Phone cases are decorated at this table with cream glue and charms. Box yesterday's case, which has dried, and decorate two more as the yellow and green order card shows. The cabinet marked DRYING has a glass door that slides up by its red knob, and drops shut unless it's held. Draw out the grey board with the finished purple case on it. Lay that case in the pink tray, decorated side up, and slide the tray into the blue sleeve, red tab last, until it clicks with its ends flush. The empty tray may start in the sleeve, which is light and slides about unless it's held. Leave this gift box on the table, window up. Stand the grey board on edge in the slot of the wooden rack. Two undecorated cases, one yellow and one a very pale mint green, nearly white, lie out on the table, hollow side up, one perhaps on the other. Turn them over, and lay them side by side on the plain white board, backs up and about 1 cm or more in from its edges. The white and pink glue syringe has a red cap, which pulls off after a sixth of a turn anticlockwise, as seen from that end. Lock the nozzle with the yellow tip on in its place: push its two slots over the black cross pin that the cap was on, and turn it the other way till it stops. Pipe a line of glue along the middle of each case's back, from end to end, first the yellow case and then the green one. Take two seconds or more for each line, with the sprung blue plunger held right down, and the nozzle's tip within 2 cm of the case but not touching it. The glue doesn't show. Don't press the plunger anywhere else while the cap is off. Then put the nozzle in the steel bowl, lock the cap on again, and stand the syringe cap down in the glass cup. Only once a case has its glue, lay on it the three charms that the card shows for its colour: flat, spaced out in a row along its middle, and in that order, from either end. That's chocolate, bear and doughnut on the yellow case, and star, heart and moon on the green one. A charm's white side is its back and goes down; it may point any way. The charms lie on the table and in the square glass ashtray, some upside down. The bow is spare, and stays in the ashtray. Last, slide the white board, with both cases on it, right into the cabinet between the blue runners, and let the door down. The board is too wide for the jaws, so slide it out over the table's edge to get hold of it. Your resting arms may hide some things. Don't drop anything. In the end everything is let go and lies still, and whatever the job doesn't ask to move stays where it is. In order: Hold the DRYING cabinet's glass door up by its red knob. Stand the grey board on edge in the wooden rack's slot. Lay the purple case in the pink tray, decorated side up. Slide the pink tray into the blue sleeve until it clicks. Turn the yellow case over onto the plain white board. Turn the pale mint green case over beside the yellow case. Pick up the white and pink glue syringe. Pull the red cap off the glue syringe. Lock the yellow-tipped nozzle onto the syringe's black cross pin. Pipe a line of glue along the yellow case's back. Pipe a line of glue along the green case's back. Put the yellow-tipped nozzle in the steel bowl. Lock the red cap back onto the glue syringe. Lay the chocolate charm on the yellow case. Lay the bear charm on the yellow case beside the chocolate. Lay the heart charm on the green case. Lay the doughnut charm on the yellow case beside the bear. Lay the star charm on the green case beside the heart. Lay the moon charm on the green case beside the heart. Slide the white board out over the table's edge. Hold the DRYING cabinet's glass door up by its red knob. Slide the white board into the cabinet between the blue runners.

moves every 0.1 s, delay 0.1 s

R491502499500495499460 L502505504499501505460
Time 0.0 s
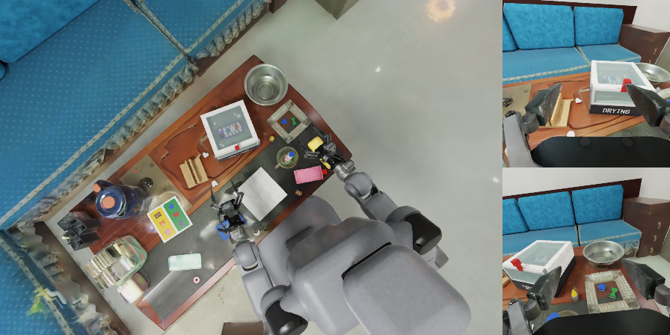C584 R558780321437526574576499565088e662754196 L468778267464525590592497538088e528756116

R481505498499490497460 L504511508497501511460
R466509497499482494461 L510522516495503519460
R452511495499476493480e514512569 L514529522493505525467e475510511
R445512497499472492492e508513586 L516536525491505528478e473513516
R441513496499469491500 L517537527491505530489
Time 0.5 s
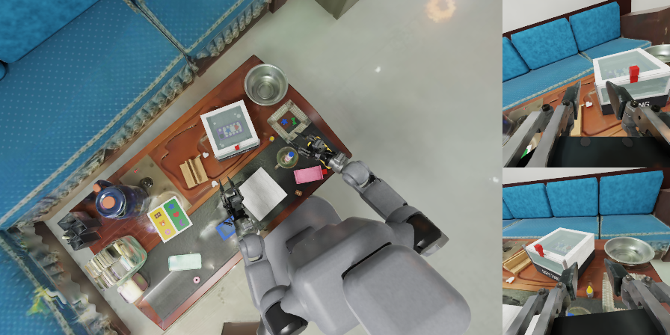C584 R542785317421534551553496585041e665757215 L471786273460520589589532533033e523759120

R441512499499470491500 L519539527492505529500
R440512500499470491500 L518539527491505530500
R440512500499469492500 L517540527491505530500
R440513501500470492500 L516539527491505530500
R444512502500473492500 L515541526490505531500e482515535
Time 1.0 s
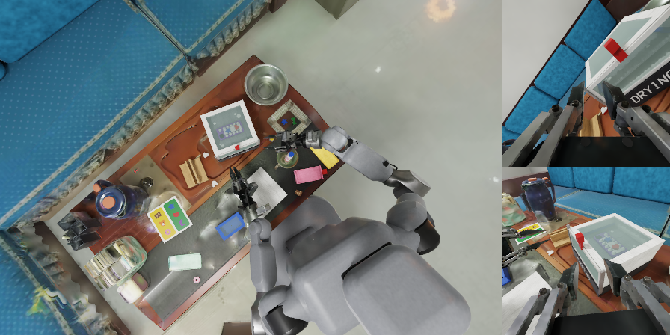C584 R512793313413549499497497600040e653760260 L478803287459509591557580518026e515767133

R446510501499474492500 L515540526490505531500e481514537
R460507503499481495500 L514537525491505529500
R472503505500489497500 L514535523492504527500
R488504502500495498500 L509527516494503519500
R495500501 L506520511496502512500
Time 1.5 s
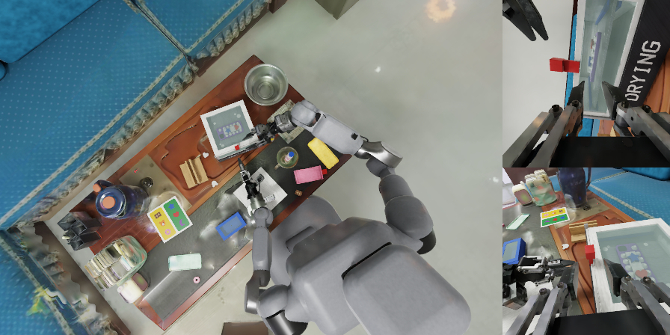C584 R492797312423557470463500593040e628755285 L485819299463501593508600502026e509774150

R499501500 L502509505498500506500
L502503502e495500504
Le494499501
hold
L500498501
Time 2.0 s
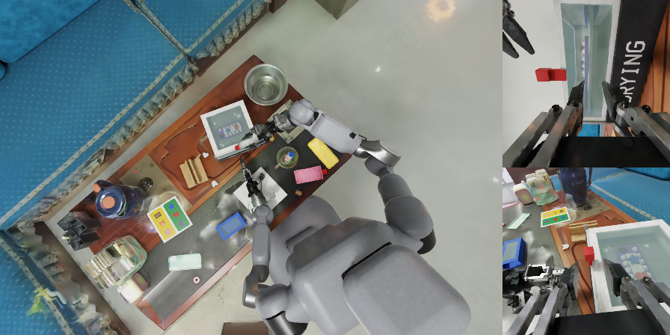C584 R492797312424557469463500593040e626755285 L486823301464501593500600499026e507774154

hold
hold
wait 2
R493505498
R486511495
R482514492
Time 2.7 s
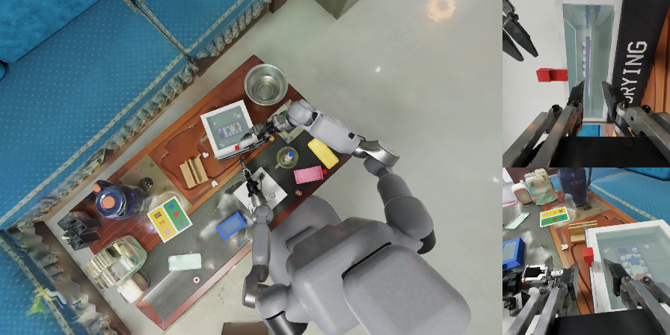C584 R490798312424557469463500593040e625755285 L486822301464501593500600499026e507774154

R482514492
R487510494
R492506496
R496503500500500500460
R498501500500500500460
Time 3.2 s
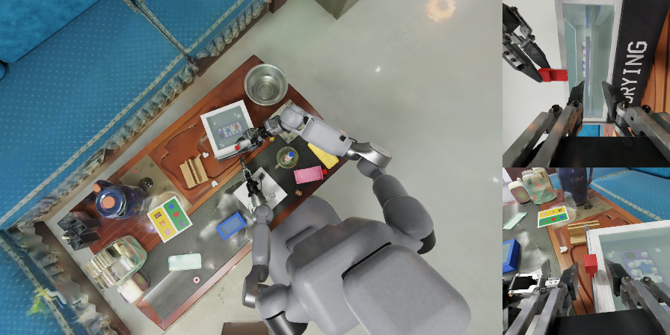C584 R483804309424557469463500593034e619757284 L486822301464501593500600499026e507774154

R500500500500500500471
R500500501500500500483
R500500501500500500483
R500500501500501500482
R500488501
R500475501
R499459501
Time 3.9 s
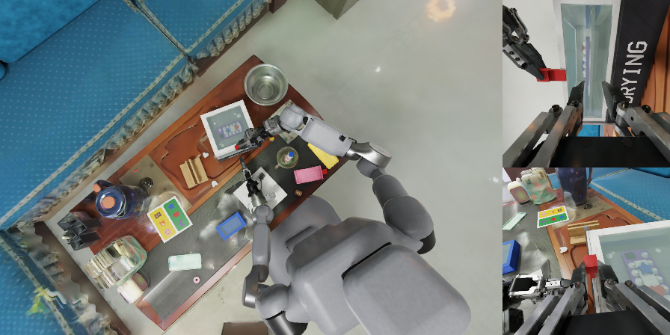C584 R483800309424557470463501593018e619756285 L486822301464501593500600499026e507775155

R499450501
R499455501 L497500508
R499463501 L494500516
R500478501 L490500525
R500488501 L488501530
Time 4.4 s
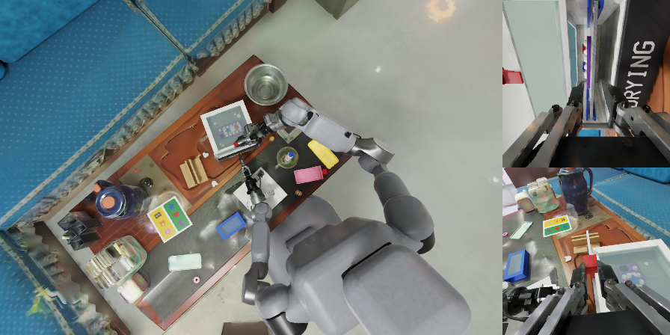C584 R483785309424558469463501593018e620754288 L484822305464500593500600500026e506775158

R500495501 L488500526e488501526
R500495501 L490501521e488500521
R500495501e502495505 L495502514
R500495501e503495505 L498502509
R500497501 L500503504500501500474
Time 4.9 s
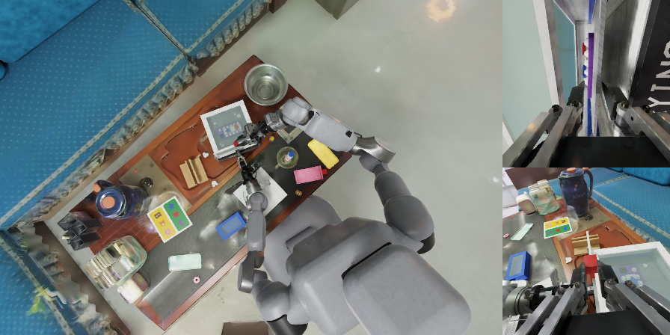C584 R483783309424557469463501593018e620753289 L479821316463500593500600500026e503776168

R500497501 L501503502500501500474
R500497501 L500503500499500500484
R500497501 L501499501500500500495
R500497501 L501499501500500500495
R500498501 L501500500500500500495
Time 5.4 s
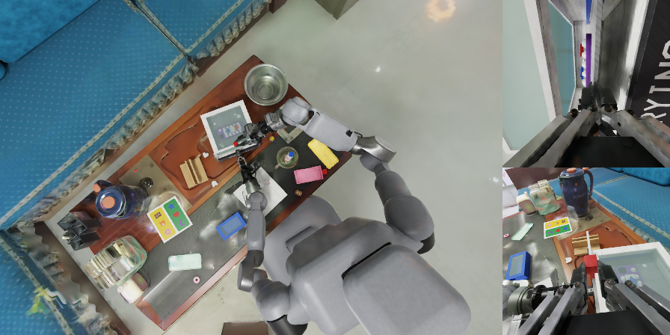C584 R483783309424557469463501593018e620752289 L479822316464501593500600499005e502776169

hold
Le496499501
L504499492
L507499484
L511500476
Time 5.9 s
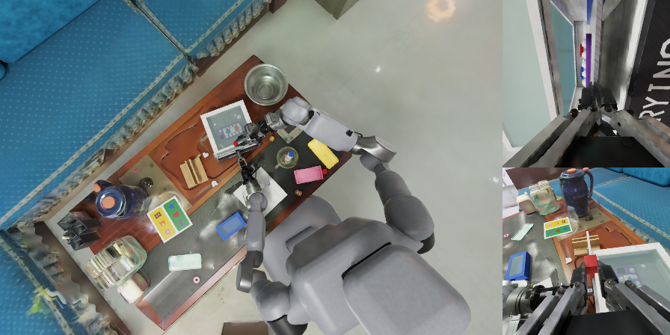C584 R483783309424557469463500593018e621752289 L480822313464501593500600499005e502775166

L512500473
L512500472
L512499472
L512499472
L512499472
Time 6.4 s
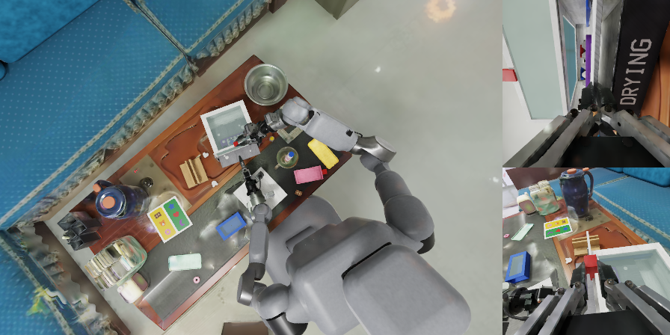C584 R483783309424557469463500593018e621752289 L485822301464501593500600499005e502774155

L512499472
L513499472
L513499472e513494475
L513499472e515494475
L511500472
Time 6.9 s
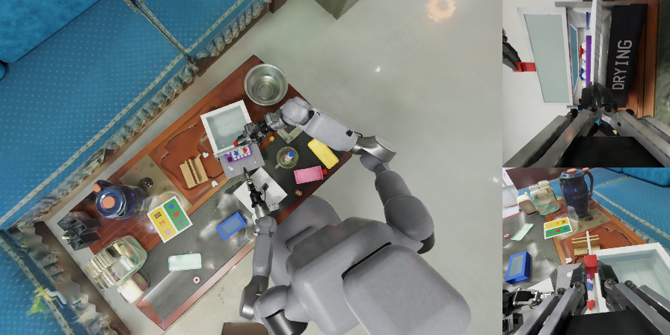C584 R483783309424557469463500593018e621752289 L491822287464501593500600499005e505771143

L511499472
L510499472
L511499472
L510499472e516491478
L511499472e519490477
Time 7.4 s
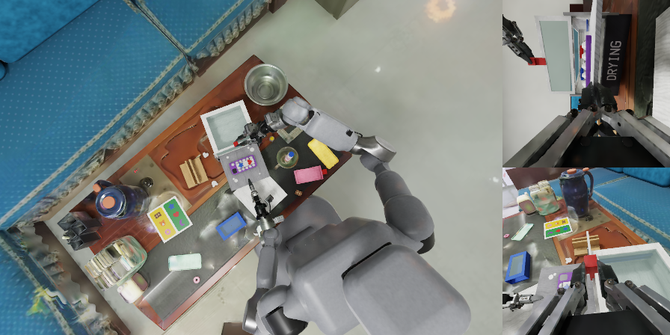C584 R483783309424557469463500593018e621752289 L496822273464501593500600499005e508767133

L508499475
L507499480
L503498490
L501499497
L499497500
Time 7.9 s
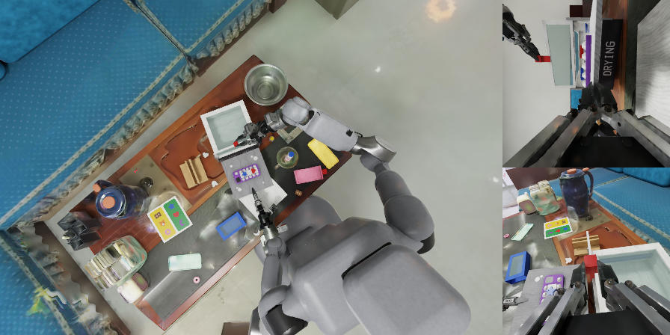C584 R483783309424557469463500593018e621752289 L500823263464501593500600499005e513763126

L499497500
L499498500
L499498500
L499498500
L499498500
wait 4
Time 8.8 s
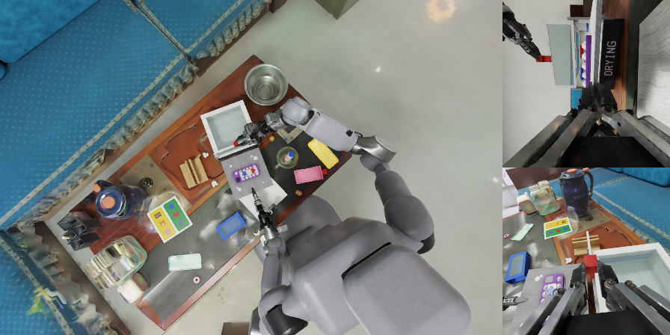C584 R483783309424557469463500593018e621752289 L500822263464501593500600499005e513763126

R500510500
R500520500
R500534500
R500543500
R500541500
R500536500
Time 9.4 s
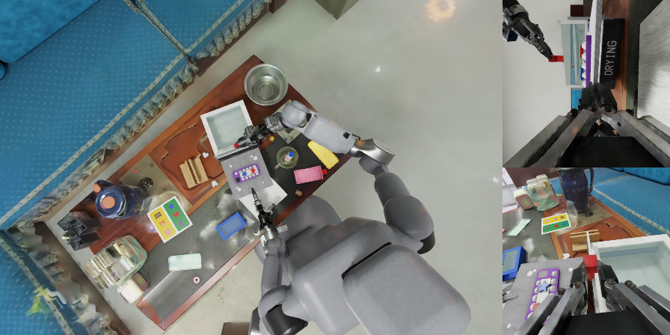C584 R483796309423556469462500593018e620755287 L500822263464501593500600499005e513763126

R500526500
R500518500
R500510500500500499523
R500506500500500499523
R500504499500500499519
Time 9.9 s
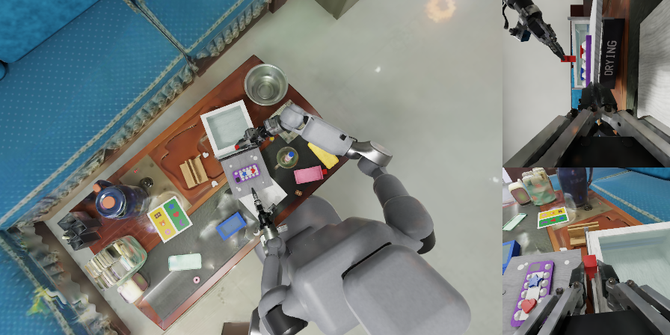C584 R483802310423557470463500593027e619756285 L500822263464501593500600499005e513763126

R500504496500500499506
R500504496
R501504494
R501505494
R501505494
R501504495
R501504494
R501505494
R501505495
R501505495
R501505495
R501505495
R501505495
R501504495
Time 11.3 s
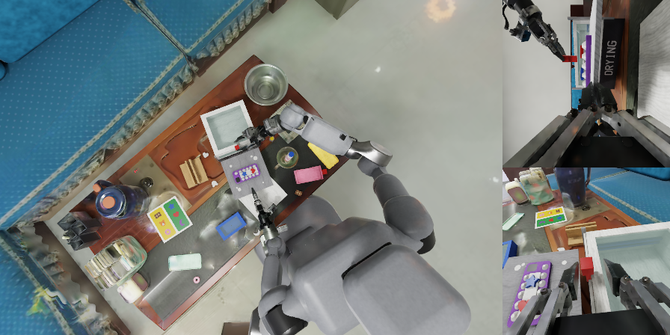C584 R483802311423557471464499593039e619756285 L500822263464501593500600499005e513763126

R501503496
R500502497
R500501498
R500501498
R500501498
R500501498
R500501498
R500501498
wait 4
R504491501
R509482503
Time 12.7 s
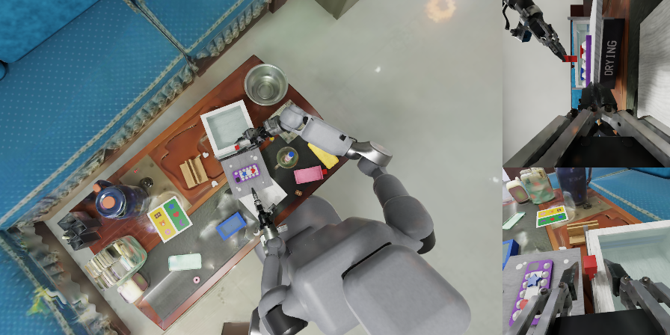C584 R483803309424558469463500593039e621756285 L500822263464501593500600499005e513763126

R516467494500500500539
R521457483501500499539
R522453468502499499529
R523454460502499499510
R524458455502499498500
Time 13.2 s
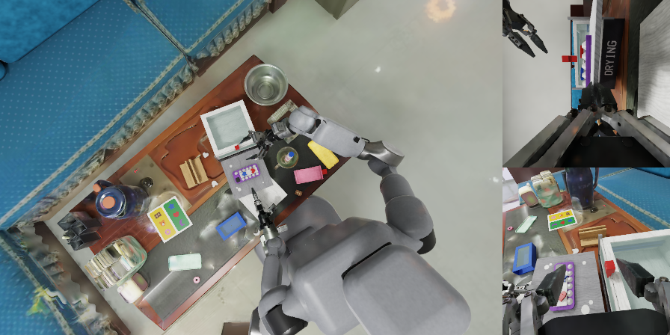C584 R492786300426560470463502593077e631752287 L500822263464501593500600499005e513763126

R525460454503500497500
R524474449504499495500
R535495446507499487500e529378566
R529527456508499485500e500413546
R517550473508499485500e478450529
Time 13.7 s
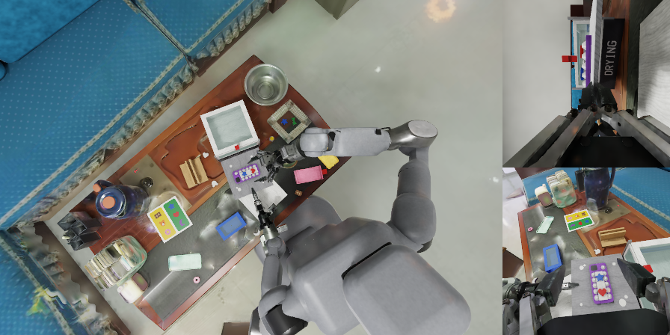C584 R501774276431567472464502593078e643727301 L500822263464501593500600499005e513763126

R502560496505498489500
R488559515503499494500
R485557525501501496500
R485552523500501496500e471504505
R489538520e476497506
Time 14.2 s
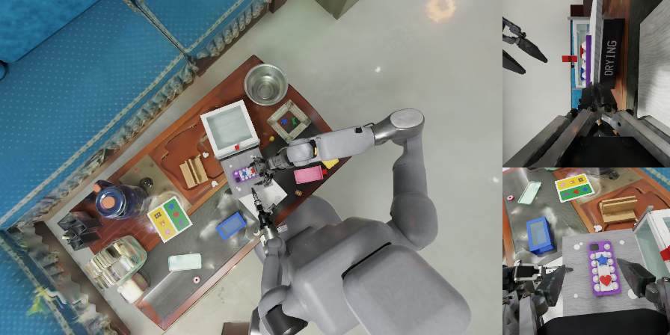C584 R499802277441577475462501593078e631720309 L500822263464501593500600499005e513763126

R492525517
R496511510
R499503504
hold
hold
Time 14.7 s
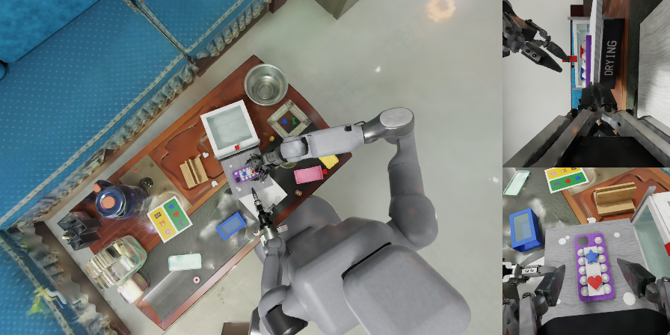C584 R497811281443578476463501593078e624720310 L500822263464501593500600499005e513763126

R496508500
R493517499501499500500
R492523498
R492523498
R494517500e487500501
R497511500e489495503
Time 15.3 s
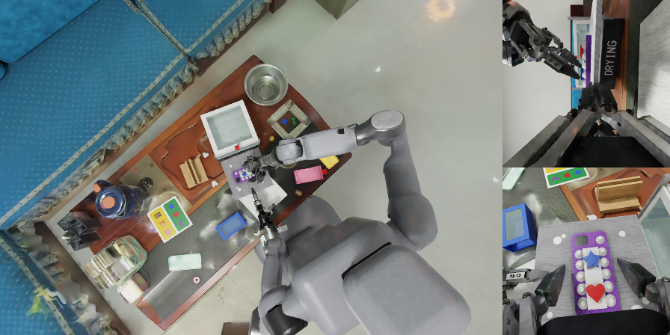C584 R494819280443578476462501593078e620723309 L500822263464501593500600499005e513763126

R499505503501500500460
R499502503500500500460
R499500503500500500460
R499500503500501500460
R499500503500501500460
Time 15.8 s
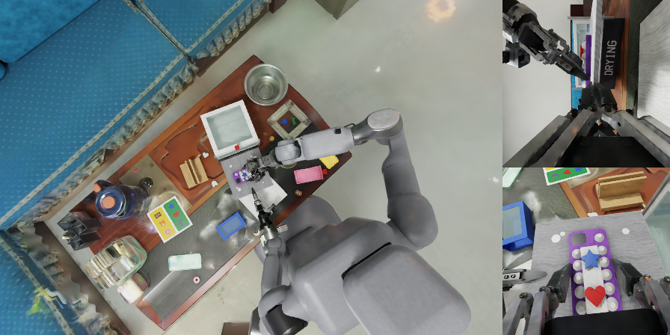C584 R493821280443579476462501592062e617722310 L500822263464501593500600499005e513763126

R499500502501500500460
R499500502
R499500502
R500500502
R500500502
R500500502
R500500502
R500500502
R500500502
hold
R500490501
R500480501
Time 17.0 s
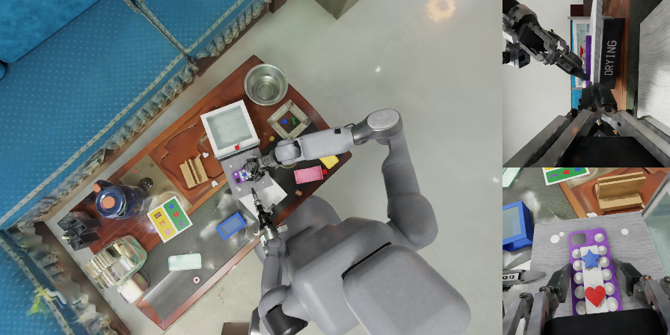C584 R493820280444579477462500593062e620721310 L500822263464500593500600499005e513763126

R509466498499501502490
R518459495499502503490
R533467491499502504490e541478501 Le510500498
R541475488498502505490e548479496 Le512500498
R552491486498502503490 L490497493502499495495
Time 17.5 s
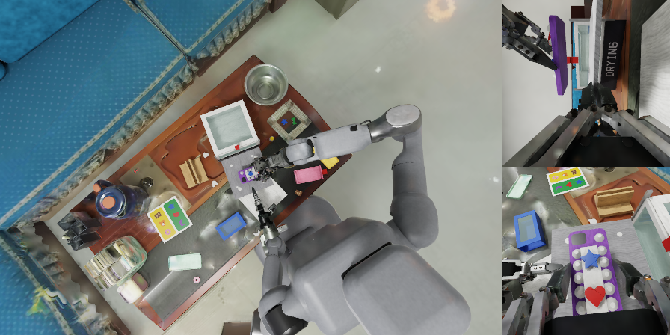C584 R505806279439576478465500594062e634714309 L500821264464500593500600500005e514762124

R554497485498503503490 L483492488504500490495
R556504483497503503490 L470481479507500482495
R555508483497503504490 L461473473510499474495
R555512484497504503490 L455468473513499472495
R556514484497504503490 L454467475514499471495
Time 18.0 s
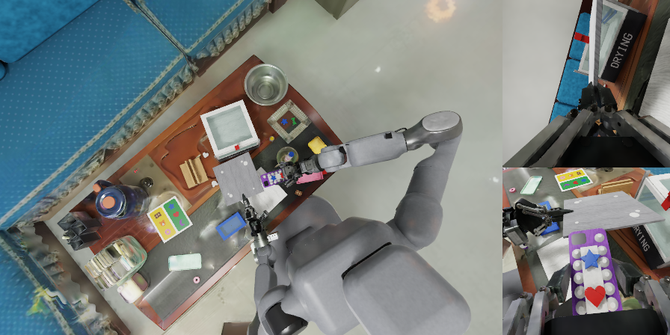C584 R529807274433572480470498595062e657708301 L487814254464501593533593512005e509755116

R555516484497503503490 L450470482513499470495
R555520485497504502490 L450474490512500470495
R552523486498504502490 L448477502513500471495
R551527486498503502490 L446481510513500471495
R547530489497503502490 L444485523513499472495
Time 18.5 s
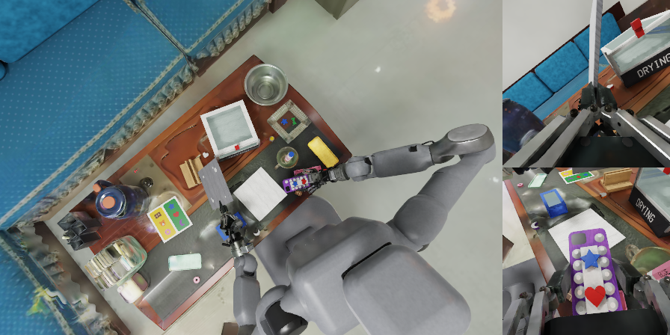C584 R554816267427566483475498597062e674702289 L461803249462501592578553532005e496745110

R543533490497503501490e509504489 L443488532513499474495
R532527493e505507493 L449494537511500477495
R522520495499502500490 L453499538509501481495
R509509499 L468500529507501487495e496519524
R503504497 L477499519504500492495e505517516
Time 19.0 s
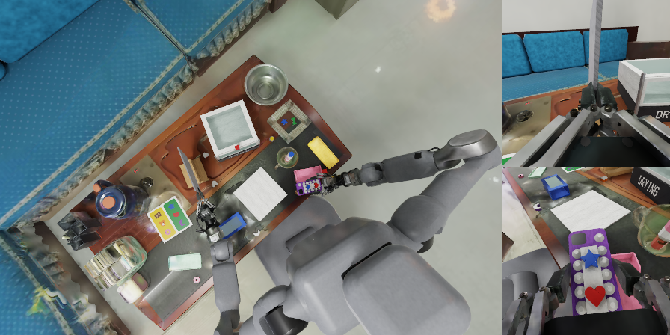C584 R570828264425564484479500598062e678703285 L437800266461500592592506539005e484749121

R498499498 L488502507502499495495
R498498498 L492498502
R499498498 L498499500
R499498498
R499498498
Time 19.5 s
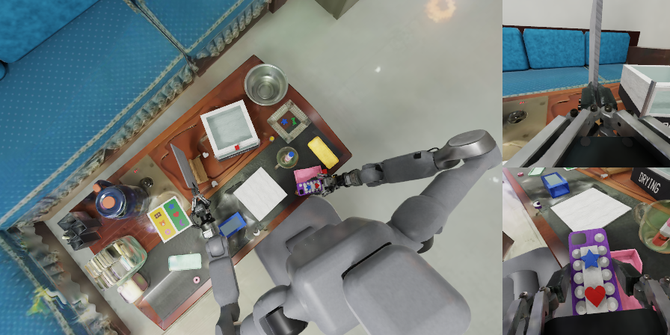C584 R571829264425564484479500598062e677704286 L433800269461500592592500539005e486754125

R499498498
R499498498
R499499499
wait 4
R494501509500501501490 L499507501
R488502517 L499515502
R480505530500500503490 L501520502
R474506539501501504490 L502520501
R480511535502501503490 L501518500e515513508
R487514523 L501518500e518514508
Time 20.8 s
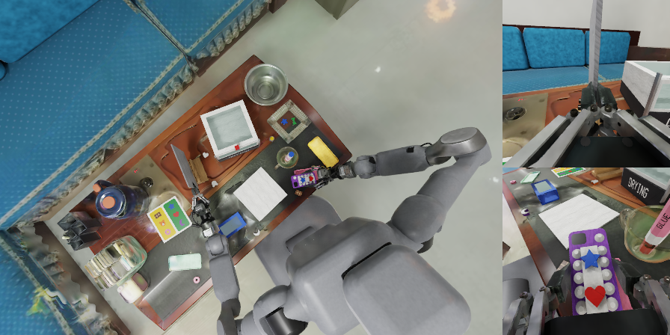C584 R563831275422561484481501598062e674708289 L432806270461500592592500539005e487757128

R500517512 L497523498500499498495
R507515507 L497528497500500497495
R515511504500500498490 L499523499
R519507503 L500516499e515511509
R520504504501500497490e510495492 L501508500500500499519e517510506
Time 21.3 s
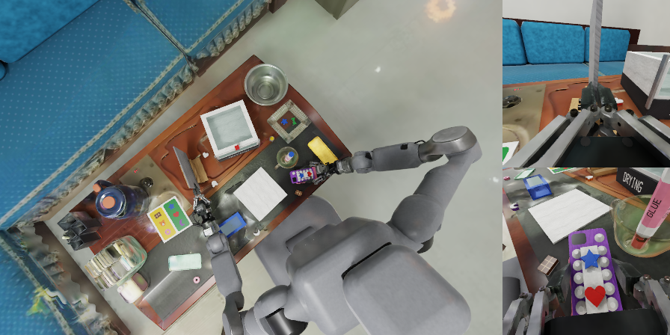C584 R565836280422561484480500598062e671711290 L431816270462500592592498538005e492762133

R522505504501500497490e510495492 L500505499500499499519
R516504505501501497490 L500505498499500499516
R514505504501501495490 L501505498499500499505
R507505503502500493490 L501504499e512505502
R501504501502500492490 L502504499e515506503
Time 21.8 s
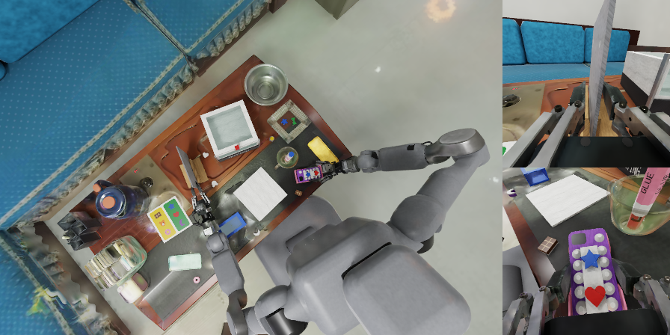C584 R573840281427567486481500598062e674709288 L431816270462500592592497538023e496764135

R496503501502500493490 L501504497
R495503501502500493490 L501504498
R495504501502500493490 L502504499
R494504500502500494490 L503504499e510504503
R495505501501500497490 L503504500e513505503
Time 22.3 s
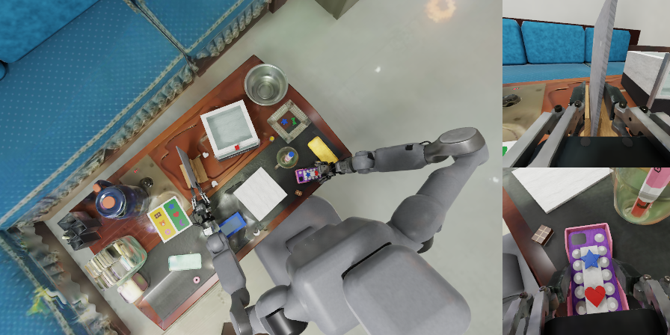C584 R574843281438578488481500598062e673709289 L431816270461500592592497539023e499766135

R495506500 L501504498
R498505502500500500514 L501504498
R500503501500500500512 L502504499
R501503501500500499510 L503504499
L503504499e507503502
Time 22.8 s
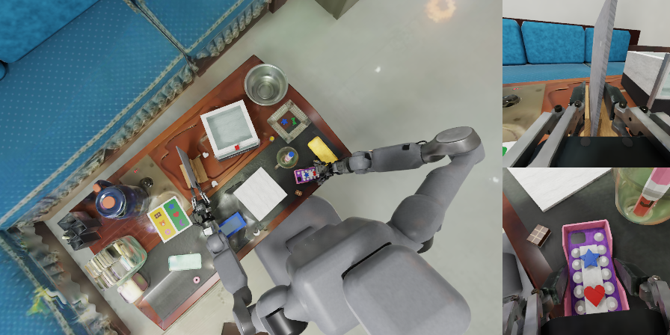C584 R573845281439578488481500598071e672710290 L431816270461500592592497539023e502767136

L502504499e507503502
L502504499
L502504499
L503504499
L502504499
L502504499
L502504499
L502504499
L502504499
L502503499
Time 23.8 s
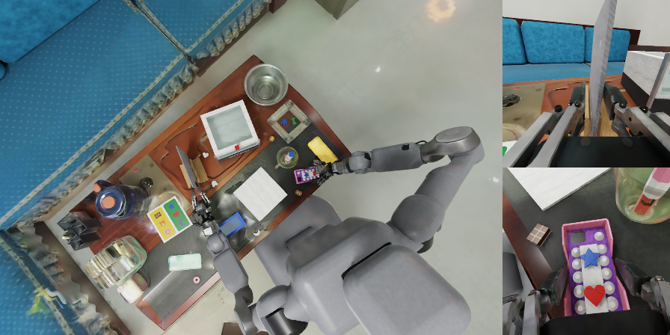C584 R573845281439579488481500598072e672710290 L431817269461500592592497539023e504768137

L502502500
L501501500
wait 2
R500489500 L506501491
R500477500 L512501482
R516469504500500505469 L520502465498502501500
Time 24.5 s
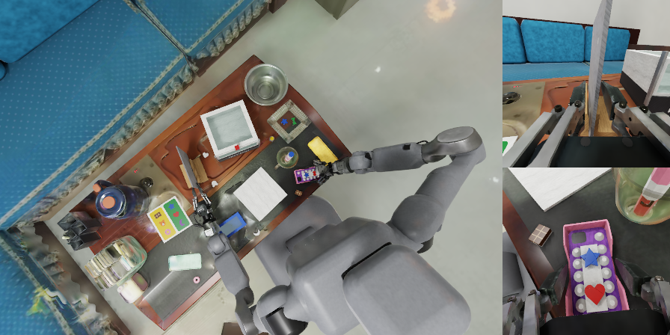C584 R573843281440579488481501598072e673708289 L433818267461501592592497539023e504766134

R533467507499499509469 L526500454497504501500e521482464
R556485512498500509478 L532506469489514504540e503478466
R565499513497501510493 L534509491482523506540
R557509510498501506500 L530506496481526507540
R542509506499501503500 L535509492481527507535
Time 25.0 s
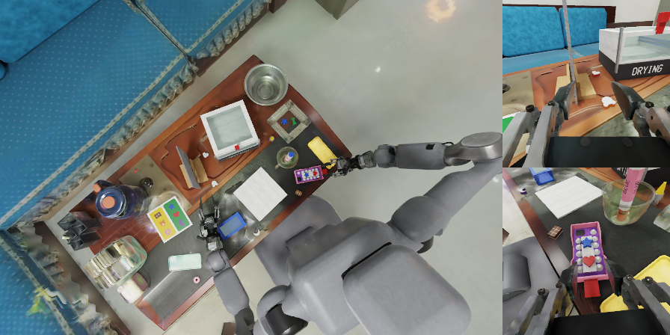C584 R591832285426566485479500598042e682698282 L447822253484518597599508515059e502756120

R519504501 L536515482479527507523
R509504499 L532513477480527507512
R502501497 L528512470480527506500
R501500497 L526512463479527506500
R501501497 L519509457480526507500
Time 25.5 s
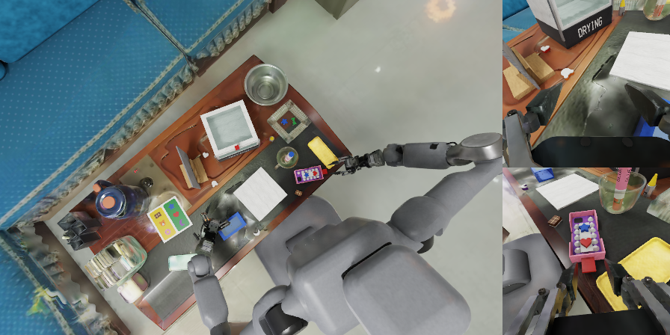C584 R598833287425564485480500598042e682698281 L464830238529558577589514456087e478736114

R501501498 L517508453480527507500
R501501498 L510506450481525506500
R502500498 L505501452482524505500
R501500497 L501500464487517504500
R501500498 L499498478493511503500
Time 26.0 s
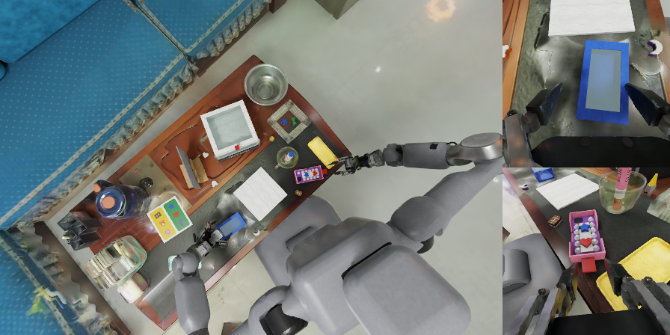C584 R598833287425564485480500598042e682698281 L467832214546580537561502421087e463721117

R501500498 L501500488496505501500
R501500498 L501499498
R501500498
R501500498
R501500498
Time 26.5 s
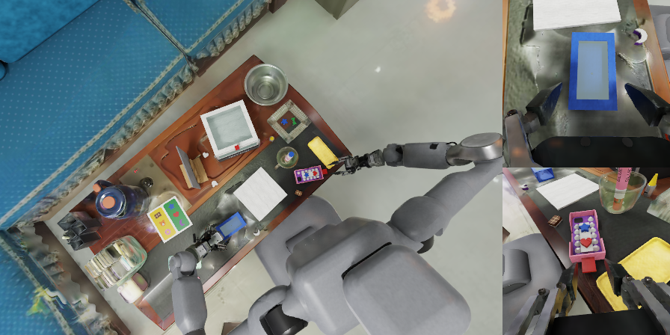C584 R598833287425564485480500598042e682698281 L468831211547582533558500418087e461719118

R501500498
hold
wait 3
R496509499 L501509502
R493517497 L503518503
R490522495 L505523502500501500500
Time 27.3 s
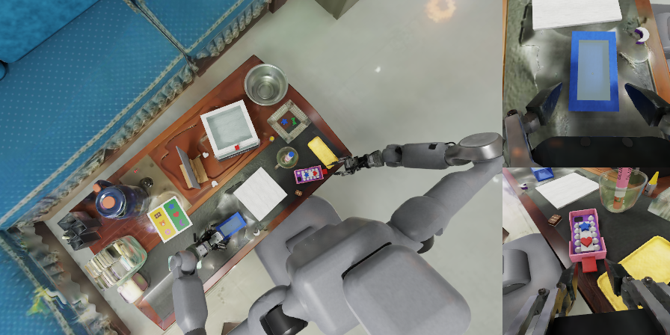C584 R598835286425564485480500598042e681699282 L468834212547582533557500418087e461721118

R491523496 L504523503
R493517497 L503516503
R496511498 L502510501
R498506500500499500460 L500505500500500500460
R499503501500499500460 L500503500500500500460
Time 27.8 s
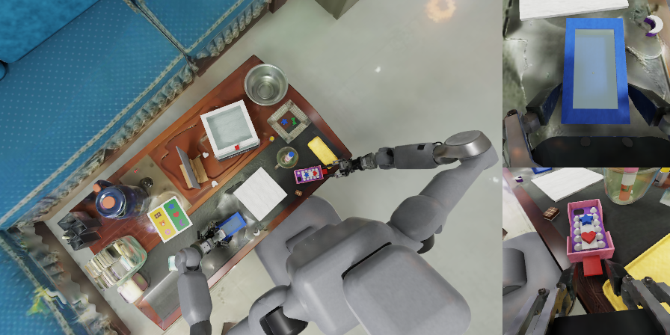C584 R594843284425564484479500598030e677706286 L470842213547582532557500418078e464729120

R500502501500500500470 L500501500500500500460
R500501501500500500475 L500501500500500500460
R500501501500500500475 L500501500500500500460
R500501501500500500475 L500501500500500500460
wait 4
R499491501
R499481500
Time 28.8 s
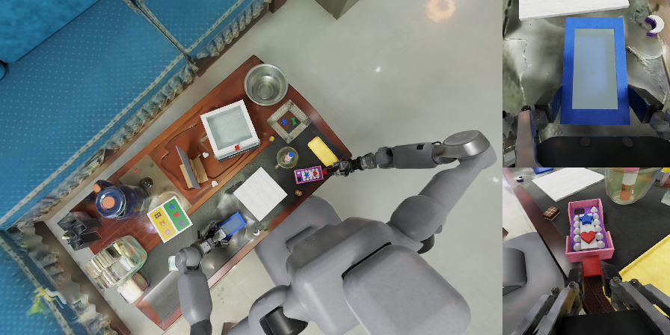C584 R594843284425564484479500598025e677707286 L470842213547582532557500418077e464729120

R485477495500498500490
R470480489501496501490
R458484485501494502490
R457492483500494502490
R455494482500494502490
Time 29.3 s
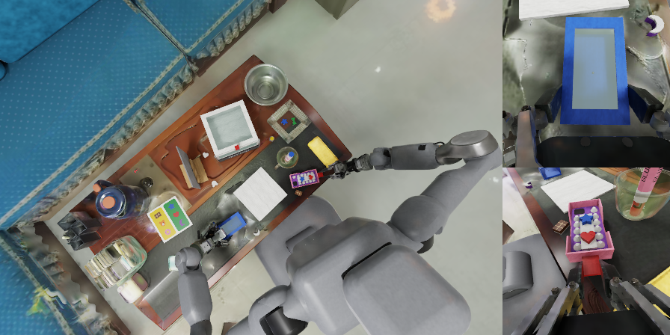C584 R585837279427565479474501596025e678704285 L470842213547582532557500418077e464729120

R456495481500493502490
R456494482500493502490e490518505
R456495482500494502490e489520504
R457495481500494502490
R458496479500493501490
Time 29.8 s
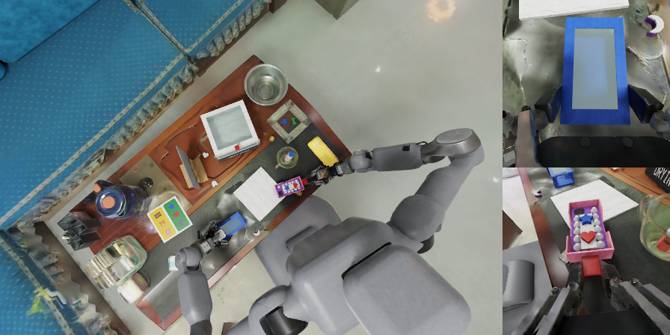C584 R563837269430565471462501593025e670713290 L470842213547582532557500418077e464729120

R457494481500493501490
R456493481500494502490
R456494482500494502490
R457495481500493502490
R457495482501493502490e476523504
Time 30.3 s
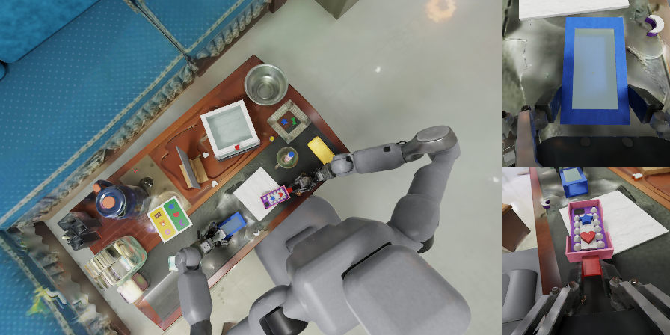C584 R545836259433565463453502588025e660722294 L470842213547582532557500418077e464729120

R458496484501494501490e476524503
R458496482500495501490
R458496482500494502490
R467502487500495502490
R475508493500497501490
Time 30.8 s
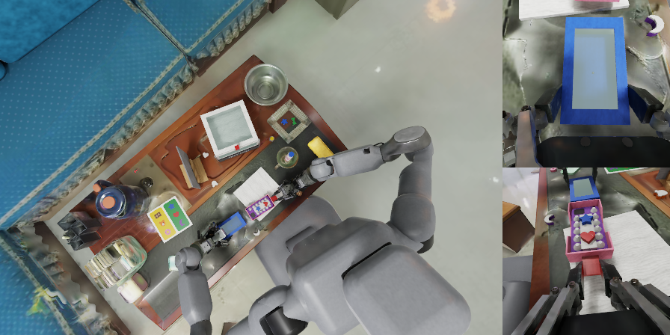C584 R526836250437564456443501582025e647733296 L470842213547582532557500418077e464729120

R488513498
R494514499
R499510500
R500503499
hold
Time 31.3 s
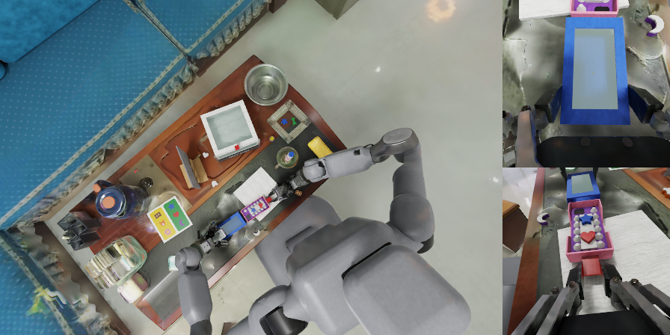C584 R522842249438564455442501581025e640737296 L470842213547582532557500418077e464729120

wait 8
R497500500
R494501499501499499490
R494501499
R493500498
R494501498
R495500498
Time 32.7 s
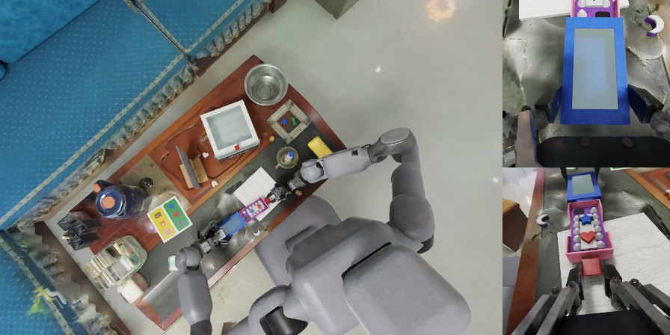C584 R519841247439565455441500581025e638738297 L470842213547582532557500418077e464729120

R495500499
R493500498
R494500498
R497500499
hold
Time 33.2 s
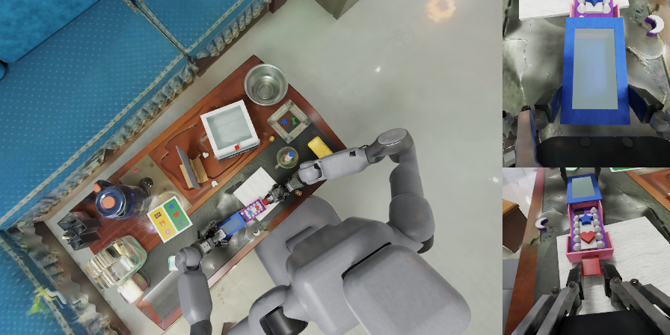C584 R517841246438565455441500581025e636739297 L470842213547582532557500418077e464729120

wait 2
R492501496
R485501490
R479500485
R477500483
R475500482
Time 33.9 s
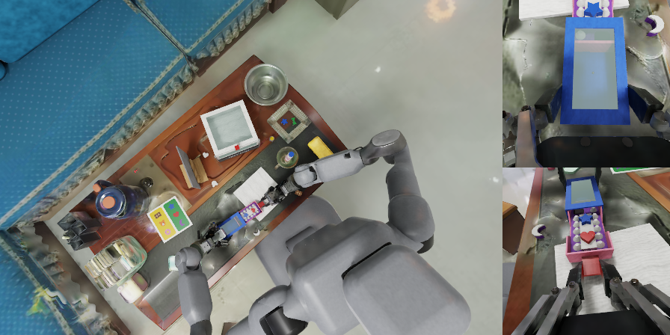C584 R511842242439565455441500581025e632742296 L470842213547582532557500418077e464729120

R475500482
R476500483
R476500483499500501490e483516489
R476501482e484516488
R477501482
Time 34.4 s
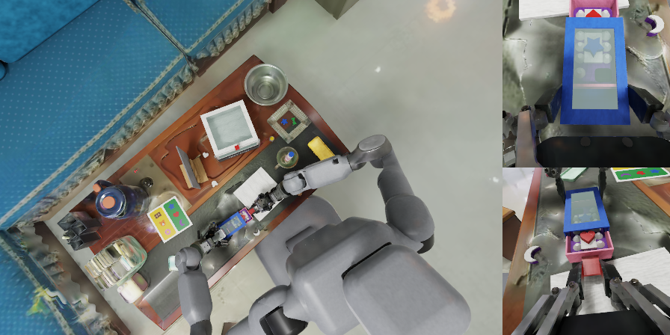C584 R498842234438564455441500581025e622749293 L470842213547582532557500418077e464729120

R483500487
R489500492
R493501495
R494500495
R497500497
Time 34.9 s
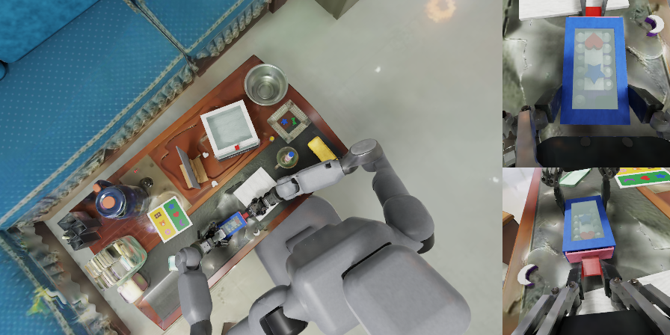C584 R491842229438564455441500581025e616752290 L470842213547582532557500418077e464729120

hold
hold
hold
R500500499500500500517
R500500499500500500517
R500500500500500500515
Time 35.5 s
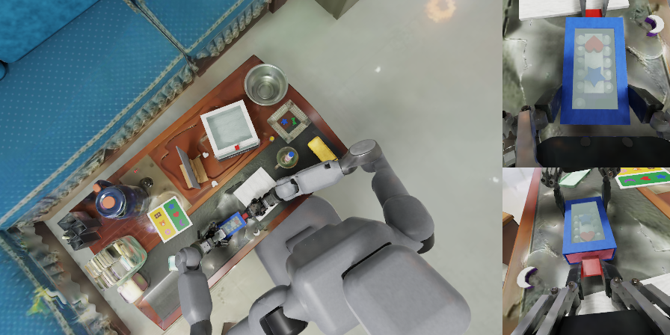C584 R491842228438564455441500581036e615752290 L470842213547582532557500418077e464729120

R500500500500500500505
hold
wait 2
R500489500 L497495498
R500478501 L494489498
R508461509500503500540 L476490494
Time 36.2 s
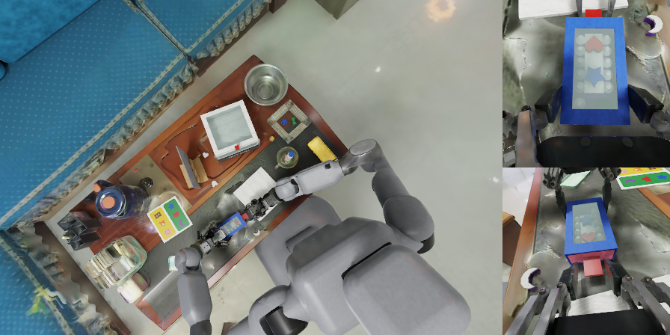C584 R491839228438564454441501581041e617751290 L469841212547582532557500418077e464729120

R516450517500507500540 L461494491
R528448525500511500536 L447498488
R536451530500514499517 L442497489
R544459533500517498507e566478495 L441497489
R547463534500518499500e566475490 L444498489
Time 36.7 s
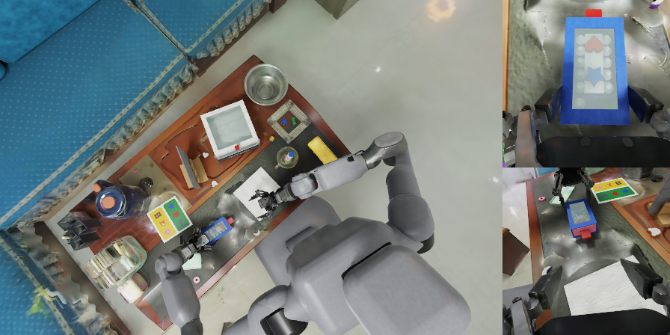C584 R505815242431566470461502592087e640740293 L446838206547582532556500417077e460728124

R551473536499519498500 L458502491
R552480538499519497500 L470505494
R554488540500520497500 L486509497
R554493541500521497500 L494510499
R556499540499521497500 L499506500500500500514e495497505
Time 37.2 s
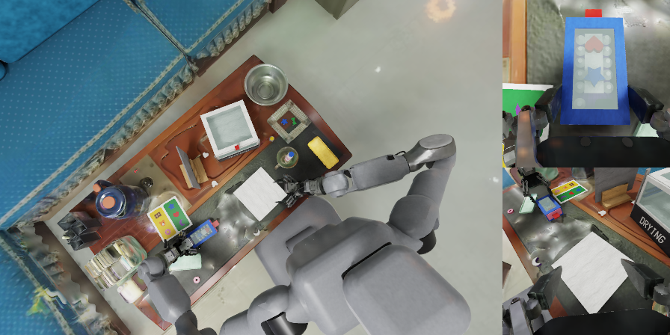C584 R531806262427569495497504600087e668724286 L433842203547582532557500418077e458732130

R556501541500520497500 L499501500500500500511e494493503
R557504541500520496500 L499500499500500500510
R556505541500521496500
R556509541500521496500
R555513540499520496500
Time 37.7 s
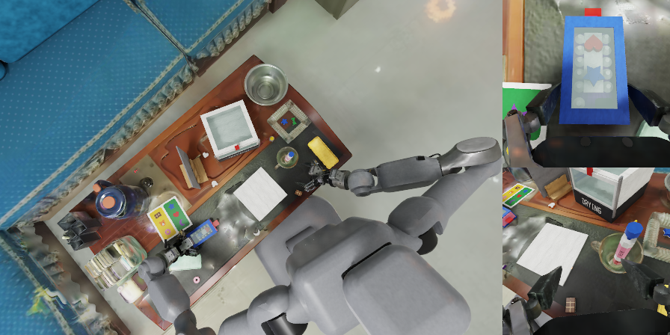C584 R556807282432571520532504595087e682705280 L433842203547582532557500418087e457732131

R555521539499519496500
R555527539500519495500 Le496494501
R553536536500518495500 Le495494502
R548540534500517496500
R543545530499515497500
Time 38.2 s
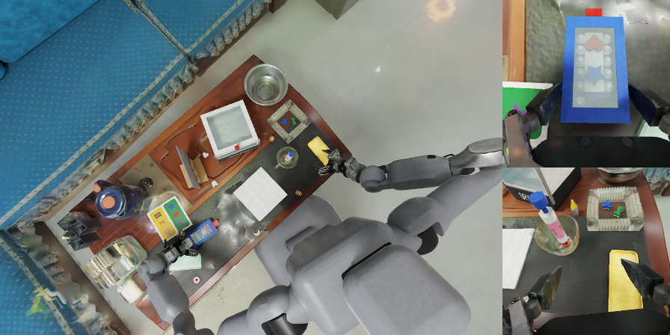C584 R584820303449575542565502576087e685699277 L433842203547582532557500418087e456730131

R537545526499513498500
R528535517500509497500e500521495
R518525510500506498500e501517493
R508512504500503500500
R504505501
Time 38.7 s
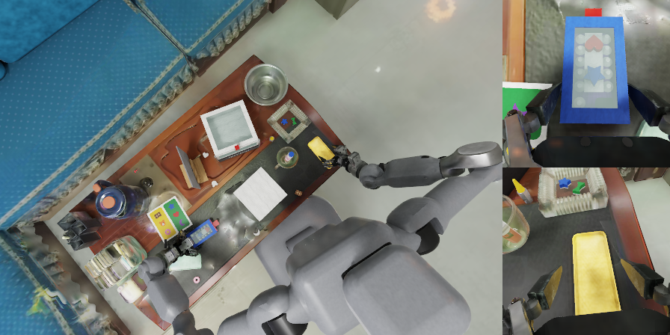C584 R595835311457576549576501565087e684706276 L433842203547582532557500418087e456730131

hold
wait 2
R498508503 L500491500
R496517504 L500483500
R495521505 L500470500
R495522506 L502462500
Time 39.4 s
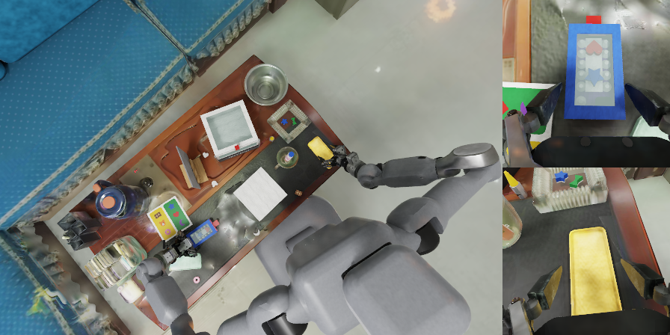C584 R594840312457576549576501565087e683710276 L433837203547582533557500418087e455726130

R497516505 L502468500
R498510504 L503479500
R499505502500500499460 L504491500
R499502501500500499460 L501497500
R500500501500500500460
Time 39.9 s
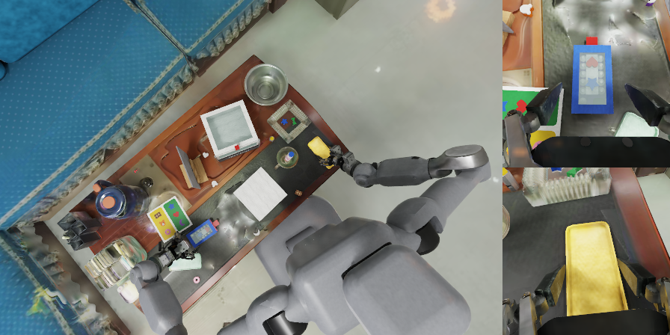C584 R593846314458576549576501565073e681716276 L433825204547582532557500418087e453716126

R500500500500500500460
R501500501500500500460
R501500501500500500460
hold
R501490500 L507493506500498497500
R501480500 L514486512501496495500
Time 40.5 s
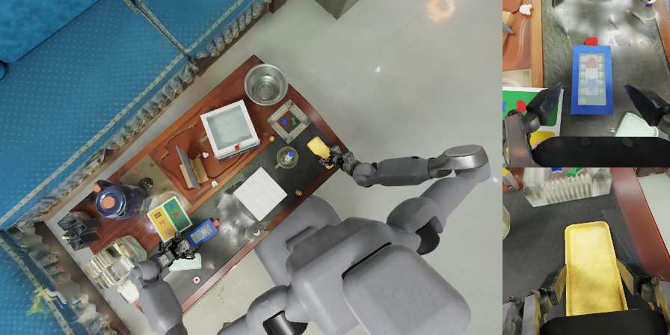C584 R593845313457576549576501565073e682715276 L434825204547582533558499418087e453715125

R494461498499500503490 L525476523501492491500
R488447497498499506490 L535469531501489488500
R479439493497498510490 L543468537501489485500
R474438490496497513490 L547470538500489482500
R469440486495496515490 L550473540499489480500
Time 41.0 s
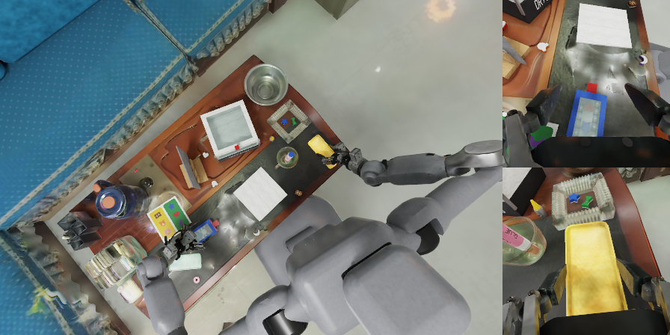C584 R586821310447573543574515566073e685698276 L452809221558568545572483432087e453713124

R468442486495496516490 L551475540499489479500
R464445484494496519490 L552476541499491478500
R461449483493496521490 L552478541498492477500
R458456480492495523490 L553477541497494476500
R454459478492495525490 L552478540497495476500
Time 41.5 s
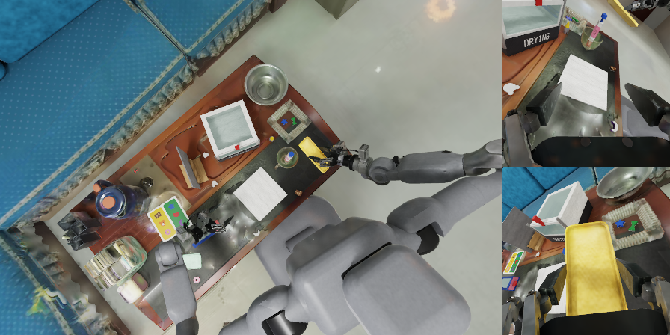C584 R568796301423555531559545567073e687687275 L476798240571545553570453446087e457725127

R452465478491495526490 L553480540496497474500
R451469476490495526490 L554483540495499473500
R449474476489495527490 L552490538495501473500
R446476474489494529490 L549497535495502473500
R445491475489495530490e478593487 L535504525496502480500e506524533
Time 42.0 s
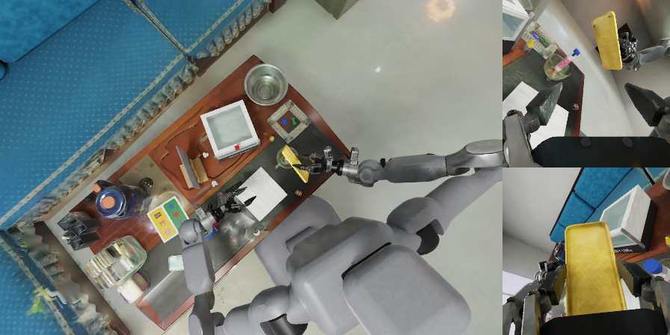C584 R542778288402515516521577560073e683705276 L505789259584512553540420454087e464746139

R445504475489495530490e466606476 L522507517497502488500e497510526
R453524480489496525490 L508508508498501496500
R460536484490497520490 L503504502
R472533491494498513490 L499502500
R482526493497499507490 Le488490504
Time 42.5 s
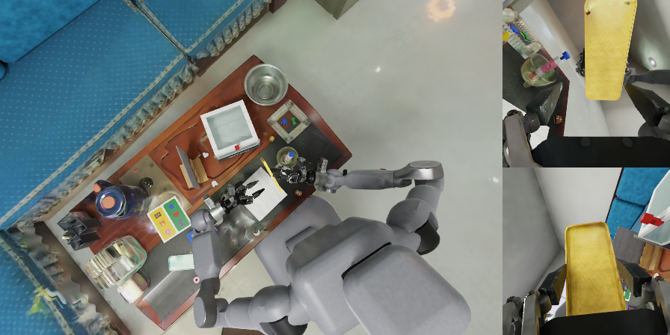C584 R518782276405470508477586545073e665748267 L513791265586500551526414457087e466752148

R492514499499500503490 Le488490504
R497506499 L500503499
hold
hold
hold
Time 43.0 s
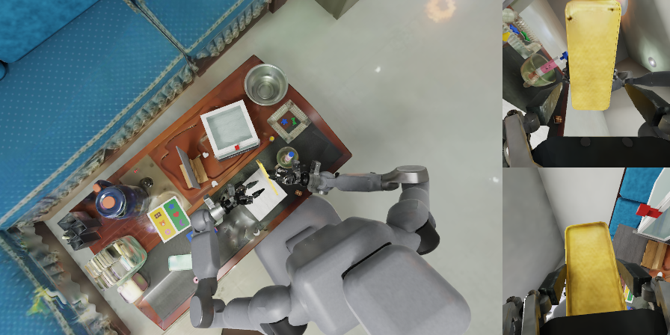C584 R515787276406466508473586544073e658755264 L513791265586500551526414457087e463750149

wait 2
L506501504
L513501509
L519499511
L520498510500502500500e497501510
L514498507e493497509
L509498504
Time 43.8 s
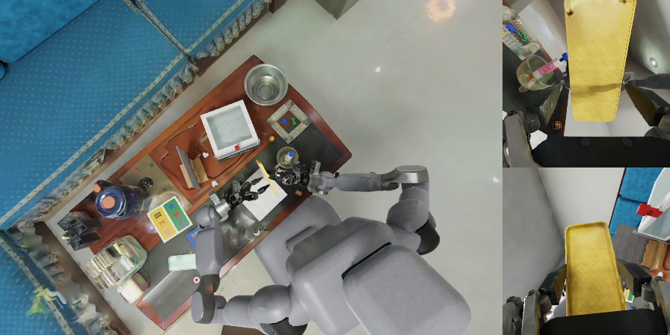C584 R515787276406466508473586544073e658755265 L520791270586500551526414457087e463752152

L505500501500500500460
L503499500500500499460
L503499500500500499460e495496502
L503500500500500500460e495496502
R499499499 L502500499500501500460
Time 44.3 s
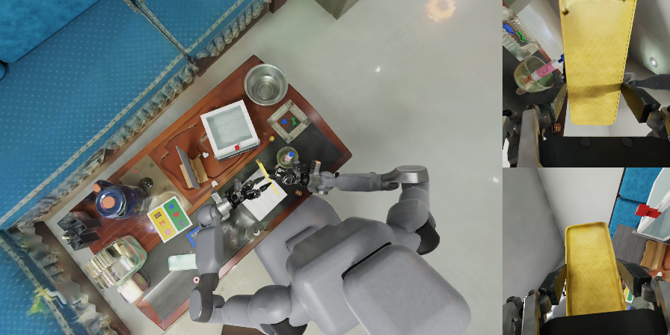C584 R515788276406467508473586544073e658755265 L520791271586500551526414457073e462751153

L502500499500501500460
L502500499
L503500499
L503500499
L503500499
R500499499500500500514 L503500499
R500499499500500500514 L503500499
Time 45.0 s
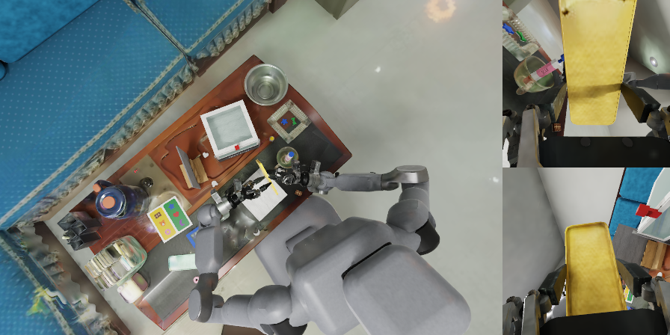C584 R514788276406467508473586544073e658755265 L520791271586500551526414457073e461750153

R500499499500500500512 L502500499
R501501502499500499505
R502502502
R502502502
R502502502
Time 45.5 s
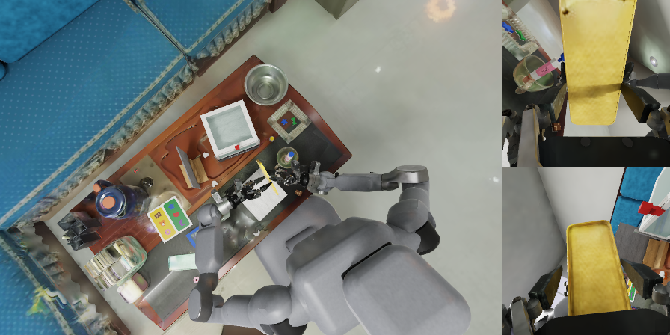C584 R514787275406467507473586543086e658755265 L521791270586500551526414457073e461750153

R501502502
R501502503
R501501502
R501501502
R501501502
R501501502
R501501502
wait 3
R509502502 L494499497501502501490
R518503504 L488497493501503503490
R535502506506501493500 L503497503505510511490
R547499507512502486500 L525495511510519518490
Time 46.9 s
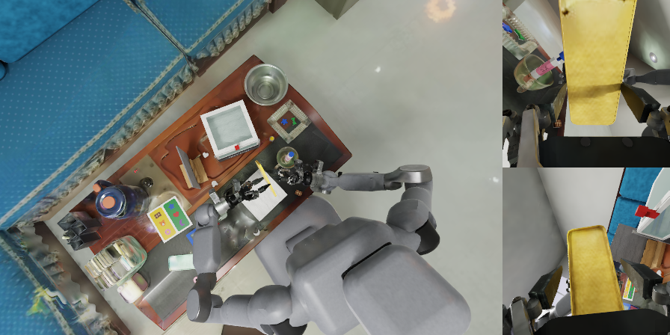C584 R520788276405468507475586545086e663750266 L519791269589504546528416454073e459749156

R557491504517500481500 L535494512513523519490e484493549
R560486500519497478500 L532502504514523520490e485488546
R562484498519494479500e541404513 L528513495514524520490
R561485495519492480500e528402510 L525517491515524520490
R556487497516491482500 L518522488515524519490
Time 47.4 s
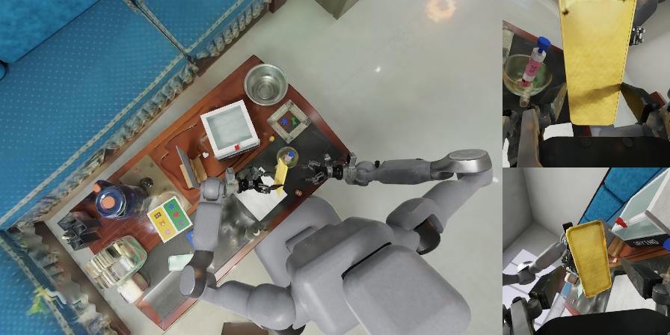C584 R552784278400506497503569573086e684710273 L534796270593535509528445421073e454744178

R552487496514490484500 L514524486515524519490
R537491497510493489500 L507527488515524519490
R525495497505495493500 L503527488515524518490e494482531
R512498496502497497500 L496527492515524518490e493479531
R504500499 L490527493515525519490
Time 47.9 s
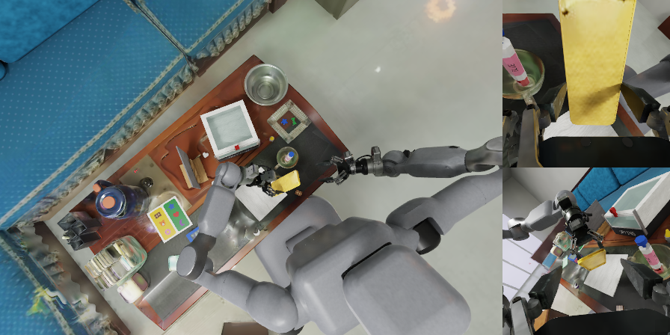C584 R570781277404525489505556583086e686681276 L536811264573567485502476403073e452738194

R500500498 L486525497515525519490
L484525499515524518490
L482524501514524518490
L481524502514525518490e499481524
L482524503514525518490e500481523
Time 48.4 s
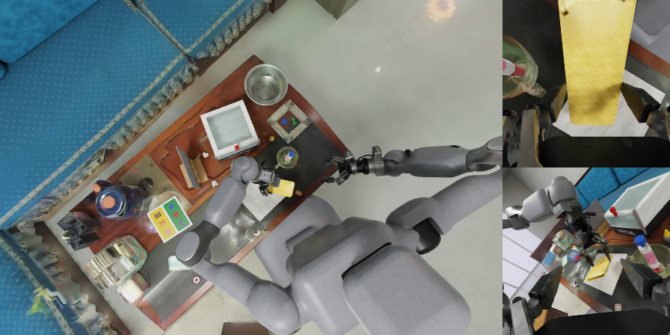C584 R570780277404525488505556583086e686680276 L525825266537591483463498407073e452732206

L479526502514525519490
L485525500513524517490
L490524498512522516490
L496518496508516511490
L500512494504510507490
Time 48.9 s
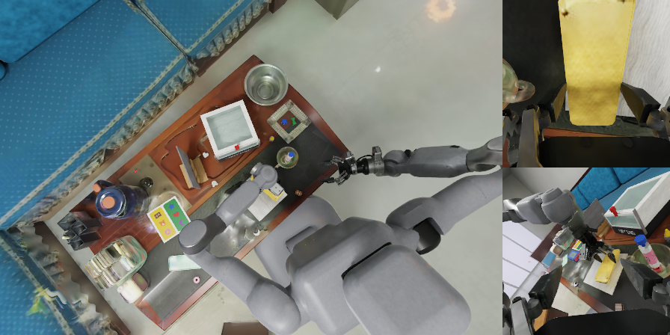C584 R570781277404525488505556583086e686680276 L517836269504600497432501427073e453727213

L499506498502505504490
L501502498
hold
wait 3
L500508498
L500517497500501500490
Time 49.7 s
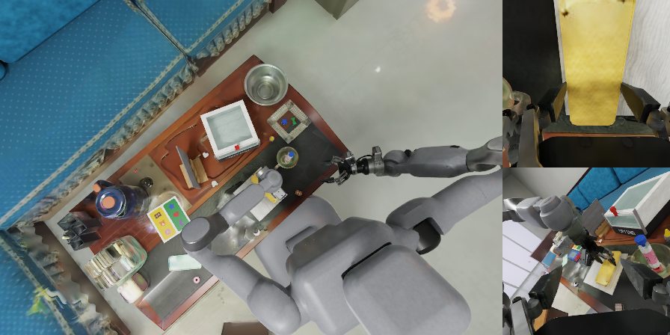C584 R570781277404525488504556583086e686680276 L517838268499600500427499432073e454728215

L501518496
L501513497
L501507499500500500514
L501504499500500500510
L502502499500500500508
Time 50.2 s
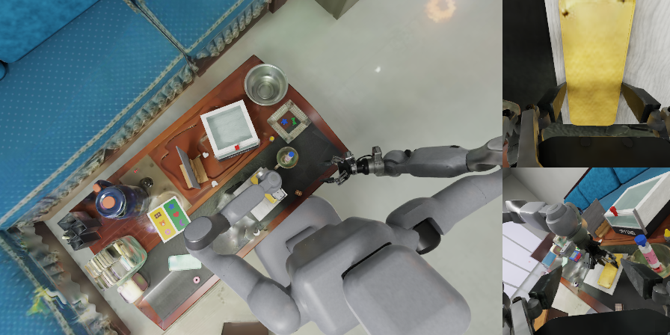C584 R570781277404525488504556583086e686680276 L517844268499600500426499432077e456730215

hold
L501501498
L501501498
L501501498
L501501499
L501501499
hold
L501501499500500500460
L501501499500500500460
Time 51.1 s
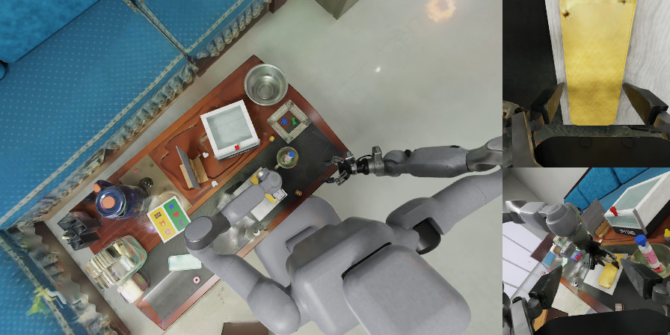C584 R570781277404525488504556583086e686680276 L517844268498600500426499432077e456730215

L501500499500500500460
L501500499499500500460
L501500498499500500460
L502500498
L502500498
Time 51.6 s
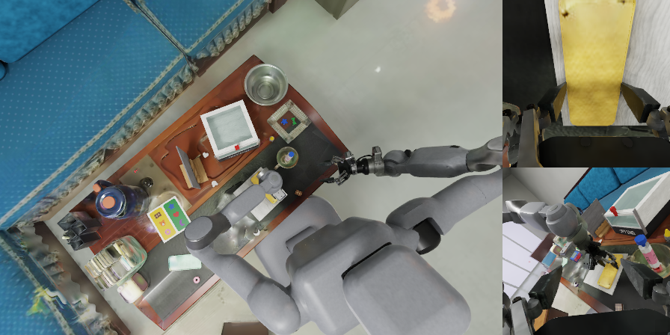C584 R570781277404525488504556583086e686680276 L517844267498600500426499432073e456730215

L502500497
L502501498500500499514
L501501499500500500510
L500501499500500500508
hold
hold
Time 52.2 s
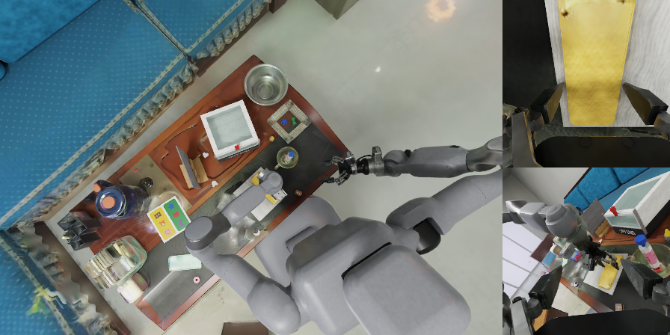C584 R570781277404525488504556583086e686680276 L517844267499600500426499432082e456730215

hold
L500489499
L500478499
L486467490501496500506
L473463478501493500506
L461469464500490500500
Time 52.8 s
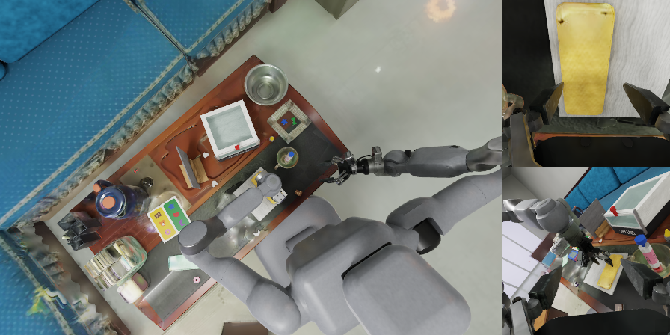C584 R570781277404525488504556583086e686680276 L513835262498600499429498430085e451725209

L460474460501489499500
L456481456501488499500
L457484456501488500500
L455489454500488500500
L455492454500488500500
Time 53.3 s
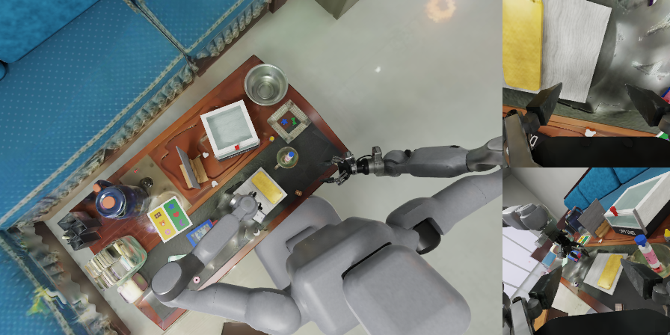C584 R570781277404525488504556583086e686680276 L490825240499600500446499416087e438713178

L453495454500487500500
L454497454500487500500
L452498453500487500500e513479435
L452498454500488500500e517479440
L451500454500487500500
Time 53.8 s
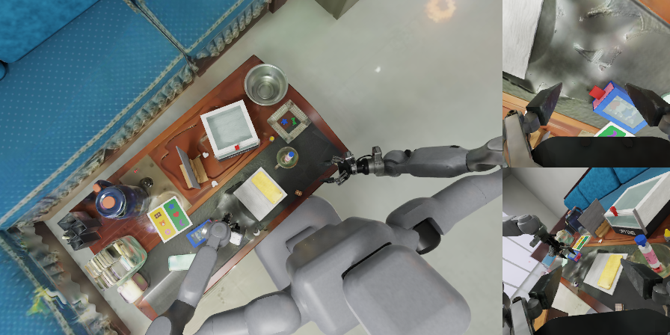C584 R570781277404525488504556583086e686680276 L463823213500600499468499405087e441699143

L450501454500486500500
L449504453500486501500
L448506453500487501500
L450510451499487500500
L449513451499487501500
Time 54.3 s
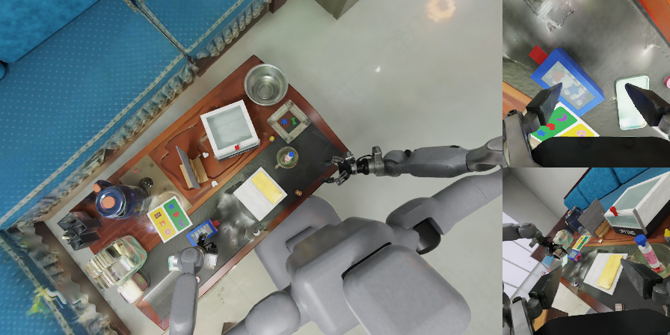C584 R570781277404525488504556583086e686680276 L441825192500600501489501401087e449690125

L452517453499487501500
L455519455499488500500
L466516466499492500500
L476512476498494501500
L490506491
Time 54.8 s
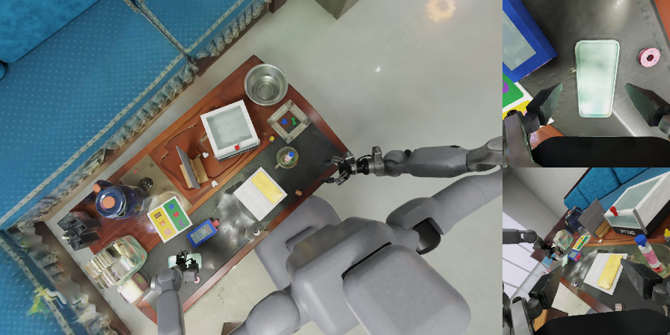C584 R570781277404525488504556583086e686680276 L420833172500600500507500400087e451688122

L497502497
hold
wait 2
L499510500
L498519500
L498523498
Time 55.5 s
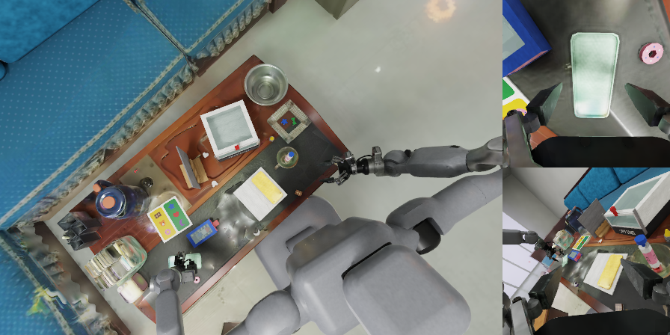C584 R570781277404525488504556583086e686680276 L419837172500600500508500400087e449690125

L497524497
L497517497
L498510497
L498505498500500500460
L499503499500501500460
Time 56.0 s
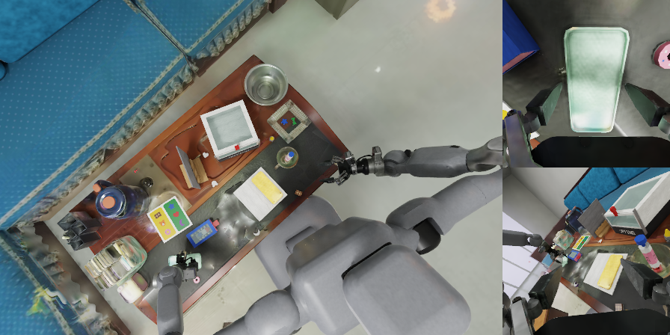C584 R570781277404525488504556583086e686680276 L418845171500600500508500400077e446693130

L499501499500500500460
L499500499500500500460
L499500499500500500460
L499500499500500500460
R489504499496502500500 L499489499
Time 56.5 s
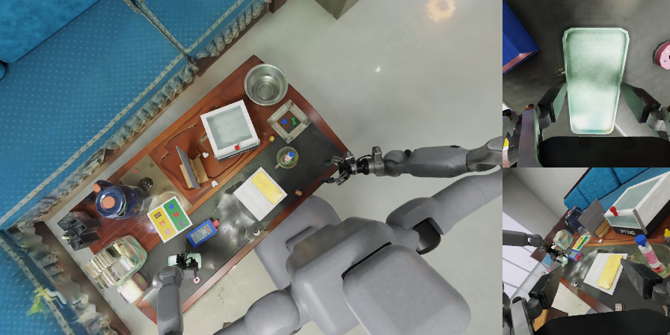C584 R570781277404525488504556583086e686682276 L418845171500600500508500400073e446693129

R479507498492505499500 L500478500
R458510495484507501500 L509467520507502499490
R444513491477508502500 L521462539513505497490
R435513487474506504500 L532468550517506496490
R433513485473504505500 L538475557520507496490
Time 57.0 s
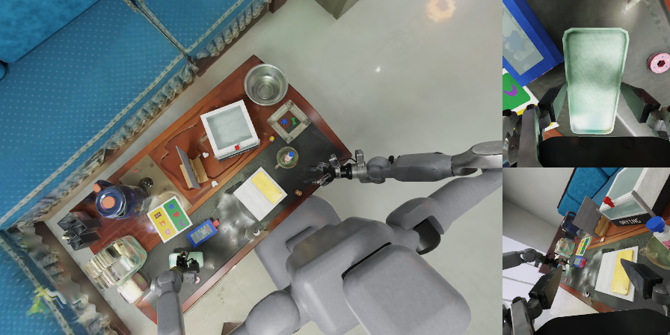C584 R549788272403522491513580558086e684704274 L426831181504599514504514401073e451687122

R433512485472501506500 L543479557521508495490
R434511482472498506500 L543479554521507494490
R438510481474495506500e461575487 L545480550521507494490
R441509478474492507500e454569487 L546481549521508495490
R456505489481494506500 L548481546520508494490e493501509
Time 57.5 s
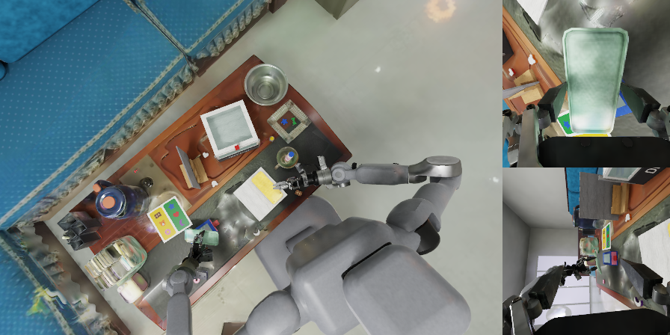C584 R517793259403505477502599510086e672739270 L448820210517585550494551414073e453686120

R470504495489496504500 L549481545520508494490e490504512
R487504499495498502500 L549478544521508494490
R496503501 L550476542522508494490
R500502502 L550475538522508494490
L552474535522508493490
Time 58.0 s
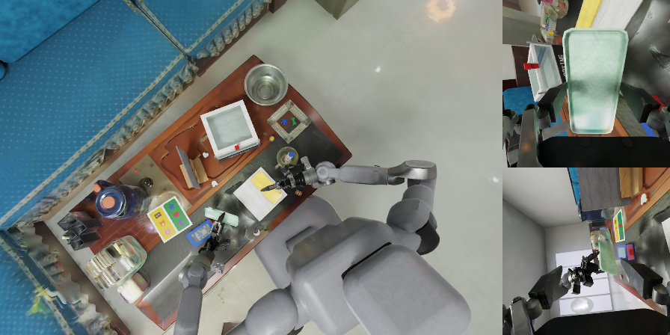C584 R510794258404498473498600500086e662750268 L470809231532560574490579440073e449690125

L554473533524508493490
L555475531525509493490
L554481524524509493490
L552486521525509494490
L539495512518507495490e501544523
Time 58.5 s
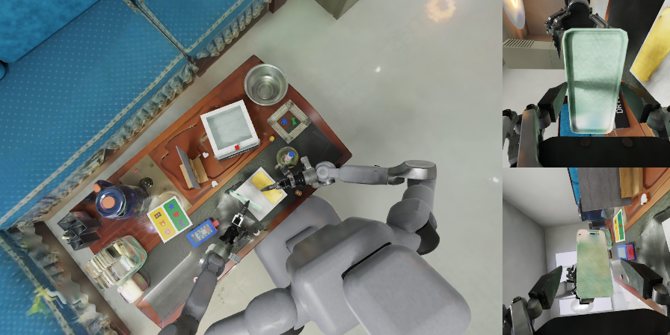C584 R509794258404498473498600500086e662750268 L499795248550516585496599484073e443705138

Re499497506 L525502506512505497490e505534514
Re499497506 L507502503506501499490
L501502503
L497500502
R501501502 L497500502
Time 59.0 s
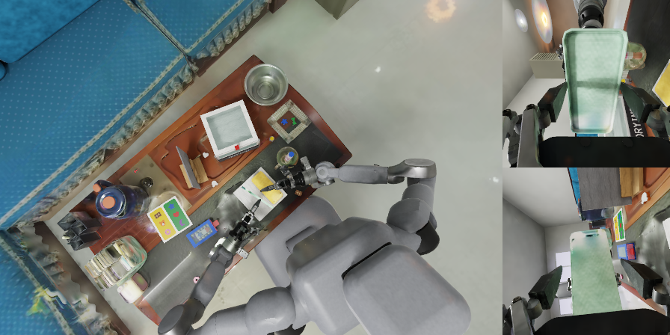C584 R509794257404498473498600500086e661750270 L509794250556501583500600499073e444718145

L497500501
L498500501
L498499501
L498499501
L498499502
L498499502
L498499502
L498499502
L498499502
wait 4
R494500496
R488500491
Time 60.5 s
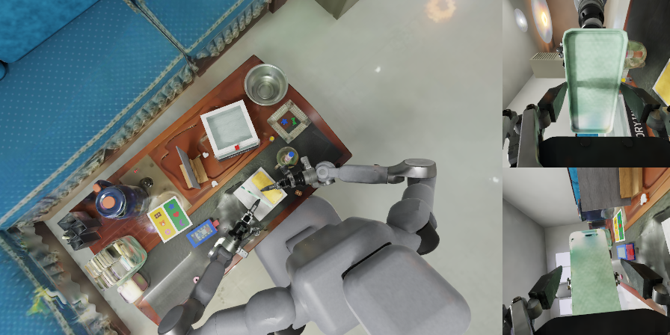C584 R509794258404499473498600500086e661750270 L509794251556501583500600500073e444718145

R484498487
R483498487501499500500
R487497490
R491496492
R495498495500500500460
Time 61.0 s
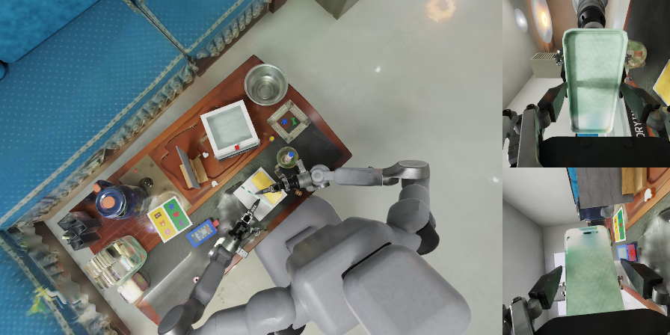C584 R503795254404500473499600501086e657753269 L509794251556500583500600500073e444718145

R497498496499500500460
R498498497499500500460
R499499497500500500460
R499499497500500501460
R499499497500499501460
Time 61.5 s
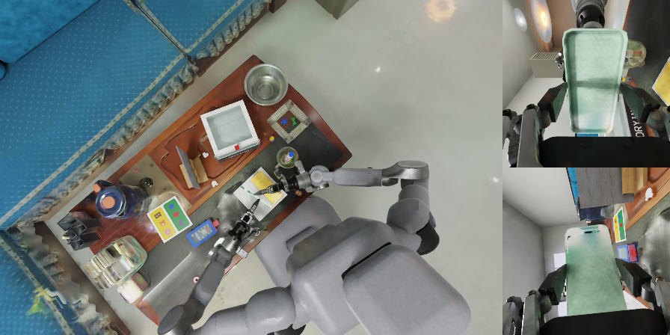C584 R502795253404500473499600501073e657754269 L508794251556501583499600499073e444718145

R499499497
R499499497
R499499497
R499499497
R499499497
R499499497
R499499498 L501499499500500500514
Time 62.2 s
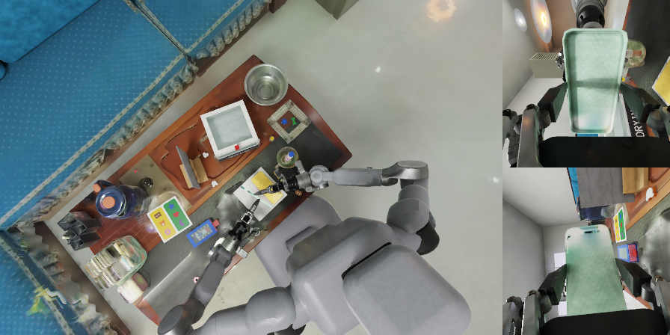C584 R502795253404499473499600501073e657754269 L508795251556501583499600499073e444717145

R499499498 L501499499500500500514
R499499498 L501500499500500500512
L499502499
L499503499
L499503499
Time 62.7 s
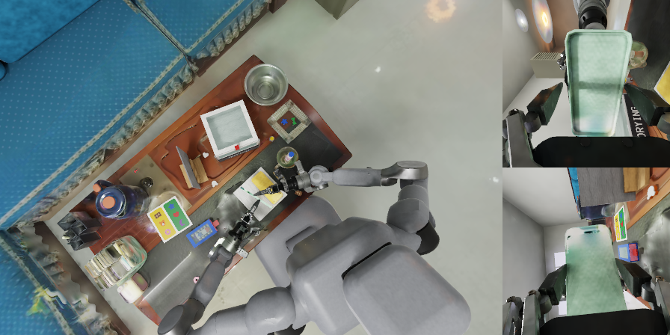C584 R502794253404499472498600501073e656754269 L509794251556500583500600500086e444716144

L498503499
L498503499
L499503499
L499503499
L498503499
L498503499
L499503499
L499503499
L498503499
L498503499
L499503499
L499503499
L498503499
L498503499
L499503499
L499503499
L498503499
L498503499
L499503499
L499503499
L498503499
R503499510501501499490 L492502490
R506499520502501498490 L486500480
R486503527512502490490 L477482476493496497500
R464506528521503482490 L474462477488493493500
R460504517525503482490 L471478479485491489500
R467514508527503481490 L470507480482489486500
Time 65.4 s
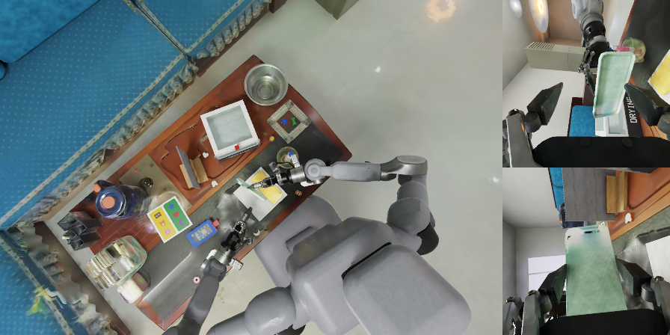C584 R495800263405524479520596522073e653753273 L499784242550505586508599489086e445703135

R480527496526503479490e468517500 L479525484487492492500
R487530492526502480490e465520494 L490527489493497497500
R494530489524502480490 L496518495497499499500
R498530490524503479490 L497509497
R505530484525503479490 L499506497
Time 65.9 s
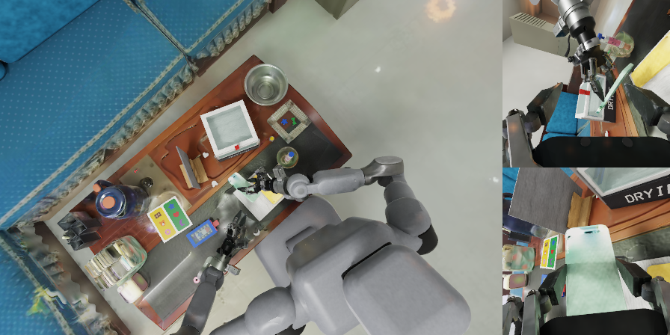C584 R489817266424565508556558559073e635761273 L492791237543513589521595476086e445700132

R511534478525502479490 L498505497
R519540468522501480490 L498505497
R525543462520501481490e471523456 L498504497
R522536465513501487490e485518459 L499504497
R517527470505501492490 L499504498
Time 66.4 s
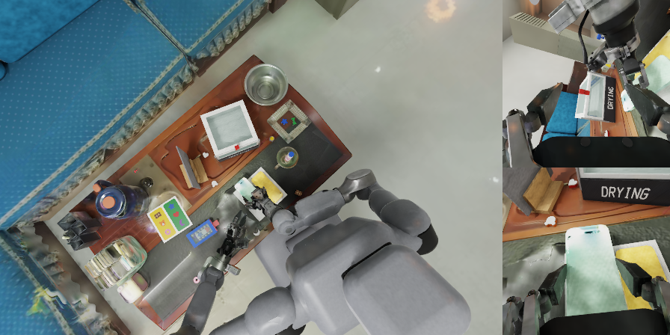C584 R497833257451576543571507570073e616771262 L492791237543513589521595476086e445700132

R510514488503500496490 L498504497
R503506495 L498504497
R501502499 L499504497
R501502499 L499504497
R501502499 L498504497
R501502499 L498504497
R501502499 L499504497
L499504497
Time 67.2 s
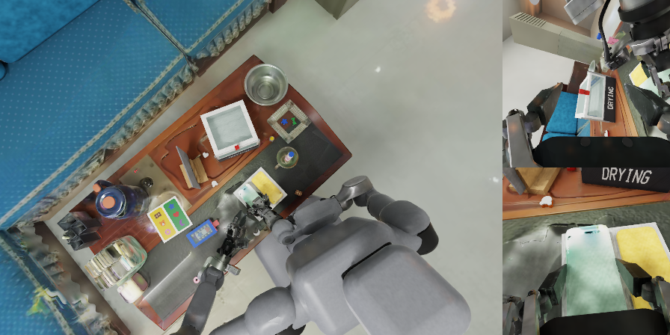C584 R501838252455576546572500570073e615773256 L492791237543513589521595476086e445700132

L498504497
L498504497
L499504497
L499504497
L498504497
L498504497
L499504498
L499504498
L498504497
L498504497
L499504497
L499504497
L498504497
L498504497
L499504498
L499504498
L498504497
R501507500 L498504497
R502514500 L499504497
R503515501 L499504497
R502512501e503503489 L498504497
R501507501501501499514e503503488 L498504497
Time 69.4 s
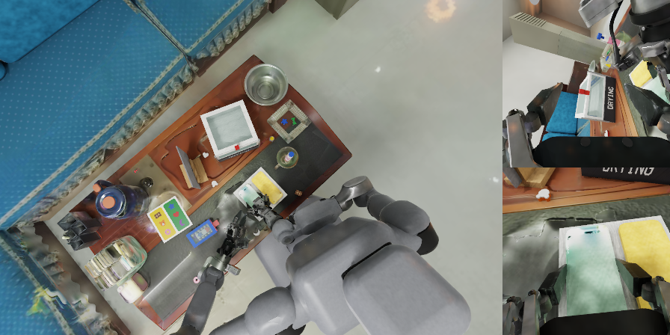C584 R501842252454576546571500570073e615773255 L492791237543513589521595476086e445700132

R502504500500501499510 L499504498
R500500501500500500508 L499504498
R500500503 L498504497
R501500503 L498504497
R501500503 L499504497
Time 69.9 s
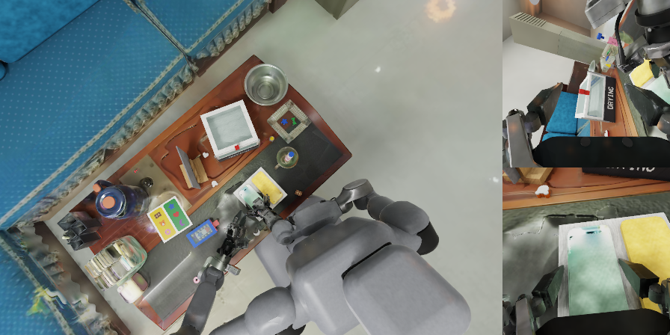C584 R501844252455576546572500570082e616774253 L492791237543513589521595476086e445700132

R501500503 L499504498
R501499503 L498504497
R501499503 L498504497
R501500503 L499504498
R501500503 L499504497
R501499503 L498504497
R501499503 L498504497
R501499503 L499504498
R501500503 L499504498
R500500503 L498504497
R500500502 L498504497
L499504498
L499504498
L498504497
L498504497
L499504498
L499504498
L498504497
L498504497
L499504498
L499504498
R500490500 L510503496500504504460
R500479500 L521501494501509507460
R508469513501491506460 L537499497504516513468
R518465525502482510460e560476543 L547499500507522519487
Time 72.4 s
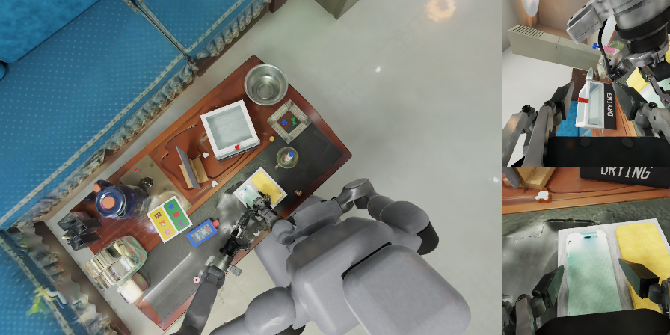C584 R501838253453576545570501572077e620771256 L499791235551515584511596476052e445701133

R537470538504476511469e584454557 L547502509510523521500
R542470537503473514488 L543506515512523523500
R553472539505472513500 L537511522514522524500
R557473534506472513500 L530513528515521523500
R560476530505474512500 L525516532517520523500
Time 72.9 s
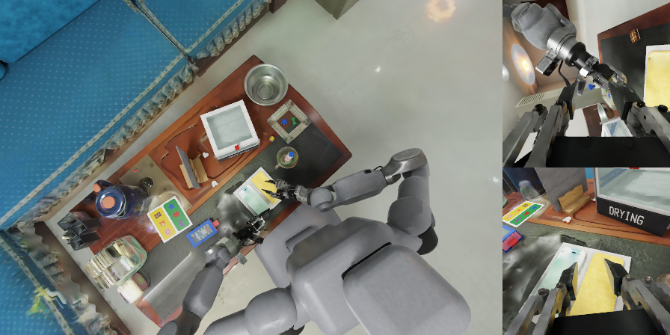C584 R521821269417554513522509597041e659741280 L525796242577528558462592505044e443709142

R562479528505475510500 L521519534518518524500e497529530
R564484527505479508500e538443495 L517521538519517524500e499529532
R565488527505483506500e529455491 L516520540520516523500
R565496525504490501500 L512521545522515522500
R566502526504496496500 L510521549523515521500
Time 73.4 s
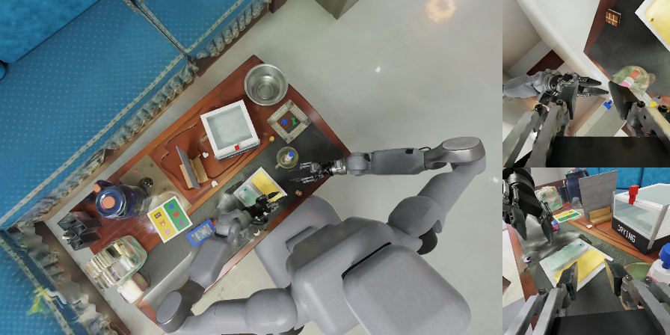C584 R548811279410541485485504599041e678713282 L536804258579542545439563548044e442721159

R560509521503504491500 L505524556523514521500
R556515519503510487500 L502526561524514520500
R540513505501508489500 L497527561522512517500
R526509501500506492500 L493528559520510515500
R511504497499503496500 L490523543514506511500e514514531
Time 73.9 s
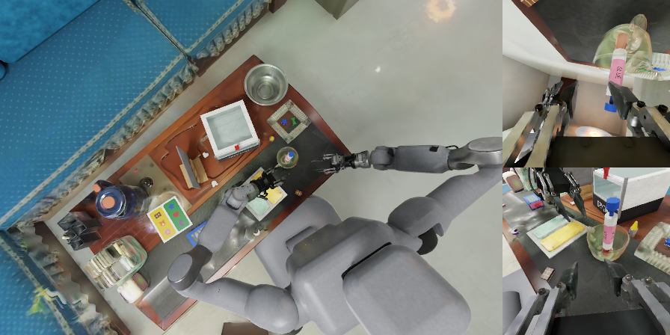C584 R575816290417556497496499600041e685697278 L542816290575549544446509583044e446732185

R504501495 L490516529508503507500e510510519
R500500495 L492509515503501503500
R500500496 L496504506
R500501496 L496501503
R501501498 L497501502
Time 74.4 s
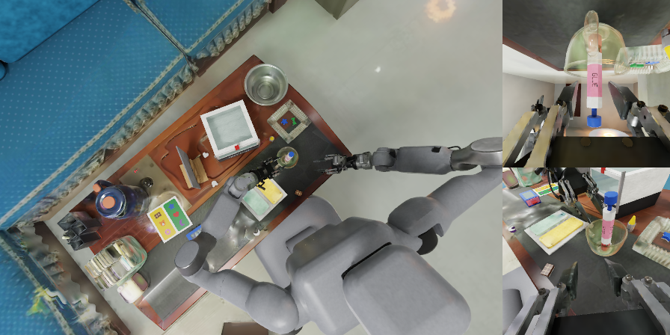C584 R576816289418557497496500600041e685695277 L540820296574551544449501586044e450736193

R501501498 L497500502
R501501498 L497500502
R501501498 L497500502
R501501498 L497500502
L497500502
L497501502
L497501501
hold
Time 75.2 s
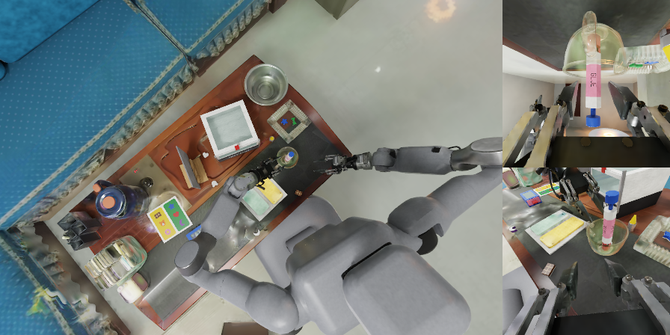C584 R576816289418557497496500600041e685695277 L540820297574551544448500586044e450736194

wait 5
L508504505501499500500
L515508510501498499500
L522511511
L520513512500498500500
L514510509
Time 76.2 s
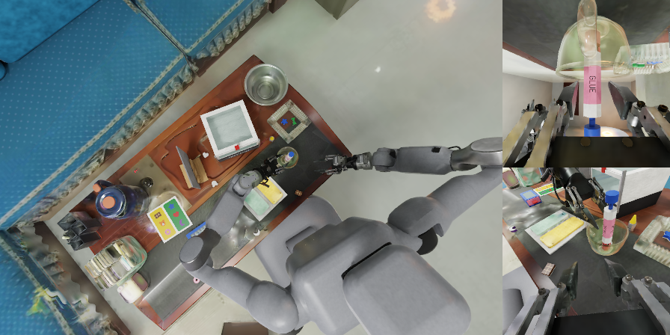C584 R576816289418557497496501600041e685695277 L545823301573550547446499584044e453739197

L510508503
L503505501500500500460
L502503499500500500460
L501502499499500500467
L501502499499500500474
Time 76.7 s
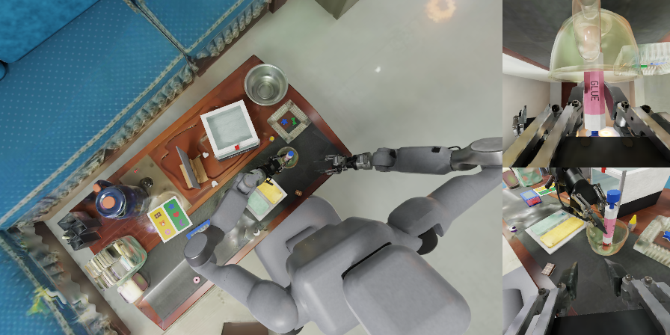C584 R576816289418557497496501600041e685695277 L548825303573549548445499584026e456741199

L501502499499500500474
L501502499500500500474
L501502499
L501502499
L501502499
L501502499
L501491499
L500480499
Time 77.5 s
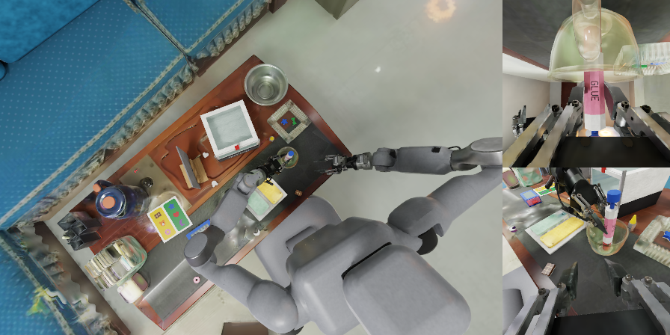C584 R576816289418557497496501600041e685695277 L549824303572549548445499584026e455741199

L500459501
L501444503
R495495499503500501500 L502437502500500498490
R491490499506499502500 L501438500499499497490
R487487496507498503500 L492436493493493492490
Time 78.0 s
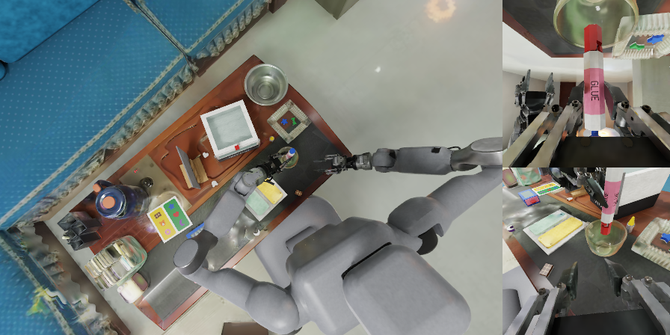C584 R575816289418557499496497600041e685695277 L547804303572550548444502583026e448733194

R485487496507498504500 L485434487486486486490
R477486493510498507500 L480445483483483483490
R470485490513498509500 L481455481482483481490
R467485484513498511500 L480475478480482479490
R467484483512498512500 L480485478480482479490e500499457
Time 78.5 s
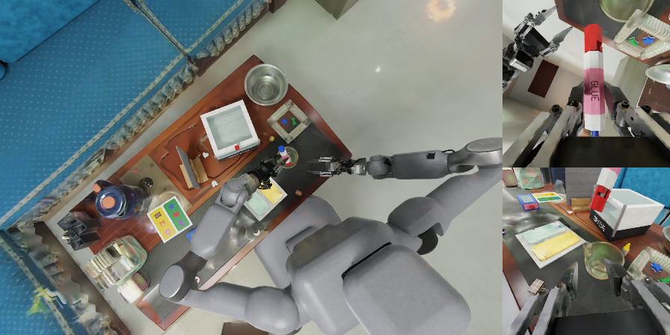C584 R564809288412547507494476597041e684699278 L537779296571545554430543557026e442725177

R468484480510498513500 L480495476480483478490
R468483479510499514500 L480495478481483477490
R471488479509500515500 L479500479481483477490
R473491478508500515500 L481501480482484477490
R476496479506501514500 L480511482483484476490
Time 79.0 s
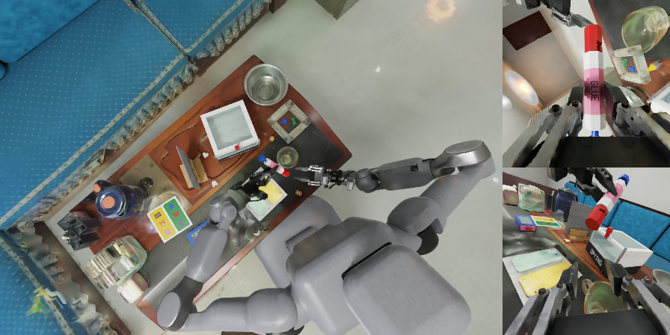C584 R548800279403521512502455589041e680714279 L525778285569537562446584510026e442723158

R476497479505501515500e487546486 L478520483484483475490
R480500485503501510500e489537487 L476538485486484476490
R483502495502502506500 L478551486487486478490
R485500500502501503500 L484545490490490485490
R485500501 L490531494495494491490
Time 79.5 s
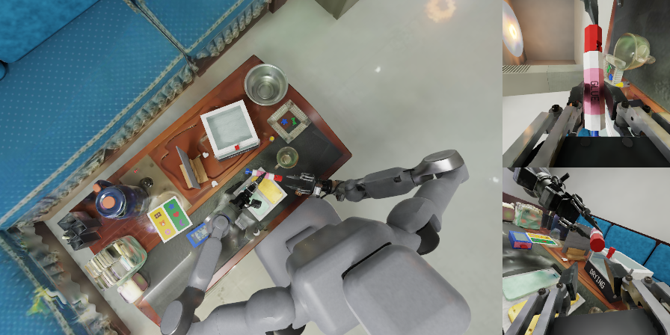C584 R537799271401502514511450586041e674731275 L513796277564526573489596475026e445725149

R491498502 L496512499499497496490
R496497503 L499505499
R498498503
R498498503 L501498501
R498498502 L500498501
R498498502 L500498501
R499498502 L501498501
R499498502 L501498501
R499498502 L501498501
R499498502 L501498501
R499498502 L501498500
R499498502 L500498500
R499499501 L500498500
L501498500
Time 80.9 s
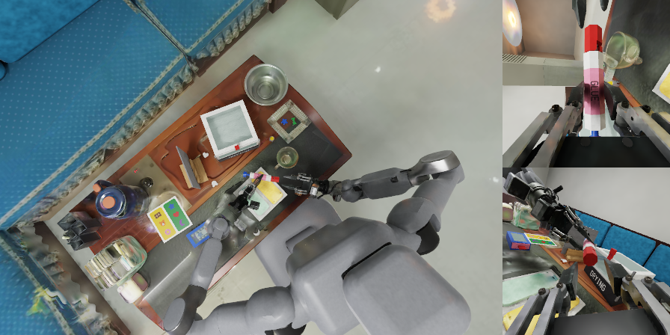C584 R535799272401501514512450586041e673734275 L512799276563524574493596474026e446727149

hold
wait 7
R492500501
R485500502500500501500
R482499503
R484501503499501500500
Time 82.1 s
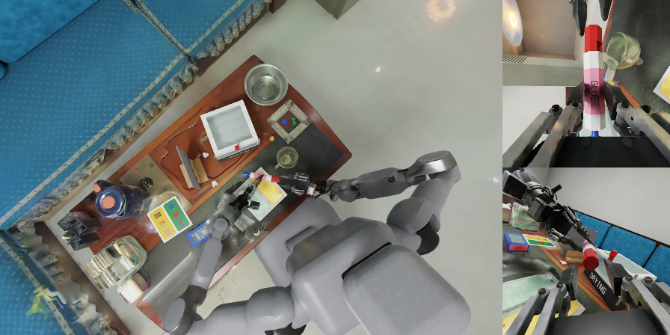C584 R530799272401500514512450586041e671736275 L512799276563524574494596474026e446727149

R488500502
R491500500
R495500500500500500460
R498500501500500500460
R500501500500500500470
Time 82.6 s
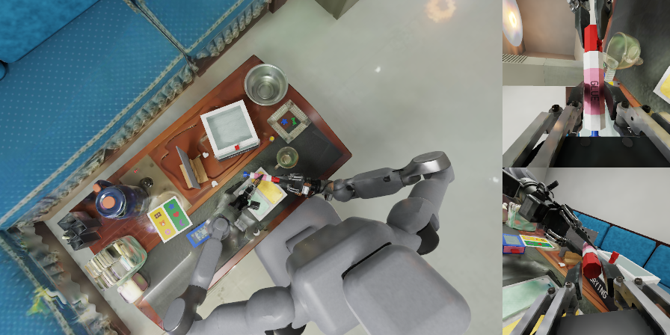C584 R526798273401501515513450586027e669739275 L512799276563524574494596474026e446727149

R500501500500500500477
R501501500500500500477
R501501500500500500477
R501501500506500499490
R501501500511500498490
R501501500519500496490
R501501500526500495490
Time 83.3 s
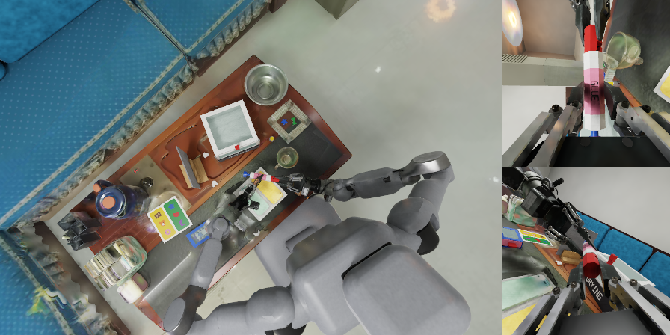C584 R526798273401500515512439578023e668739275 L512799276563524574494596474026e446727149

R501501501528500495490
R501501501528500496490
R501501501528500496490
R501501501529501495490
R501501500528501495490
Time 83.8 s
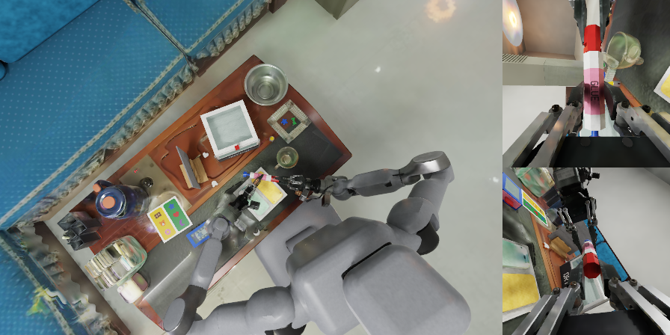C584 R526797273401501516504404529023e668739275 L512799277563524574494596474026e446727149

R501501500526500495490
R501501500520500496490e502500497
R501501501513500497490e503501496
R504501500505501499490
R508501500
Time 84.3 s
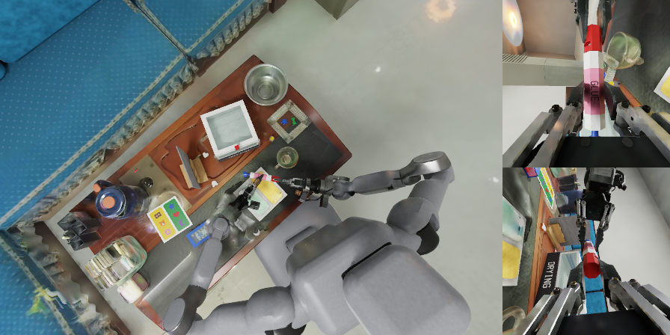C584 R526797273401501516498400498023e669738275 L512799276563524574494596474026e446727149

R516501498
R522501497
R522502497
R520503496
R512502496
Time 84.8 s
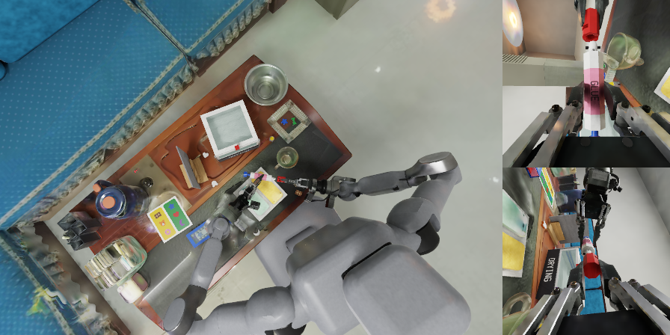C584 R534797273401501517499400497023e672735274 L513799276563524574494596474026e446727149

R505502497
R502501497
R502502498
R502502498
R502502498
R502502498
R502502498
R501501499
hold
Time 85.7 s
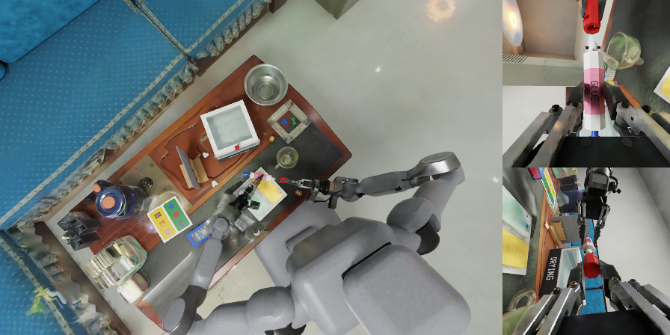C584 R536797272401501517498400498023e674733274 L512799276563524574494596474026e446727149

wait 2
R502499505499500495490
R504499510498501490490
R507497521497502482490
R510499529496503476490
R515500534496503473490
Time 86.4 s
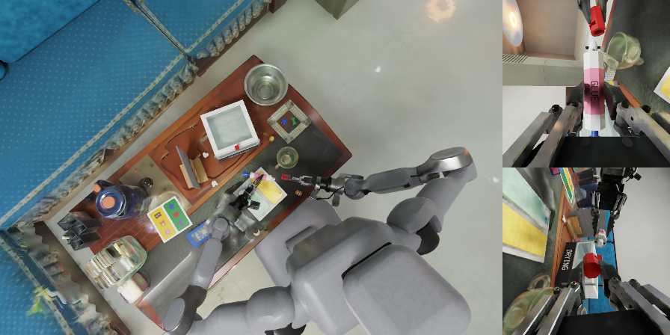C584 R539801278405525518475403504023e677724277 L512799276563524574494596474026e446727149

R518506534496503471490
R521510534496502472490
R522512534495502472490
R526514535494502471490
R526511535495501472490
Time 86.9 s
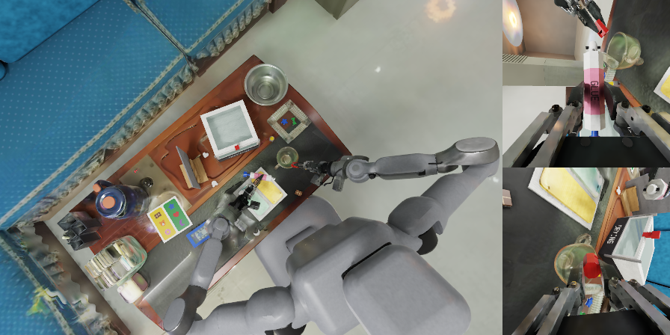C584 R556813293440579514423439519023e679709282 L512799276563524574494596474026e446727149

R528513535495500472490
R529516535494501472490
R531522535494501472490
R531528533494500473490e464537518
R521533525496500481490e469534512
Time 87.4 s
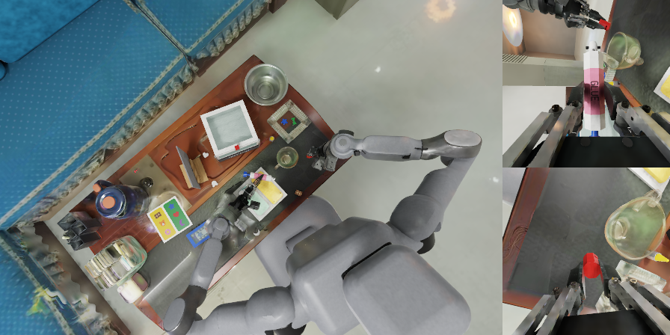C584 R574824305487599502404486523023e671716288 L512799276563524574494596474026e446727149

R510535517497500489490
R506533506498500494490
R501529503
R500521500
R501514499
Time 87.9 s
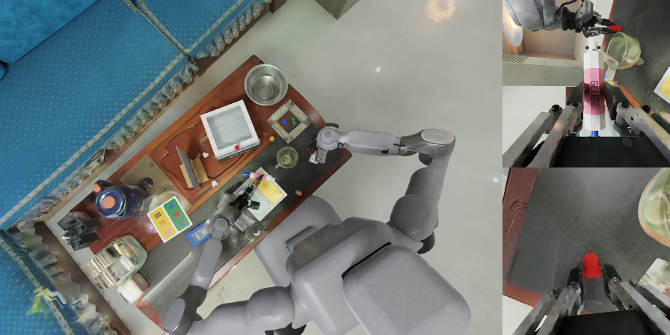C584 R579840311502600499403502523023e660727292 L512799276563524574494596474026e446727149

R500506500500500500518
R499503500500500500518
R499501500500500500515
R500501500500500500505
hold
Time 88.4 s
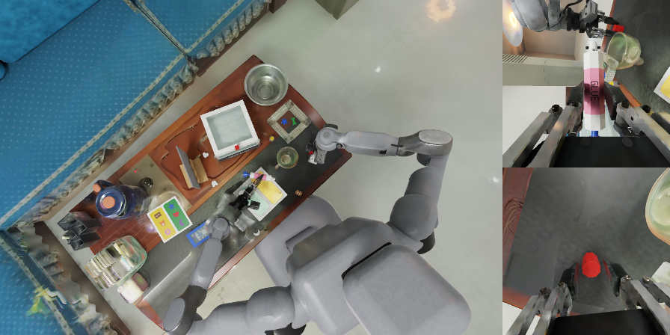C584 R579841311502600499403502523040e660728291 L512799276563524574494596474026e446727149

hold
R500490500
R500479500
R493458505
R488443507501499501500
R466446516502495502500
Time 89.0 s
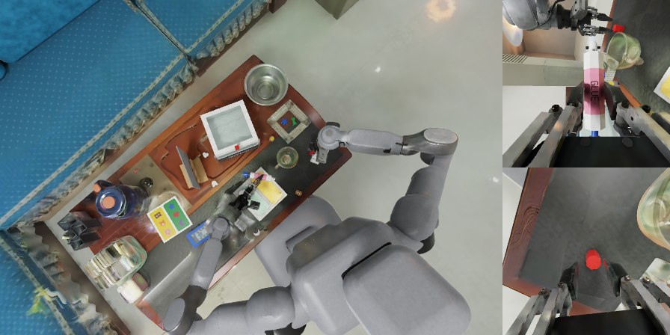C584 R579828310503600497403504523040e658726294 L512799276563524574494596474026e446727149

R449456522502493502500
R434473524501492502500
R431486526501491502500e440504528
R431498525501491501500e436499526
R435505527502491500500
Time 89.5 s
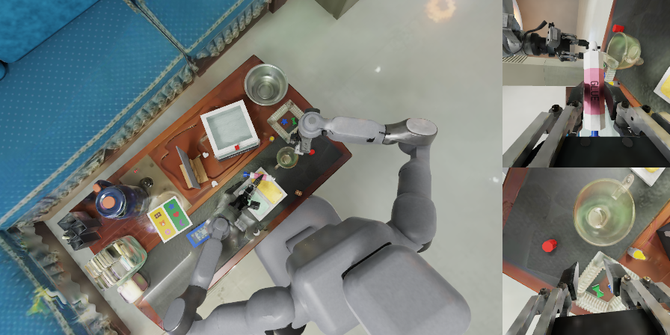C584 R549816321502600499400502507040e638727303 L512799276563524574494596474026e446727149

R441517523501493500500
R448527520500494500500e442501507
R467526513500496500500e458496505
R482519511501498499500
R493509506
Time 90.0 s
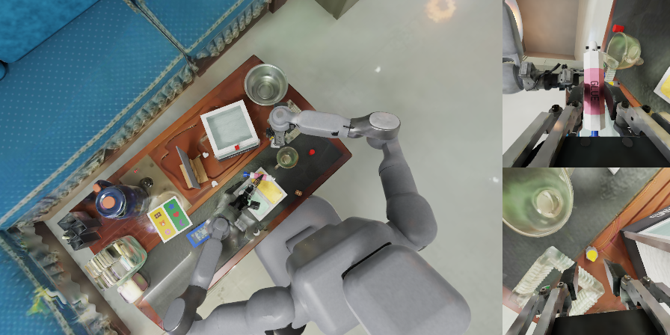C584 R528826328501600499400501497040e615728307 L512799276563524574494596474026e446727149

R497502502
R499499502
R499499502
R499499502
hold
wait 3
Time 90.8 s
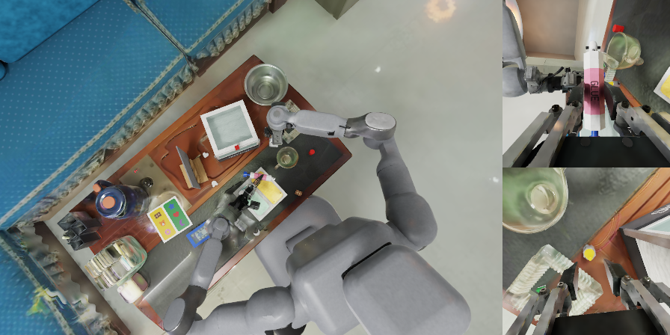C584 R527827329501600499400501497040e612729307 L512799276563524574494596474026e446727149

hold
R500512500
R500523500
R503532497
R504535497
R503526498
R503516498e495501499
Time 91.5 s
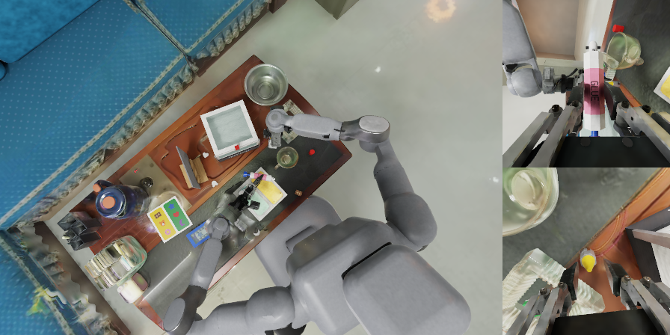C584 R527839330501600500400501497040e610732305 L512799276563524574494596474026e446727149

R501507499500500500460e497497502
R502503501500500500460
R501500501500500500472
R501500501500500500477
R501500500500500500477
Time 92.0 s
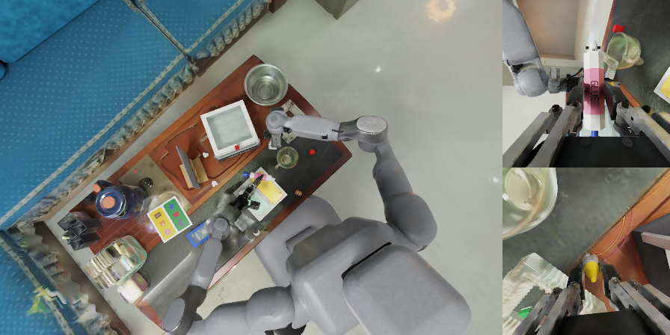C584 R527842329501600499400501496024e609731305 L512799276563524574494596474026e446727149

R501500500500500500477
R501490500
R501480500
R500463492495506506490
R500451484491512512490
R504451480487517516490
R504456472484519519490
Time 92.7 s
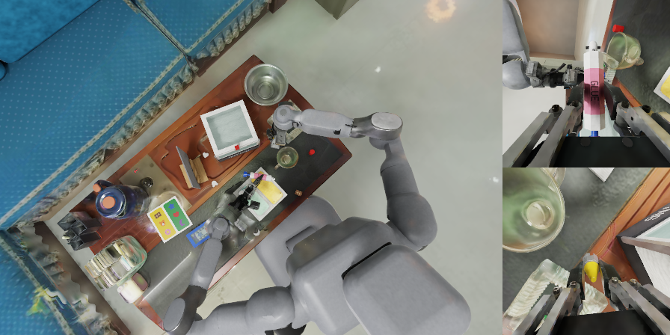C584 R527824322486598487402487513024e624727306 L512799276563524574494596474026e446727149

R507465470483521520490
R508470469483521520490
R509475469483520519490
R510478468483520519490
R510482467483520519490
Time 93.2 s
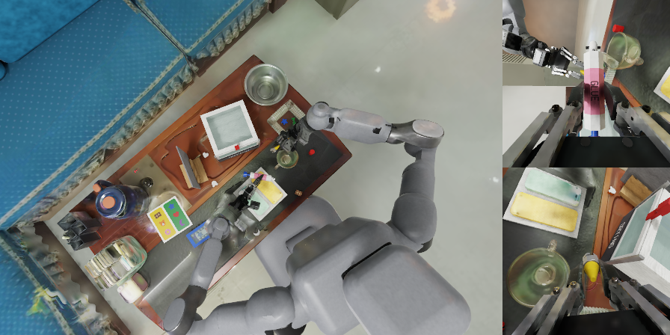C584 R528808307442577472425464555024e654725296 L512799276563524574494596474026e446727149

R512484466482520518490
R511485465482520518490
R511486465482520518490
R511489462482519518490
R511492462482519518490
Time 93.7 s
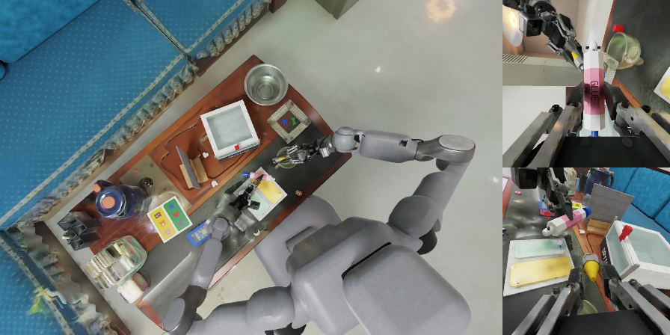C584 R530799293413545480463464586024e673722283 L512799276563524574494596474026e446727149

R511497461481519518490
R511501460480519518490
R509507461481517517490e505531468
R507511464482516516490e502539462
R506511477487513511490
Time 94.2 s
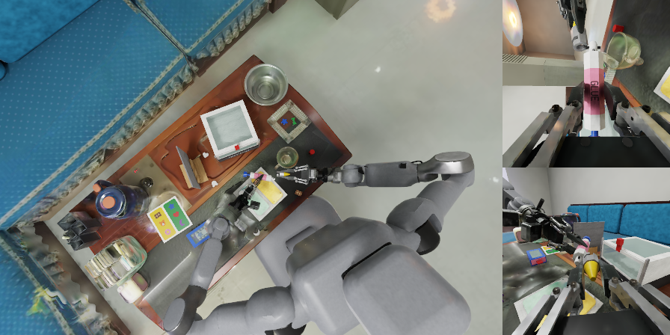C584 R533796276400505508508491599024e678730271 L512799276563524574494596474026e446727149

R504511483491508506490
R502505494496504503490
R501503497
hold
hold
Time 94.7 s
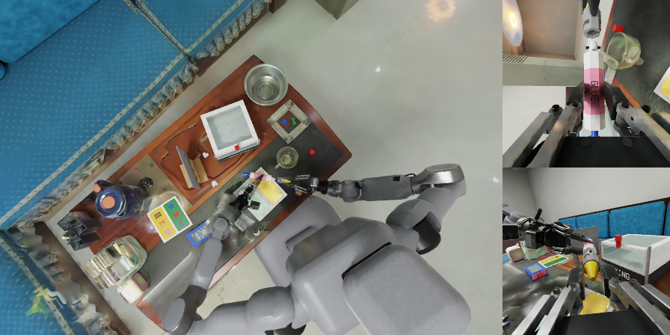C584 R534799271401500515515499599024e677738263 L512799276563524574494596474026e446727149

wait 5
R495499501
R489500501500500502490
R487499502
R488500503
R489500503e497509491
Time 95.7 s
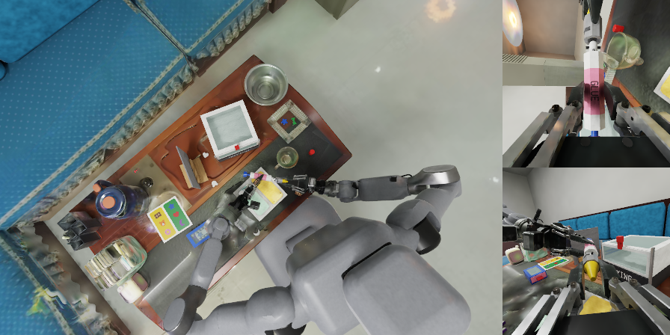C584 R530799272401499515515500599024e675741262 L512799276563524574494596474026e446727149

R489499502e497510489
R490499502
R490499501
R494499501495500501490
R497499500490500502490
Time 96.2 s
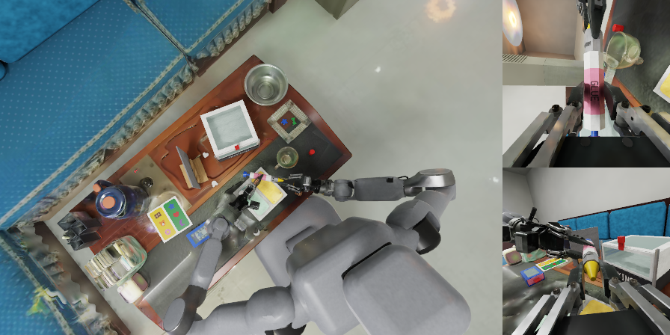C584 R526799273401499515515501599024e674744260 L512799276562524574493596474026e446727149

R499498500483500503490e501503494
R499498500478500504490e501503492
R499498500477500505490
R499498500476500505490
R499498500476500504490
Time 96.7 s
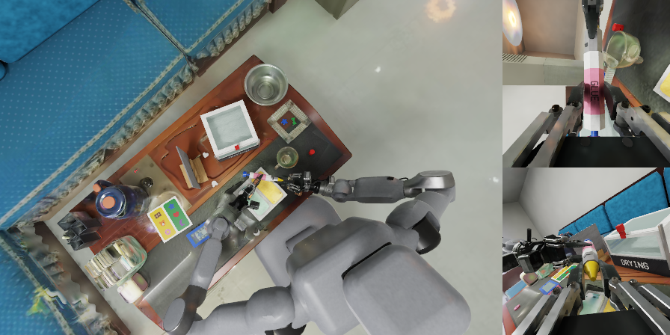C584 R526799272401498516514538591024e674745258 L512799277562524574493596474026e446727149

R499498499476500504490e503504486
R499498499476500505490e504506481
R499498500476501505490
R499498500477500504490
R499498500477500504490
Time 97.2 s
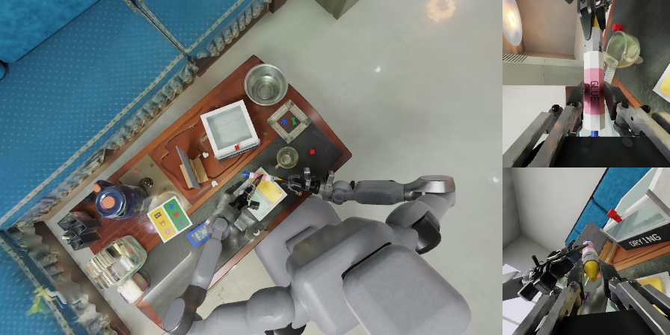C584 R526799272402498518510578561024e675746254 L512799277562524574493596474026e446727149

R499498500483500504490
R499498500489500503490e501502493
R499498500494500501490
R499498500
R499498500
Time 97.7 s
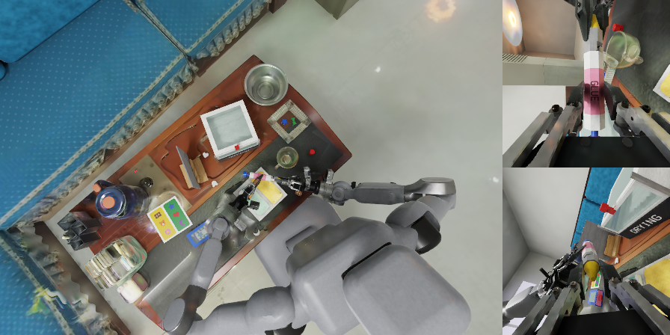C584 R526799272402498519507589546024e675746252 L512799277562524574493596474026e446727149

R499498500
R499498500
R499498500
R499498500
R499498500
R499498500500500501518
R500498500500500501518
R500498500500500500515
R501500500500500500505 L494502501
L494502501
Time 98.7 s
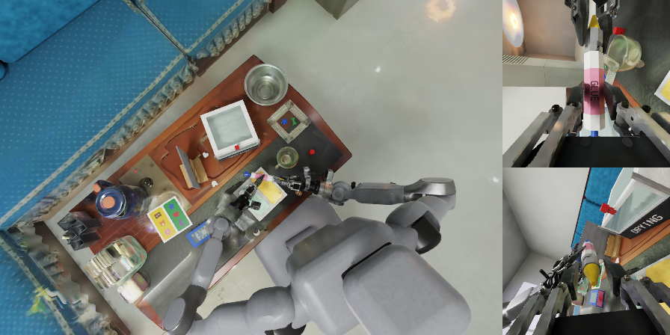C584 R525798272402498519507589545040e675746252 L513798276563523574494596474026e446727150

L495502501
L496501501
L496501501
L496501501
L496501501
L496501501
L497501501
L498500501
hold
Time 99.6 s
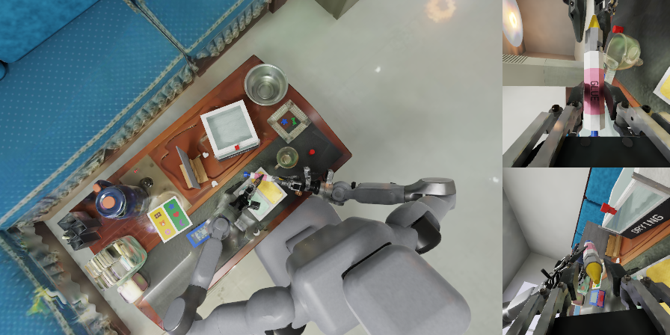C584 R526798272402498519506589546040e677745252 L512799276563524574494596474026e446727150

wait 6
R509500498
R519500496
R537501493
R550500491
R532497490506494496460 L500500500503503504490
R507490491512489494460 L501501500505505508490
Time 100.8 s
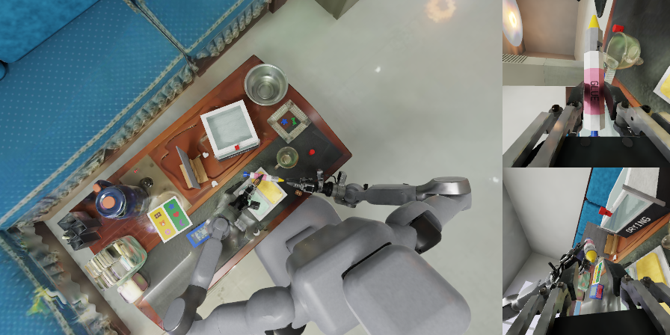C584 R541799268402498517506588547034e682737253 L512799276563524574492597475026e446727150

R486482497516486495471 L501502501510508515490
R476482499518485495491 L504503501515510521490
R473482502518486495500 L503505501517512523490
R474483502518486495500 L504506500517513524490
R477485503518485495500 L500506502517512524490
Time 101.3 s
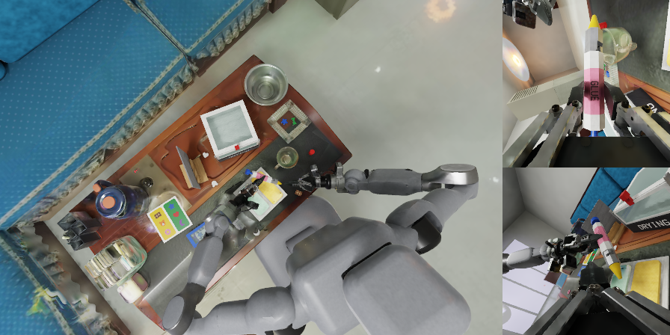C584 R534794266401509493501570571000e682730263 L513800277566530569456590503026e445727152

R478487505518485495500e490503515 L500506502517513524490
R479488508518486495500e489505514 L499507502517513524490
R479487511518486496500 L497507503517513525490
R481488511518486496500 L497508504517513525490
R481489513518486495500 L496507505517513524490e500502504
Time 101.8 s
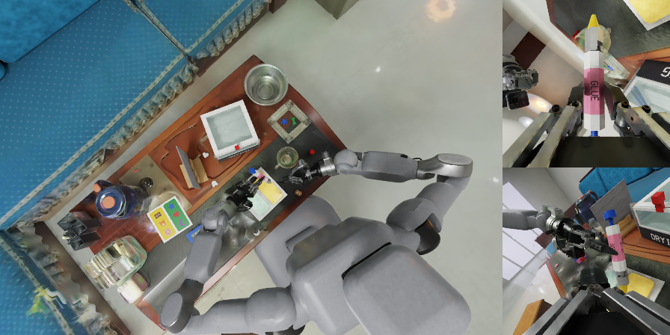C584 R525791269409529470484542589000e675731273 L511804278565541564425548546026e444725155

R483491513518485495500 L496507505517513524490e500502503
R484490515518485496500 L493506508517512524490
R486493519518486495500 L495508507514510520490
R486494520518486495500 L497511506511508516490
R487494523518486495500 L499518502506505508490
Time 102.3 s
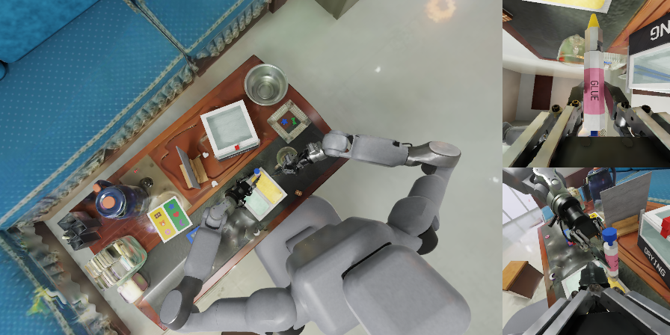C584 R521790275422548460464518591000e666733283 L509807281560548563426504567026e443726157

R488493524517486495500 L499520500501502502490
R490493521514489496500 L499516498
R491494516510492497500 L501508497
R495498508505496499500 L502503498
R496498503 L503502498
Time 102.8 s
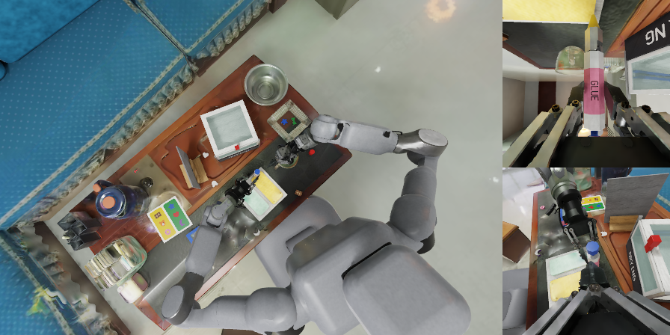C584 R517788285435564459447501585000e655732293 L508812282560549563428498569026e444728160

L503502498
L502503498
L502503498
L503502498
L503502498
L502502498
L502502498
L502502498
L502502498
L503502498
L502502498
L502502498
L502502499
L502501499
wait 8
R491502494 L500500501501500500490
R482504488 L501500502502501499490
R477509483
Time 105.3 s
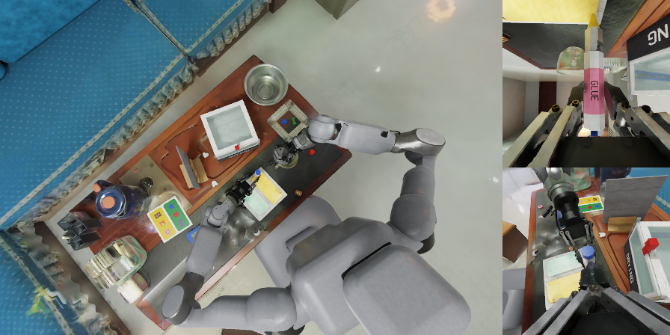C584 R514788284435564460447500585000e652733293 L509813281561548563429498570026e444728160

R477513484
R487518491
R496521497
R501522501
R502521501
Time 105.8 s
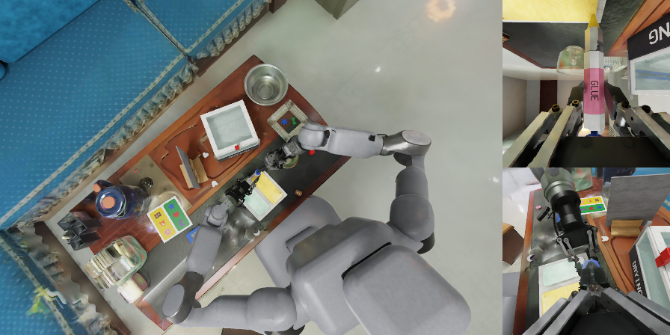C584 R507795279434564459446499584000e646738293 L509813282561548563429498570026e444729160

R502514501 L501498501
R503508501 L501498501
R503505501 L501498501
R502505501 L501498501
R502505501 L501498501
R503505501 L501498501
R503505501 L501498501
R502505501 L501498501
R506507498 L504499498
R510508494 L508500494
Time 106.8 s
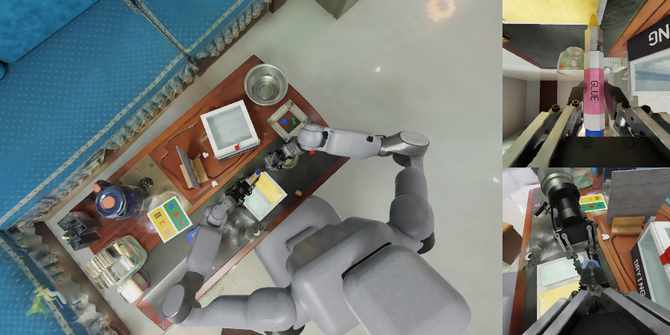C584 R506798279434563459447499584000e646739292 L509814281561548563429498570026e444728160

R513509491 L511501491
R514509491 L512500491
R513508491 L511499491
R513507491 L511498490
R513507491 L511498491
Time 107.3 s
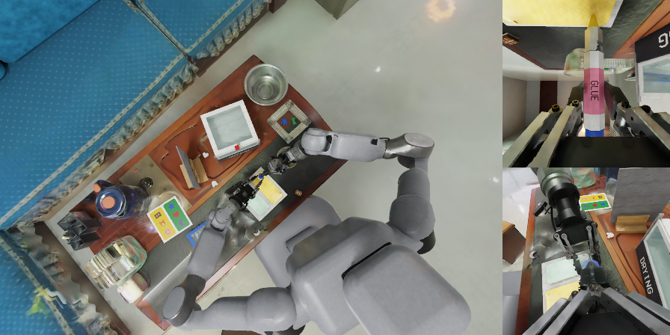C584 R510799275434563459446499584000e650739291 L513815277561548563429498570026e445728158

R514506491 L512498491
R514506491 L512497491
R514506491 L512497491
R513506491 L511497491
R513506491 L511497491
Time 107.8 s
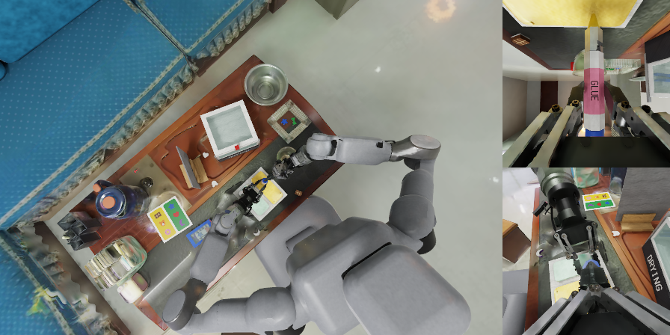C584 R515799270434563459446499584000e655737289 L518815272561548563429498570026e445727155

R513506491 L511497491
R514506492 L512497491
R514506492 L512497491
R514506492 L512497491
R513506491 L511497491
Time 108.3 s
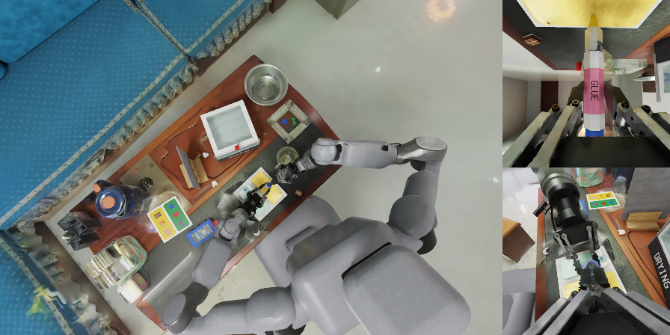C584 R520799265434563459446499584000e659735287 L522815267561548563429498570026e445727152

R513506491 L511497491
R514506491 L512497491
R514506491 L512498491
R514506491 L512498491
R514506491 L511497491
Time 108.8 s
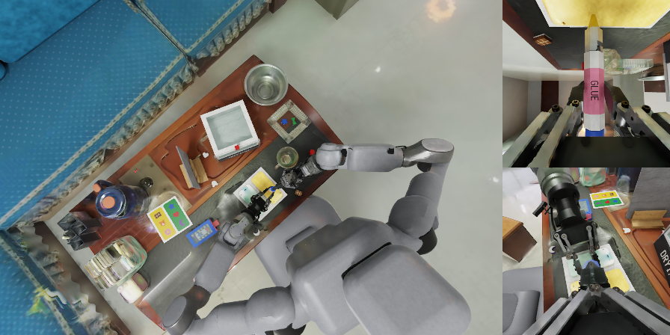C584 R524799260434563459447499585000e664733285 L527815262561548563429498570026e446726150

R514506491 L511498490
R514506490 L511498490
R514506490 L512498490
R514506490 L511498490
R514506490 L511498490
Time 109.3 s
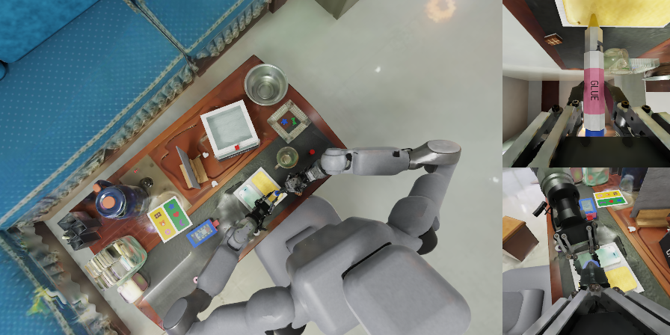C584 R529799256434563459447499585000e668730283 L531815258561548563429498570026e446726148

R514506490 L511498490
R514507491 L511498491
R513507491 L511499491e498497502
R510495495 L507498495e497496504
R506483499 L503497499
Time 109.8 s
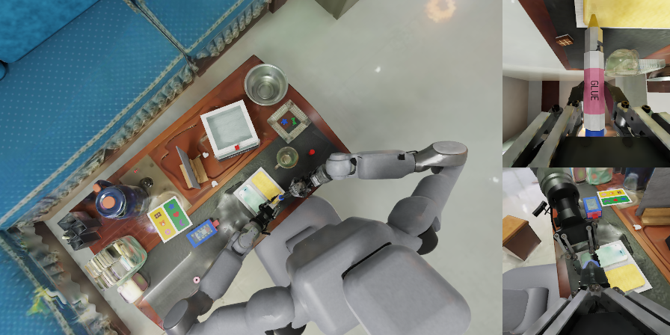C584 R533799251434563459447500585000e671727282 L536815253561548563429498570026e446725147

R502477502
R501478502
R494487496 L491502494
R487495491 L485503488
R477498483 L476504481
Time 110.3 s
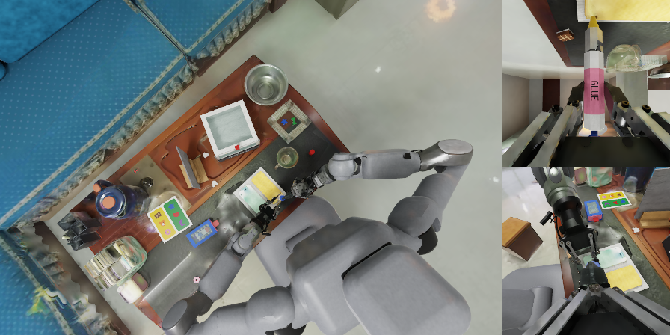C584 R533791250435564459447500585000e671726282 L535813252562547564429498570026e445723147

R472499478 L471504476
R469497474 L467506474
R469497474 L468506475
R476498480e472518507 L475506479
R482499486e479509509 L481506484
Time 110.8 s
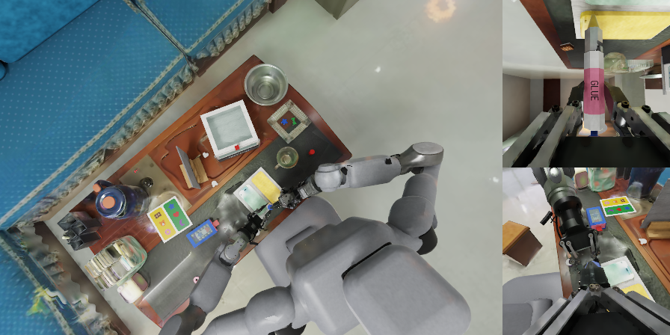C584 R518790238435564459447500585000e658740284 L520813242561547564429497570026e445713139

R492502495 L491505490
R498501498 L496505494
L499504496
L499504496
L499504497
L499504497
L499504496
L499504497
L499504497
L499504497
L499504497
L499503497
L500503497
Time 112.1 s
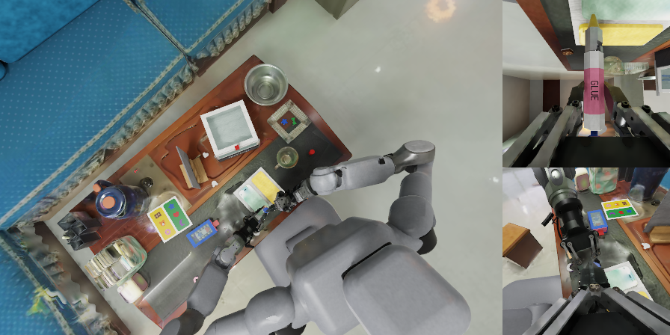C584 R516791237435564459447500585000e654742286 L518813240561547563429498570026e445711138

L500502498
L500502498
L499502498
L499502499
L499501499
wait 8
R499506497 L501501497
R499513494 L501501494499500500490
R499517494 L501500495
R499518497
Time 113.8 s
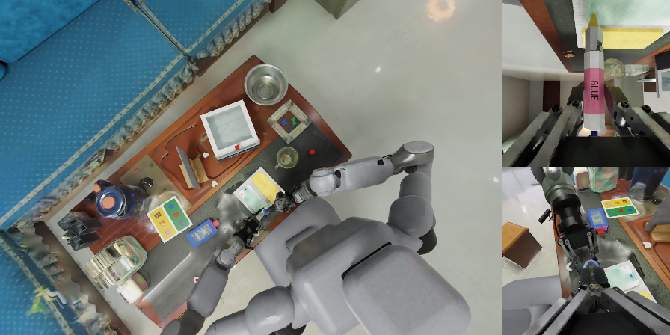C584 R516794236435564459447500585000e654742285 L518814238561548563429498570026e445711137

R500517499e497497505
R501518500e497496506 L501498501
R498512505 L498498505
R495506509 L494498509
R492505513 L491497513
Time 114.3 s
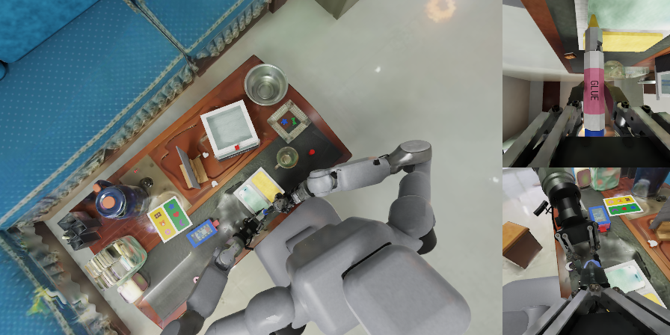C584 R514799235434563458446500584000e652742286 L517815237561549562429500570026e445710137

R491504515 L490496515
R491504515e490496510 L490496516
R491504516e490494511 L490496516
R491505515 L490496515
R491504514 L490496514
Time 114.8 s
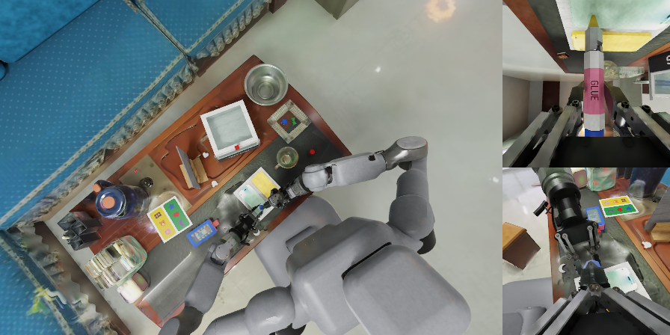C584 R510800240434563458446500584000e648741290 L512815242561549562429500570026e444712139

R492504514 L491496514
R491504515 L491496515
R491504515e490494510 L490496516
R491504515e489493511 L490496516
R491504515 L490496515
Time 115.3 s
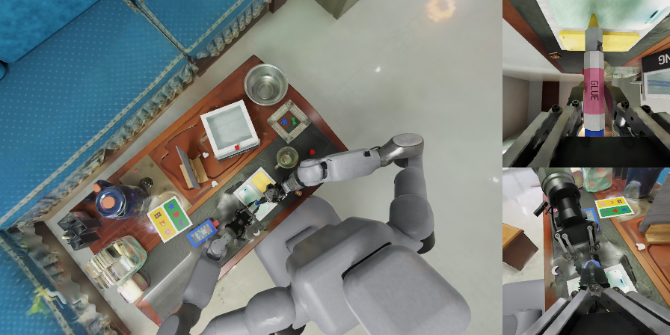C584 R506800245434563458446501584000e644741292 L508815247561549562429500570026e444713141

R491504514 L490496514
R491504514 L490496515
R491504515 L490496515
R491504515 L490495516
R491503515e490493509 L490495516
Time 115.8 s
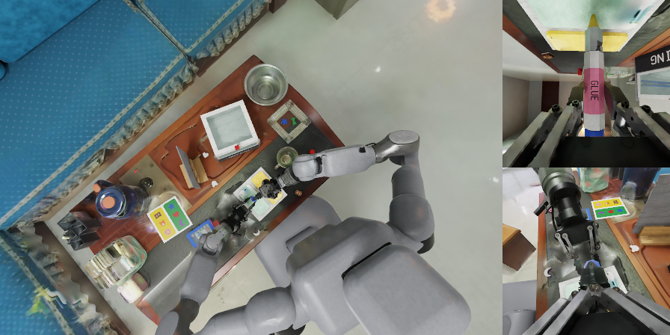C584 R501800250435563458446500584000e639740295 L503815253561549562429500570026e443715144

R491503515e489491510 L490495516
R491504515 L490496515
R491504514 L490496514
R491504514 L490496514
R491504514 L490496515
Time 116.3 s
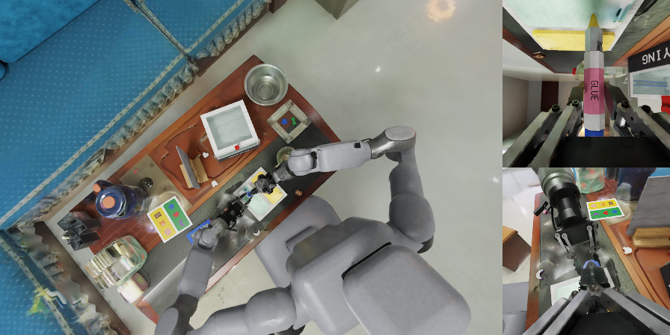C584 R496800255435563458446500584000e635738298 L499815257561549562429500570026e443716146

R491504514 L490495516
R491503515e490493508 L490495516
R491503515e489492508 L489494516
R492504514 L490495515
R492504512 L490496514
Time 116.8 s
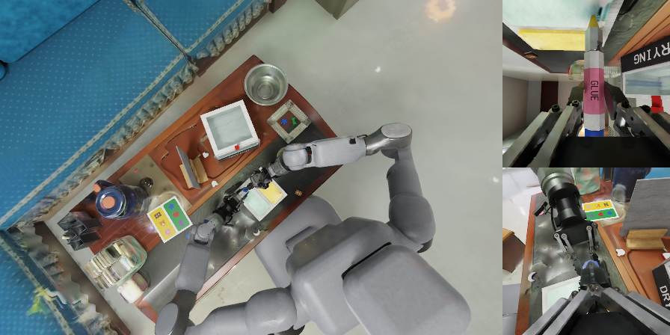C584 R492800260434563458446500584000e631736301 L495815262561549562429500570026e442718149

R496495508 L494496510
R499485505 L497495507
R503476504 L498496505
R506473506e506482509 L498496505
R519477514e520476508 L498496504
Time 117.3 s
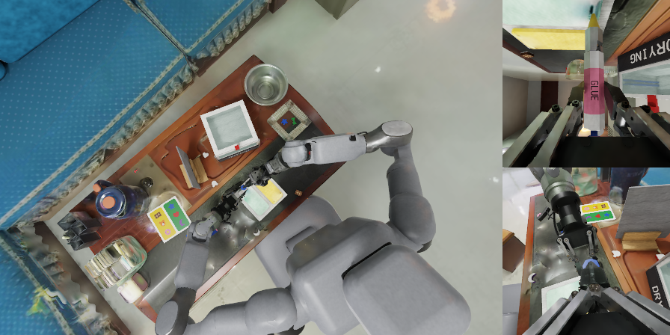C584 R492793263435564459447501585000e633732302 L493815265561549562429499570026e442718150

R532483522 L499497503
R530490520 L499497503
R520492514 L499498503
R508493505 L499498503
R502495502 L499498502
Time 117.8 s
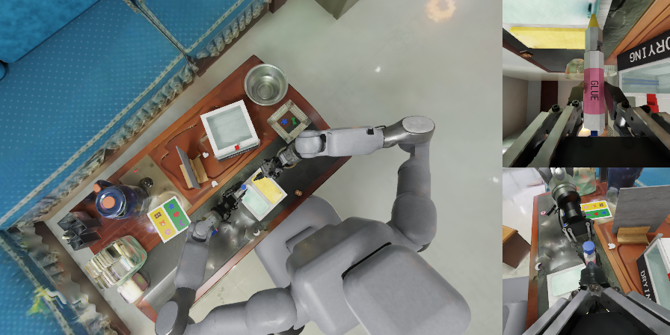C584 R504788271435564459447501585000e642724303 L493815265561549562429499570026e442718150

R499496499 L499498502
R499496500 L499498502
R499497501 L499499502
R498497500 L499499502
R498497500 L499499502
R499497500 L499499502
R498497500
R498497500
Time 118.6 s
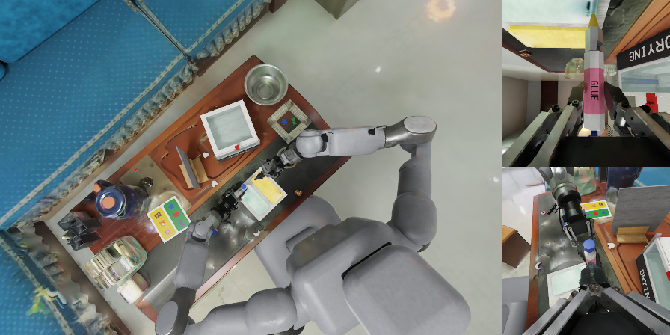C584 R504788271435564459447501585000e643724303 L493814265561548563429499570026e442718150

R498497500
R498497500
R499497500
R499498500
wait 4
R504503500502503504540 L500490500499499499490
R509508499503505508540 L501480500498498498490
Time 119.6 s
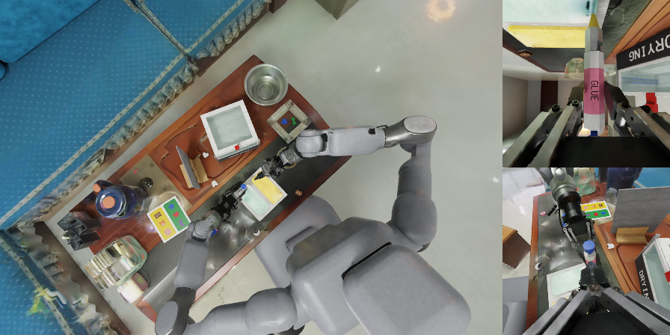C584 R503787272432563462449497586007e647724301 L493813265561548563428500570026e442717150

R525518496505509513533 L507467503493495489490
R535523496508512519514 L513460505488491481490
R550527490508513520500 L515465507486489478490
R556527489508515521500 L516472506485489476490
R563524488508515521500 L517481505484489475490
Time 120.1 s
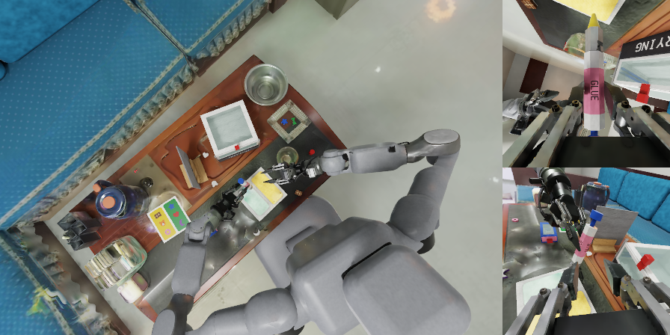C584 R515792274409539486472467590040e665724290 L496798269564542564423533555026e442714147

R568524487507515521500 L515486506484489475490
R565523490506514518500 L517491504484489475490
R560523490505512515500 L517493504484488475490
R527516494503507509500e503520481 L517496504483488476490
R499515497500503502500e497519489 L518496504483489476490
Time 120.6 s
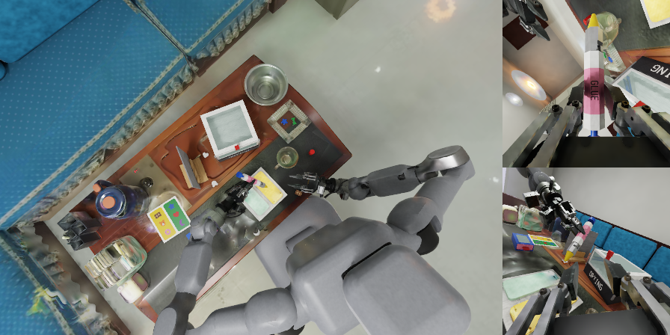C584 R542797271401502512510449586040e675727277 L502792273566531569441578520026e442716148

R490501502 L518500505484489475490e506515499
R497501501 L518505505484489475490e507519499
R501502501 L516513504484489476490
L514518503485490478490
L511518501489493485490
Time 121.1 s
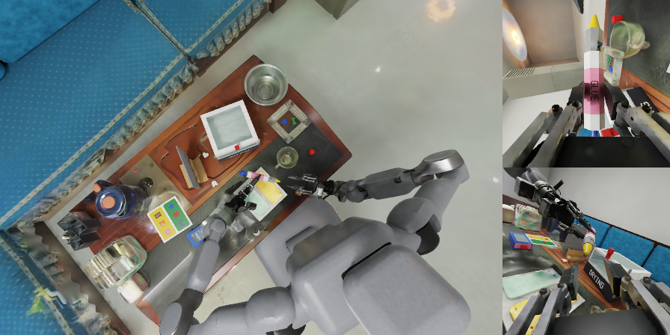C584 R541798271401500514512449585040e675731275 L509794277562523575482597485026e445723148

L508516499493496491490
L504509498497498495490
L503505496
L502503497
L503502497
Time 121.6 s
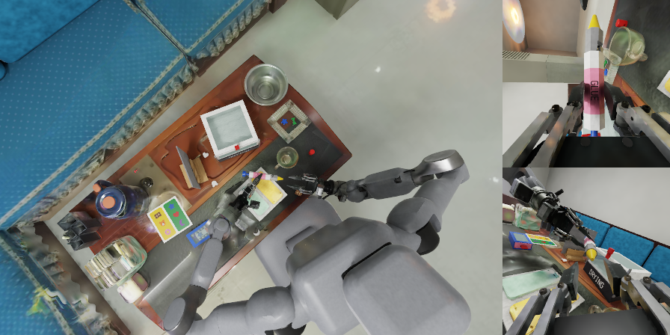C584 R541799271401500514512449585040e675731275 L511798278560522577495597476026e446727150

L503502497
L503502497
L503501497
L503501497
L503501497
L503501497
L503501497
L502501498
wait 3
R488500502
R476501504
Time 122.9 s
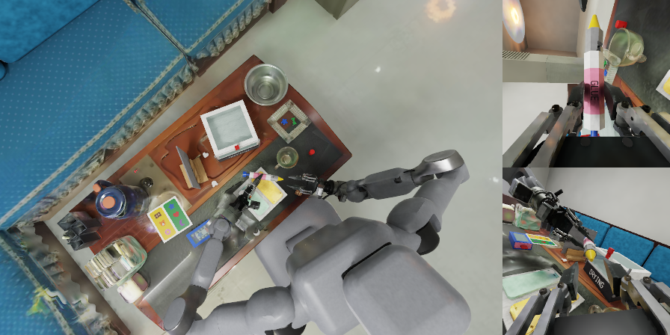C584 R540799271401500514512450586040e674732275 L512799277560522577495597476026e446727150

R467498507501499502500
R465499508
R474499507
R484498504
R494500502501499500460
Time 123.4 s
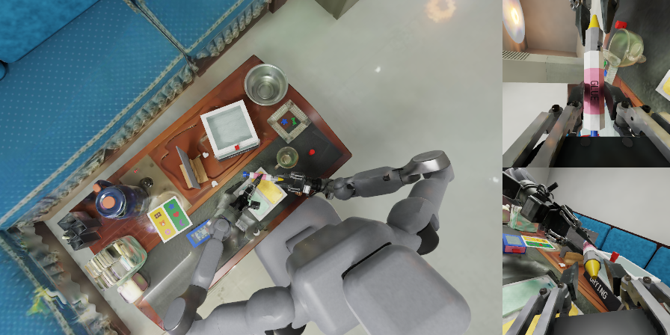C584 R527799274401499514512450586040e668738276 L512799277561522576495597476026e446727150

R497499501500499500460
R499499501500500500471
R499499501500500500477
R499499501501500500477
R500499500501500500477
R500499500506500499490
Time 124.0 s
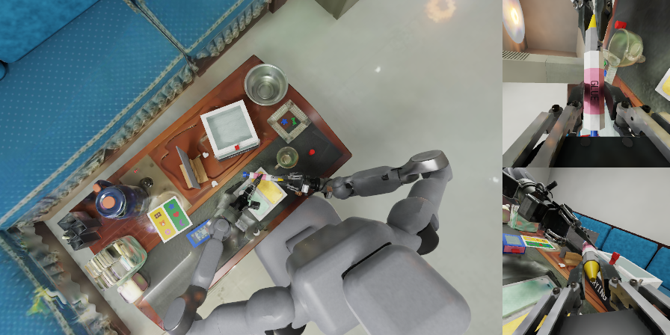C584 R526799274401499513512449585024e667739276 L512799277561522576495597476026e446727149

R499499500512500498490
R499499501520500497490
R500499501526500497490
R500499501528501497490
R500500501529501496490
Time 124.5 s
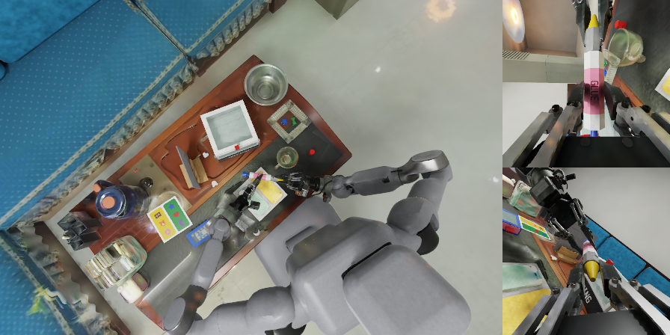C584 R526799274401499513509423563024e667739276 L512799277560522576495597476026e446727149

R500500501529501496490
R500499501529501496490
R500499501528501496490
R500499501527500496490
R500500501521500497490e502500497
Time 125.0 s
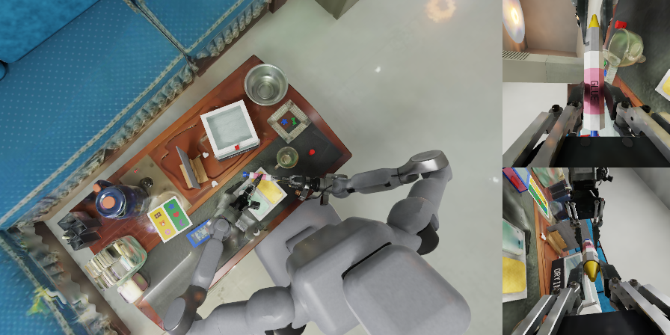C584 R526798274401500514502401514024e667739276 L512799277561522576495597476026e446727150

R500499501514500498490e502501496
R503499500506501499490
R507500500
R515500499
R521500498
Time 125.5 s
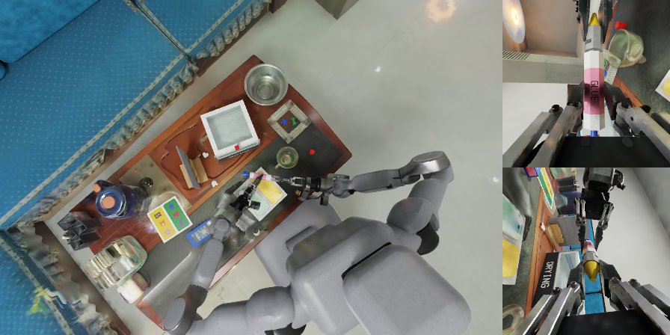C584 R528798274401500514500400497024e669738275 L512799277561522576495597476026e446727150

R521501497
R519501496
R511501497
R505501498
hold
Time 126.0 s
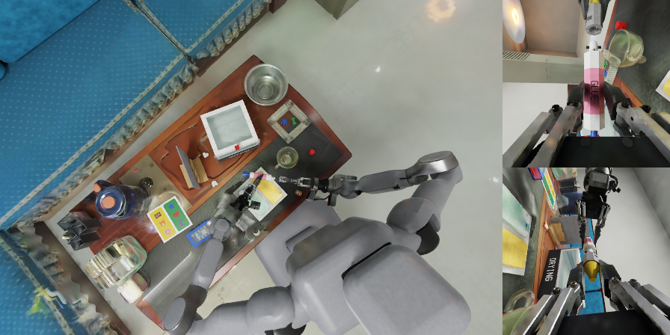C584 R535798273401500514500400497024e673734275 L512799277561522576495597476026e446727150

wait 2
R500500507499501494490
R499500516499503489490
R494499538500506483490
R490502555501507478490
R487499565502507479490
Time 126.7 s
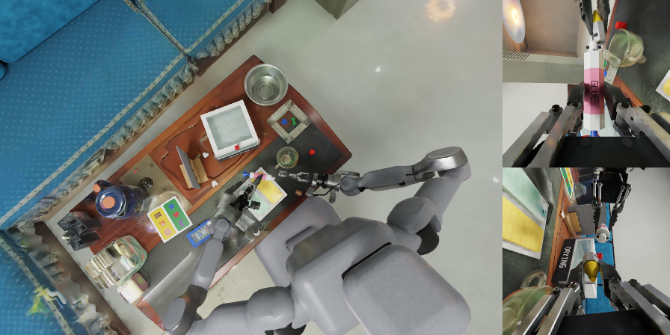C584 R535803283405523520476403500024e674728278 L512799277561522576495597476026e446727150

R487501567502507481490
R487502568502506482490
R488504570502505482490
R488503572502506483490e480510514
R490503573502507482490e475514515
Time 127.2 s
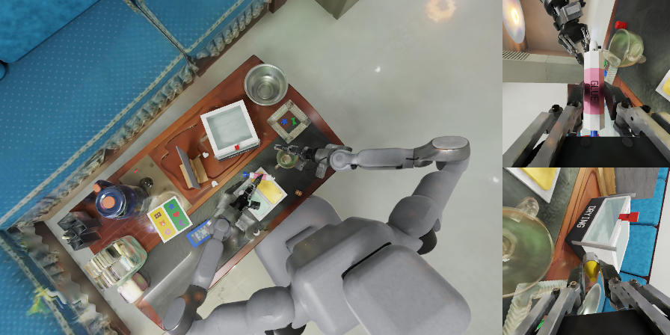C584 R532810319426560531438422505024e668724287 L512799277561522576495597476026e446727150

R491502572501507483490
R492500573501506483490
R493501575502506483490
R491501575502506484490
R490503573501506485490
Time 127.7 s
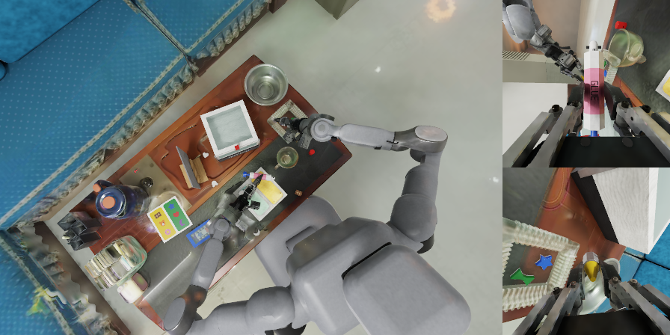C584 R531815350452580536418444512024e652729296 L512799277561522576495597476026e446727150

R491504573501505485490
R490507570501505487490e437505517
R489509568501505488490e433503513
R489517550500504492490
R490520538501503496490
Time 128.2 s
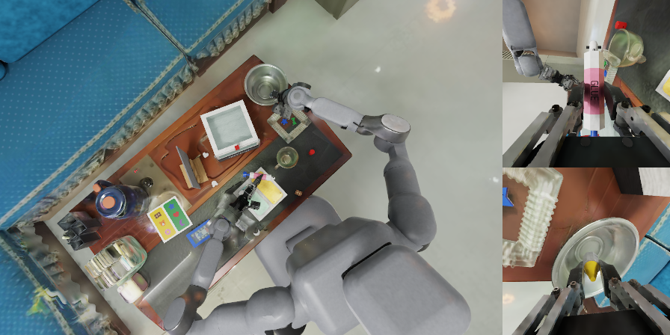C584 R527820383475588539408466518024e622731305 L512799277561522576495597476026e446727150

R493530525
R493533520
R494532516
R495528515
R498518511
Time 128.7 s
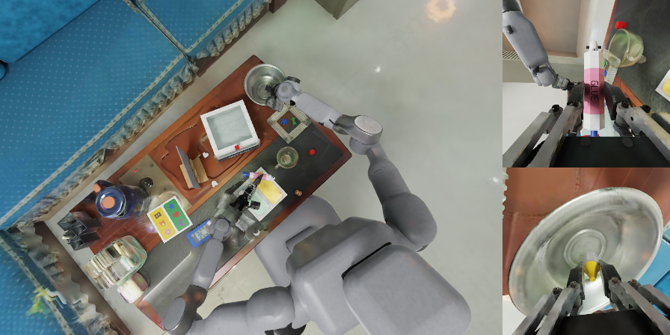C584 R522835394477589540408467519024e601733303 L512799277561522576495597476026e446727150

R500510507
R500504505500500499518
R500501503500500499518
R499498502500500500515
R499498501500500500505
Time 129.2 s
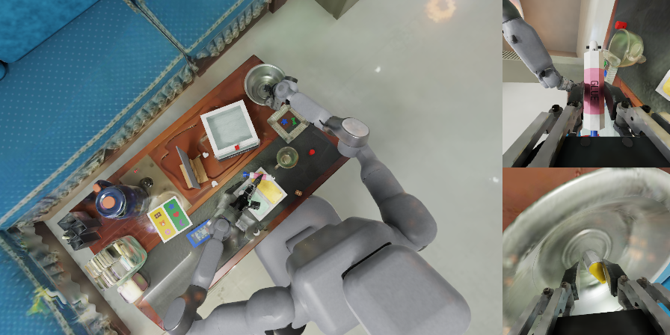C584 R521839397478589540407468520037e591734301 L512799277561522576495597476026e446727150

hold
hold
hold
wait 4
R503491496
R506481491
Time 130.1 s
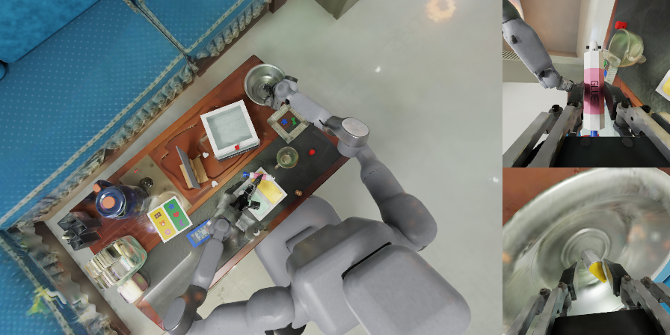C584 R521838396479589540407469520040e594733302 L512799277561522576495597476026e446727150

R509463483
R511451475
R515449465499498501500
R521454457496498499500
R529469450494498497500
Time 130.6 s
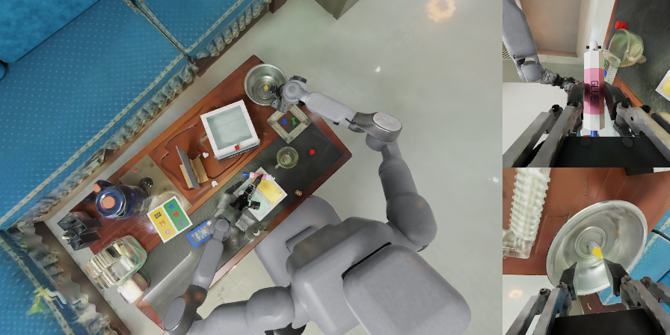C584 R530819384481591538407471522040e619730306 L512799277561522576495597476026e446727150

R533478448493498497500
R538491444492498496500
R539496445492499495500
R539502443492499495500
R538505443492498495500
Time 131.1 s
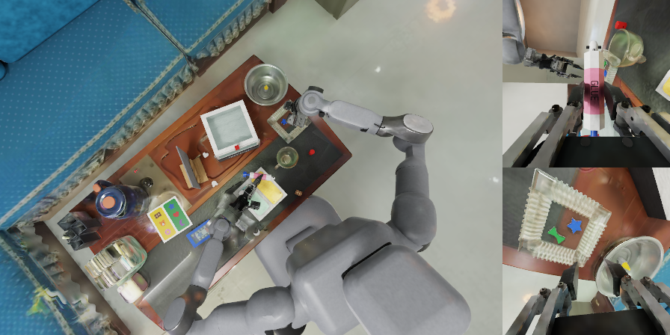C584 R548812357488596524405482524040e641725303 L512799277561522576495597476026e446727150

R540509443491498495500
R540510444491499495500
R541516445492499495500
R539521444492499495500
R537527448492499495500
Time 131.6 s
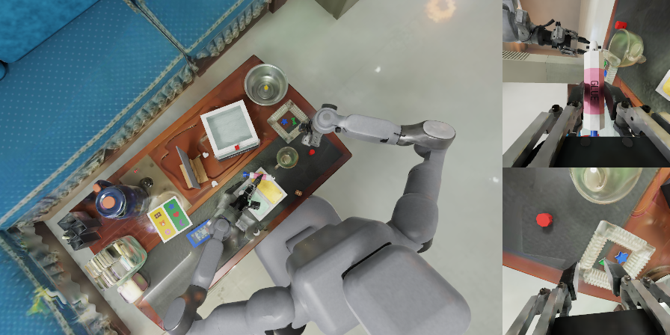C584 R567818329495599509403493524040e656722297 L512799277561522576495597476026e446727150

R534530453493499495500
R525525466495499496500
R517519476496499498500
R508509489
R505503495
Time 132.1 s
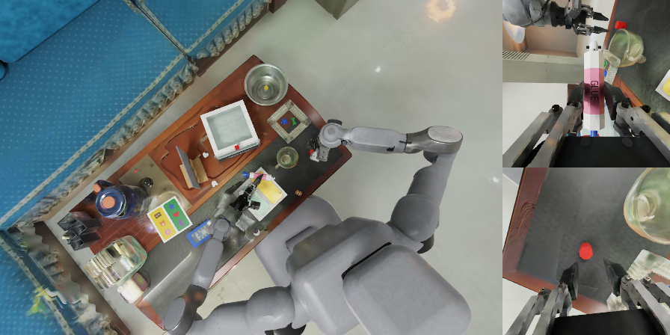C584 R579829312501600500403501523040e662722293 L512799277561522576495597476026e446727150

hold
hold
hold
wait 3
R500510500
R500520499
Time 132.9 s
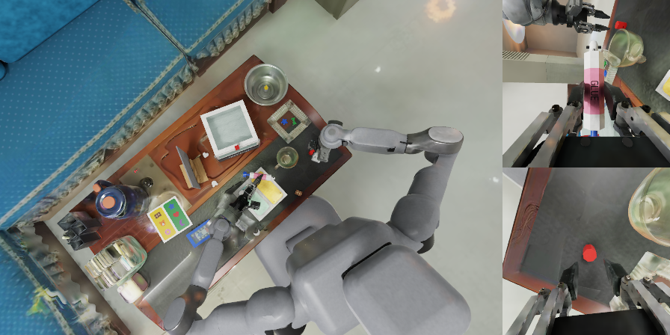C584 R579830312501600499403501523040e663722293 L512799277561522576495597476026e446727150

R502528498
R502529498
R502522499
R501514499
R500507500500500499460
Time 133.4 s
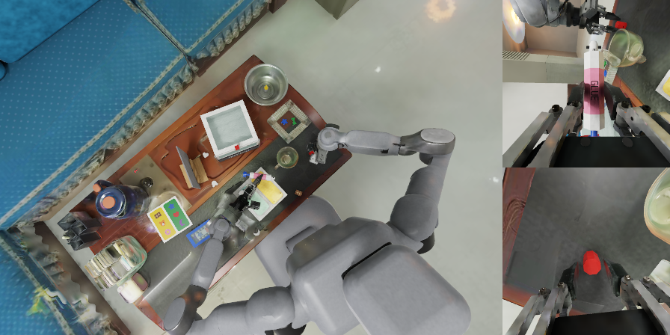C584 R579840311501600499403501523040e660726292 L512799277561522576495597476026e446727150

R500503500500500499460
R500501500500500500471
R500501500500500500477
R500501501500500500477
R500501500500500500477
R500491500
R500482500
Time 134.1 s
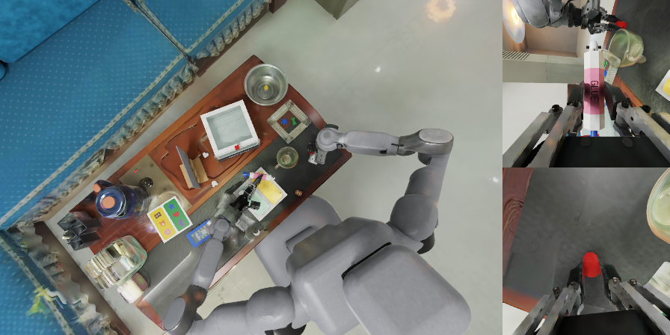C584 R580841311501600499403502523024e661726292 L512799277561522576495597476026e446727150

R495470488503500507490
R491463474505500514490
R487466456505499521490
R480471450507499527490
R477475451507498528490
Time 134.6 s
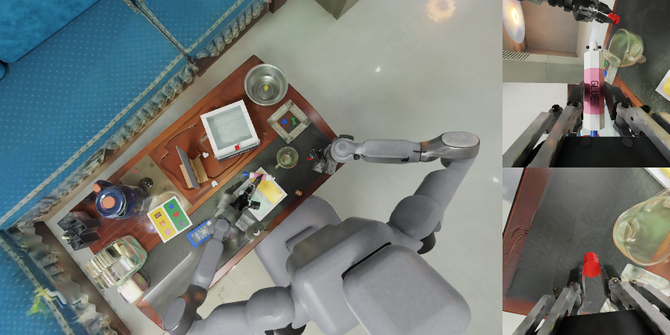C584 R572826300475597507406474522024e673715286 L512799277561522576495597476026e446727150

R475479453505497528490
R473479460505498529490
R473480464505498528490
R474480466505497528490
R474480469505497529490
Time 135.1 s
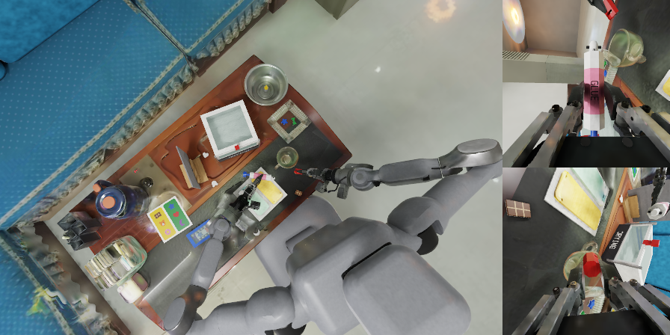C584 R554810282426566517435425511024e682708278 L512799277561522576495597476026e446727150

R475483474504497528490
R473484479504497529490e493544486
R472487490504497527490e489550485
R473493499503498525490
R478497506502499518490
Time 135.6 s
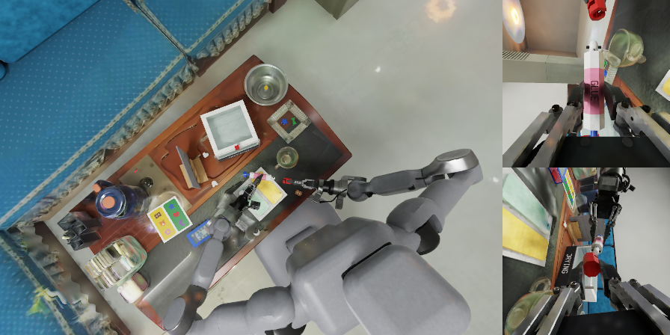C584 R539798271402516515484401501024e679724274 L512799277561522576495597476026e446727150

R484503507501500511490
R491501507502500505490
R496501504
R499500503
R499500502
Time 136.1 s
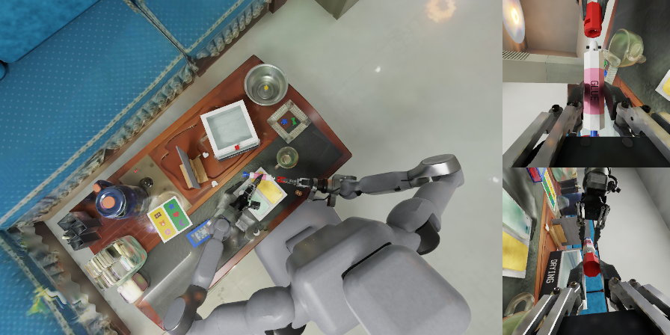C584 R534797273401502514498400499024e674735272 L512799277561522576495597476026e446727150

R499500502
R499500502
R499500502
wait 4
R495501500500499501490
R491501500500498501490
R489500501
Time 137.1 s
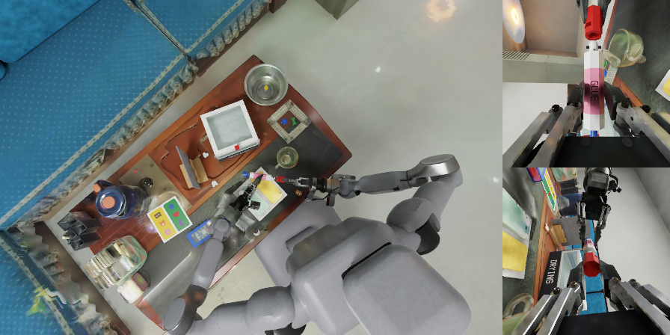C584 R532798273401501513499400499024e673736272 L512799277561522576495597476026e446727150

R490500502
R490499501
R490499501
R490499501
R491500501
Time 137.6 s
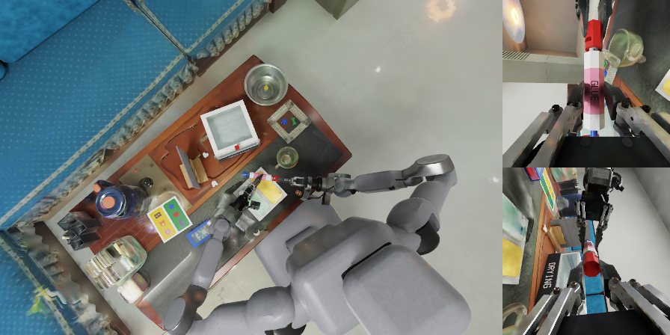C584 R527798274401501512499400498024e671739272 L512799277561522576495597476026e446727150

R495500501495500501490
R498499501489500501490
R500499501483500502490 L502499500
R500499500478500503490 L502499499
R500499500476500504490 L503499499
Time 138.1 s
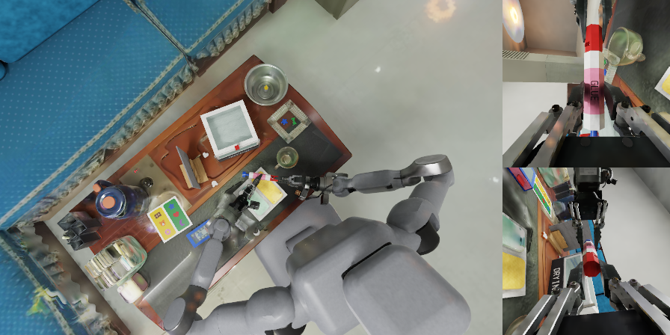C584 R526798274401501512501402519024e670740272 L511799277560522577495597476026e446727149

R500499500475500504490 L502499499
R501499500475500504490 L502499499
R501499500476500504490 L502499499
R500500500476500503490
R500500500476500503490
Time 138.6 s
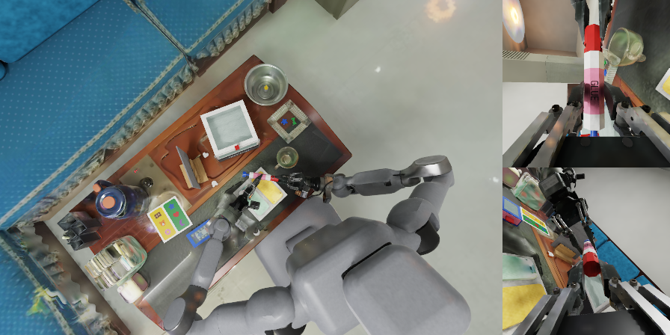C584 R526798274401499512508421561024e670740271 L511799277560522577495597476026e446727149

R500500500476500504490e502503494
R500500500476500504490e502503494
R501500500483500502490
R501500500489500501490
R501500500494500501490
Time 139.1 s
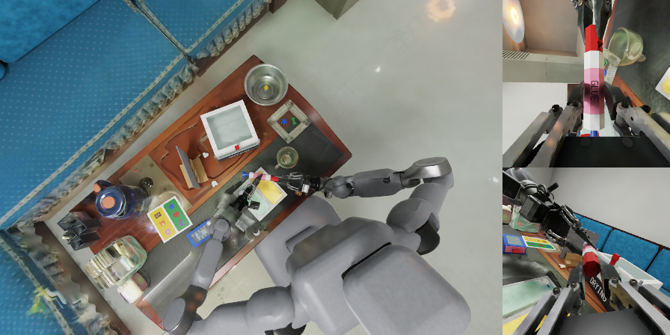C584 R526799274401498512511450586024e670741270 L511799277560522577495597476026e446727149

hold
hold
hold
R501500501499501500518
R501500501500501500518
R501500500500500500515
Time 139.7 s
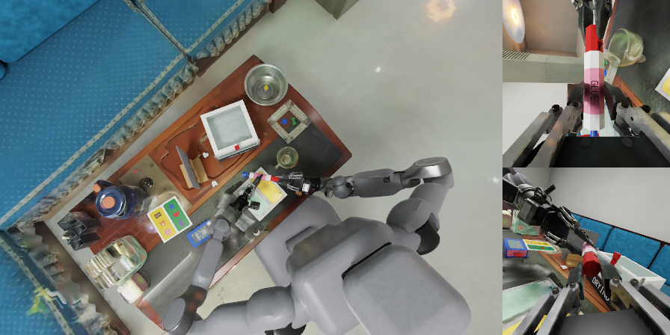C584 R526799274401498513512453588036e670741270 L513798276561522576495597476026e446727149

R500500498500499500505 L496502502
L496502502
L496502502
L496501501
L496501501
L496501501
L496501501
L496501501
L496501501
L497501501
L498501501
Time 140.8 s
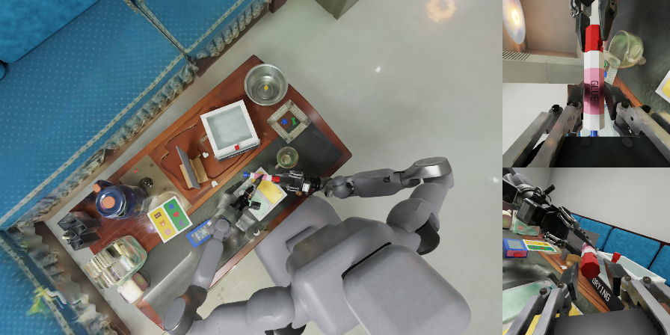C584 R526799274401498512512453588040e671740270 L512799277561522576495597476026e446727149

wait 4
R510500499
R519501498
R529510496495503495500 L504493504502502505490
R535518494491506490500 L508486507505504510490
R530528491486509484500 L517474513512508517490
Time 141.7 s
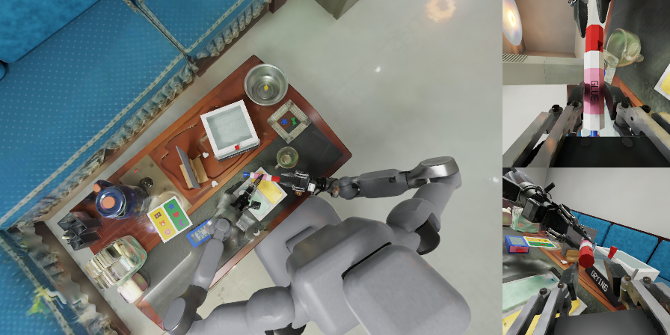C584 R537803274401505516512457590040e675735270 L513797278561525575487597479026e446727151

R522536491482511480500 L523472517515511523490
R520534484480511480500 L527475520516513525490
R523533482480511480500 L528481521518513526490
R528532477480511480500 L528489521518513527490
R530531474481512480500 L530495519516513527490
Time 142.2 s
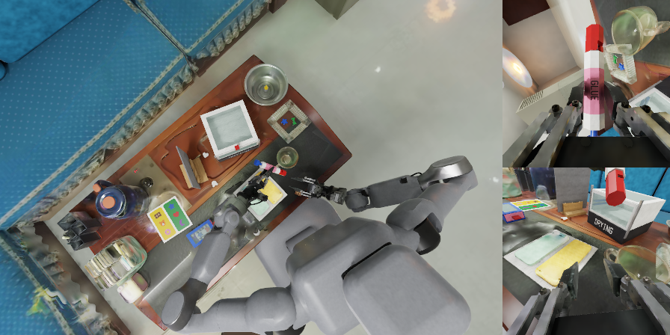C584 R549822270415546527521481596040e680729269 L524789287563533571445583510026e444728157

R531526472482511481500e507498490 L529497519516513527490
R529521471483510483500e506500490 L529498519517513526490e504513528
R520512480488507489500 L529504519517513526490e505514530
R511506485493504493500 L528509518516513527490
R505502493497502497500 L526517517515512526490
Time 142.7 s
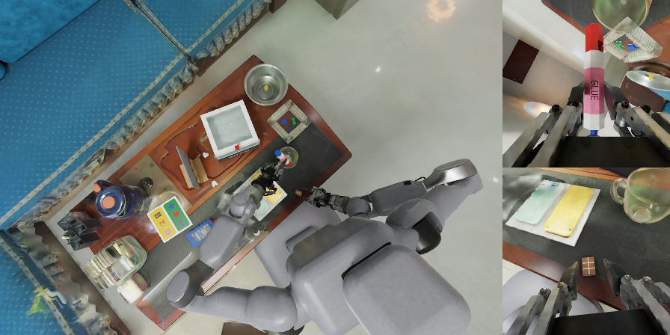C584 R565834258438575523534499594040e682728266 L538790297559543568420537547026e446733172

R499498497 L524524516514511524490
L518525510509508518490
L511520506505506512490
L503511503503503506490
L500505501
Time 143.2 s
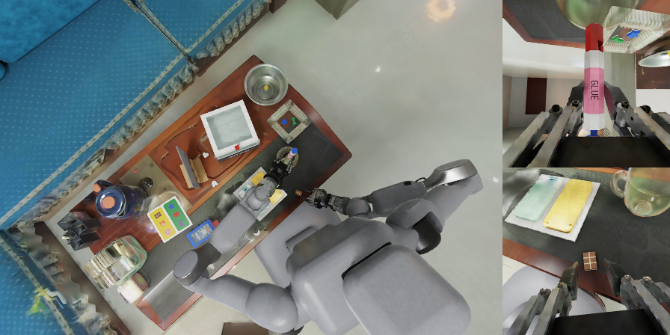C584 R565835256439576522535501594040e682728266 L548799303555548568422500563026e449737186

hold
hold
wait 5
R497509501 L500508500
R494518501 L500516501499500499490
R492523503500501499500 L500529499
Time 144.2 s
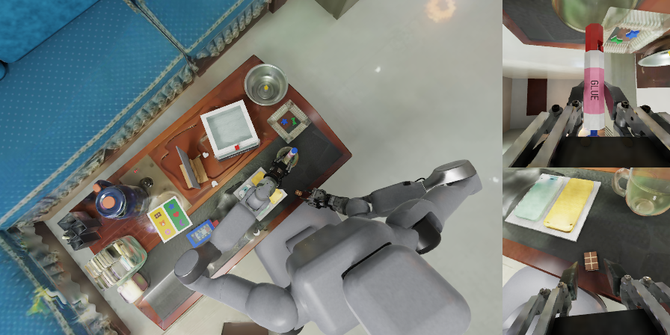C584 R564837256439576522535501594040e681730265 L548802304555548568422499563026e450739187

R492524504 L500535499
R493517503 L500540498
R496511504 L499539498
R497505502501500501460 L498533498
R499503502501500500460 L498528498
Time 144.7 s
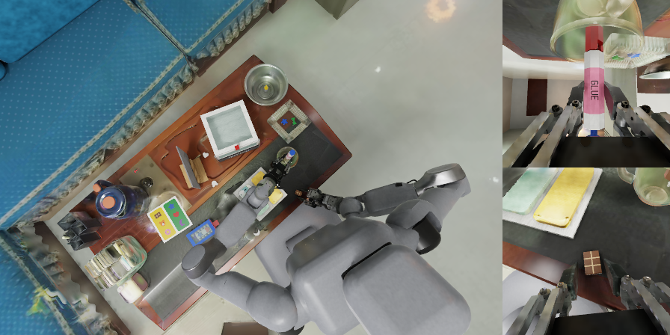C584 R562844257440577522536501593034e679736263 L548817304555548568422499563026e454744189

R500503500500500500471 L500518498
R500502499500500500478 L500513498
R501502499500500499478 L501506499500501500520
R501502499500500499478 L501503499500501500520
R501502499 L500501499500500500518
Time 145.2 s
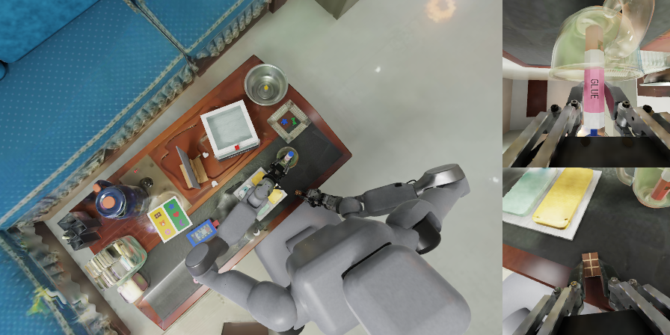C584 R561844258439576523536501593023e678736263 L548824304555548568423499563039e456746189

R501502499 L500502499499500500506
R501502499 L500502498
R501502499 L500501498
R501502499
R501502499
R501502499
R501502499
R501502499
R501502499
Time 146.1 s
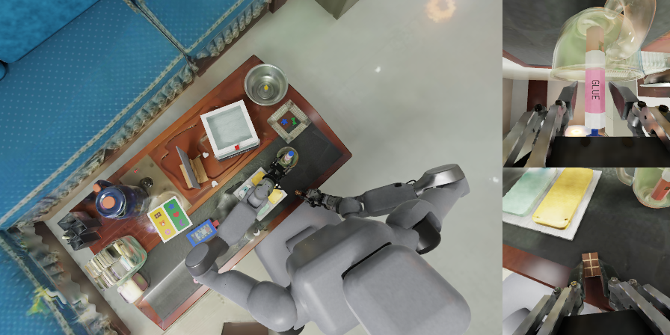C584 R561844258440576523536501593023e678736264 L548824303555549568423500563045e456745188

R501502499
R501494500 L494495493
R501485500 L488490485
R484477500500491501490 L474483474498497499500
R468474499500483501490 L465478466497494498500
R452479504502477502490 L456488474490483496500
R442487504502472502490 L456500484484474494500
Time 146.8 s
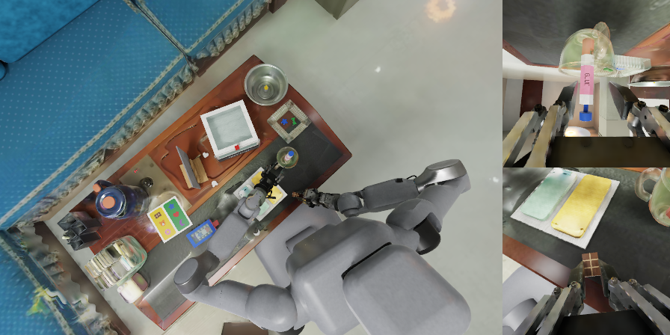C584 R554838255438578511519502598023e676735268 L534819292550552569417505556045e449738176

R444493506502473502490 L459503487483472493500
R448494508502476502490 L456505487483472493500
R463496506501483501490 L454505488483472493500
R474496507501490501490 L454505488483472493500
R488499504501495500490 L453505489483472494500e505506489
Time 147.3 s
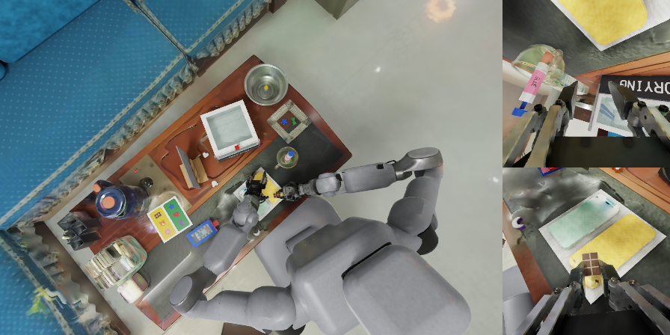C584 R531835255438577484477502597023e662741279 L506824284518574565404528494045e448736164

R495499502 L452506490483472494500e506508494
L452505490483471494500
L450506490483471494500
L450507491483471494500
L446506493483471495500
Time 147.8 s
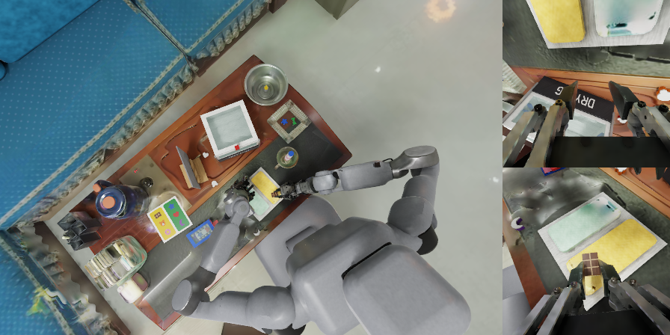C584 R530835256438577483476501597023e660742281 L484828276501590543423528443045e449738164

Re497496506 L446506493483471495500
Re497495507 L444507492482470495500
L447507491483471495500
L449506492484473495500
L462505493488480497500
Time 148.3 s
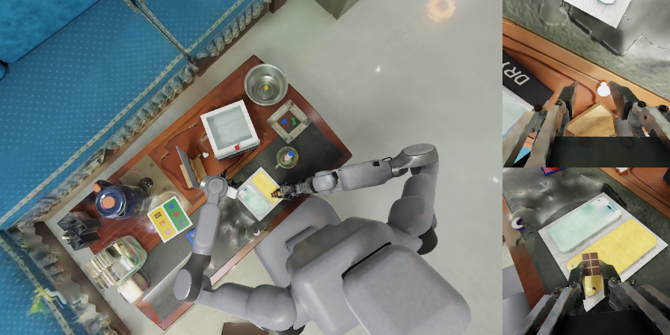C584 R530835256438577483475501597023e659741283 L458832269499600506469505405045e450740175

L472503497492486498500
L488503498496493499500e496493510
Re498497504 L494501501e495493504
Re498497504 L498501499
hold
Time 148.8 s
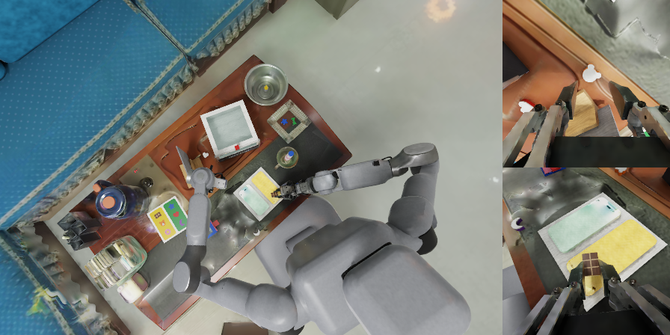C584 R530835256438577483476501597023e659741283 L451833269499600500481499402045e450739181

hold
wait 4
R499509500500501502490 L500509500
R498518500500501503490 L499518500500501500500
R502521498 L500524498
R502516498 L500526497e501500506
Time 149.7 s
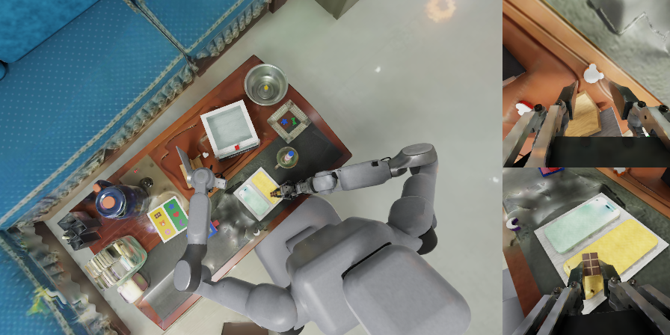C584 R529838256435575484476500597023e658741283 L450837269499600500481500402045e450740182

R500508499499500500514 L501519498e499497506
R501505499499500500512 L498511498
R501502499500500500510 L499504501500501500460
R501502499 L500502500500501500460
R501502499 L501501500500500500466
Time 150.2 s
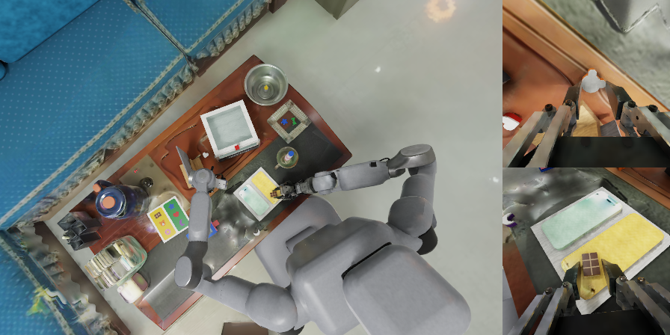C584 R529841256435574484476500597034e658742282 L450844269499600499480499402033e451740184

R501502498 L501501500500500500468
R501502498 L501501500500500500468
R501501499 L501501500500500500468
R500501499
hold
R500490499 L501490500
R500479499 L501479499
R497468503507494509515 L513466499502497490490
R496464506515488516515 L527459498503493481490
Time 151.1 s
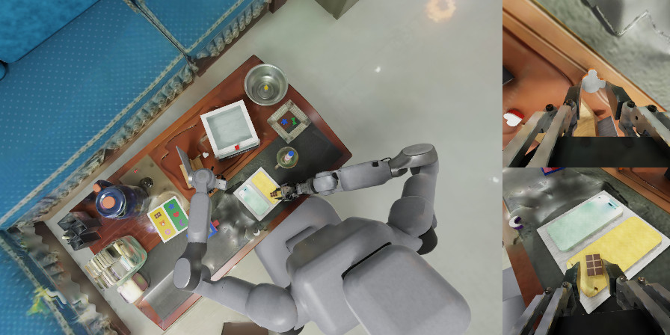C584 R529835256434573484474498597036e659740283 L452839268503600499481500402033e449739182

R502473503518486518511 L533463495504489476490e489485478
R501476502519484521500 L543471493504488472490e492488475
R504482502519484521500 L541476489503488471490
R505485506520484520500 L543476490504487470490
R504485506520484520500 L542477489503486470490
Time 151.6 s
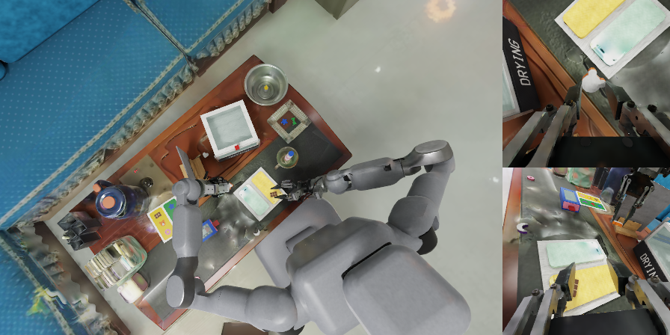C584 R526819258414548484459452577049e666732284 L474823265550586511505510401033e446734170

R502484507520485520500e502501497 L542477488503487470490
R501485508520485520500e499505497 L543478489504487470490e506502472
R500483509520485521500 L542479487503487470490e507503472
R499483510520485521500 L544480485502488470490
R497482511520485521500 L546479487503488470490
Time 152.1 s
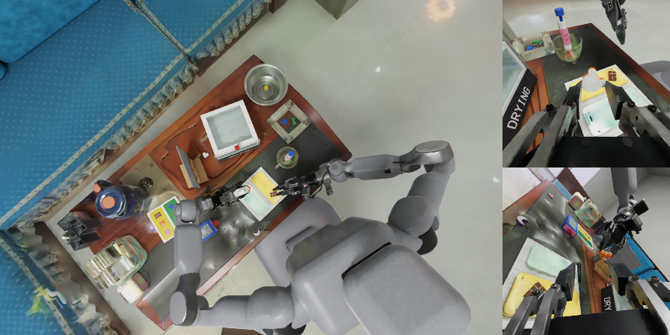C584 R526806259408517466471411535049e665733284 L500809260585539535537503407033e451737155

R496482511520486521500 L543478488503488472490
R496482511519487520500 L540480488503489473490
R496488509513490514500 L530485491502492480490
R495492509509494509500 L521491493501495487490
R497497505505498504500 L509493498501498494490e510508493
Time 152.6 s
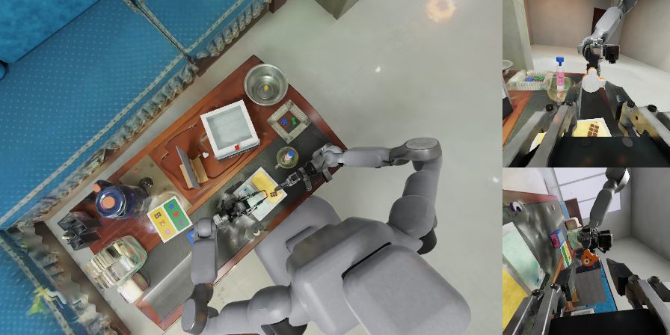C584 R525797261415502448496400504049e658736287 L518800255586502551551488415033e458743146

R498500504 L504497499e507506496
Re497498503 L499497501
Re497498503
hold
hold
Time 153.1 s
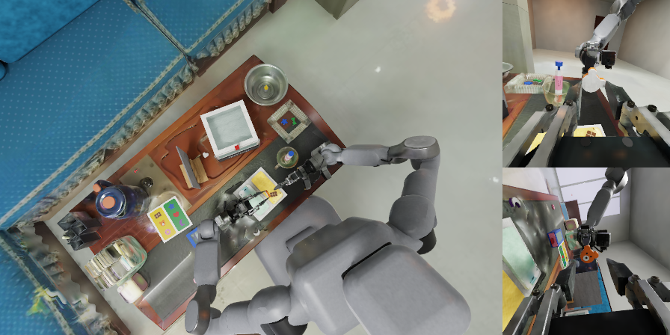C584 R525797262415501448496400503049e657736288 L519799255586501551551487415033e460745144

hold
R493501497499500501500
R487501493
R482500489498500501500
R482500488498500502500
R487501490
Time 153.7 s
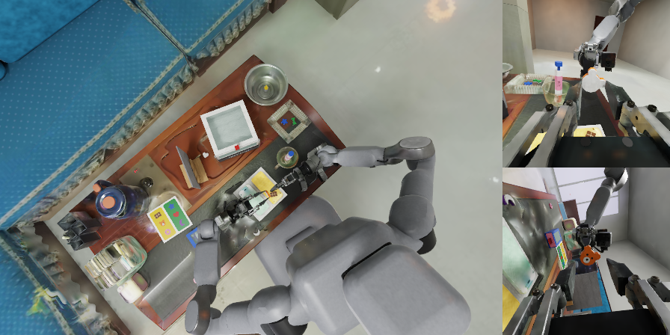C584 R520797260414499449498400505049e654739288 L519799255586501551551488415033e460745144

R492501493e491501505
R496501497500500499460e493497507
R498501497500499499460
R499499498500499500461
R500501498500499500468
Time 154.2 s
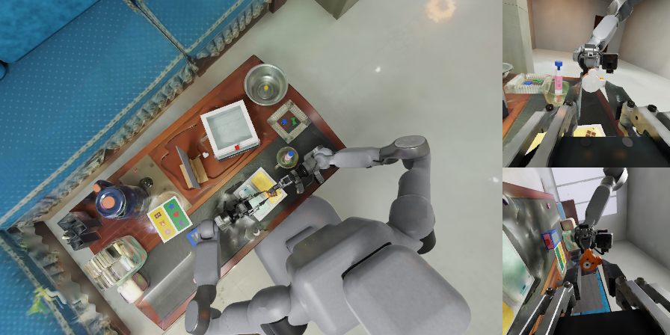C584 R517797258414498449498400506032e651740290 L519799255586501551551488415033e460745144

R500501498500499500468
R499501498500500500468
R499501498
R500501498
hold
R499501498
R499501498 L500500500500500500514
L500500500500500500514
R500501498 L500500500500500500512
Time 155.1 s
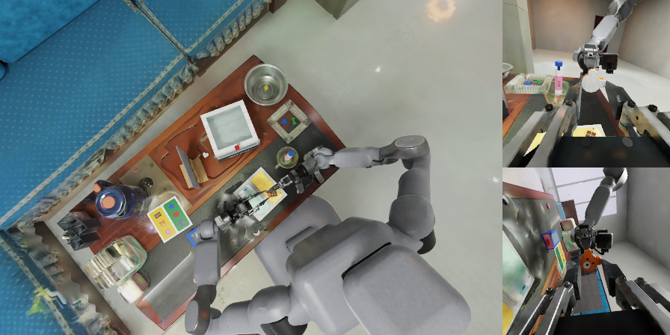C584 R517797258414499449498400505032e651740290 L519799255586500551551488415042e460744144

hold
hold
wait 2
R506504504501500498490 L490500495
R512507509502500496490 L481499491500499500500
R498525506507502485490 L467490509498488497494
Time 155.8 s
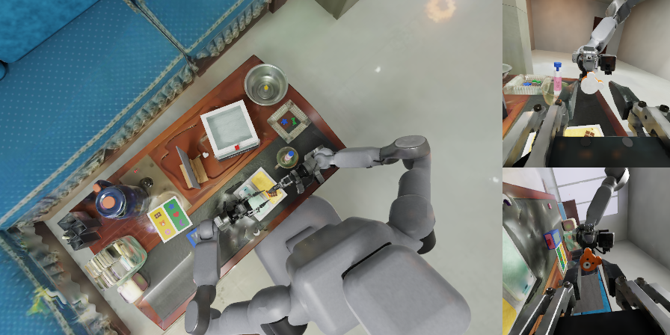C584 R519799259414501448496400505032e651739290 L516798253586500551551488415046e460744142

R479540499511503475490 L462480528496478493494
R474535494512503473490 L462476538495473490495e510496477
R476533497513503472490 L463476542494471489500e513499477
R483530499513503472490 L460479542492471488500
R487527500513503472490 L459481539491472488500
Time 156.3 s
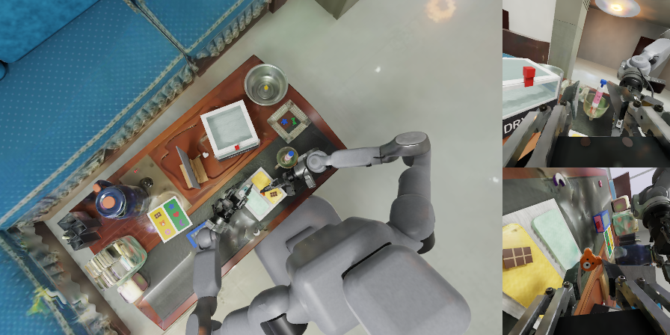C584 R512822260425553460448416487032e647737293 L496790271555496584579470447040e462741135

R494524502513503471490 L458487536489472488500
R498519503513503472490 L460491533488473487500
R503512505514502472490 L461497530487474486500e512512498
R507508505513502471490 L462499529487475486500e514519504
R508500506513503473490e439507502 L463504525485476486500
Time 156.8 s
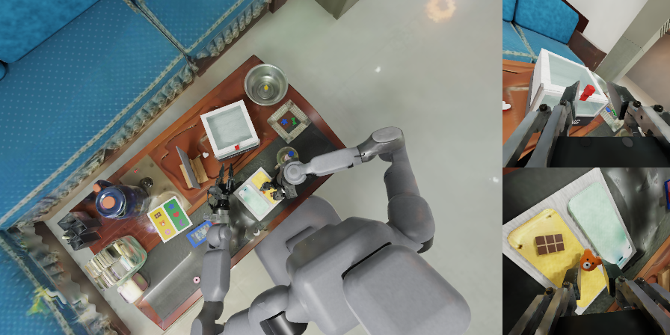C584 R515836263467593483410463477032e626740298 L473788289505512599583444502040e465743133

R509497509513503474490e439502500 L463505524483477486500
R505495505508502482490 L466506523481479486500
R501494505506501489490 L469506521481481486500
R503498505503501494490e479486507 L472507519479482487500
R498499502e486483510 L474510517477484487500e504524565
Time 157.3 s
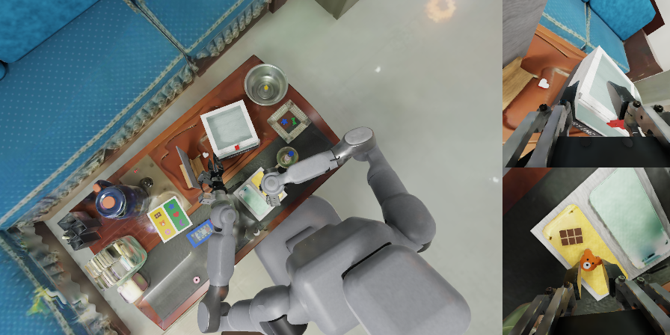C584 R520835265501600499402500478032e603741299 L455796299475551582554437556040e469754148

R499499507 L477510515476487486500e502517573
R499500504 L477512513475487486500
L478514511473490488500
Re492486507 L482517510471493488500
Re490483508 L482521508470496489500
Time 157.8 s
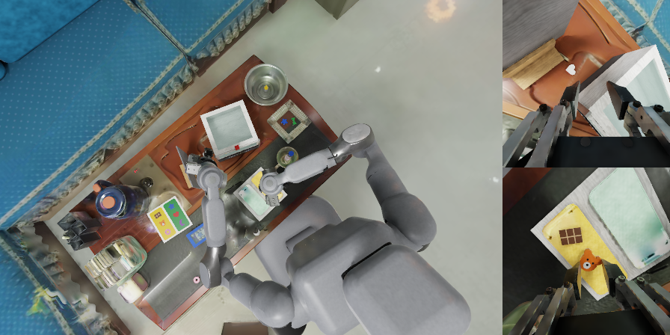C584 R520835265501600499402501479032e600737301 L447805304479589541525465590040e469758185

R499499506 L484525506470499489500e469437576
R500499503 L486533502477499493500e473444553
L473537495484499501500
Re494490504 L490544494492500499500
Re492488505 L497543496497499500500
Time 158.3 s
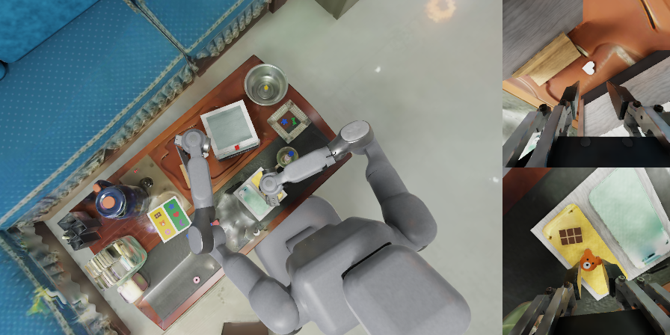C584 R520835265502600499402501479032e598733303 L442820307492600505522497598040e463740215

R499499504 L497534495e502497506
R499499502 L501528495e500495506
L495512497
L496503498
L499499501
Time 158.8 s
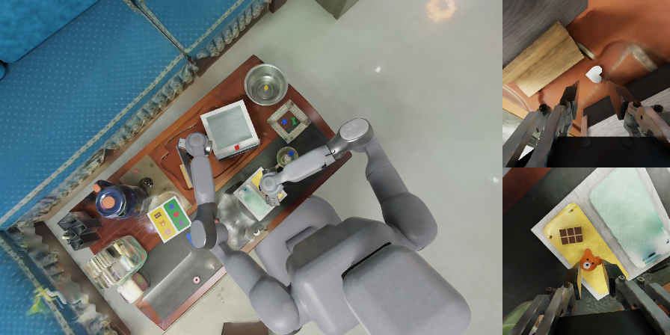C584 R520835266502600499402501478032e597730304 L442834306491600502521500598040e465740218

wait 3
R500508500 L499508501
R500516501500502500490 L498517501
R502517501 L499524499
R502513500 L498525498
R501507500500500500514 L498518497
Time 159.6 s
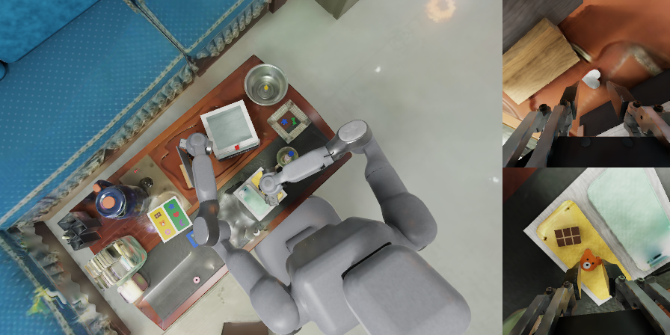C584 R519839266501600499402501480032e596732304 L441840307491600503521499598040e467740221

R501504500500500500512 L498511497e502495508
R501502501500500500510 L498505499499500500460e499494505
R501502501e498495502 L496501499499500501460
R502502501e497495502 L499500500500500500472
R501500503 L500500500500500500473
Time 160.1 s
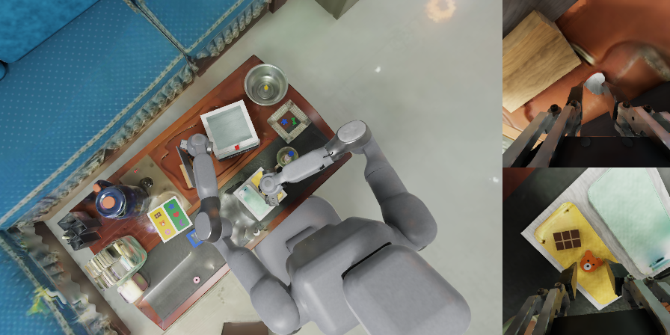C584 R520841265501600499402501480043e596732303 L441844307492600502521500598028e469739223

L500500499500500500473
hold
hold
hold
hold
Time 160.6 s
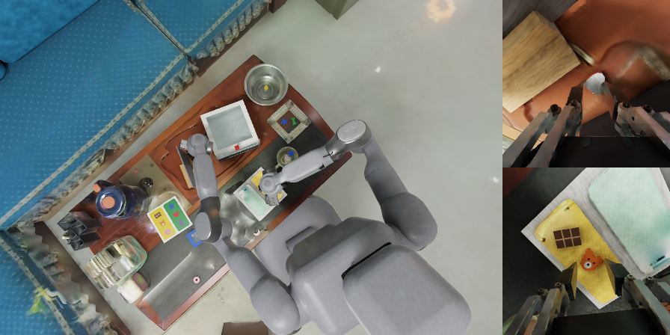C584 R520841266501600499402501480043e596731304 L441844307491600502521499598028e468739222

R500489500 L500490499
R500478500 L500479499
R504474489489506498505 L500464503
R511475478478512495505 L501453505
R512481477474517494500 L501447508
R511485475473519494500 L502447507503501500490
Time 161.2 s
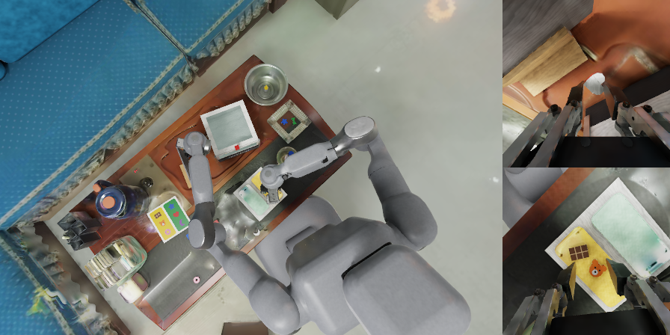C584 R524831258506597477401504490047e601730306 L440830305492600501520501598028e462737217

R510485475472520493500e525509498 L504445505508502503490e473487473
R508484477472521493500e524508497 L505443503513502506490e469487460
R505483484475521492500 L513441500521506510490
R504481484475522492500 L524440500529510512490
R500479485475523492500 L532451494531515511490
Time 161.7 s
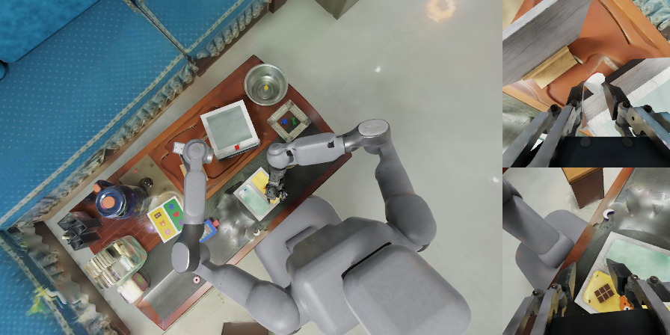C584 R528821243500572431404520521048e614735303 L441802306481595525524480595028e450732197

R500479488475523491500 L537459494530517511490
R498479492475523490500 L541472489527519509490
R498480495476524489500 L546478488526522508490
R496481500477524489500e531507488 L546485482524523507490
R496482502477524488500e532506487 L552490479522525505490
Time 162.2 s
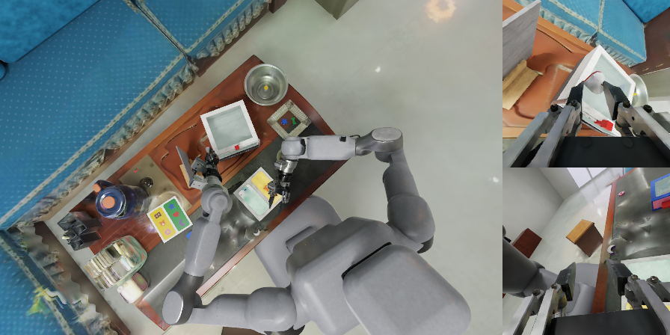C584 R526807236474536410424550542048e629742297 L458783302484563576558444559028e445728160

R496485505478524487500 L553494474520526504490
R497485505478524487500 L553496471519527503490
R497485508479523486500 L553502467518527501490
R497487510479523486500 L551507464517527500490
R498489513479523486500 L548517460514528498490e508509491
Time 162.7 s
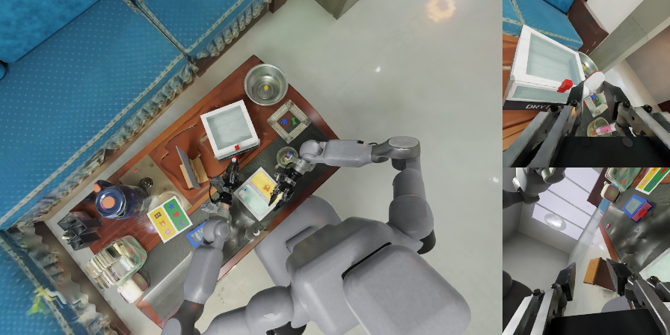C584 R523798239441510420460583540048e646744289 L487777289526526593576435497028e447720140

R500492513478522485500 L545522458513528498490e509520498
R501495514478521484500 L539529459513525497490
R503497514478521484500 L536533459512524496490
R505499515478520483500 L531540460509522496490
R507501514478520483500e526482492 L525541464507520496490
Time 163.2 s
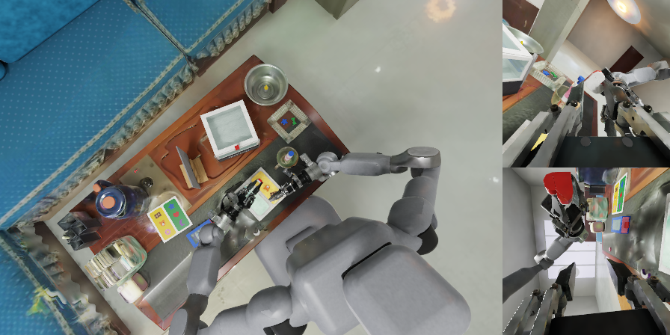C584 R521794249412505452502600505048e663741279 L513789264573499568554440441027e451732143

R509502514479519483500e524479494 L516533475505513497490
R511506511478517483500 L507524486503507499490e511521511
R511505510478517484500 L501513493501504500490
R512505510480516485500 L498505500
R510503505485511489500 L498501501
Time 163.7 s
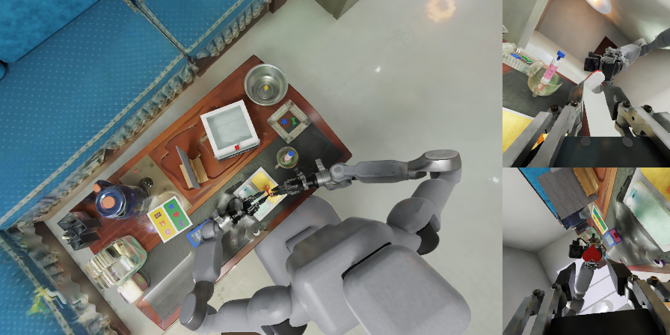C584 R524796256404517478525590464048e673733275 L519799256582493556542441431027e456742149

R507502503491507493500
R504500502496503497500
R502500501
hold
hold
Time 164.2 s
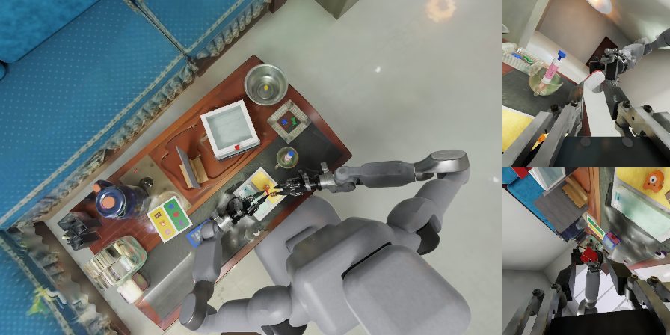C584 R526796257404523483528583451048e676730275 L518799256582493557542441431027e456742149

hold
hold
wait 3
R493501498
R486502495
R480500494499501501500
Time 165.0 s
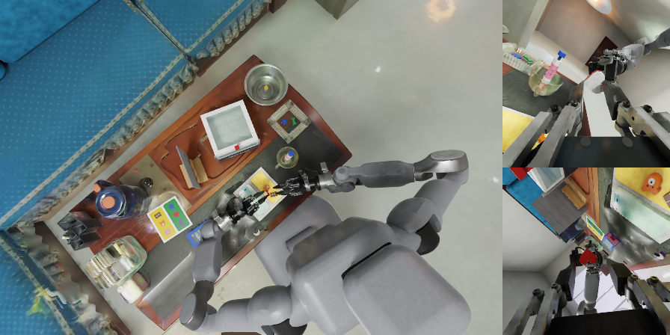C584 R524797257404524484529582451048e675731274 L518799256582493556542441431027e456742149

R480500494
R485500494
R490500496e496512493
R495500497500500500460e499508493
R497499499500500500460
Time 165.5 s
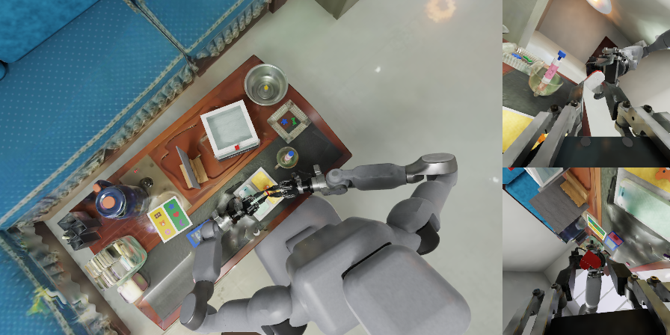C584 R518797255404523484528582450037e671737273 L518799256582493556542441431027e456742149

R498499499500500500462
R499499499500500500470
R499499499500500500470
R499499499500500500470
R499499499
R499499499
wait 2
L500499500500500500514
L499499500500500500514
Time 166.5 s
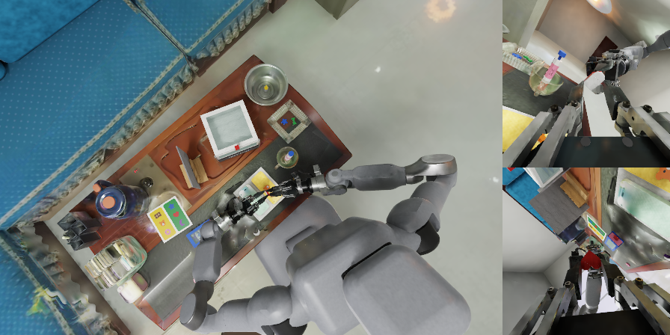C584 R518798255404524484529582451031e671738272 L518800256582493556542441431028e456742149

L499499500500500500512
hold
hold
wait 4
R508502503502499500490 L492501494
R515504506504497499490 L483502488
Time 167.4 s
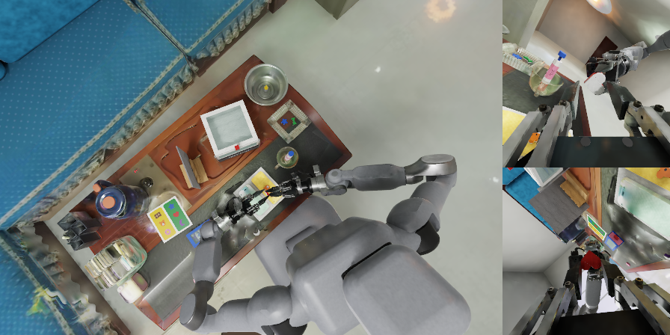C584 R518797255404523484528582451031e671738272 L518799256582493556542441431040e455740147

R506519494513492493490 L469511476494493504500
R492530480523487489490 L462518466488487506500
R483527472525484489490 L462521455484484507500
R482527473526483489490 L465521454483483507500
R483527479526482489490e468526505 L466522451482483508500
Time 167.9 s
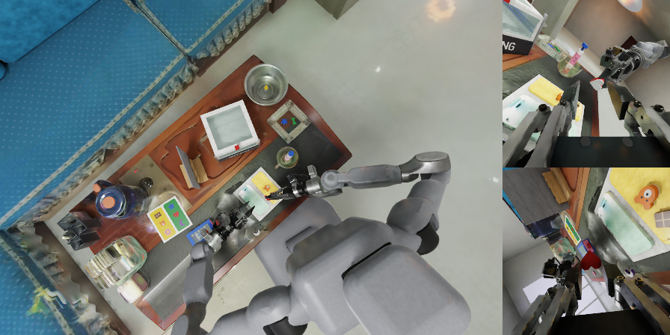C584 R518811248414546477550586489031e666741275 L499806241569511571560436452040e452725135

R484526482526482489490e465526504 L467522451482484508500
R484524489526483490490 L469521449483485507500
R486523490526483489490 L469522449483485507500
R487522495527483488490 L469522447483485508500
R486520497527482489490 L469520447483486508500
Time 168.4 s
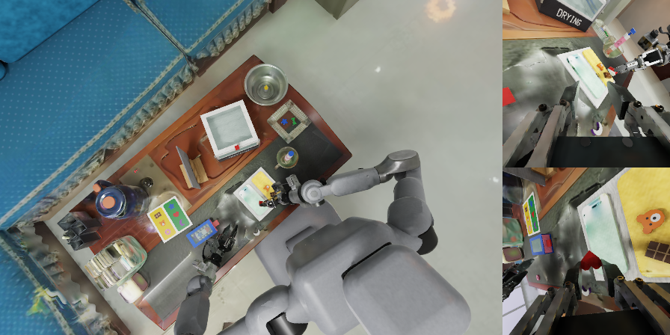C584 R513827243436575484562563547031e646752279 L478817217541544580579439494040e449699126

R485516503527482489490 L469520446483487508500
R486515506527482488490 L468519446483487508500
R484509508526483489490e445509501 L469517445484487508500
R485507509524484489490e446505501 L470516445484487509500
R487503507517489492490 L470515443484487509500
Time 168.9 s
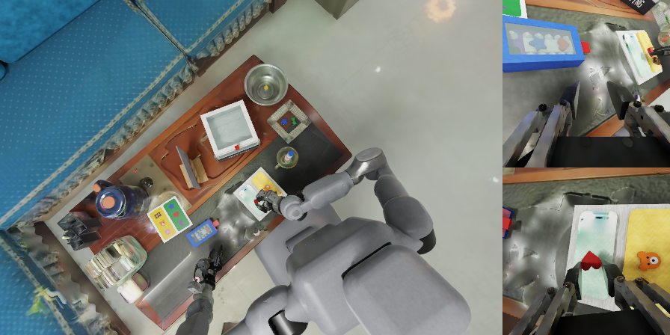C584 R507835247456590508549517585031e620758282 L459826190511571569585457531040e448683128

R490501507512492495490 L470513443484488509500e496485511
R496501505506496498490 L470512442484488509500e496487511
R498501502e487489512 L471510444484489509500
Re488488514 L473507446485490509500
R499500504 L475506447486490508500
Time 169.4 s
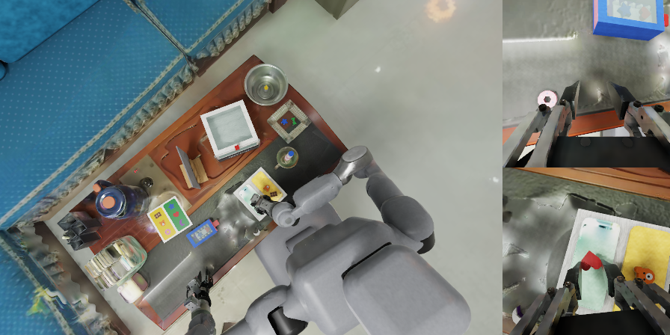C584 R505835248461591516542502591031e608757284 L441832162484587546580485558040e447676131

L484504461490493506500
L490502473493496504500
Re494494506 L495501486497498502500
Re494494506 L500501494
L501501496
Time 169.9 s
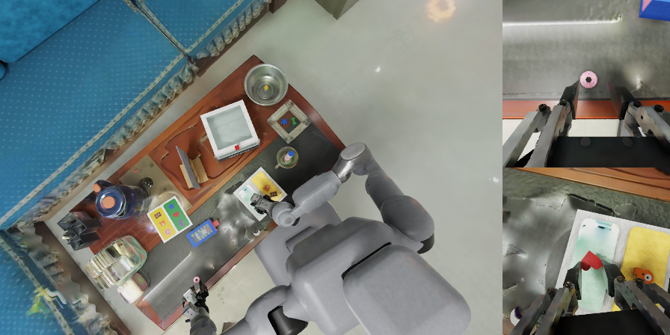C584 R504835249461590517542501591031e606754287 L434833149473591532575499566040e446675132

L501501496
L501501496
L501501497
L501501497
L500501498
L500500498
L500500498
L500500498
L500500498
L500500498
L500500498
hold
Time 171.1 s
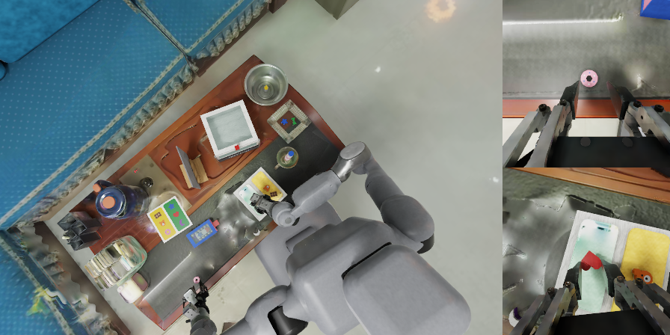C584 R504835249461590517542501591031e605754288 L434833148473591532575499566040e446675132

hold
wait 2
R500509500 L498509501500501500500
R499517500501501501490 L495518502500502500500
R501518500 L494523505500503500500
R503514497 L491523506500503501500
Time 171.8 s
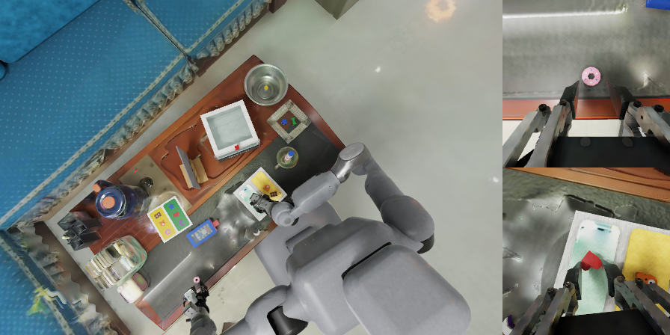C584 R504839250460590518542501591031e605755287 L434838147474591532576499565040e447679130

R502507499500500500514 L492517506
R501503499500500500512 L494510505
R501501499499500499510 L496504504501501500460
L498502503501501500460
L499501503500500500470
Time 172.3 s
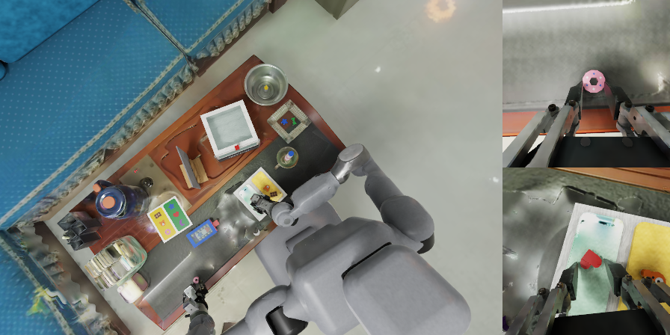C584 R504842249460590517542501591041e605755286 L432844148474591533578500563030e447685128

L500501503500500500470
L500501503500500500470
L500501503
L500501503
L500501503
L500501503
L500501503
R500490500 L501490504
R500480500 L501480505
R503462510501499502500 L514478521503504496490
R508452519501498502500 L529482538506508491490
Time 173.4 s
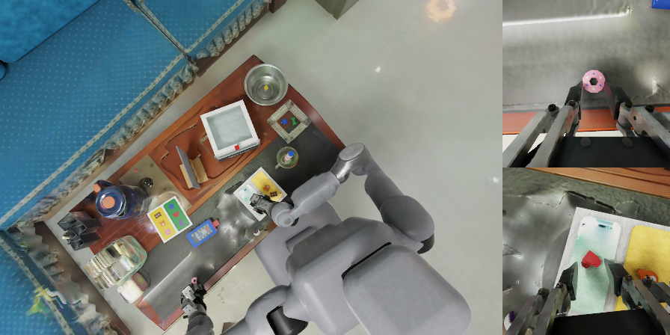C584 R505834250461590517542501591041e608752289 L433838151476591534579498561030e447680130

R512448533501497503500 L537489552508512488490
R514449541501496504500 L536494558509514489490
R519455550502496504500e539449536 L537495559509514490490
R520460553502496505500e543443533 L539494559509515490490
R524470559503495504500 L539493560509516491490
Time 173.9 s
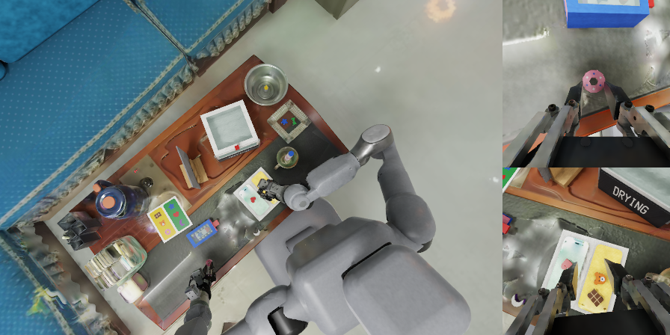C584 R512813266455588514535503594041e621737301 L451835173503588547588476540030e447678130

R528478561503495503500 L538492559509517491490
R530487563502495503500 L539491559510519492490
R529492565502495504500e550453499 L537491558510519494490
R531498568503496503500e543457496 L537492557509520495490
R532501568503496502500 L537491558508522497490
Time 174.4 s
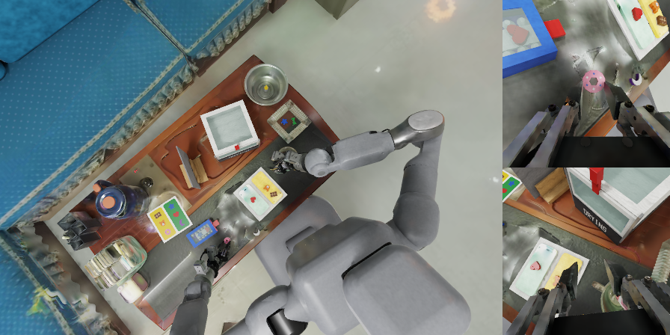C584 R523805295446583510523504597041e647714305 L473832200534578552591459504030e448690127

R532505567502497502500 L536491559509523499490
R532508567502497503500 L537491560509524500490
R531517565502496503500 L536494559508526502490
R531525563502497502500 L533494561509526505490
R530535558501497501500 L531497564508527508490e509566534
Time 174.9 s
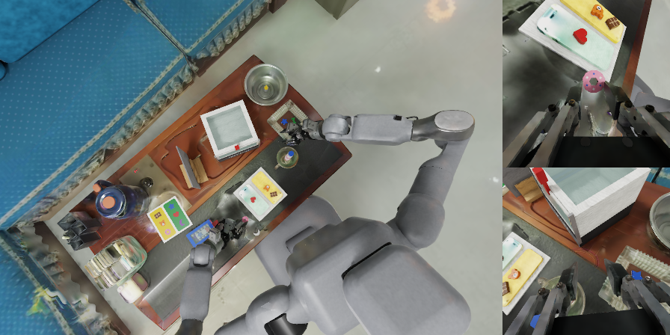C584 R537809329438579505511502599041e658705302 L495830229557573538580462453030e451719133

R528541553501497502500 L531500562507528511490e508563547
R525547544501498501500 L526500568508526514490
R523549537501498500500 L522503566507525517490
R516538525 L520504563506522518490
R513528517500499499500e489518500 L515505559506520518490
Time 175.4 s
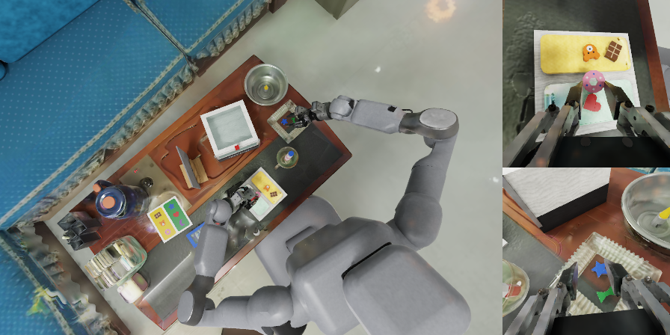C584 R547828350435576504506500600041e652710304 L509834260549585519554488417030e454743158

R506515506e496512499 L509503543505514514490
R503506502 L504501529503508510490
L499502512501503505490
L500499506
L498500501
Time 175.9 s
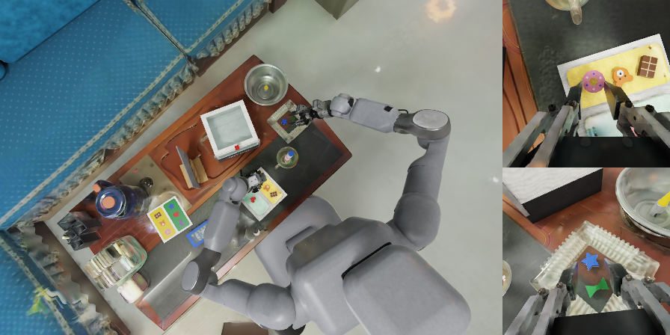C584 R549832351436576503505501600041e650714304 L511835272538591517542500409030e455747177

hold
hold
L500499502
L500499502
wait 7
R497509500500501500500 L499509499499500500490
R494517500500502500500 L498518498
R491523499500503500500 L498518497
R491524499 L499514496
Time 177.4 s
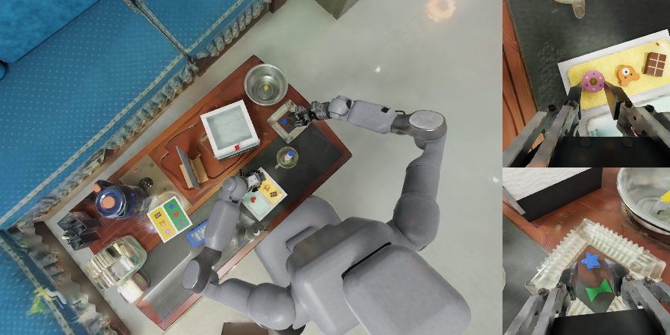C584 R547836351435576504507500600041e648716304 L511838273538591517542500409030e456748178

R494518499 L500508498499500499514
R497511501 L501504498499500499512
R499505502499501500460 L501502498499500499510
R499503500499501500460 L501501498
R499501500500500500468
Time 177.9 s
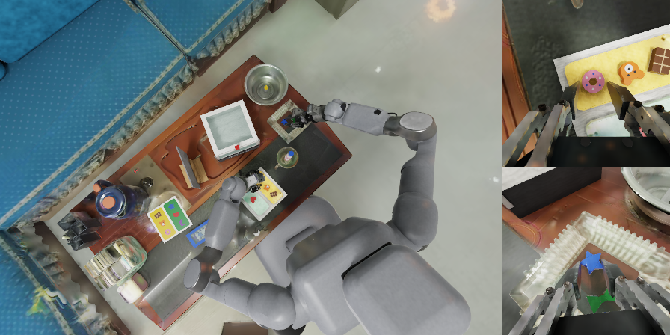C584 R545842351435576505508501600032e644720304 L510841273538591517543498410041e457748178

R499501500500500499468
R499501500500500499468
hold
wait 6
R501493499 L500491500
R501486499 L500483500
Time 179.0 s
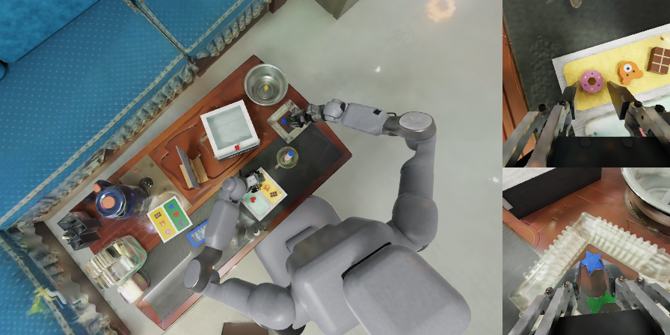C584 R545842351436577505508501600032e644720304 L511841271539591516543497410041e456748178

R500481501 L500478503
R499480503 L500478504
R498487502 L500487503
R498493502 L500495502
R499496502
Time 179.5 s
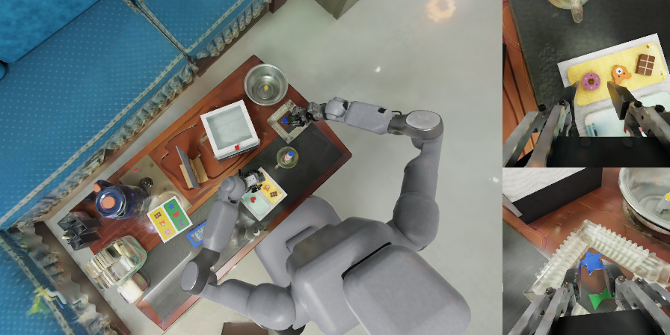C584 R545836351436577505508501600032e647717304 L510834272539591516543498410041e454746177

R499497502
R499497502
R499497502
R499497502
R499497502
R499497502
R499498501
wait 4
R500489499 L500493492500500501482
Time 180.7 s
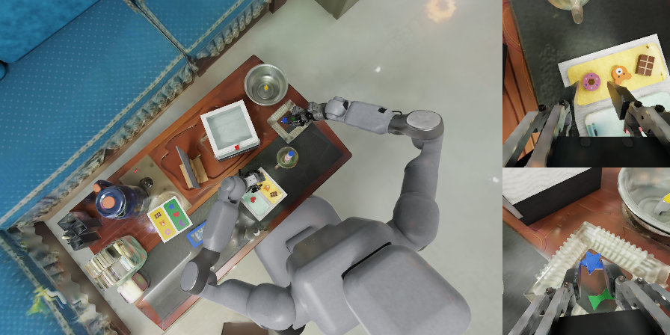C584 R545835351436577505508501600032e648716304 L510833272539591516543498410041e454745176

R499479498 L499486484500499501482
R492463487 L500479467501499500488
R485453474500499500490 L500474453501498499500
R477449460500497501490 L500479441500497499500
R474451455501497501490 L501486438501497499500
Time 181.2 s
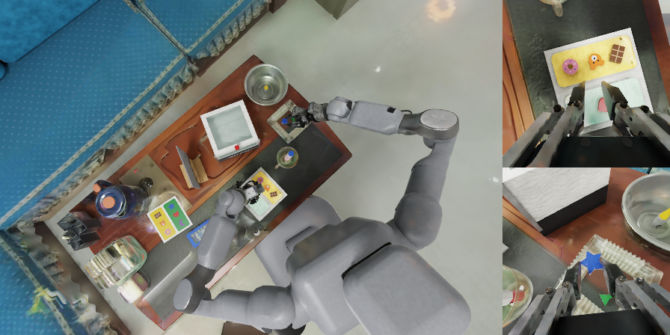C584 R542821344437577505509500600032e654710303 L508825257537591518546499411024e450738161

R471461447500497501490e512497494 L502494433500497500500
R469468442500497501490e505503496 L502498433500497500500
R468482437500497500490 L503504433500497499500
R468491434500496499490 L501509433500497499500
R467498431499495500490 L501518438499497499500
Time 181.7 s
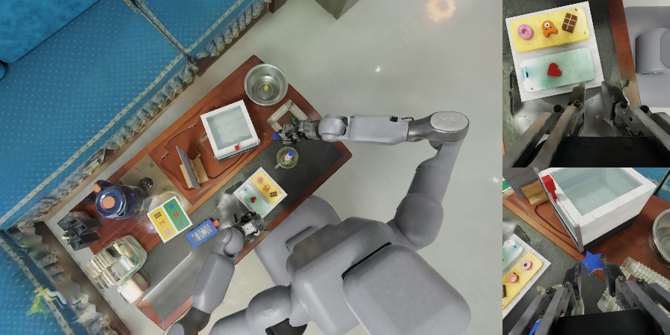C584 R526805316438578505505498600032e655710302 L506824221535591523553501415024e449716134

R467501432499496500490 L502526443498498499500
R468507433499496499490 L503524459
R467509432499496499490 L500520472498499500500
R470518434499496499490 L500510488
R471524435499496500490 L500505493
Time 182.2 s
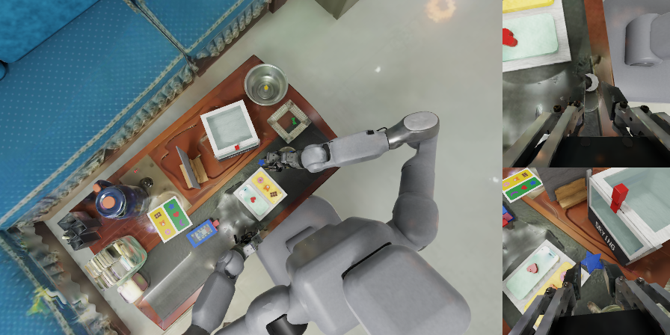C584 R511807289438578503501497600032e642719305 L506833205535591523555500416024e449705127

R475537441499497499490e451529500 L500501498
R477545445499497498490e449528497
R483550455500497498490
R485551460
R492542472500499498490
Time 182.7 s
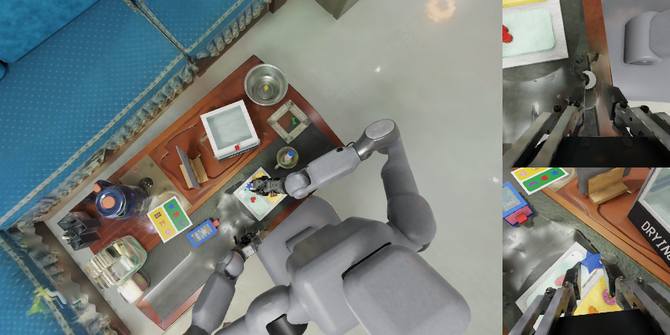C584 R498825264437578501497497600032e621734304 L506834204535591523555500416024e449705127

R496530481e478511494
R498515492e487501499
R501507497
R500502500
hold
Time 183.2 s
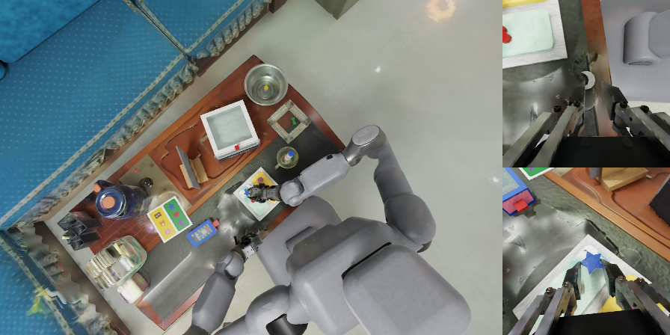C584 R496834258439579500497497600032e613739301 L506834203535591522555500416024e449706127

R501502500
R501502499
R501502499
R501502499
R501502499
R501502499
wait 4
R500509501501499499490 L501509501
R500518501501499498490 L502519502500499500500
R501518500 L504523502
R501514499 L504523501500498499500
R501508499500500499514e493498501 L503517501
R501503499500500499512e493496503 L501511500
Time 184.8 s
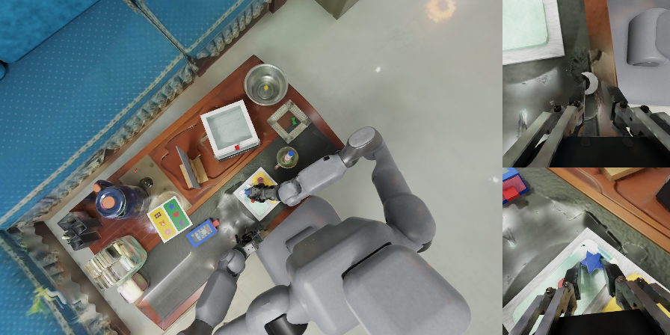C584 R496841258440580500496496600033e611741300 L507843204535591523556500417024e451713128

R499500500501499500510 L501505501500500500475
L501502501500500500475
L501501501500500500486
L501500501500500500488
L501500501500500500488
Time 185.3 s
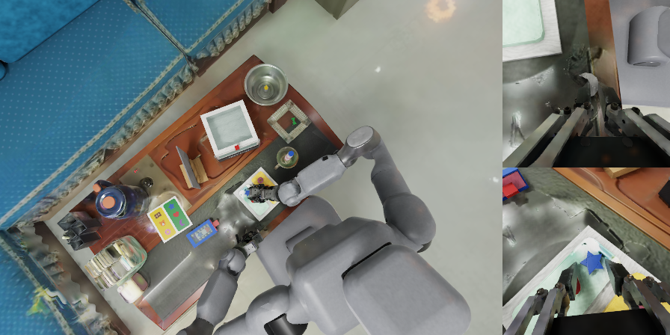C584 R496841258440580501495496600043e611739301 L507845204535591523556500417013e451714128

L501500501500500500488
hold
R500489500 L501493501
R501477500 L501485501
R505468500488504505506 L504478507500499495490
R510466501476508509506 L507475513500499491490
R519475508472510510505 L508473521501498487490
R520480506470511511500 L511472525501497483490
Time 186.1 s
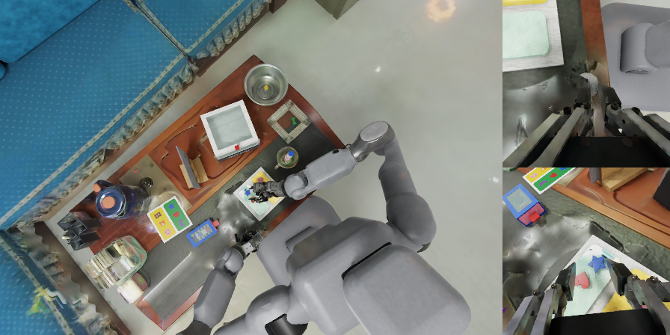C584 R499828256431571484502524597049e624735302 L512835207547585523557490419013e450712129

R523485506469511510500 L509476531503496481490
R522485508469511510500 L510479536505495478490
R522486509469512510500 L507479537507495478490
R522488507469511510500e535509479 L504479537508495479490
R522489506469511509500e529512478 L502477537509496480490
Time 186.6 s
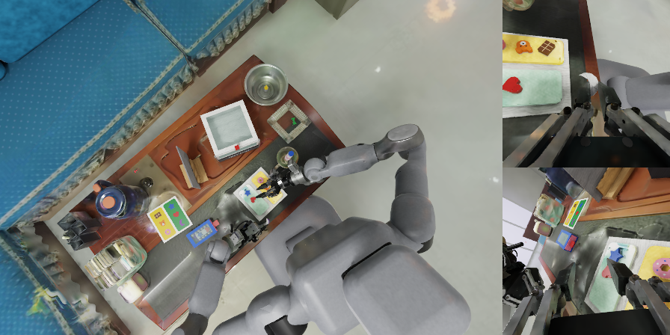C584 R508817255415538464506576565049e644734297 L520822224575557534556474421013e451720132

R522488507468512509500 L501476538511496480490
R522488505469511510500 L498475539513495482490
R522489505469511510500 L497475538514494483490
R522489504469510510500 L495475536515494484490e515533509
R521488502468510510500 L493476534516494486490e518534509
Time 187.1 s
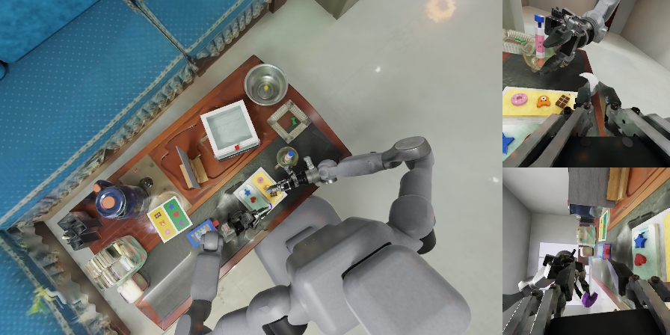C584 R518807258404498471495599511049e653741287 L522807243585518549552474419013e456734137

R519489501470510509500e509520474 L492480529515494489490
R518489499471509509500e509520473 L493483525513495491490
R513492500479507507500 L494488519509496494490
R509496500486504504500 L494490515508497496490
R504497502493502502500 L494493508505498498490e510511501
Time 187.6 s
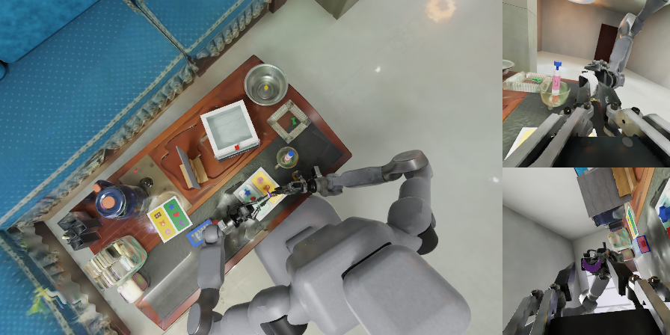C584 R525801258403476489480594471049e656748278 L521799253583495556555482418013e462745141

L497498504e507506498
L498500501
hold
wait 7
R492497497499499499500
R485495495497498498500
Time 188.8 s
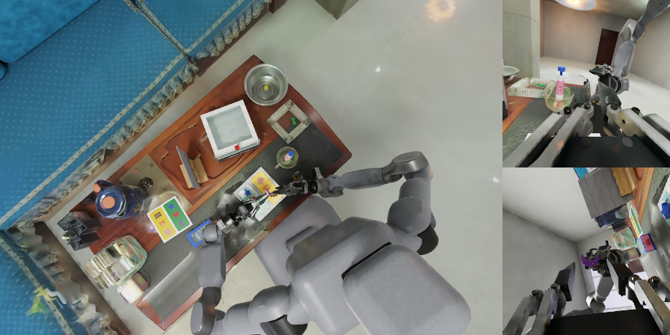C584 R525801258403476491480593467049e656749277 L520798255582492557556484418013e464747141

R480490493496498498500
R479489493497498498500
R485490494
R490493497
R495497499500500500460
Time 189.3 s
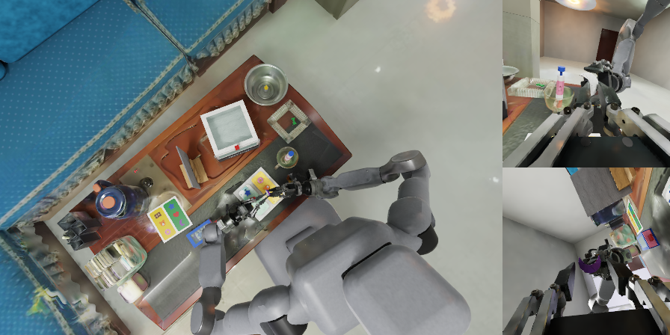C584 R517798255403479489484591463049e654749278 L520798255582492557556484418013e464747141

R497497500500500501460
R498498500500500501461
R499499500500500500468
R499499499500499500468
R499499499500499500468
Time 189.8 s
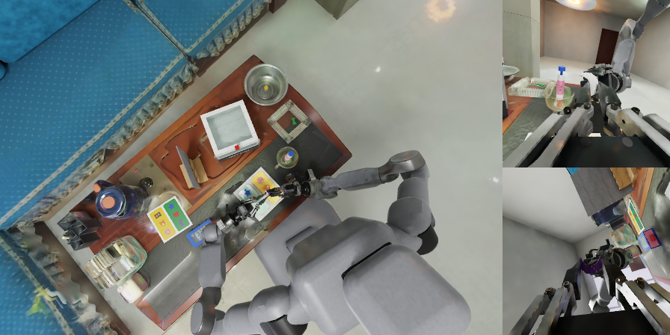C584 R517798255403478490483591462033e654749278 L519798255582492557556484418013e464747141

hold
hold
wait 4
L501500500500500500514
L500500499500500500511
L500500499500500500509
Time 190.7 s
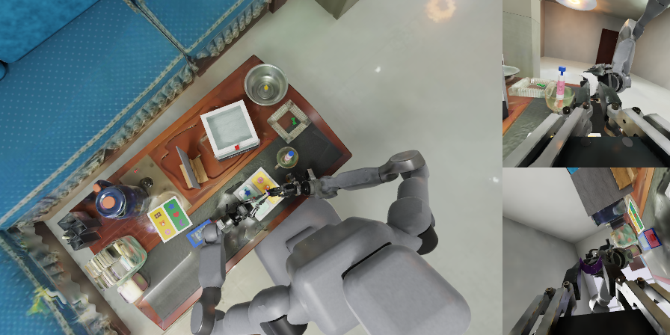C584 R516798255403478489484591462033e654749278 L519798255582492557556484419017e464747141

L500500500
hold
hold
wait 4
R508505505502500499490 L491500492
R516509509503499498490 L482499485499500499500
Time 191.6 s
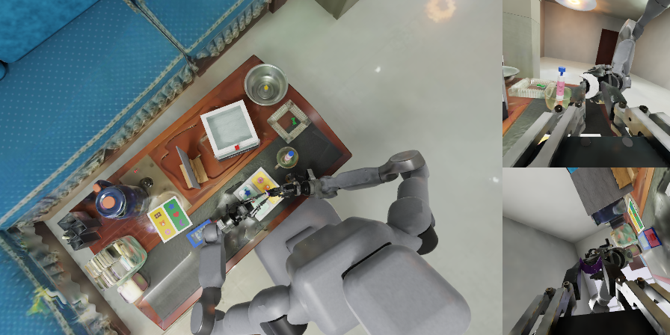C584 R517797255403478489484591463033e654749278 L519798254582492557556484418023e464747140

R511517505513496492490 L492508479491495488500
R502521497523492487490 L509516475485491478500
R495515494526491486490 L525526465481491473500e532511472
R494514493527490485490 L525525466481489472500e536510470
R494513491527489485490e506483510 L519523465481487473500
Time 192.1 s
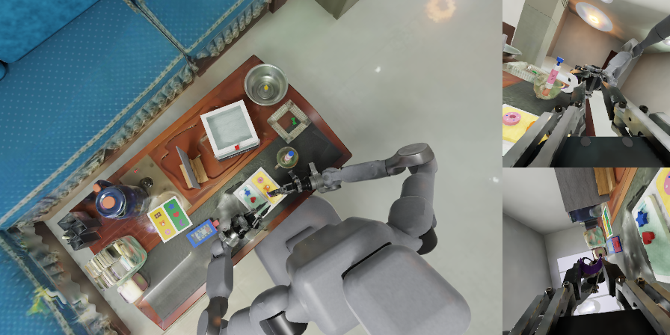C584 R519808253404505473507600495033e657741284 L521803242569481570554450433023e471748132

R493513492527490486490e503488508 L518524462481487473500
R491511494527491487490 L517524457482486473500
R491511491527490486490 L517524453482485473500
R491512489527489485490 L514524447482484474500
R490511486526488486490 L513523443482483474500e541486466
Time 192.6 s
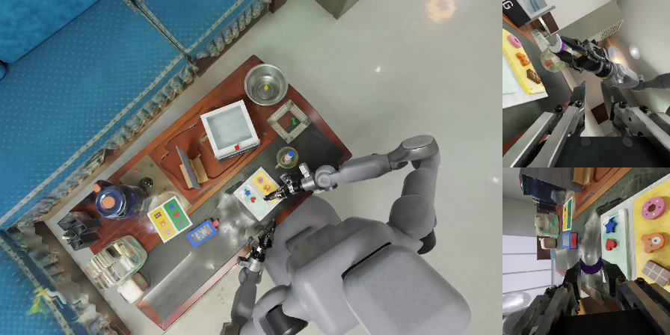C584 R517820249418549470532582547033e654736289 L528814222536481591532411469023e487746117

R489510485526488486490 L512521440483483476500e542482466
R490513485526489486490e461522503 L507518440485482479500
R489512483526488486490e453528499 L504512454489487486500
R489513483525489486490 L504508469493492492500
R488512482524489487490 L499503487497496497500
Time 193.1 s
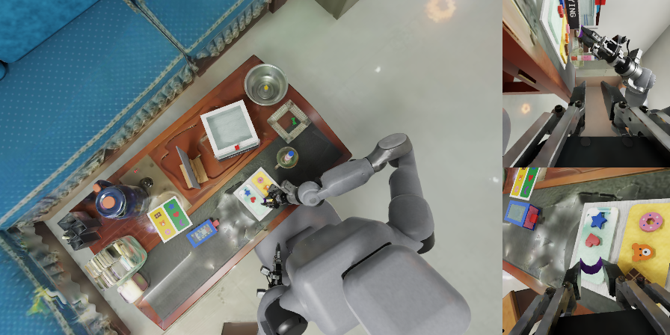C584 R514830245445583493536531588033e633745292 L533822195504499600501400499023e503739103

R490514483523489487490 L499501496e509497496
R492511488517492490490 L498500501e509498497
R495508491510495494490 L497500501
R498506497505498497490e480499501
R500503498e489496504
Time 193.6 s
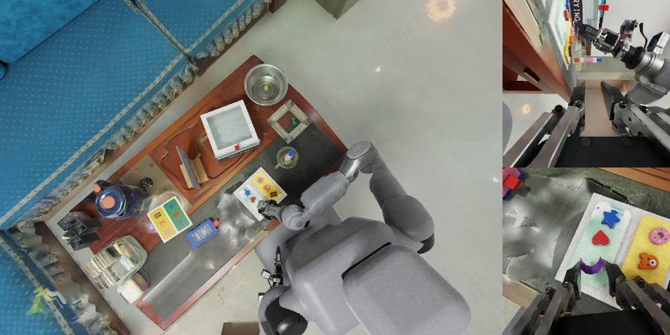C584 R512835240459590510527502596033e612753289 L533822194503500600500400500023e506737101

R500501502
R500501502
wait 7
R499509500500499503490
R499518500500497506490
R506521501500498502490
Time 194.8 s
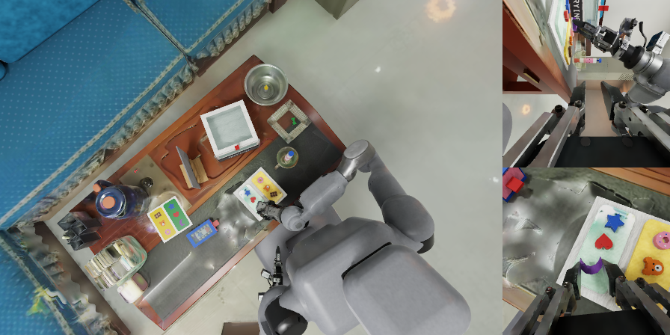C584 R509836241454588510526502597033e610752290 L533822194503500600500400500023e506737101

R508517501
R502508500501500500514
R502504499500500500512e495496504
R502502498500499500510e495496504
hold
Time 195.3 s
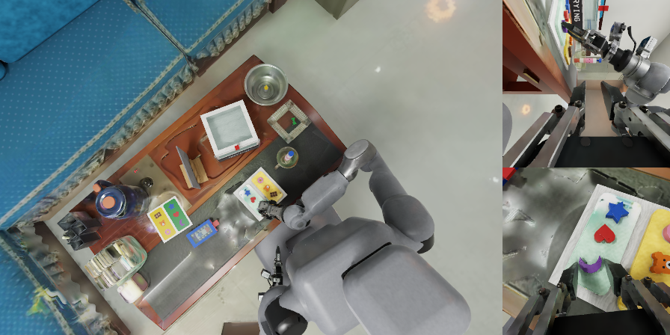C584 R511842241454588510525502597042e611752290 L533822194503500600500400500023e506737101

hold
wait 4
R500488499
R500477499
R490471517498507498506
R482473535496514494506
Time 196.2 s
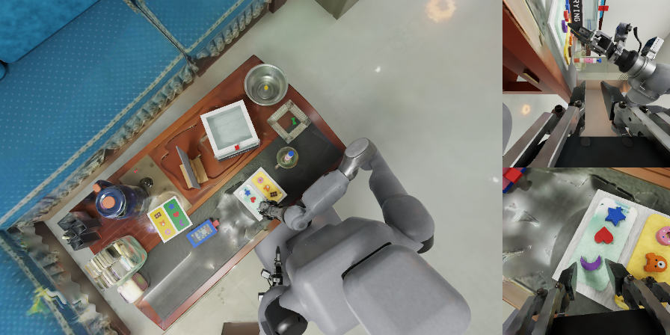C584 R512836242457590510527502596045e608751291 L533822194503500600500400500023e506737101

R469486554495520492500
R464502562495524491500
R465509567495526489500
R467509561494526488500e453488500
R473505547497520492500e459483503
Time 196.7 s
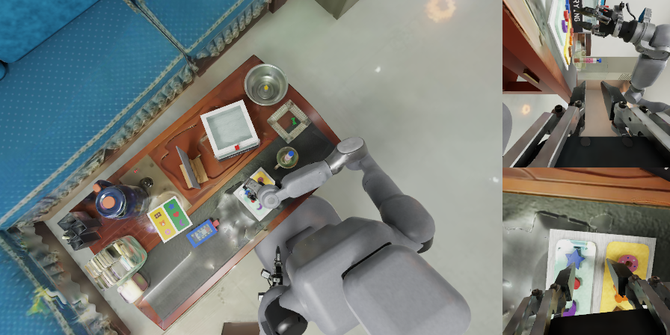C584 R500836265478597511560504580049e598749291 L533822194503500600500400500023e506737101

R479501537500513495500
R491501517499506497500
R496500507
hold
hold
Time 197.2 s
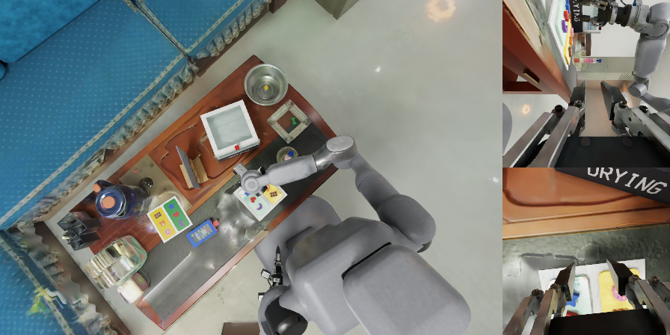C584 R494837277487598512572501570049e587745292 L533822194503500600500400500023e506737101

hold
R500508499
R501516499
R504520498
R504519498e495497501
R503514498e494494503
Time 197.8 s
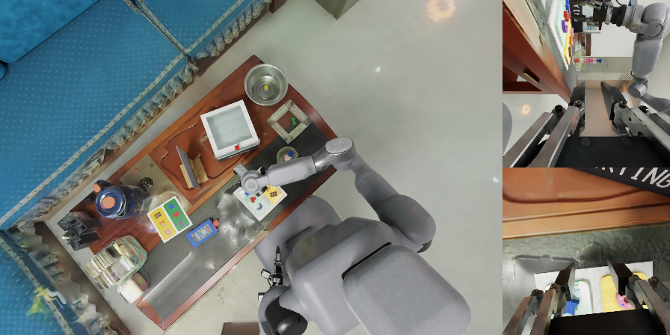C584 R494843276486598511572502569049e587746291 L533822194503500600500400500023e506737101

R503509502
R504504499
R506501495
R510501491
R512502489
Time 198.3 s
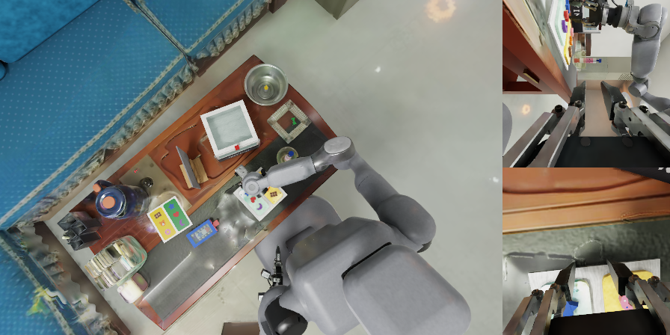C584 R495845275486598512572502569049e586745291 L533822194503500600500400500023e506737101

R515502485e506500503
R517503483e507500503
R517502484
R516502485
R517503483
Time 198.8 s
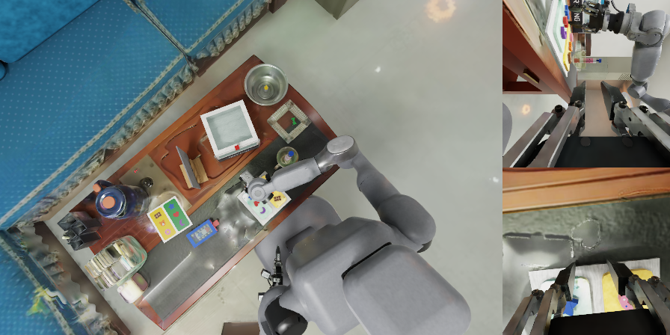C584 R500845269486598512572502569049e590745292 L533822194503500600500400500023e506737101

R518503483
R518503483
R517503483
R517503483
R517502483
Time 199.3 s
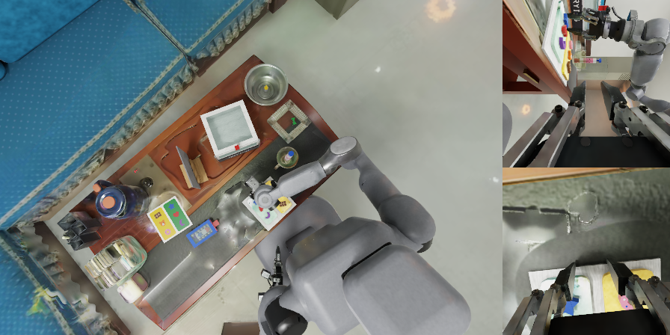C584 R507845262486598512572502569049e594747292 L533822194503500600500400500023e506737101

R518502483e505499502
R518503483e504498503
R516502486
R515501487
R511502491
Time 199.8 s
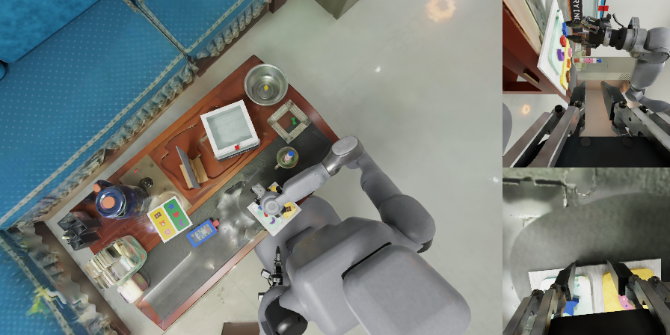C584 R514845255486598512572502569049e596747292 L533822194503500600500400500023e506737101

R507503494
R505502498
R504502498
R504502498
R504502498
R504502498
R504502498
R504502499
R503501499
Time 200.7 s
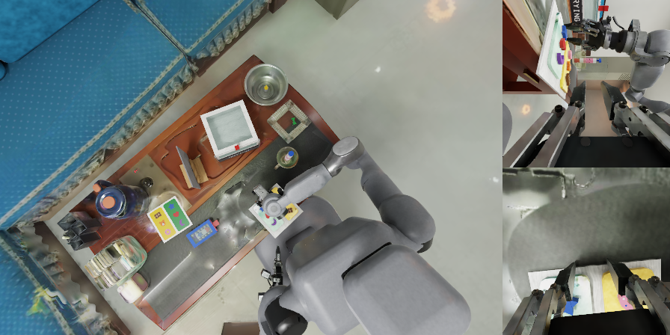C584 R515846254486598512572502569049e597748292 L533822194503500600500400500023e506737101

hold
hold
R500500501500500500522
R500499502500499500522
R499499503500499500532
R498499502500500500521
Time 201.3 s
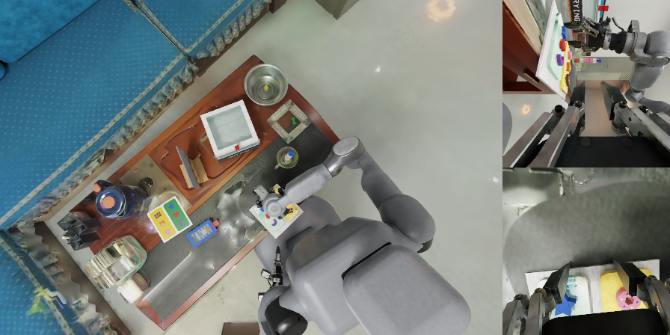C584 R516846253487598511571501570075e597748292 L533822194503500600500400500023e506737101

R497499502500500501513
R497498503
R497498503
R497498502
R497498502
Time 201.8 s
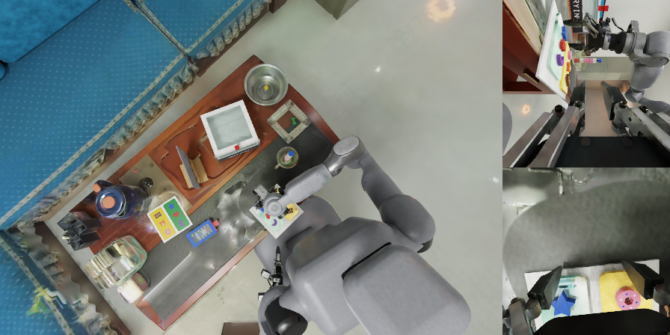C584 R516846253487599511571502570087e597747293 L533822194503500600500400500023e506737101

R499498500
R502498498
R503499497501499500500e496494505
R503500498e495493505
R500499499
R500499499
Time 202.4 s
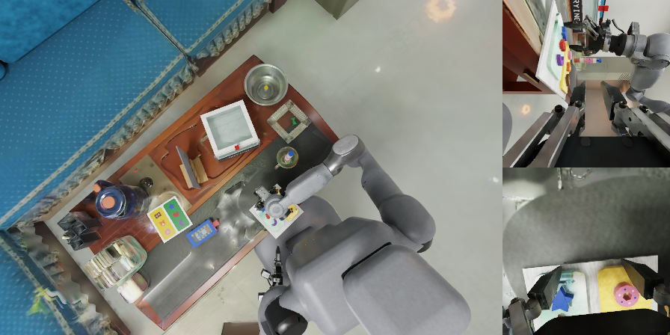C584 R517846252487598512571501571087e597746294 L533822194503500600500400500023e506737101

R500499498
R500499498
Re496494504
R500499498e495493505
hold
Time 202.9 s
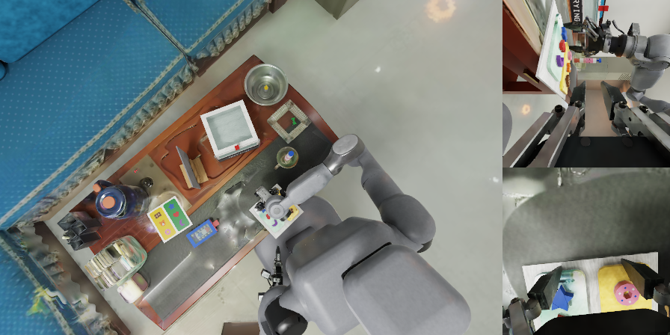C584 R518846252487598512571501570087e596745294 L533822194503500600500400500023e506737101

R498499499
R498499500
R498498500
R498498500
R498499500
R498499501
R498499501
R498499501
R498499501
R498499501
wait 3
R493493506 L506508504500499500500
R488486512 L512516507500497500500
R480468526501496504460 L523529514500495500500
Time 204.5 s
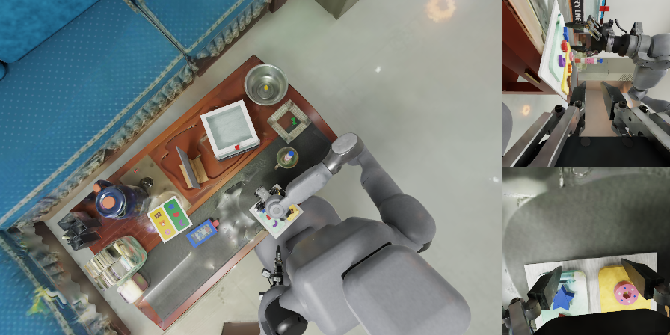C584 R517844252487598511570501571087e596743296 L534824195502500600500400500023e510740103

R477455535502492507460 L531541517500494500500
R476450546503486512462 L533544521500493500500e554541536
R476451550503481515481 L530545521499494501500e550538543
R479454555504479516492 L513531519498496501500
R477456557505478518500 L502517519
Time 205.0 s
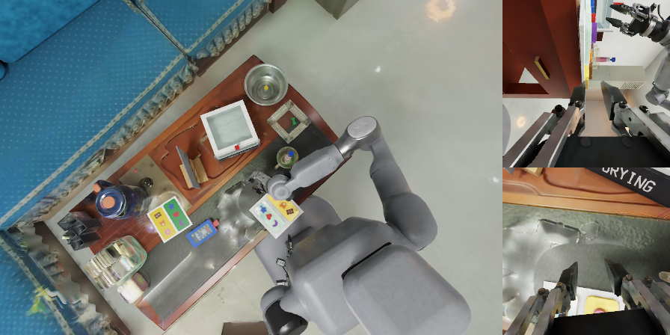C584 R505823271466594508549511587041e605727307 L549842206490499600499400499023e531756117

R480458557505476519500 L497506510
R485461558506475519500 L500501505
R489464558506475519500
R492466556506475519500
R497477552506476518500
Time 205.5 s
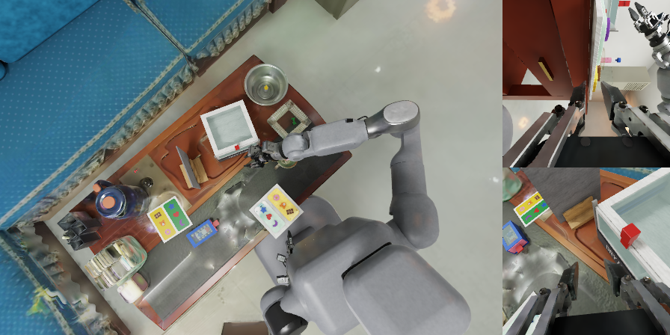C584 R492801295433573488495512599040e624710313 L549844209490500600500400500023e532759120

R501487549505478517500
R505500537503485512500
R505507529503491507500
R503508510501495503500
R501506505
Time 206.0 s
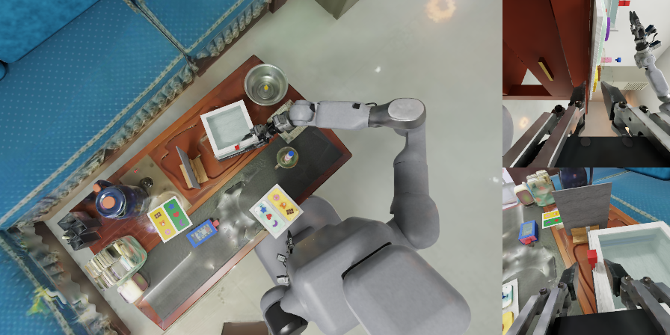C584 R492796312424557469463500593040e626707313 L549844209490500600500400500023e532759120

R501503500
R501502499
R501502499
R501502499
R501502499
R501502500
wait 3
R494506497 L498499508500499500500
R487512495 L496499516
R483514492 L496497521501499500492
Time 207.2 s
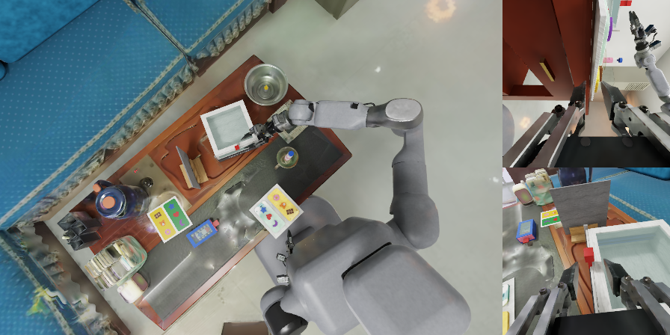C584 R490798312424557469463500593040e624708313 L549845211490501599500400501023e532759120

R482515493 L497497520501500500492
R487511495 L498497517501500500494
R492507496 L498498515
R496503499500501500460 L499498509501500500484
R498501500500500500460 L499498504501500500484
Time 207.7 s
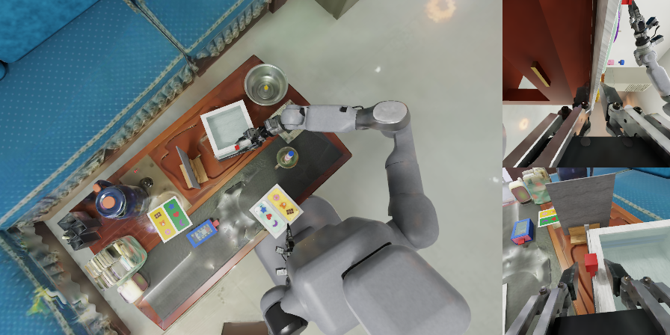C584 R484803309424557469463500593034e618712313 L547845219489500599501400500012e531760122

R500500500500500500472 L499499501500500500492
R500500500500500500483 L500500501500500500495
R500500500500500500483 L500500500500500500495
R500500500500500500482 L500500500500500500495
hold
L499494500
L499489500
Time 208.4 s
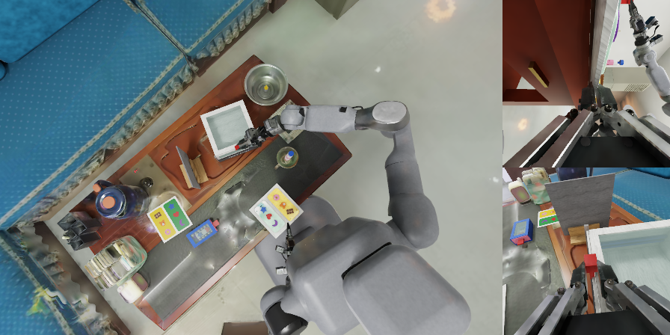C584 R484803309424557469463500593018e617712313 L547844220489500599501400500005e530760121

L497481502
L495476506501502499495
L491471511502503499495
L489469513502503500495
L489469515502503500495
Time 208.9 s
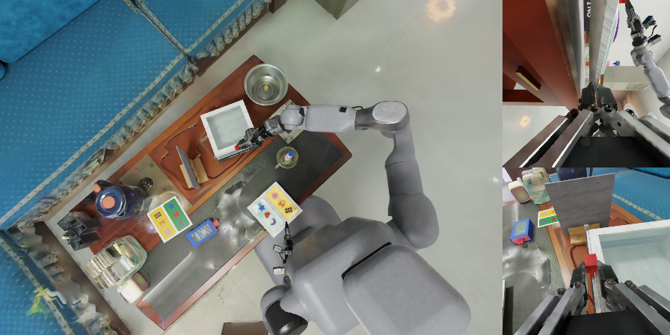C584 R484803309424557469463500593018e617712313 L543835223493501600501400501005e524755114

L487471515502503500495
L484474517502504500495
L483477519502504499495
L480482521502504500495
L478486523502505500495
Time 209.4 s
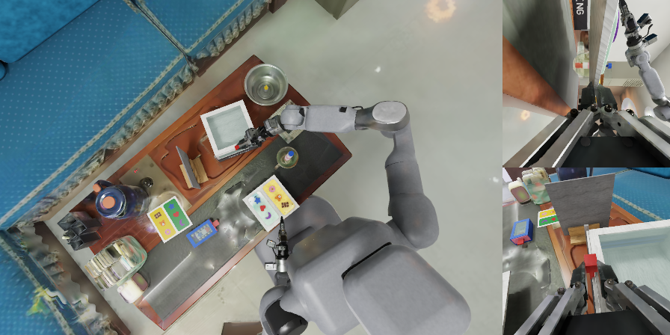C584 R484803309424557469463500593018e617712313 L536826231500501600500400501005e513751111

L476490523502505500495
L475492523502505501495
L476493523502505501495
L476492524501505500495e486504508
L476492524501505500495e488504508
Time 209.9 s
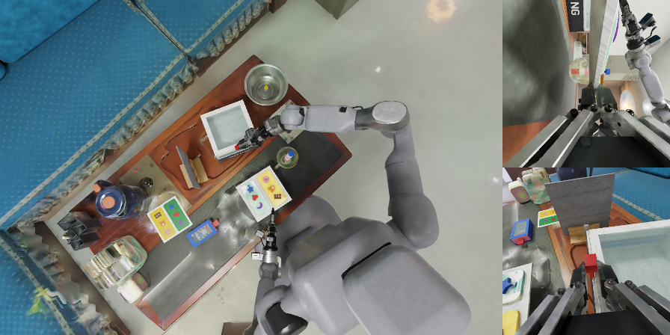C584 R484803309424557469463500593018e617712313 L526824240509501600500400501005e504752114

L475491523502504501495
R500488500 L475493523502505501495
R500476500 L476494523501505500495
R500460500 L475495522501505501495
R500452500 L476494522501505501495
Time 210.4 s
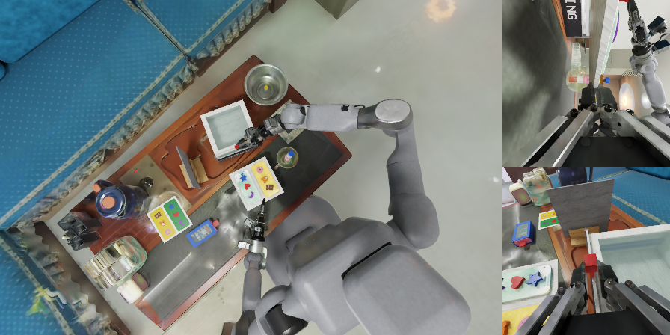C584 R484798309424557469463500593018e619709314 L516823251519501598500400501005e496754119

R499456500 L475495522501504500495
R499464500e513493500 L474494523501504500495
R500479500e509500499 L478495520501504501495
R499490500 L480495517502503501495
R500497500 L489496509
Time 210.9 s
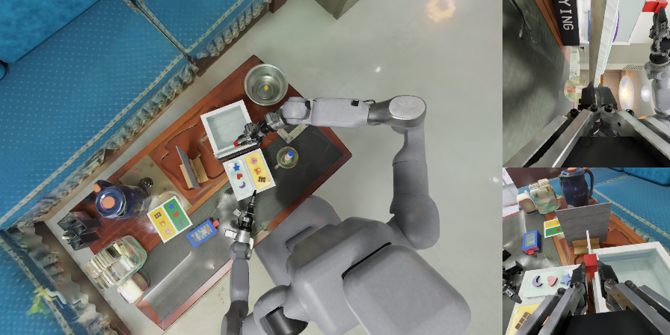C584 R484783309424557469463500593018e624703314 L505822262527500596500400500005e488756127

R500498500 L495496503
R500498500 L499497500
R500497500 L500497500
R500497500 L500497500
R500498500 L500496500
L500496500
L500496501
L500496500
L500496500
L500496500
L500496500
L500496501
L500497501
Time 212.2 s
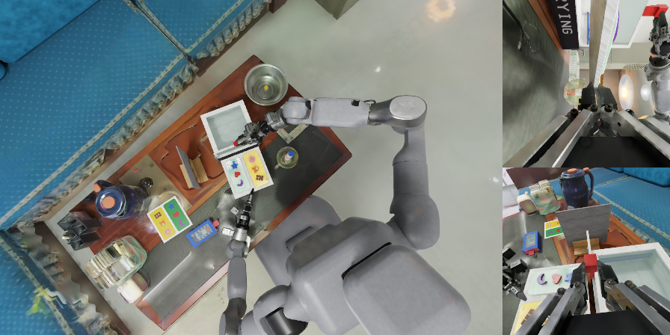C584 R484782309424557469463500593018e624703314 L504821263527500596500400500005e487757128

hold
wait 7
L498500502
L496500505
L496501505
L496502506
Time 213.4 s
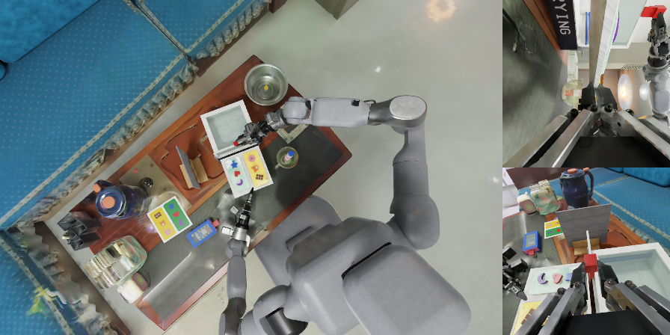C584 R484782309424557469463500593018e624703314 L503820264527499596500400499005e487757129

L496503506
L496502506
L497502506
L498502506
L498501506
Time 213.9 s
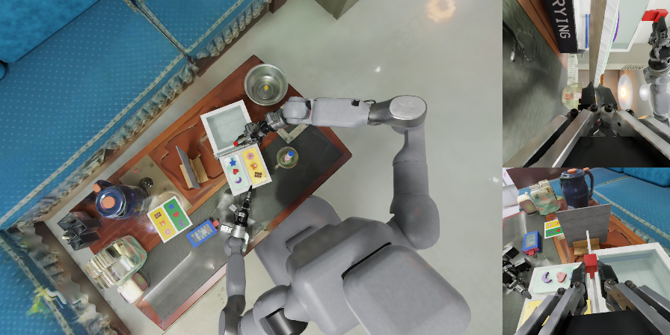C584 R484782309424557469463500593018e624703314 L501821267527499596500400499005e487758131

L497502506
L497502507
L498502506
L498502506
L498502507
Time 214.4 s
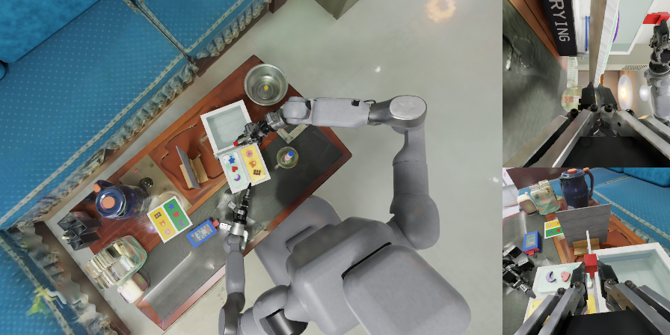C584 R484782309424557469463500593018e624703314 L500821270527499596500400499005e487759133

L498502506
L498502506
L498501507
L498501506
L499501503
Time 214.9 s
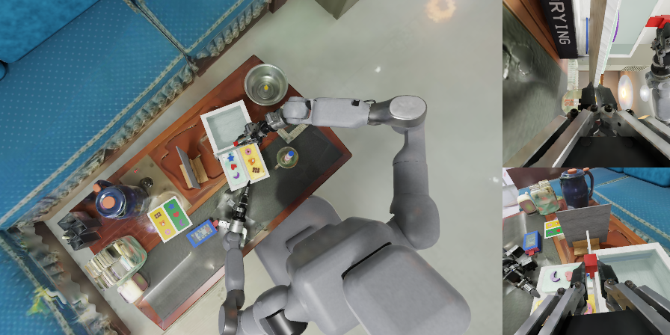C584 R484782309424557469463500593018e624703314 L499821272527499596500400499005e486760135

hold
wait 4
L499501504
L497501508
L496500512
L495501514
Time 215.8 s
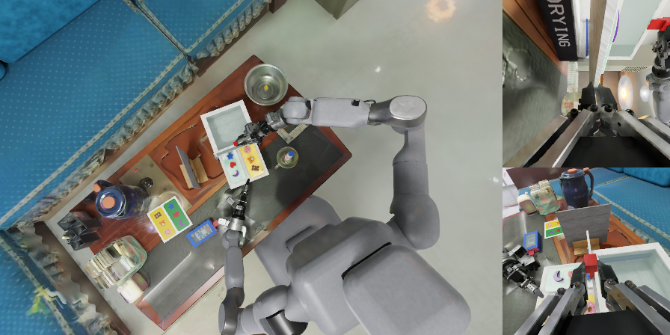C584 R484782309424557469463500593018e624703314 L498821275527499596500400499005e486762137

L495501515
L494501514
L494500514
L494501515
L494501515
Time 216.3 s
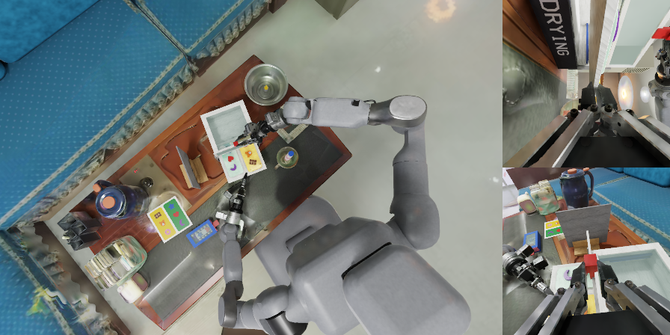C584 R484782309424557469463500593018e624703314 L495821283527499596500400499005e486764143

L494501515
L494501515
L495500515
L495500515
L494501515
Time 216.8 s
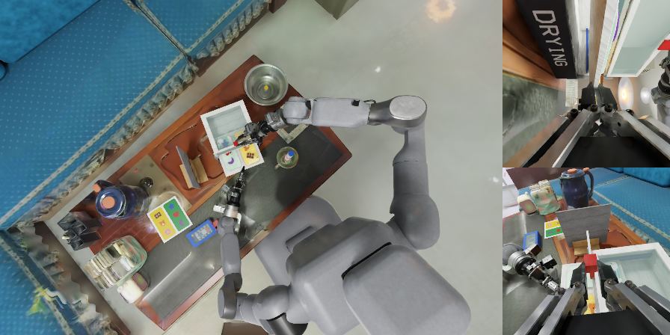C584 R484782309424557469463500593018e624703314 L492821291527499596500400499005e485766149

L494501515
L494501515
L494501515
L494501515
L494501514
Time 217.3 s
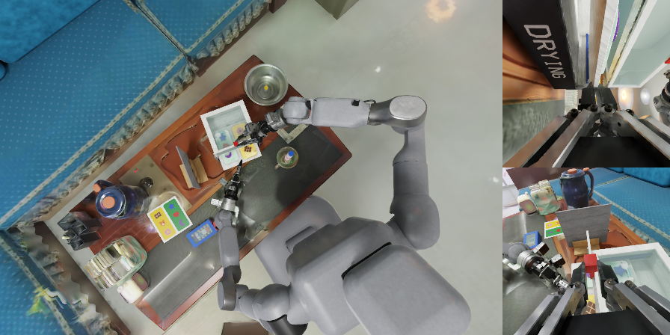C584 R484782309424557469463500593018e624703314 L489821299527499596500400499005e485768157

L494501515
L494501515
L494501515
L494501515
L494501515
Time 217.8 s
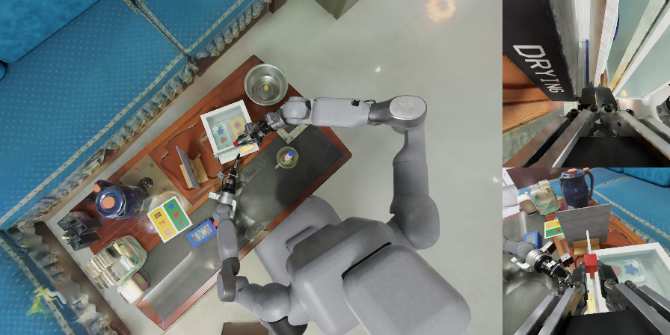C584 R484782309424557469463500593018e624703314 L486821306527499596500400499005e484769164

L494501515
L494501515
L495500512e493497514
L496500510e492497511
L497502507
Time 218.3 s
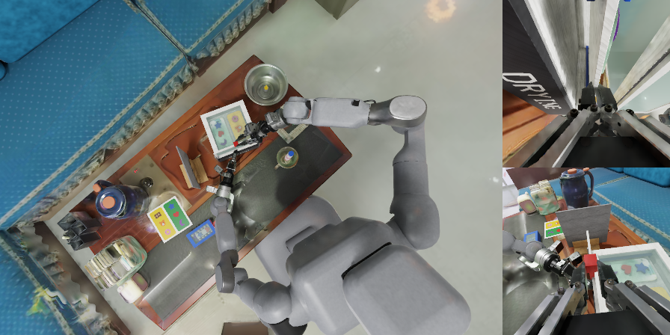C584 R484782309424557469463500593018e624703314 L484821313527499596500400499005e483769172

L497501506
L499501503499501500517
L500501500499501500517
L500502499500500500514
L500504498499500500505
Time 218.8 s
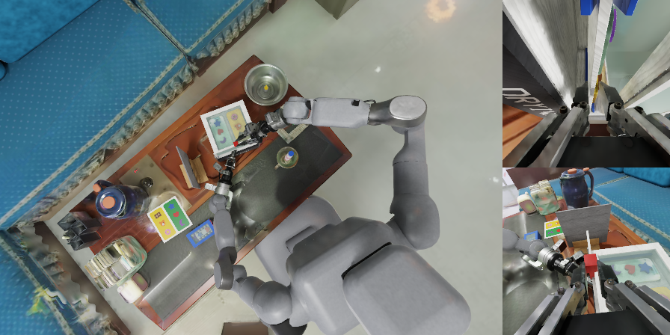C584 R484782309424557469463500593018e624703314 L483821316528499596500400499019e482768174

L500505498
L501504498
L501503498
L500503498
L500504498
L500504497
L500504497
L500504497
L500505497
L500505497
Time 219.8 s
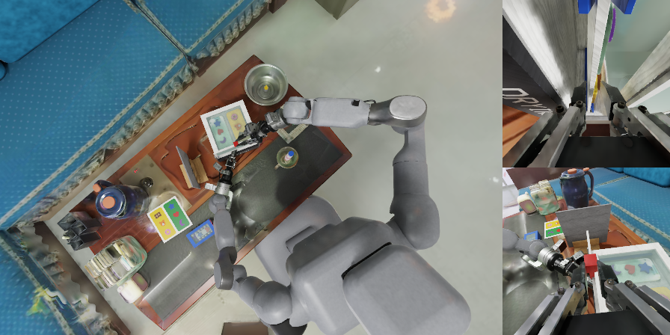C584 R484782309424557469463500593018e624703314 L483820316528499596500400499021e481768174

L500505498
L500505498
L500505497
L500504498
L501504498
L501504498
L501504498
L500504498
L501504498
L501503498
L501503498
L501503498
L500503498
L501503489
L501503479
L501504461
L502502450
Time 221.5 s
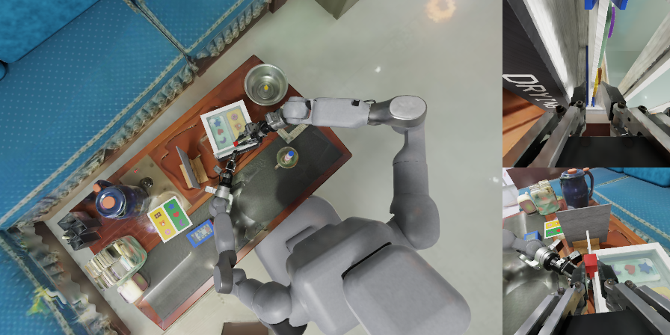C584 R484782309424557469463500593018e624704314 L483821310528499596500400499021e481767169

R500510500 L509495448500500500540
R500520500 L515486453500500500540
R500533500 L516483469500501500537
R500540500 L513486481500501500518
R500539500 L506491492501500500508
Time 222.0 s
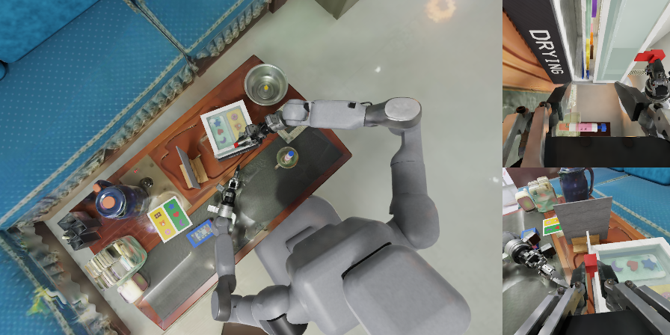C584 R484790309424557469462500593018e622707314 L487817289528500596500400500065e480763148

R500535500 L502499496
R500524500e495517496 L499501498
R500515500e498513496 L499501499
R499507500500500500523 L499501499
R499504500500500500523 L499501499
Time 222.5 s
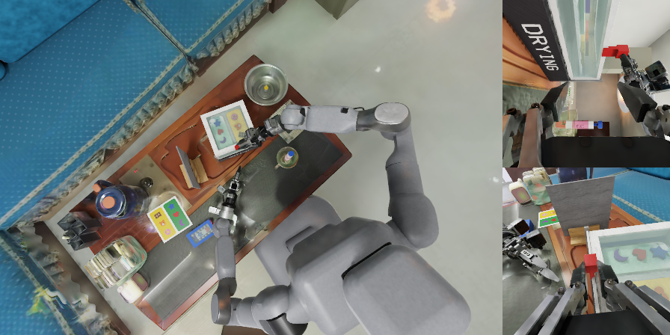C584 R484802309424557469462500593019e619714312 L488815288528499596500400499069e480762146

R499502500500500500519 L499501499
R499501500500500500506 L500502499
L500502498
L500501498
hold
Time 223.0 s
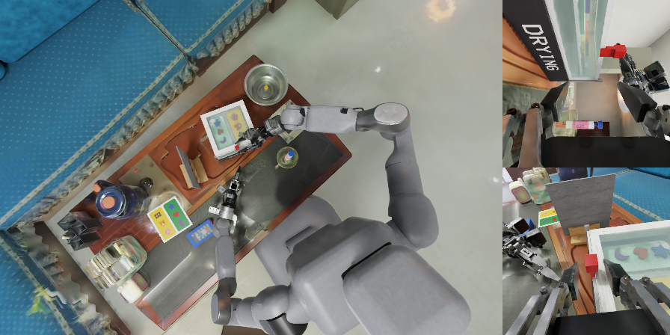C584 R484803309424557469462500593039e619715312 L488815288528499596500400499069e480762146

hold
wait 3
R505491502500500500531
R511483505500500500531
R519469509500501500521
R525459511501501500506
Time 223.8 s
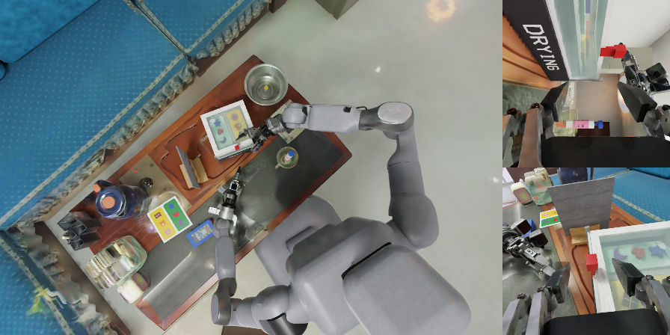C584 R488798311424557469463501593068e623712312 L488815288528499596500400499069e480762145

R521464509
R514473507
R507488501e510499498
R502495501e505503498
R501499498
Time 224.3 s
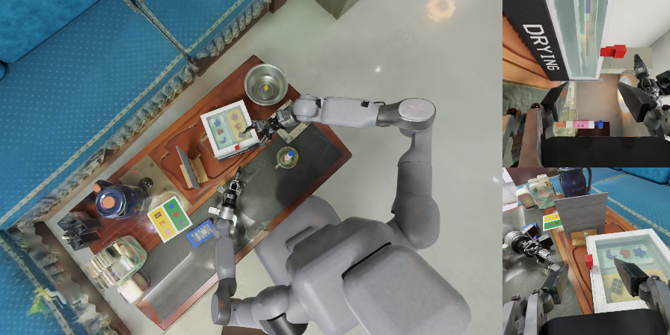C584 R494787314424557470463499593069e632706312 L488815288528499596500400499069e480762145

R502500499
hold
hold
hold
hold
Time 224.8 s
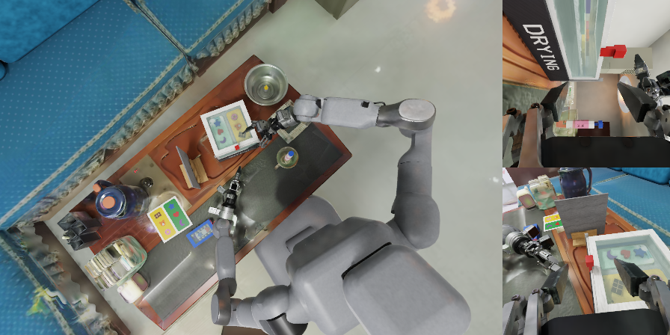C584 R494787314424557470463500593069e633707312 L488815288528499596500400499069e480762145

hold
hold
hold
hold
hold
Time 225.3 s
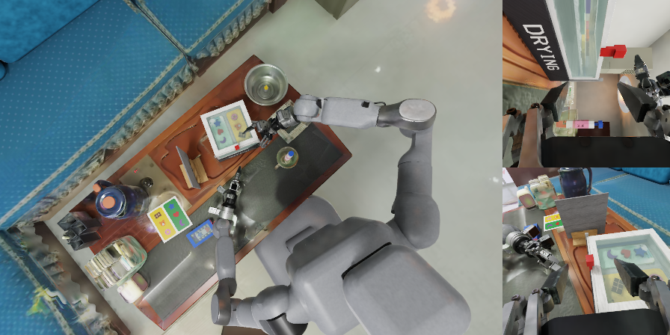C584 R494787313424557470463500593069e633707312 L488815288528499596500400499069e480762145

hold
hold
hold
hold
hold
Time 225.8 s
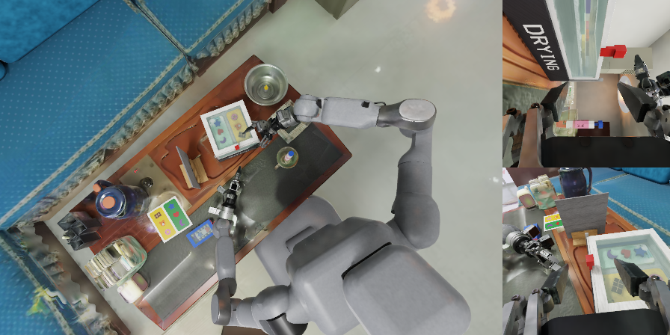C584 R494787313424557470463500593069e633707312 L488815288528499596500400499069e480762145

done
